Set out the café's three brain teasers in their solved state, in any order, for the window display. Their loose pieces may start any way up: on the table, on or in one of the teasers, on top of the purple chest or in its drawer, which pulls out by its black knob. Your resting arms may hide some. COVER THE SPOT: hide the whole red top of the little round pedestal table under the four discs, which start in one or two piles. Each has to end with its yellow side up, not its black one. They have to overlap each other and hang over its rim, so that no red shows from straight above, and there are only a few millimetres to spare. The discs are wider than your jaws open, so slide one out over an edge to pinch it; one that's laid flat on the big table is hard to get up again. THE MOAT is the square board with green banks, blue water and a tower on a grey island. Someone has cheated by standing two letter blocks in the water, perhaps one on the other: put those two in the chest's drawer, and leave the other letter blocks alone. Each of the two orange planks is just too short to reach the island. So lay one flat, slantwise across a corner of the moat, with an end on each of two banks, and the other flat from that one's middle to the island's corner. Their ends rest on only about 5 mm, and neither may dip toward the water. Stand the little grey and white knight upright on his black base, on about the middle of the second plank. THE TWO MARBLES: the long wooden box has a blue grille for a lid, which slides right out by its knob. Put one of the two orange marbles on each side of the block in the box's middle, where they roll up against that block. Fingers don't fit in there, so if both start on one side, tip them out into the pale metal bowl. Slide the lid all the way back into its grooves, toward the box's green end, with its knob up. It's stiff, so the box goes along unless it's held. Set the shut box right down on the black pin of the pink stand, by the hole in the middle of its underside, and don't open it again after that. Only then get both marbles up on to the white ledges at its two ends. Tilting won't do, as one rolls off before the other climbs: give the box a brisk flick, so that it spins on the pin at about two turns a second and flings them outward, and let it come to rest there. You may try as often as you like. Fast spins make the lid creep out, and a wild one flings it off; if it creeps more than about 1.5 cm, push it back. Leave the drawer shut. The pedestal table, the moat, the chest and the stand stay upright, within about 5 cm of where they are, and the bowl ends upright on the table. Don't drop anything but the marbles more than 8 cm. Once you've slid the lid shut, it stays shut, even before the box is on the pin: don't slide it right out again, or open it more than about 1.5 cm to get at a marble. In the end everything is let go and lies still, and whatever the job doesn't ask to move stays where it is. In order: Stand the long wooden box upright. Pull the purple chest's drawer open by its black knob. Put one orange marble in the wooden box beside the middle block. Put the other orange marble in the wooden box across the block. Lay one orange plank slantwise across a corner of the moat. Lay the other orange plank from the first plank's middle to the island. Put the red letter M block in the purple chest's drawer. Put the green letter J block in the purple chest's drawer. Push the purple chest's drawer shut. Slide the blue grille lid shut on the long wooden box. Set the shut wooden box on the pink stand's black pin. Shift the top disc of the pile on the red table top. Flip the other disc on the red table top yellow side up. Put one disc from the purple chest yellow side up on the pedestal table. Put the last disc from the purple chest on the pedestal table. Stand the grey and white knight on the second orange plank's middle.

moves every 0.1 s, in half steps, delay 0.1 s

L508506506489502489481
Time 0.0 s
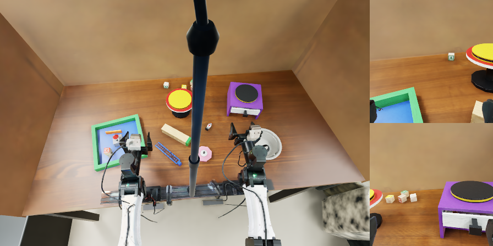C559 R560695368489497599599510511095 L438701359501505600600507499095

L515510515477504477481
L523510519470504466491
L523490521474502462500
L523482521474498460500
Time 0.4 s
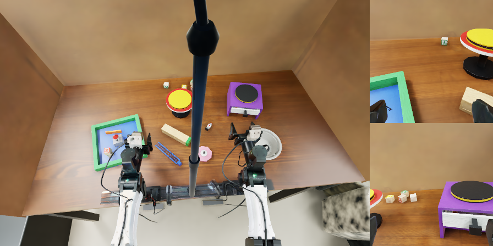C559 R560695368489497599599510511095 L442707361507523597600495494076

L523486521472496460500
L525488524470494460500
L524488526470492462500
L526488526470490462500
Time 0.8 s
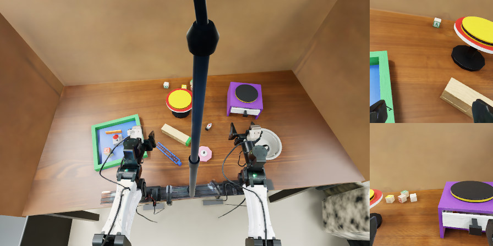C559 R560695368489497599599510511095 L446710364512541590597476498076

L526488526470488464500
L528488526468486466500
L528488528468484468500
L530488528468482470500
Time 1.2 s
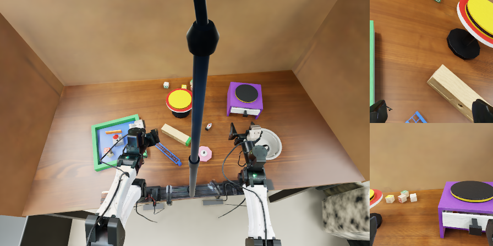C559 R560695368489497599599510511095 L451712366516559579592462509076

L532488530468480470500
L534490530468478472500
L534490530467476476500
L536494528465474478500
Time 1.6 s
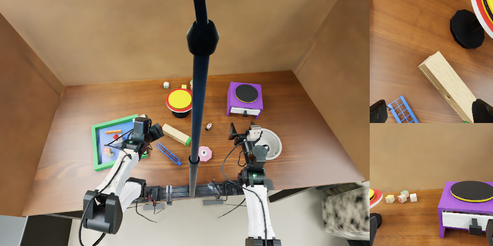C559 R560695368489497599599510511095 L457716368519575563586457527076

L536488530467472480500
L538492530467470484500
L538494530467470486500
L540498531467468490500
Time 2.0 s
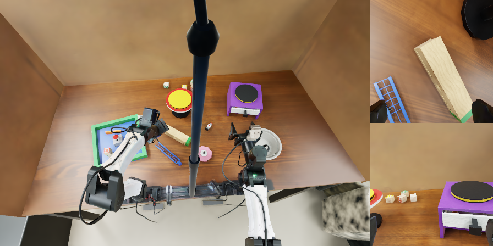C559 R560695368489497599599510511095 L463718370518587545579460546076

L540498529466466492500
L544500529466466496500
L544500529468464500500
L546502529470464504500
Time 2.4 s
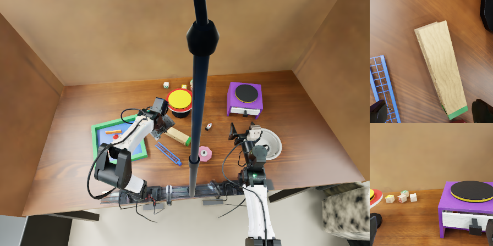C559 R560695368489497599599510511095 L470719371513596525571473565076

L544506527470464506500
L545508525469462510500
L547508525471462512500
L535504522485472509500
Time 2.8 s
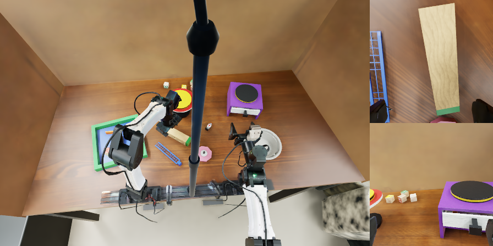C559 R560695368489497599599510511095 L477721373505600504561493579076

L521512519496480506500
L509518515500486504500
L507522512500490506500
L507524510498492506500
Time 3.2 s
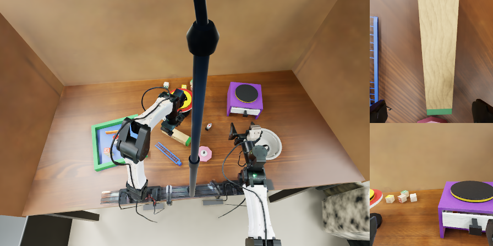C559 R560695368489497599599510511095 L479724374503600500555498583076

L507522512500494504500
L507520512502494504500
L507520512502496504500
L505524508500496504500
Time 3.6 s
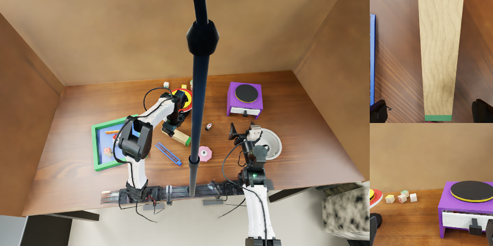C559 R560695368489497599599510511095 L480726374502600500554499584076

L503522508
L504516506
L502512504
L502512504
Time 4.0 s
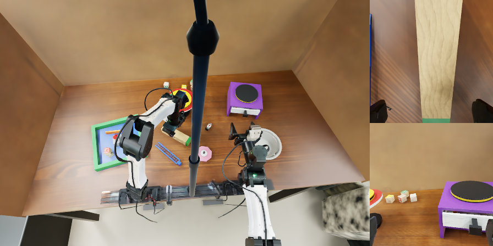C559 R560695368489497599599510511095 L480727375502600499553500585076

L502512504
L502512504
L500510502
L500506502
hold
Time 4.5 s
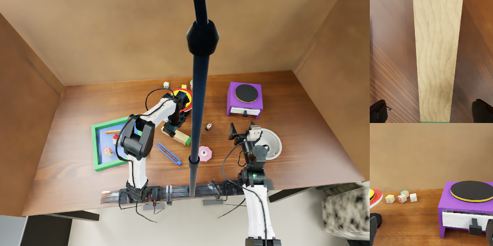C559 R560695368489497599599510511095 L480729375501600499553500585076

hold
hold
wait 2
L502524502
L502548506
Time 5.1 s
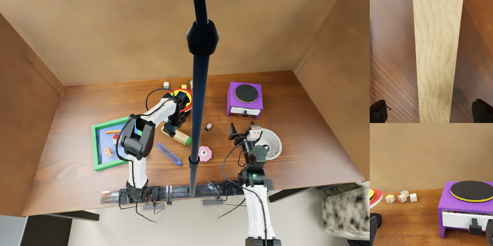C559 R560695368489497599599510511095 L481729376501600500552499585076

L500568500
L496576494494500504500
L494550494
L495524492
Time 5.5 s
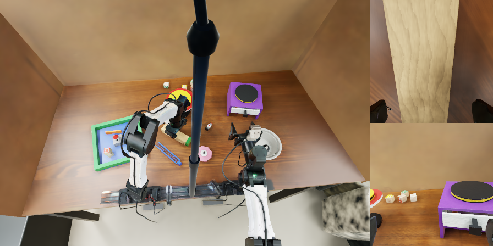C559 R560695368489497599599510511095 L481741377501600500552500585076

L496504494
L496500496
L496500496500500500460
L496500496500500500460
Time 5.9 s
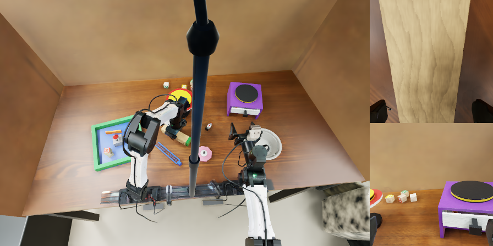C559 R560695368489497599599510511095 L481741377500600500552500585056

L498500496500500500472
L498498498500500500486
L498498498500500500486
L498498498500500500486
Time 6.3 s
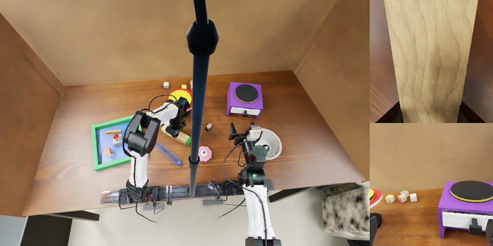C559 R560695368489497599599510511095 L481741377500600499552500585042

L504474506504500498490
L507448514508500497490
L507428516510500497490
L511410521512500495490
L505408510516510493490
L496416496516522495490
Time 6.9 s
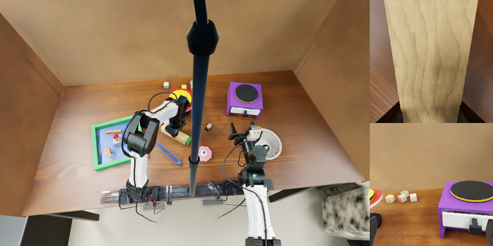C559 R560695368489497599599510511095 L480737376499600498552503585042

L493430492520536497490
L491448491524548500490
L489460487522554501490
L489462489522556503490
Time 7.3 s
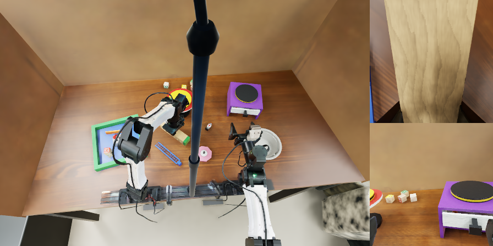C559 R560695368489497599599510511095 L479729373501600507567494574042

L487462489522556505490
L489462491524558506490
L489464491524558508490
L489464491524558508490
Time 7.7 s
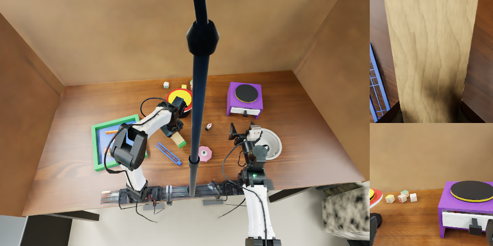C559 R560695368489497599599510511095 L477727371501599515584490554042

L488466493523558509490
L488466493525558512490
L490468493525558514490
L490470495525556514490
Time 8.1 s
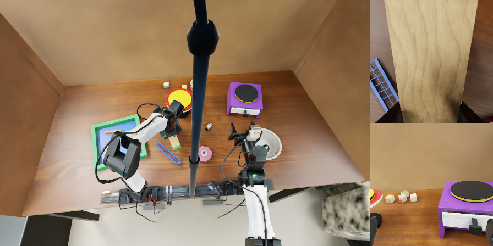C559 R560695368489497599599510511095 L475725368503597524595490529042

L490472497525556516490
L490472497525556516490
L492472499525554518490
L494472502525554520490
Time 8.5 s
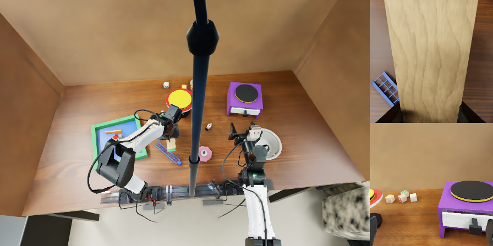C559 R560695368489497599599510511095 L473724367504594533600495504042

L494474504527554522490
L494476504527554522490
L494476504527552522490
L494476506527552524490
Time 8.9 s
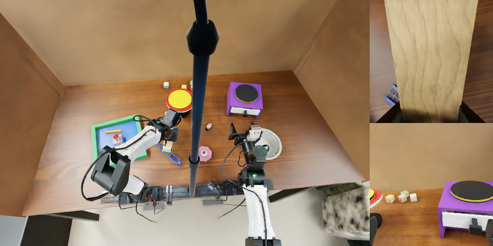C559 R560695368489497599599510511095 L473723366505591542598504479042

L496478508526550526490
L497478510526550528490
L497480512526550528490
L497480512526548528490
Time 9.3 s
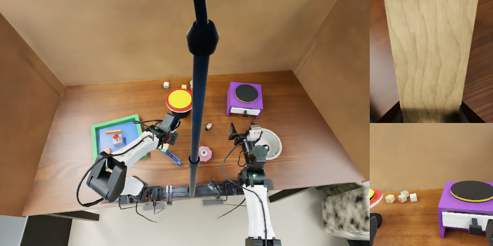C559 R560695368489497599599510511095 L472723367506586550589519458042

L497480514528548530490
L499482516528548532490
L499484516528546534490
L501484516528546534490
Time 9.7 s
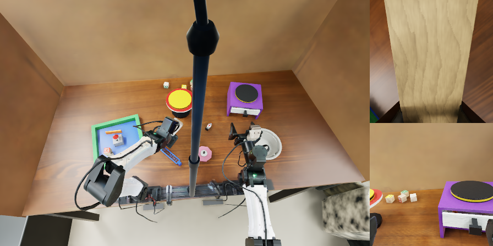C559 R560695368489497599599510511095 L472724368507581558576533444042

R511514513486504499460 L501486518528544534490
R520528527470508496460 L501486520528542536490
R528530538460510495481 L503488520528542538490
R532504538466510494500 L503490522526540540490
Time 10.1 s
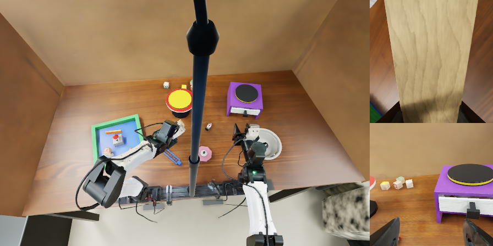C559 R562705371492517598599511506055 L472725371509573567555553435042

R534490540472510492500 L503494522526540540490
R531494542470508492500 L502500524525538542490
R533498544468508492500 L503508522523536544490
R535500546466510492500 L503512522523536548490
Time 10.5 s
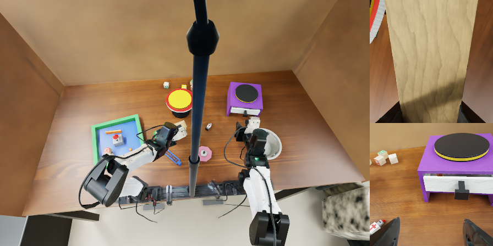C559 R566711377497540591600510499055 L473726375510565576532570436042

R537500546469510490500 L502512524523534548490
R541500549469512490500 L502512524523534548490
R545500549469514488500 L503528522519528543490
R543496549473514488500 L501540518516524539490
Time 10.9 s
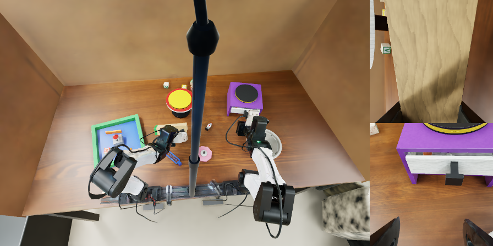C559 R570718382501564577600507493055 L474729378511556582508582443042

R535486542483512489500 L497538510508516531490
R530486540495508492500 L496528506505510520490
R524488538500506494500 L499512508505506510490
R520492537502504494500 L501508510504504504490
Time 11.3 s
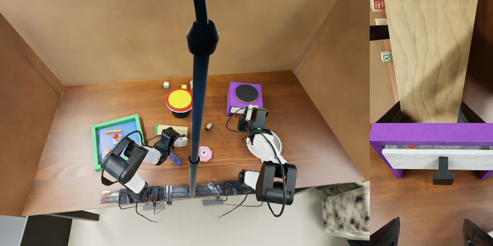C559 R573722386505572569599503490055 L474736379510555583495583445042

R518484537506504494500 L499508508
R518480537508504495500 L501504508
R518478535508504495500 L501502508
R516480535508504495500 L503502508
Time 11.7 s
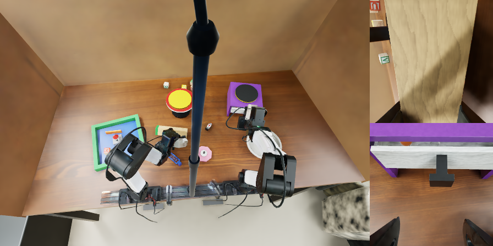C559 R574725388506574567599502489055 L474739379510556583493583445042

R516480537508504495500 L504504506
R516478535508504495500 L504502506
R514474531508504497500 L501498508
R512470527508502497500 L502496506
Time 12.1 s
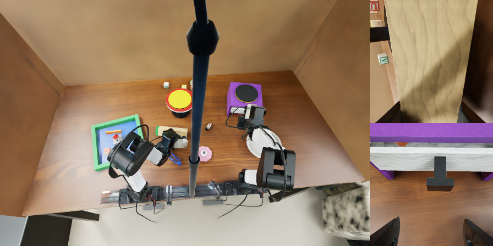C559 R575726390506574567599502489055 L474740379510555583493583445042

R512468527510502497500 L502496506
R512468525508502497500 L504496506
R513470523508502497500 L502496506
R509476519508502497500 L502496506
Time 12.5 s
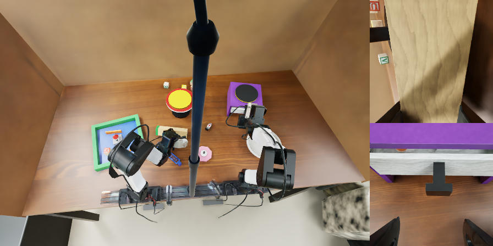C559 R575724392507573568599501488055 L474740379510555583493584445042

R505488508 L502496504
R504494504 L502498504
R502496502 L502498504
L502498504
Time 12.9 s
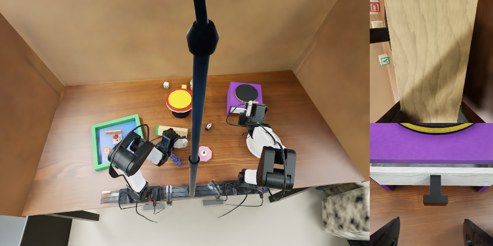C559 R576722393508571570599501488055 L474740379510555583493584446042

L502498502
L502498502
L502496502
L502496502
L502496502
L502496502
L502498502
L502496502
L502498502
L502496502
L502498502
L502498502
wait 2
L504476500
L508452499
L533426486504504498490
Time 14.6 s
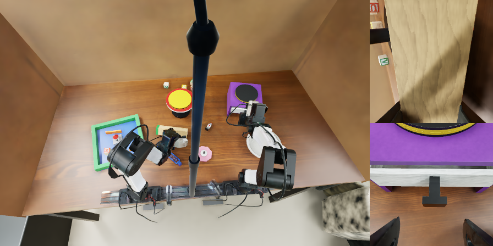C559 R576722393508571570599500488055 L473739379509558581491581443042

L561404484508508495490
L583396479511510491490
L584400477511506491490
L580410475511504491490
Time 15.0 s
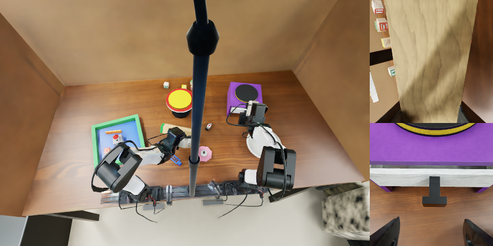C559 R576722393508571570599500488055 L484728375515559579485581443042

L578416475511504491490
L547438487501474454490
L520456497491446417490
L498472502481422389490
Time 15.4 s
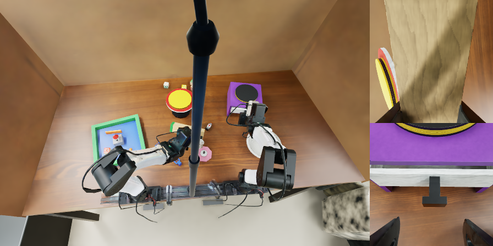C559 R576722393508571570599500488055 L496719371521557579491582443042

L496478502476414374490
L500476502474412366490
L502476502475410364490
L500476502475410362490
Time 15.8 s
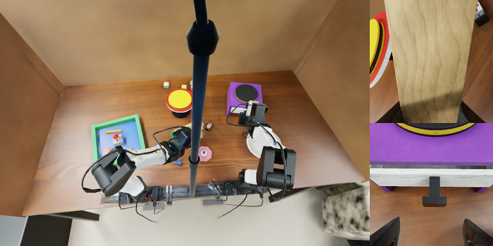C559 R576722393508571570599500488055 L495719371520557580555561443042

L500476502475408362490
L500476502473408360490
L500476502473408360490
L500476504473408360490
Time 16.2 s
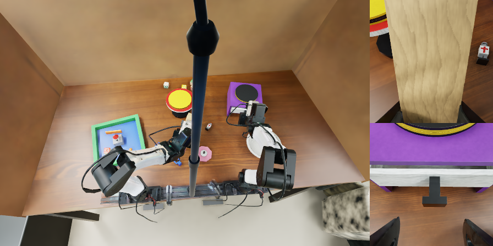C559 R576722393508571570599500488055 L495719371520557580598496478042

L500476504473410362490
L500478502473410362490
L500478502473410362490
L500480502473410362490
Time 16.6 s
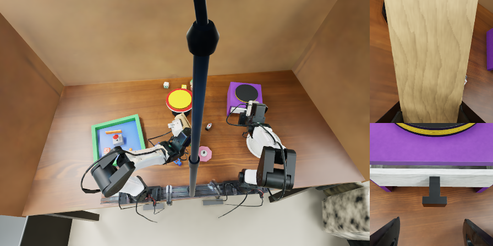C559 R576722393508571570599500488055 L496719371520556580575439524042

L500480502473410362490
L503510510482434399490
L507538520490458435490
L501552516494478470490
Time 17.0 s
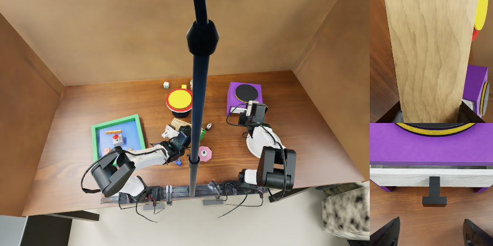C559 R576722393508571570599500488055 L498717372522552582524415547042

L490582507490488493490
L490580507492492499490
L490578507494494502490
L484560499494496504490
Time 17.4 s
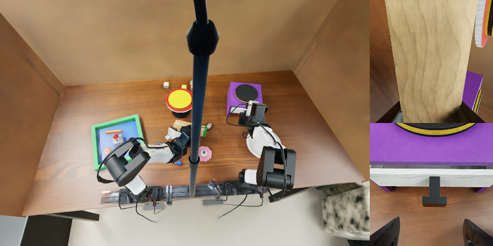C559 R576722393508571570599500488055 L500727377522552583513414550042

L482552493496496504490
L482546493
L482550493496496504490
L479548491494498506490
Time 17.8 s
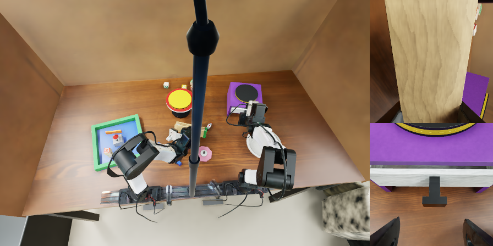C559 R576722393508571570599500488055 L501732377522552583513414550042

L481540491496496504490
L481536491
L481538489496496504490
L481538489496498506490
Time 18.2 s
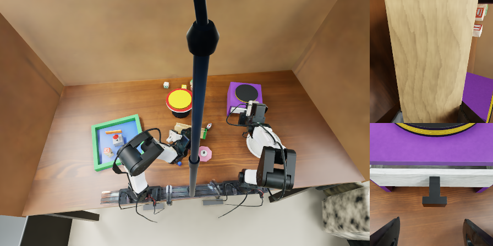C559 R576722393508571570599500488055 L501735378522552583512415550042

L481538489496498504490
L481532489496496504490
L479528489496496506490
L479520489498496504490
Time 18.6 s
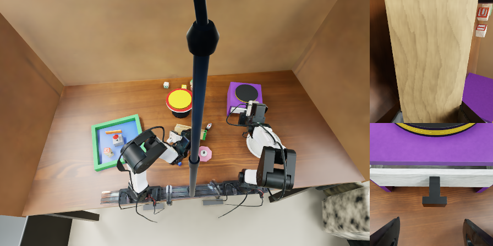C559 R576722393508571570599500488055 L501738377522552582513415551042

L481518489498496504490
L479520489498496504490
L481520489496496504490
L482516493498496504490
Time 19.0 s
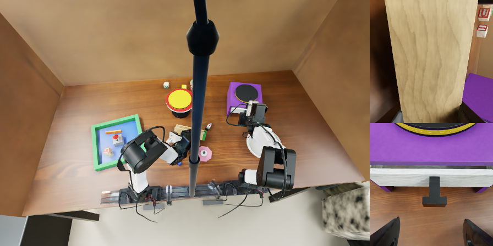C559 R576722393508571570599500488055 L500739376522553582513415551042

L488506497
L490504499
L494500502
L496500502
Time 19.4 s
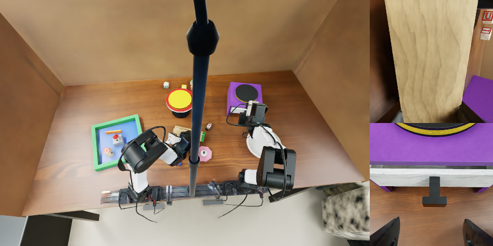C559 R576722393508571570599500488055 L498740376521554582513416552042

hold
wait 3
L500502500
L500504500
L500504498
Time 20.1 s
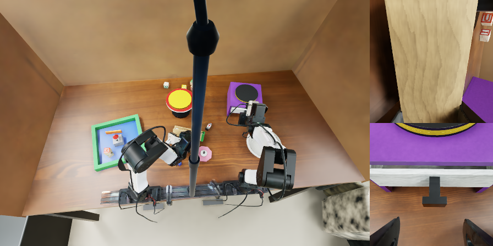C559 R576722393509571570599500488055 L498740376520553582513415552042

hold
L500504498498502502514
L500504498498502502508
L500502498498502502505
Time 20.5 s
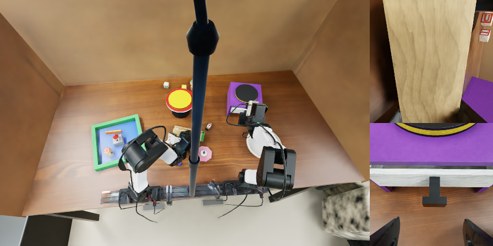C559 R576722393509571570599500488055 L498740376520553582513415551052

hold
hold
hold
hold
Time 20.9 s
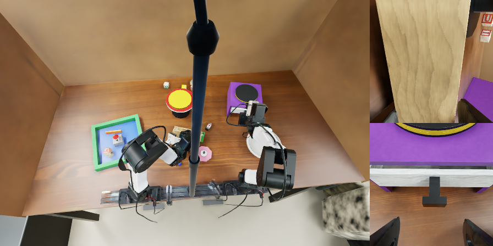C559 R576722393509571570599500488055 L498740376519554582513416552050

L502498496
L501496492
L501496488
L499494486
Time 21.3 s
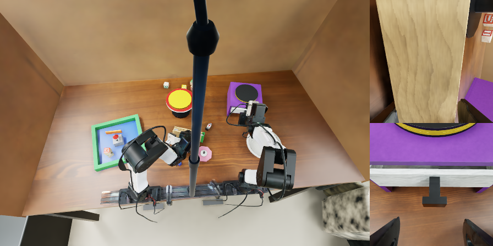C559 R576722393509571570599500488055 L497741376519555582514416553050

R505514516 L499484478
R508528533 L498480468
R509548541 L499460460
R511556543494502500500 L499440456504498494500
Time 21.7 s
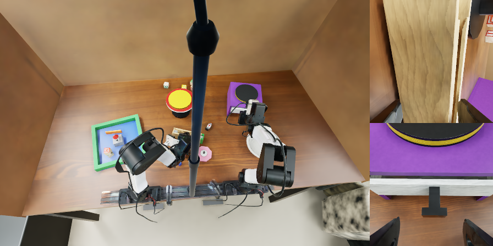C559 R577725397509570571599500488055 L495741371519557580517418554050

R510532533 L482424461500496494500
R507514520 L466424466494492498500
R507496516 L473444478496494496500
R507494516 L466460492492492497500
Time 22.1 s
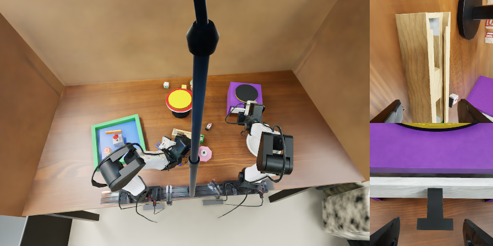C559 R577730399508571570599500488055 L490731364516561578519421558050

R507494516 L448476493482492505500
R507494516 L452474499484492501500
R505496512500502500460 L462462506486494497500
R504498506500502500460 L456470501480496501500
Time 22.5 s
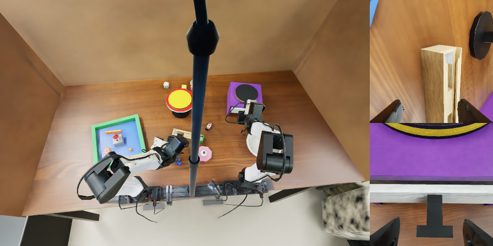C559 R577729401509571570599500487035 L478731361505571570521431569050

R504500502500502500475 L462472502482498501500
R496506474498500502484 L466470504484500501485
R492512443496500502484 L462472502482500503485
R489518419494500502484 L456474501482500505493
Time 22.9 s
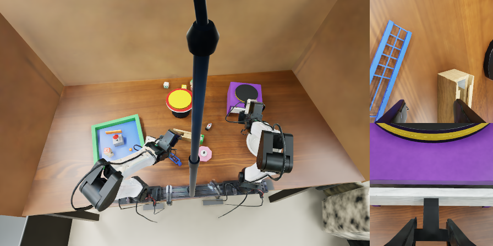C559 R578729400509571570599500487027 L466731359496582558521444580036

R488516409494500502490 L452474503482500507500
R487516413 L446474503479500509500
R489516427 L456474505484502507500
R490510431498500502490 L453476507482502507500
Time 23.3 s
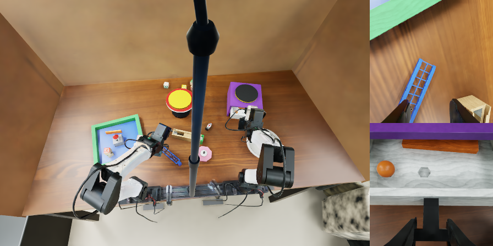C559 R576729390509571570599500487027 L455730357488588545521457588036

R490506433 L444480502477500511500
R492504439 L450484505481502509500
R492502441502500500490 L448484505481502511500
R492500437 L438484502477502513500
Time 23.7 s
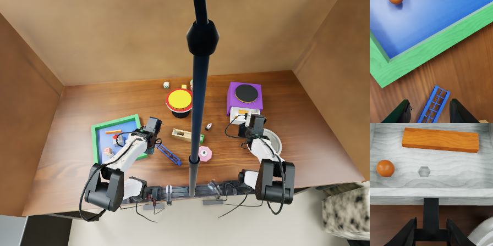C559 R575729380509572569599500487027 L443729355480593530520473594036

R492498441 L446484505479502513500
R494498466 L443484506479502513500
R497498486 L441484506481500513500
R499500492 L439484506481500515500
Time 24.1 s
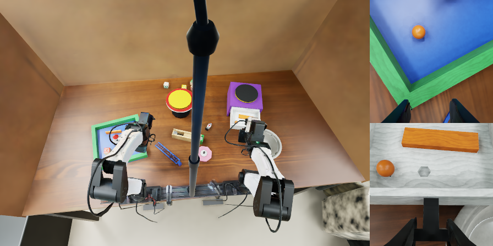C559 R574729374509572569599500487027 L433728353473595515518489598036

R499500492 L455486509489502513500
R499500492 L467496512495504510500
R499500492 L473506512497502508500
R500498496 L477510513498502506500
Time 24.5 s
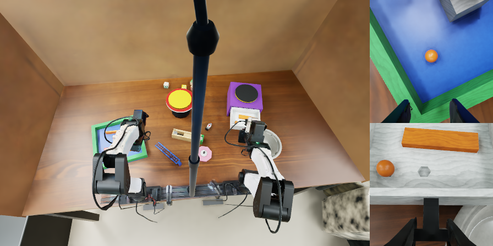C559 R574729373510572569599500487027 L427729352470595508518497598036

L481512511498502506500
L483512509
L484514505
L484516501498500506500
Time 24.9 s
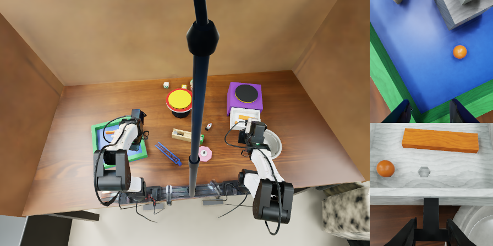C559 R574729373510571569599500487027 L425730354469595508518497598036

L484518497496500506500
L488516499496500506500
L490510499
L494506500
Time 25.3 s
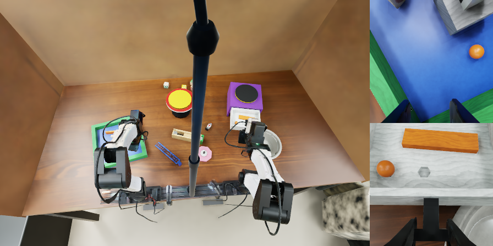C559 R574729373509571569599500487027 L423732354468594507518499598036

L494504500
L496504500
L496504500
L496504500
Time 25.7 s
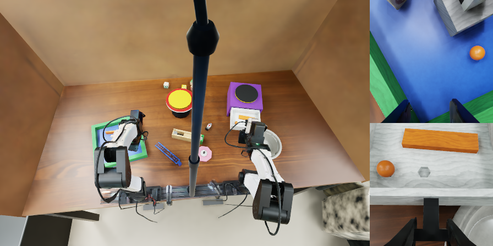C559 R574729373509571569599500487027 L423733354467594507518499598036

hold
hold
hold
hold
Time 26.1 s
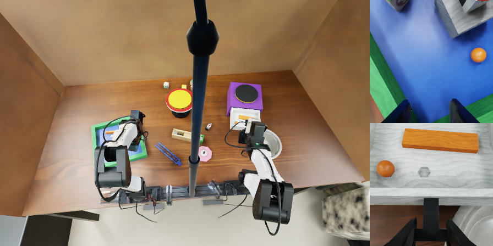C559 R574729373509571569599500487027 L423733354466594506518500598036

hold
R500500500502500500524 L492488526499502490500
R500500500500500500524 L485476551497502482500
R498504498498500500517 L488468557499504482500
R497512490492498501500 L491460572503506478500
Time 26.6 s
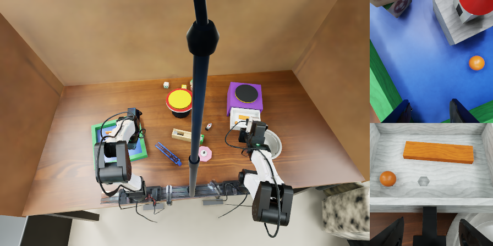C559 R575727374510568573599500486049 L419732359470595504517501599036

R497504490492498501500 L493458572502508474500
R497500492494498502500 L494464568504506476500
R496474496 L497500550505506480500
R496454496 L498536532503506486500
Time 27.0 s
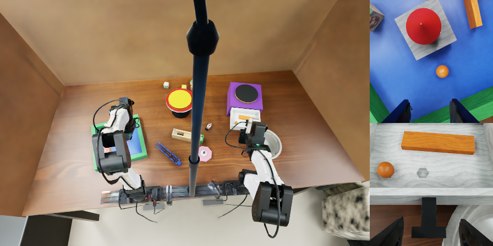C559 R574728371510572569599500486049 L417728367478598503518501598036

R496430504500504504500 L501534520501504488500
R496418508497510508500 L508520506499504492500
R495436516493522514500 L510504501501502492500
R495462522489532519500 L510500503502502494500
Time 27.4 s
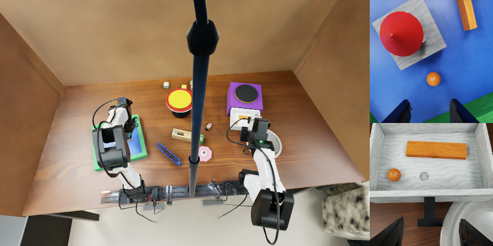C559 R574717371510573568598503482049 L416732369480598503520501598036

R495484522483540523500 L510500503502500494500
R497496520478544525500 L508500503502500494500
R497490520481546523480 L506500502
R498484524483548523480 L504500502
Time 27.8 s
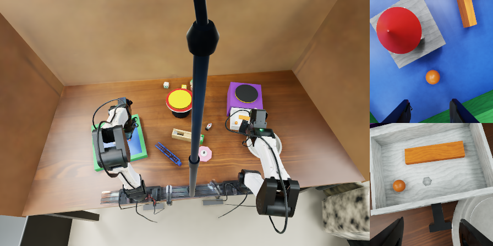C559 R573716374512583555592512463040 L417733369482598504520500598036

R496488524483548523489
R496490524483546523500
R495490522483546523500
R493490522481546523500
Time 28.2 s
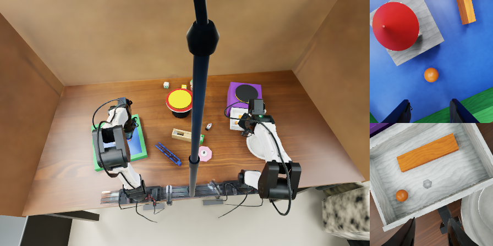C559 R572715377512590542579517441029 L417733369483599504520499598036

R491492523481544523500
R488492525483544523500
R487494523482542525500
R485494523480542525500
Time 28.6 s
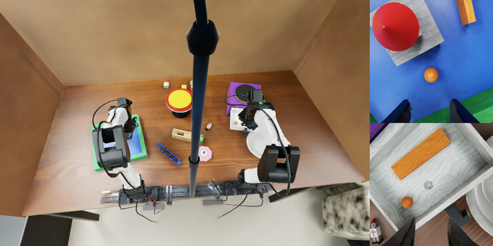C559 R571714380510595529562517423029 L417733369483599504520499598036

R485496523480542527500
R485496523480544527500
R487496521480544527500
R489496523480544527500
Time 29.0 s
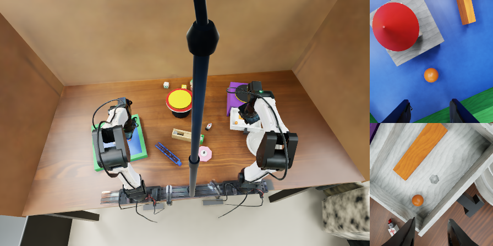C559 R569712383502599517542514410029 L417733369483599504520499598036

R487498523478544527500
R487498523478544527500
R485498521478544527500
R485498521478544527500
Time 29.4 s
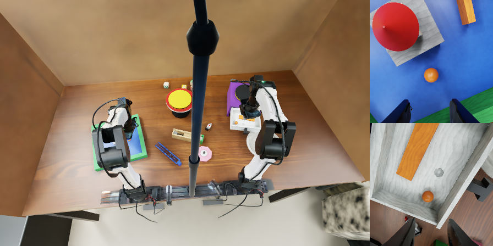C559 R568711387492599507520508402029 L417733369483599504520499598036

R485512517483534521500
R487524511489522513500
R488528503491512509500
R490528499492508507500
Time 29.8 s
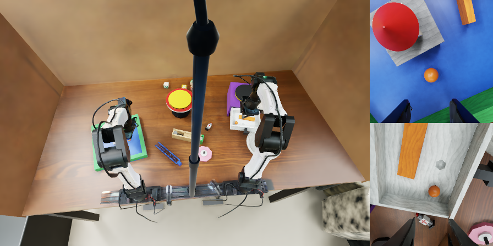C559 R567711389486599504505505400029 L417733369483599504520499598036

R490534497490506505500
R490540493488504505500
R491544489488504505500
R491542489488502503500
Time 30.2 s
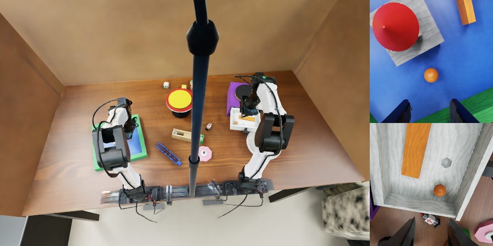C559 R567713390484599505503505400029 L417733369483599504520499598036

R493536488488502503500
R493530490488500503500
R493528488488500503500
R495526490488500501500
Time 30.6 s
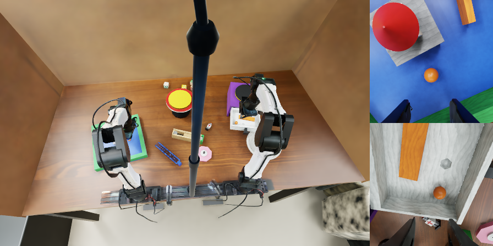C559 R566715390484599504501505400029 L417733369483599504520499598036

R495524490490500501500
R495524490490498501500
R495520490492498501500
R497512492494498502500
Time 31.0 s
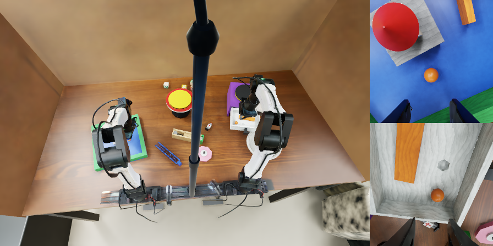C559 R566717389483599501501501400029 L417733369483599504520499598036

R498506496
R498502498
hold
hold
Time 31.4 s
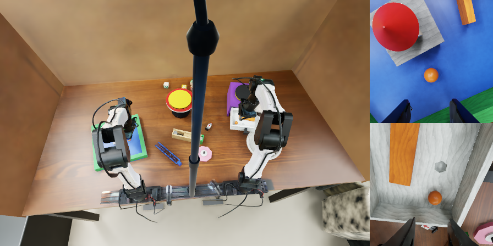C559 R566718389483598500501500400029 L417733369483599504520499598036

hold
L496518500
L494534502
L492542497
L494544494494502500500
L499538492492502497500
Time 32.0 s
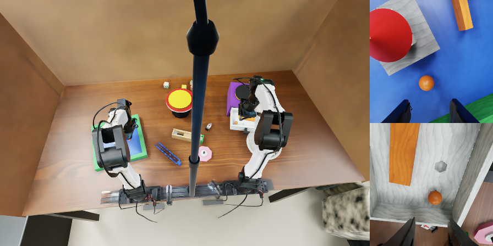C559 R566718389483598500501500400029 L415736371482598508519496598036

L501528490490502497500
L500520494492502497500
L502518496492502497500
L502518496494502498500
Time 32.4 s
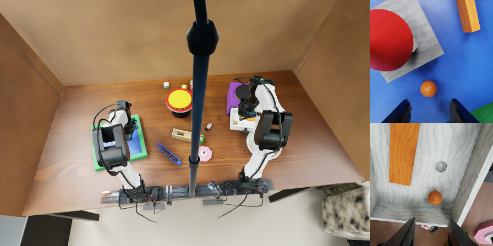C559 R566718389483598500501500400029 L415738370482598507520497598036

L502516496494500498500
L502512496
L502508498
hold
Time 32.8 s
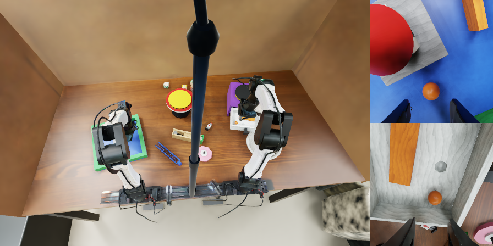C559 R566718389483598500501500400029 L415740370483598504520499598036

L500510500
L498514502
L498518500
L500520496
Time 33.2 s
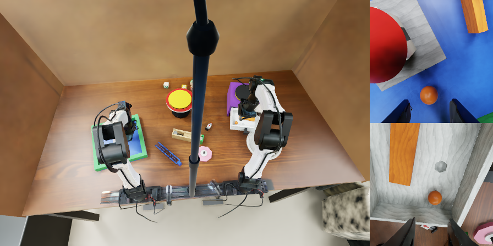C559 R566718389483598500501500400029 L415741370483598505519499598036

L500520496
L500520496
L500516496
L502512496
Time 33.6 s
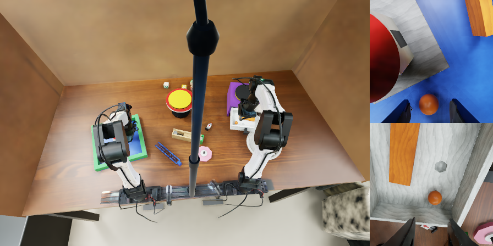C559 R566718389483598500501500400029 L414744370483598504519499598036

L502506498
L502504498
L502504498
L502504498
L502502498
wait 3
L502500498500502500472
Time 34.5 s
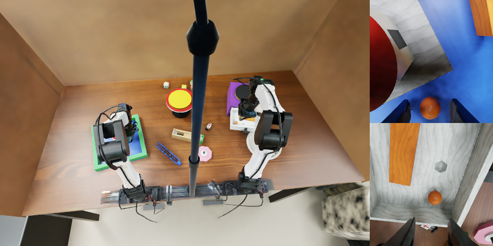C559 R566718389483598500501500400029 L414745370483598504520499598036

L500500498500502500472
L500500500500500500487
L500498502500500500492
L500498502500500500492
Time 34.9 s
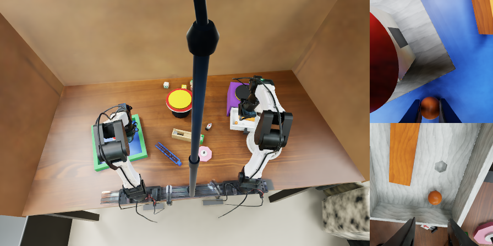C559 R566718389483598500501500400029 L415745370483599504520500598017

L500498502500500500492
L501476510504500500490
L505454518508502503490
L510434525512502503490
L514414533516504503490
L526398530516510503490
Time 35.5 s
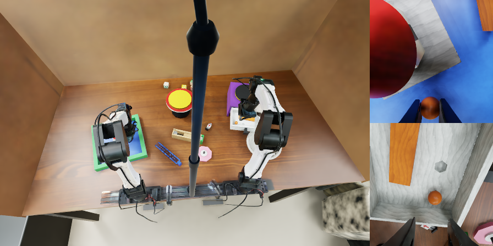C559 R566718389483598500501500400029 L415742369484599502521501598017

L541394523512516503490
L555416518510530503490
L563440518510538503490
L569458512506546502490
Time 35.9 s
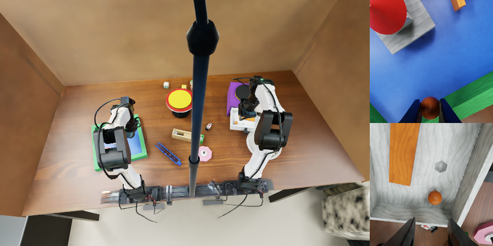C559 R566718389483598500501500400029 L423730370484599506533500595017

L571464511502550500490
L573462511502552500490
L577458515506554500490
L579452523510554501490
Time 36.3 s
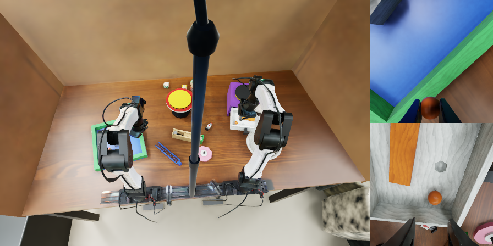C559 R566718389483598500501500400029 L433729369486599506553503585017

L581450525512556499490
L579454523510554499490
L581458519508556499490
L581460519508556499490
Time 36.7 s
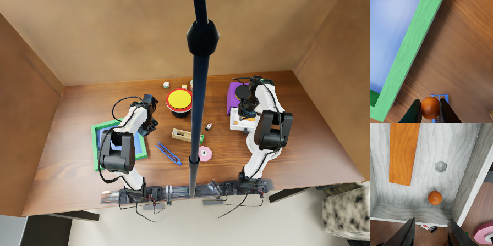C559 R566718389483598500501500400029 L447726371489599510577502564017

L583462519508556499490
L583468519508556499490
L583474517506556498490
L583480515504556500490
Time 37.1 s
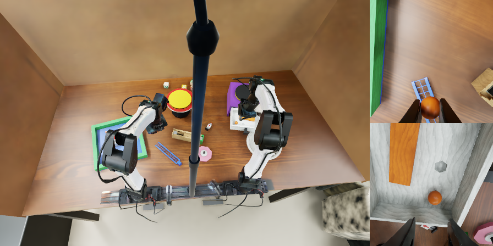C559 R566718389483598500501500400029 L459723372493599515592500539017

L583486515502556500490
L585488515502556498490
L585490515502556498490
L587494516504556498490
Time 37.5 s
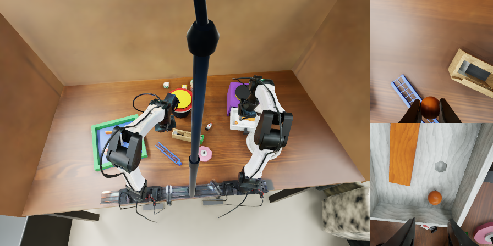C559 R566718389483598500501500400029 L471723373497599515599501513017

L589498518504558498490
L583508517504552496490
L573512517506546496490
L559510512504536496490
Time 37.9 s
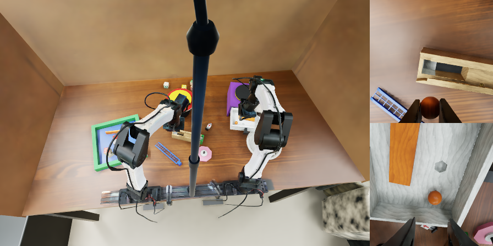C559 R566718389483598500501500400029 L482727375501599515599501487017

L541512511504524498490
L527514510504514496490
L521514509504508496490
L514516501502506498490
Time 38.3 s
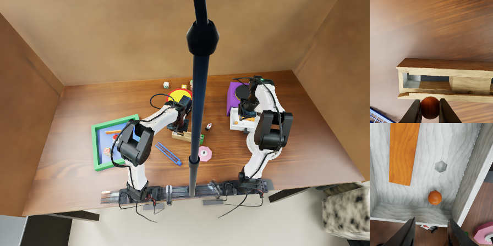C559 R566718389483598500501500400029 L486729377504598517598500478017

L510522493
L509524491
L508522493
L510522493
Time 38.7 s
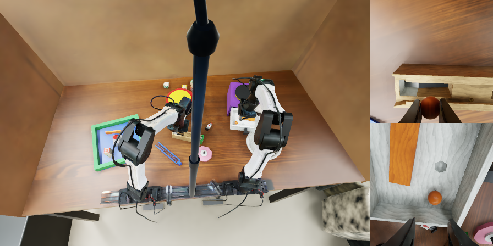C559 R566718389483598500501500400029 L486732377504598518598500478017

L510518493
L508512493
L508506493
L510504495
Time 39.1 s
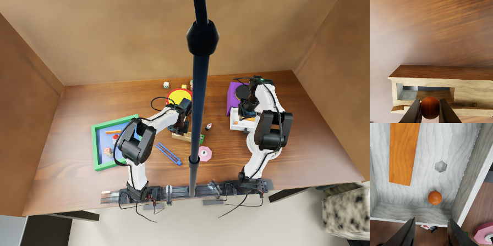C559 R566718389483598500501500400029 L485734377504598517598500478017

L510502495
L510502495
L508502497
L506502496
L504502498
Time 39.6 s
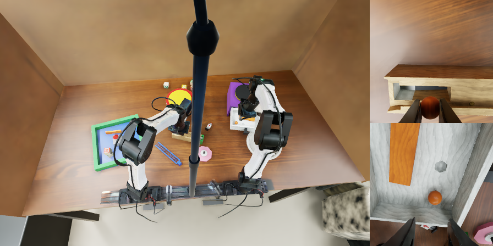C559 R566718389483598500501500400029 L486734376504598517597500477017

hold
hold
hold
hold
R492528496500498498500 L500500500500500500514
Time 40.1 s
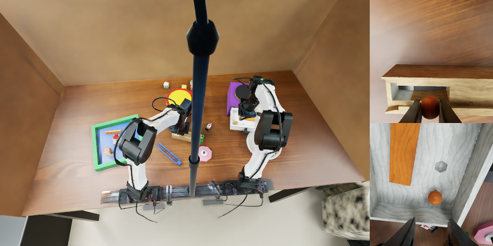C559 R566718389483598500501500400029 L487734376504598517597500476017

R483558491 L500500500500500500514
R481562483498498498500 L500500500500500500510
R484542475492498497500 L498470500500500500540
R493518484 L498440500500500500540
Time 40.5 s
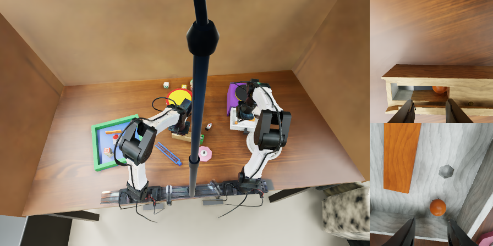C559 R564724389483599501503502400029 L487734376504599517597500476039

R497512488 L502410506504500498520
R499512488 L504388528517494489500
R499512488 L498378536525490484500
R499512488 L490374537529484482500
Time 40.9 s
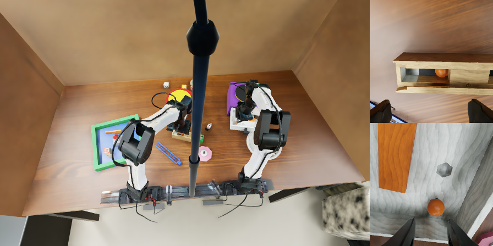C559 R564724389483599500503501400029 L486725375503599515597501476069

R499510488 L488394531525486484500
R501506492 L478398531523482483500
L470396526523478483500
L464384528527476482500
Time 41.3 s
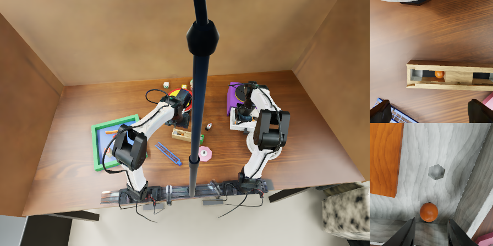C559 R563726387484599499503499400029 L484714378508597524598497481069

R502496500 L470394524525480484500
R500496500 L467394522523478483500
R500496500 L461396518523476483500
R500496500 L453388517525472482500
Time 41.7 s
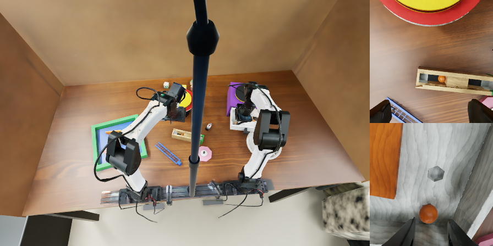C559 R564726387484599498503499400029 L480703381511594534599492490069

R500494502 L461398514523476483500
R498506502 L455400513523474483500
R496518502 L447404511521472483500
R494530498 L435396508523468481500
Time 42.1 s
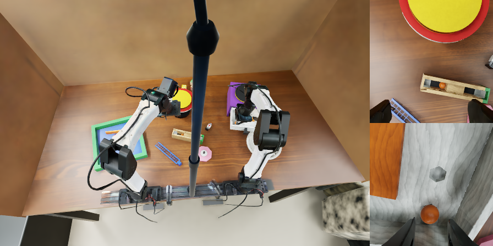C559 R563727388484599500503501400029 L474693383513590542599486500069

R494522496 L427394507523462481500
R496512496 L422400505521460481500
R498506500 L430416506517462483500
R500506500 L426430503515460483500
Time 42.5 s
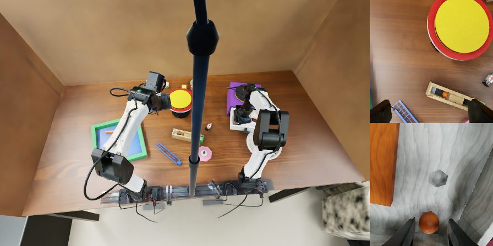C559 R563729388484599500503501400029 L464683385510586550597480514069

R500506500 L418436503513456483500
R500506500 L430442500513462485500
R498506500 L426444499513460485500
R500506500 L420448497511456485500
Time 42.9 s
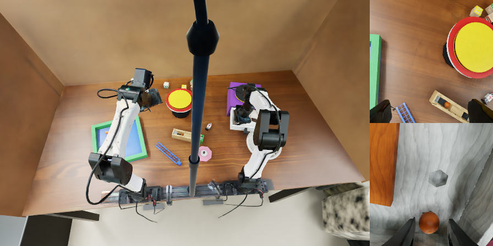C559 R563729388484599500503501400029 L453679387505584553591474533069

R500506500 L430450496511462487500
R500506500 L428454495511460487500
R500506500 L420460495509458487500
R500506500 L430462494509464489500
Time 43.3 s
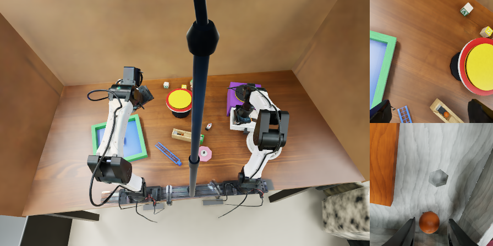C559 R563729388484599500503500400029 L441677387499584554581469550069

R500504500 L430466494507462488500
L424474491505458486500
L432476494505462488500
L430486494503460488500
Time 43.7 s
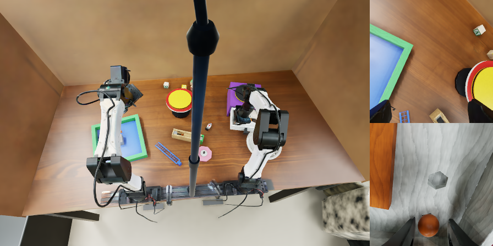C559 R563730387484599499503500400029 L429676386493584553568465565069

L424492491501458488500
L432490492501464490500
L431496490501462488500
L427502489499460488500
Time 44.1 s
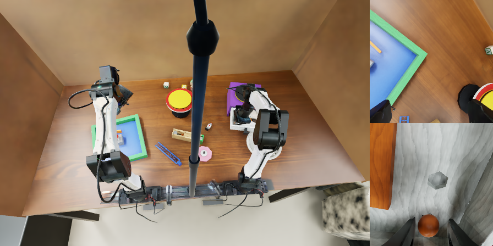C559 R563730387484599499503500400029 L420678386488586549554464576069

L433502490499464490500
L436512492497464488500
L435518490495464488500
L435520490495464488500
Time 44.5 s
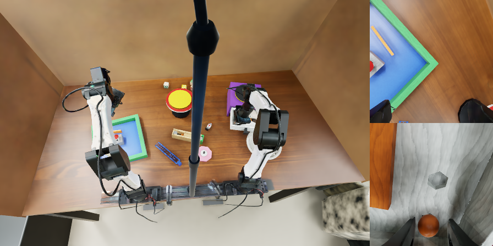C559 R563730387484599499503500400029 L409684384485590542538466586069

L439530488493466488500
L445536488491468487500
L445544488489468487500
L449556487485470487500
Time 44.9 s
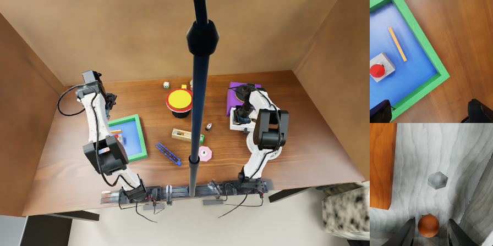C559 R563730387484599499503500400029 L401692383485593533522471593069

L451562483485472487500
L455562481483472487500
L457570477483474485500
L461574476481474485500
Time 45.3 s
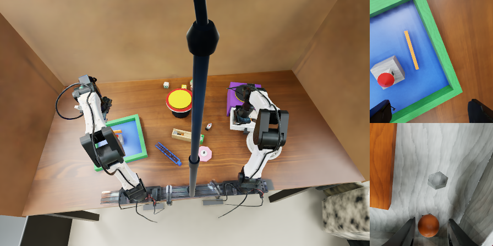C559 R563730387484599499503500400029 L394703382489597522509479597069

L464574474481476485500
L468574474481476487500
L470576470481476487500
L474570470483478487500
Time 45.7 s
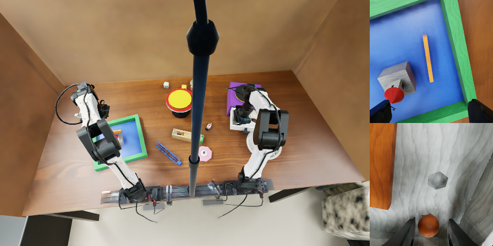C559 R563730387484599499503500400029 L390716378495599509499491600069

L477548477489482491500
L483540483492486496500
L487534489496488498500
L491536487496490498500
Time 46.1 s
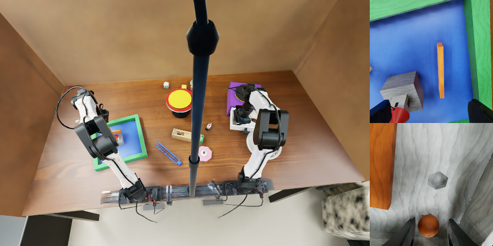C559 R563730387484599499503500400029 L388724377498600504494496600069

L489532485496490498500
L491526485496490498500
L489522487496490498500
L489520487496490498500
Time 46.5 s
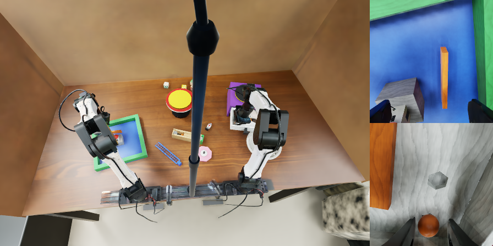C559 R563730387484599499503500400029 L388729376499600502492497600069

L489520487496492498500
L491520487496492498500
L491516489498492498500
L491510489498492500500
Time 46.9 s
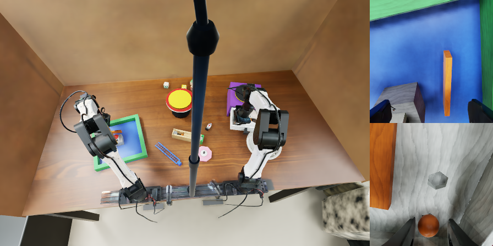C559 R563730387484599499503500400029 L388732376500600501492499600069

L491506489498492500500
L491502489498492500500
L491502491498492500500
L491502491498492500500
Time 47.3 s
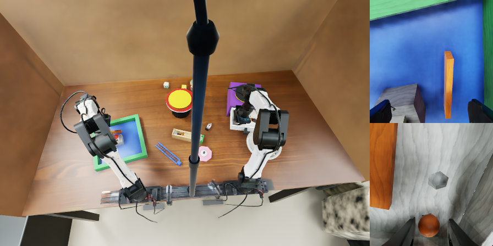C559 R563730388484599499503500400029 L387732375500600501491499600069

L493502492498494500500
L494500494
L496500496
hold
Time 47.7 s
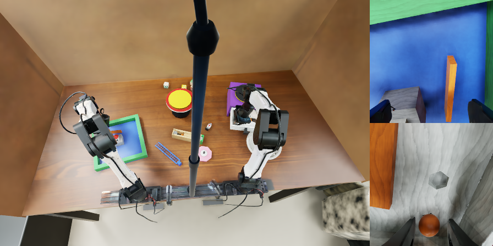C559 R563730388484599499503500400029 L386733375500600501488499599069

hold
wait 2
R500500498500500500479 L498520500
R500500500500500500479 L498544498500498500500
R504480504504502500490 L500540496
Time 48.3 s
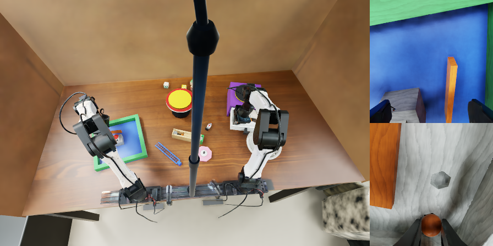C559 R563730388484599500503501400017 L386735375500600502488498599069

R507458510506502500492 L503524492
R513438511510504501492 L500506500
R518428507510504501491
R502418494510494499490
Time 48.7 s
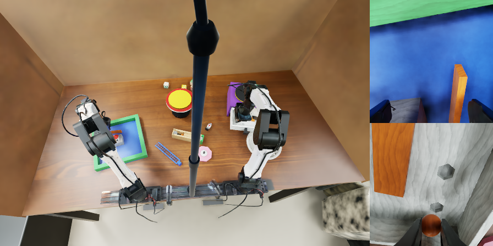C559 R564725389484599500502500400017 L386738374501600500487501599069

R482406493512484497490
R478420495514482497490
R458440491514472493490 L500512500
R443460478509462491490 L500526502
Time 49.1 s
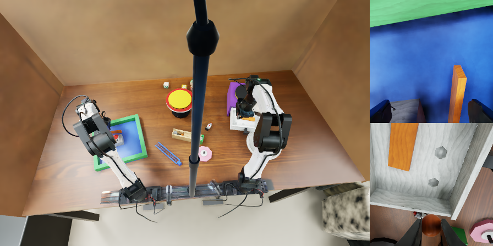C559 R561715388484599501509503400017 L386739374500600501487500599069

R432468472509452489490 L500522500
R434472474511450487490 L502514498
R438474474513450485490 L502506498
R438478470511450485490
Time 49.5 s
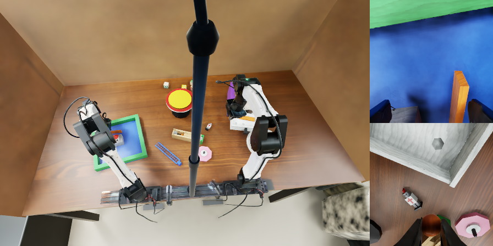C559 R549712385488599500532504405017 L386741374500600501487499599069

R440484468511450485490
R442488468513450485490
R442494468513450485490 L500504500500500500470
R442500468513452485490 L500504500500500500470
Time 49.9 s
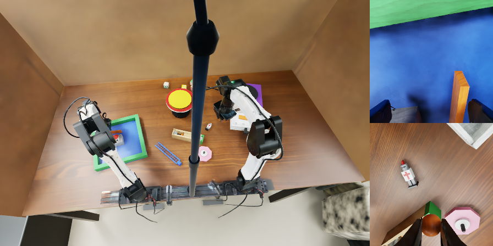C559 R535711380494600502559505420017 L386741374500600501487499599054

R444510470513452485490 L500502498500500500485
R444516472513452485490
R446524473513450485490
R446532473513450483490
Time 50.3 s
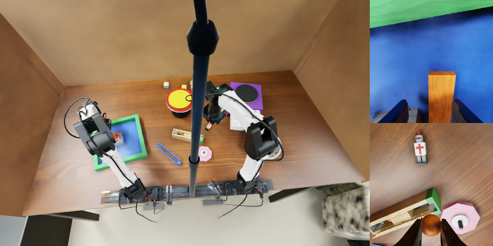C559 R522713377497600507579507439017 L386742374501600500487500599040

R448542471509450483490
R448552473509452481490
R471548480505466482490
R481556483503472484490
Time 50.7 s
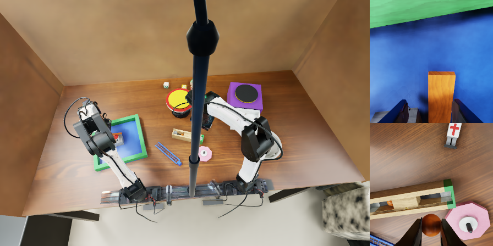C559 R511718373499599513592506461017 L386742374500600501487500599040

R485556487505476486490
R483558485503474486490
R493548482501480486490
R507544488501488488490
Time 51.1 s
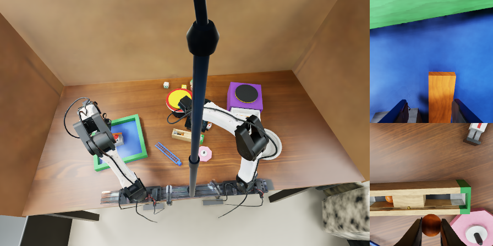C559 R506725372500599515596504472017 L386742374500600501487500599040

R512542493501494490490
R514542493501498490490
R515542491499498492490
R515536491501498492490
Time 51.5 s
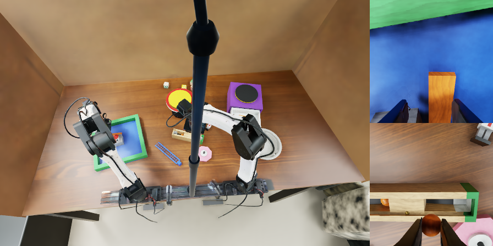C559 R506729372501599516596503474017 L386742374500600501487500599040

R515534491499498492490
R515534491499498492490
R515536491499498492490
R515530489498498494490
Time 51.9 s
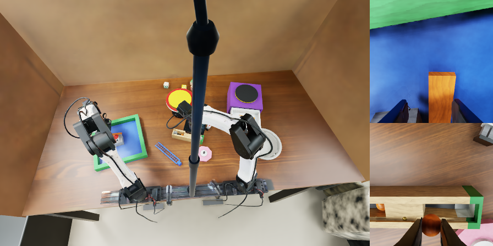C559 R506732372501599516596503474017 L386742374500600501487500599040

R515524489500498494490
R515518491500498494490
R515516491500498494490
R513514491500498494490
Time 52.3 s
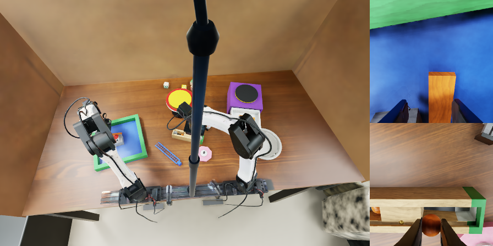C559 R506733372501599515596503474017 L386742374500600501487500599040

R513514491500498494490
R510508493
R506502496
hold
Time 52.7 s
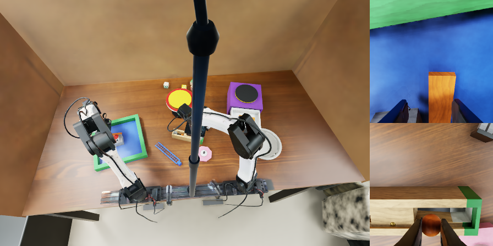C559 R507735371504599515597500475017 L386742374500600501487500599040

hold
hold
hold
R498496500
R498496502
R498496502
R498496502
R498496502
hold
R498496502
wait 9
R500498500500500500514 L497502510
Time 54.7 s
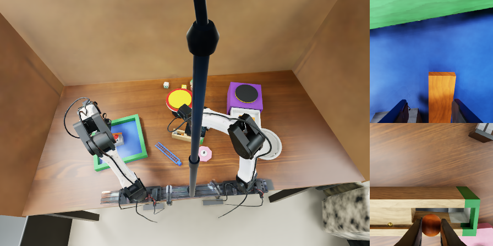C559 R508735371504599515597500475017 L386742374500600501487499599040

R500498500500500500514 L493506518
R496474504502500502510 L493506518
R494456506504500504500 L493506518
R489444509506500506500 L495508514
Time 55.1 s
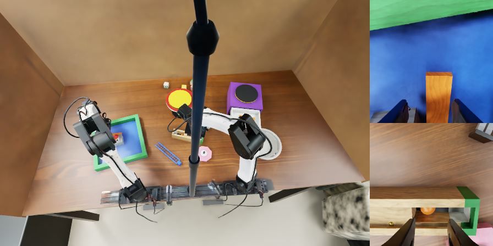C559 R507734371503599516597501475029 L386741374500600501487499599040

R489444511506500506500 L497510512
R491456509 L499508508
R494472506 L502506504
R500482498498500498500
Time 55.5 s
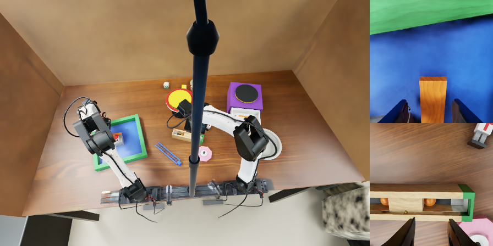C559 R506726372501598519597504475029 L385743376500600501487499599040

R506486492494500496500
R508486493494500496500
R502488498
R498492502
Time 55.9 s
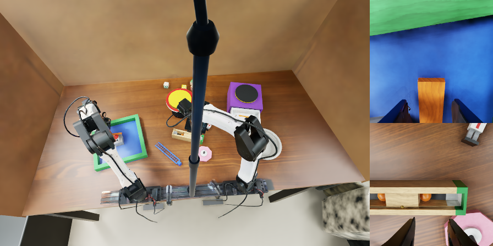C559 R507725371503599516597501475029 L385743376500600501487499599040

R498494502
R498494502
L500506500
L500512500
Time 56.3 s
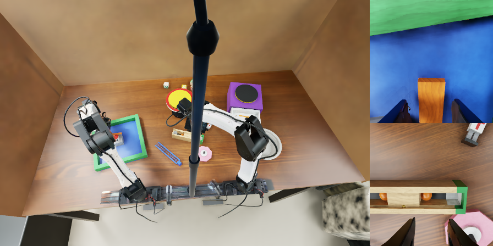C559 R507723371503599516597501475029 L385743376500600501487499599040

L500516498
L500516498
L502512498
L504510496
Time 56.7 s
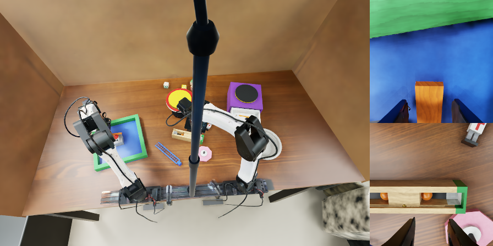C559 R507723371503599516597501475029 L385744377500600501487499599040

L504510494
L504508494
L502508494
L504510492
L504508492
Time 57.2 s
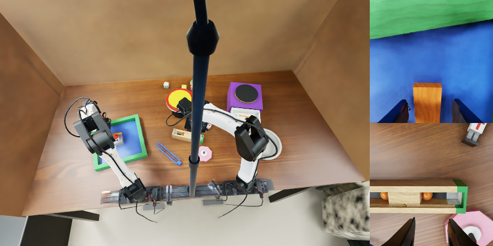C559 R507723371503599516597502475029 L384744377500600502487498599040

L504506494
L502502496
hold
hold
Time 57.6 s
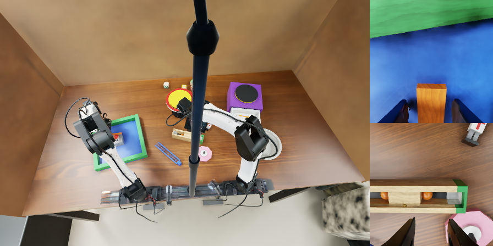C559 R507723371503599516597502475029 L385745376500600501487499599040

hold
hold
R521490517494486498510 L500500500498500500470
R542476535488474497510 L500500500498500500470
R538476536490472497505 L500500500500500500485
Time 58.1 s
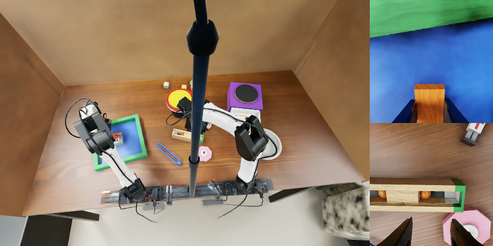C559 R510721372504599513598499479038 L385745376500600501487499599023

R542476541490464501500 L496478506502500502487
R548478537486456501500 L491454513506500504487
R538482530488462503500 L489452515508500506487
R544484535490458505500 L485434523511500509490
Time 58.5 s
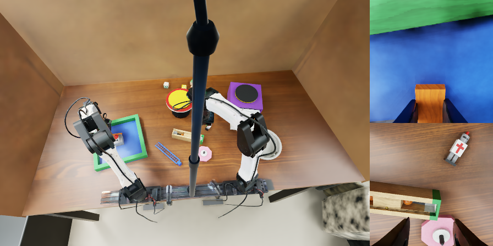C559 R518717380502600507600498494039 L385744375501600500487500599023

R550484533487452509500 L487420519511500509490
R540488527490460507500 L487422521511500509490
R542490527493460510500 L493404518513506509490
R545492525493458512500 L503390512509514509490
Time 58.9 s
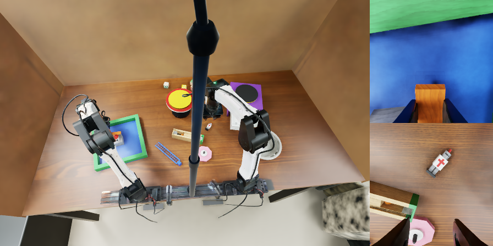C559 R526714385499600502599501512039 L385739375502600498487502599023

R541492523493460512500 L507390512511516509490
R554492527493456514500 L522396507510530507490
R558490526495450518500 L530406508508542504490
R545494521497460516500 L523424509508538504490
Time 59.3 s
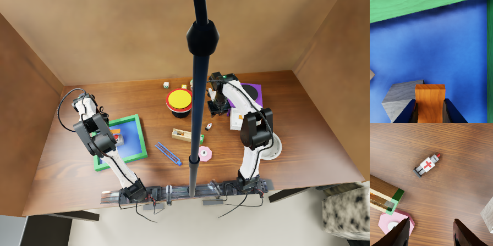C559 R536712389493600497595507529039 L389728373503600496497504600023

R547494519501456518500 L523424513512542507490
R553494519501452520500 L527422510512546507490
R541496515501460518500 L523428511514540507490
R551496517503460518500 L523432513516544507490
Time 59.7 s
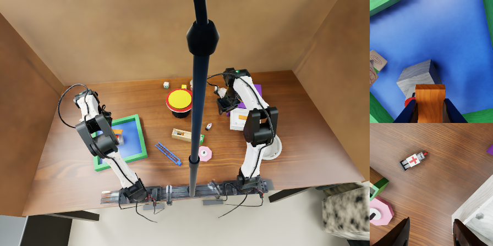C559 R547711393487599495588514546039 L394722373503600495516504599023

R555494514505456522500 L528438508514548507490
R541496513507462518500 L524446508512540507490
R551496511511460521500 L528450504512542505490
R556494510513456523500 L532456496508548504490
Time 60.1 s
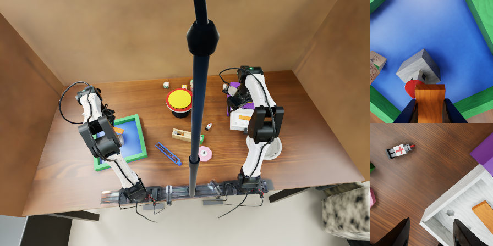C559 R555710394481598494579519558039 L397718374502600497533502594023

R542496507509464521500 L528462494506540504490
R552498507513462521500 L535466490506544502490
R556498506517458523500 L535470488506548502490
R540500505515464521500 L531472490506538502490
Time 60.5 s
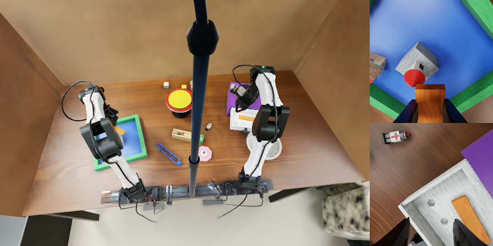C559 R566709395473596495564522574039 L402716373501600498553501585023

R550500503521464521500 L533470490506542502490
R554502501525460522500 L535472488506548502490
R538500500519468519500 L529474490506540502490
R548506497523466519500 L531474490508544503490
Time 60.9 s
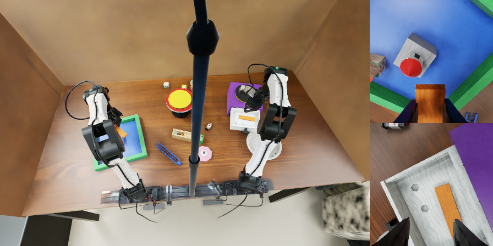C559 R577709395465594499551519584039 L407715372501600497569501573023

R554508495527462520500 L535476486508548503490
R538508496523470517500 L529476488506540502490
R547512493527468516500 L529476492508542503490
R553514491533466516500 L531478490508548503490
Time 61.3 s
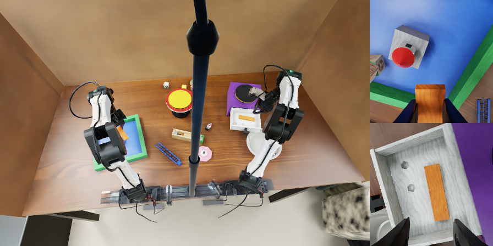C559 R586710395460591504537512592039 L411715369502600497581501559023

R534516494525472514500 L527480492508540503490
R514544495519478513500 L526480494510544503490
R488570501515480511500 L529482492510548503490
R478560495509486513500 L537486486508556503490
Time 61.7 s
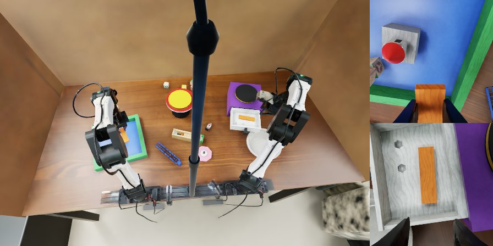C559 R593715395456589511526501597039 L415715367501600496591500541023

R479532491503492510500 L539488486510560503490
R484512495501496508500 L537492486510560501490
R486508495501498508500 L535494484508562501490
R488508495499500508500 L535498484508562501490
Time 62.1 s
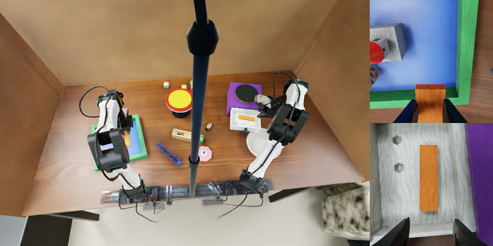C559 R592718394454588511522500597039 L420717365501600496598500518023

R488508495500500506500 L535502484508562501490
R490506495 L535506484508562501490
R494504498 L533508484508562501490
L533512482508562501490
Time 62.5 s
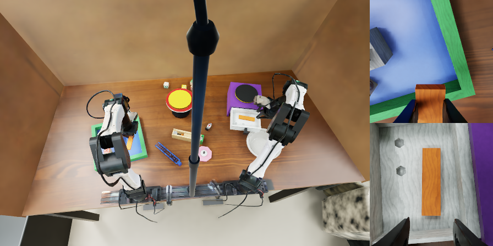C559 R590719394452587510522501598039 L426721361501600496599499485023

L531512482508562501490
L523502487508546501490
L514506495508532501490
L508510503510520501490
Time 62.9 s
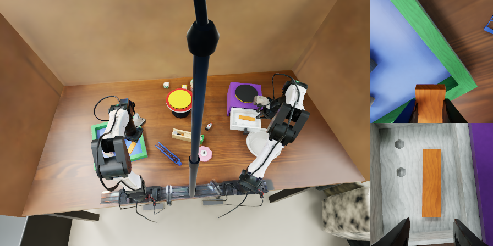C559 R590719394451587510522501597039 L429725358500600497593498463023

L508512501508516499490
L510508501506512498490
L510506503506512498490
L510506503506510498490
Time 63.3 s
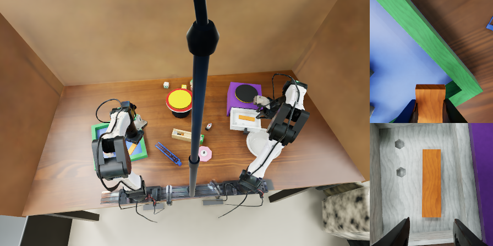C559 R590719394451587510522501597039 L429728357500600497591499459023

L510508503506510498490
L508508503506508498490
L508506503506508498490
L508500503504508498490
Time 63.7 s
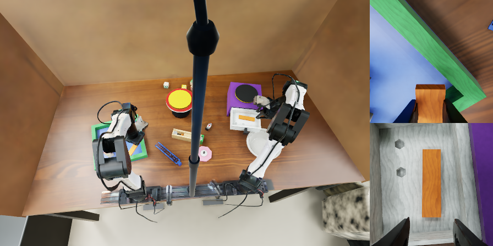C559 R590719394451587510522501597039 L430731357500600498590499457023

L508496503504506498490
L508494504504506498490
L508494504504504498490
L508494504504504498490
L508494504504504498490
L506494504504504498490
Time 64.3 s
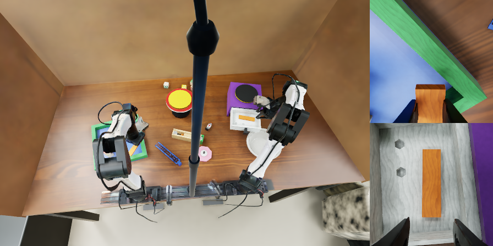C559 R590719394451587510522501597039 L430731357500600498589499455023

L504494504
L502494502
L502494502
L502496502
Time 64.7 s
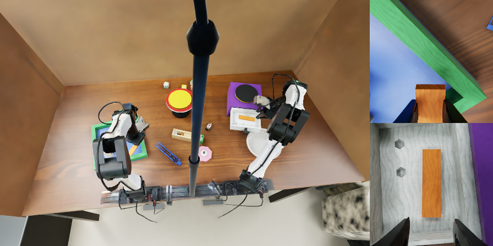C559 R590719394451587510522501597039 L430731357500600499589500454023

hold
hold
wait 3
L502510502
L504516502
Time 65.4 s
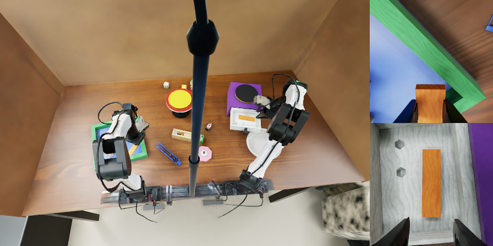C559 R590719394451587511522500597039 L430731358500600500589500454023

L504522500
L504522500
L502524500
L502526498496500500490
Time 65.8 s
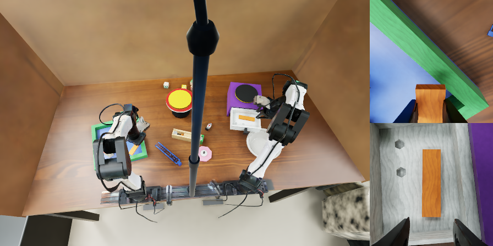C559 R590719394452587511522500598039 L431733359500600503588501453023

L502530496
L502526494494500500490
L500520496494500500490
L500516496494498500490
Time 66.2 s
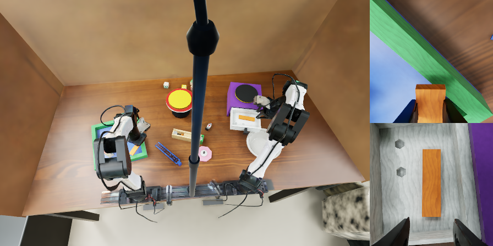C559 R590719394452587511522500598039 L431735359500600503588502453023

L500514496494498500490
L500514494494498500490
L500514494492498499490
L500510496
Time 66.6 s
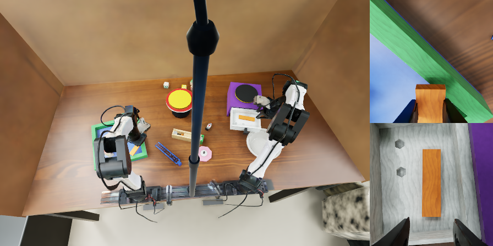C559 R590719394452587511522500598039 L431736359500600502588501453023

L500504498
hold
hold
hold
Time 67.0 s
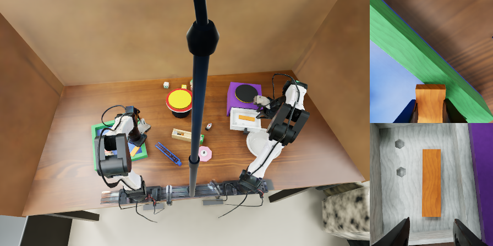C559 R590719394452587511522500598039 L431737358500600500588500453023

hold
L498498504
L498498504
L498498504
L498496504
L498496504
L498496504
L498496504
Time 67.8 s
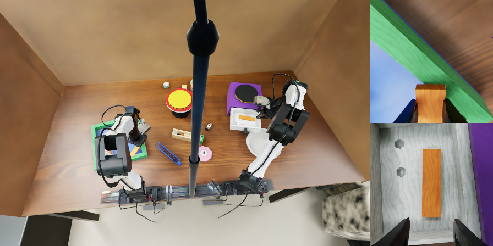C559 R590719394452587511522500598039 L431737359500600500589500454023

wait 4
L500500498
L500502494
L500502494
L500502494
L500502494
L500502494
L500502494
L500502494
L501502492
L501502492
L501502492
L501502492
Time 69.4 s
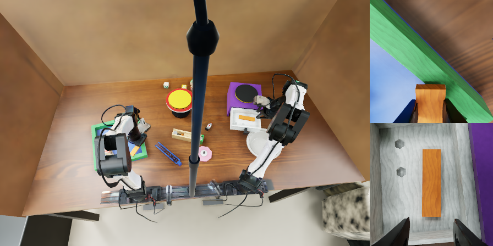C559 R590719394452587511522500598039 L431737359500600500589500454023

L500500494
hold
hold
hold
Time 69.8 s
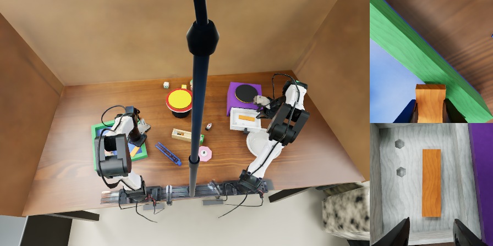C559 R590719394452587511522500598039 L431737358500600500589500454023

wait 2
R490516501 L500502500
R482532503 L500504500
R480528501 L500504500
R478524501 L500504502502500500535
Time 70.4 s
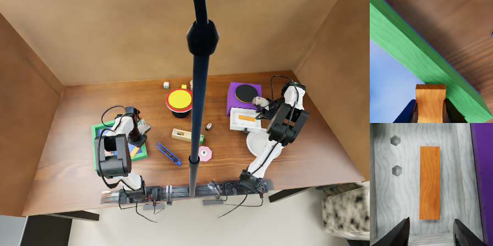C559 R589723394452587511522500598039 L431737357500600500589500454023

R482522505 L500502504502500500535
R480522505 L500502504502500500522
R480518503 L497500508
R484512503 L497500508
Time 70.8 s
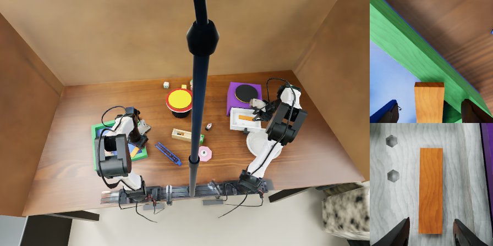C559 R587727395452587511521500598039 L431737357500600499589499454057

R490506501 L500500506
R492500501 L500500504
R494500502
R494500502
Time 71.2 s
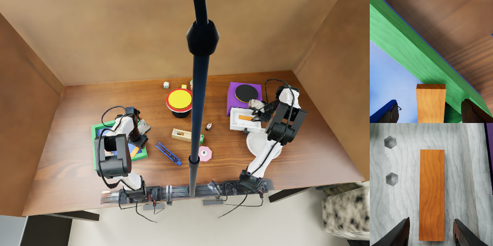C559 R587727394452587511522500598039 L431737358500600500589500454057

R494498502
R494498502
R496498502
R496498502
R494504502
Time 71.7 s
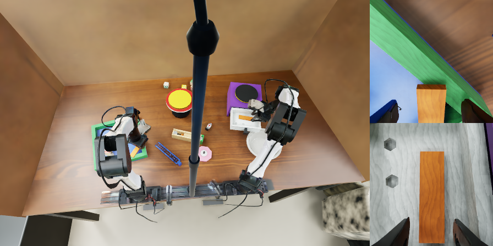C559 R586727395452587510522501598039 L431737358500600500589500454057

R492510503
R490514503
R490514501
R492510499
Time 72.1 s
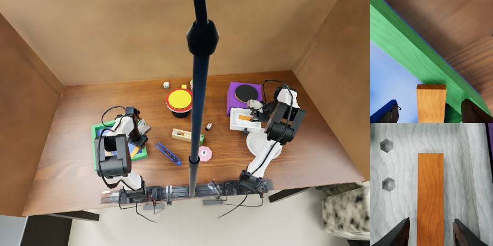C559 R585729395452587511522500598039 L431737358500600500589500454057

R496504500
hold
hold
hold
R500500502500500502471 L500484506502500500500
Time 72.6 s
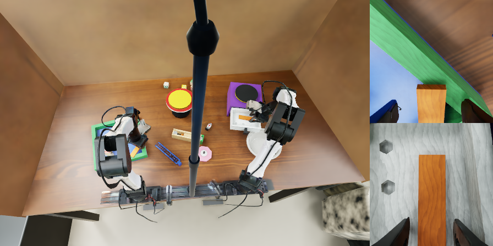C559 R584730395452587510522501597039 L431737358500600500589500454057

R500500502500500502471 L499470512506500500500
R504484506502500500485 L497458516508500501500
R505468512504500498487 L497452522512500501500
R507450512506500498487 L499446518510502501500
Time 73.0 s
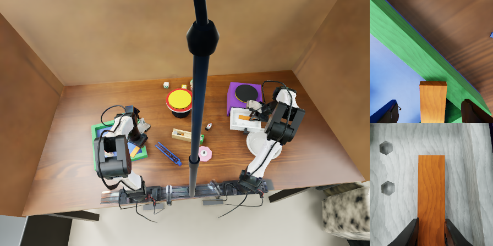C559 R584729395452587510522501597023 L431734359500600503589501454057

R507436514506500498487 L499440508506502500500
R488416505506502498490 L480430503506488504500
R472400500506502498490 L460422503507476510500
R448412493506502498490 L454440503509466511500
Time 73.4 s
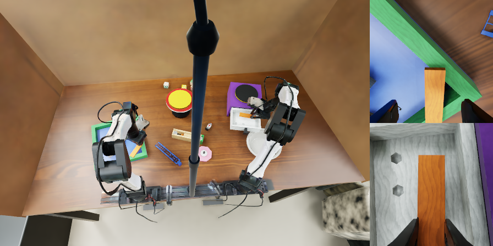C559 R582719394451587509522502597023 L430725359499600503590502456057

R434432494506504498490 L454460503509462511500
R433458486 L464476498505462508500
R427476477496508504490 L466480496504462506500
R425484477494510504490 L464480496506460506500
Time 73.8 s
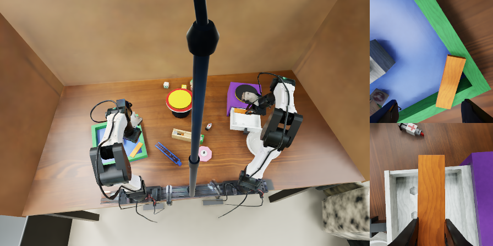C559 R571709392452587513522498598023 L424722358494600505596507471057

R427482479494510502490 L464480498508462506500
R425484481496510502490 L466480496508462506488
R423488481496510502490 L466480496508460506488
R427494479494510502490 L466482496508462506494
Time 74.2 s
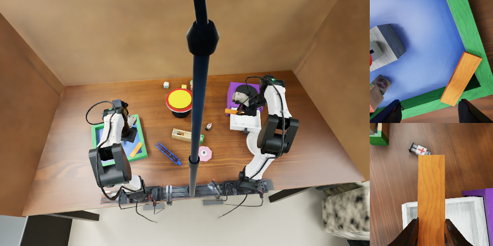C559 R557706389452587513523498597023 L420721357491599505599510489046

R425498477494512502490 L464480496507460508500
R425500477494512502490 L462478496507460508500
R429502477494512500490 L462478496509460509500
R431504480494512500490 L458476495511460511500
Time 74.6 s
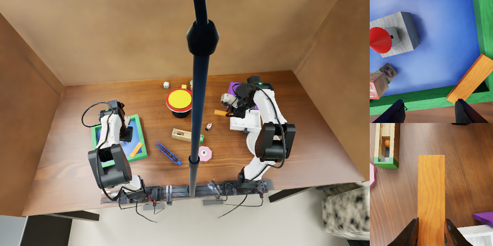C559 R543705386451586514524498597023 L415720356487599504599512506046

R431506480492514497490 L458474495511458511500
R435508480492514497490 L458474495511460511500
R435508480492514497490 L456474495511460511500
R433510480494516496490 L456472495513458513500
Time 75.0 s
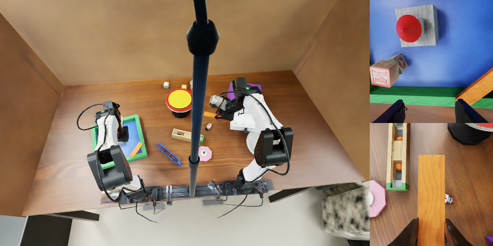C559 R530705382450585514526499597023 L410719354483598504596516524046

R437510482494514496490 L456472495513460513500
R437510482494516496490 L456472495513460513500
R437510484494516496490 L454472493513458513500
R439510484494516494490 L456472493513460513500
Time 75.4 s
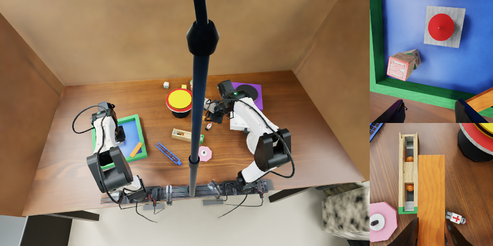C559 R516705379450585515528500596023 L405717352478597504589519542046

R437510486496516494490 L456472491515460513500
R435510490496516494490 L454472491515458513500
R438512492496516494490 L457474489513460513500
R436514494496516494490 L459476487513460513500
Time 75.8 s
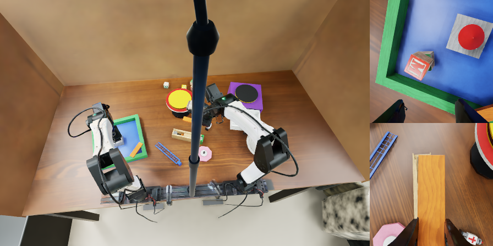C559 R503705374450585515530501595023 L400716350473596504579520558046

R430516500498516494490 L457474485513460515500
R430514504498514494490 L459474483513460515500
R425506507500516496490 L459476481511460515500
R421500511502516496490 L459478479513458513500
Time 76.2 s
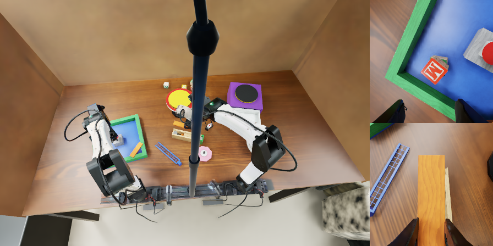C559 R492707370452587514532503595023 L395714348468595503567520572046

R423500509502514496490 L459478479511460513500
R421502509504514496490 L459478477513460513500
R419504511504516496490 L461478476513460515500
R421504511504514498490 L463478476513462515500
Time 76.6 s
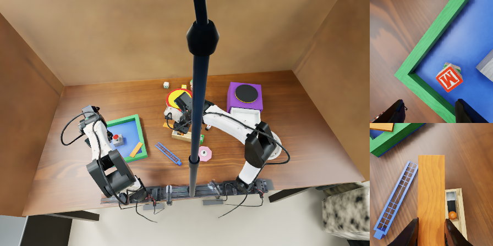C559 R478707366453587515534503594023 L389712345463593502551519584046

R419506509504514498490 L466482472511460515500
R417506509504514496490 L464486468509460513500
R419504509506514496490 L466490468509460513500
R419508507504514496490 L468490466509460513500
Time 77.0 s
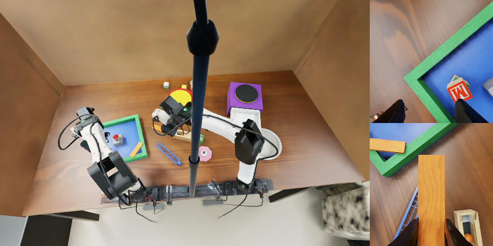C559 R464707364452586515536503593023 L384710342458591500535516592046

R420512505504514496490 L468490464509460513500
R424514505504514496490 L470494462509462513500
R424520503504514494490 L472496460509460513500
R422522503504514494490 L475498456507460512500
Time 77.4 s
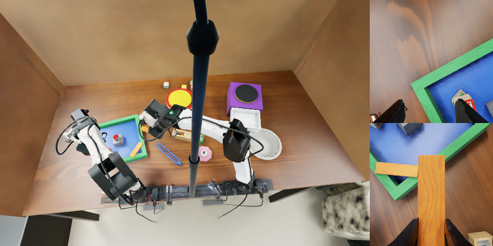C559 R451708361452586517539504592023 L380709338453588498517512598046

R424522505504514494490 L475496458507462510500
R424532503504512494490 L475496458507460512500
R424536505504512496490 L475496458509460513500
R428540505504512496490 L477498458509462513500
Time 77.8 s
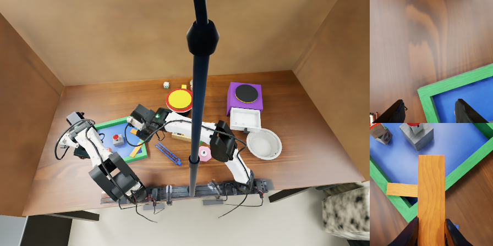C559 R438710358453586518541504591023 L375708334449586493499507600046

R430548504504512494490 L477498454509462513500
R434552504504512494490 L479500455507462512500
R440552504506512496490 L483500457507464512500
R457544507506510496490 L488500465505472510500
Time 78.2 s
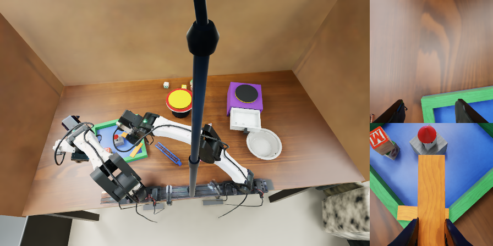C559 R428715356454587518543504590023 L372708329447584490484502599046

R473544512506508494490 L494500476502480506500
R485544517506508494490 L497500482500488504500
R489548517506508494490 L497500484498492504500
R489548515506506496490 L499500486498492502500
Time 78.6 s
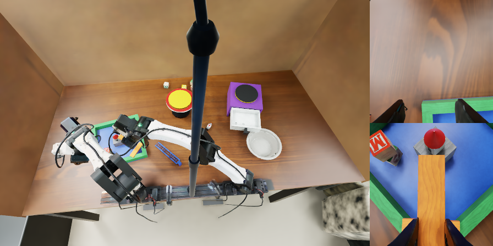C559 R423719355454587519545504589023 L371708328445583488477499597046

R491548513506506494490 L499502486498492502500
R497556512504504492490 L499502488498494502500
R499564510505504490490 L501502490
R499566510503504488490 L500500494
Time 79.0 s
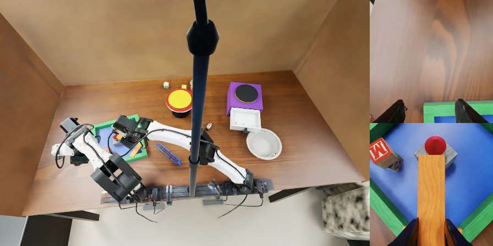C559 R421720356451585520545504589023 L371708326445582486474500597046

R501568510503506488490
R501560510503506490490
R501546510504504492490
R503542510505504490490
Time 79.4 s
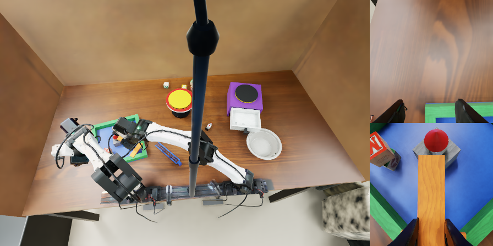C559 R421723355453586520545505589023 L371708326445582485474500596046

R505540510505504490490
R505540510505504490490
R505540512505504490490
R505534510504504492490
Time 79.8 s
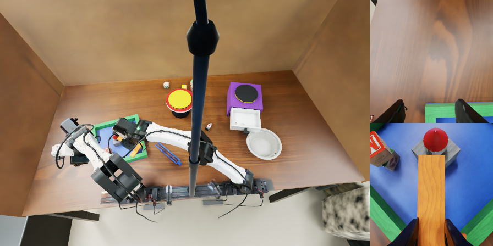C559 R421726356454587521546503589023 L371708326445582485474500596046

R501520508502502496490
R500504504
hold
hold
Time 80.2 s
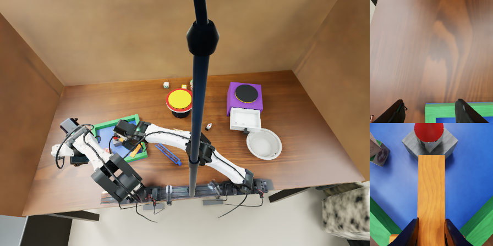C559 R422729356457587522547501588023 L371708326445582485474500596046

hold
R498508500
R500518498
R504526496500500498490
R506526494
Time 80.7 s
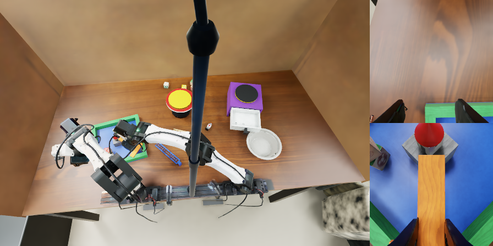C559 R421731357456587522547501588023 L371708326445582485474500596046

R502518494
R502518494
R504522494500500500490
R506518496
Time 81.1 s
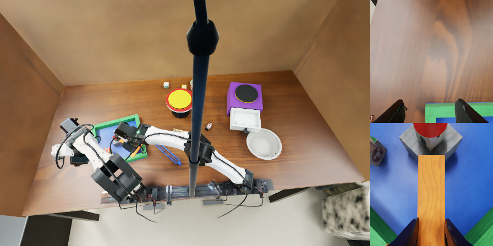C559 R420734356455586523547501588023 L371708326445582485474500596046

R506508496
R504494496
R506492496
R506492496
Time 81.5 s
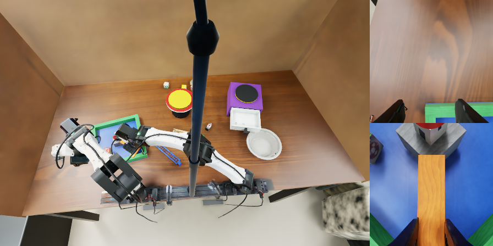C559 R421736356455586523547500588023 L371708326445582485474500596046

R506492496
R506492496
R506494496
R504492496
R502492498
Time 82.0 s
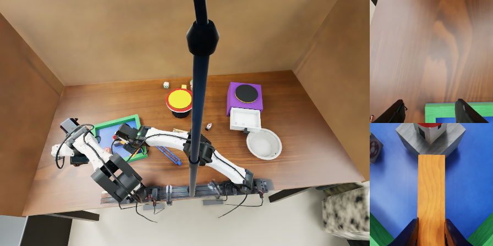C559 R421736356456587523547500588023 L371708326445582485474500596046

R502492498
R502492498
R500494498
R500494498
R498494500
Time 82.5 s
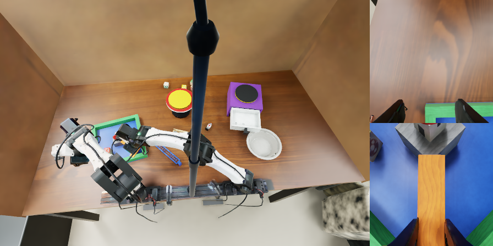C559 R422736356456587523547500588023 L371708326445582485474500596046

R498494500
R498494500
R496494500
R498494500
R496494500
R496494500
R496494500
R496494500
R496494500
R498494500
R498494500
R498494500
R498494500
R498494500
R498494502
R498496502
R498496502
R498496502
R498496502502500500535
R498496502502500500535
R498496502500500500522
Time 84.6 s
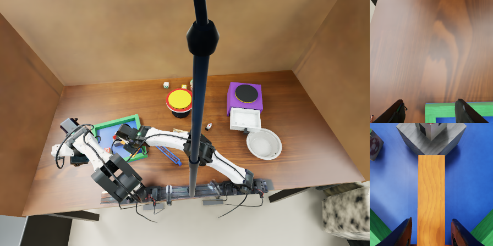C559 R422736356456587523547500588046 L371708326445582485474500597046

R498496502
R496496502
hold
R496484502502500502500
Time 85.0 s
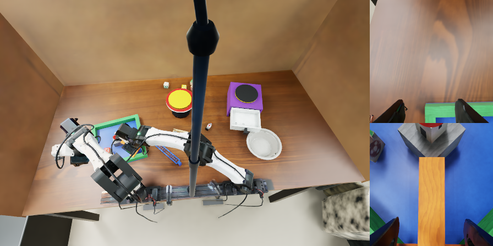C559 R421735356456587523547500588057 L371708326445582485474500597046

R494466504
R494452502
R494444504
R519462521500504500500
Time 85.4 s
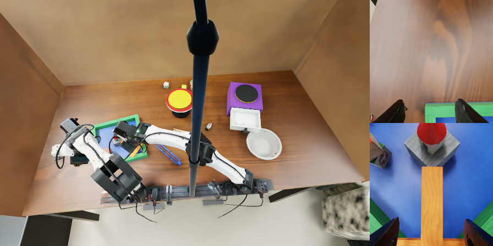C559 R421726356455586523547501588057 L371708326445582485474500597046

R540472539500508498500
R549478545498510496500
R563478556500514498500
R570484563500514500500
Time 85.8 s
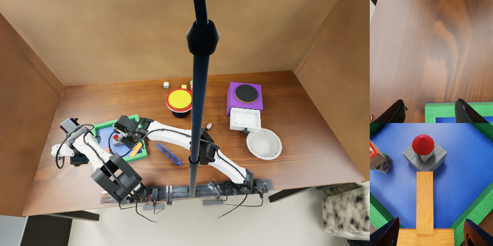C559 R425719360454585525550501587057 L371708326445582485474500597046

R557496548500510500500
R559498548500512500500
R563502550500512500500
R567504550500512498500
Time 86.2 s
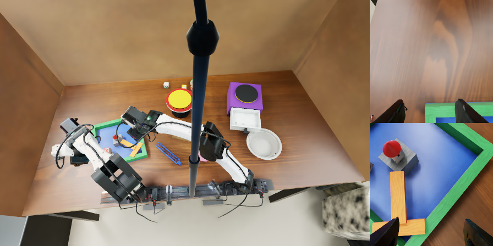C559 R433714368453583530556501583057 L371708326445582485474500597046

R573502555500514498493 L523508517500504504500
R575502555502514500493 L546518533497506510500
R573504551502514500500 L557520544497506514500
R579508549500514498500 L555518544499502518500
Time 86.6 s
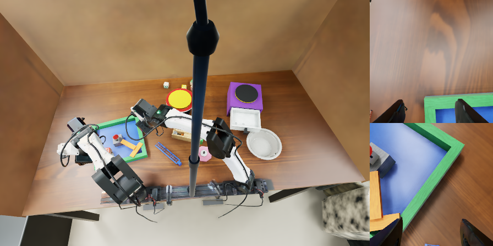C559 R444710376454581535562502578051 L378711330443581487480501598046

R581508549500514498500 L553516543501498520500
R579512547500512498500 L552514539501496522500
R581512545502514500500 L554514539501496522500
R584512539500514500500 L554520539501494522500
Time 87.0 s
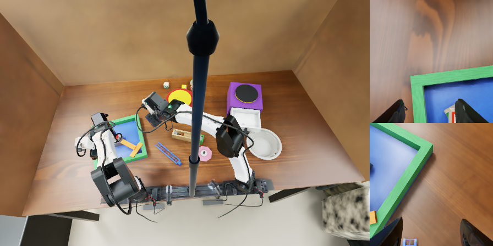C559 R455706384455579541569502573051 L388714338437577490485501599046

R582514535500514498500 L552522539499494522500
R584512535500514498500 L551522541501494522500
R586514533500514500500 L553520543502496524500
R584518533500514498500 L551516547505498522500
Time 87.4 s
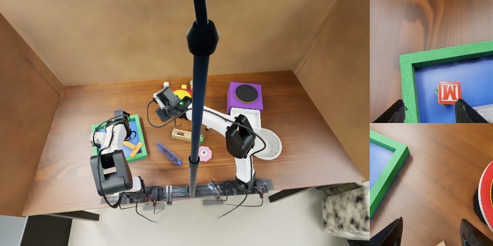C559 R467703390456577546575503566051 L399719344431572489488504599046

R586516530500514498500 L522522539509496521500
R589518526500514498500 L494526534511494519500
R587518524500514498500 L480528527509496515500
R587516522500514500500 L485522509501500512500
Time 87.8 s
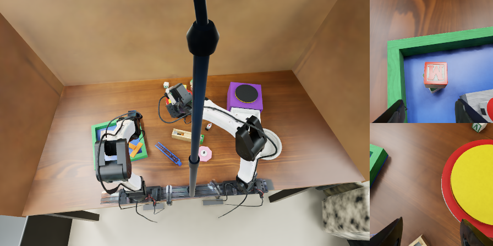C559 R480701395459575552580503559051 L401724349427568491487499599046

R589518518500514500500 L490510501496502508500
R587520514500514498500 L492502499496500508500
R587520514500514498500 L492500501496500506500
R589520512500516498500 L492502503498500506500
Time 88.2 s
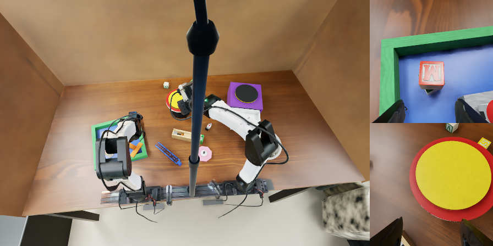C559 R492698398461573557585503553051 L401725349426567491487499599046

R587522512500516498500 L494502504498500506500
R588520506500516498500 L494500504
R590520502500516498500 L496500502
R586522497500516498500
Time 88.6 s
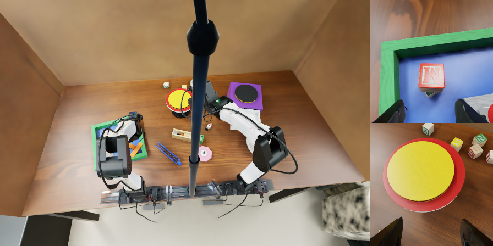C559 R507695399467569564590503544051 L400726349425565490487500599046

R586520497500516498500
R588522496500516498500
R586524495500516498500
R585522489500516498500
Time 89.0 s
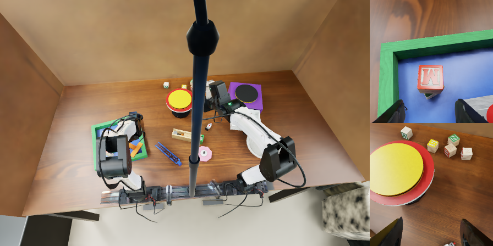C559 R520692399471566569593504535051 L400726349424564490487500599046

R585522485500516498500
R581522483498516498500
R581522481498518498500
R582524477498518498500
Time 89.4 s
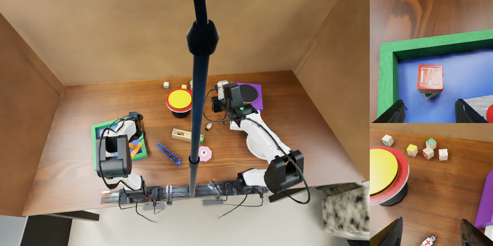C559 R534688397478561576597504525051 L400726349424564490487500599046

R580530477496518498500
R580530471496518498500
R580532465494518496500
R575532463494518496500
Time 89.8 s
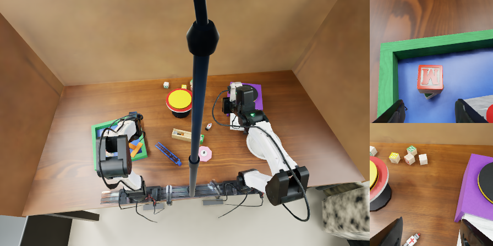C559 R548685393487557581599504513051 L400726349424564490487499599046

R573528462496518496500
R575530461496520498500
R571534460494520498500
R567532456494520498500
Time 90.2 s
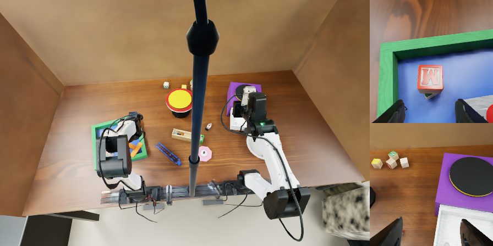C559 R560681386497552585600504501051 L400726349424564490487499599046

R565532452494520498500
R563532454494520498500
R559530450496520498500
R557534448494522498500
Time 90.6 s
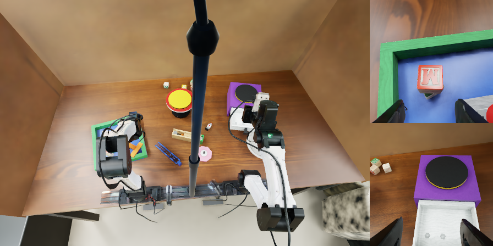C559 R569678378507549587599503490051 L400726349424564490487500599046

R553534449494520498500
R551534447494522498500
R548538443494522498500
R543542447494522500500
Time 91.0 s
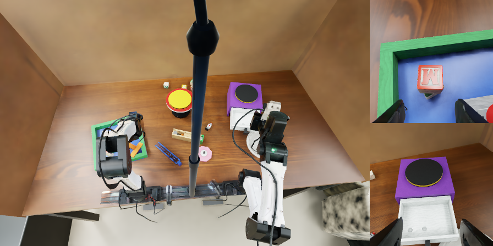C559 R579676366521542588597503475051 L400726349424564490487500599046

R530542468492514499500
R522546475490512501500
R519550477488510501500
R520550475490512501500
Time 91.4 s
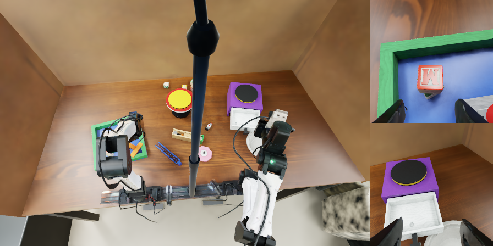C559 R582676358529539587594502467051 L400726349424564490487500599046

R519546481490510501500
R515546487490508501500
R515546491488506503500
R512546493488506503500
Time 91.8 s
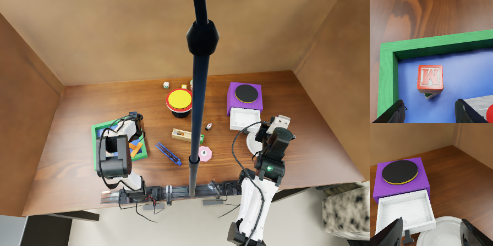C559 R584676354535537586593502462051 L400726349424565490487500599046

R514546493488506503500
R512546493488506503500
R512544495488504503500
R510542503488502503500
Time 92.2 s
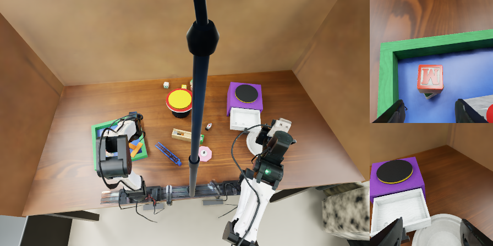C559 R585677351538536585591501459051 L400726349424565490487500599046

R508542506488500505500
R505544508488500505500
R507542508488500505500
R507542508488500505500
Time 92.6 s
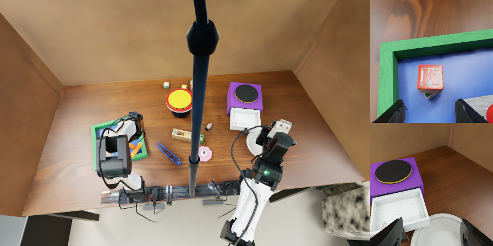C559 R585678351538537585591501459051 L400726349424565490487500599046

R505532508490500503500
R503522508492500503500
R504512506494500502500
R504506502
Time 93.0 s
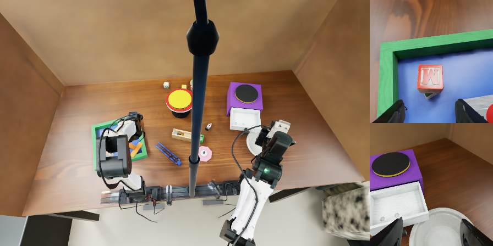C559 R586682352537541583591501458051 L400726349424565490487500599046

hold
hold
hold
L486512497
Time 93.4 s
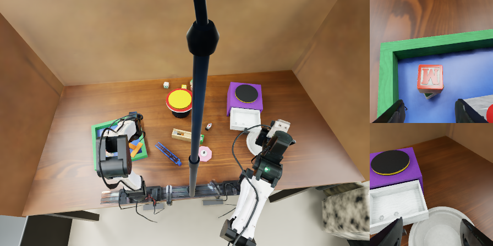C559 R586682352537541583591501459051 L400726349424565490487500599046

L474522494
L475522488
L487512489492502499500
L496504496492502499500
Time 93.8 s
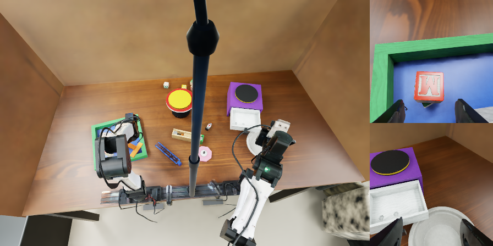C559 R586682352537541583591501459051 L396729349424565490486498599046

hold
hold
L500496502
L500496502
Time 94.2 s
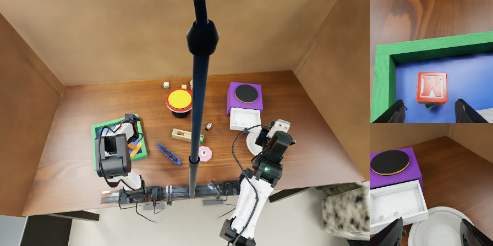C559 R586682352537541583591501459051 L396729348424565489486500599046

L500496502
L500496504
L490504501
L484510501
L480514499
L484518493
L487520489
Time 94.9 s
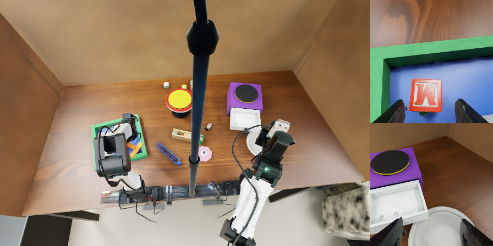C559 R586682352537541583591501459051 L393730350424564490485498599046

L489520489
L489520489
L491520489
L495516490
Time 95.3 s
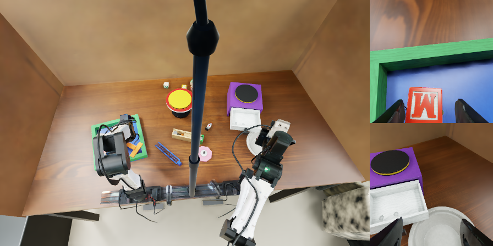C559 R586682352537541583591501459051 L391732349424564490485498599046

L499512490
L501510492
L503510492
L503510492
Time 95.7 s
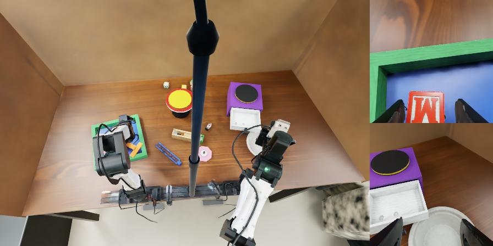C559 R586682352537541583591501459051 L391733349424564490486500599046

L503510492
L502506494
L500504498
hold
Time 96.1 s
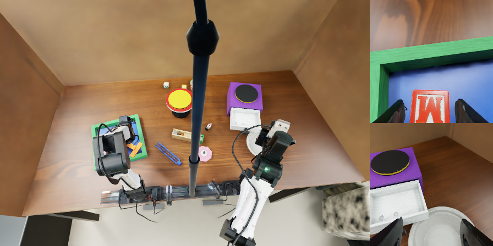C559 R586682352537541583591501459050 L391734348424565489486500599046

hold
hold
hold
L500500500500500500470
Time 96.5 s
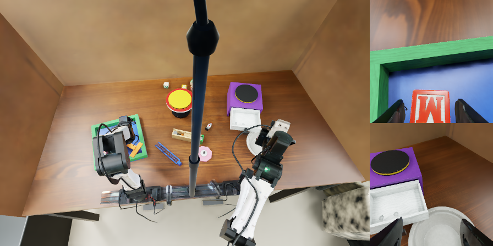C559 R586682352537541583591501459050 L391734348424565489486500599046

L500500500500500500470
L500500500500500500485
L500500500500500500487
L500500500500500500487
L500500500500500500487
L497478508506500502490
L495456516510500503490
L495436516510500503490
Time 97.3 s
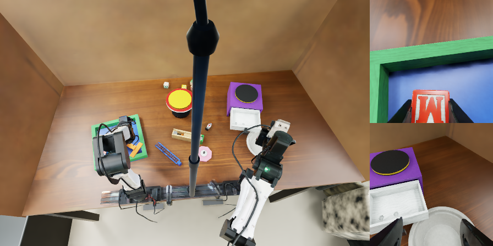C559 R586682352537541583591501459050 L391734348425565489486501599030

L495420522514500503490
L496394524512504503490
L503376522508506503490
L506368538508514501490
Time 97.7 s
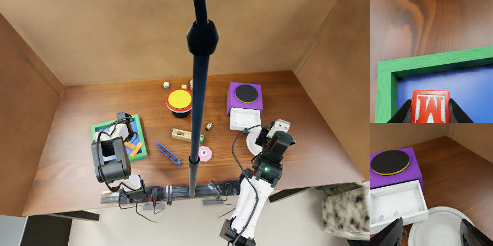C559 R586682352537541583591501459050 L391722347425565488487503599030

L508370557508520497490
L517396573504528494490
L527420586504534492490
L531442582503534492490
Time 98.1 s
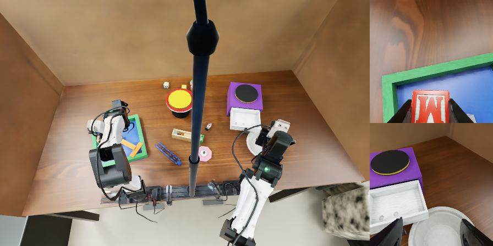C559 R586682352537541583591501459050 L392705356426567497497501600030

L537464582499536490490
L543476585499540490490
L545480583499540492490
L549480587501540492490
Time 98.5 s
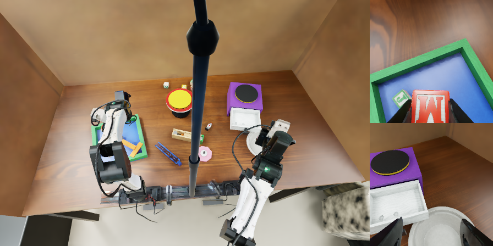C559 R586682352537541583591501459050 L397703368430571509515503599030

L552480589501540492490
L555482586501538492490
L561482584503538492490
L565480584502538494490
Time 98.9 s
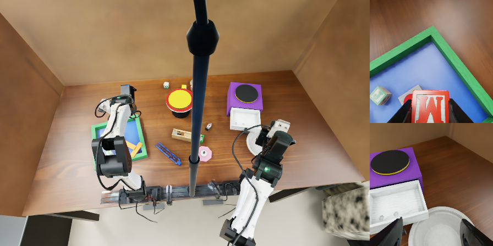C559 R586682352537541583591501459050 L405703379436574520533504594030

L565478582502538494490
L569478579502538494490
L573478575504538494490
L576478573504538494490
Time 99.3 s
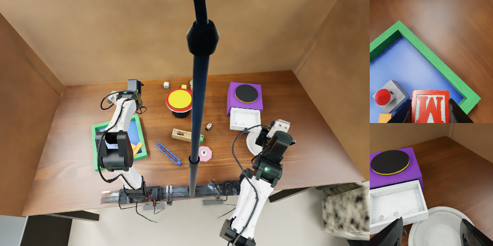C559 R586682352537541583591501459050 L414703390443576530550504587030

L580476571504538494490
L582476569504538494490
L582476567504538494490
L586476564504538494490
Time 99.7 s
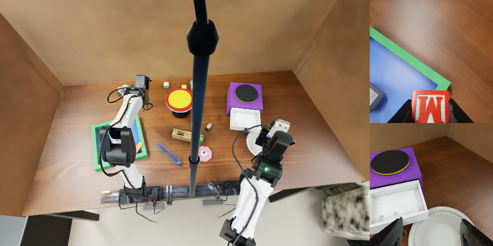C559 R586682352537541583591501459050 L425703400451578539565503576030

L588474560504538494490
L591474556506536494490
L593474554506536494490
L595474552506536494490
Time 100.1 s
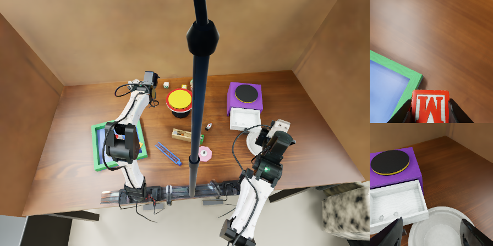C559 R586682352537541583591501459050 L437702407461579547577501563030

L595474550506536494490
L597474546506536494490
L600472542506536494490
L600472540506534496490
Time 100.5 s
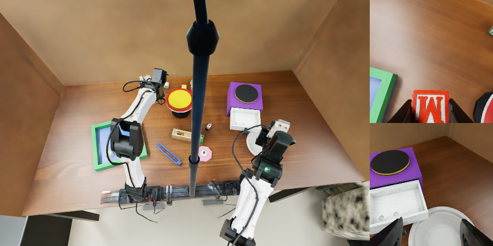C559 R586682352537541583591501459050 L450702413470580552587500549030

L602472537506534496490
L604474531506536494490
L603474527506534494490
L605474527506534494490
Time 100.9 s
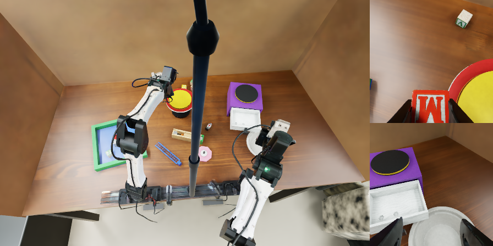C559 R586682352537541583591501459050 L464701417480580557594499534030

L607472527508534495490
L605474523506534494490
L607474517506534494490
L609472513508534495490
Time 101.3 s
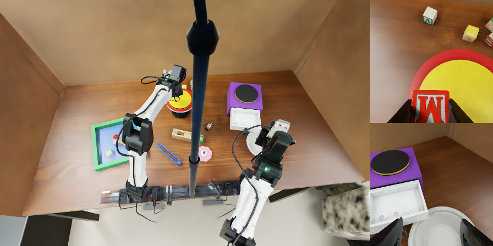C559 R586682352537541583591501459050 L478700421490579560598497519030

L608474507508534497490
L608474505508534495490
L610472505508534495490
L606472505506532494490
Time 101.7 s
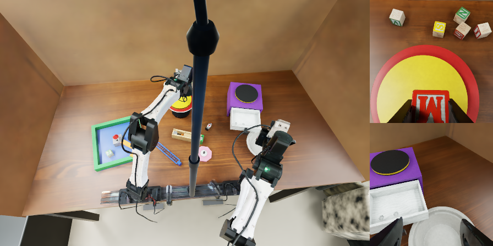C559 R586682352537541583591501459050 L492700421500578562600497503030

L610474501508534495490
L611476493506534494490
L607478489506532496490
L609476487508532495490
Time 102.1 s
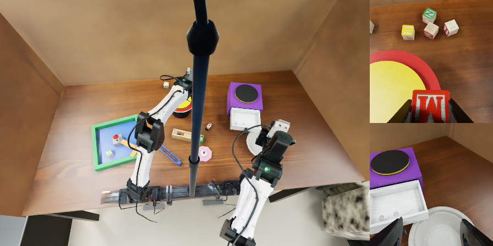C559 R586682352537541583591501459050 L507699421511577563599496488030

L607476483506532494490
L605476481506532494490
L606476479508532495490
L606478475506532496490
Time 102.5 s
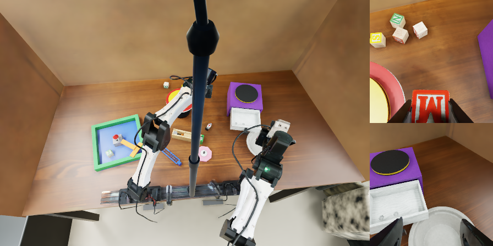C559 R586682352537541583591501459050 L520699419520575562596496474030

L606478475506532494490
L604482471506532494490
L602486464506532494490
L601486462506532494490
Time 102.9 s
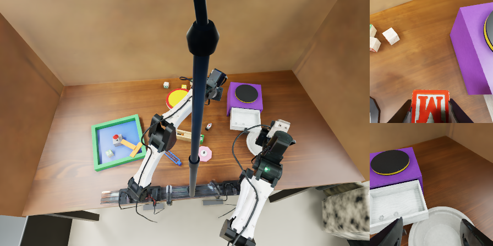C559 R586682352537541583591501459050 L534699416529574561592496461030

L605484461508532495490
L605484459508532495490
L603484460508530493490
L599490456508530493490
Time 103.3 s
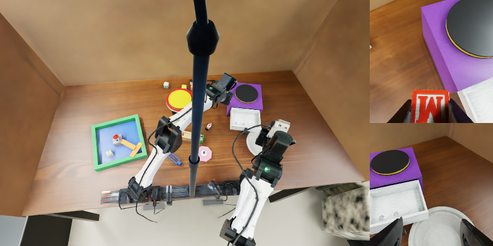C559 R586682352537541583591501459050 L548700411538572558585497448030

L597496452508530495490
L593498452508530495490
L595502450508530493490
L595504448508530493490
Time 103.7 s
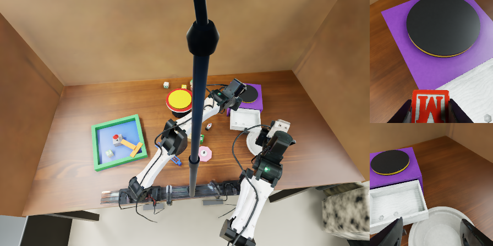C559 R586682352537541583591501459050 L560703405545570555578499437030

L589506448506528492490
L590512444506528494490
L586514445506528492490
L579510449506526492490
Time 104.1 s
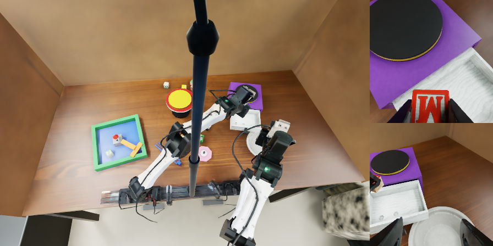C559 R586682352537541583591501459050 L572708399552568551570500428030

L561506456504520494490
L544518465502516496490
L536520472502512496490
L526526474500510498490
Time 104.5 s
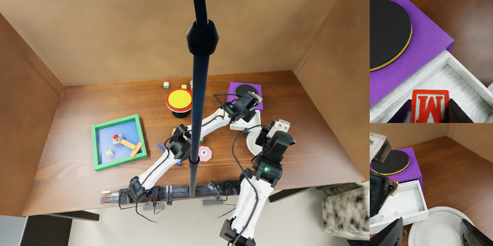C559 R586682352537541583591501459050 L578711396557565550565501424030

L524522473498510498490
L524512471500510498490
L524504473500510496490
L522508471500508498490
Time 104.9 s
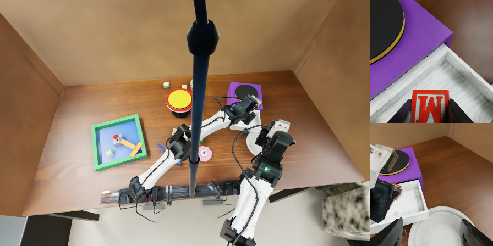C559 R586682352537541583591501459050 L579716395557566549564501423030

L522504471498508496490
L524502473500508496490
L522496475500508496490
L519490477500508496490
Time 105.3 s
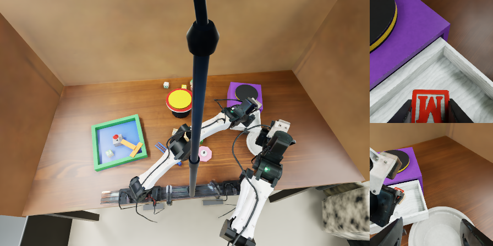C559 R586682352537541583591501459050 L580719394558566548563501423030

L519488477500508496490
L519488477498508496490
L517486477498506496490
L517486477498506496490
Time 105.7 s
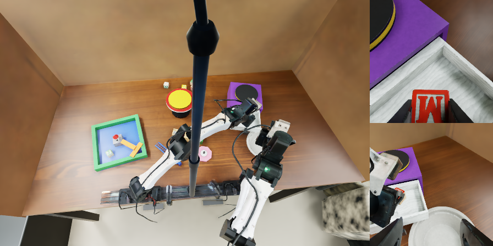C559 R586682352537541583591501459050 L580720394558566548563501422030

L515486481500506496490
L511488487
L504488496
L500490502
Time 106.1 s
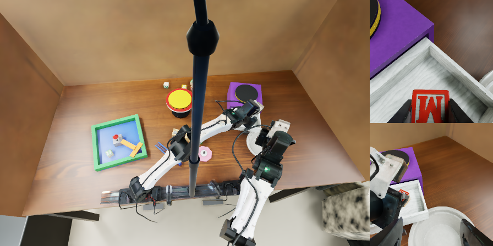C559 R586682352537541583591501459050 L582719391560565546561500420030

L498488504
L498488504
L498488504
L498490504
L498490502
L498490502
L498490502
L500486504
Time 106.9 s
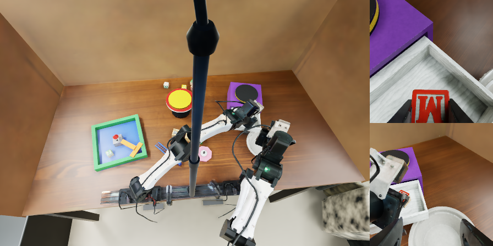C559 R586682352537541583591501459050 L582720391560566546560500420030

L500486502
L500488502
L500488502
L500492500
hold
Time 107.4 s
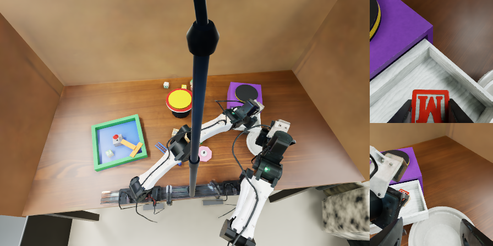C559 R586682352537541583591501459050 L582718391561565546560500420030

hold
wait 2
L500514502
L500524502
L498532500
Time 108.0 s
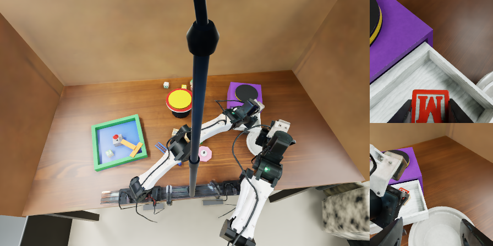C559 R586682352537541583591501459050 L583718391561564547560500420030

L498534498
L498530498
L498528500
L496534498
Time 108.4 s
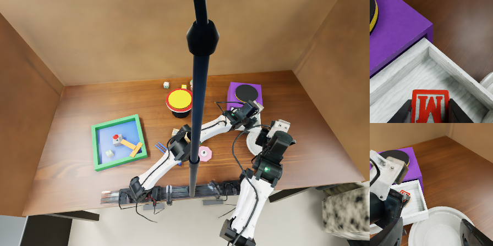C559 R586682352537541583591501459050 L583722391561564546560500420030

L498530498
L498526498
L498518500
L498518500
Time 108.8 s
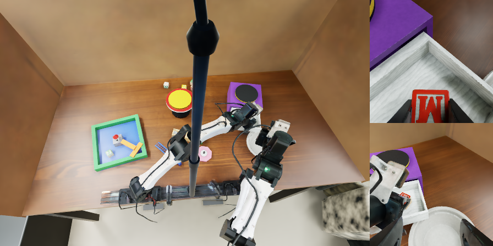C559 R586682352537541583591501459050 L583723391561564547560500420030

L498518498
L498518498
L498518498
L498514500
L500514500
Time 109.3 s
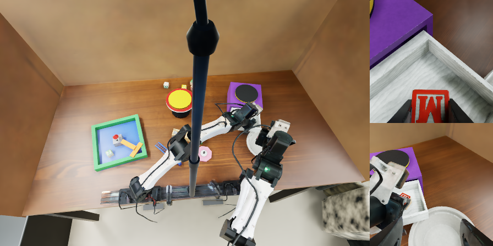C559 R586682352537541583591501459050 L583724391561564546560500420030

L500512500
L500512498
L500512498
L500512500
L498512500
L500512500
L500512500
L500512500
L500512500
L500510500
L500510500
L500510500
L500508500
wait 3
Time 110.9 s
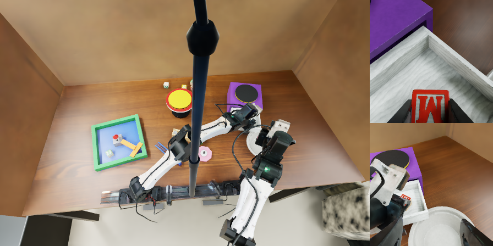C559 R586682352537541583591501459050 L583725391561565546560500420030

hold
L500498500500500500519
L500498500500500500519
L500498500500500500513
L502500496
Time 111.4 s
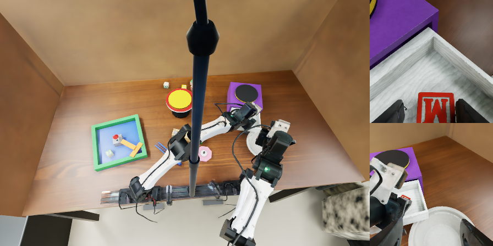C559 R586682352537541583591501459050 L582725392560565547561501421047

L502500494
L502500496
L504474498502500496500
L508446499502500494500
L506424498504500494500
L508400501507500490500
L480404497507492490500
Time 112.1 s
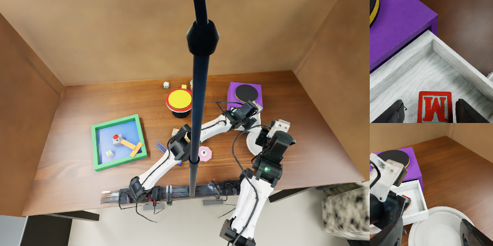C559 R586682352537541583591501459050 L582722392560566546561501421047

L452410493506486492500
L448418493504484494500
L440420494505480490500
L428438491503476490500
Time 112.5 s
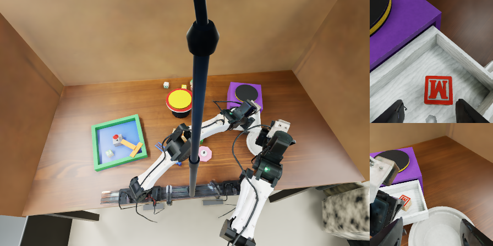C559 R586682352537541583591501459050 L576716389557567548563501423047

L415460487500474494500
L411464486500472494500
L409462486501472492500
L413458486501472490500
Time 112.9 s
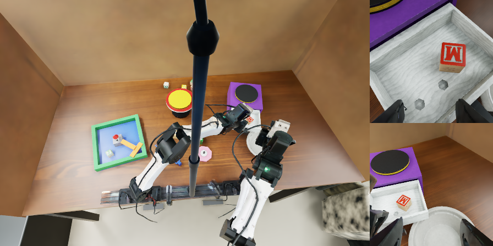C559 R586682352537541583591501459050 L563719384551570551570501429047

L413454488503470490500
L408454490505468490500
L408456492505468490500
L406458494505468490500
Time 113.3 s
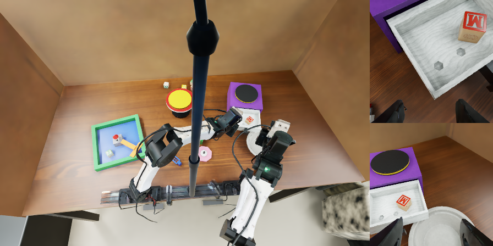C559 R586682352537541583591501459050 L550719379545571554577500436047

L404460496505468490500
L404462498505468490500
L402464498507466490500
L400466496507466490500
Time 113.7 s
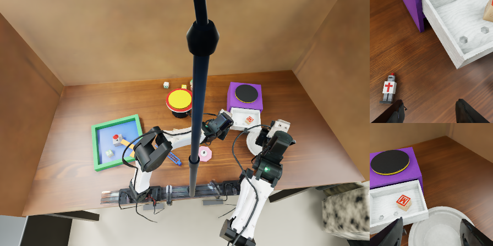C559 R586682352537541583591501459050 L537718375539572558584499445047

L404470496507468490500
L402470496505466490500
L400474496505466490500
L402476494504466492500
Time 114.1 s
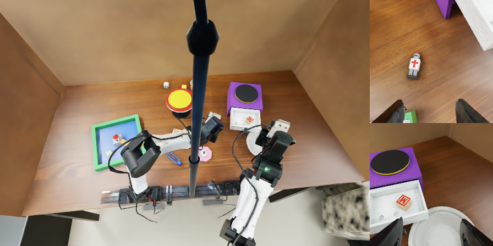C559 R586682352537541583591501459050 L524718372532572562590499455047

L398480492504466494500
L396482489504466494500
L398484490504468494500
L398484490504468494500
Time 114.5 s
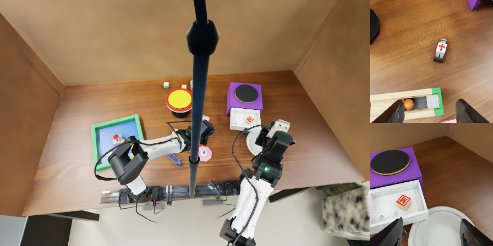C559 R586682352537541583591501459050 L512718369525572564594498465047

L397486487504468494500
L401488488504468494500
L401488488504468494500
L399492486504468496500
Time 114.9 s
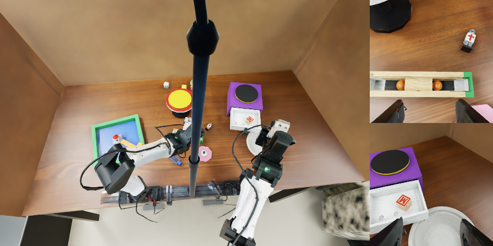C559 R586682352537541583591501459050 L497718365517573566597498478047

L401492486504468496500
L401492486506468496500
L399494484506468496500
L401496484506468496500
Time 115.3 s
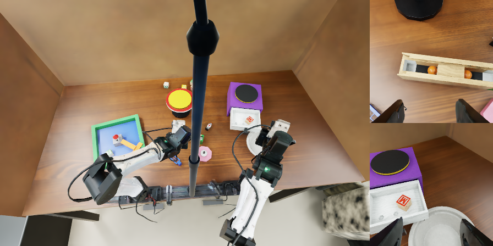C559 R586682352537541583591501459050 L483718361509574567599498490047

L401498484504468498500
L401500482504470498500
L403500482504470498500
L403500480504472498500
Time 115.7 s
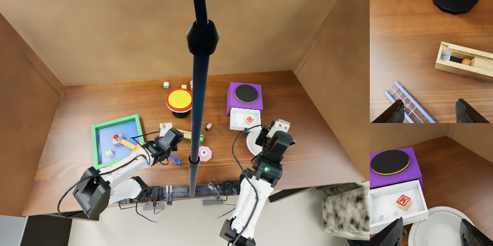C559 R586682352537541583591501459050 L468719358500574567600497503047

L403502478504472498500
L409504478504474500500
L411506476502476500500
L411508474500478502500
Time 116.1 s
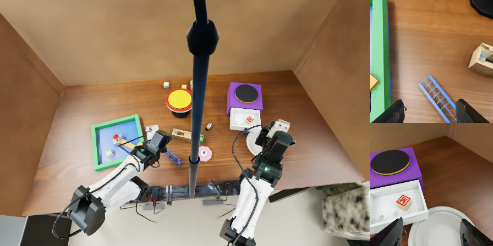C559 R586682352537541583591501459050 L454719355491574567598497518047

L414508472500480502500
L418510473500482502500
L416512473500482502500
L420514473498484502500
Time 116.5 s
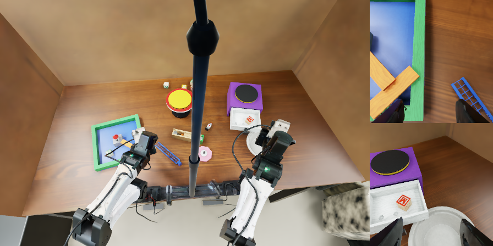C559 R586682352537541583591501459050 L439719351481573566595496532047

L422516471496486504500
L426518471496488504500
L430516472496490502500
L430518472496492502500
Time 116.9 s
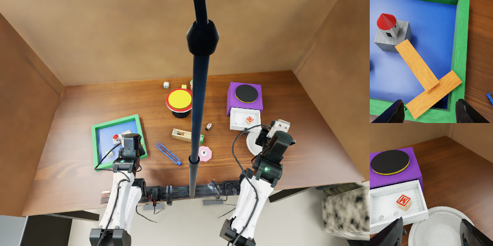C559 R586682352537541583591501459050 L426720347473574561590497544047

L430518474498492502500
L435518478498494504500
L435518482500496504500
L437522482498496502500
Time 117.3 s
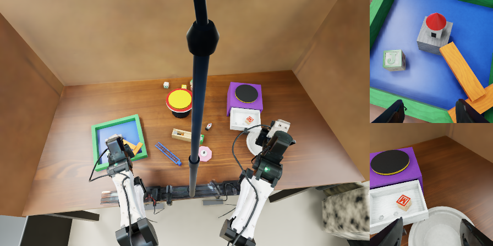C559 R586682352537541583591501459050 L411722342464575556583499555047

L443526480496496502500
L463522488498500500500
L474524498500502502500
L480526507
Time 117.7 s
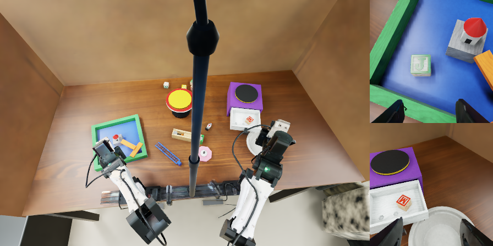C559 R586682352537541583591501459050 L402725341461576553581500559047

L482530505500500500500
L486528501
L488522501
L488518501
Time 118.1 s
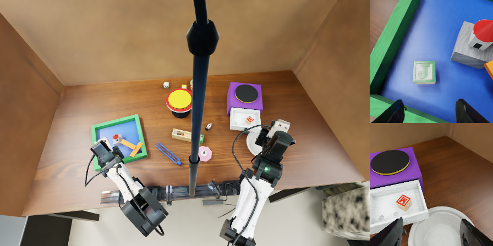C559 R586682352537541583591501459050 L399729342462576553581500558047

L488516499502496500500
L488518497
L488516499
L492514497
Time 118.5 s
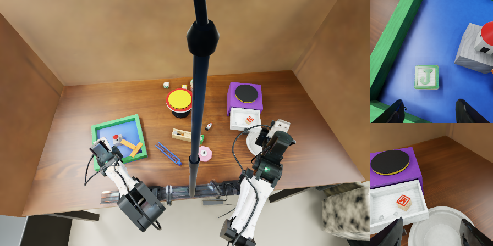C559 R586682352537541583591501459050 L397731343462576552581500559047

L496508496
L498506494
L498502494
L498502494
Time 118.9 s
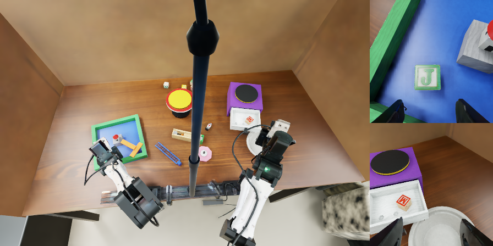C559 R586682352537541583591501459050 L397732343463577551581500559047

L498502494
hold
L498496500
hold
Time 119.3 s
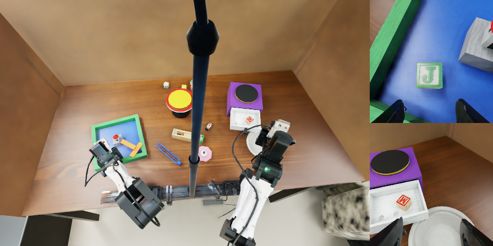C559 R586682352537541583591501459050 L397732343462577552580500560047

hold
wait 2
L491514509
L483528517500498500500
L485534515
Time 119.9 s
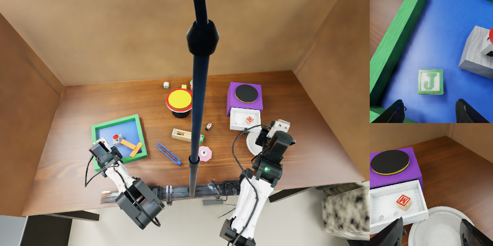C559 R586682352537541583591501459050 L394732345459573555580500560047

L500534502492498494500
L502516498494498496500
hold
hold
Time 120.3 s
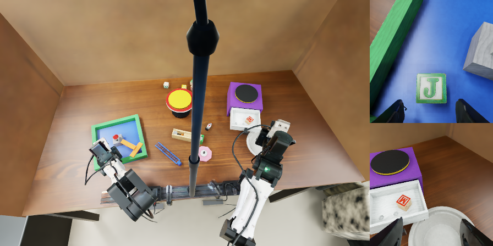C559 R586682352537541583591501459050 L394736345461576552580500560047

hold
hold
hold
hold
L493506510
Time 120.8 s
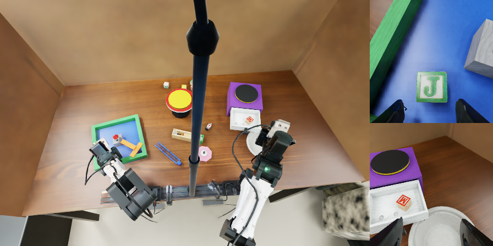C559 R586682352537541583591501459050 L394737345461577551580500561047

L491512515
L491516515
L493514512
L493514510
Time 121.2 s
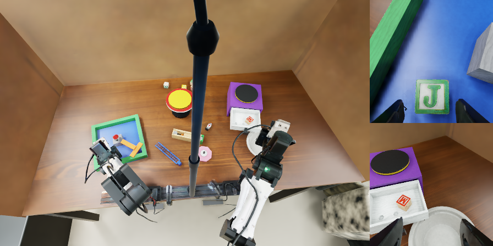C559 R586682352537541583591501459050 L392739347461577551579500561047

L495512510
L495514510
L495514510
L498510506
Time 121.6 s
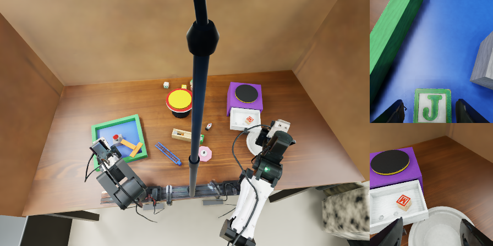C559 R586682352537541583591501459050 L391741348461576551579500561047

L502504502
hold
hold
L500498502502500502469
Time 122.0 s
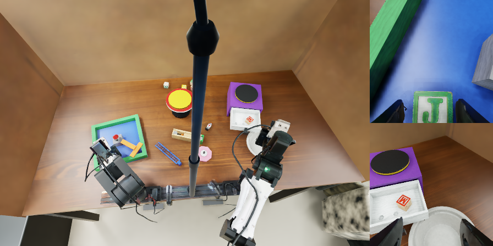C559 R586682352537541583591501459050 L391742348461577551579500561047

L502498502502500502469
L502500500500500500484
L502502498500500500487
L502502498500500500487
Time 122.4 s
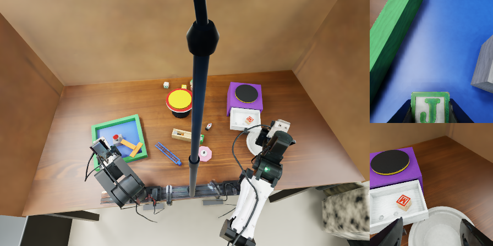C559 R586682352537541583591501459050 L391742349461576551579500561030

L502502498500500500487
L494474506504500504490
L485448515508500506490
L485430515507500508490
L483418517507500508490
L489398515506502506490
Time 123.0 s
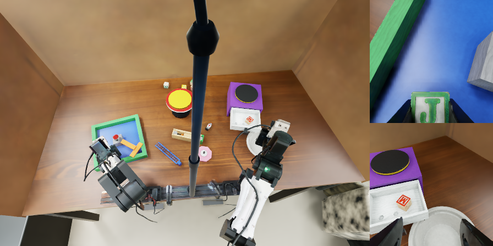C559 R586682352537541583591501459050 L392736348461576551579500561030

L495380514504502504490
L496366526506506504490
L498364538508508504490
L501364554508512504490
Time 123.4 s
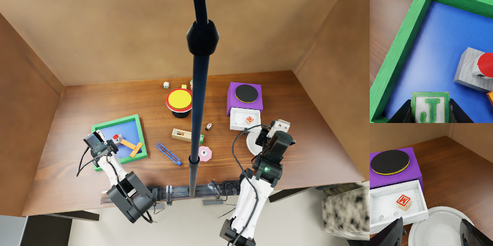C559 R586682352537541583591501459050 L393722349463578550581500559030

L506364565508516506490
L511394579508518506490
L517432583506520504490
L519464575502520502490
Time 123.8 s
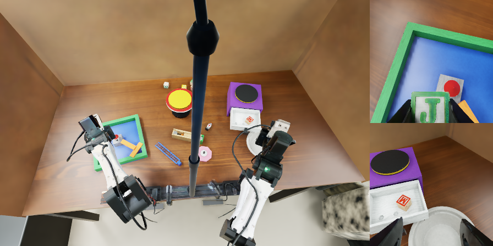C559 R586682352537541583591501459050 L396703362468576557587500549030

L523476574502520502490
L529476578504520502490
L529476580506520502490
L531476580508518503490
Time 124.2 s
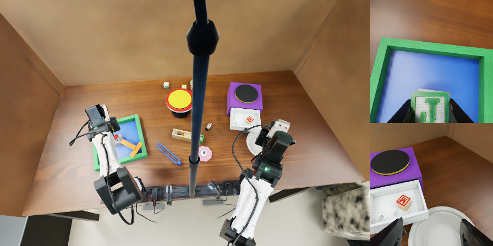C559 R586682352537541583591501459050 L402703371475577559592500539030

L537478580508518504490
L539478577508518503490
L541480575506518502490
L543478575508518503490
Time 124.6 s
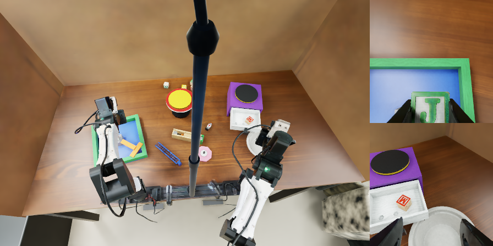C559 R586682352537541583591501459050 L410703384483576563597500526030

L545478573508518503490
L550478569508518503490
L554478570506518502490
L554480568506518502490
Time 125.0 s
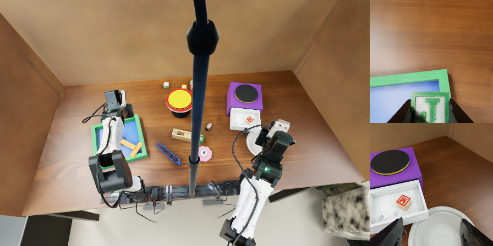C559 R586682352537541583591501459050 L420703394490575566599500514030

L556480568508518501490
L558482566508518501490
L558480562508516501490
L564480558506516500490
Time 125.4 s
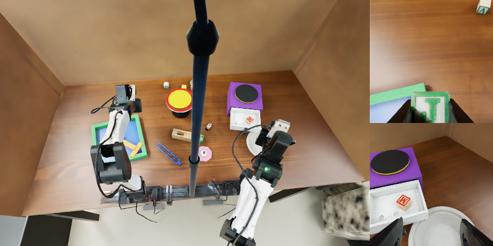C559 R586682352537541583591501459050 L430703403498574568600500503030

L569480556506516500490
L567482554508516501490
L567484552508516501490
L569484552506516500490
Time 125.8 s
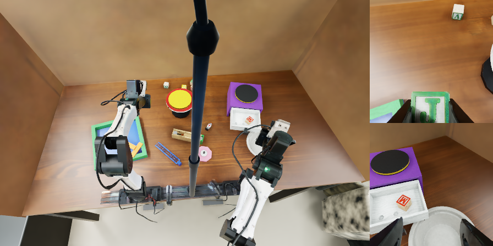C559 R586682352537541583591501459050 L443702409505573569600500493030

L569482552506516500490
L573482549506516498490
L575484543506516498490
L576486539506514498490
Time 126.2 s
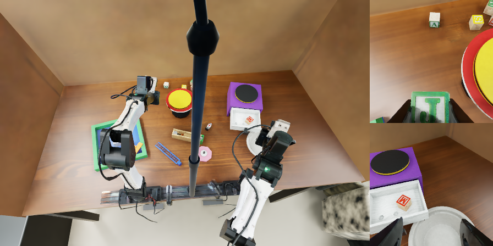C559 R586682352537541583591501459050 L455702415512572568599500483030

L578486537506516498490
L580486539506516498490
L576484539506514498490
L580484533506514498490
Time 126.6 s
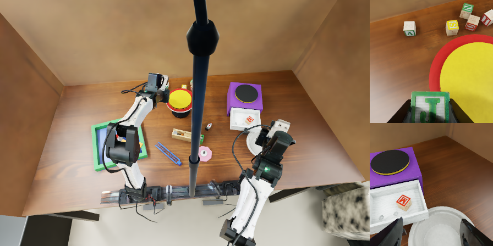C559 R586682352537541583591501459050 L467702418518571568597500475030

L582484529506514498490
L581484525506514498490
L581484521504514498490
L581484519504514500490
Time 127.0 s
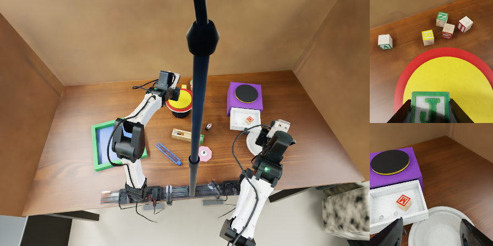C559 R586682352537541583591501459050 L482701421525570567594500465030

L579484519504514500490
L581488515504514500490
L583490513502514500490
L579490511502514500490
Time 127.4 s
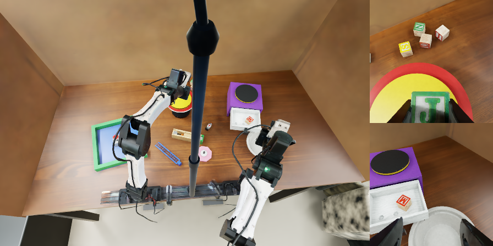C559 R586682352537541583591501459050 L496699422531569566590500457030

L582490507502514498490
L584490503502514498490
L582492501502514498490
L584492499502514498490
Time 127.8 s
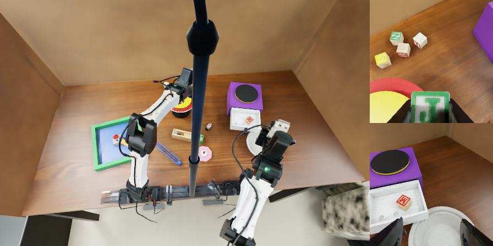C559 R586682352537541583591501459050 L510698421538568563586500449030

L584494499502514498490
L580494499502512498490
L582498495502512498490
L583500491502514498490
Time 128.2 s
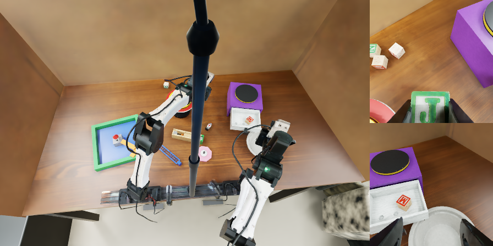C559 R586682352537541583591501459050 L524697419543567560581500442030

L581500489502512500490
L581502485500514500490
L583502485502514498490
L579504487502512498490
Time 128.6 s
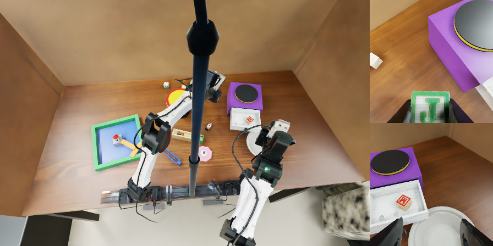C559 R586682352537541583591501459050 L538697416548566557576500435030

L579512483502512498490
L579518479500512498490
L575520479500512500490
L576522477500512500490
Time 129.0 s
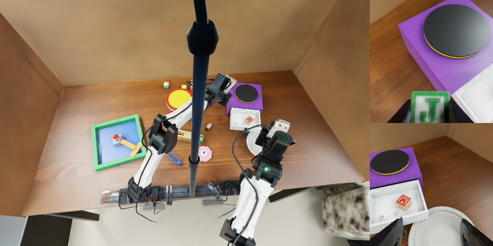C559 R586682352537541583591501459050 L551700411553566553571500430030

L576526475502512498490
L572526476502512498490
L572532476502510498490
L568532478502510498490
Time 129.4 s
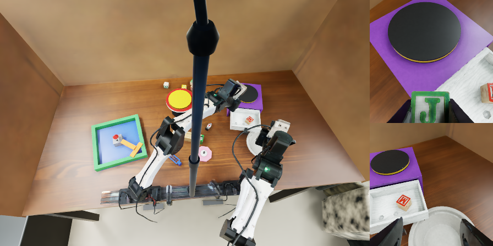C559 R586682352537541583591501459050 L562704405557566549566500424030

L561530480502510496490
L547522487502506496490
L532524496
L524524502502502496490
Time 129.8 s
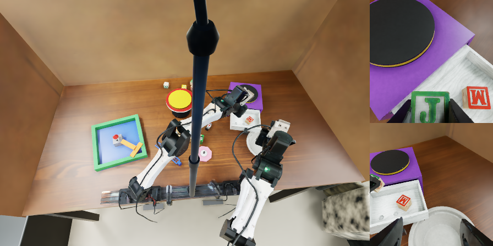C559 R586682352537541583591501459050 L570709401559566547562500422030

L516530505
L510544501
L506554496498502506490
L506554494496502506490
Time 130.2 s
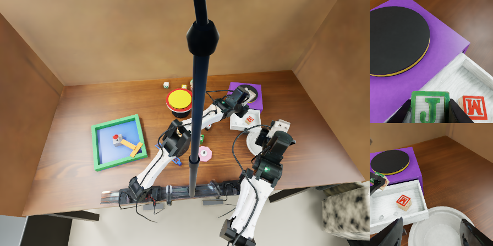C559 R586682352537541583591501459050 L572710401561563548562500421030

L508548497
L508550499
L508552499
L504548498
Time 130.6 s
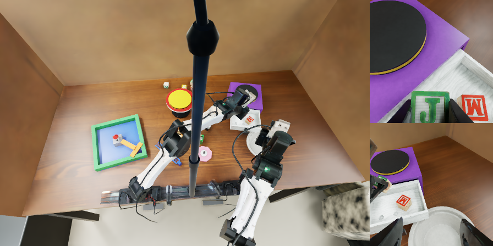C559 R586682352537541583591501459050 L573712401562563548561500421030

L502542498
L502536500
L502532500
L502532500
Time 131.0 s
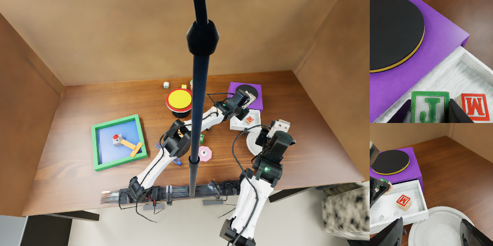C559 R586682352537541583591501459050 L573714400561563547561500421030

L502528500
L500518500
L500504500
hold
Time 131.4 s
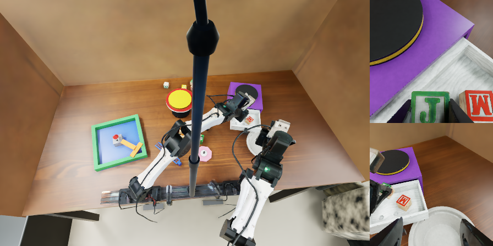C559 R586682352537541583591501459050 L573718400560565546561500421030

L500494500
L500494500
L500494500
L500496500
L500496500
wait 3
L500496500
L500496500
L500496500
L500496500
L500496500
L500494500
L500494500
L500496500
L500496500
L500506500
L502514500
L500520498
L500518498
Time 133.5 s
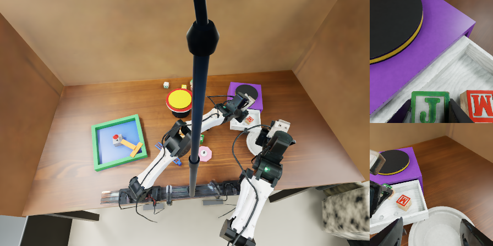C559 R586682352537541583591501459050 L574720400561564547561500421030

L500520498
L500520500500500500490
L500520500
L498520500
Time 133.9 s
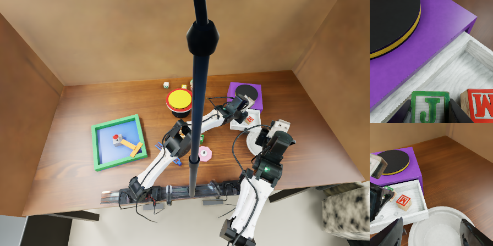C559 R586682352537541583591501459050 L574722400561564547561500421030

L498512500
L500506500
L500506500
L500506500
L498506500
L500506500
L500506500
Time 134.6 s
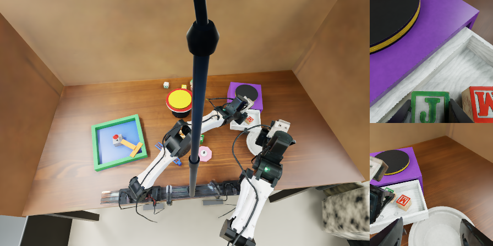C559 R586682352537541583591501459050 L574724400561564547561500421030

hold
hold
L500504500500502502519
L500502500500502502519
L500502500500502502513
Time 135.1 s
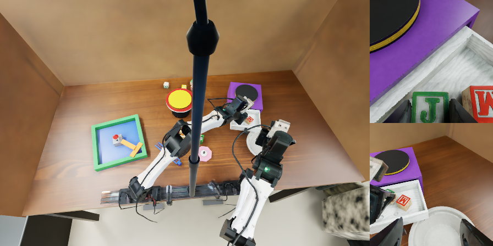C559 R586682352537541583591501459050 L574724400561564547561500421047

hold
hold
hold
R485504517490490503500 L504470504504500496500
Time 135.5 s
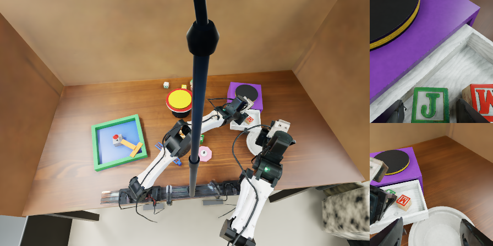C559 R586682352537541583591501459050 L573724400560565546561500421047

R472506536480480507500 L508442506506500494500
R463504548471476508500 L506418504506500492500
R463496548469476508500 L504398504509500491500
R471516540478482507500 L479408513503496488508
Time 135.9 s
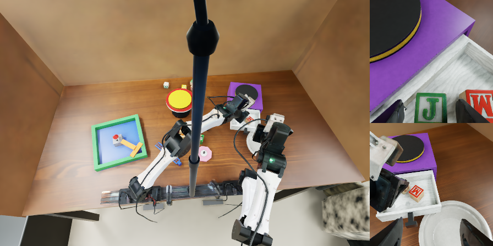C559 R580685359522556579596500473050 L574719400561565546561500421047

R478540533484486505500 L457410521497490484508
R483546523490490503500 L450412523497488482505
R483568517488492503500 L432418528493482478500
R485584515488492503500 L424434527490476473500
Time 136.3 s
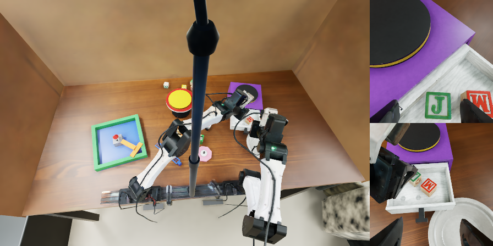C559 R577691364516562577598500480050 L569712403561562549564496423055

R487582511488494503500 L431450520488478475500
R489586509490494503500 L425452517486476471500
R489588509492494501500 L419444519488476467500
R488584505490494503500 L423442517488478469500
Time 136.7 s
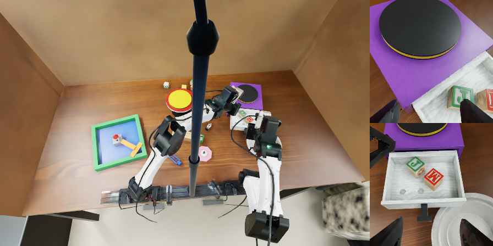C559 R576704366513565575598500482050 L558710406562559552572485432055

R486584505490494503500 L419436519488478467500
R488584507492494501500 L417436517490476465500
R488584503492494501500 L421444513490478467500
R491578513492494501500 L417446511488478467500
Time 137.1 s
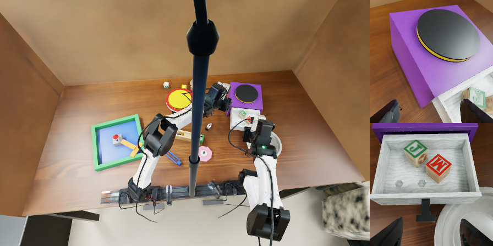C559 R575714368511567573599500484050 L548705410562553557576473441055

R494570528494494502500 L413448511488478465500
R494564528492496501500 L417452507490480465500
R489548509492496503500 L414452505490480465500
R490530497494496502500 L412454500490480463500
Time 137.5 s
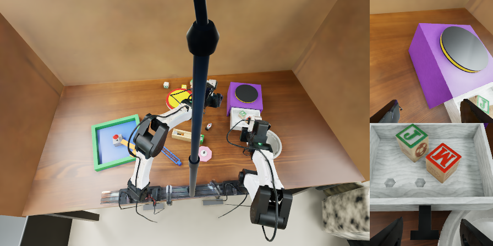C559 R575726373510570570599501485050 L534701413562546563578458453055

R492512496 L420456499492482465500
R492510496 L416456497492482465500
R492510496 L412456494492482463500
R492510496 L416460493492484465500
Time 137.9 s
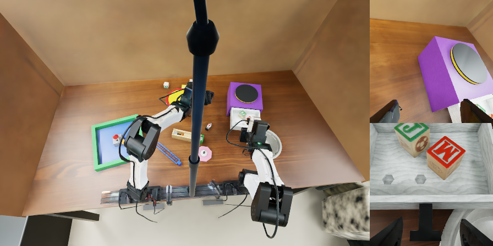C559 R575726373510570570599501486050 L521698415562539568575445463055

R494508498 L414458491492482463500
R496504498 L413460484492484463500
L417462483492484465500
L415460483494484464500
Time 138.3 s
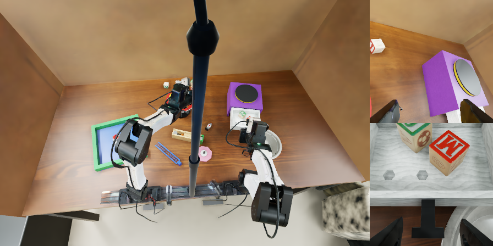C559 R575727372509571570599501486050 L508694415560532574569433473055

L415462481494486462500
L417466479494486464500
L415468475494486464500
L416466471496488464500
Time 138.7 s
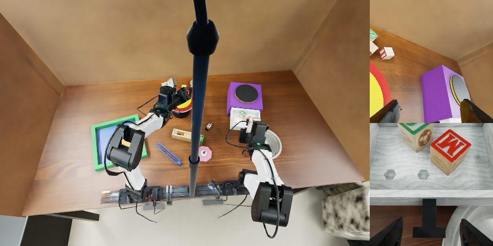C559 R575727372509571570599501487050 L495690414557523579559422480055

L418468469496488464500
L418468467496490464500
L418468461496490464500
L422470461498490464500
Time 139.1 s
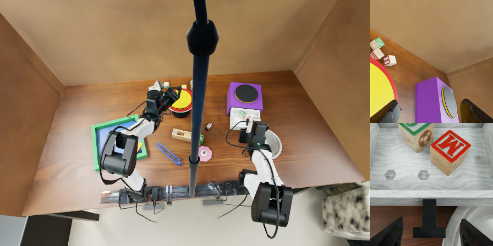C559 R575727372509571570599501487050 L483687412554515583548414485055

L423470457498492464500
L423474455498492464500
L427476453498492464500
L429476449500494464500
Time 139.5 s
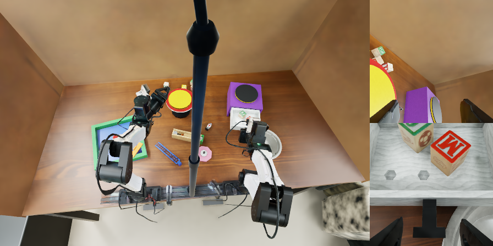C559 R575727372509571570599501487050 L469683408549506587534407488055

L429478445500494464500
L431482446498496466500
L434486442500498466500
L436488440502498466500
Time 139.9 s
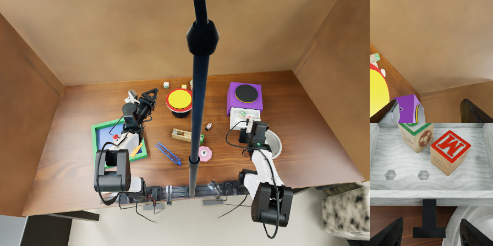C559 R575727372509571570599501487050 L457680402543498590519403488055

L444496440500498468500
L467498454498502476500
L475502458497504480500
L477502458501502482500
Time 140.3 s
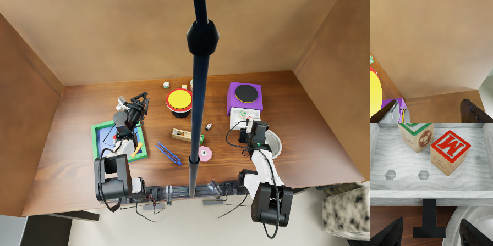C559 R575727372509571570599501487050 L447679395539491592505401488055

L475504458501502484500
L480506463501502486500
L484504467501502488500
L488504469501502490500
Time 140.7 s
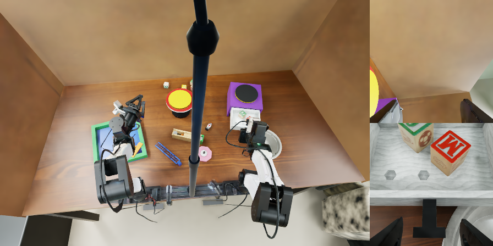C559 R575727372509571570599501487050 L443680391537487592499401487055

L488502471501502490500
L488500471501500492500
L490502471501500492500
L492502473503500492500
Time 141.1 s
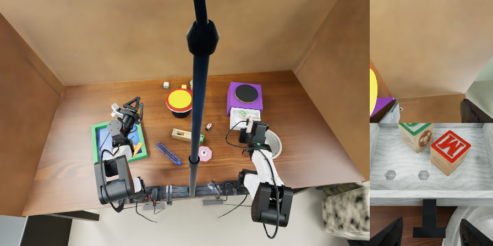C559 R575727372509571570599501487050 L440680389536486592495401487055

L495502478
L497504482
L499506484
L499504486
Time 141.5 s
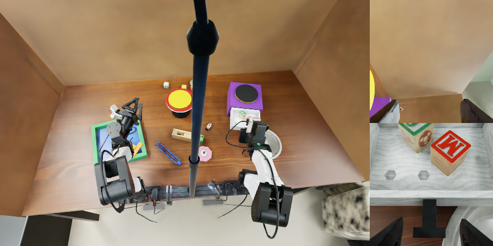C559 R575727372509571570599501487050 L440680388536484592493401486055

L499504486
L499504486
L501500488
L501496492
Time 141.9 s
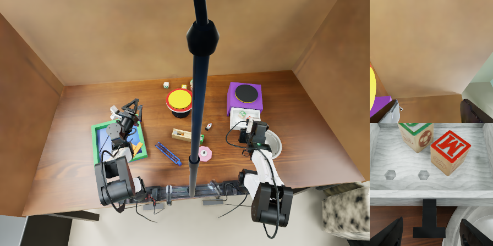C559 R575727372509571570599501487050 L440681387536485592492401487055

L500496494
L500500498
hold
hold
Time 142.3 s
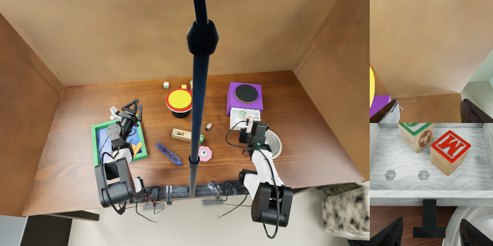C559 R575727372509571570599501487050 L440680387536484592492401486055

hold
R501506522
R503512546
R506512565
R511504573
R514478591
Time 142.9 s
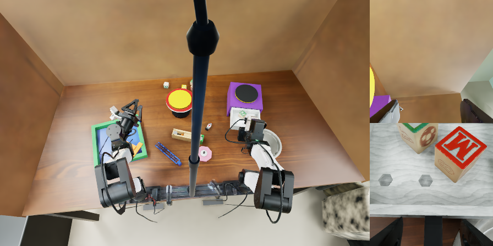C559 R574733378507574567599501488050 L440680387536484592492401486055

R516466601508502499500
R513468575508502499500
R512470571508502499500
R512472569508502499500
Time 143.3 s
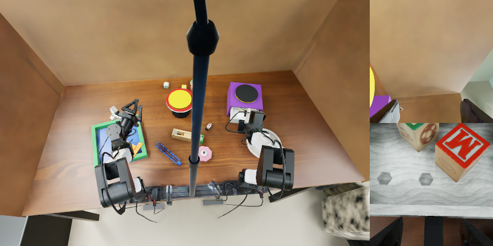C559 R576732388507574567599501488050 L440680387536484592492401486055

R513472573508502499500
R510472557510504499500
R511472553510504499500
R511474551508504499500
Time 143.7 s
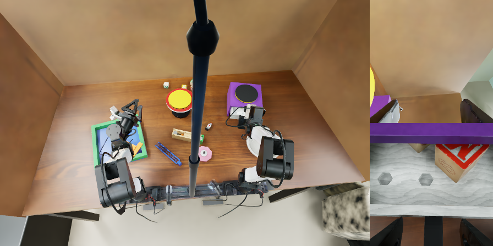C559 R576732394507573568599501488050 L440680387536484592492401486055

R511474553508504499500
R511474549508504499500
R509474547508504499500
R509474547508504499500
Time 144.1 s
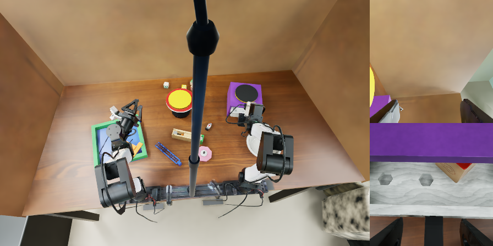C559 R577732398507574567599501488050 L440680387536484592492401486055

R511474547508504499500
R509476543508504499500
R510476537508504499500
R508476533508504499500
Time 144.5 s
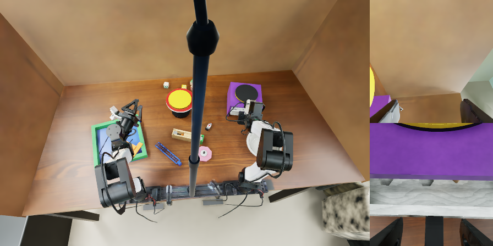C559 R577731400507574567599501489050 L440680387536484592492401486055

R508476531508504499500
R508476531508504499500
R508476531508504499500
R508476531508504499500
R507480522508504499500
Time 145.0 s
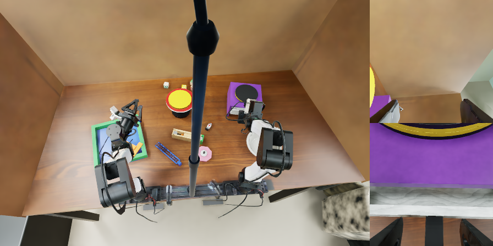C559 R578730403507572569599501488050 L440680387536484592492401486055

R505488512
R504498504
R504498502
hold
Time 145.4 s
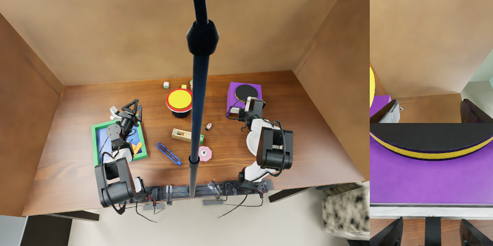C559 R578729404508571570599501487050 L440680387536484592492401486055

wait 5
R498474474
R492450443
R477440424500494500500
R461448421502490500500
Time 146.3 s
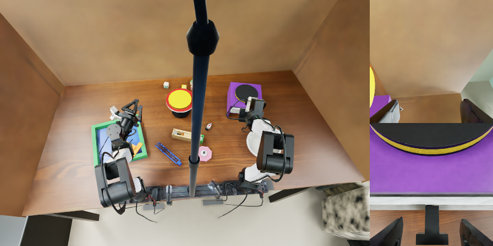C559 R578721400509570571599501486050 L440680387536484592492401486055

R458488429494488500500
R442524428486484499500
R430540429484480499500
R426542429484480499500
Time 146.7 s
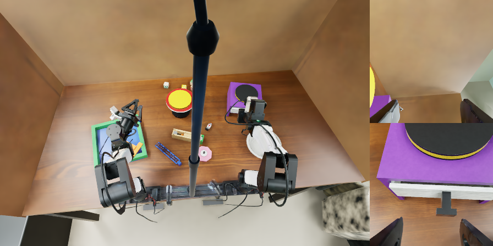C559 R571715394505569572600500493050 L440680387536484592492401486055

R428540431484480499500
R428540429484480499500
R434542432484482499500
R434542430484484497500
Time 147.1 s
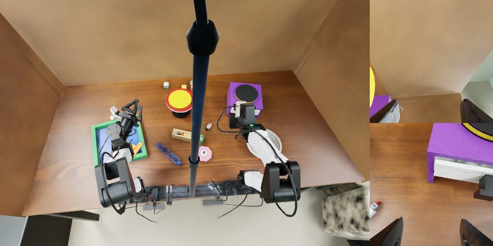C559 R556716386495572569600499508050 L440680387536484592492401486055

R434544430484484497500
R440544430484484497500
R444542430484486497500
R442542430484484495500
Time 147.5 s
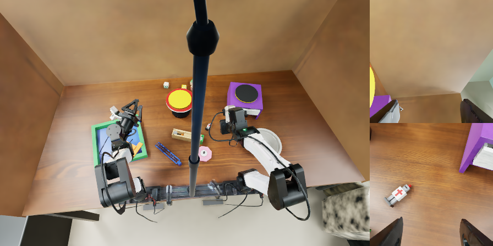C559 R543717379488574566598498520050 L440680387536484592492401486055

R448542433484486495500
R450542433484486495500
R448542435484486495500
R450540437484486495500
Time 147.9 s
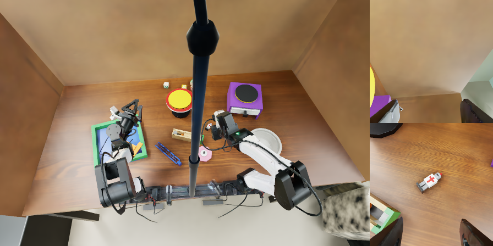C559 R532719373482576562595498531050 L440680387536484592492401486055

R450540439484486493500
R448536441484486493500
R449528447486486493500
R447520453488486495500
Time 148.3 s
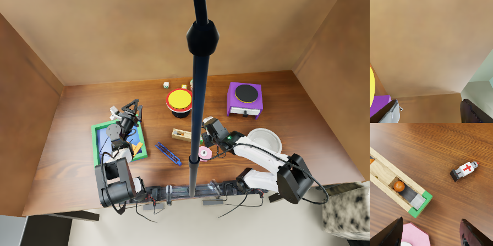C559 R519723363476581554590498543050 L440680387536484592492401486055

R443518452490486495500
R447520453490486495500
R447520451488484493500
R445518450488484493500
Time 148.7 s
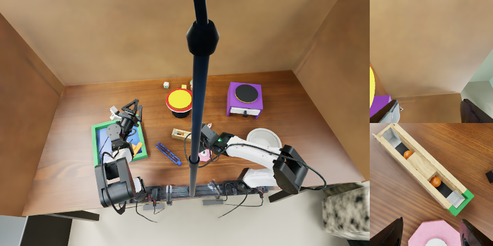C559 R508724357472583548585498553050 L440680387536484592492401486055

R447518453490484493500
R447518451490484493500
R447520451490484493500
R449518453490484493500
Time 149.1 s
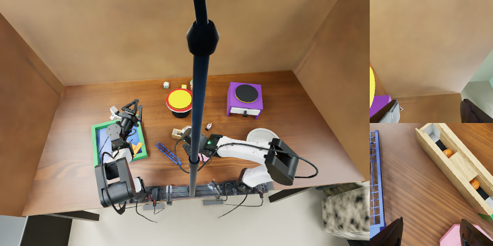C559 R497725351468584543579499561050 L440680387536484592492401486055

R449520453488482493500
R451518453488482493500
R457520453488482493500
R473520458488486493500
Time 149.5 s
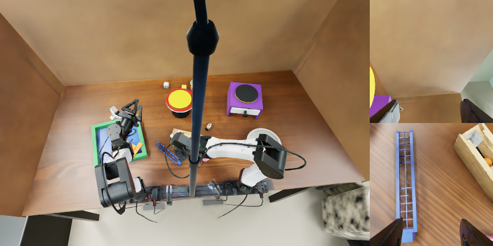C559 R484726345465586537572500569050 L440680387536484592492401486055

R484528471490490493500
R491534479492494494500
R493538484492494494500
R493532486492494496500
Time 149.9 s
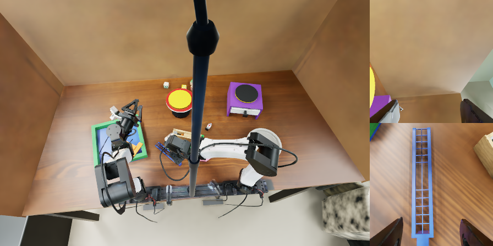C559 R481729343465587534570499572050 L440680387536484592492401486055

R495526488494494498500
R495524488494494498500
R497524488494494496500
R499526486494494496500
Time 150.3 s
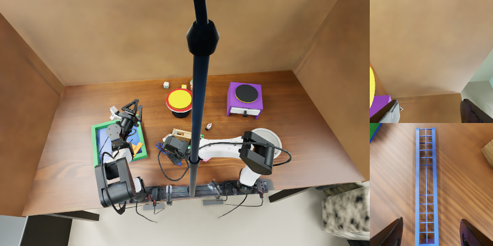C559 R478732344465587534570500572050 L440680387536484592492401486055

R499524486494494496500
R503518484494494496500
R505514484494494496500
R507512484494494498500
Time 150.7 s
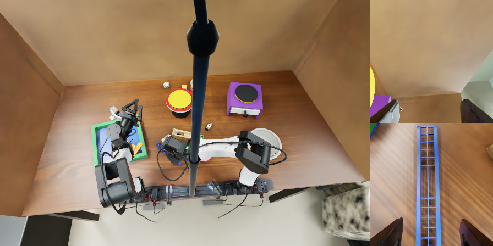C559 R477733344465588533570500572050 L440680387536484592492401486055

R507512484496494498500
R509512485496494496500
R511514485494496496500
R513514487496496496500
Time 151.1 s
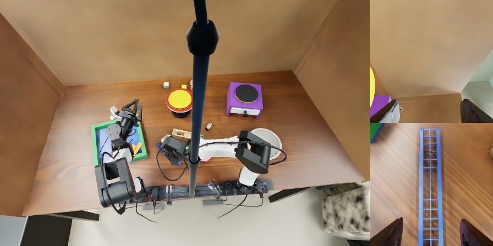C559 R477733343464587533569501573050 L440680387536484592492401486055

R513514489496498496500
R515512491496498494500
R514512493
R512510495
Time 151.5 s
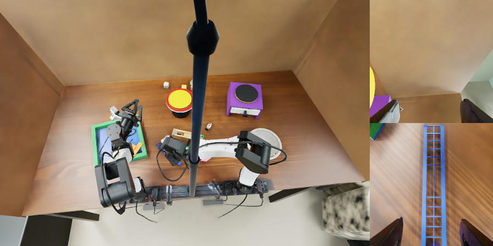C559 R477734342465588531568502573050 L440680387536484592492401486055

R508506499
R504504500
R502500500
hold
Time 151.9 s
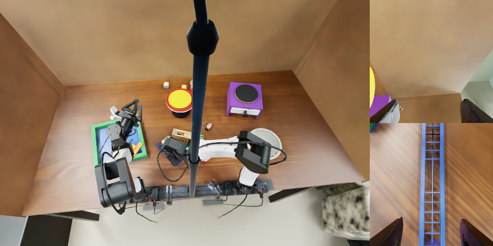C559 R478734342466589530568501574050 L440680387536484592492401486055

hold
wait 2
R494518508
R487532511
R485542515
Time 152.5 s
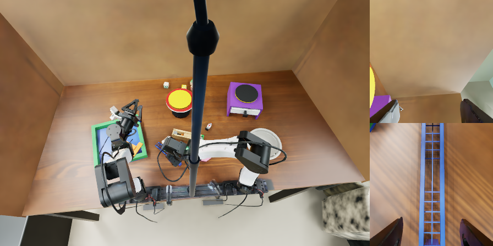C559 R477736342465589531568501574050 L440680387536484592492401486055

R491542513
R493528510
R497516508
R499508508
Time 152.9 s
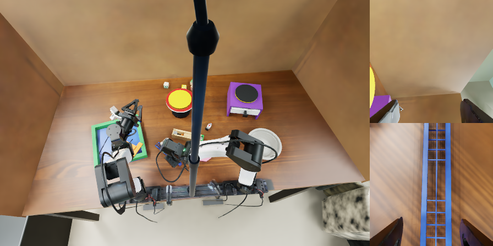C559 R476741343466589530567501574050 L440680387536484592492401486055

R497506508
R497504508
R497504508
R499504508
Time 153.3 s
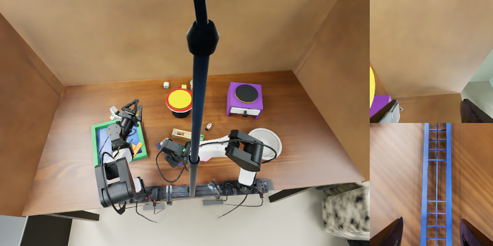C559 R476741343466589530567501574050 L440680387536484592492401486055

R500502506
hold
R498508504
R494512506
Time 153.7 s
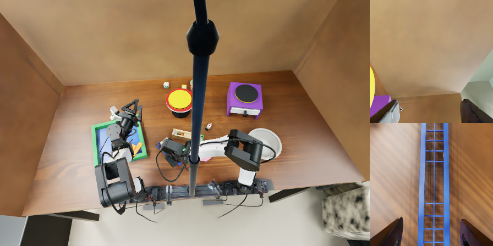C559 R475741344465589530567501574050 L440680387536484592492401486055

R496518506
R496518506
R496514506
R496514506
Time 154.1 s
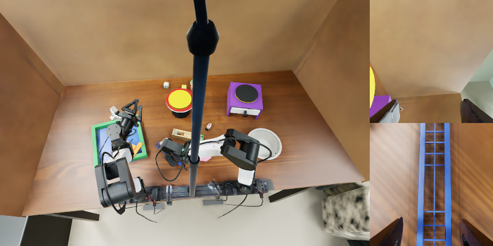C559 R474744344466589530567501574050 L440680387536484592492401486055

R496510504
R496506502
hold
hold
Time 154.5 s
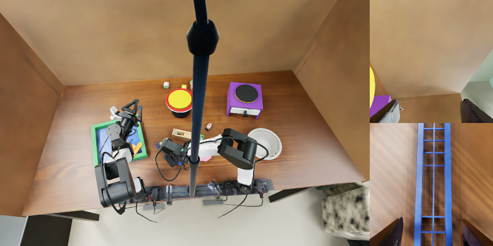C559 R474746345466589530567501574050 L440680387536484592492401486055

R496496502
R498496502
R496496502
R498496502
R498496502
R498496502
R498496502
R496496500
R496496500
R496496500
R496496500
R496496500
R496498500
R496496500
R498496500
R498498500
R498498500
R498498500
R498498502
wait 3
R498498500502500502465
R498498500502500502465
R500498500502500500484
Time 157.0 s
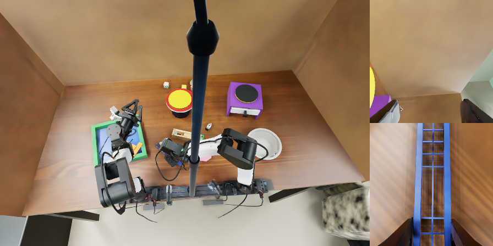C559 R474746345465589530567501574030 L440680387536484592492401486055

R502500500500500498487
R502500500500500498487
R502500500500500500487
R504484500
R506468498502500500490
R502448498
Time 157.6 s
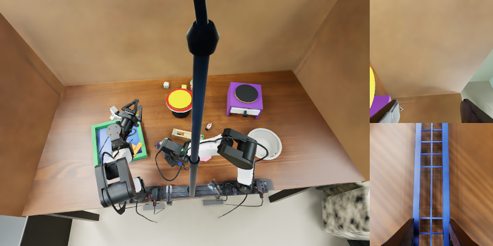C559 R475746345467589530567501574030 L440680387536484592492401486055

R498432502
R491412511503502510490
R493400516501504514490
R493410514501502514490
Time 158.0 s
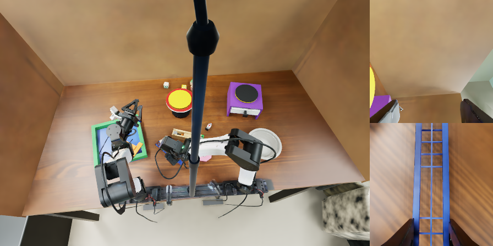C559 R475736345467590530567500574030 L440680387536484592492401486055

R496428532494508524490
R501444548488512533490
R502444560481514541490
R500440556479512545490
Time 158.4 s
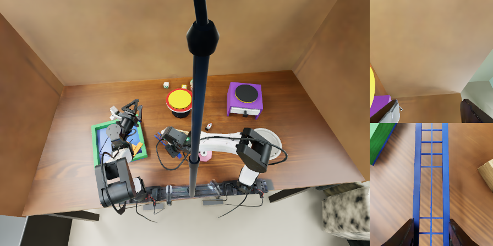C559 R475725354456584531572513568030 L440680387536484592492401486055

R502462526482504531490
R503464520482504531490
R502458528480506537490
R507444545477512543490
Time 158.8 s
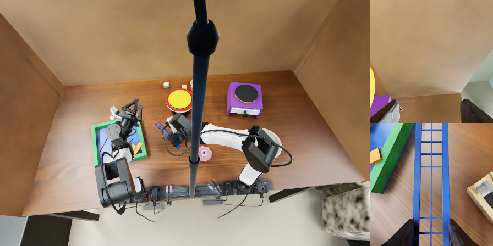C559 R475719363444578528572529563030 L440680387536484592492401486055

R511440547475512547490
R505438542475512549490
R503434542475510549490
R501434540475510549490
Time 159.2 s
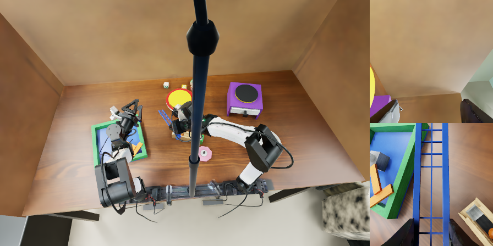C559 R477711374430566528569551551029 L440680387536484592492401486055

R501428544475510551490
R499426546475510551490
R499428548475510551490
R499432552473510550490
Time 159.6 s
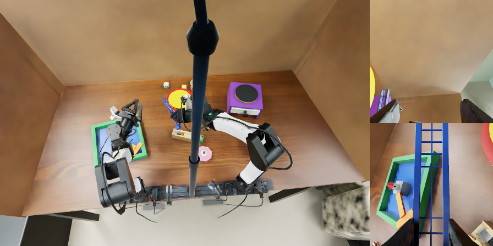C559 R478700384418548531557571541029 L440680387536484592492401486055

R499442552469508548490
R501454548469508542490 L529502490500512502500
R499458542469506540490 L559506480500524502500
R500466534474504532490 L570508474500528502500
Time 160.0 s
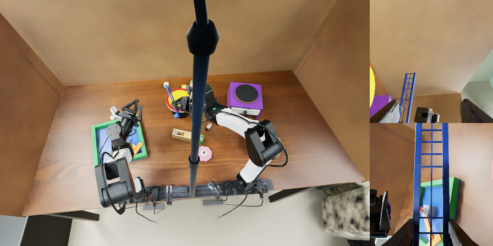C559 R478690394411531534541586531029 L442681386539485591492401487055

R502466536474506532490 L582506467502534500500
R503464540476506533490 L586502465504536500500
R504468538478506531490 L582504467502534500500
R503470540476506531490 L580508473500532498500
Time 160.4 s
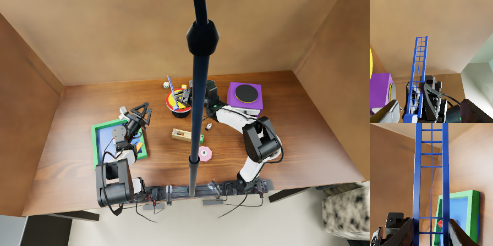C559 R479683401409518537527594522029 L455682382554484582491401486055

R504474538476506529490 L573506479500530498500
R504474538478506527490 L567510484496526498500
R504482530481504521490 L551512487494520498500
R501492518485502513490 L538504498496512498500
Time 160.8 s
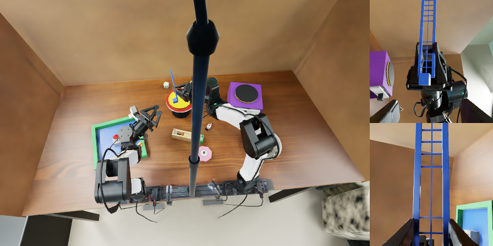C559 R479678407409508540515598514029 L465682379565483574489401487055

R501500510490500507490 L529500510498508498500
R500502506494498504490 L525496516
R500502506 L519486519
R500502506 L515476521
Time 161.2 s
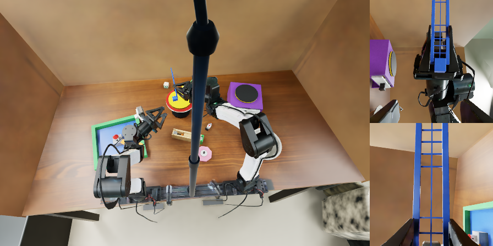C559 R479678407409507540512599510029 L470685379569485571488401491055

R500502506 L513474523506498498500
R500502504 L511478523
L511480523
L507482518
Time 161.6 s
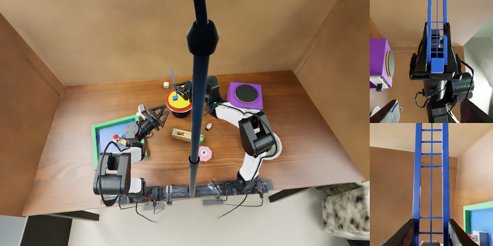C559 R479678408408507539512599509029 L472683381569484571488401490055

L505484516
L501486512
L501486512
L501486510
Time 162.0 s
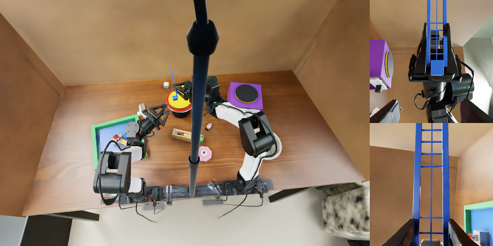C559 R479678408408507539512599509029 L473683382569484571488401490055

L501486510
L501490508
L500494506
hold
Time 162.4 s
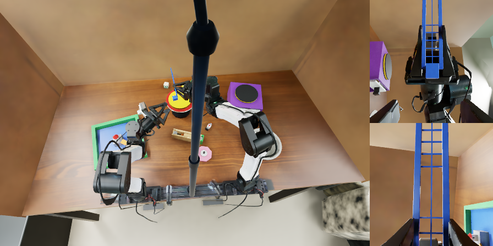C559 R479678408408507539512599509029 L473682383568483571488401488055

hold
hold
hold
L513496511498500500484
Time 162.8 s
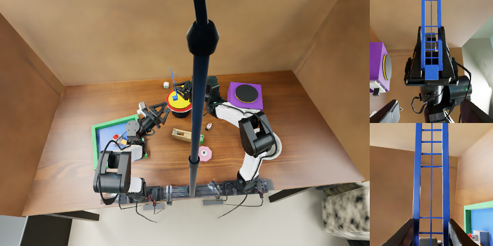C559 R479678408408507539512599509029 L473682383568483571488401488055

L525494524498500500484
L530490530500498498492
L524490530
L518494525
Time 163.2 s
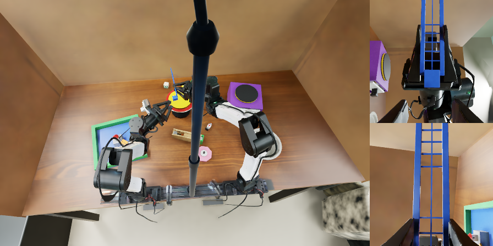C559 R479678408408507539512599509029 L478681387569484571487401489040

L507494518
L507496514
L507496512498498500500
L511496513
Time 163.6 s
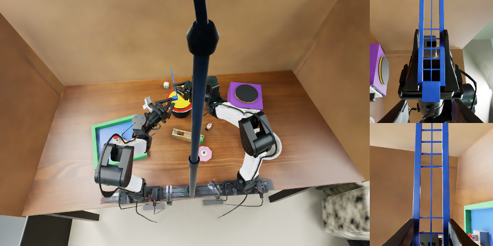C559 R479678408408507539512599509029 L480680390568484572487401490040

L509494513
L511496513
L509498513
L505500508
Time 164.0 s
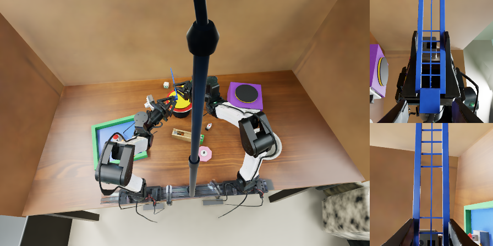C559 R479678408408507539512599509029 L482679392568484572487401490040

L502500504
hold
hold
hold
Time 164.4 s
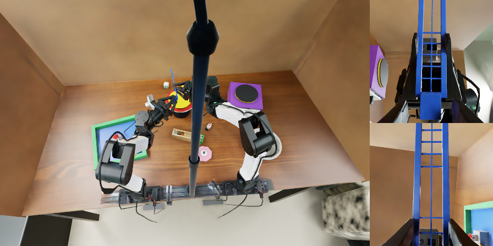C559 R479678408408507539512599509029 L482679392567484572487401490040

L502500500500500498468
L500500500500500498468
L500498498500500498485
L500500498498500500493
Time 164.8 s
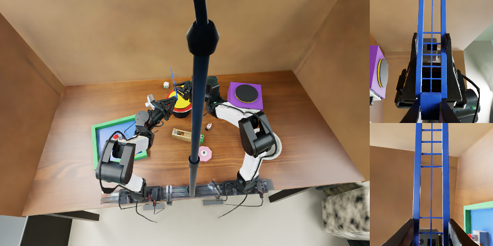C559 R479678408408507539512599510029 L482679393567484572487401490016

L500500498500500500493
L500498498500500500493
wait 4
R500500500500500500527
R500500500500500500527
R500500500500500500518
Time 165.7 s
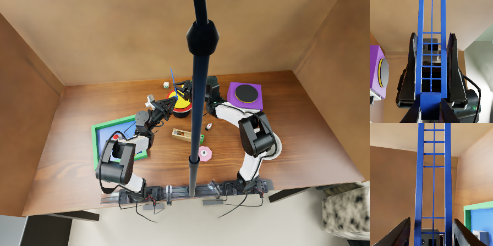C559 R479678408408507539512599510054 L482680393567485572487401491016

L500496498
L500496498
L498496498
R513502483500498500500 L498496498
R526504466498494500500 L498496498
R553504455
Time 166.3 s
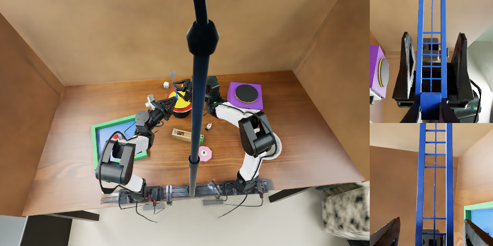C559 R480678408408507539512599510055 L482680393567484572487401490016

R574500445
R572494446
R559512448511490491515
R547536449517484481515
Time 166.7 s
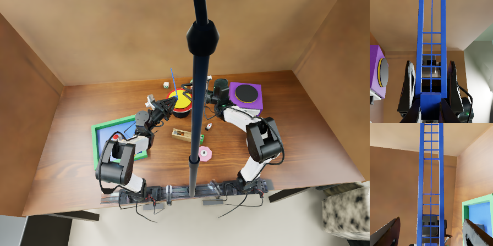C559 R492677403408507539511599510063 L482679392567484572487401490016

R539556450528480472507
R533558450536476468500
R529556446542472467500 L486494497503494514490
R530554444546470467500 L474488492508488529490
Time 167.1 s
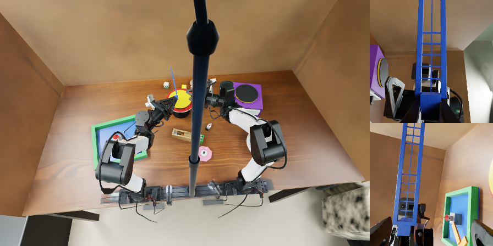C559 R498686399407517532525594522069 L482680392567486572489401492016

R530554440550468467500 L469480490515486543490
R528554438550468467500 L464478492521486549490
R528554436552466467500 L470482496523490554490
R530552438552466469500 L474480498523494556490
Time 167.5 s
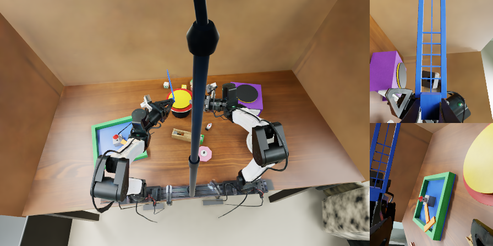C559 R503696392407529523537584541069 L477680389565500576511401491016

R532554440554466469500 L476480498522496558490
R532554442552466469500 L474480498522498558490
R530554442552466469500 L476478496524502558490
R531556446552468469500 L476478496522504558490
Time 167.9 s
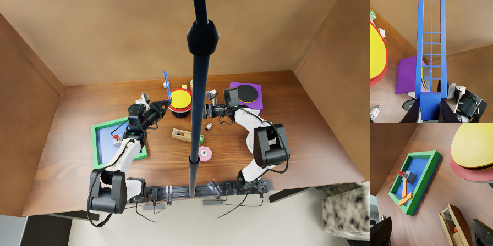C559 R507704385410540516541567562069 L474681388562515577537408488016

R533560446552468467500 L476478496520508557490
R535564446548470465500 L474476498520508557490
R535564448546470465500 L476484502518514557490
R537564448546470465500 L480494503514518557490
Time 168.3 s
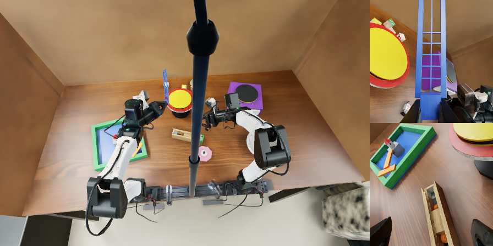C559 R512713379415551513540544580069 L470681386560530575560422483016

R537566446544472465500 L478494505512520557490
R538568444540472464500 L476496504512520557490
R540570444538472462500 L476494504513524555490
R540570444536472462500 L478494501513528553490
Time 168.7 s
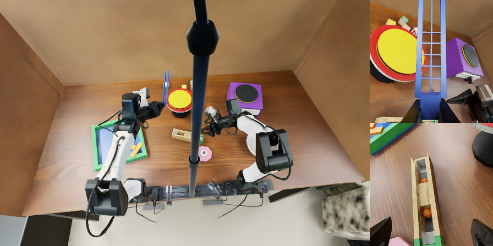C559 R517722374423562515534519592069 L467681383557545569577441475015

R513578455528476470500 L478496503513530551490
R486584469522480475500 L476498502513530551490
R482568473509488485500 L482498507512524537490
R494556464495494488500 L482502505510526535490
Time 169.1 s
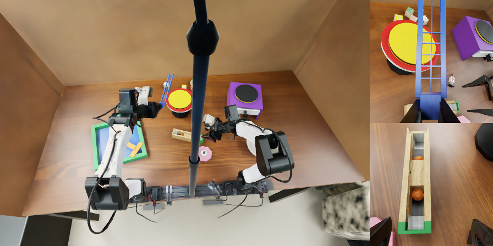C559 R517730373429568520525498597069 L464680382555555563584460462015

R506536466491498491500 L482508499504530536490
R504526472492498496500 L480512497503536540490
R502524470492498497500 L480510501507540541490
R502524470492496497500 L478514499508544539490
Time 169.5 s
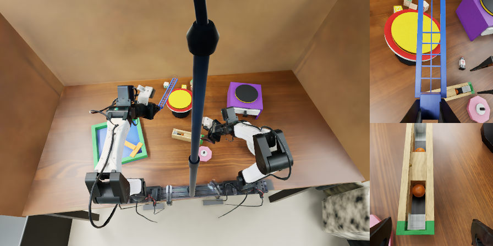C559 R517732372431570520526498597069 L462682379553566553582474449015

R500518476494496498500 L476520498508546537490
R499508486 L476524498508550535490
R501506490 L476528496508552533490
R500504494 L478534497506554528490
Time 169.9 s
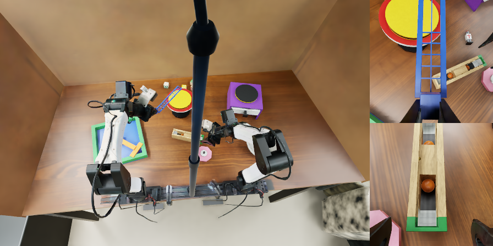C559 R517734369431571517524500597069 L458686377552575541572487432015

L478540495506554524490
L478548495507556520490
L478554493505556518490
L480560493505558514490
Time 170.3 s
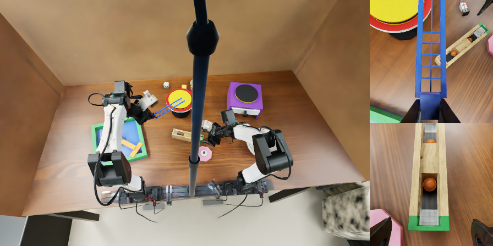C559 R517735369431571517524500597069 L455693374552581528553495415015

L483568491505560510490
L483574489506558506490
L487578485502552502490
L491574479498544500490
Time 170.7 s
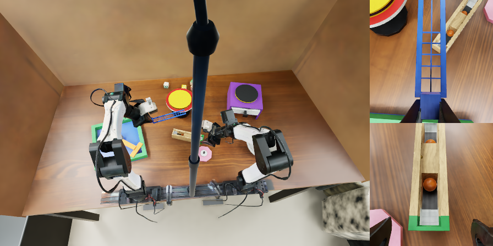C559 R517735369431571517524500597069 L451703374552583517529502404015

L495564482496536496490
L497554484496530494490
L497548484494524494490
L499544484492518494490
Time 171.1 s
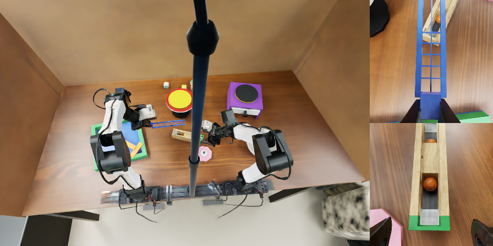C559 R517735369432571517524500597069 L450710372554584509512503401015

L501538486492514494490
L503536488493512492490
L501536488493510492490
L501536488493510492490
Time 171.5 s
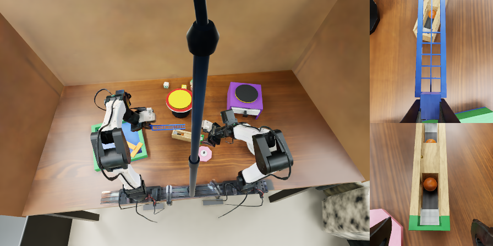C559 R517735369432571517524500597069 L449713371554584506505504400015

L501534490493508492490
L503528490492506494490
L505522490490502493490
L504518492490500493490
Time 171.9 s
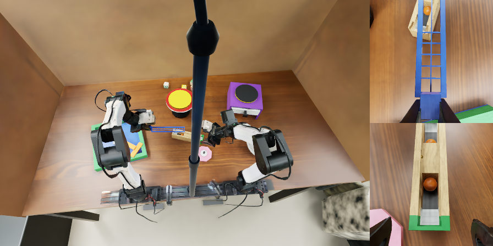C559 R517735369432571517524500597069 L449715371555584504502504400016

L504518492490500493490
L504518492490500493490
L504518492490500493490
L504514492492498494490
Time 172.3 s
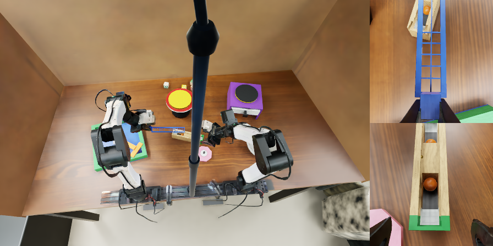C559 R517735369432571517524500597069 L449716371555584503501502400016

L504506494494498494490
L504500496496498496490
hold
hold
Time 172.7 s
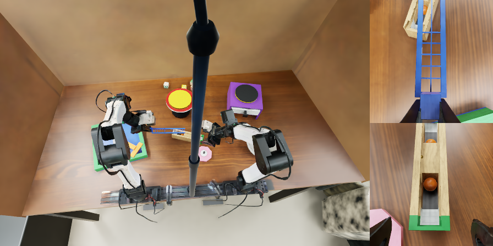C559 R517735369432571517524500597069 L449717370556583502502501400015

hold
hold
hold
R486514503
R476524506
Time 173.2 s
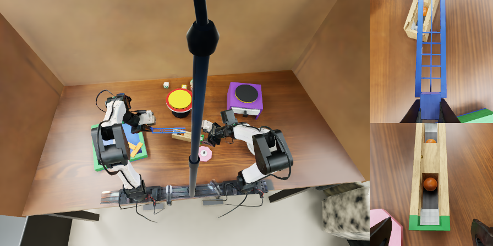C559 R517735369431571517523500597069 L449717370557582501502501400016

R471534508496502500500
R486528505494506500500
R490522507496506500500
R487518509498506500500
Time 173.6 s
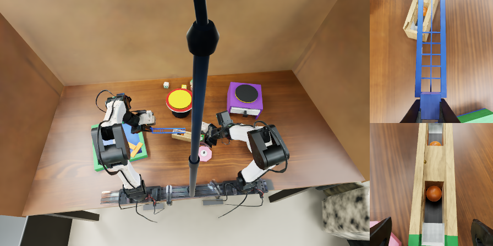C559 R513739369431570516522500597069 L449717370557582501502500400016

R485520509
R490520507496504498500
R492518507496506498500
R489516511
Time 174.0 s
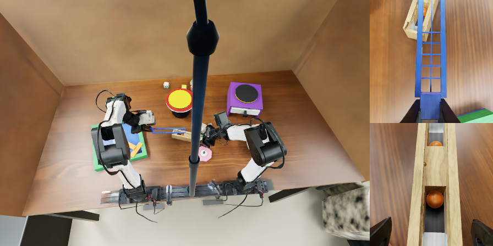C559 R511742369431571515522502597069 L449717370557582501502500400016

R489514513
R493512510
R497508510
R497504510
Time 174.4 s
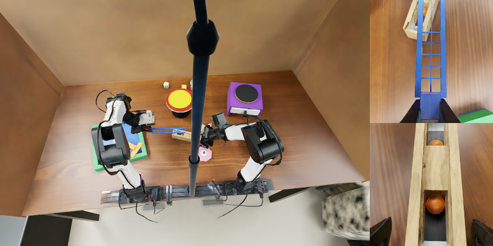C559 R509743370431571515523502597069 L449717370557582501502500400016

R499504510
R499502510
R499502510
R499502508
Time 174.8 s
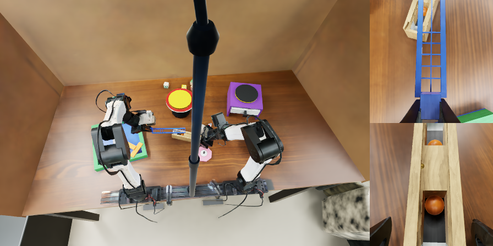C559 R509744370431571516524502597069 L449717370557582501502500400016

R500500506
R500498504
R500498504
R498498504
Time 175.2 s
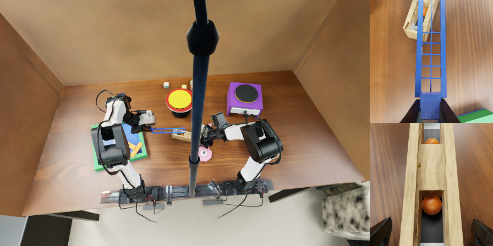C559 R509744370432571516525502597069 L449717370557582501502500400016

hold
hold
hold
R498496502
R498496502
R498496502
R500496502
R500498502
R500498502
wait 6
R500498502500498500460
R500498502500498500460
R500498502502500500476
R500498502500500500485
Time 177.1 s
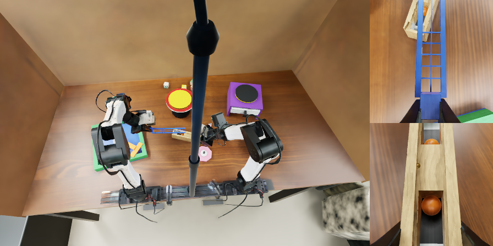C559 R509744370432571516525502597041 L449717370557582501502500400016

R500498502500500500485
R500498502500500500485
R501470512504498504490
R505440520506498506490
R502424524509498509490
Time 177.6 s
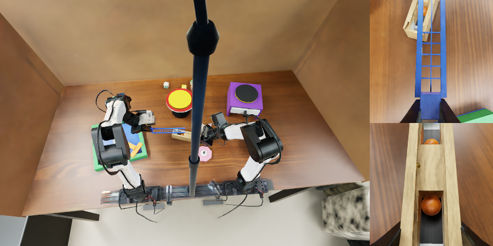C559 R510743371433573514525504597041 L449717370557582501502500400016

R527438524511488511490
R549466517509478509490
R544486507507478508490
R542492503511470509490
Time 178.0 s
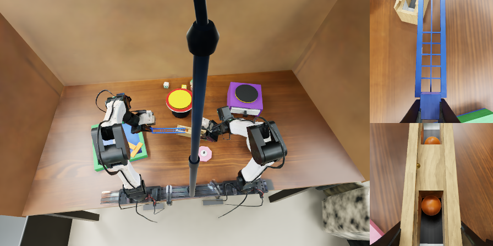C559 R518738374433573513522503597041 L449717370557582501502500400016

R550496497507466508490
R560504498510464507490 L512522501
R552506499514462507490 L520538503502500502490
R534504498515466509490 L522546495
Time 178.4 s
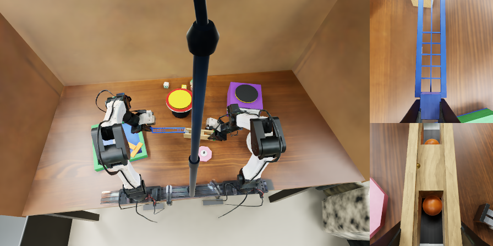C559 R528740373433574502510506599041 L449719372556583505502504400016

R514510499513474509490 L525550484492500501490
R502514498511482509490 L519546485492498503490
R496516494505490508490 L517544485492498503490
R496516494501494508490 L515540483492498501490
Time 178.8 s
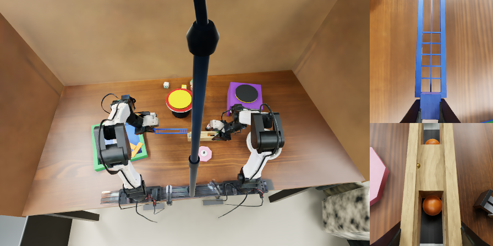C559 R531743373433574498499501600041 L452724372555584504502504400016

R494510494499498510490 L511532483494498500490
R497508490497500508490 L509528485494500500490
R497506490498500506490 L507528484494500500490
R499506490496500506490 L507530486
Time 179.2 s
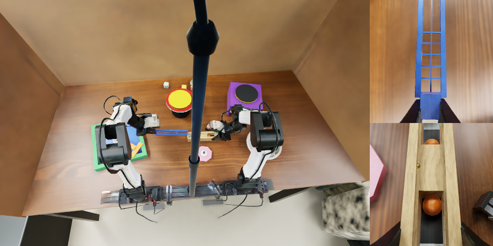C559 R531743374431573499497499600041 L453727372554584504503503400016

R499506488496500506490 L507534484494500500490
R499506488496500506490 L507532484494502500490
R497504490 L507526484494502500490
R497504490 L507520484
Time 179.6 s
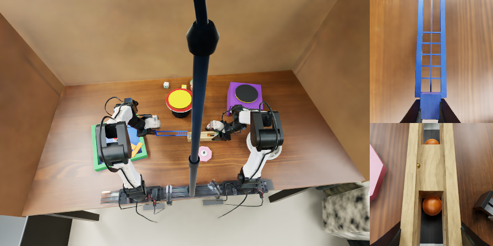C559 R531743374431572498497499600041 L453729372554584504503502400016

R497504490 L507516484
R499502492 L507516484
R498500494 L507516484
L507516484
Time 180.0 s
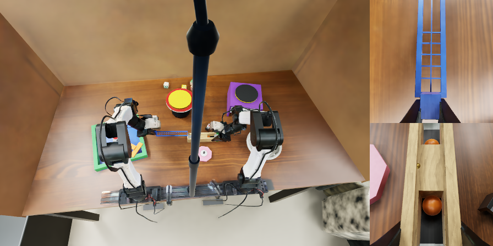C559 R531744373430571498497501600041 L453730372554584503503502400016

L505510488
L502506494
hold
hold
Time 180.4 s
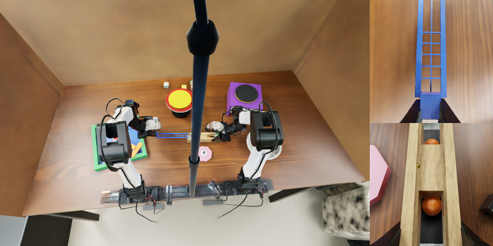C559 R531744372429571497497501600041 L454731370554584502503501400016

hold
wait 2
L500506498500498500504
L498512498
L496516496
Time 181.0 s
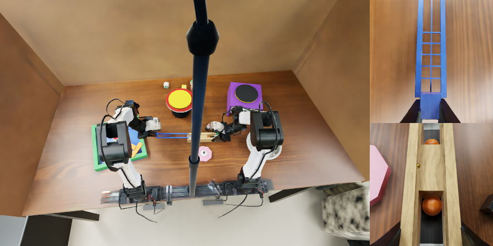C559 R531744372429571497497501600041 L454732370554584502503501400016

L494518496
L494512498
L494506498
L494504500
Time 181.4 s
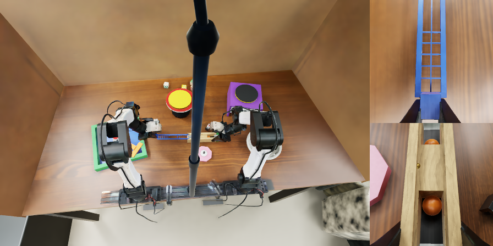C559 R531744372429571497497501600041 L454734370554584502503501400016

L494504500
L494504500499498508500
L494504500499498516500
L492502499499496516500
L492500499499498514500
L498498500499498512500
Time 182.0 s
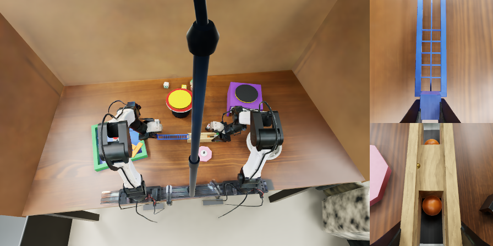C559 R531744372429571497497501600041 L454735370552586501503500400016

L502496500501498514500
L508496501501498514500
L510496501501498514500
L508494501501496514500
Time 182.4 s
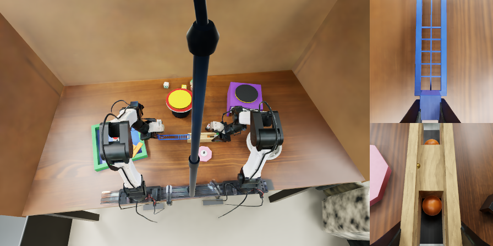C559 R531744372429571497497501600041 L456736370548588500502499400016

L508494501503496512500
L508494501503496512500
L508494501503498510500
L508496501501498508500
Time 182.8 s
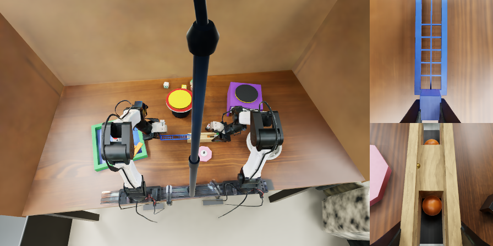C559 R531744372430571497497501600041 L458737370545589500503499400016

L508496501504498506500
L504496500504498506500
L500494500502496504500
L500490500
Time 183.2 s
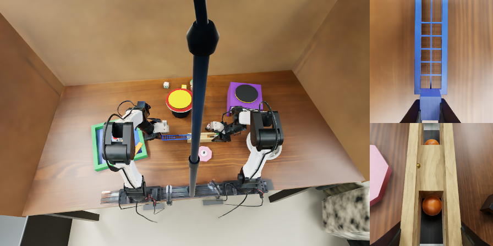C559 R531744372430571497497501600041 L459738370544590501502500400016

L500490500
L500490500
L500490500
L500490502
L498492502
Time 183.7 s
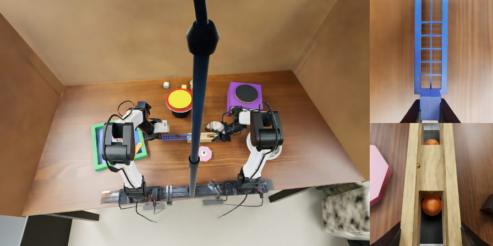C559 R531744372430571497497501600041 L460738370543590501503499400016

L498492502
L498494502
L498494502
L500496502
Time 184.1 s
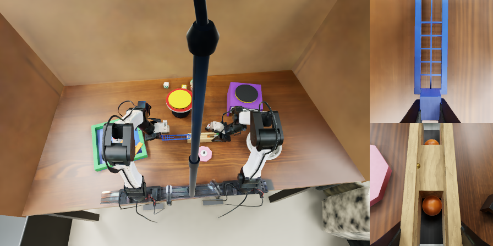C559 R531744372430571497497501600041 L459737370542591501504500400016

L500496502
L500496502
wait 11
L502500502502502500508
hold
hold
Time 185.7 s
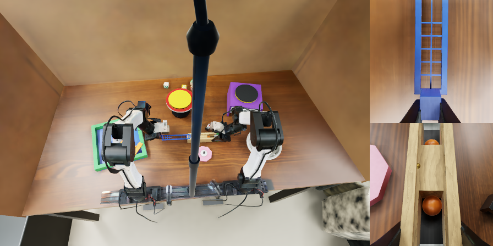C559 R531744372430571497497501600041 L459737370542591502504500400016

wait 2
L520498503
L540498505
L556498504
L558500504
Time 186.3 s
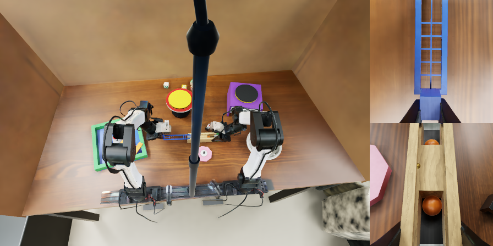C559 R531744372430571497497501600041 L464737370542591502502501400016

L558500508
L559500512
L559500514
L565504512
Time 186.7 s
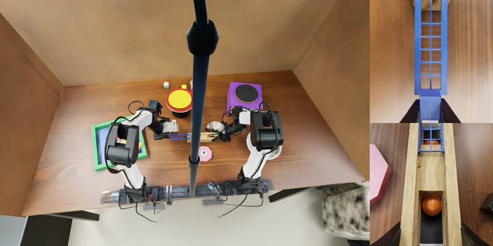C559 R532744373430571498498500600041 L472736371540592503503501400016

L576504505
R492500497 L584504499497500492500
R492500497 L576506497495498492500
R492500497 L580506499495500492500
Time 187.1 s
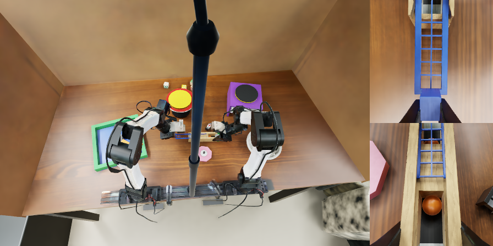C559 R532744373430571499498499600041 L480736371539592504503503400016

R494500498 L582504499493500492500
R496502500 L582504501493500492500
R496500500 L580504503494500494500
L582504503496500494500
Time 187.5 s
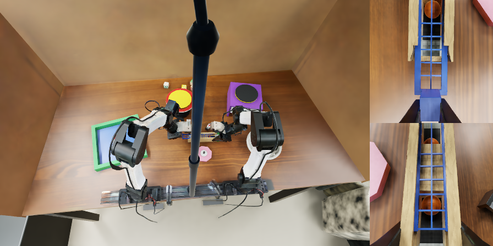C559 R531744373430571498497500600041 L490736371540592503503502400016

L562506502496500494500
L540506501496498496500
L526506502496498496490
L526506502
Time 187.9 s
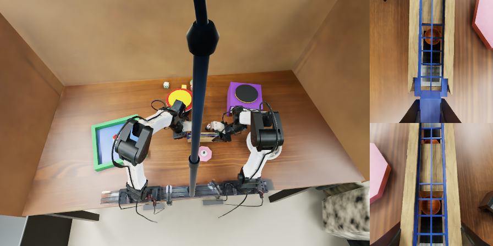C559 R531744372430571498498500600041 L495736371540592503504502400016

L526506502496500496495
L526506502496500496495
L520506501496500496494
L536504500496500496504
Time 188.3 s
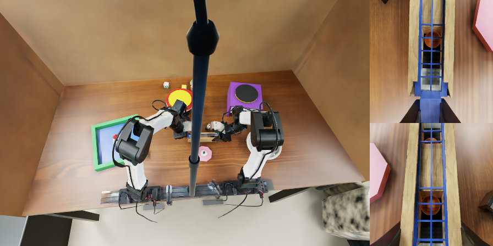C559 R531744373430572498498501600041 L496736372540592503503502400016

L550504501
L554504499
L552502497497500492500
R494500498 L549500493497500490500
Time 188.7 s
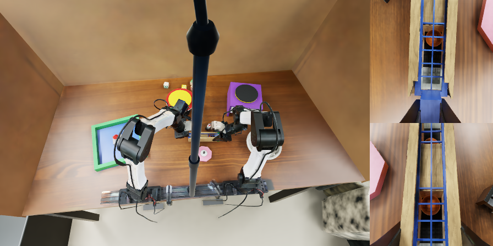C559 R532744373431572499499501600041 L496737373537593504504502400016

R492500496 L539500492497502488500
R492500496 L529500492495502488500
R492500496 L523500491495502488500
R492500496 L517500491495502488500
R492500496 L513500491497502488500
R492500496 L507502490497502488500
R492500496 L501502490495502488500
R492500496 L499502490495502490500
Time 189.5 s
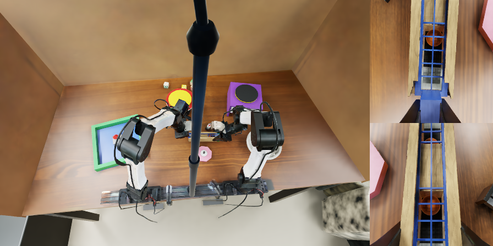C559 R532744373431572499499501600041 L496737373538592504504502400016

R492500496 L499502490497502490500
R492500496 L499502490497502492500
R492500497 L499500490497502492500
R492500496 L499500490496502494500
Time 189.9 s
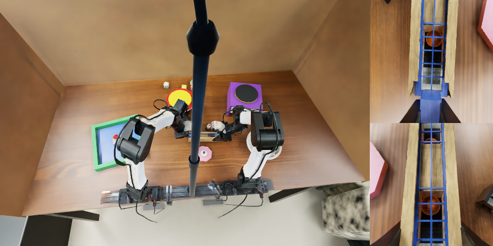C559 R532744373431572499499501600041 L496737373539592503504502400016

R492500496 L499500490496502494500
R492500496 L499500490496502494500
R494500498 L501500490498502494500
R494500496 L501500490
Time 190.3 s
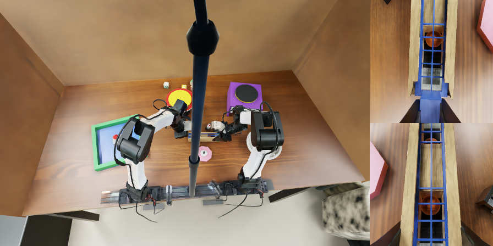C559 R532744373431572499499501600041 L496737373541591503504502400016

R494500498 L501500490
R494500498 L501500492
R496500498 L501500492
R496500498 L500500494
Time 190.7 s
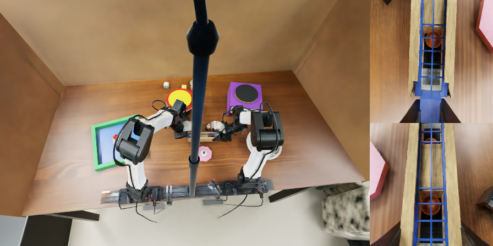C559 R532744373431572499499501600041 L496737372541591503504502400016

R496500498 L502500494
R496500498 L502500496
L502502496
L502500496498500500532
L502500496498500500532
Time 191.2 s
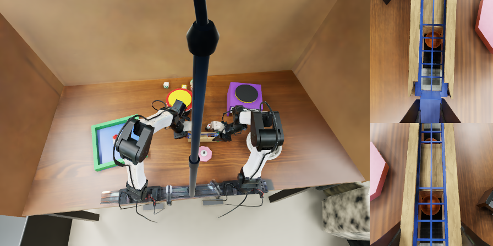C559 R531744373430572498498501600041 L497736371544590502504500400029

L496504500500500504518
L485506511505498508500
L483506515507498510500
L483506513507498510500
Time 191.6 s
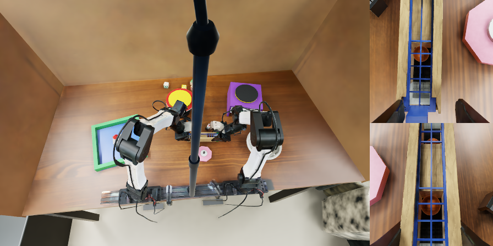C559 R531744373430571498499502600041 L498736370546589499502497400047

L483494519507498508500
L483480523510498507500
L480458527512498507500
L480436531514498503500
R504502500 L472416524512496499500
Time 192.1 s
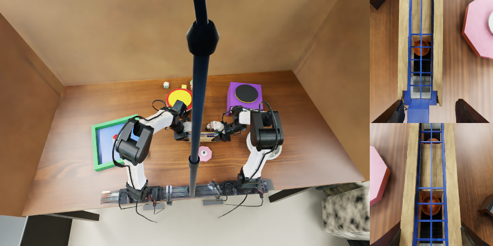C559 R530743373429570498497500600041 L496733370542591500503499400047

R504502498 L465408512510496499500
R504502500 L469426508508496499500
R504496500 L479454485508488501500
R504490500 L483480457502478504500
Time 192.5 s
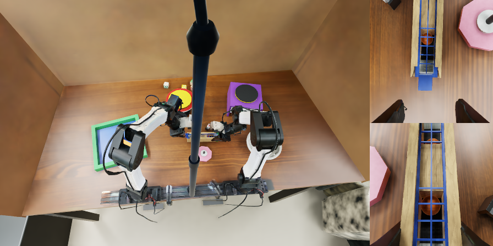C559 R530743373429570498497500600041 L491722370543590504506502400047

R502486500 L482496443498474506500
R502470504 L484498435494464506500
R503454508 L480496429492458503500
R503452516508502497490 L483496445492462501500
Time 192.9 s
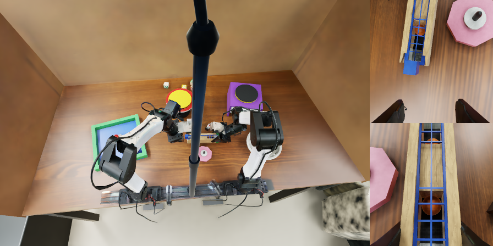C559 R530743369429570493497507600041 L488721358539592509520501402047

R502428526514502497490 L485494451494462502460
R502410524512502497490 L485498447494460504460
R502406524512502497490 L487498445494462506475
R504412506516508497490 L484494443494458506495
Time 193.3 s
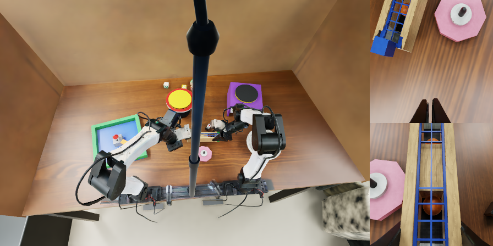C559 R530734369429570493497506600041 L487719350537592514533501406002

R503420478512516497490 L480498437492454505500
R502436468508516497490 L479502447492460505500
R501458446500522496490 L479500449494458506500
R502476430496526496490 L477500444494456508500
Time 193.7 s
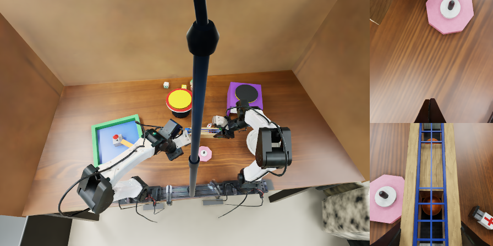C559 R531722366429570503503499600041 L485716339533592519550500413000

R503482428494526496490 L479500447494458508500
R500488434498526496490 L484502475498466506500
R502500438496526496490 L486508495498476506500
R502506440496526494490 L486512501498484506500
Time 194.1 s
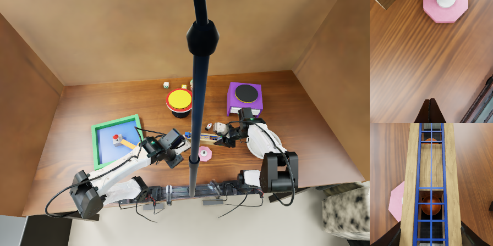C559 R530720353430571510514500599041 L484715332530593522562499421000

R503504458496522496490 L490510499498492506500
R503514478498518496490 L490510499498494506500
R505526490498514496490 L492508499498496506500
R504530494498510496490 L494508500
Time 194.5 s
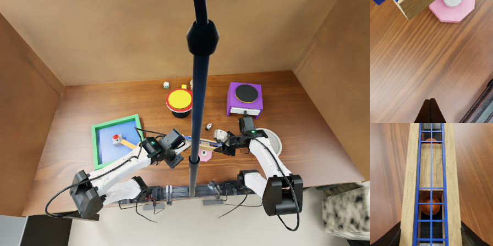C559 R530721347431571515522501598041 L483715332528593522565499424000

R504526494498508496490 L496506500
R504520498500506496490 L498506498
R504518498502504496490 L498504498
R504516498504504496490
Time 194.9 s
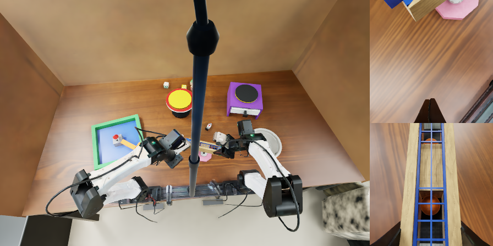C559 R530725346432572515524503597041 L483716332527594522565499424000

R502518498504504496490
R502512500504504496490
R504508502502504496490
R504504504504504496490
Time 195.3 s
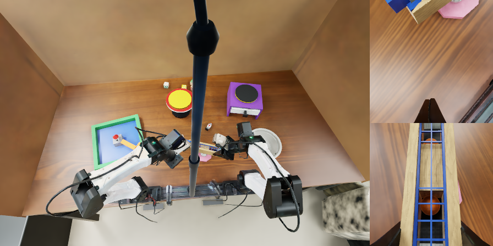C559 R530727345432572515524503597041 L483716332526594522565499424000

R504502504504504496490
R504502504504504496490
R504500504
R502500502
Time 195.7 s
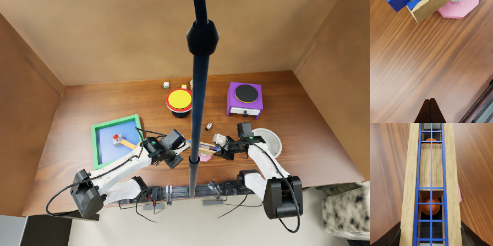C559 R531727346433572516525502597041 L483716332526594522565499424000

R502502502
hold
hold
hold
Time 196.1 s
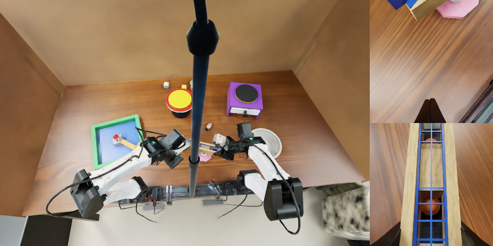C559 R531728346434573517526501596041 L483716332526594522565499424000

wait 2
R498508500
R498518500
R498528496
R498532494
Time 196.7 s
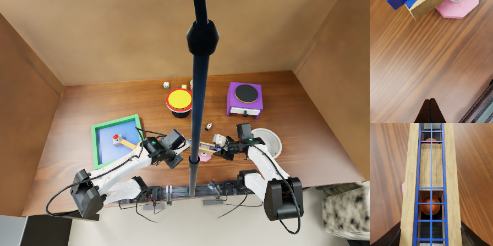C559 R531730346434572519526499597041 L483716332526594522565499424000

R498524494
R500514496
R500506498
hold
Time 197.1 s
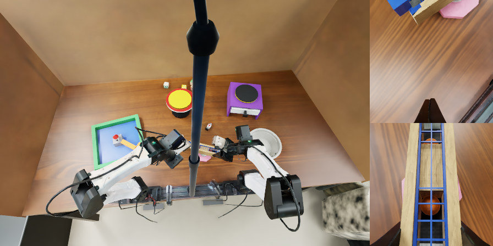C559 R530732346434573518526500597041 L483716332526594522565499424000

hold
hold
hold
hold
R500510500
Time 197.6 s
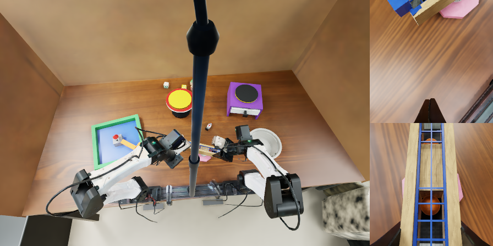C559 R530733346434573517526501597041 L483716332526594522565499424000

R500520500
R500524498
R500518496
R500514498
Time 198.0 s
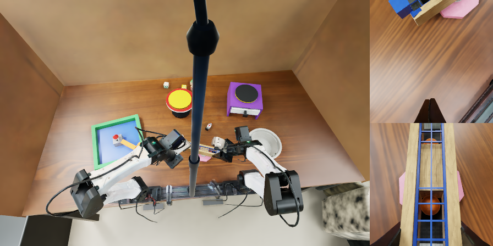C559 R530736346434573518526501597041 L483716332526594522565499424000

R500514498
R500518498
R500520498
R500516498
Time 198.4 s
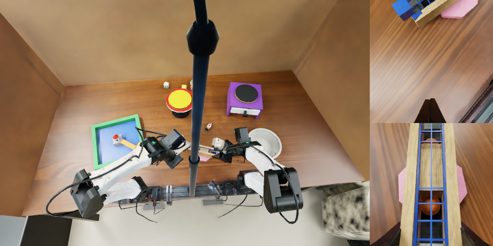C559 R530738346433572518526500597041 L483716332526594522565499424000

R500510498
R500506498
R502504498
R502504496
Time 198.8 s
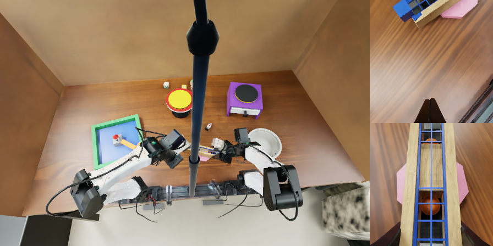C559 R530739346433572518526500597041 L483716332526594522565499424000

R502504496
R502504496
R502504496
R502504496
R502504496
R502504498
R500504498
R500504496
R502504498
R502504498
R502504498
R500504498
R500504496
R502504498498498498530 L512528499
R502502498498498498530 L522556497
R502500500500500498519 L526570496
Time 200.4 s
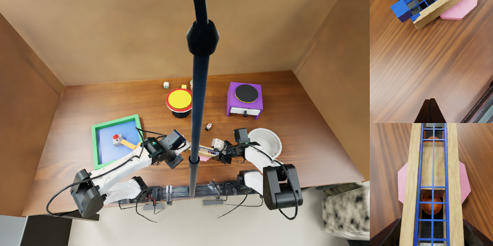C559 R530740345433573516525502597069 L485720332528594522564499423000

R499482510506500500500 L524576494
R499470516510500501500 L526576496
R499462522512500501500 L522572495500496502500
R496458528514500501500 L518574495
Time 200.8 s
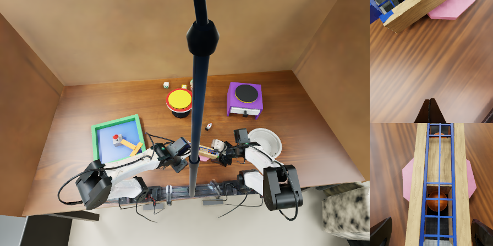C559 R530740344434573515526503597069 L490733331528594521563499422000

R496456534514500501500 L520576497
R496458532514500503500 L516570495
R496446526512500503500 L515542509
R497432522512500503500 L521514523
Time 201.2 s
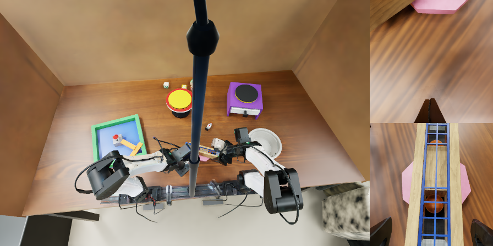C559 R530737344434573516526502597069 L493744331526594520563499422000

R504408526512504501500 L520498525
R512394529512510501500 L524486526506496494500
R512406531512510501500 L523482523506496492500
R530426540510524499500 L521482521506496492500
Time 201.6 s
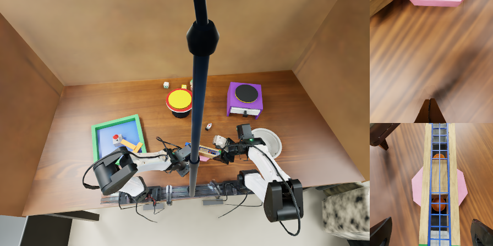C559 R532725344434573517528503596069 L493746331524595519563499422000

R546444541504536496500 L519484521506496492500
R557444544502546494500 L519484521506496492500
R561440548500548494500 L513486517504498496500
R565434550500552494469 L507492510
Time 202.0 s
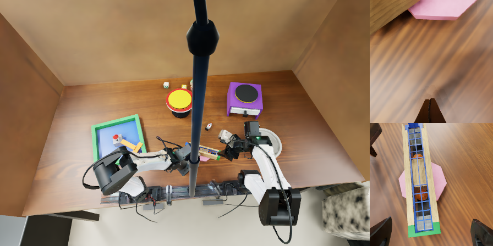C559 R539720348441576527547505588069 L495744333527594521563499423000

R567432552502554494469 L502496506
R569430550502554494484
R571428549500556494500
R571428547501556492500
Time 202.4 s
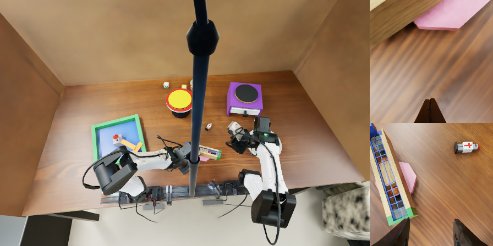C559 R549713354453578540569504572038 L496744334527594522564499423000

R573430547499558492500
R569434542498556494500
R564442538498550494500
R556448532498544496500
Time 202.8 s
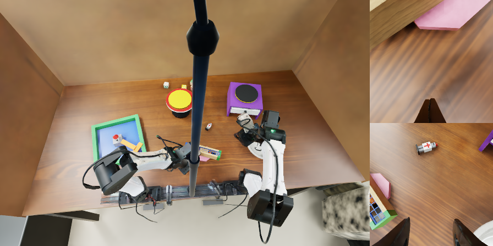C559 R559705360467580550585503552038 L496744334527594521564499423000

R541458523500532496500
R535462520502528496500
R533460518504524496500
R533458520504524496500
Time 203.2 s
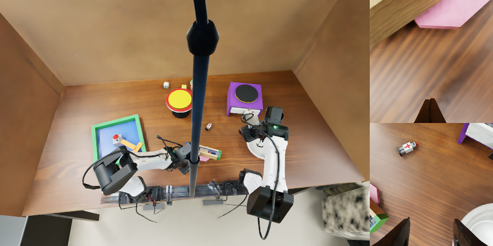C559 R563702362475582551591503541038 L496744334527594521564499423000

R529460520504520496500
R527462518504518496500
R527464516504518496500
R527462516504518496500
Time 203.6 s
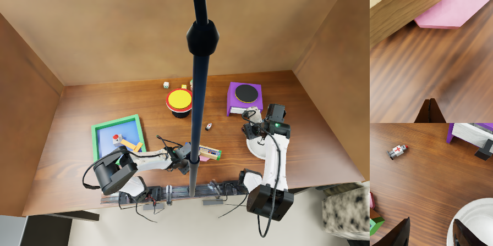C559 R566701363479583552594503534038 L496744334527594521564499423000

R525462516504518496500
R521466515506514496500
R515470513506510498500
R513472511506508498500
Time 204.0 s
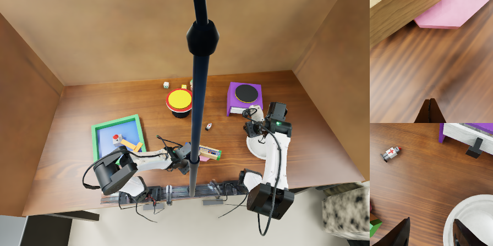C559 R568699364482584552595502530038 L496744334527594521564500423000

R511472511508508499500
R511470511508506497500
R511470511508506497500
R509474509506504496500
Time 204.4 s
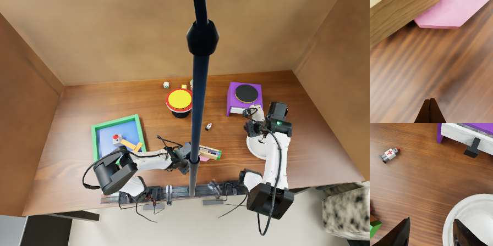C559 R568698365483583553596502528038 L496744334527594521564500423000

R506486504
R502494502
hold
hold
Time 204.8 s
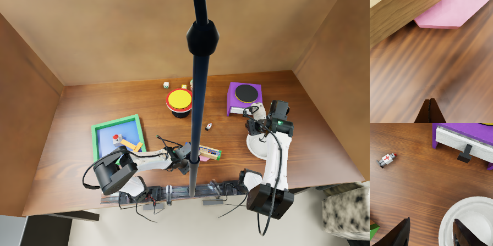C559 R569696366484582555596500527038 L496744334527594521564500423000

hold
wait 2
L519500523
L537500546
L550498563
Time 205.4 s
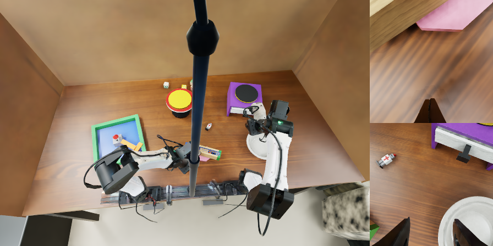C559 R569696366485582555596500526038 L497744337525594521564500424000

L565470574
L575444583
L585426590502504494500
L586422594502502494500
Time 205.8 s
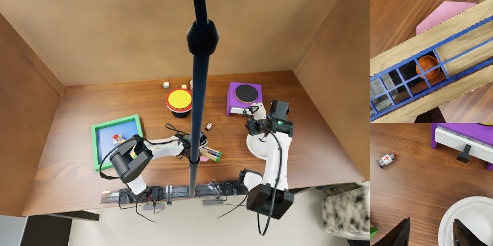C559 R569696366485582555596500526038 L508737351524595522565501424000

L584424592500504494500
L588424592500504494500
L585428590500504494500
L585430588
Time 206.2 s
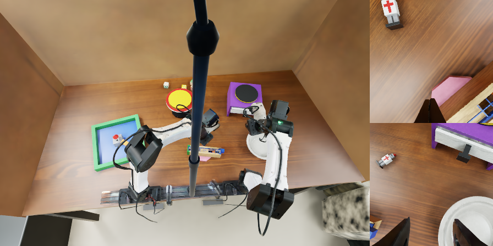C559 R569696366485582555596500526038 L521723367524594522565501424000

L557456556
L532482526
L510502501
L508508497
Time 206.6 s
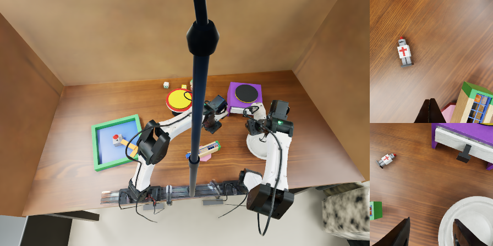C559 R569696366485582555596500526038 L528717374526594523565501424000

L508508499
L506506498
L504502498
hold
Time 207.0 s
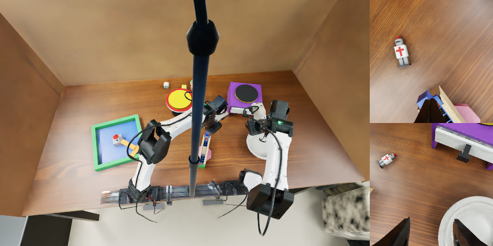C559 R569696366485582555596500526038 L528718374526594522564500423000

hold
hold
hold
hold
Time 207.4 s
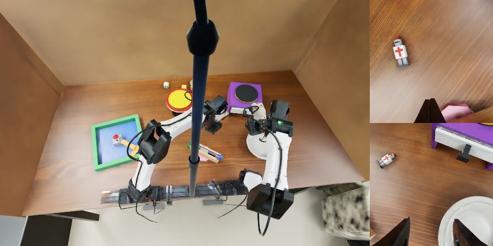C559 R569696366485582555596500526038 L529718374527594522564499423000

hold
hold
hold
hold
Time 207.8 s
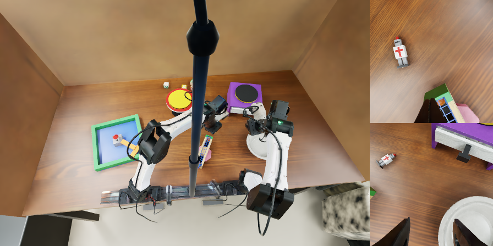C559 R569696366485582555596500526038 L529718374527594522564499423000

hold
hold
hold
hold
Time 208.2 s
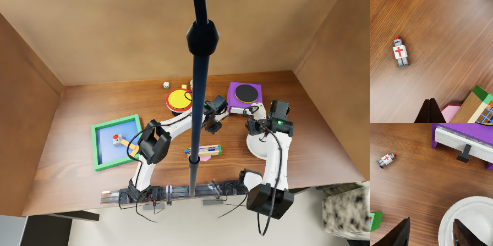C559 R569696366485582555596500526038 L529718374527594522564499423000

hold
hold
hold
hold
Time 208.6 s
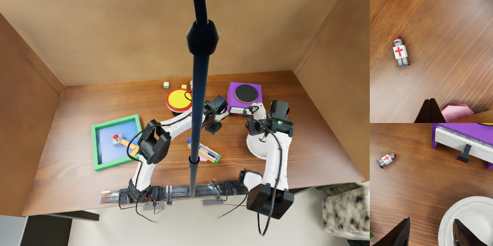C559 R569696366485582555596500526038 L529718374527594522564499423000

hold
hold
hold
hold
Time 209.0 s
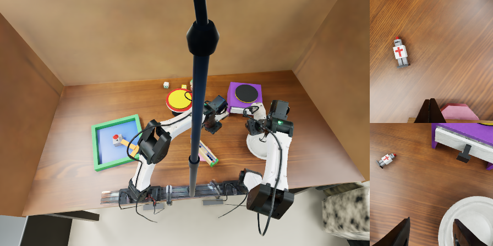C559 R569696366485582555596500526038 L529718374527594522564499423000

hold
hold
R504490524500504500540 L485476509502494500540
R509478549500506500540 L469452518504490498540
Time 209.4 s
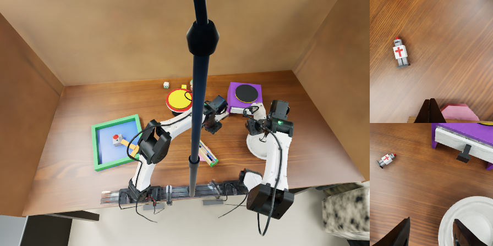C559 R570695366485582555596500526058 L529718374527594522564499423016

R514470567498510502536 L456430527506486498540
R511476551500510500517 L460434526506488496540
R513482555500512500508 L460420530510486493540
R512484563500512500500 L452412529510484493527
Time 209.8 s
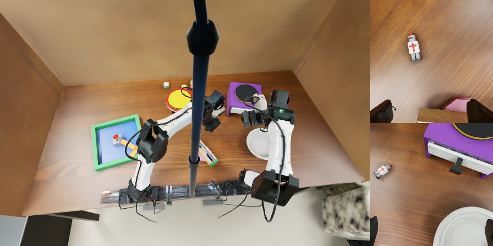C559 R571692375486583553597501523093 L524713378525594522568500426082

R515484579500514500500 L442404534512480493511
R512490557500512500500 L454418529512482493500
R512494559500514498500 L452426533512480493500
R514496571500514498500 L446434537512478493500
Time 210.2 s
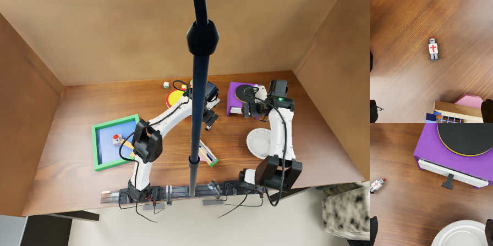C559 R573690385488584553598502519093 L517703383525593527573501432093

R517500583500516498500 L437434544512474493500
R519506583498516500500 L434434554514470493500
R519506585500516500500 L438438560514470493500
R517502585500516500500 L440448560514470493500
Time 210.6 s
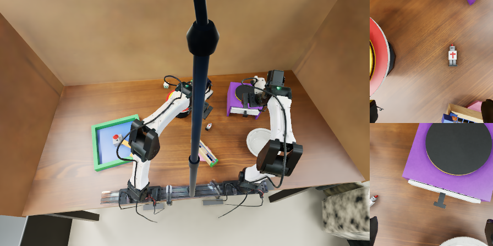C559 R575691399491584553599502513093 L509697392524591535581501441093

R515504585500516500500 L444464565512470495500
R517504587498516498500 L449480571510470495500
R517504583498516498500 L457490575508472495500
R517510581498516498500 L463510580506474496500
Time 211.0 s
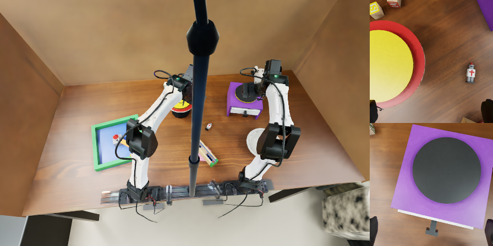C559 R578691414495585553600502507093 L502692403522587544588502453093

R515514579496518500500 L465518582506474498500
R513516577496516500500 L469518578506474498500
R513524579496516500500 L469520578506476496500
R515532577496516500500 L471524580506476496500
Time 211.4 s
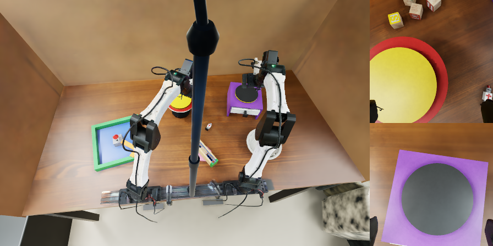C559 R580692428498585552600502500093 L498695416518585549593501463093

R513534575496516500500 L471528576506476496500
R512548569494516500500 L471538574504478498500
R512554569496514500500 L474546570504478498500
R510560563496514500500 L474546568504480498500
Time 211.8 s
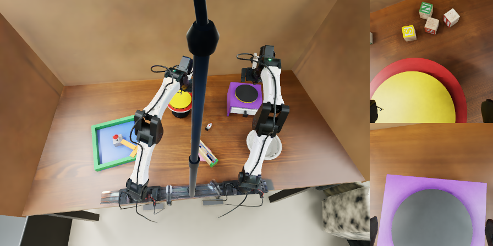C559 R583698440502586552600502494093 L495700429515583553596501472093

R510568557494512500500 L474552566504480498500
R509572553494512500500 L474552564504480498500
R507570549496510498500 L474550560504482498500
R502554532496508498500 L477536543502486498500
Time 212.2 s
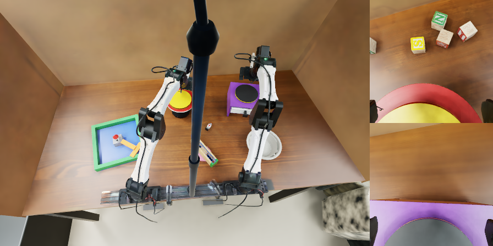C559 R585708450504587550599502489093 L492709439512582556598500479093

R501548520498506498500 L482534527502488500500
R499540516 L487530517502490500500
R499546510 L487536509502492500500
R496558498492504499500 L486550499496492502500
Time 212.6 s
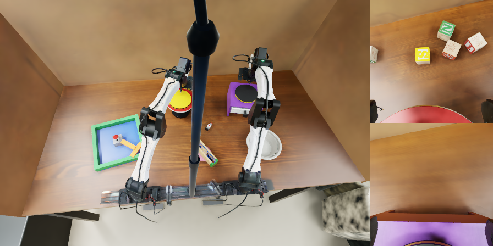C559 R585713453505586551599501488093 L492713444512579560598499481093

R496550498494504500500 L482544493492494503500
R496536498496504500500 L484512497498494502500
R496532494494504500500 L484504499500494500500
R496522494494502500500 L484506499498494500500
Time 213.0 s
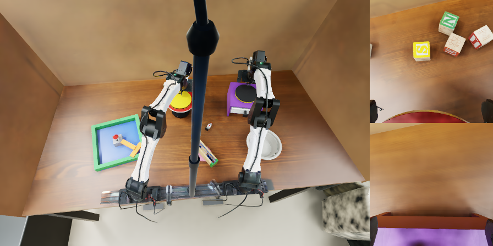C559 R585716453505586550599501487093 L492718444512580558598499481093

R496520496 L484506495498494502500
R495520490 L485502489498494502500
R493518484 L485502483498494502500
R493516478 L485492479
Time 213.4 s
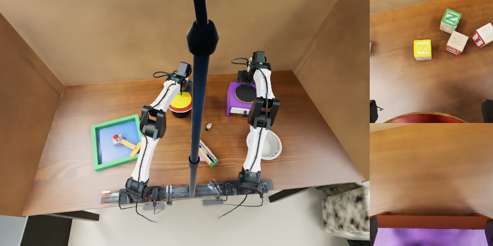C559 R585719453506587549599501487093 L491720444510581558598500482093

R494500476 L488484475
R494500474 L490486473
R495500478 L493488480
R495498486 L495490484
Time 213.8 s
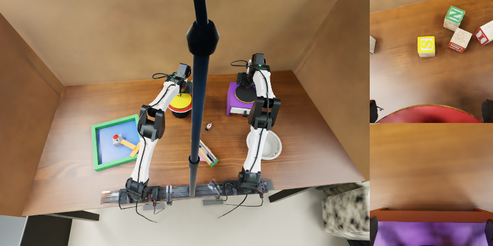C559 R585719451506587549599501487093 L490719442509581558599501483093

R497500488 L497492486
R497498488 L497492486
R495498488 L497492486
R497500490 L499492488
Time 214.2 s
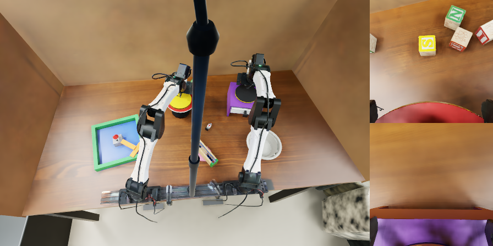C559 R585719450506587549599501487093 L490719441509581558599501484093

R496500494 L501494492
L500496494
L500496496
hold
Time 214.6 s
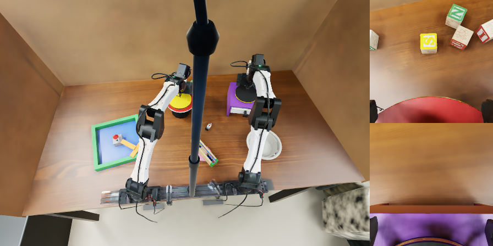C559 R584719449506587548599501486093 L489718440509581558599500485093

hold
hold
L499502488494500500500
L497506478490500501500
L498512472488500501500
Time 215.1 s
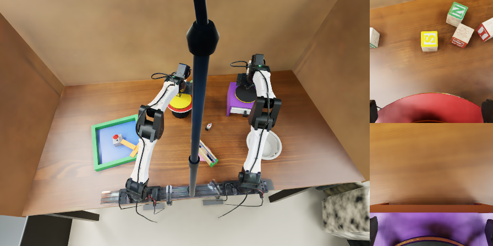C559 R584719449506587548599501486093 L488718438508583555599501485093

L500520474488500501500
L498520470486502501500
L496520466482502501500
L498520462480502503500
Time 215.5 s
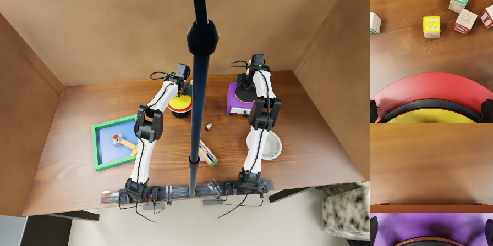C559 R584719449506587548599501486093 L487718434507586551599500486093

L498520462480502503500
L502520470484502503500
L504522476486504501500
L505522478486504501500
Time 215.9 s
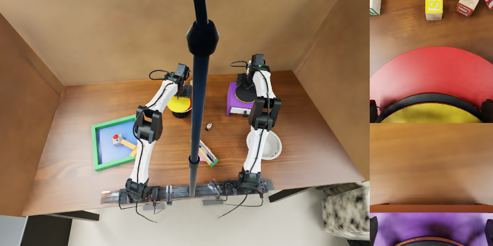C559 R584719449506587548599501486093 L486718429506590544599500487093

L505524478486504501500
L507524484490504501500
L509524491492504501500
L518512503496516502500
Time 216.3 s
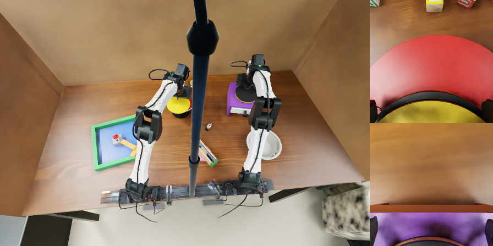C559 R584719449506587548599501486093 L485718427506591542599500487093

L529498516502530500500
L538486530508540499500
L545480545512548499500
L534498534501498482460
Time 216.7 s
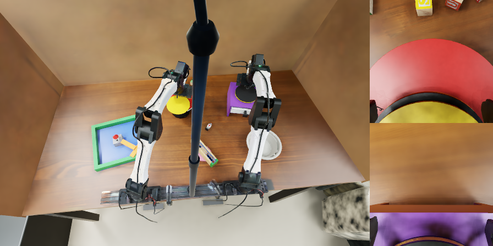C559 R584719449506587548599501486093 L488713427511590542597499477093

L522516525492446463460
L513526515481404447460
L509528515476380436460
L509528515474368432460
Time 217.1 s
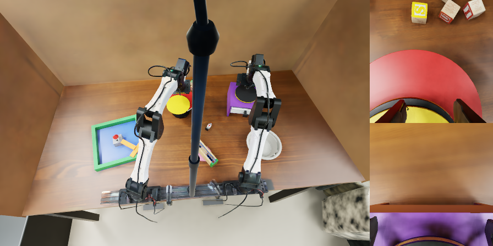C559 R584719449506587548599501486093 L491711429516589542597479508024

L509528515474364430476
L507528516474362430494
L505528514472360430500
L504530506477398452500
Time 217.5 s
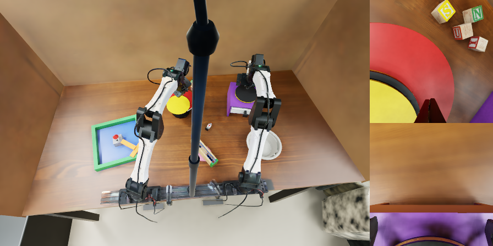C559 R584719449506587548599501486093 L492711429517589543559456568000

L502534502482438473500
L502534502487470489500
L502534500488486497500
L502534502490494501500
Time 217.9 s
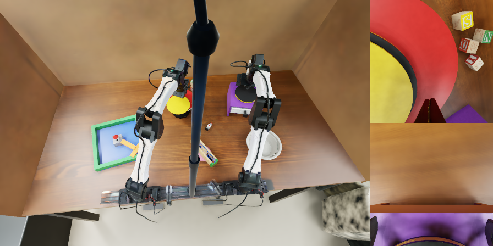C559 R584719449506587548599501486093 L491712427516591539534458584000

L503530508494498502500
L505528512
L505526514
L505526514
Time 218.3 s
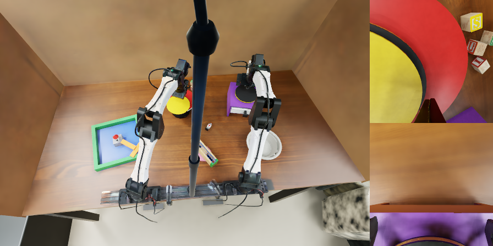C559 R584719449506587548599501486093 L491712426515592537533460586000

L505526514
L505526514
L505522512
L503514510
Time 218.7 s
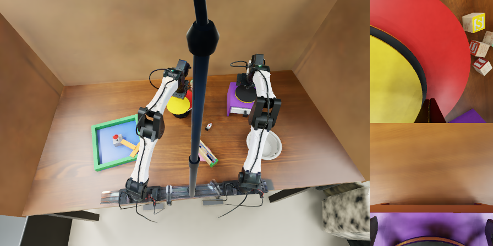C559 R584719449506587548599501486093 L491716427514592536533462586000

L503502508
L502494506
L502496504
hold
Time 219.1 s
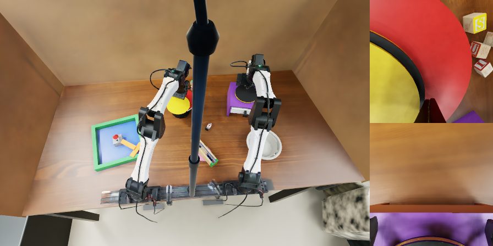C559 R584719449506587548599501486093 L491716428515592536533461586000

hold
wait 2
L498502500500500502538
L498502500500500502538
L498502500500500502523
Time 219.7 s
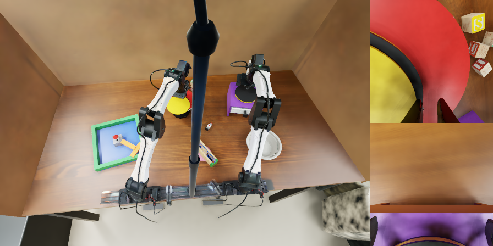C559 R584719449506587548599501486093 L491715428515592537533460585036

L498504498
L496504498
L496504498
L496504498
L496504498
L498504498
L498504498
L498504498
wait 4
R501504492498502500500 L498472498510500497494
R499510484494502502500 L500442498521500491494
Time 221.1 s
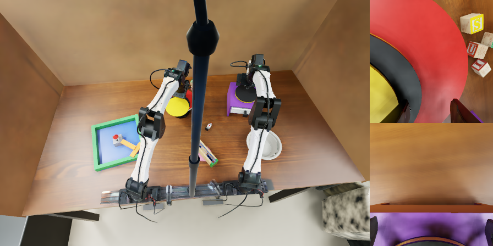C559 R584719449506587548599501486093 L491715428514592537533460585036

R497514478492502501500 L498416494529500488500
R496516468486500501500 L494392476535500486500
R497518460482500503500 L486370461541500485500
R496516464484502503500 L486382461533500486500
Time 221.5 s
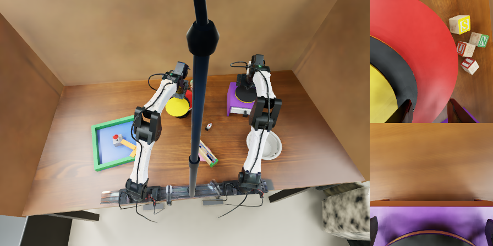C559 R584719447506589546599501486093 L490709427518585550531447579032

R496516464484502503500 L483404447529502486500
R497516460482502503500 L480432433527502488500
R497516458480502503500 L479450427521502489500
R497518458480502503500 L477442422525502488500
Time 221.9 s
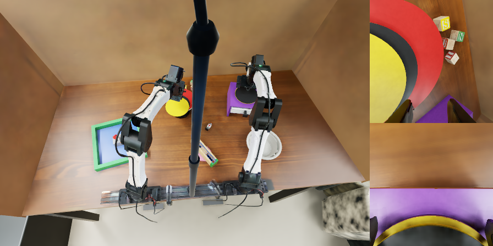C559 R583719443505591542599501486093 L487702420521578559528437573032

R497518458480502503500 L477440422531502486500
R497518460480502503500 L475448418529502486500
R496520462480502503500 L473454416531504486500
R496520464482502503500 L473464414533504484500
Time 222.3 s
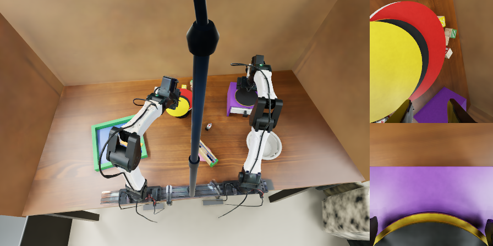C559 R583719439504593536599501486093 L482697408524568569524427564032

R498520468482502503500 L475472416531504486500
R498520468482502503500 L475482418537504484500
R498520466482502503500 L475490418543504481500
R498520474484502501500 L482496437529504486500
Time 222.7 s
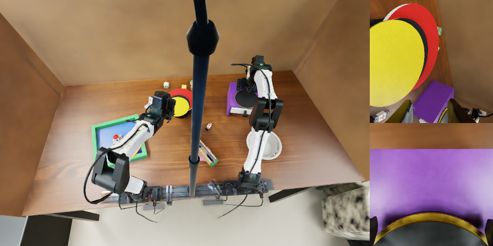C559 R582719435503595531599501486093 L477695395529548583517412545032

R499520480486502501500 L487520447527504488500
R501520484488502501500 L491534459537504484500
R501520488490502501500 L491540457527504490500
R502510498494502502500 L492558463518506493500
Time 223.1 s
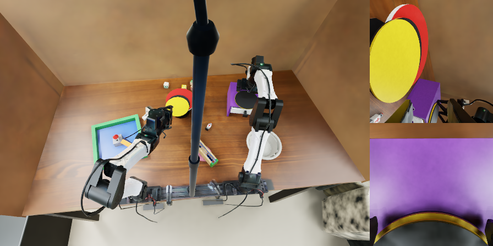C559 R582719433503596529599501486093 L475702388532532589512405530032

R503502508496502500500 L498550476523506489500
R505496522502500500500 L500570476519506491500
R506498526 L498566476506506496500
R504494526 L503546492504506498500
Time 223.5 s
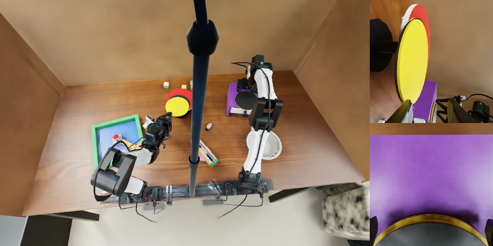C559 R582718433503596527599501486093 L474712387533520592507402519032

R506490528504500498500 L508522506508504497500
R506490532508500499500 L509524511508506497500
R504494526506500498500 L507518508506506496500
R505496522 L508508506508506497500
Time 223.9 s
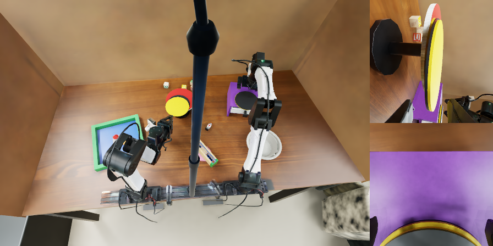C559 R582715436503596529599501486093 L475718389533518593506402516032

R503502518 L508492503508506497500
R503506516501458486460 L506482500508506497500
R503508512498416472460 L506472500508506497500
R503508510497380460460 L506472500508506497500
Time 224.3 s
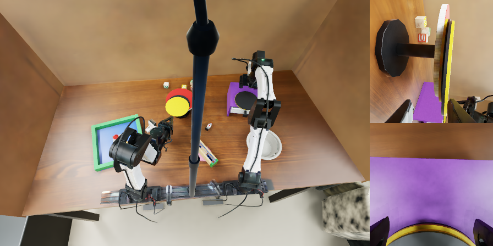C559 R582714437503595530600498495064 L475720389533518593507402517032

R501508510497362454460 L506472500510506497500
R501508510495352450460 L506472500510506497500
R501510508495348448476 L506474500508504497500
R501510508495348448494 L504480500506504496500
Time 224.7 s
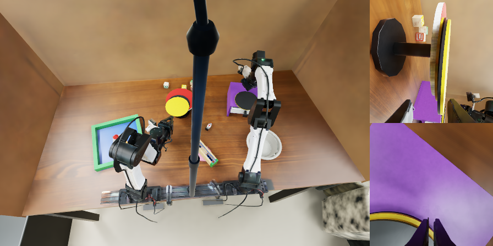C559 R583714437503595530575478562000 L476719389534516593506401515032

R502510506493346447500 L502480500506502496500
R502506500492388463500 L502486500
R502508496491430477500 L500492500
R502508498495466490500
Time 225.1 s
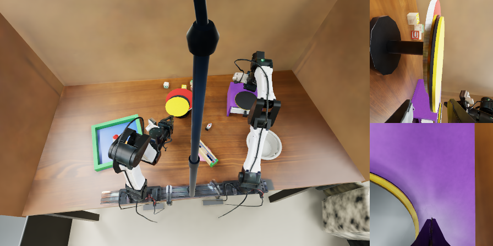C559 R583715436503596528521472594000 L476717389535514593505401513032

R502510500494482494500
R500514496492492497500
R502514500494496498500
R504514506
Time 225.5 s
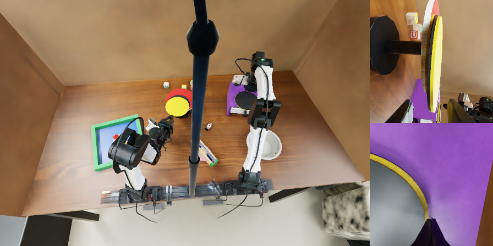C559 R582715435503597525515475596000 L476717389535513593505401512032

R503512508
R503510508
R503512508
R503512508
R504510506
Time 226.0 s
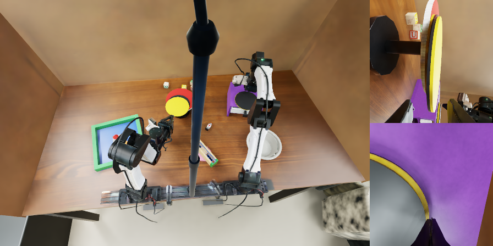C559 R583716435503597524515476596000 L476717389535513593505401512032

R502504504
hold
hold
hold
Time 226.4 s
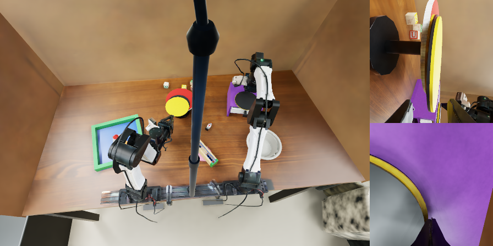C559 R583717435503597524514476596000 L476717389535513593505401512032

R500498502500500500532 L505502512
R500498502500500500532 L510502527
R500502500500500502519 L514502539
R498508496 L515512541
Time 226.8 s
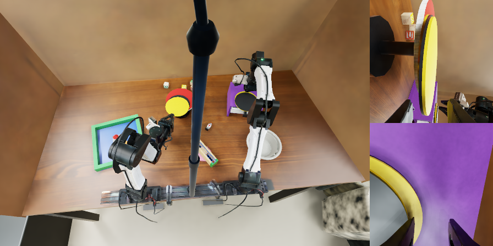C559 R583715436504597525514474596031 L477714393536510593504401509032

R498508496 L510520527492500503500
R500508494 L507520514494500504500
R500508496 L504518506494500502500
R500508496 L504518506
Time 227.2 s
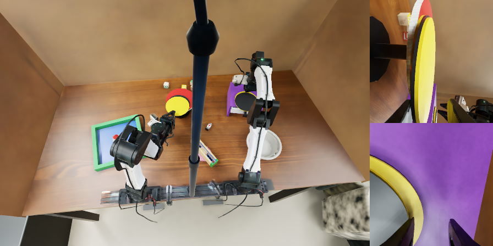C559 R583716436504597525514475596031 L478715395535511593504401511032

R500506496 L504516506
R500506496 L504516506
R500506496 L502516502496500502467
L502512502498500502467
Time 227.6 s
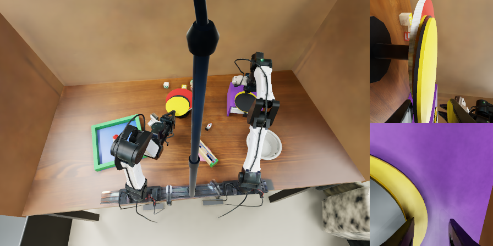C559 R583717435503597524514476596031 L478716396535513593504401512021

L502506500498500502490
L502508498498500502493
L500508496498500502494
L500508496498500502494
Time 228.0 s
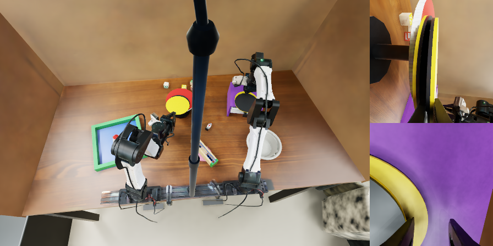C559 R583717435503597524514476596031 L479715396535512593504401511007

L500496496
L500486496500500500494
L498478498504500500494
L498476498
L498474496
L500470496
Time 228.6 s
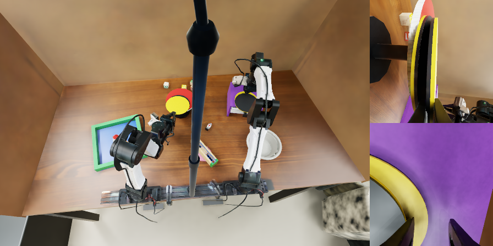C559 R583717435503597524514476596031 L479715396535513593505401513007

L500466498506500498494
L500466498506500498494
L498474500504500500494
L500480500502500500494
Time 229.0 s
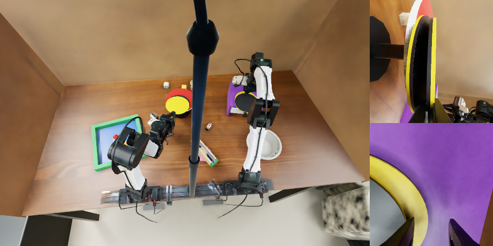C559 R583717435503597524514476596031 L478714396535515592505401514006

L500480500
L502482500
L500482500
L500482500
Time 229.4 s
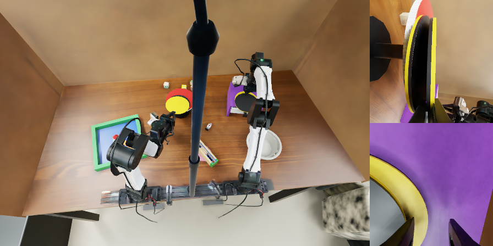C559 R583717435503597524514476596031 L478714396535515592505401514006

L500482500
L502482500
L502484500
L500484500
L500486500
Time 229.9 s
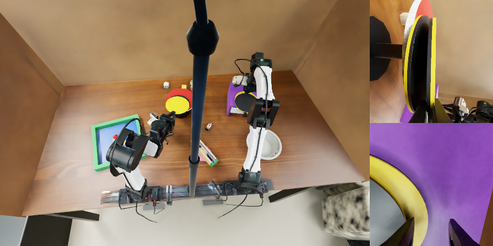C559 R583717435503597524514476596031 L478713396535515592505401514006

L500486500
L500490502
L500492502
L502494500
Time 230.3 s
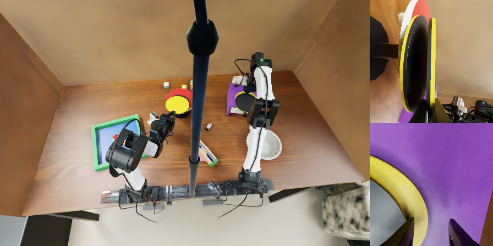C559 R583717435503597524514476596031 L478712396535515592505401514006

L502494500
L500494502
L498496502
L500496502
L502496500
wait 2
R500456498516500497500 L478476497500494500494
R500412496534500496500 L456454491500488500494
R493388490538500494500 L433454486502480500494
R485366481538500496500 L415474485502474500494
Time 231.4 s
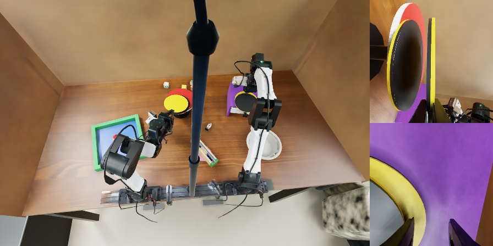C559 R583714435505595532514468594031 L474703395532511594504401510006

R483368485536500496500 L415512481494474502494
R469384478528500496500 L413534476488474501494
R456398471524500498500 L415530475488474501494
R450402467522502497500 L415524475488474501494
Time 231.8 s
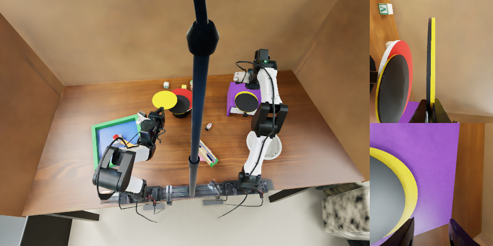C559 R579699431505590544511456589031 L461701393518509598502400509006

R450398463524504498500 L414522472490474499494
R452398459528504498500 L412522472492474499494
R455404457528506498500 L416528473490474499494
R451416451528506498500 L418528473488474499494
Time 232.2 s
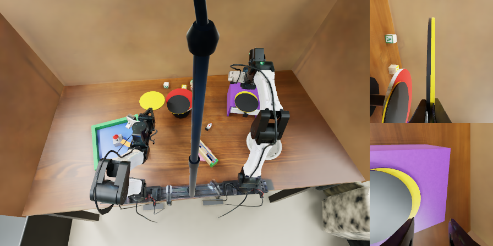C559 R570689425504585552510448585031 L447698390504509600501400509006

R447426447530508498500 L416526473490474497494
R451436449528508498500 L420526473490476497494
R451444447528508498500 L420530473488476497494
R449452447530508498500 L420530473488476497494
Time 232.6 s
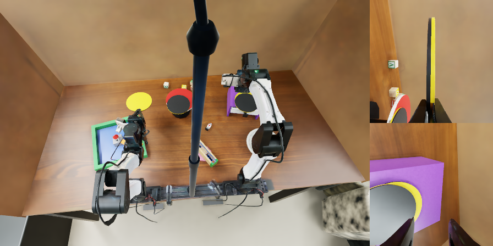C559 R559683417504578562508438578031 L432697387489509599500400509006

R451460447528508498500 L425528475490478497494
R451462447530510498500 L426528473490480497494
R451466449532512498500 L426530473490480495494
R455470451532512498500 L431528476490482495494
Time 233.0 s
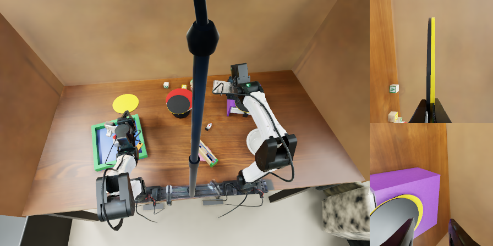C559 R548682409504570572505428569031 L418696384474509596498400509006

R455468453532512498500 L433526478490482495495
R453466455534514500500 L429522479490480495494
R456464459534514500500 L431514482494482496495
R454466463534514500500 L458510491496490498495
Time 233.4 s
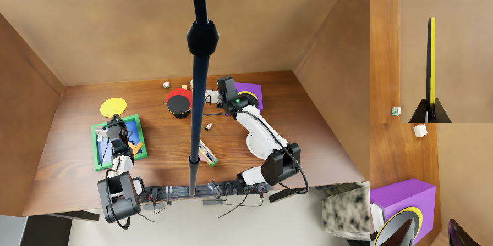C559 R536682401504559581503419559031 L405697379461512591496401511006

R452466465536514500500 L484510501
R456468467534514502500 L498512506494504498494
R456470471534516502500 L500512506496502498495
R453470475536516502500 L500510506496502498495
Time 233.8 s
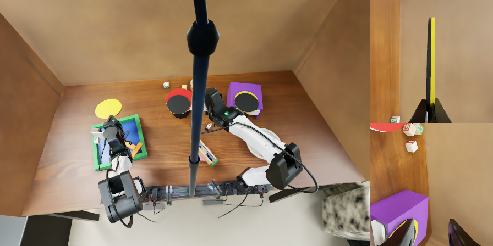C559 R523682396503547588501411547031 L403697379459511591496401511006

R453474477534514502500 L500512506494502496495
R453494481530516498500 L500508506
R451510485528516498500 L500506504
R453514487524514496500 L500506502
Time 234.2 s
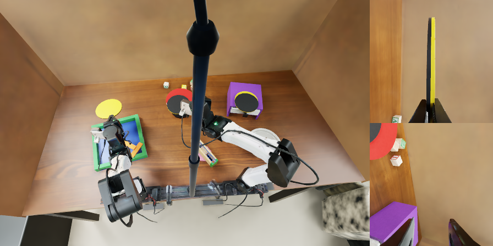C559 R511682393503530595504405530031 L403697380460513591495401512006

R457524487522514493500 L500506500
R457528489522512495500
R461536487518512493500
R463546488517510491500
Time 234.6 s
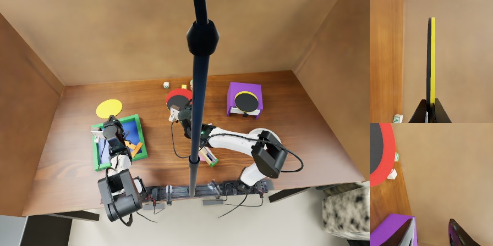C559 R500688391504519598505402519031 L403698380460514591495401513006

R463548490516510493500
R467552490513510491500
R471560490511510489500
R471560490513508491500
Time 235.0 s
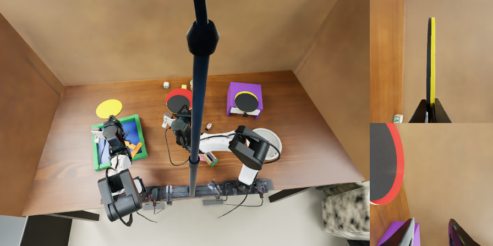C559 R492698390505510599505401510031 L403698380460514591495401513006

R472560492511508491500
R472566492507508488500
R474560492507508490500
R476550492506506494500
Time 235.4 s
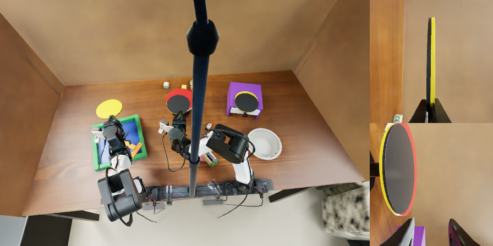C559 R487710389506505600502400505031 L403698380460514591494401513006

R476534496506506496500
R480518507506506500500
R479506515506506504500
R481498519506506506500
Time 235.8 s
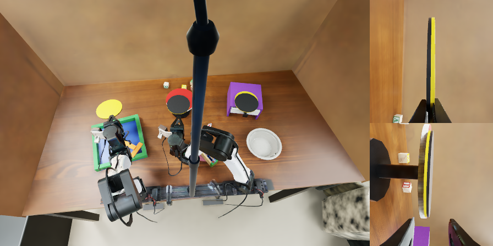C559 R485718389506503600497400504031 L403698380460514591494401513006

R485494521507506508500
R487492519507504508500
R487496519506504506500
R487496521504504504500
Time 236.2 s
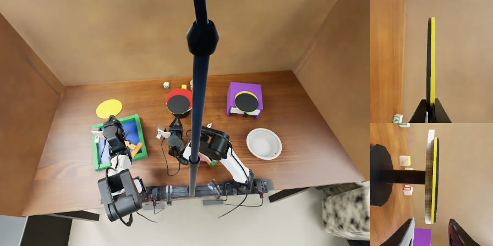C559 R484720390506502600497400502031 L403698380460514591494401513006

R486494525506504506500
R489488521505504508500
R489486517503504508500
R489484513503502508500
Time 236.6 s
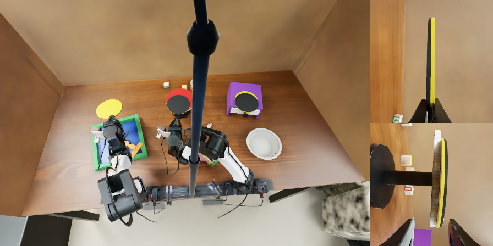C559 R483722391507501600497400501031 L403698380460514591494401513006

R489482513503502508500
R489484511503502508500
R491484511503502508500
R493488510504502506500
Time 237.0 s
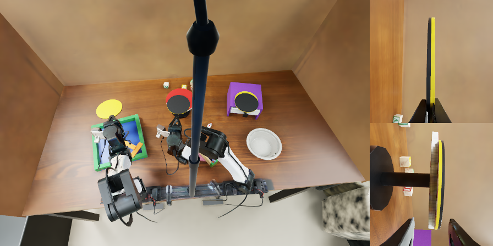C559 R482720392507500600499400500031 L403698380460514591494401513006

R498494506
R498498504
hold
hold
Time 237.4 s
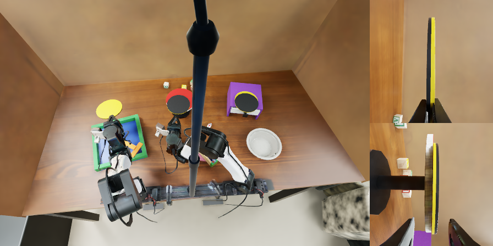C559 R482720393507500600500400500031 L403698380460514591494401513006

hold
hold
hold
hold
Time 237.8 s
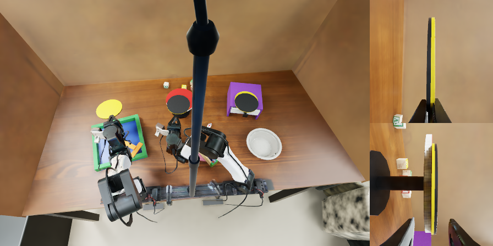C559 R482720393507500600500400500031 L403698380460514591494401513006

R501498512
R502496524
R504498524
R501500522
R495504518
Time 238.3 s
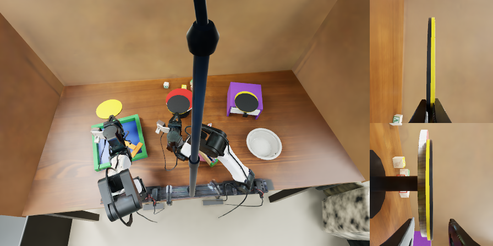C559 R483719396509499600502400499031 L403698380460514591494401513006

R495504518
R495506518
R495506512
R496506506
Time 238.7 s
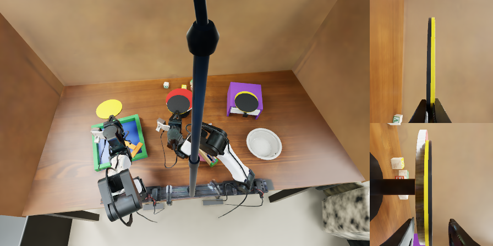C559 R483719399509499600501400499031 L403698380460514591494401513006

R494506500
R494506500
R496506500
R496504500
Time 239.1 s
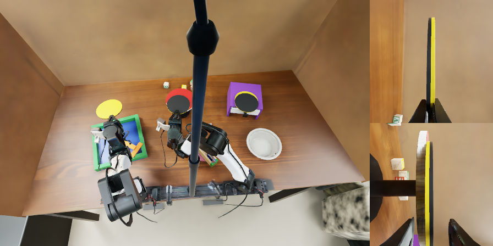C559 R483719399509499600501400499031 L403698380460514591494401513006

R496502500
R498502500500500500469
R498500500500500502469
R500500500500500502489
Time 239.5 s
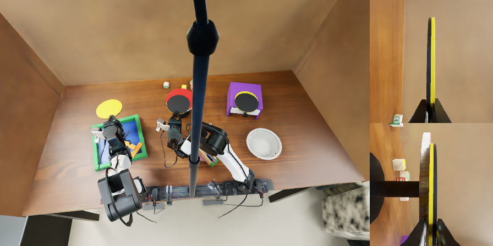C559 R483719400508499600500400499009 L403698380460514591494401513006

R502504498498500500494
R502502498500500500494
R502502498500500500494
R502496498
R502490498
R502490498
R502490498
R502490498
R502490498
R502490498
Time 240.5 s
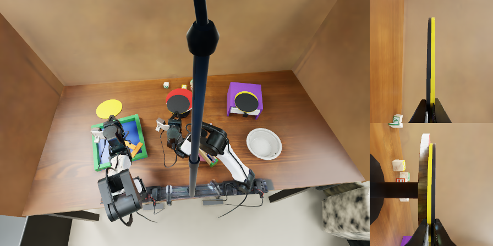C559 R482719400508500600500400500006 L403698380460514591494401513006

R502490498
R502490498
R502492498
R502492498
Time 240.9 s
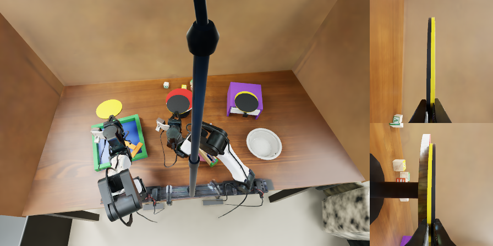C559 R482719400508500600500400500006 L403698380460514591494401513006

R502492498
R502492498
R500492500
R500494500
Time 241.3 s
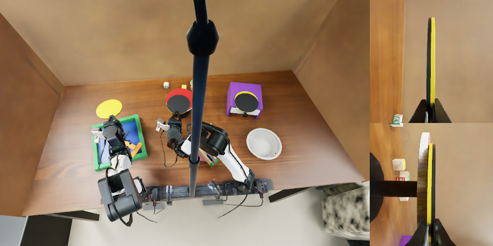C559 R483718399508500600500400500006 L403698380460514591494401513006

hold
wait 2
R500456500
R500416498
R502380498
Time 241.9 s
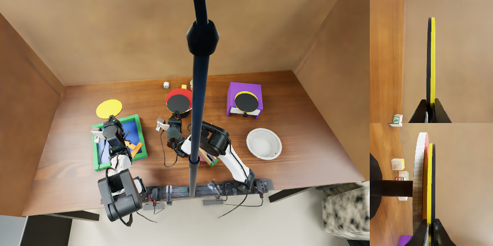C559 R483714399508501600498400501006 L403698380460514591494401513006

R502370498502500506494
R498420500505500548494
R494460502510500595494
R490490505512500629494
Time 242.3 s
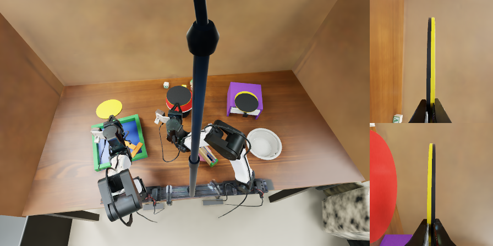C559 R484698399508500600509400499006 L403698380460514591494401513006

R490498505513500647494
R490498505514498657494
R490498505514498661494
R490498505514498663494
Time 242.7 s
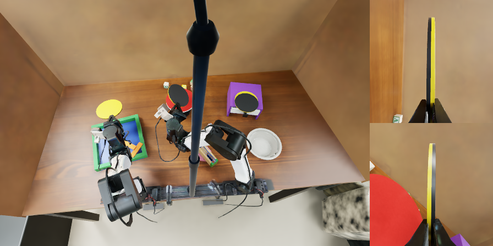C559 R484698399508500600575434494006 L403698380460514591494401513006

R492498505514498665494
R492498505514498665494
R492498505514498665494
R492496505514498665494
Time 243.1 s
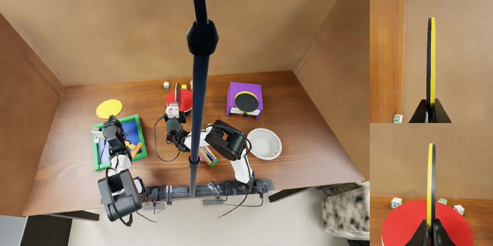C559 R483698399508500600599507492006 L403698380460514591494401513006

R492498505514500665494
R492496505514498665494
R494496506514498665494
R494498504514498663494
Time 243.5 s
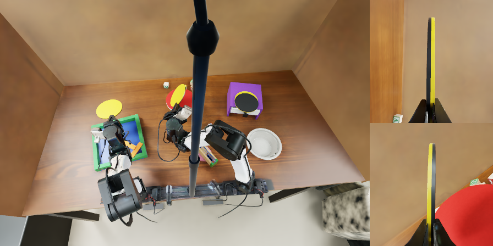C559 R483698399508500600572569494006 L403698380460514591494401513006

R494498504514500663494
R501502522499492618494
R505508540485482573494
R511504555477472541494
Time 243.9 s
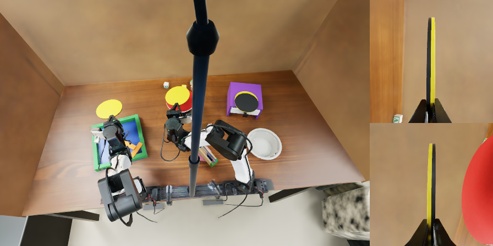C559 R484699401505506600512599494006 L403698380460514591494401513006

R510504557474466526494
R503512554473462516494
R495518550471460512494
R486514533479468509494
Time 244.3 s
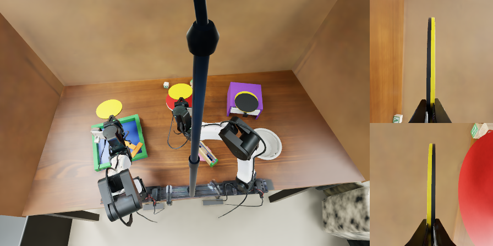C559 R489701410490522597507598479006 L403698380460514591494401513006

R478510525487472509494
R479506523491478509494
R485510523492482505494
R491506521494488504494
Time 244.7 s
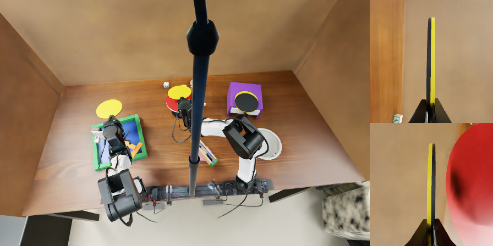C559 R489705413478528593507596473006 L403698380460514591494401513006

R489506515496492502494
R487510511
R489514511
R493520512
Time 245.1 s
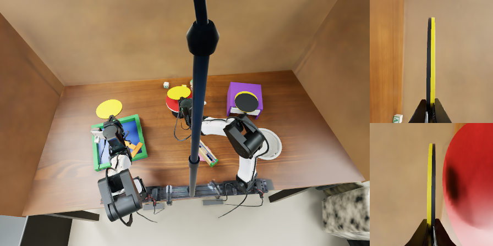C559 R488705413474530592507596471006 L403698380460514591494401513006

R495526514
R495532512
R497538510
R497540510496502496494
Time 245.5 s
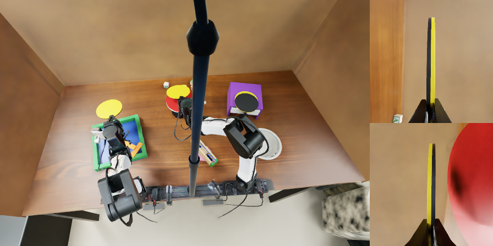C559 R487704414473527593505596473006 L403698380460514591494401513006

R499538510496502496494
R499540508494502496494
R499542508494502494494
R499540508494502494494
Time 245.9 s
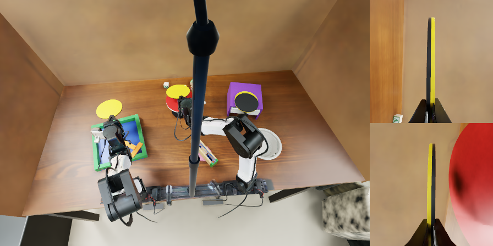C559 R487705414473527593505596473006 L403698380460514591494401513006

R501532508496502496494
R502514506
R502500504
hold
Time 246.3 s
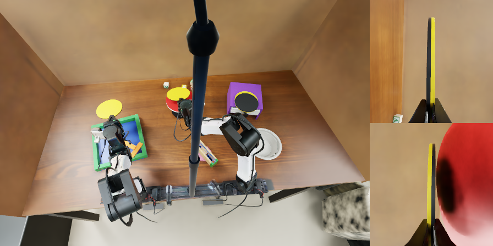C559 R487709415474529592507596471006 L403698380460514591494401513006

hold
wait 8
R498504502
R498510502
R500510500
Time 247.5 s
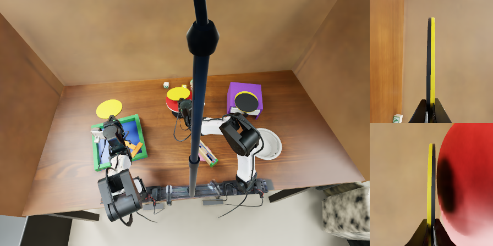C559 R487710415475529592506596472006 L403698380460514591494401513006

R500508500
R500504498498500500514
R502504498498500498510
R502504498498500498507
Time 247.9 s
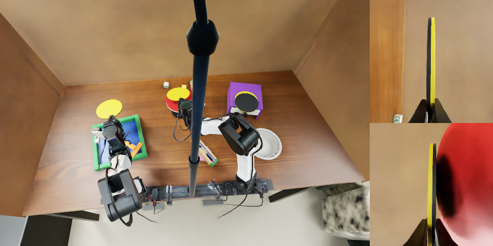C559 R487710415475529592506596472017 L403698380460514591494401513006

hold
hold
hold
R494486498488500499500
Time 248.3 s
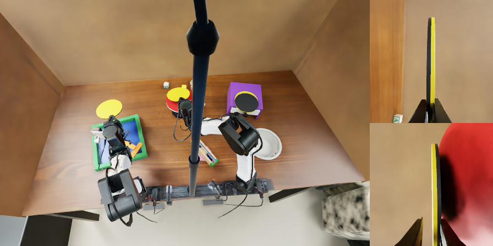C559 R487710415475529592506596472016 L403698380460514591494401513006

R488468497478500501500
R484454495474500504500
R481442491475498510500
R478444469475496510500
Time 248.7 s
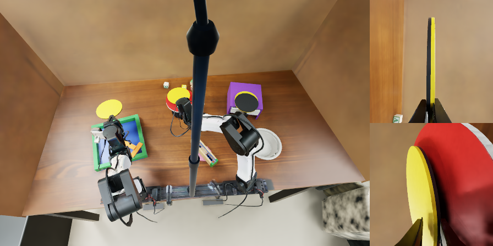C559 R488715414480548585515587454016 L403698380460514591494401513006

R475452448473494510500
R476450460483494513500
R480462473493496516500
R489480479497498512500
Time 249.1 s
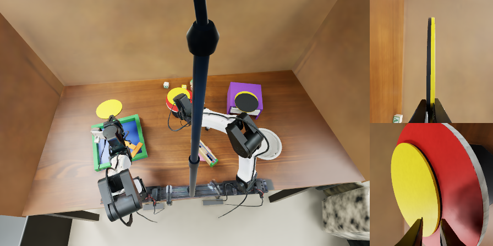C559 R488714409481562576516579440016 L403698380460514591494401513006

R500498476496498506500
R504506474494498504500
R506510470494498502500
R508510470494498502500
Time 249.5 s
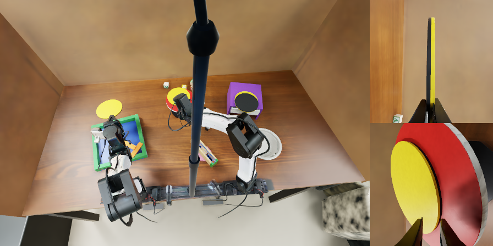C559 R489715408482563575515578439016 L403698380460514591494401513006

R506504474
R501496478
R499492480
R499498482
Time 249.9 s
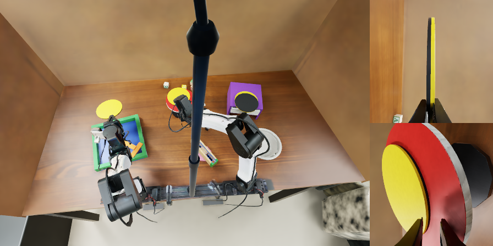C559 R489717407483564575515577438016 L403698380460514591494401513006

R497502484
R497508484
R497510486
R497510486
R497508486
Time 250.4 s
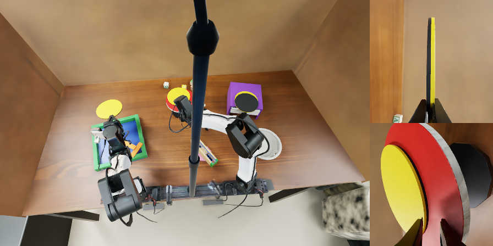C559 R489717407482564575515577438016 L403698380460514591494401513006

R497508484
R497508484
R497508484
R497508484
R499508484
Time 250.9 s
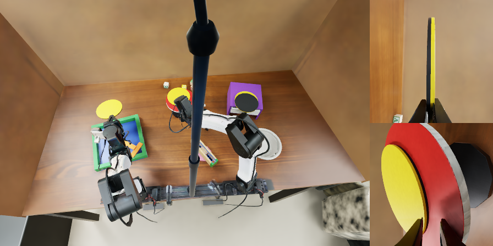C559 R489717407482563575514578438016 L403698380460514591494401513006

R497508486
R497508488
R497508492
R497506492
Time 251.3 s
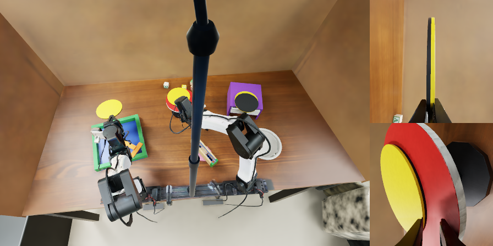C559 R490717406481563575514577438016 L403698380460514591494401513006

R498506496
R498506496
R494504506504500500500
R491504515510504501500
R488504525514506503500
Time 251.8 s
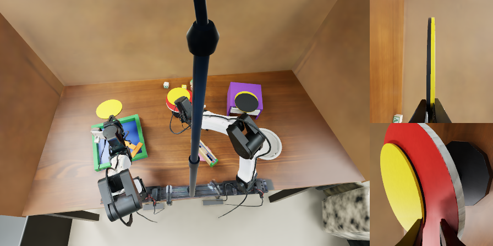C559 R489717405480562576514578439016 L403698380460514591494401513006

R490502535516510503500
R499504546514512499500
R503502548514514497500
R503502554510512497500
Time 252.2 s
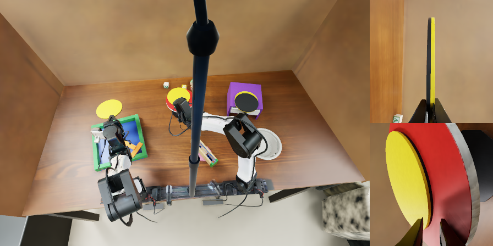C559 R486717408478557579510582444016 L403698380460514591494401513006

R502502560508510495500
R500502562506508494500
R502502564504506496500
R506502565504506496500
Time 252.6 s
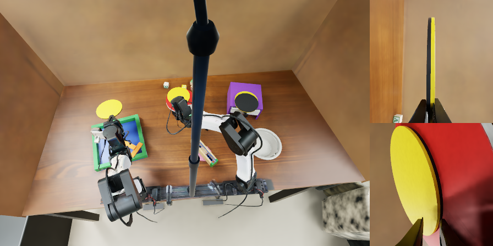C559 R483717413479555581510583446015 L403698380460514591494401513006

R510502561502506496500
R511502555502506496500
R511502547502506496500
R511500545504506496500
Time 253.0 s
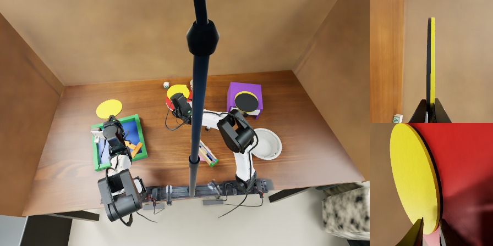C559 R482717417479555581510583445015 L403698380460514591494401513006

R511502547504506496500
R511502551504506496500
R511502551502508496500
R513502545502508496500
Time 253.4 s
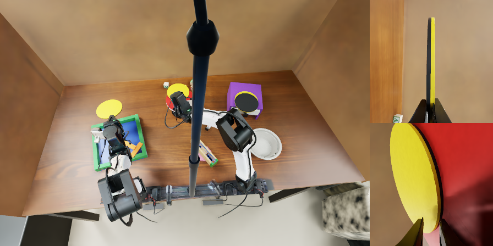C559 R482717419479555581510583446015 L403698380460514591494401513006

R514502539504506496500
R516502535504506496500
R516502535504506496500
R516502535504506496500
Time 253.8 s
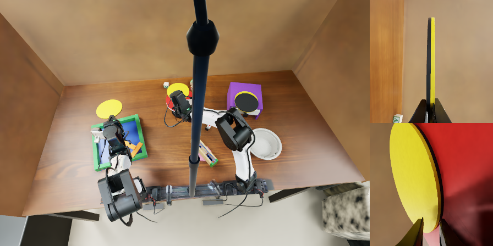C559 R481717419479555581510583445015 L403698380460514591494401513006

R516502535504508496500
R514502529502506496500
R511502517502506498500
R507502508
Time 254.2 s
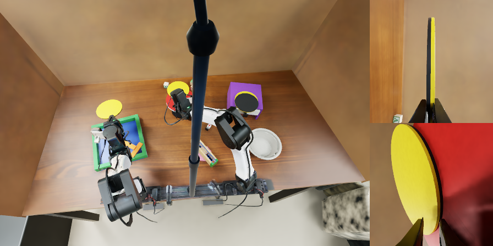C559 R482717423481555582510584446015 L403698380460514591494401513006

R506502504
R506502504
R506502502
R504502500
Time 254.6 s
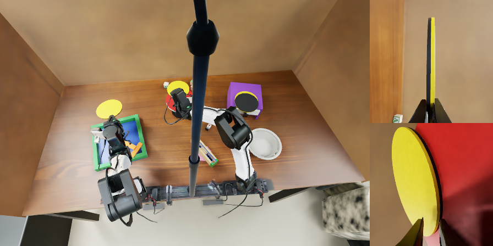C559 R483717424482554582510584447015 L403698380460514591494401513006

R504502500
R505484484
R506468468
R509436452
R510406439
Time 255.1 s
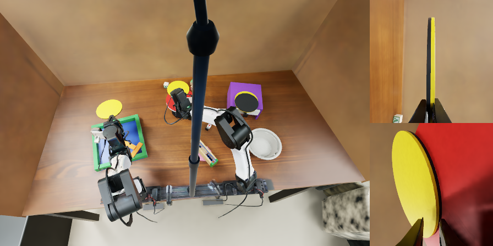C559 R485717422485557581511582444015 L403698380460514591494401513006

R530402440510504507516
R542402445517506511516
R549424453517508509508
R559444462517510509500
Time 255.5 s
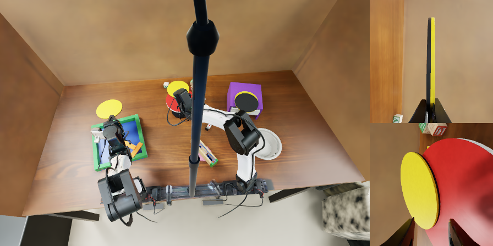C559 R493709415490555583511583446030 L403698380460514591494401513006

R567456462519512509500
R573460462520512507500
R578462467520514507500
R580464467522514507500
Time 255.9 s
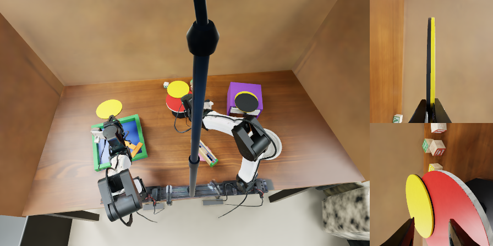C559 R503709411495550586507586450030 L403698380460514591494401513006

R578468467520514505500
R578472465518514503500
R578474467520512503500
R576474467520512503500
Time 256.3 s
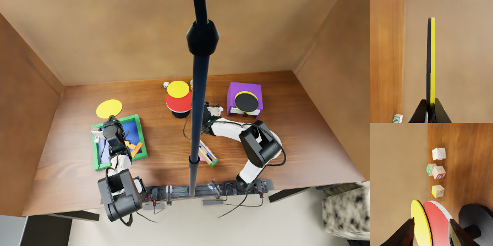C559 R518710408504542590502591458030 L403698380460514591494401513006

R576480467518512501500
R576482467520512501500
R574484467520510503500
R574488465518510501500
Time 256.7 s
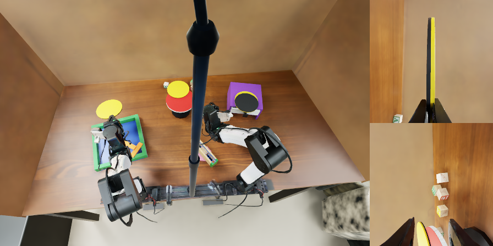C559 R530711404512536593499593464030 L403698380460514591494401513006

R574488467518510501500
R570488468516510501500
R572492466516510499500
R570494466518510501500
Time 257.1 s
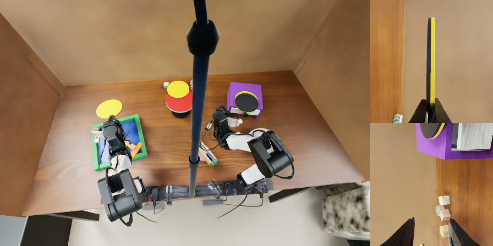C559 R544713401521529593496596471030 L403698380460514591494401513006

R568498468516508499500
R566502468516508499500
R560506472514506499500
R548516475508502499500
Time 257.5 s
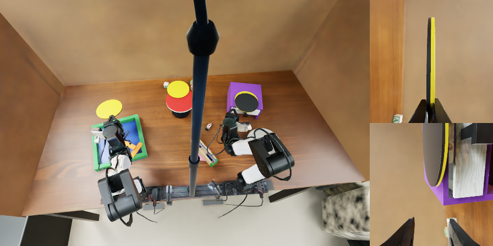C559 R560713396532518593493598483031 L403698380460514591494401513006

R531518480504498496500
R519510491504494498500
R512506501504492498500
R508502506504490500500
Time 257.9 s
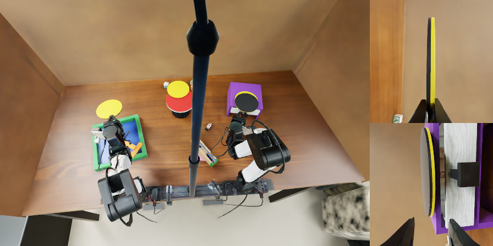C559 R568716395538516591493599485031 L403698380460514591494401513006

R500500506504490500500
R496496504506488500500
R494494506506490500500
R496494506504490500500
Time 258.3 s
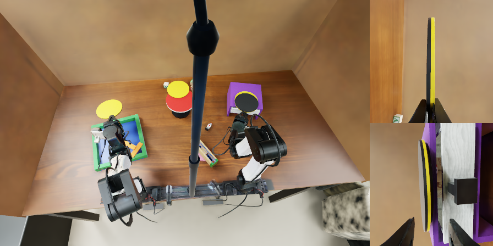C559 R572718396539516591494599486031 L403698380460514591494401513006

R496492506506490500500
R492486505508490503500
R486486505506488500500
R482484505506488502500
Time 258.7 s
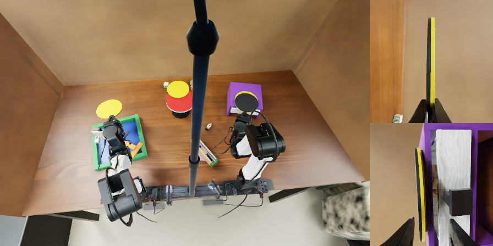C559 R574719397540516590494599485031 L403698380460514591494401513006

R482482503506488502500
R480482503508488503500
R482482503508490503500
R484482501506492500500
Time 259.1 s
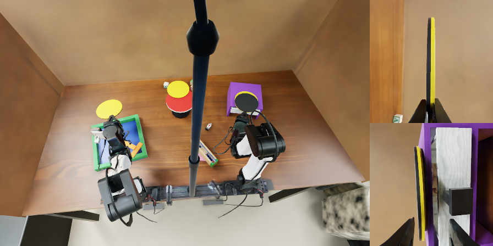C559 R573719397538516591494599486031 L403698380460514591494401513006

R488488499504494500500
R492488497
R496494498
R498496498
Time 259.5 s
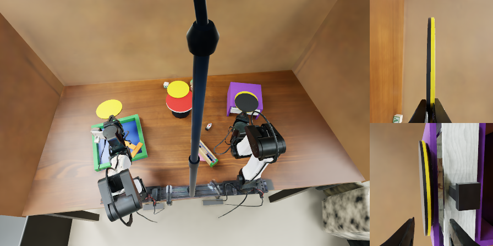C559 R572718397536514592493599487031 L403698380460514591494401513006

R498496500
hold
hold
hold
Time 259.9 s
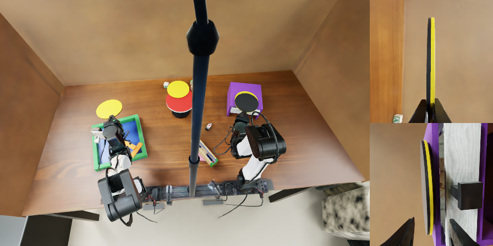C559 R572717397535514592494599488031 L403698380460514591494401513006

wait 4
R505500512
R510498527
R514498537
R517498549
R514506537
R508510525
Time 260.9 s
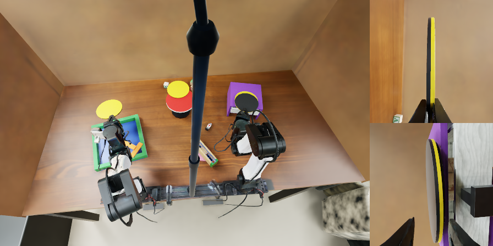C559 R573715401536512593493599490031 L403698380460514591494401513006

R505512516
R505512514
R507510514
R507508514
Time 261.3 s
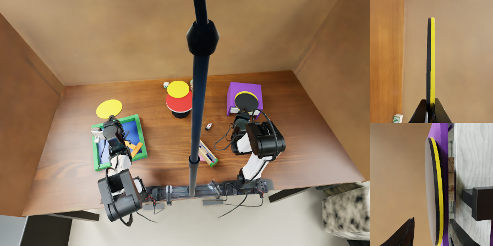C559 R573716402535512593494599489031 L403698380460514591494401513006

R505506510496500500469
R502504506498500500469
R502500504500500500490
R500508498498500500493
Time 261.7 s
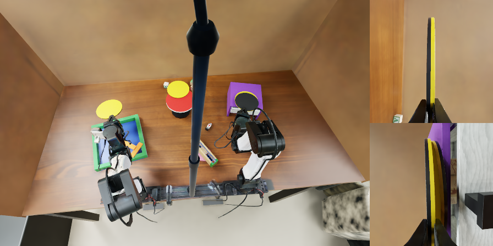C559 R574716404535513593494599489007 L403698380460514591494401513006

R500508496496500500493
R500508496496500500493
R500490496500500500493
R500472496504500500494
R500464496
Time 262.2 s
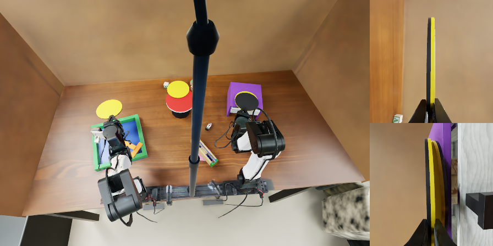C559 R574715404535513593494599488007 L403698380460514591494401513006

R500464496
R500472498502500500494
R500478500500500500494
R502478502
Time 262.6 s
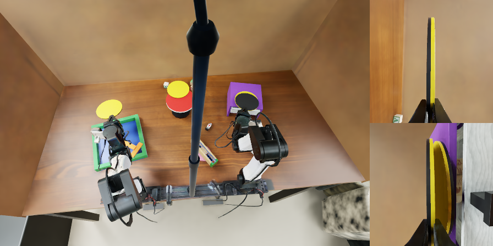C559 R574714403535515592494599486006 L403698380460514591494401513006

R502480500
R500482500
R500482500
R500482500
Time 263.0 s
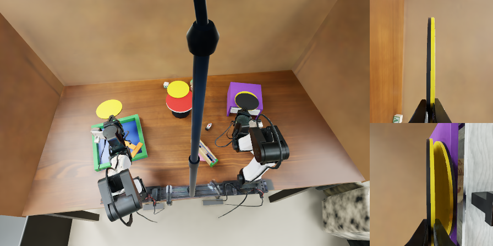C559 R574714403535516592494599485006 L403698380460514591494401513006

R500484502
R500484502
R500486502
R500486502
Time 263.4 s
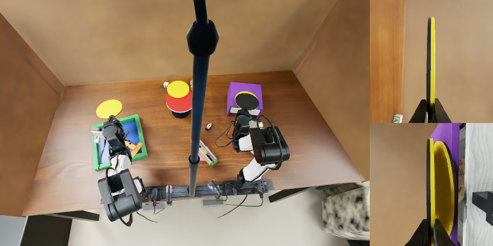C559 R574713403535516592494599486006 L403698380460514591494401513006

R500490502
R500492502
R500494502
R500494502
R500494502
R500496502
R500496502
hold
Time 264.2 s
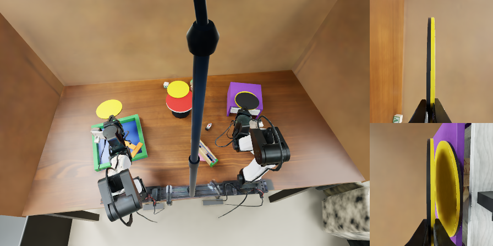C559 R574712403535515593494599487006 L403698380460514591494401513006

hold
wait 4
R500464500
R500426498
R500384498506500500494
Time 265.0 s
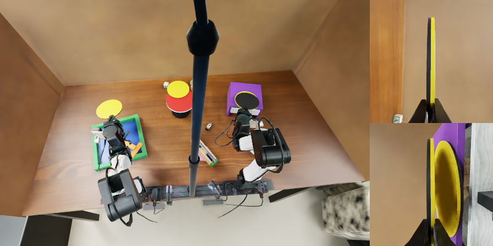C559 R574709403535518592494598483006 L403698380460514591494401513006

R500370500510500501494
R500418500491494459494
R500464500471488418494
R500504500451486383494
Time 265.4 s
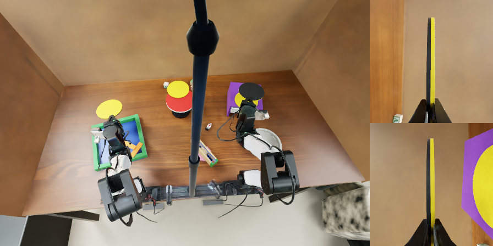C559 R574692403535512593502599487006 L403698380460514591494401513006

R500514498442484364494
R500512498439482356494
R500512500437482352494
R500510500437482352494
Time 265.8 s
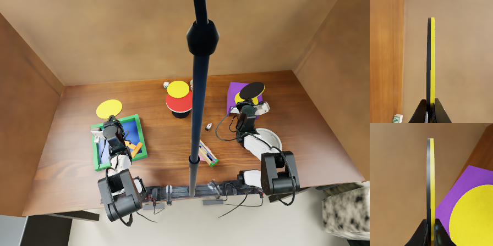C559 R574692403535513593567566466006 L403698380460514591494401513006

R500508500439482350494
R498506500439480350494
R498506500439480350494
R498506500439482350494
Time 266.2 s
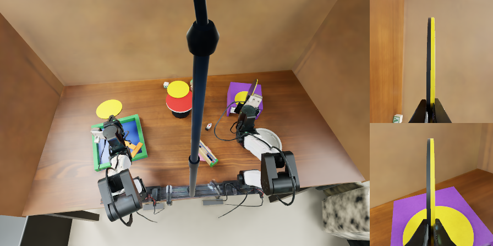C559 R574693403535513593594494466006 L403698380460514591494401513006

R498506500439482350494
R498506500439482350494
R500506500439482350494
R502506500439482352494
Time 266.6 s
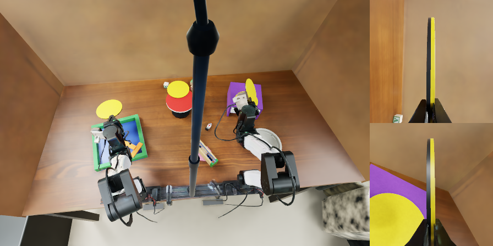C559 R575692403535513593565425486006 L403698380460514591494401513006

R500506500439482352494
R470474496457486393494
R440440494474488434494
R420434491496492468494
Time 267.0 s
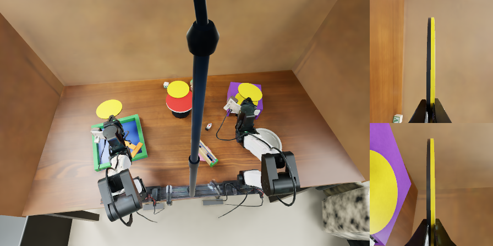C559 R570691402533517593512402514006 L403698380460514591494401513006

R420446491507496484494
R435486488503502492494
R437506490500504496494
R432514494502504498494
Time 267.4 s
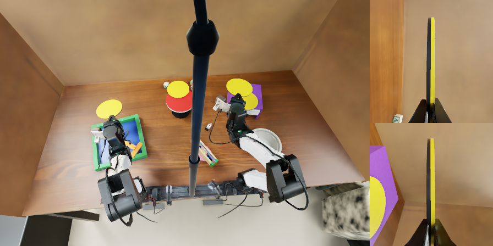C559 R556683401528510596505401509006 L403698380460514591494401513006

R434522494
R434524492498504498494
R432522492500504498494
R434518494
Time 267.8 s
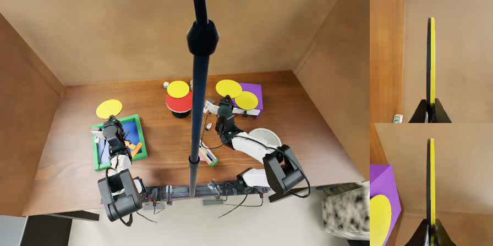C559 R543685400524508597503400507006 L403698380460514591494401513006

R430520494502504500494
R428518491502502500494
R430516492
R428516491500502498494
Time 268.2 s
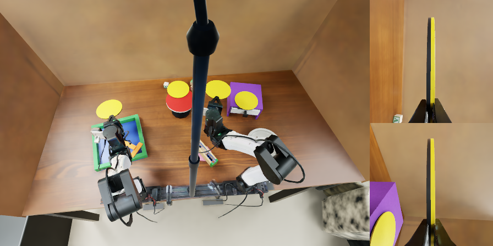C559 R530687399522506597503400506006 L403698380460514591494401513006

R424516491502502498494
R428518491
R429526489500502496494
R427530489500500496494
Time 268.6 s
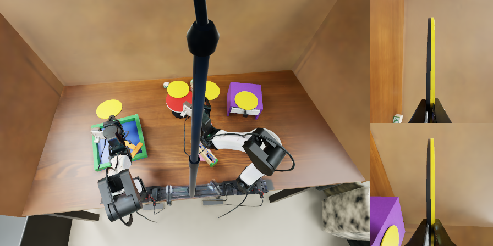C559 R517687398519503598504400503006 L403698380460514591494401513006

R429534489
R428546491498500494494
R430552492500500496494
R436558492498500494494
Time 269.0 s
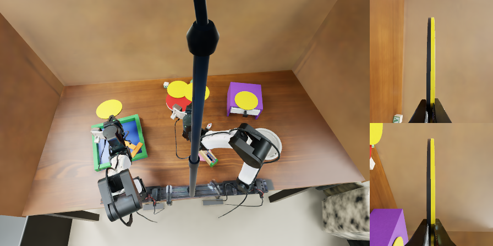C559 R504691397517501599505400500006 L403698380460514591494401513006

R439568490499500492494
R440572490498500494494
R444576490499500492494
R456578491497500492494
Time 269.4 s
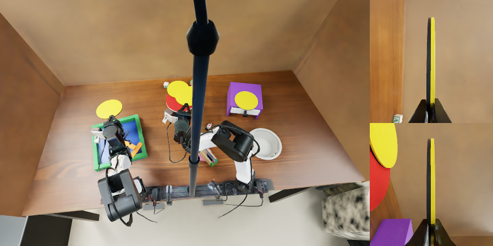C559 R493700397514499599504400499006 L403698380460514591494401513006

R468572492497500492494
R474564492496500494494
R479558491496500494494
R481548491498500494494
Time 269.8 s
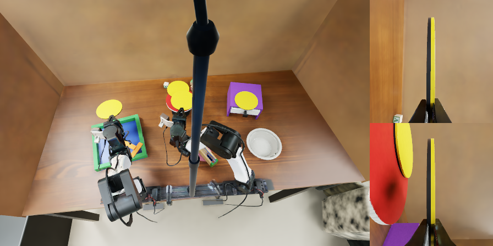C559 R489707397514499599503400499006 L403698380460514591494401513006

R489546491
R492544494496502494494
R496544494494502494494
R496542494496502496494
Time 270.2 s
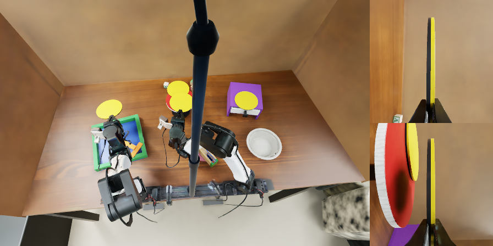C559 R488711396514498599502400498006 L403698380460514591494401513006

R497542492
R497546492
R497538492496500496494
R497532492496500496494
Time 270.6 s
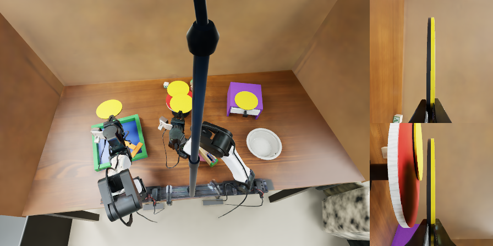C559 R488714397514498599502400498006 L403698380460514591494401513006

R497526492
R497526492
R497526492
R497526492
R497522492
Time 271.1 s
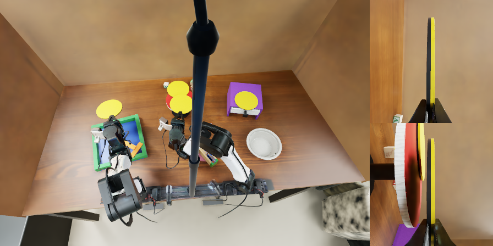C559 R488715396514499599501400499006 L403698380460514591494401513006

R500512496
R502506498
hold
hold
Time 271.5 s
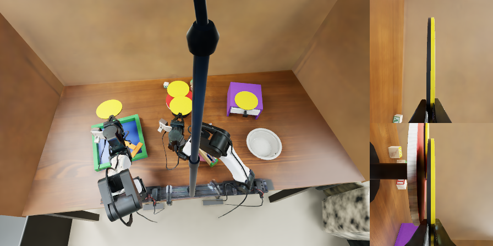C559 R487716396514499599501400499006 L403698380460514591494401513006

hold
hold
R504506498
R508510495
R512514493
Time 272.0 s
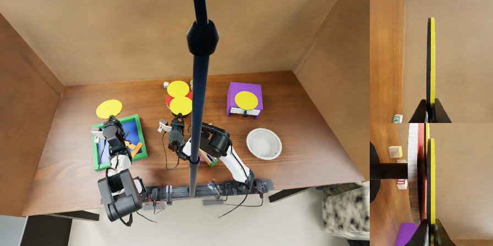C559 R488717395514499599502400499006 L403698380460514591494401513006

R512512493
R510514495
R508512495
R508512495
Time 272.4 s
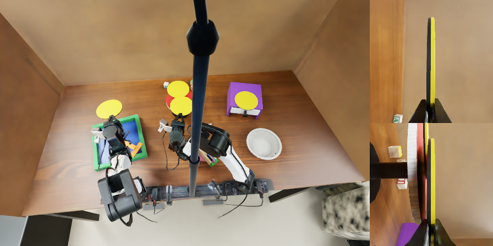C559 R488717395514499599502400499006 L403698380460514591494401513006

R508510495
R508510495
R506508496
R504506498
R504506498
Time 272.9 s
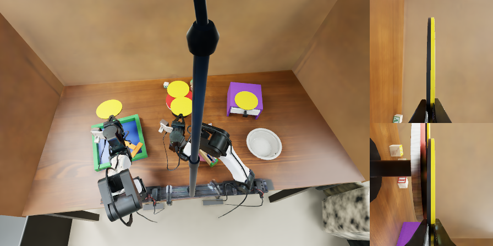C559 R489718395514499599501400499006 L403698380460514591494401513006

hold
hold
hold
hold
R500500500500500500522
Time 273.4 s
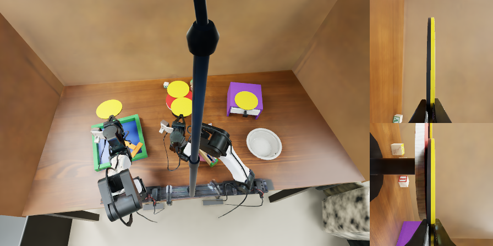C559 R489718395514500599501400499006 L403698380460514591494401513006

R500500500500500500522
R500500500500500500516
hold
hold
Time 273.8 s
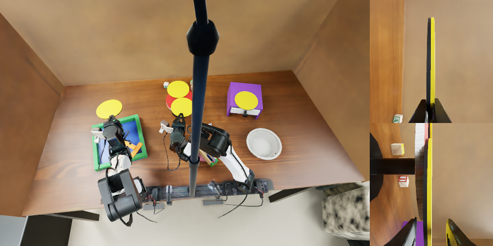C559 R489718395514500599501400499027 L403698380460514591494401513006

hold
R497498482
R492498463
R491502447
R494504443
R502502464 L523504513502516500494
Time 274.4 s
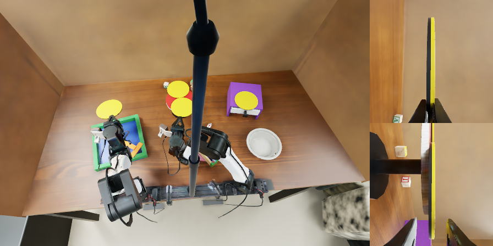C559 R487719387512499599502400499027 L403698380460514591494401513006

R505502482 L548508527504532500494
R516472497498504498505 L562514534504542500494
R520442499496504498505 L566522532500542500494
R524408500496502504500 L566524528498542500494
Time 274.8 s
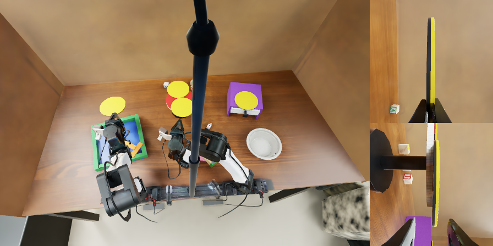C559 R488721385513502599493400503031 L408698384473510596496401510006

R516400503503502518500 L555520520498532500494
R522398503505502522500 L555518520498532500494
R526412504499502514500 L557514522500534500494
R534400506497502514500 L560516526500538500494
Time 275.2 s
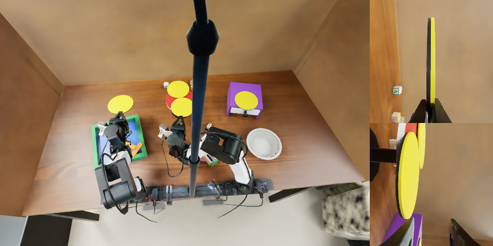C559 R490709384513504599494400505031 L414700387485510598497401510006

R528406508501500522500 L553510521502532500494
R537412510498500524500 L555506525504534502494
R547422511493500520500 L558500528506536502494
R555412512492500524500 L562502532504540502494
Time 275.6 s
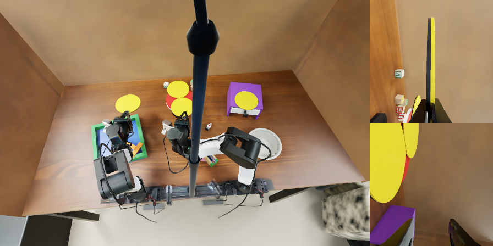C559 R497699384515511598489401513031 L421704390502510599497401510006

R565416514494500532500 L566496534506542502494
R569432514492500532500 L568492536508544503494
R569448514492498528500 L566494532508542503494
R571464513490498525500 L566496530508542503494
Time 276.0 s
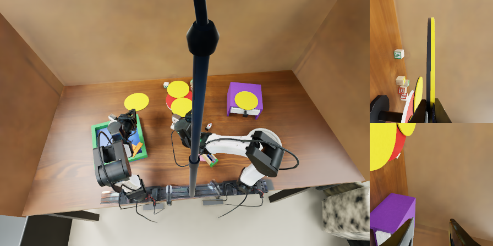C559 R509691386516519597496402520031 L429705395520509598498400509006

R577478511489496519500 L568496530508542503494
R578488509489496513500 L566498530506542500494
R576490507491494511500 L566498528506542500494
R578494507491494509500 L566498528508544501494
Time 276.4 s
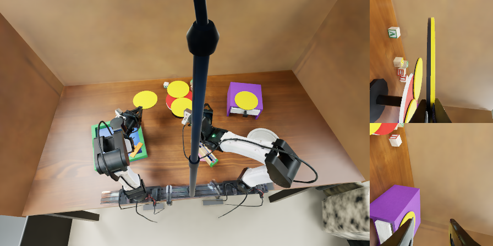C559 R523689388516526595503403526031 L437706400538507592499400508006

R576494505492494505500 L566498526508542503494
R574496505494492504500 L566502526508542501494
R574498505496490502500 L569502524508544501494
R572502505496490500500 L565502524506542500494
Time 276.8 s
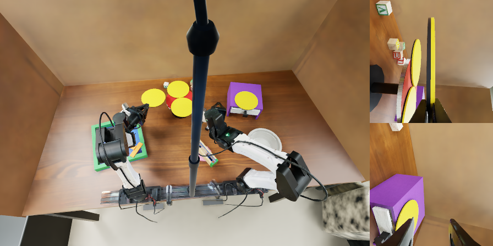C559 R538690389516530594506405530031 L446707404555503584500400504006

R568504506498490500500 L565502522506542500494
R568508506502488500500 L565502522506542500494
R562508506504488500500 L563506520506540500494
R558518506506488498500 L559512516506538500494
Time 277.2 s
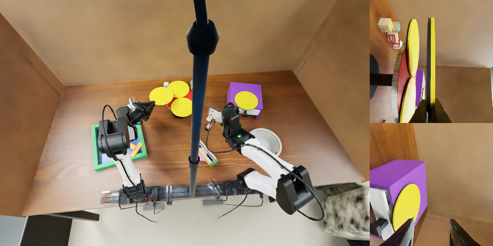C559 R550692390517531593507405531031 L453708408568502574500400503006

R554526505508486497500 L555518516504536500494
R552534503506488496500 L551520513504534500494
R546542503504486496500 L538526506504524500494
R542546507506486496500 L524532500502516500494
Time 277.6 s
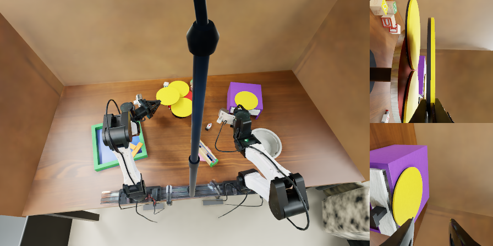C559 R564698392517527595507404526031 L461711412579500561500400500006

R538554506506486496500 L516538499500510500494
R532568504502488494500 L512526501500508500494
R526568504500488496500 L510512501502506500494
R524562504498488496500 L510500503502506500494
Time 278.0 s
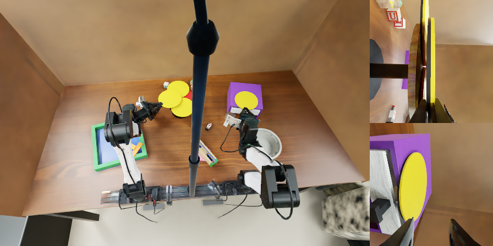C559 R571706393516522596506402521031 L461716411580500560500400501006

R518550501498490496500 L510500503
R509534509500490498500 L510500503
R507524514500492498500 L510502503
R507518516502494498500 L510504501
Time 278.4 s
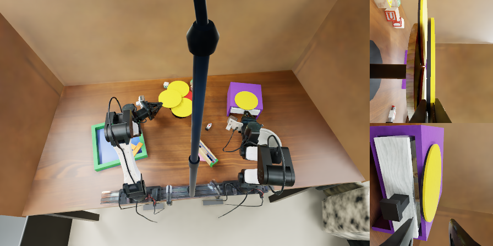C559 R575716395514522596505403522031 L462715412581500559500400500006

R507510516 L506504500
R507506516 L504502500
R509502517 L500500500
R509494519504498498500
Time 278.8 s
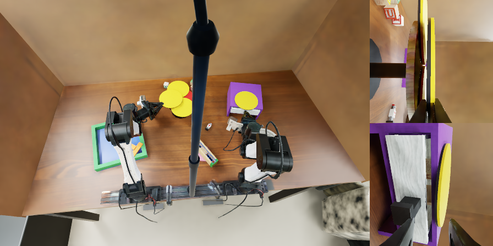C559 R576720396513524596505403523031 L462715412582500558500400500006

R511490521506498496500
R509484523508498497500
R509480523508498497500
R505476518508496497500
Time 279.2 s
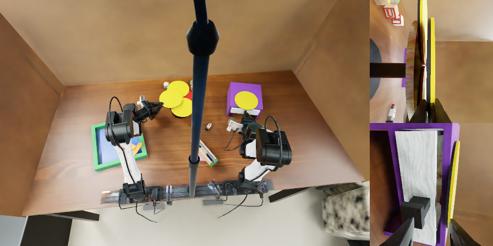C559 R577722396513525596505403525031 L462715412582500558500400500006

R505470518510498497500
R505470518510498497500
R505472518510498499500
R505472516510498499500
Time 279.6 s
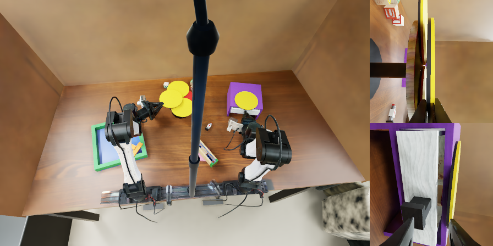C559 R577721397513524596505403523031 L462715412582500558500400500006

R503480512506498498500
R502490506
R502492504
R502496502
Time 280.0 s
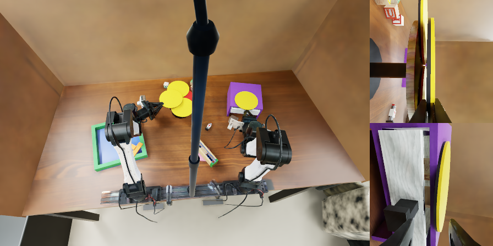C559 R578719399512521597504402521031 L462715412582500558500400500006

hold
hold
hold
hold
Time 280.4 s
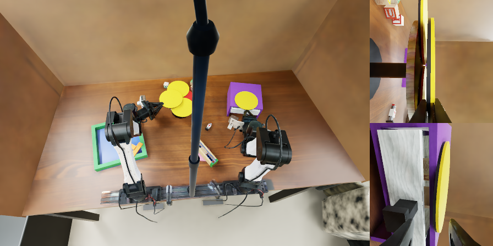C559 R578719399512521597504402521031 L462715412582500558500400500006

R500496500
R500494500
R500496500
hold
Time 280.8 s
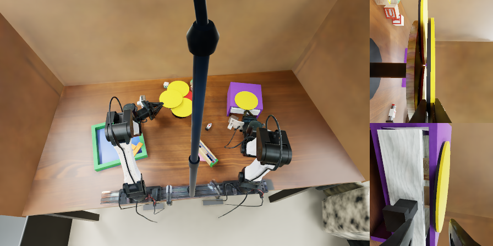C559 R578719399512521597504402521031 L462715412582500558500400500006

hold
hold
R501498514 L502506498
R502498528 L502510494
R504500538 L502512494
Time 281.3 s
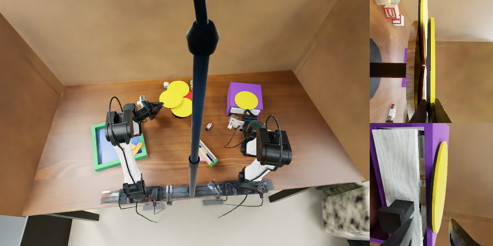C559 R578716401512519598503402518031 L462715412582500558500400500006

R504516538 L502512494
R501522522 L502510494
R499522510 L502510494
R498522502 L502510494
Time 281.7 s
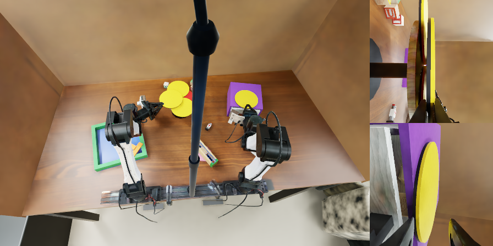C559 R579716406512518598503402518031 L462716411582500558500400500006

R498522500 L502510496
R498522500 L502506498
R498522500 L500502498
R498518500496500500468
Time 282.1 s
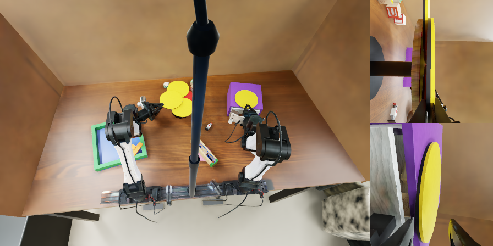C559 R579717406512520597504402519031 L463717411582500558500400500006

R498510500498500500468
R498502500500500500490
R500500500500500500494
R500500500500500500494
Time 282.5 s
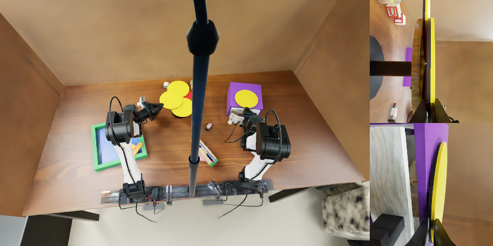C559 R579718406512521597504402520006 L463717411582500558500400500006

R500500500500500500494
R500488498502500500494
R500478498
R500470498506500498494
R500466498508500499494
R500464500508500499494
R498460498508500499495
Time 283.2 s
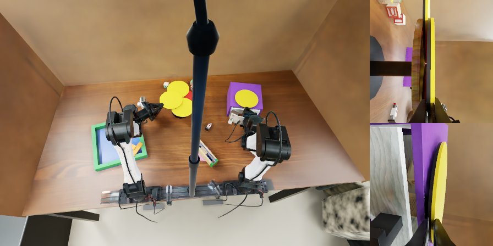C559 R579718406512522597504402521006 L463717411582500558500400500006

R500456500508500499494
R500452500508500499494
R502456502510500499494
R502460504508500499495
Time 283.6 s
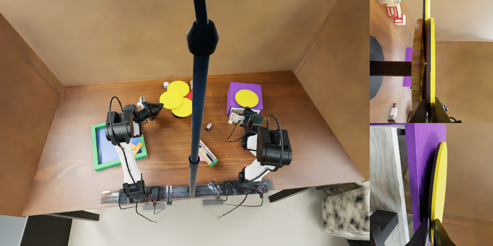C559 R578715405512522597504402522006 L463717411582500558500400500006

R500470504502500500494
R500468504
R500462504510500499495
R500464504510500499495
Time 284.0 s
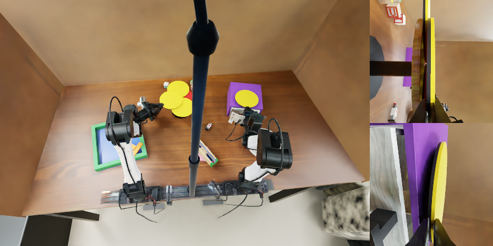C559 R578716405512525596504403525006 L463717411582500558500400500006

R500468504510500499495
R502468504510500499494
R502474502508500499495
R500482502
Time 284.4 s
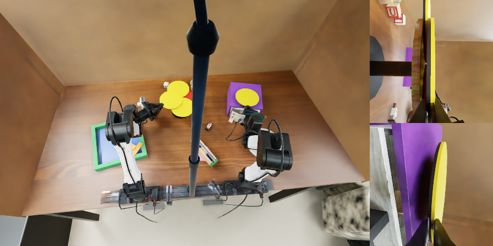C559 R578713405512522597504403522006 L463717411582500558500400500006

R500488502
R500494502
R500496502
hold
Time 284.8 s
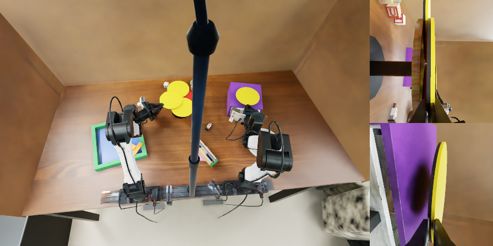C559 R579712406512521597504402521006 L463717411582500558500400500006

hold
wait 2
R499512490
R497522482 L500500500
R496542472
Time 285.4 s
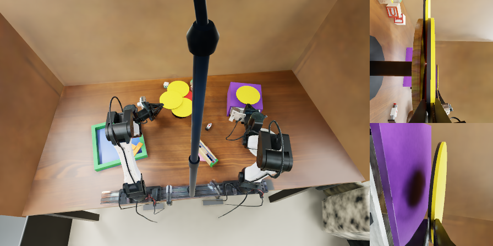C559 R579708406512515598503401515006 L463717411582500558500400500006

R495570460488500503495
R494584464482500503495 L500500500502500500523
R496584470482500503495 L500500500502500500523
R497570478484500503495 L484496495502498500516
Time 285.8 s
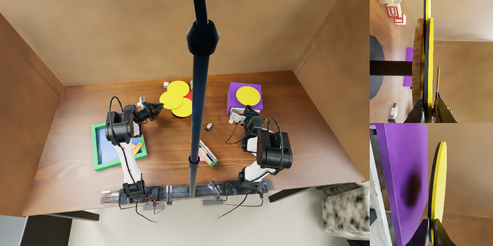C559 R578711403512513598502401513006 L463717411582500558500400500027

R497560480484500503495 L472496492
R495550480484500503495 L465492490502498500500
R497546480486500503495 L461486489506496500500
R497546480486500503495 L469484490506498502500
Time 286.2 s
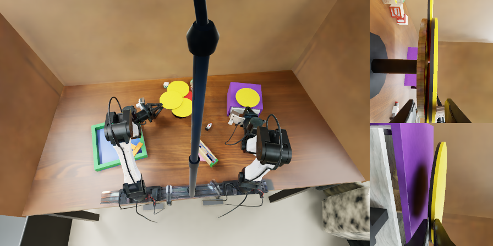C559 R578713403512514598503401514006 L459718409581500559500400500027

R497546480486500503519 L479488489
R497538486488500501518 L485488487504504502500
R499524492492500501513 L485488485506504502500
R500514494 L483488485506504502500
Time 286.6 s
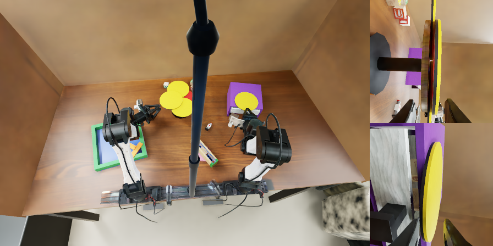C559 R578718401512519597503402519022 L458719407581501559499400502027

R500510496 L483490485506504502500
R498508498 L485486487508504503500
R500506498 L489484491508502503500
R500506498 L490484495508502503500
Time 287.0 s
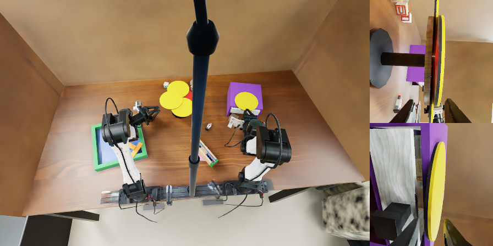C559 R578718401512520597503402520023 L457719406582501557499400503027

L492486497506500502500
L490484499508500503500
L490484499508500503500
L492484499506500502500
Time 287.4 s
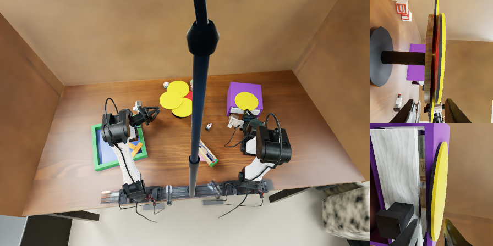C559 R578719401512521597503402520023 L456719405582500557499400502027

L496486500
L498488502
L498496502
L498500502
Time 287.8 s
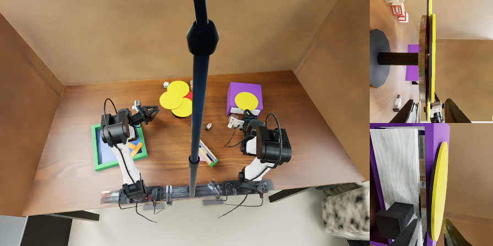C559 R578719401512521597503402520023 L456718405582500557500400500027

hold
hold
hold
hold
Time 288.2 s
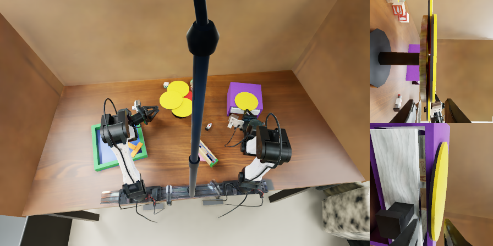C559 R578719401512521597503402520023 L456718405582500557500400500027

R505484522512502499500
R507472543524502498500
R505484540518502497500
R504498532506502500500
R505492520
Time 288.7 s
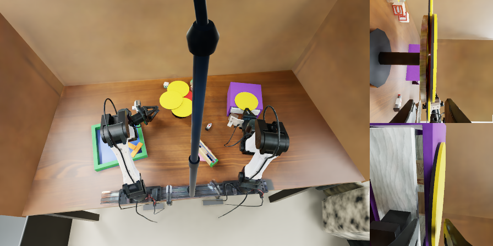C559 R578720404512516598503401516023 L456718405582500557500400501027

R503480518508500499500
R503482516508500499500
R503482516508500499500
R503482516506500498500
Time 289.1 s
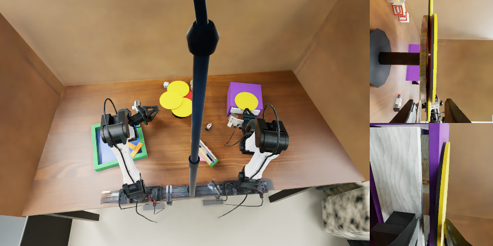C559 R578721404512516598503401516023 L456718405582500557500400500027

R503482516506500498500
R501484512506500498477
R501490508504500500477
R500494504502500500493
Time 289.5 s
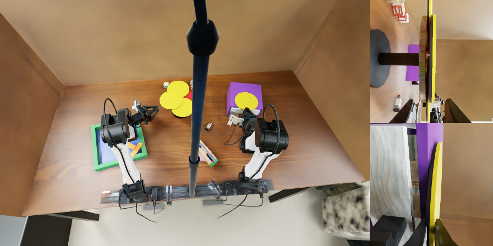C559 R579717407512511599502401511007 L456718405582500557500400500027

R500512496496500500494
R500510496496500500494
R500512496496500502494
R498492496498500500494
R498474496502500500494
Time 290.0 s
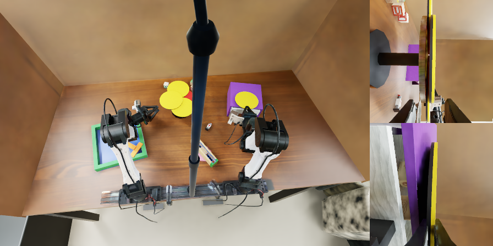C559 R579717407512512599502401511007 L456718405582500557500400500027

R498466496
R500464496
R500470498504500500494
R500478498502500500494
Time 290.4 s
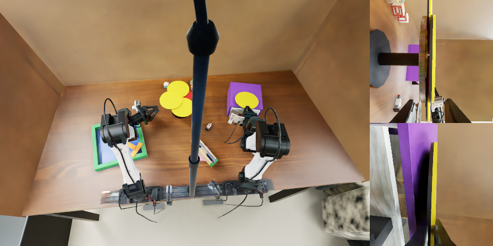C559 R579716406512515598503401515006 L456718405582500557500400500027

R500478500
R500480500
R500480502
R500480502
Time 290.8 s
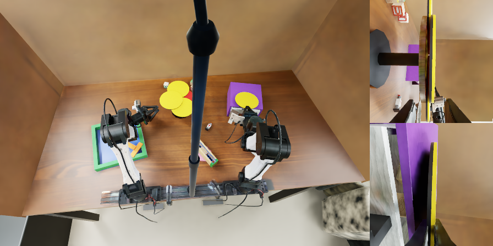C559 R579715406512516598503401515006 L456718405582500557500400500027

R502480502
R500480502
R500482502
R500482502
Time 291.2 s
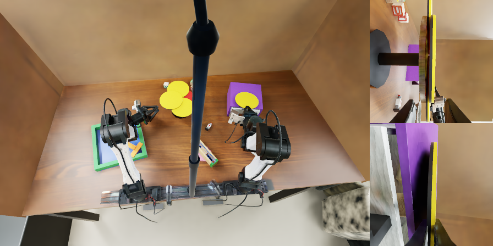C559 R579715406512516598503401516006 L456718405582500557500400500027

R502484502
R500484502
R500486502
R500488502
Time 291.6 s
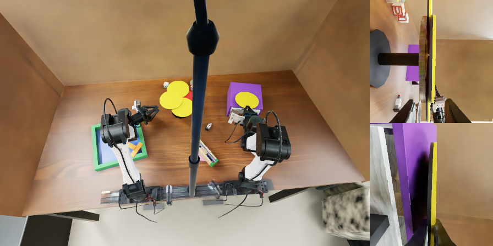C559 R579714406512515598503401515006 L456718405582500557500400500027

R502492502
R500494502
R500494502
R500494502
R500496502
R500496502
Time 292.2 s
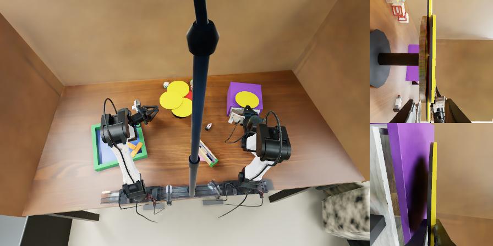C559 R579714406512514598503401514006 L456718405582500557500400500027

hold
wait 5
R484490495500494500494 L492472497500496500500
R469478488500486500494 L482444497498492500500
R455470483502480500494 L474418494500488502500
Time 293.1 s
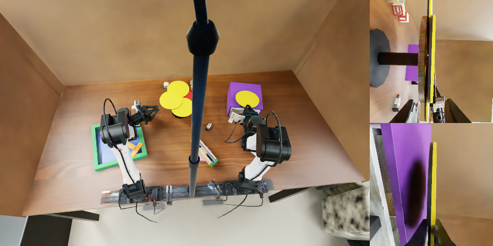C559 R578711406511513599503401513006 L455714405582500558499400502027

R461480486500482500494 L480440493502490502500
R451502481496476502494 L477450491500486502500
R443514476494472502494 L471460488492484501500
R432514472496466502494 L461446487492480501500
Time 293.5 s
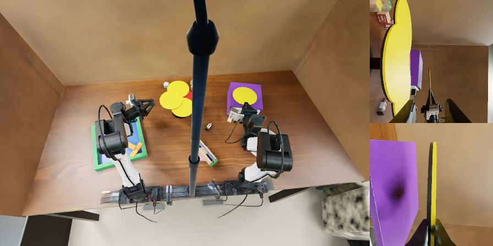C559 R572704405502508600502400508006 L450702405578502563499400504027

R444524472492472501494 L471456490500484504500
R440528472492468499494 L461468489498478506500
R434526472492464499494 L445480486490472503500
R432528472492464499494 L439476486494468506500
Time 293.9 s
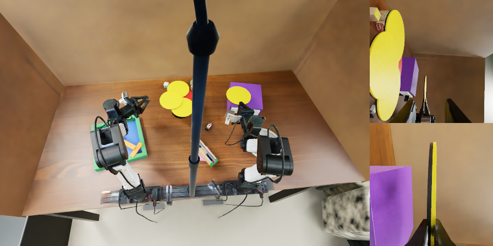C559 R565703403489506599501400507006 L445693403572504569500400507027

R421524477494458500494 L431482482493464510500
R415526481496454500494 L425502479487462509500
R431526484494462500494 L439514484489468509500
R426532493492460499494 L437518480489468511500
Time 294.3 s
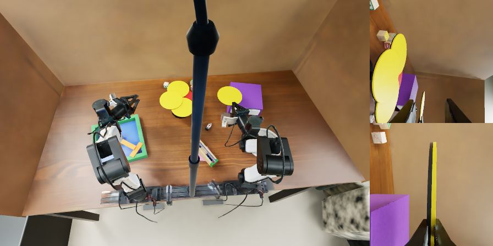C559 R553702402468504595501400504006 L431687400555511583502401512027

R420528503496456498494 L434526474483464511500
R434524506496464498494 L445524479487472509500
R429518514498462498494 L443520476489470513500
R423516519500458498494 L440528472481468511500
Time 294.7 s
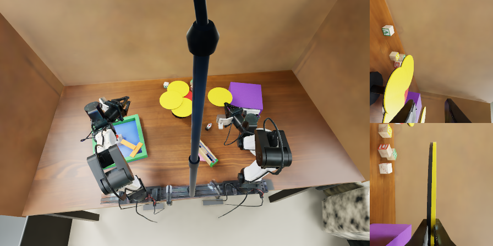C559 R544703403452503588501400504006 L423687396541519589503402519027

R431520520498464498494 L445524475485472511500
R429524520498464498494 L443516476487472515500
R424522525500462498494 L444516472483472515500
R426524527500464498494 L444512474485472513500
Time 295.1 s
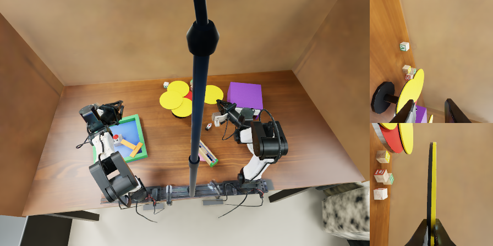C559 R532702409437501577501400502006 L414691390526531592502405531027

R424526527498464498494 L439496476487474517500
R420528527498462498494 L440494474485472517500
R422530529498464498494 L442494474485474519500
R424546527496466498494 L436494466483472521500
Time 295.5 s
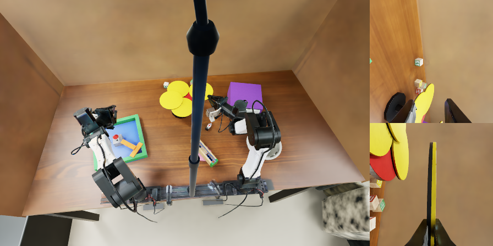C559 R522702415425498567501400499006 L407690385512539591502408539027

R424558527494466498494 L430496460477468521500
R445556517492474497494 L444496470483476519500
R468564504492484497494 L442492466481474521500
R486572495494490498494 L437498456475472520500
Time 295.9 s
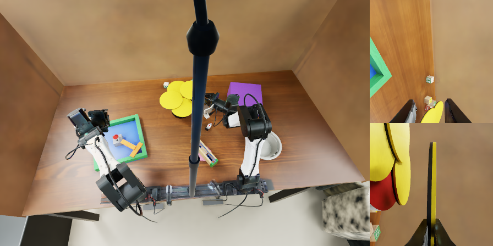C559 R512706420416497555502400498006 L399689378495550586502414551027

R490566495492494497494 L429496443469468522500
R492554494490496497494 L426494441466466524500
R494532494494496498494 L430494437464468524500
R494528494494496498494 L432498434460468524500
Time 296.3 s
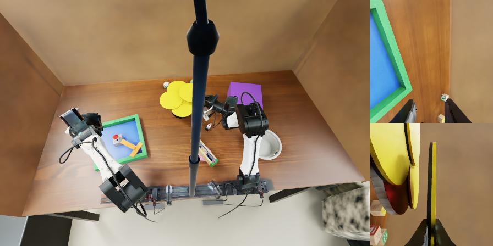C559 R511711420416498553502400498006 L390689368478564574499424565027

R494530494494496498494 L434500432458468523500
R494530496494498498494 L434502430456470523500
R496526496494498498494 L436508428455472521500
R496516496 L441516426453472519500
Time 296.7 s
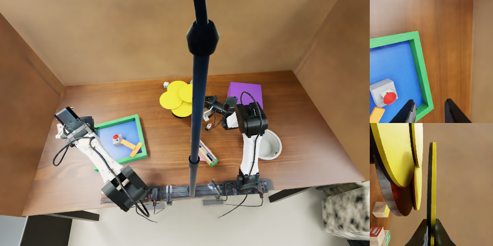C559 R511713420415499553501400500006 L384687358464573558495437577027

R498510498 L445526424449474515500
R498508498 L449532423447474515500
R500508498 L451540423447476513500
R500504498 L455546419445476513500
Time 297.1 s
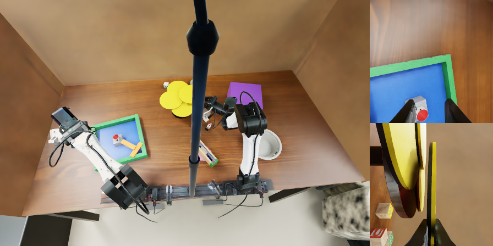C559 R511714420415499552501400500006 L377690345451581531488458590027

L461558421445478511500
R500504498 L469566426447480507500
L478572434454484501500
L483570445460488499500
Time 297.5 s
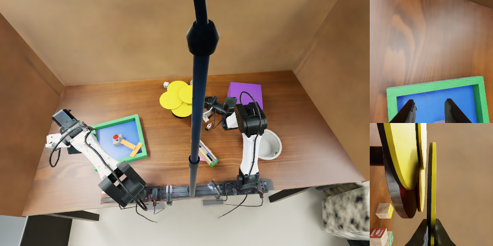C559 R511714420415499552501400500006 L373694337445583511481474595027

L487562455466490498500
L490558463470492498500
L492554469474494498500
L494550472476494496500
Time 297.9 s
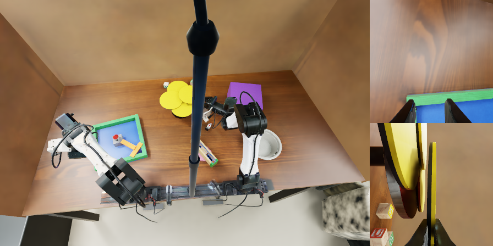C559 R511714420415500552501400500006 L371700331443582498477487596027

L494546476478496497500
L495546478478496497500
L497546478480496495500
L497546478480496495500
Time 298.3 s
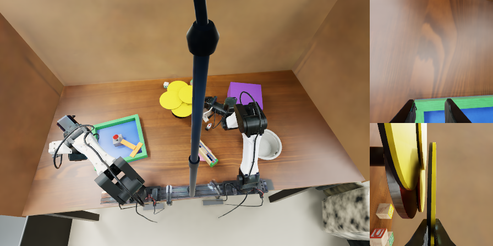C559 R511714420415500552501400500006 L371702328443582493476491597027

L497540482482496495500
L497536484484498495500
L499532488486498495500
L499532488488498495500
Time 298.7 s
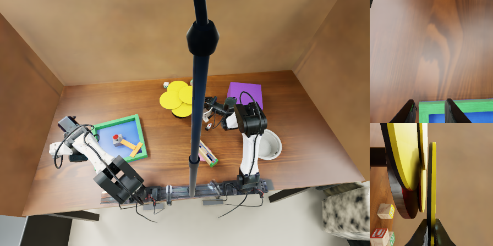C559 R511714419415500552500400501006 L371704327443582490475494597027

L499532490488498495500
L501532490488498495500
L501526492490500495500
L500512494
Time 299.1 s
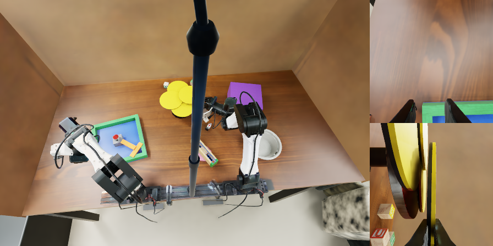C559 R511714419415500552500400501006 L371707326445582486474499597027

L500504498
hold
hold
hold
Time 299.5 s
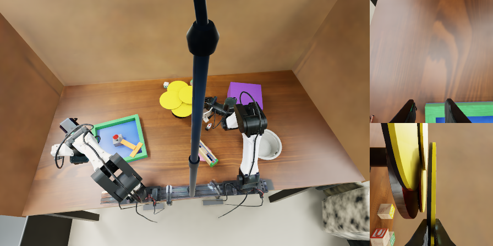C559 R511714419415500552500400501006 L371708326445582485474500597027

hold
R500504498
R498508496
R498506496
R498504498
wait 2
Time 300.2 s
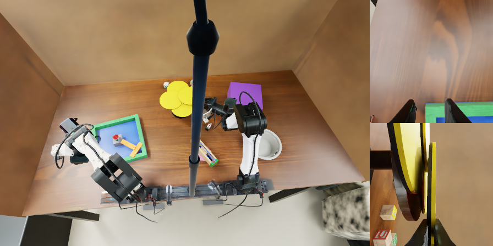C559 R510715418414501552500400502006 L371708326445582485474500597027

hold
hold
hold
hold
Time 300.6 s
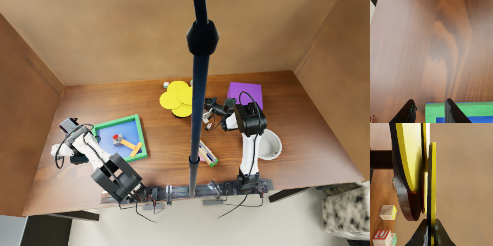C559 R510715418414500552500400501006 L371708326445582485474500597027

hold
hold
R500500500500500500522
R500500500500500500522
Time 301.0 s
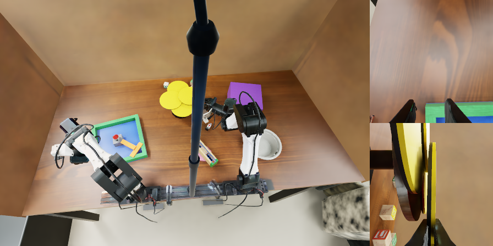C559 R510715418414500552500400501011 L371708326445582485474500597027

R500500500500500500516
hold
hold
hold
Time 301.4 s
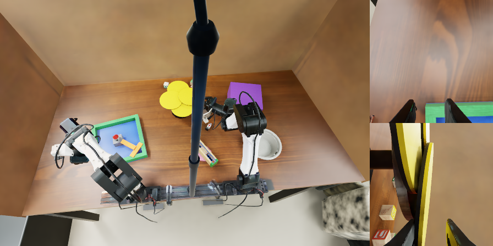C559 R510715418414500552500400501027 L371708326445582485474500597027

R502514500
R504526498
R519528489
R535518480
R546506477
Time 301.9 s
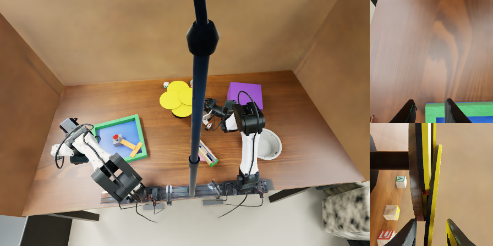C559 R511718417414500552501400500027 L371708326445582485474500597027

R554500477
R537492484
R519484491
R510478493490500505511
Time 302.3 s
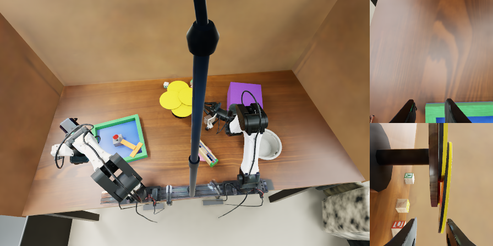C559 R517721414415501552500400503027 L371708326445582485474500597027

R512478493473504508511
R514474493461508514505
R516464495461510516500
R518466497459514517500
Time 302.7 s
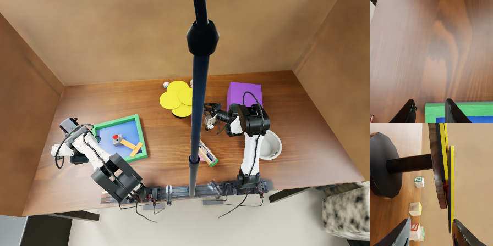C559 R517723411415508551503402520037 L371708326445582486474500597027

R518470497457516517500
R518472499455516517500
R518470499455518517500
R518470499457518517500
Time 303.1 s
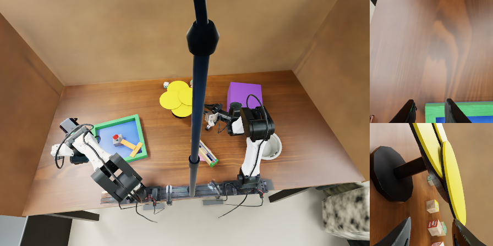C559 R518723409417517553512413548037 L371708326445582486474500597027

R516470499457518517500
R516474497455520515500
R516474497455520515500
R516470499459522515500
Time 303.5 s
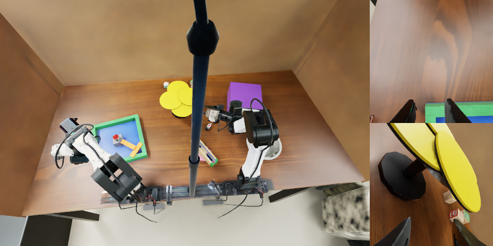C559 R520723407420526554521428566037 L371708326445582486474500597027

R516468501459522515500
R516468503459522515500
R514464507461524514500
R513458513465524514500
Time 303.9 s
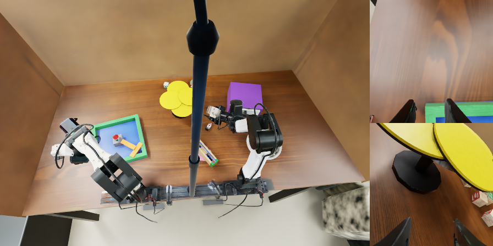C559 R522726403424540552533455583037 L371708326445582486474500597027

R511450517467526514500
R509450517467524514500
R507452516467526512500
R507452516467526512500
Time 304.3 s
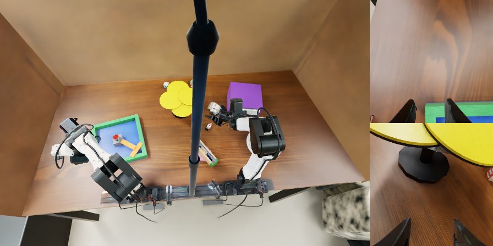C559 R524726402428550549545479587037 L371708326445582486474500597027

R507452514467526510500
R507450516469528510500
R505450516469528510500
R505452516469528510500
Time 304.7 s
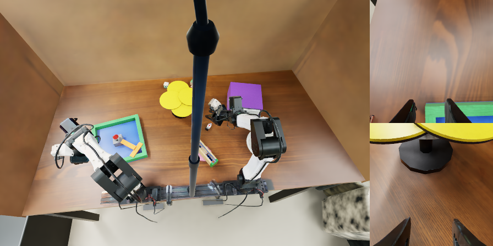C559 R525727400433560544556502583037 L371708326445582486474500597027

R507454516469530508500
R507454516469530508500
R505456516470530506500
R505458518470532504500
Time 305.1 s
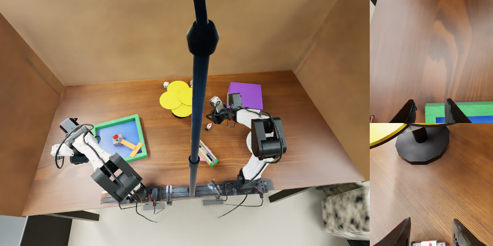C559 R526727399438569537567522571037 L371708326445582486474500597027

R505462516468532504500
R507470516466534504500
R507476516466534502500
R507484514464534500500
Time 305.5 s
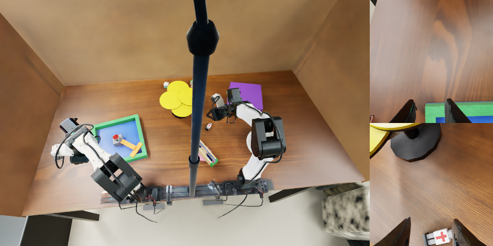C559 R527725398443576531577536554037 L371708326445582486474500597027

R505484514464534500500
R507484514464536498500
R507484514466536496500
R507486516466536496500
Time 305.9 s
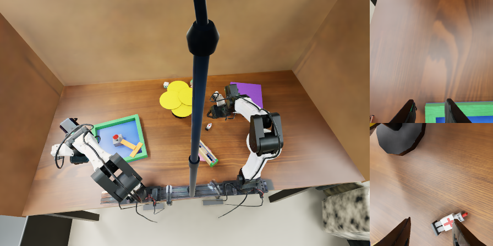C559 R528726397449584521584544531037 L371708326445582486474500597027

R507486516466536494500
R507488516466536492500
R505488514468538492500
R507488516469538490500
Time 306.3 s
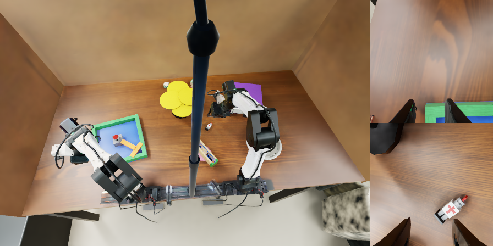C559 R529726396456589510590544506037 L371708326445582486474500597027

R507490514467538488500
R507490516469538486500
R507492514471538484500
R509492515471538484500
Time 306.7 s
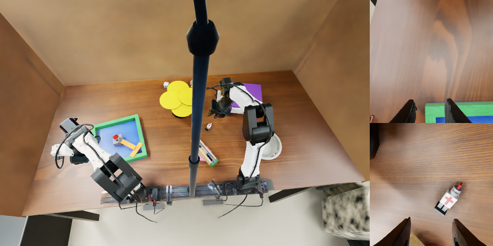C559 R530727396463593497591536481037 L371708326445582486474500597027

R509494515471538482500
R509494515471538480500
R507496512471538478500
R507496512473538476500
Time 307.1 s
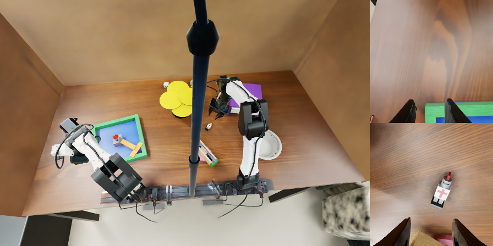C559 R530728396470594486589523462037 L371708326445582486474500597027

R509496515474538474500
R509494515483528481500
R507492516495518490500
R505488510502508494500
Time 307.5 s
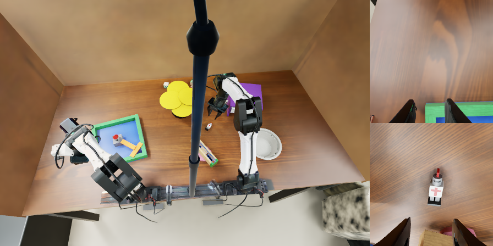C559 R531729396477594476583506445037 L371708326445582486474500597027

R503486508504504496500
R503486508
R503486508
R501486508
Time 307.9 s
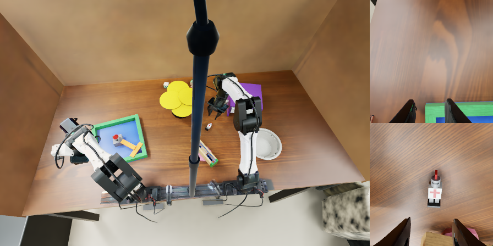C559 R531729397477594476582505443037 L371708326445582486474500597027

R502488504
R502492502
R500494502
R500494502
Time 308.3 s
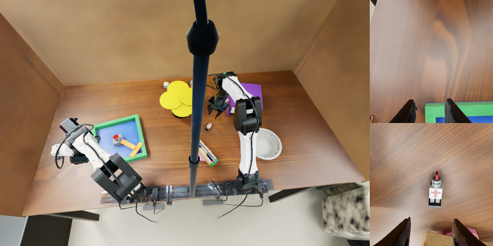C559 R531728397478595477582505443037 L371708326445582486474500597027

R500496500
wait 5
R498508496498502500500
R496516494496504498500
R495524492496504498500
R495528490494504498500
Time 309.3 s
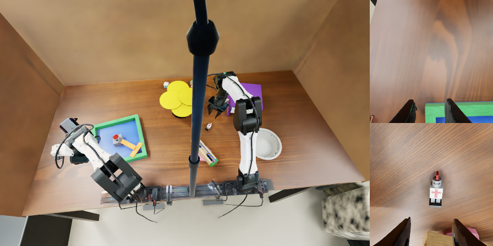C559 R531728398478595477582505443037 L371708326445582486474500597027

R497534486492504497500
R499534486492504496500
R499538486492504496500
R497538486492504496500
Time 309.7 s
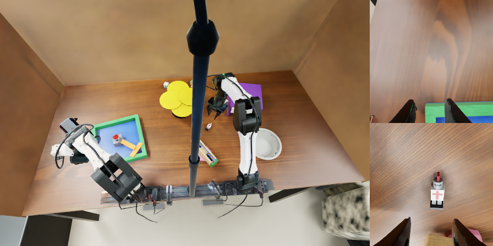C559 R530730397479595477581504441037 L371708326445582486474500597027

R499534486492502497500
R501530486492502497500
R503526488492502497500
R503526488492502497500
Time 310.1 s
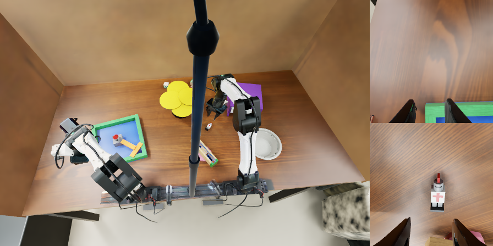C559 R530731397479595477580504441037 L371708326445582486474500597027

R503526490492500497500
R503526490492500497500
R503524490494500498500
R501522492494500498500
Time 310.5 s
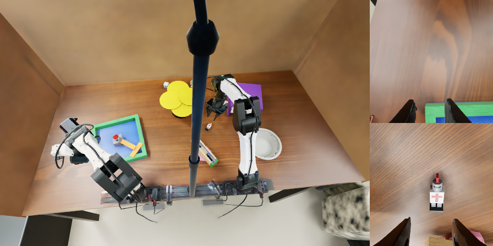C559 R530733396479595476580503440037 L371708326445582486474500597027

R500516494
R500508498
hold
hold
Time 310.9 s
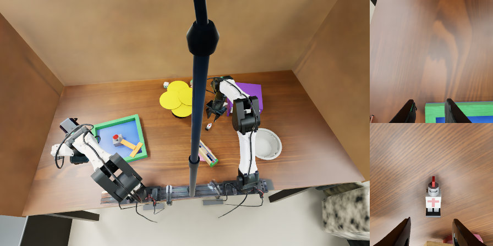C559 R530735395480594474580501440037 L371708326445582486474500597027

hold
R496518496
R495532490
R493536484
R493528486
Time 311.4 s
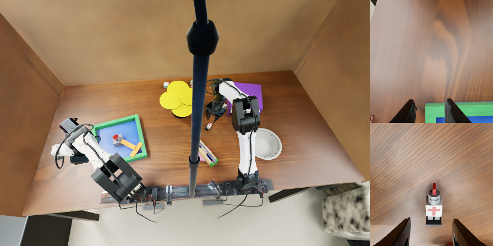C559 R530740394480595474580501441037 L371708326445582486474500597027

R495512492
R498502496
R498496500
R498494502
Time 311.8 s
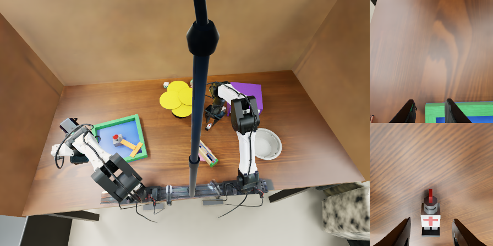C559 R529742393480594473580500441037 L371708326445582486474500597027

R498494502
R498494502
R498494502
R498494502
R500494502
R498502500
R496508498
R496512496
R496512494
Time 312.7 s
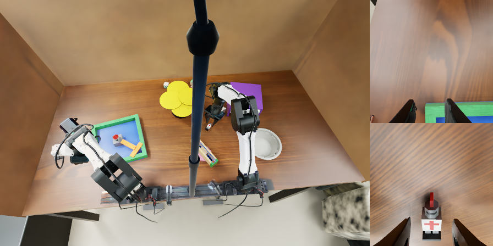C559 R529744393480595474580500441037 L371708326445582486474500597027

R496514494
R496514494
R496510494
R498506496
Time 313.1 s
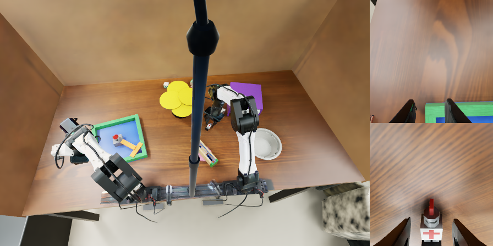C559 R529746392480595475580501441037 L371708326445582486474500597027

hold
hold
hold
R500500500498502502470
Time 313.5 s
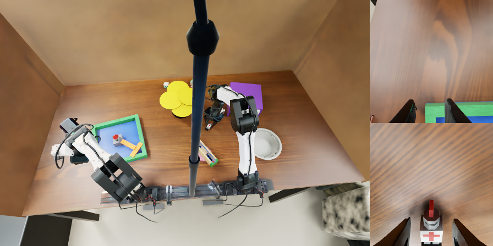C559 R528746392480595474580500441037 L371708326445582486474500597027

R500500500498502502470
R500500500500502502486
R500500500500500502490
R500500500498500502490
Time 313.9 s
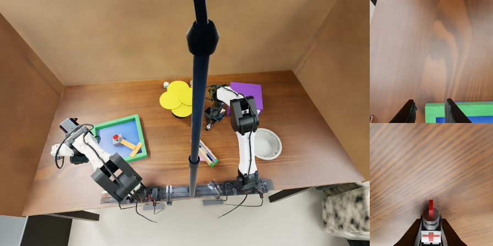C559 R528746392480595474580500440017 L371708326445582486474500597027

R500500500498500502490
R498478506502500502490
R495456516508500503490
R495434518510500503490
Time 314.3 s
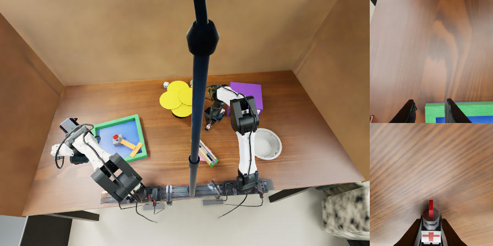C559 R528746392480594474580500440017 L371708326445582486474500597027

R494416524514500503490
R491390521516496503490
R485368519520492503490
R465360520528482506490
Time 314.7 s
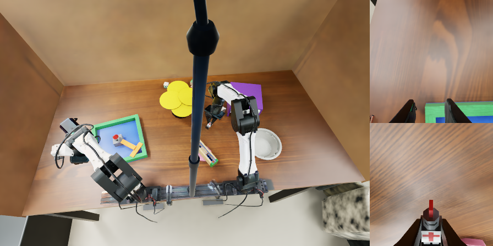C559 R528735391480594472580499441017 L371708326445582486474500597027

R447364519532472506490
R435368518538464506490
R433370520542460507490
R435380518546460507490
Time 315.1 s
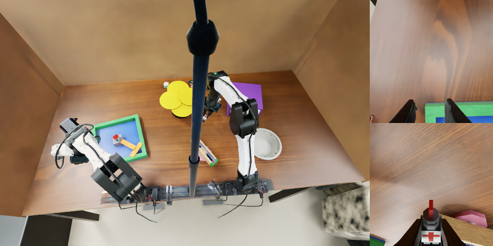C559 R518719393480596481588509453017 L371708326445582486474500597027

R437388518548460509490
R437406512546460507490
R435418510546460507490
R431430508548460507490
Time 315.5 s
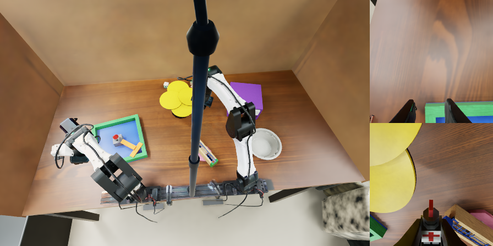C559 R506709394478597494595520474017 L371708326445582486474500597027

R429434510550460509490
R432438502548460509490
R434450494544462507490
R435464488542462505490
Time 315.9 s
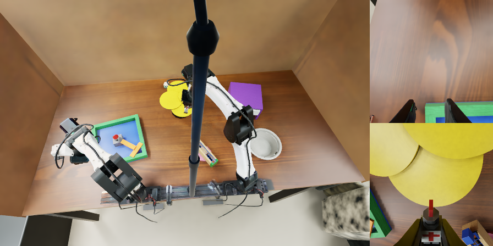C559 R492703395470595511595530499017 L371708326445582486474500597027

R435470484542462505490
R435470482542462505490
R433468480542464505490
R431466478544464507490
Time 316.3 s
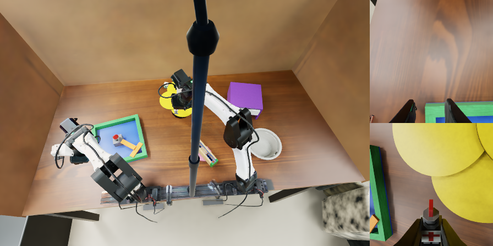C559 R478703393462590522591533524017 L371708326445582486474500597027

R432468474544466507490
R432468470544466509490
R432466470544468509490
R459468477532478504490
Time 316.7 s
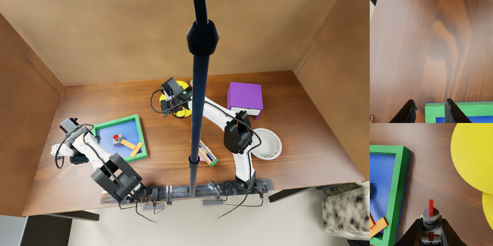C559 R464703389450581531582533547017 L371708326445582486474500597027

R461466476532480504490
R451460477537478510490
R459458477532482508490
R456462467532480508490
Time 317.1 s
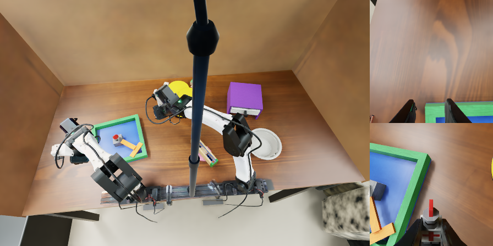C559 R454703385443574535574529561017 L371708326445582486474500597027

R446458471535478510490
R458462473532482508490
R454468465532482508490
R448474465533482512490
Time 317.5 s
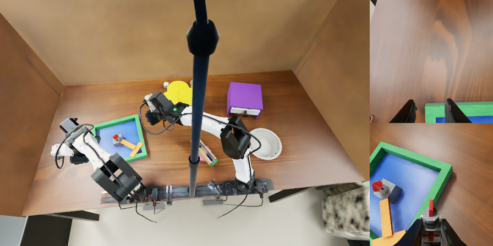C559 R445701380434565537565525572017 L371708326445582486474500597027

R456476469531484510490
R454488463530484508490
R450498463531484510490
R452506463530486508490
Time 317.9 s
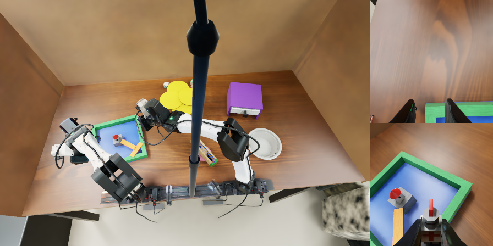C559 R435699374424552539555519581017 L371708326445582486474500597027

R452532459526486504490
R450552461526486504490
R452562463524488504490
R454572459522488501490
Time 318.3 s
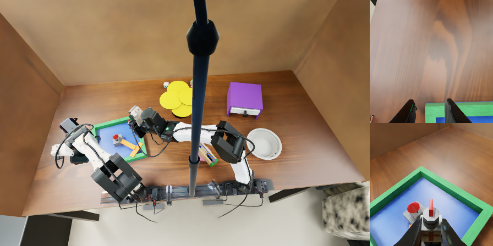C559 R425702367416539538545512588017 L371708326445582486474500597027

R458568461522490501490
R464564466520492501490
R475552476516496499490
R487550487510500497490
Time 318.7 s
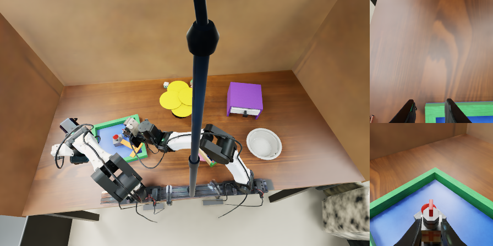C559 R418710360412532535538506592017 L371708326445582486474500597027

R494544496508502497490
R496542498506502496490
R496542498506502496490
R496538496506502496490
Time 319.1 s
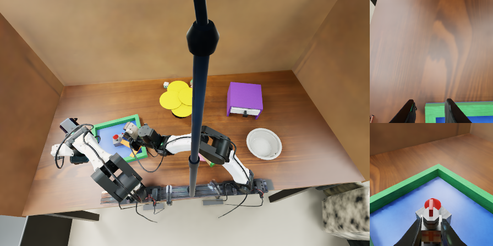C559 R417715360411530535538504592017 L371708326445582486474500597027

R496534496506502496490
R498532496
R498530498
R498532498
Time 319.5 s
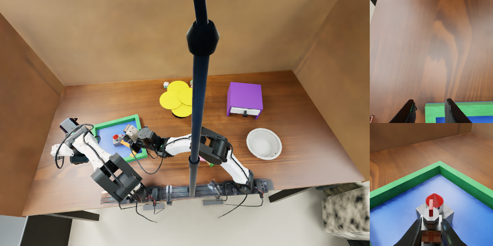C559 R417718359411530535537503593017 L371708326445582486474500597027

R498526498
R500522498
R500514498
R502512500
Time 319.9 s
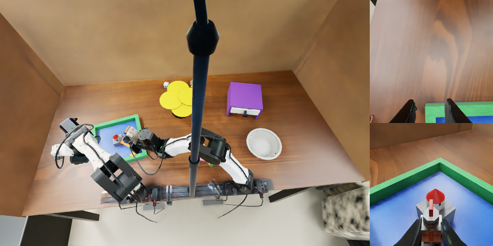C559 R416720359411530535537503593017 L371708326445582486474500597027

R502514500
R500512500
R500512500
R500508500
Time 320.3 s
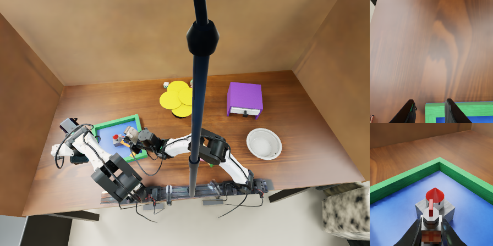C559 R416721359412531536538501592017 L371708326445582486474500597027

hold
hold
hold
hold
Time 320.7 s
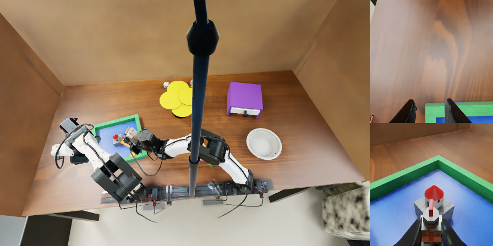C559 R416722359412531537539500592017 L371708326445582486474500597027

hold
R500508498500498502490
R500516498
R502524498500498500490
R502528496
R502522496500500500490
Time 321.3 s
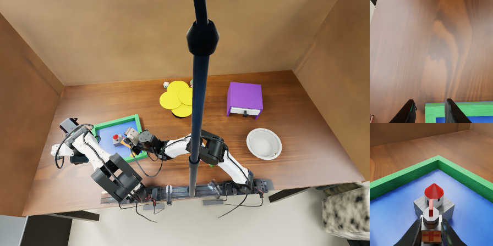C559 R417724359412529537539500592017 L371708326445582486474500597027

R500520498
R500520498
R502514498
R502508498
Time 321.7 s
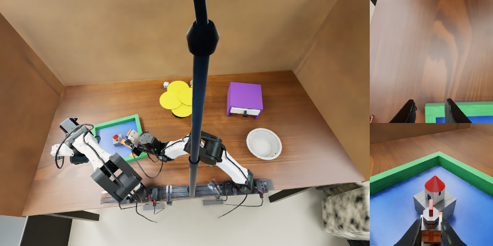C559 R417727359412529537539500592017 L371708326445582486474500597027

hold
hold
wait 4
R500500500500500502540
R500498500500500502540
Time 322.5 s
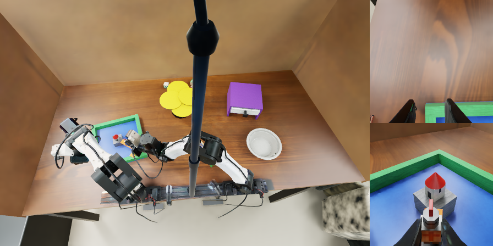C559 R417727359412528537539500592032 L371708326445582486474500597027

R500502500500500500531
R500504500500500498508
hold
hold
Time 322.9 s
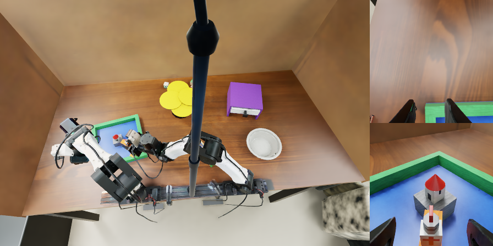C559 R417727359411528537539500592062 L371708326445582486474500597027

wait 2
R506480498502500502500
R510458495502500506500
R523448489502500506500
R531426486503500508500
R547402481503500510500
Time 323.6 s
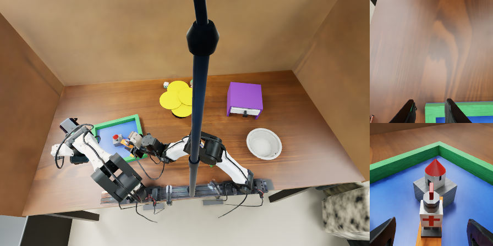C559 R421730357413532537539500592062 L371708326445582486474500597027

R560392478503500510500
R555402479503500510500
R559414488502500506500
R569424492500500502500
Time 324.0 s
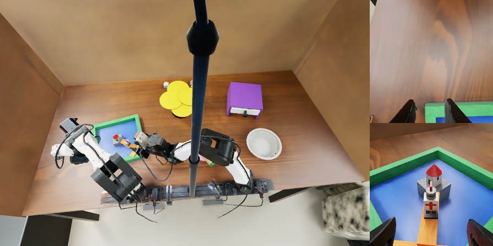C559 R429722354413532537539500592062 L371708326445582486474500597027

R564428498500500502500
R564416502500500506500
R569414510500500506500
R571418511500502506500
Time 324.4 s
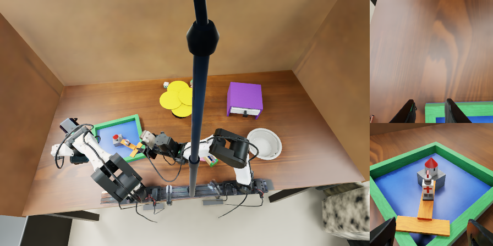C559 R442716352415538537539500592062 L371708326445582486474500597027

R573420513500504506500
R577428513500506504500
R577436515500508504500
R577438519500512506500
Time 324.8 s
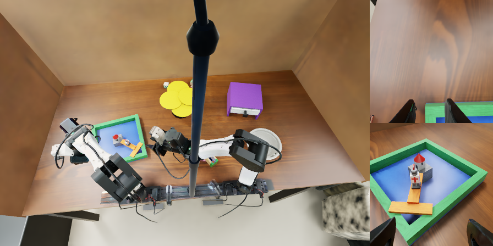C559 R454709353418541540543500590062 L371708326445582486474500597027

R581444521500514506500
R581450523500514504500
R583450525498516504500
R585450525498518504500
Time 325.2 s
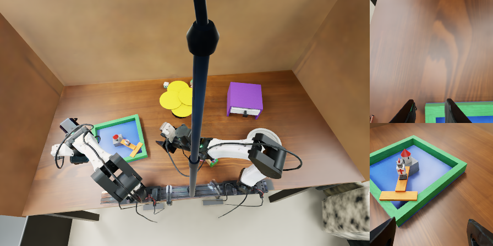C559 R467706356422544544549500587062 L371708326445582486474500597027

R581450523500518506500
R583452523500520506500
R587458524500522504500
R585460523500522504500
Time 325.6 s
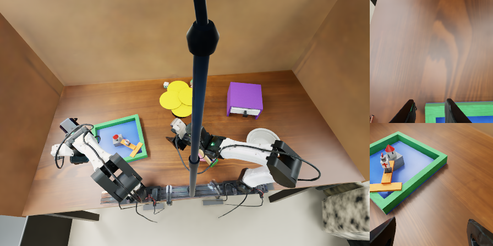C559 R480702359427547550557500582062 L371708326445582486474500597027

R587460522500524506500
R591464522498526506500
R587468520498526506500
R587472520500526506500
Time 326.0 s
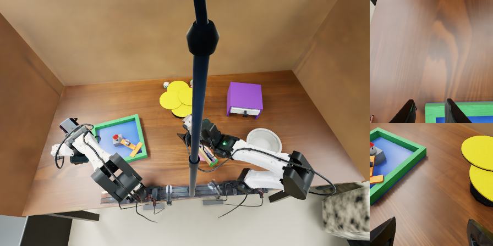C559 R494699361435549558566500575062 L371708326445582486474500597027

R589476518500528504500
R587480516498528504500
R587478516500530506500
R591480516500532506500
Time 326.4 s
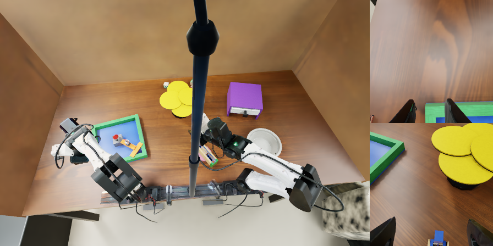C559 R505698363443551564574500567062 L371708326445582486474500597027

R589482514498530504500
R589482514498530504500
R589482514500530504500
R583476513502528506500
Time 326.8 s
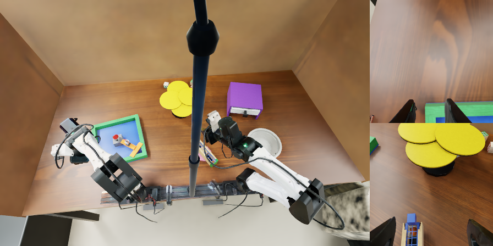C559 R522698366457555571586500552062 L371708326445582486474500597027

R581476511502526506500
R580480509500524504500
R572476507502522504500
R544472503506512504500
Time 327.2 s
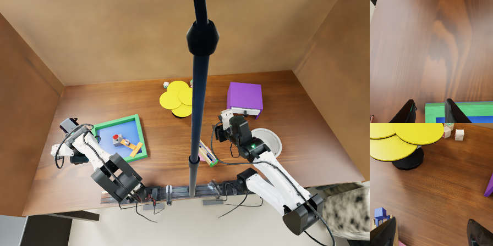C559 R537699368471559576594500535062 L371708326445582486474500597027

R536466504508508504500
R534468504506508504500
R534466504508508504500
R526460504510506505500
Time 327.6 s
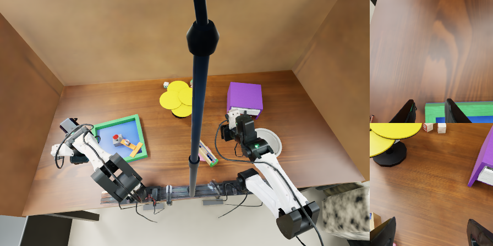C559 R543700369477560576596500528062 L371708326445582486474500597027

R520458503510504505500
R518458503510502505500
R516456503512502505500
R514454503512502505500
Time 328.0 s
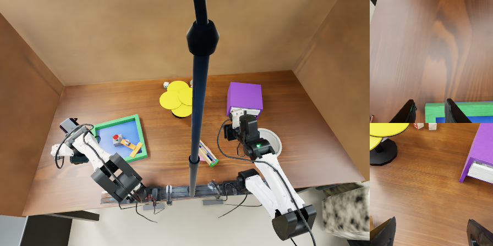C559 R547700369480561577597500525062 L371708326445582486474500597027

R514454503512502505500
R512454503512502505500
R506456502512500505500
R500456502512498505500
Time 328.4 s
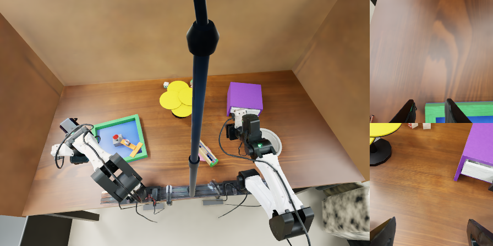C559 R550700369482562577597500523062 L371708326445582486474500597027

R500456502514498505500
R500456502514498505500
R500456502512500505500
R498464502510498505500
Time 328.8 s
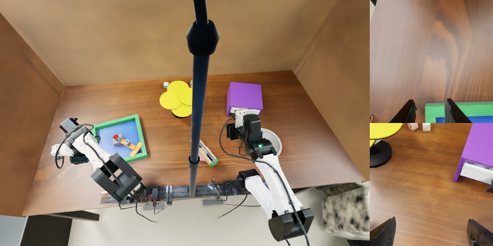C559 R550697370481559578597500523062 L371708326445582486474500597027

R498480500506500504500
R498494500
hold
hold
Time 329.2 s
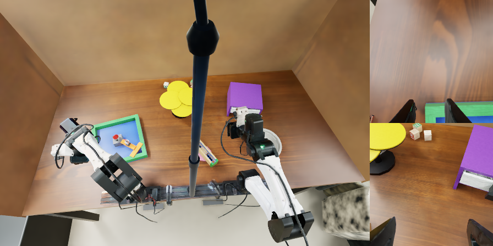C559 R549695370480557580597501523062 L371708326445582486474500597027

hold
hold
hold
hold
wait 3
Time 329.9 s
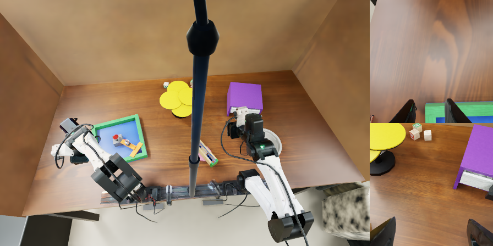C559 R549695370480557580597501523062 L371708326445582486474500597027

hold
hold
hold
hold
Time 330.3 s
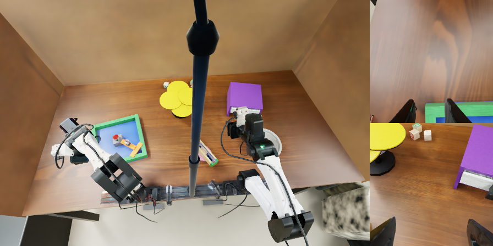C559 R549695370480557580597501523062 L371708326445582486474500597027

done
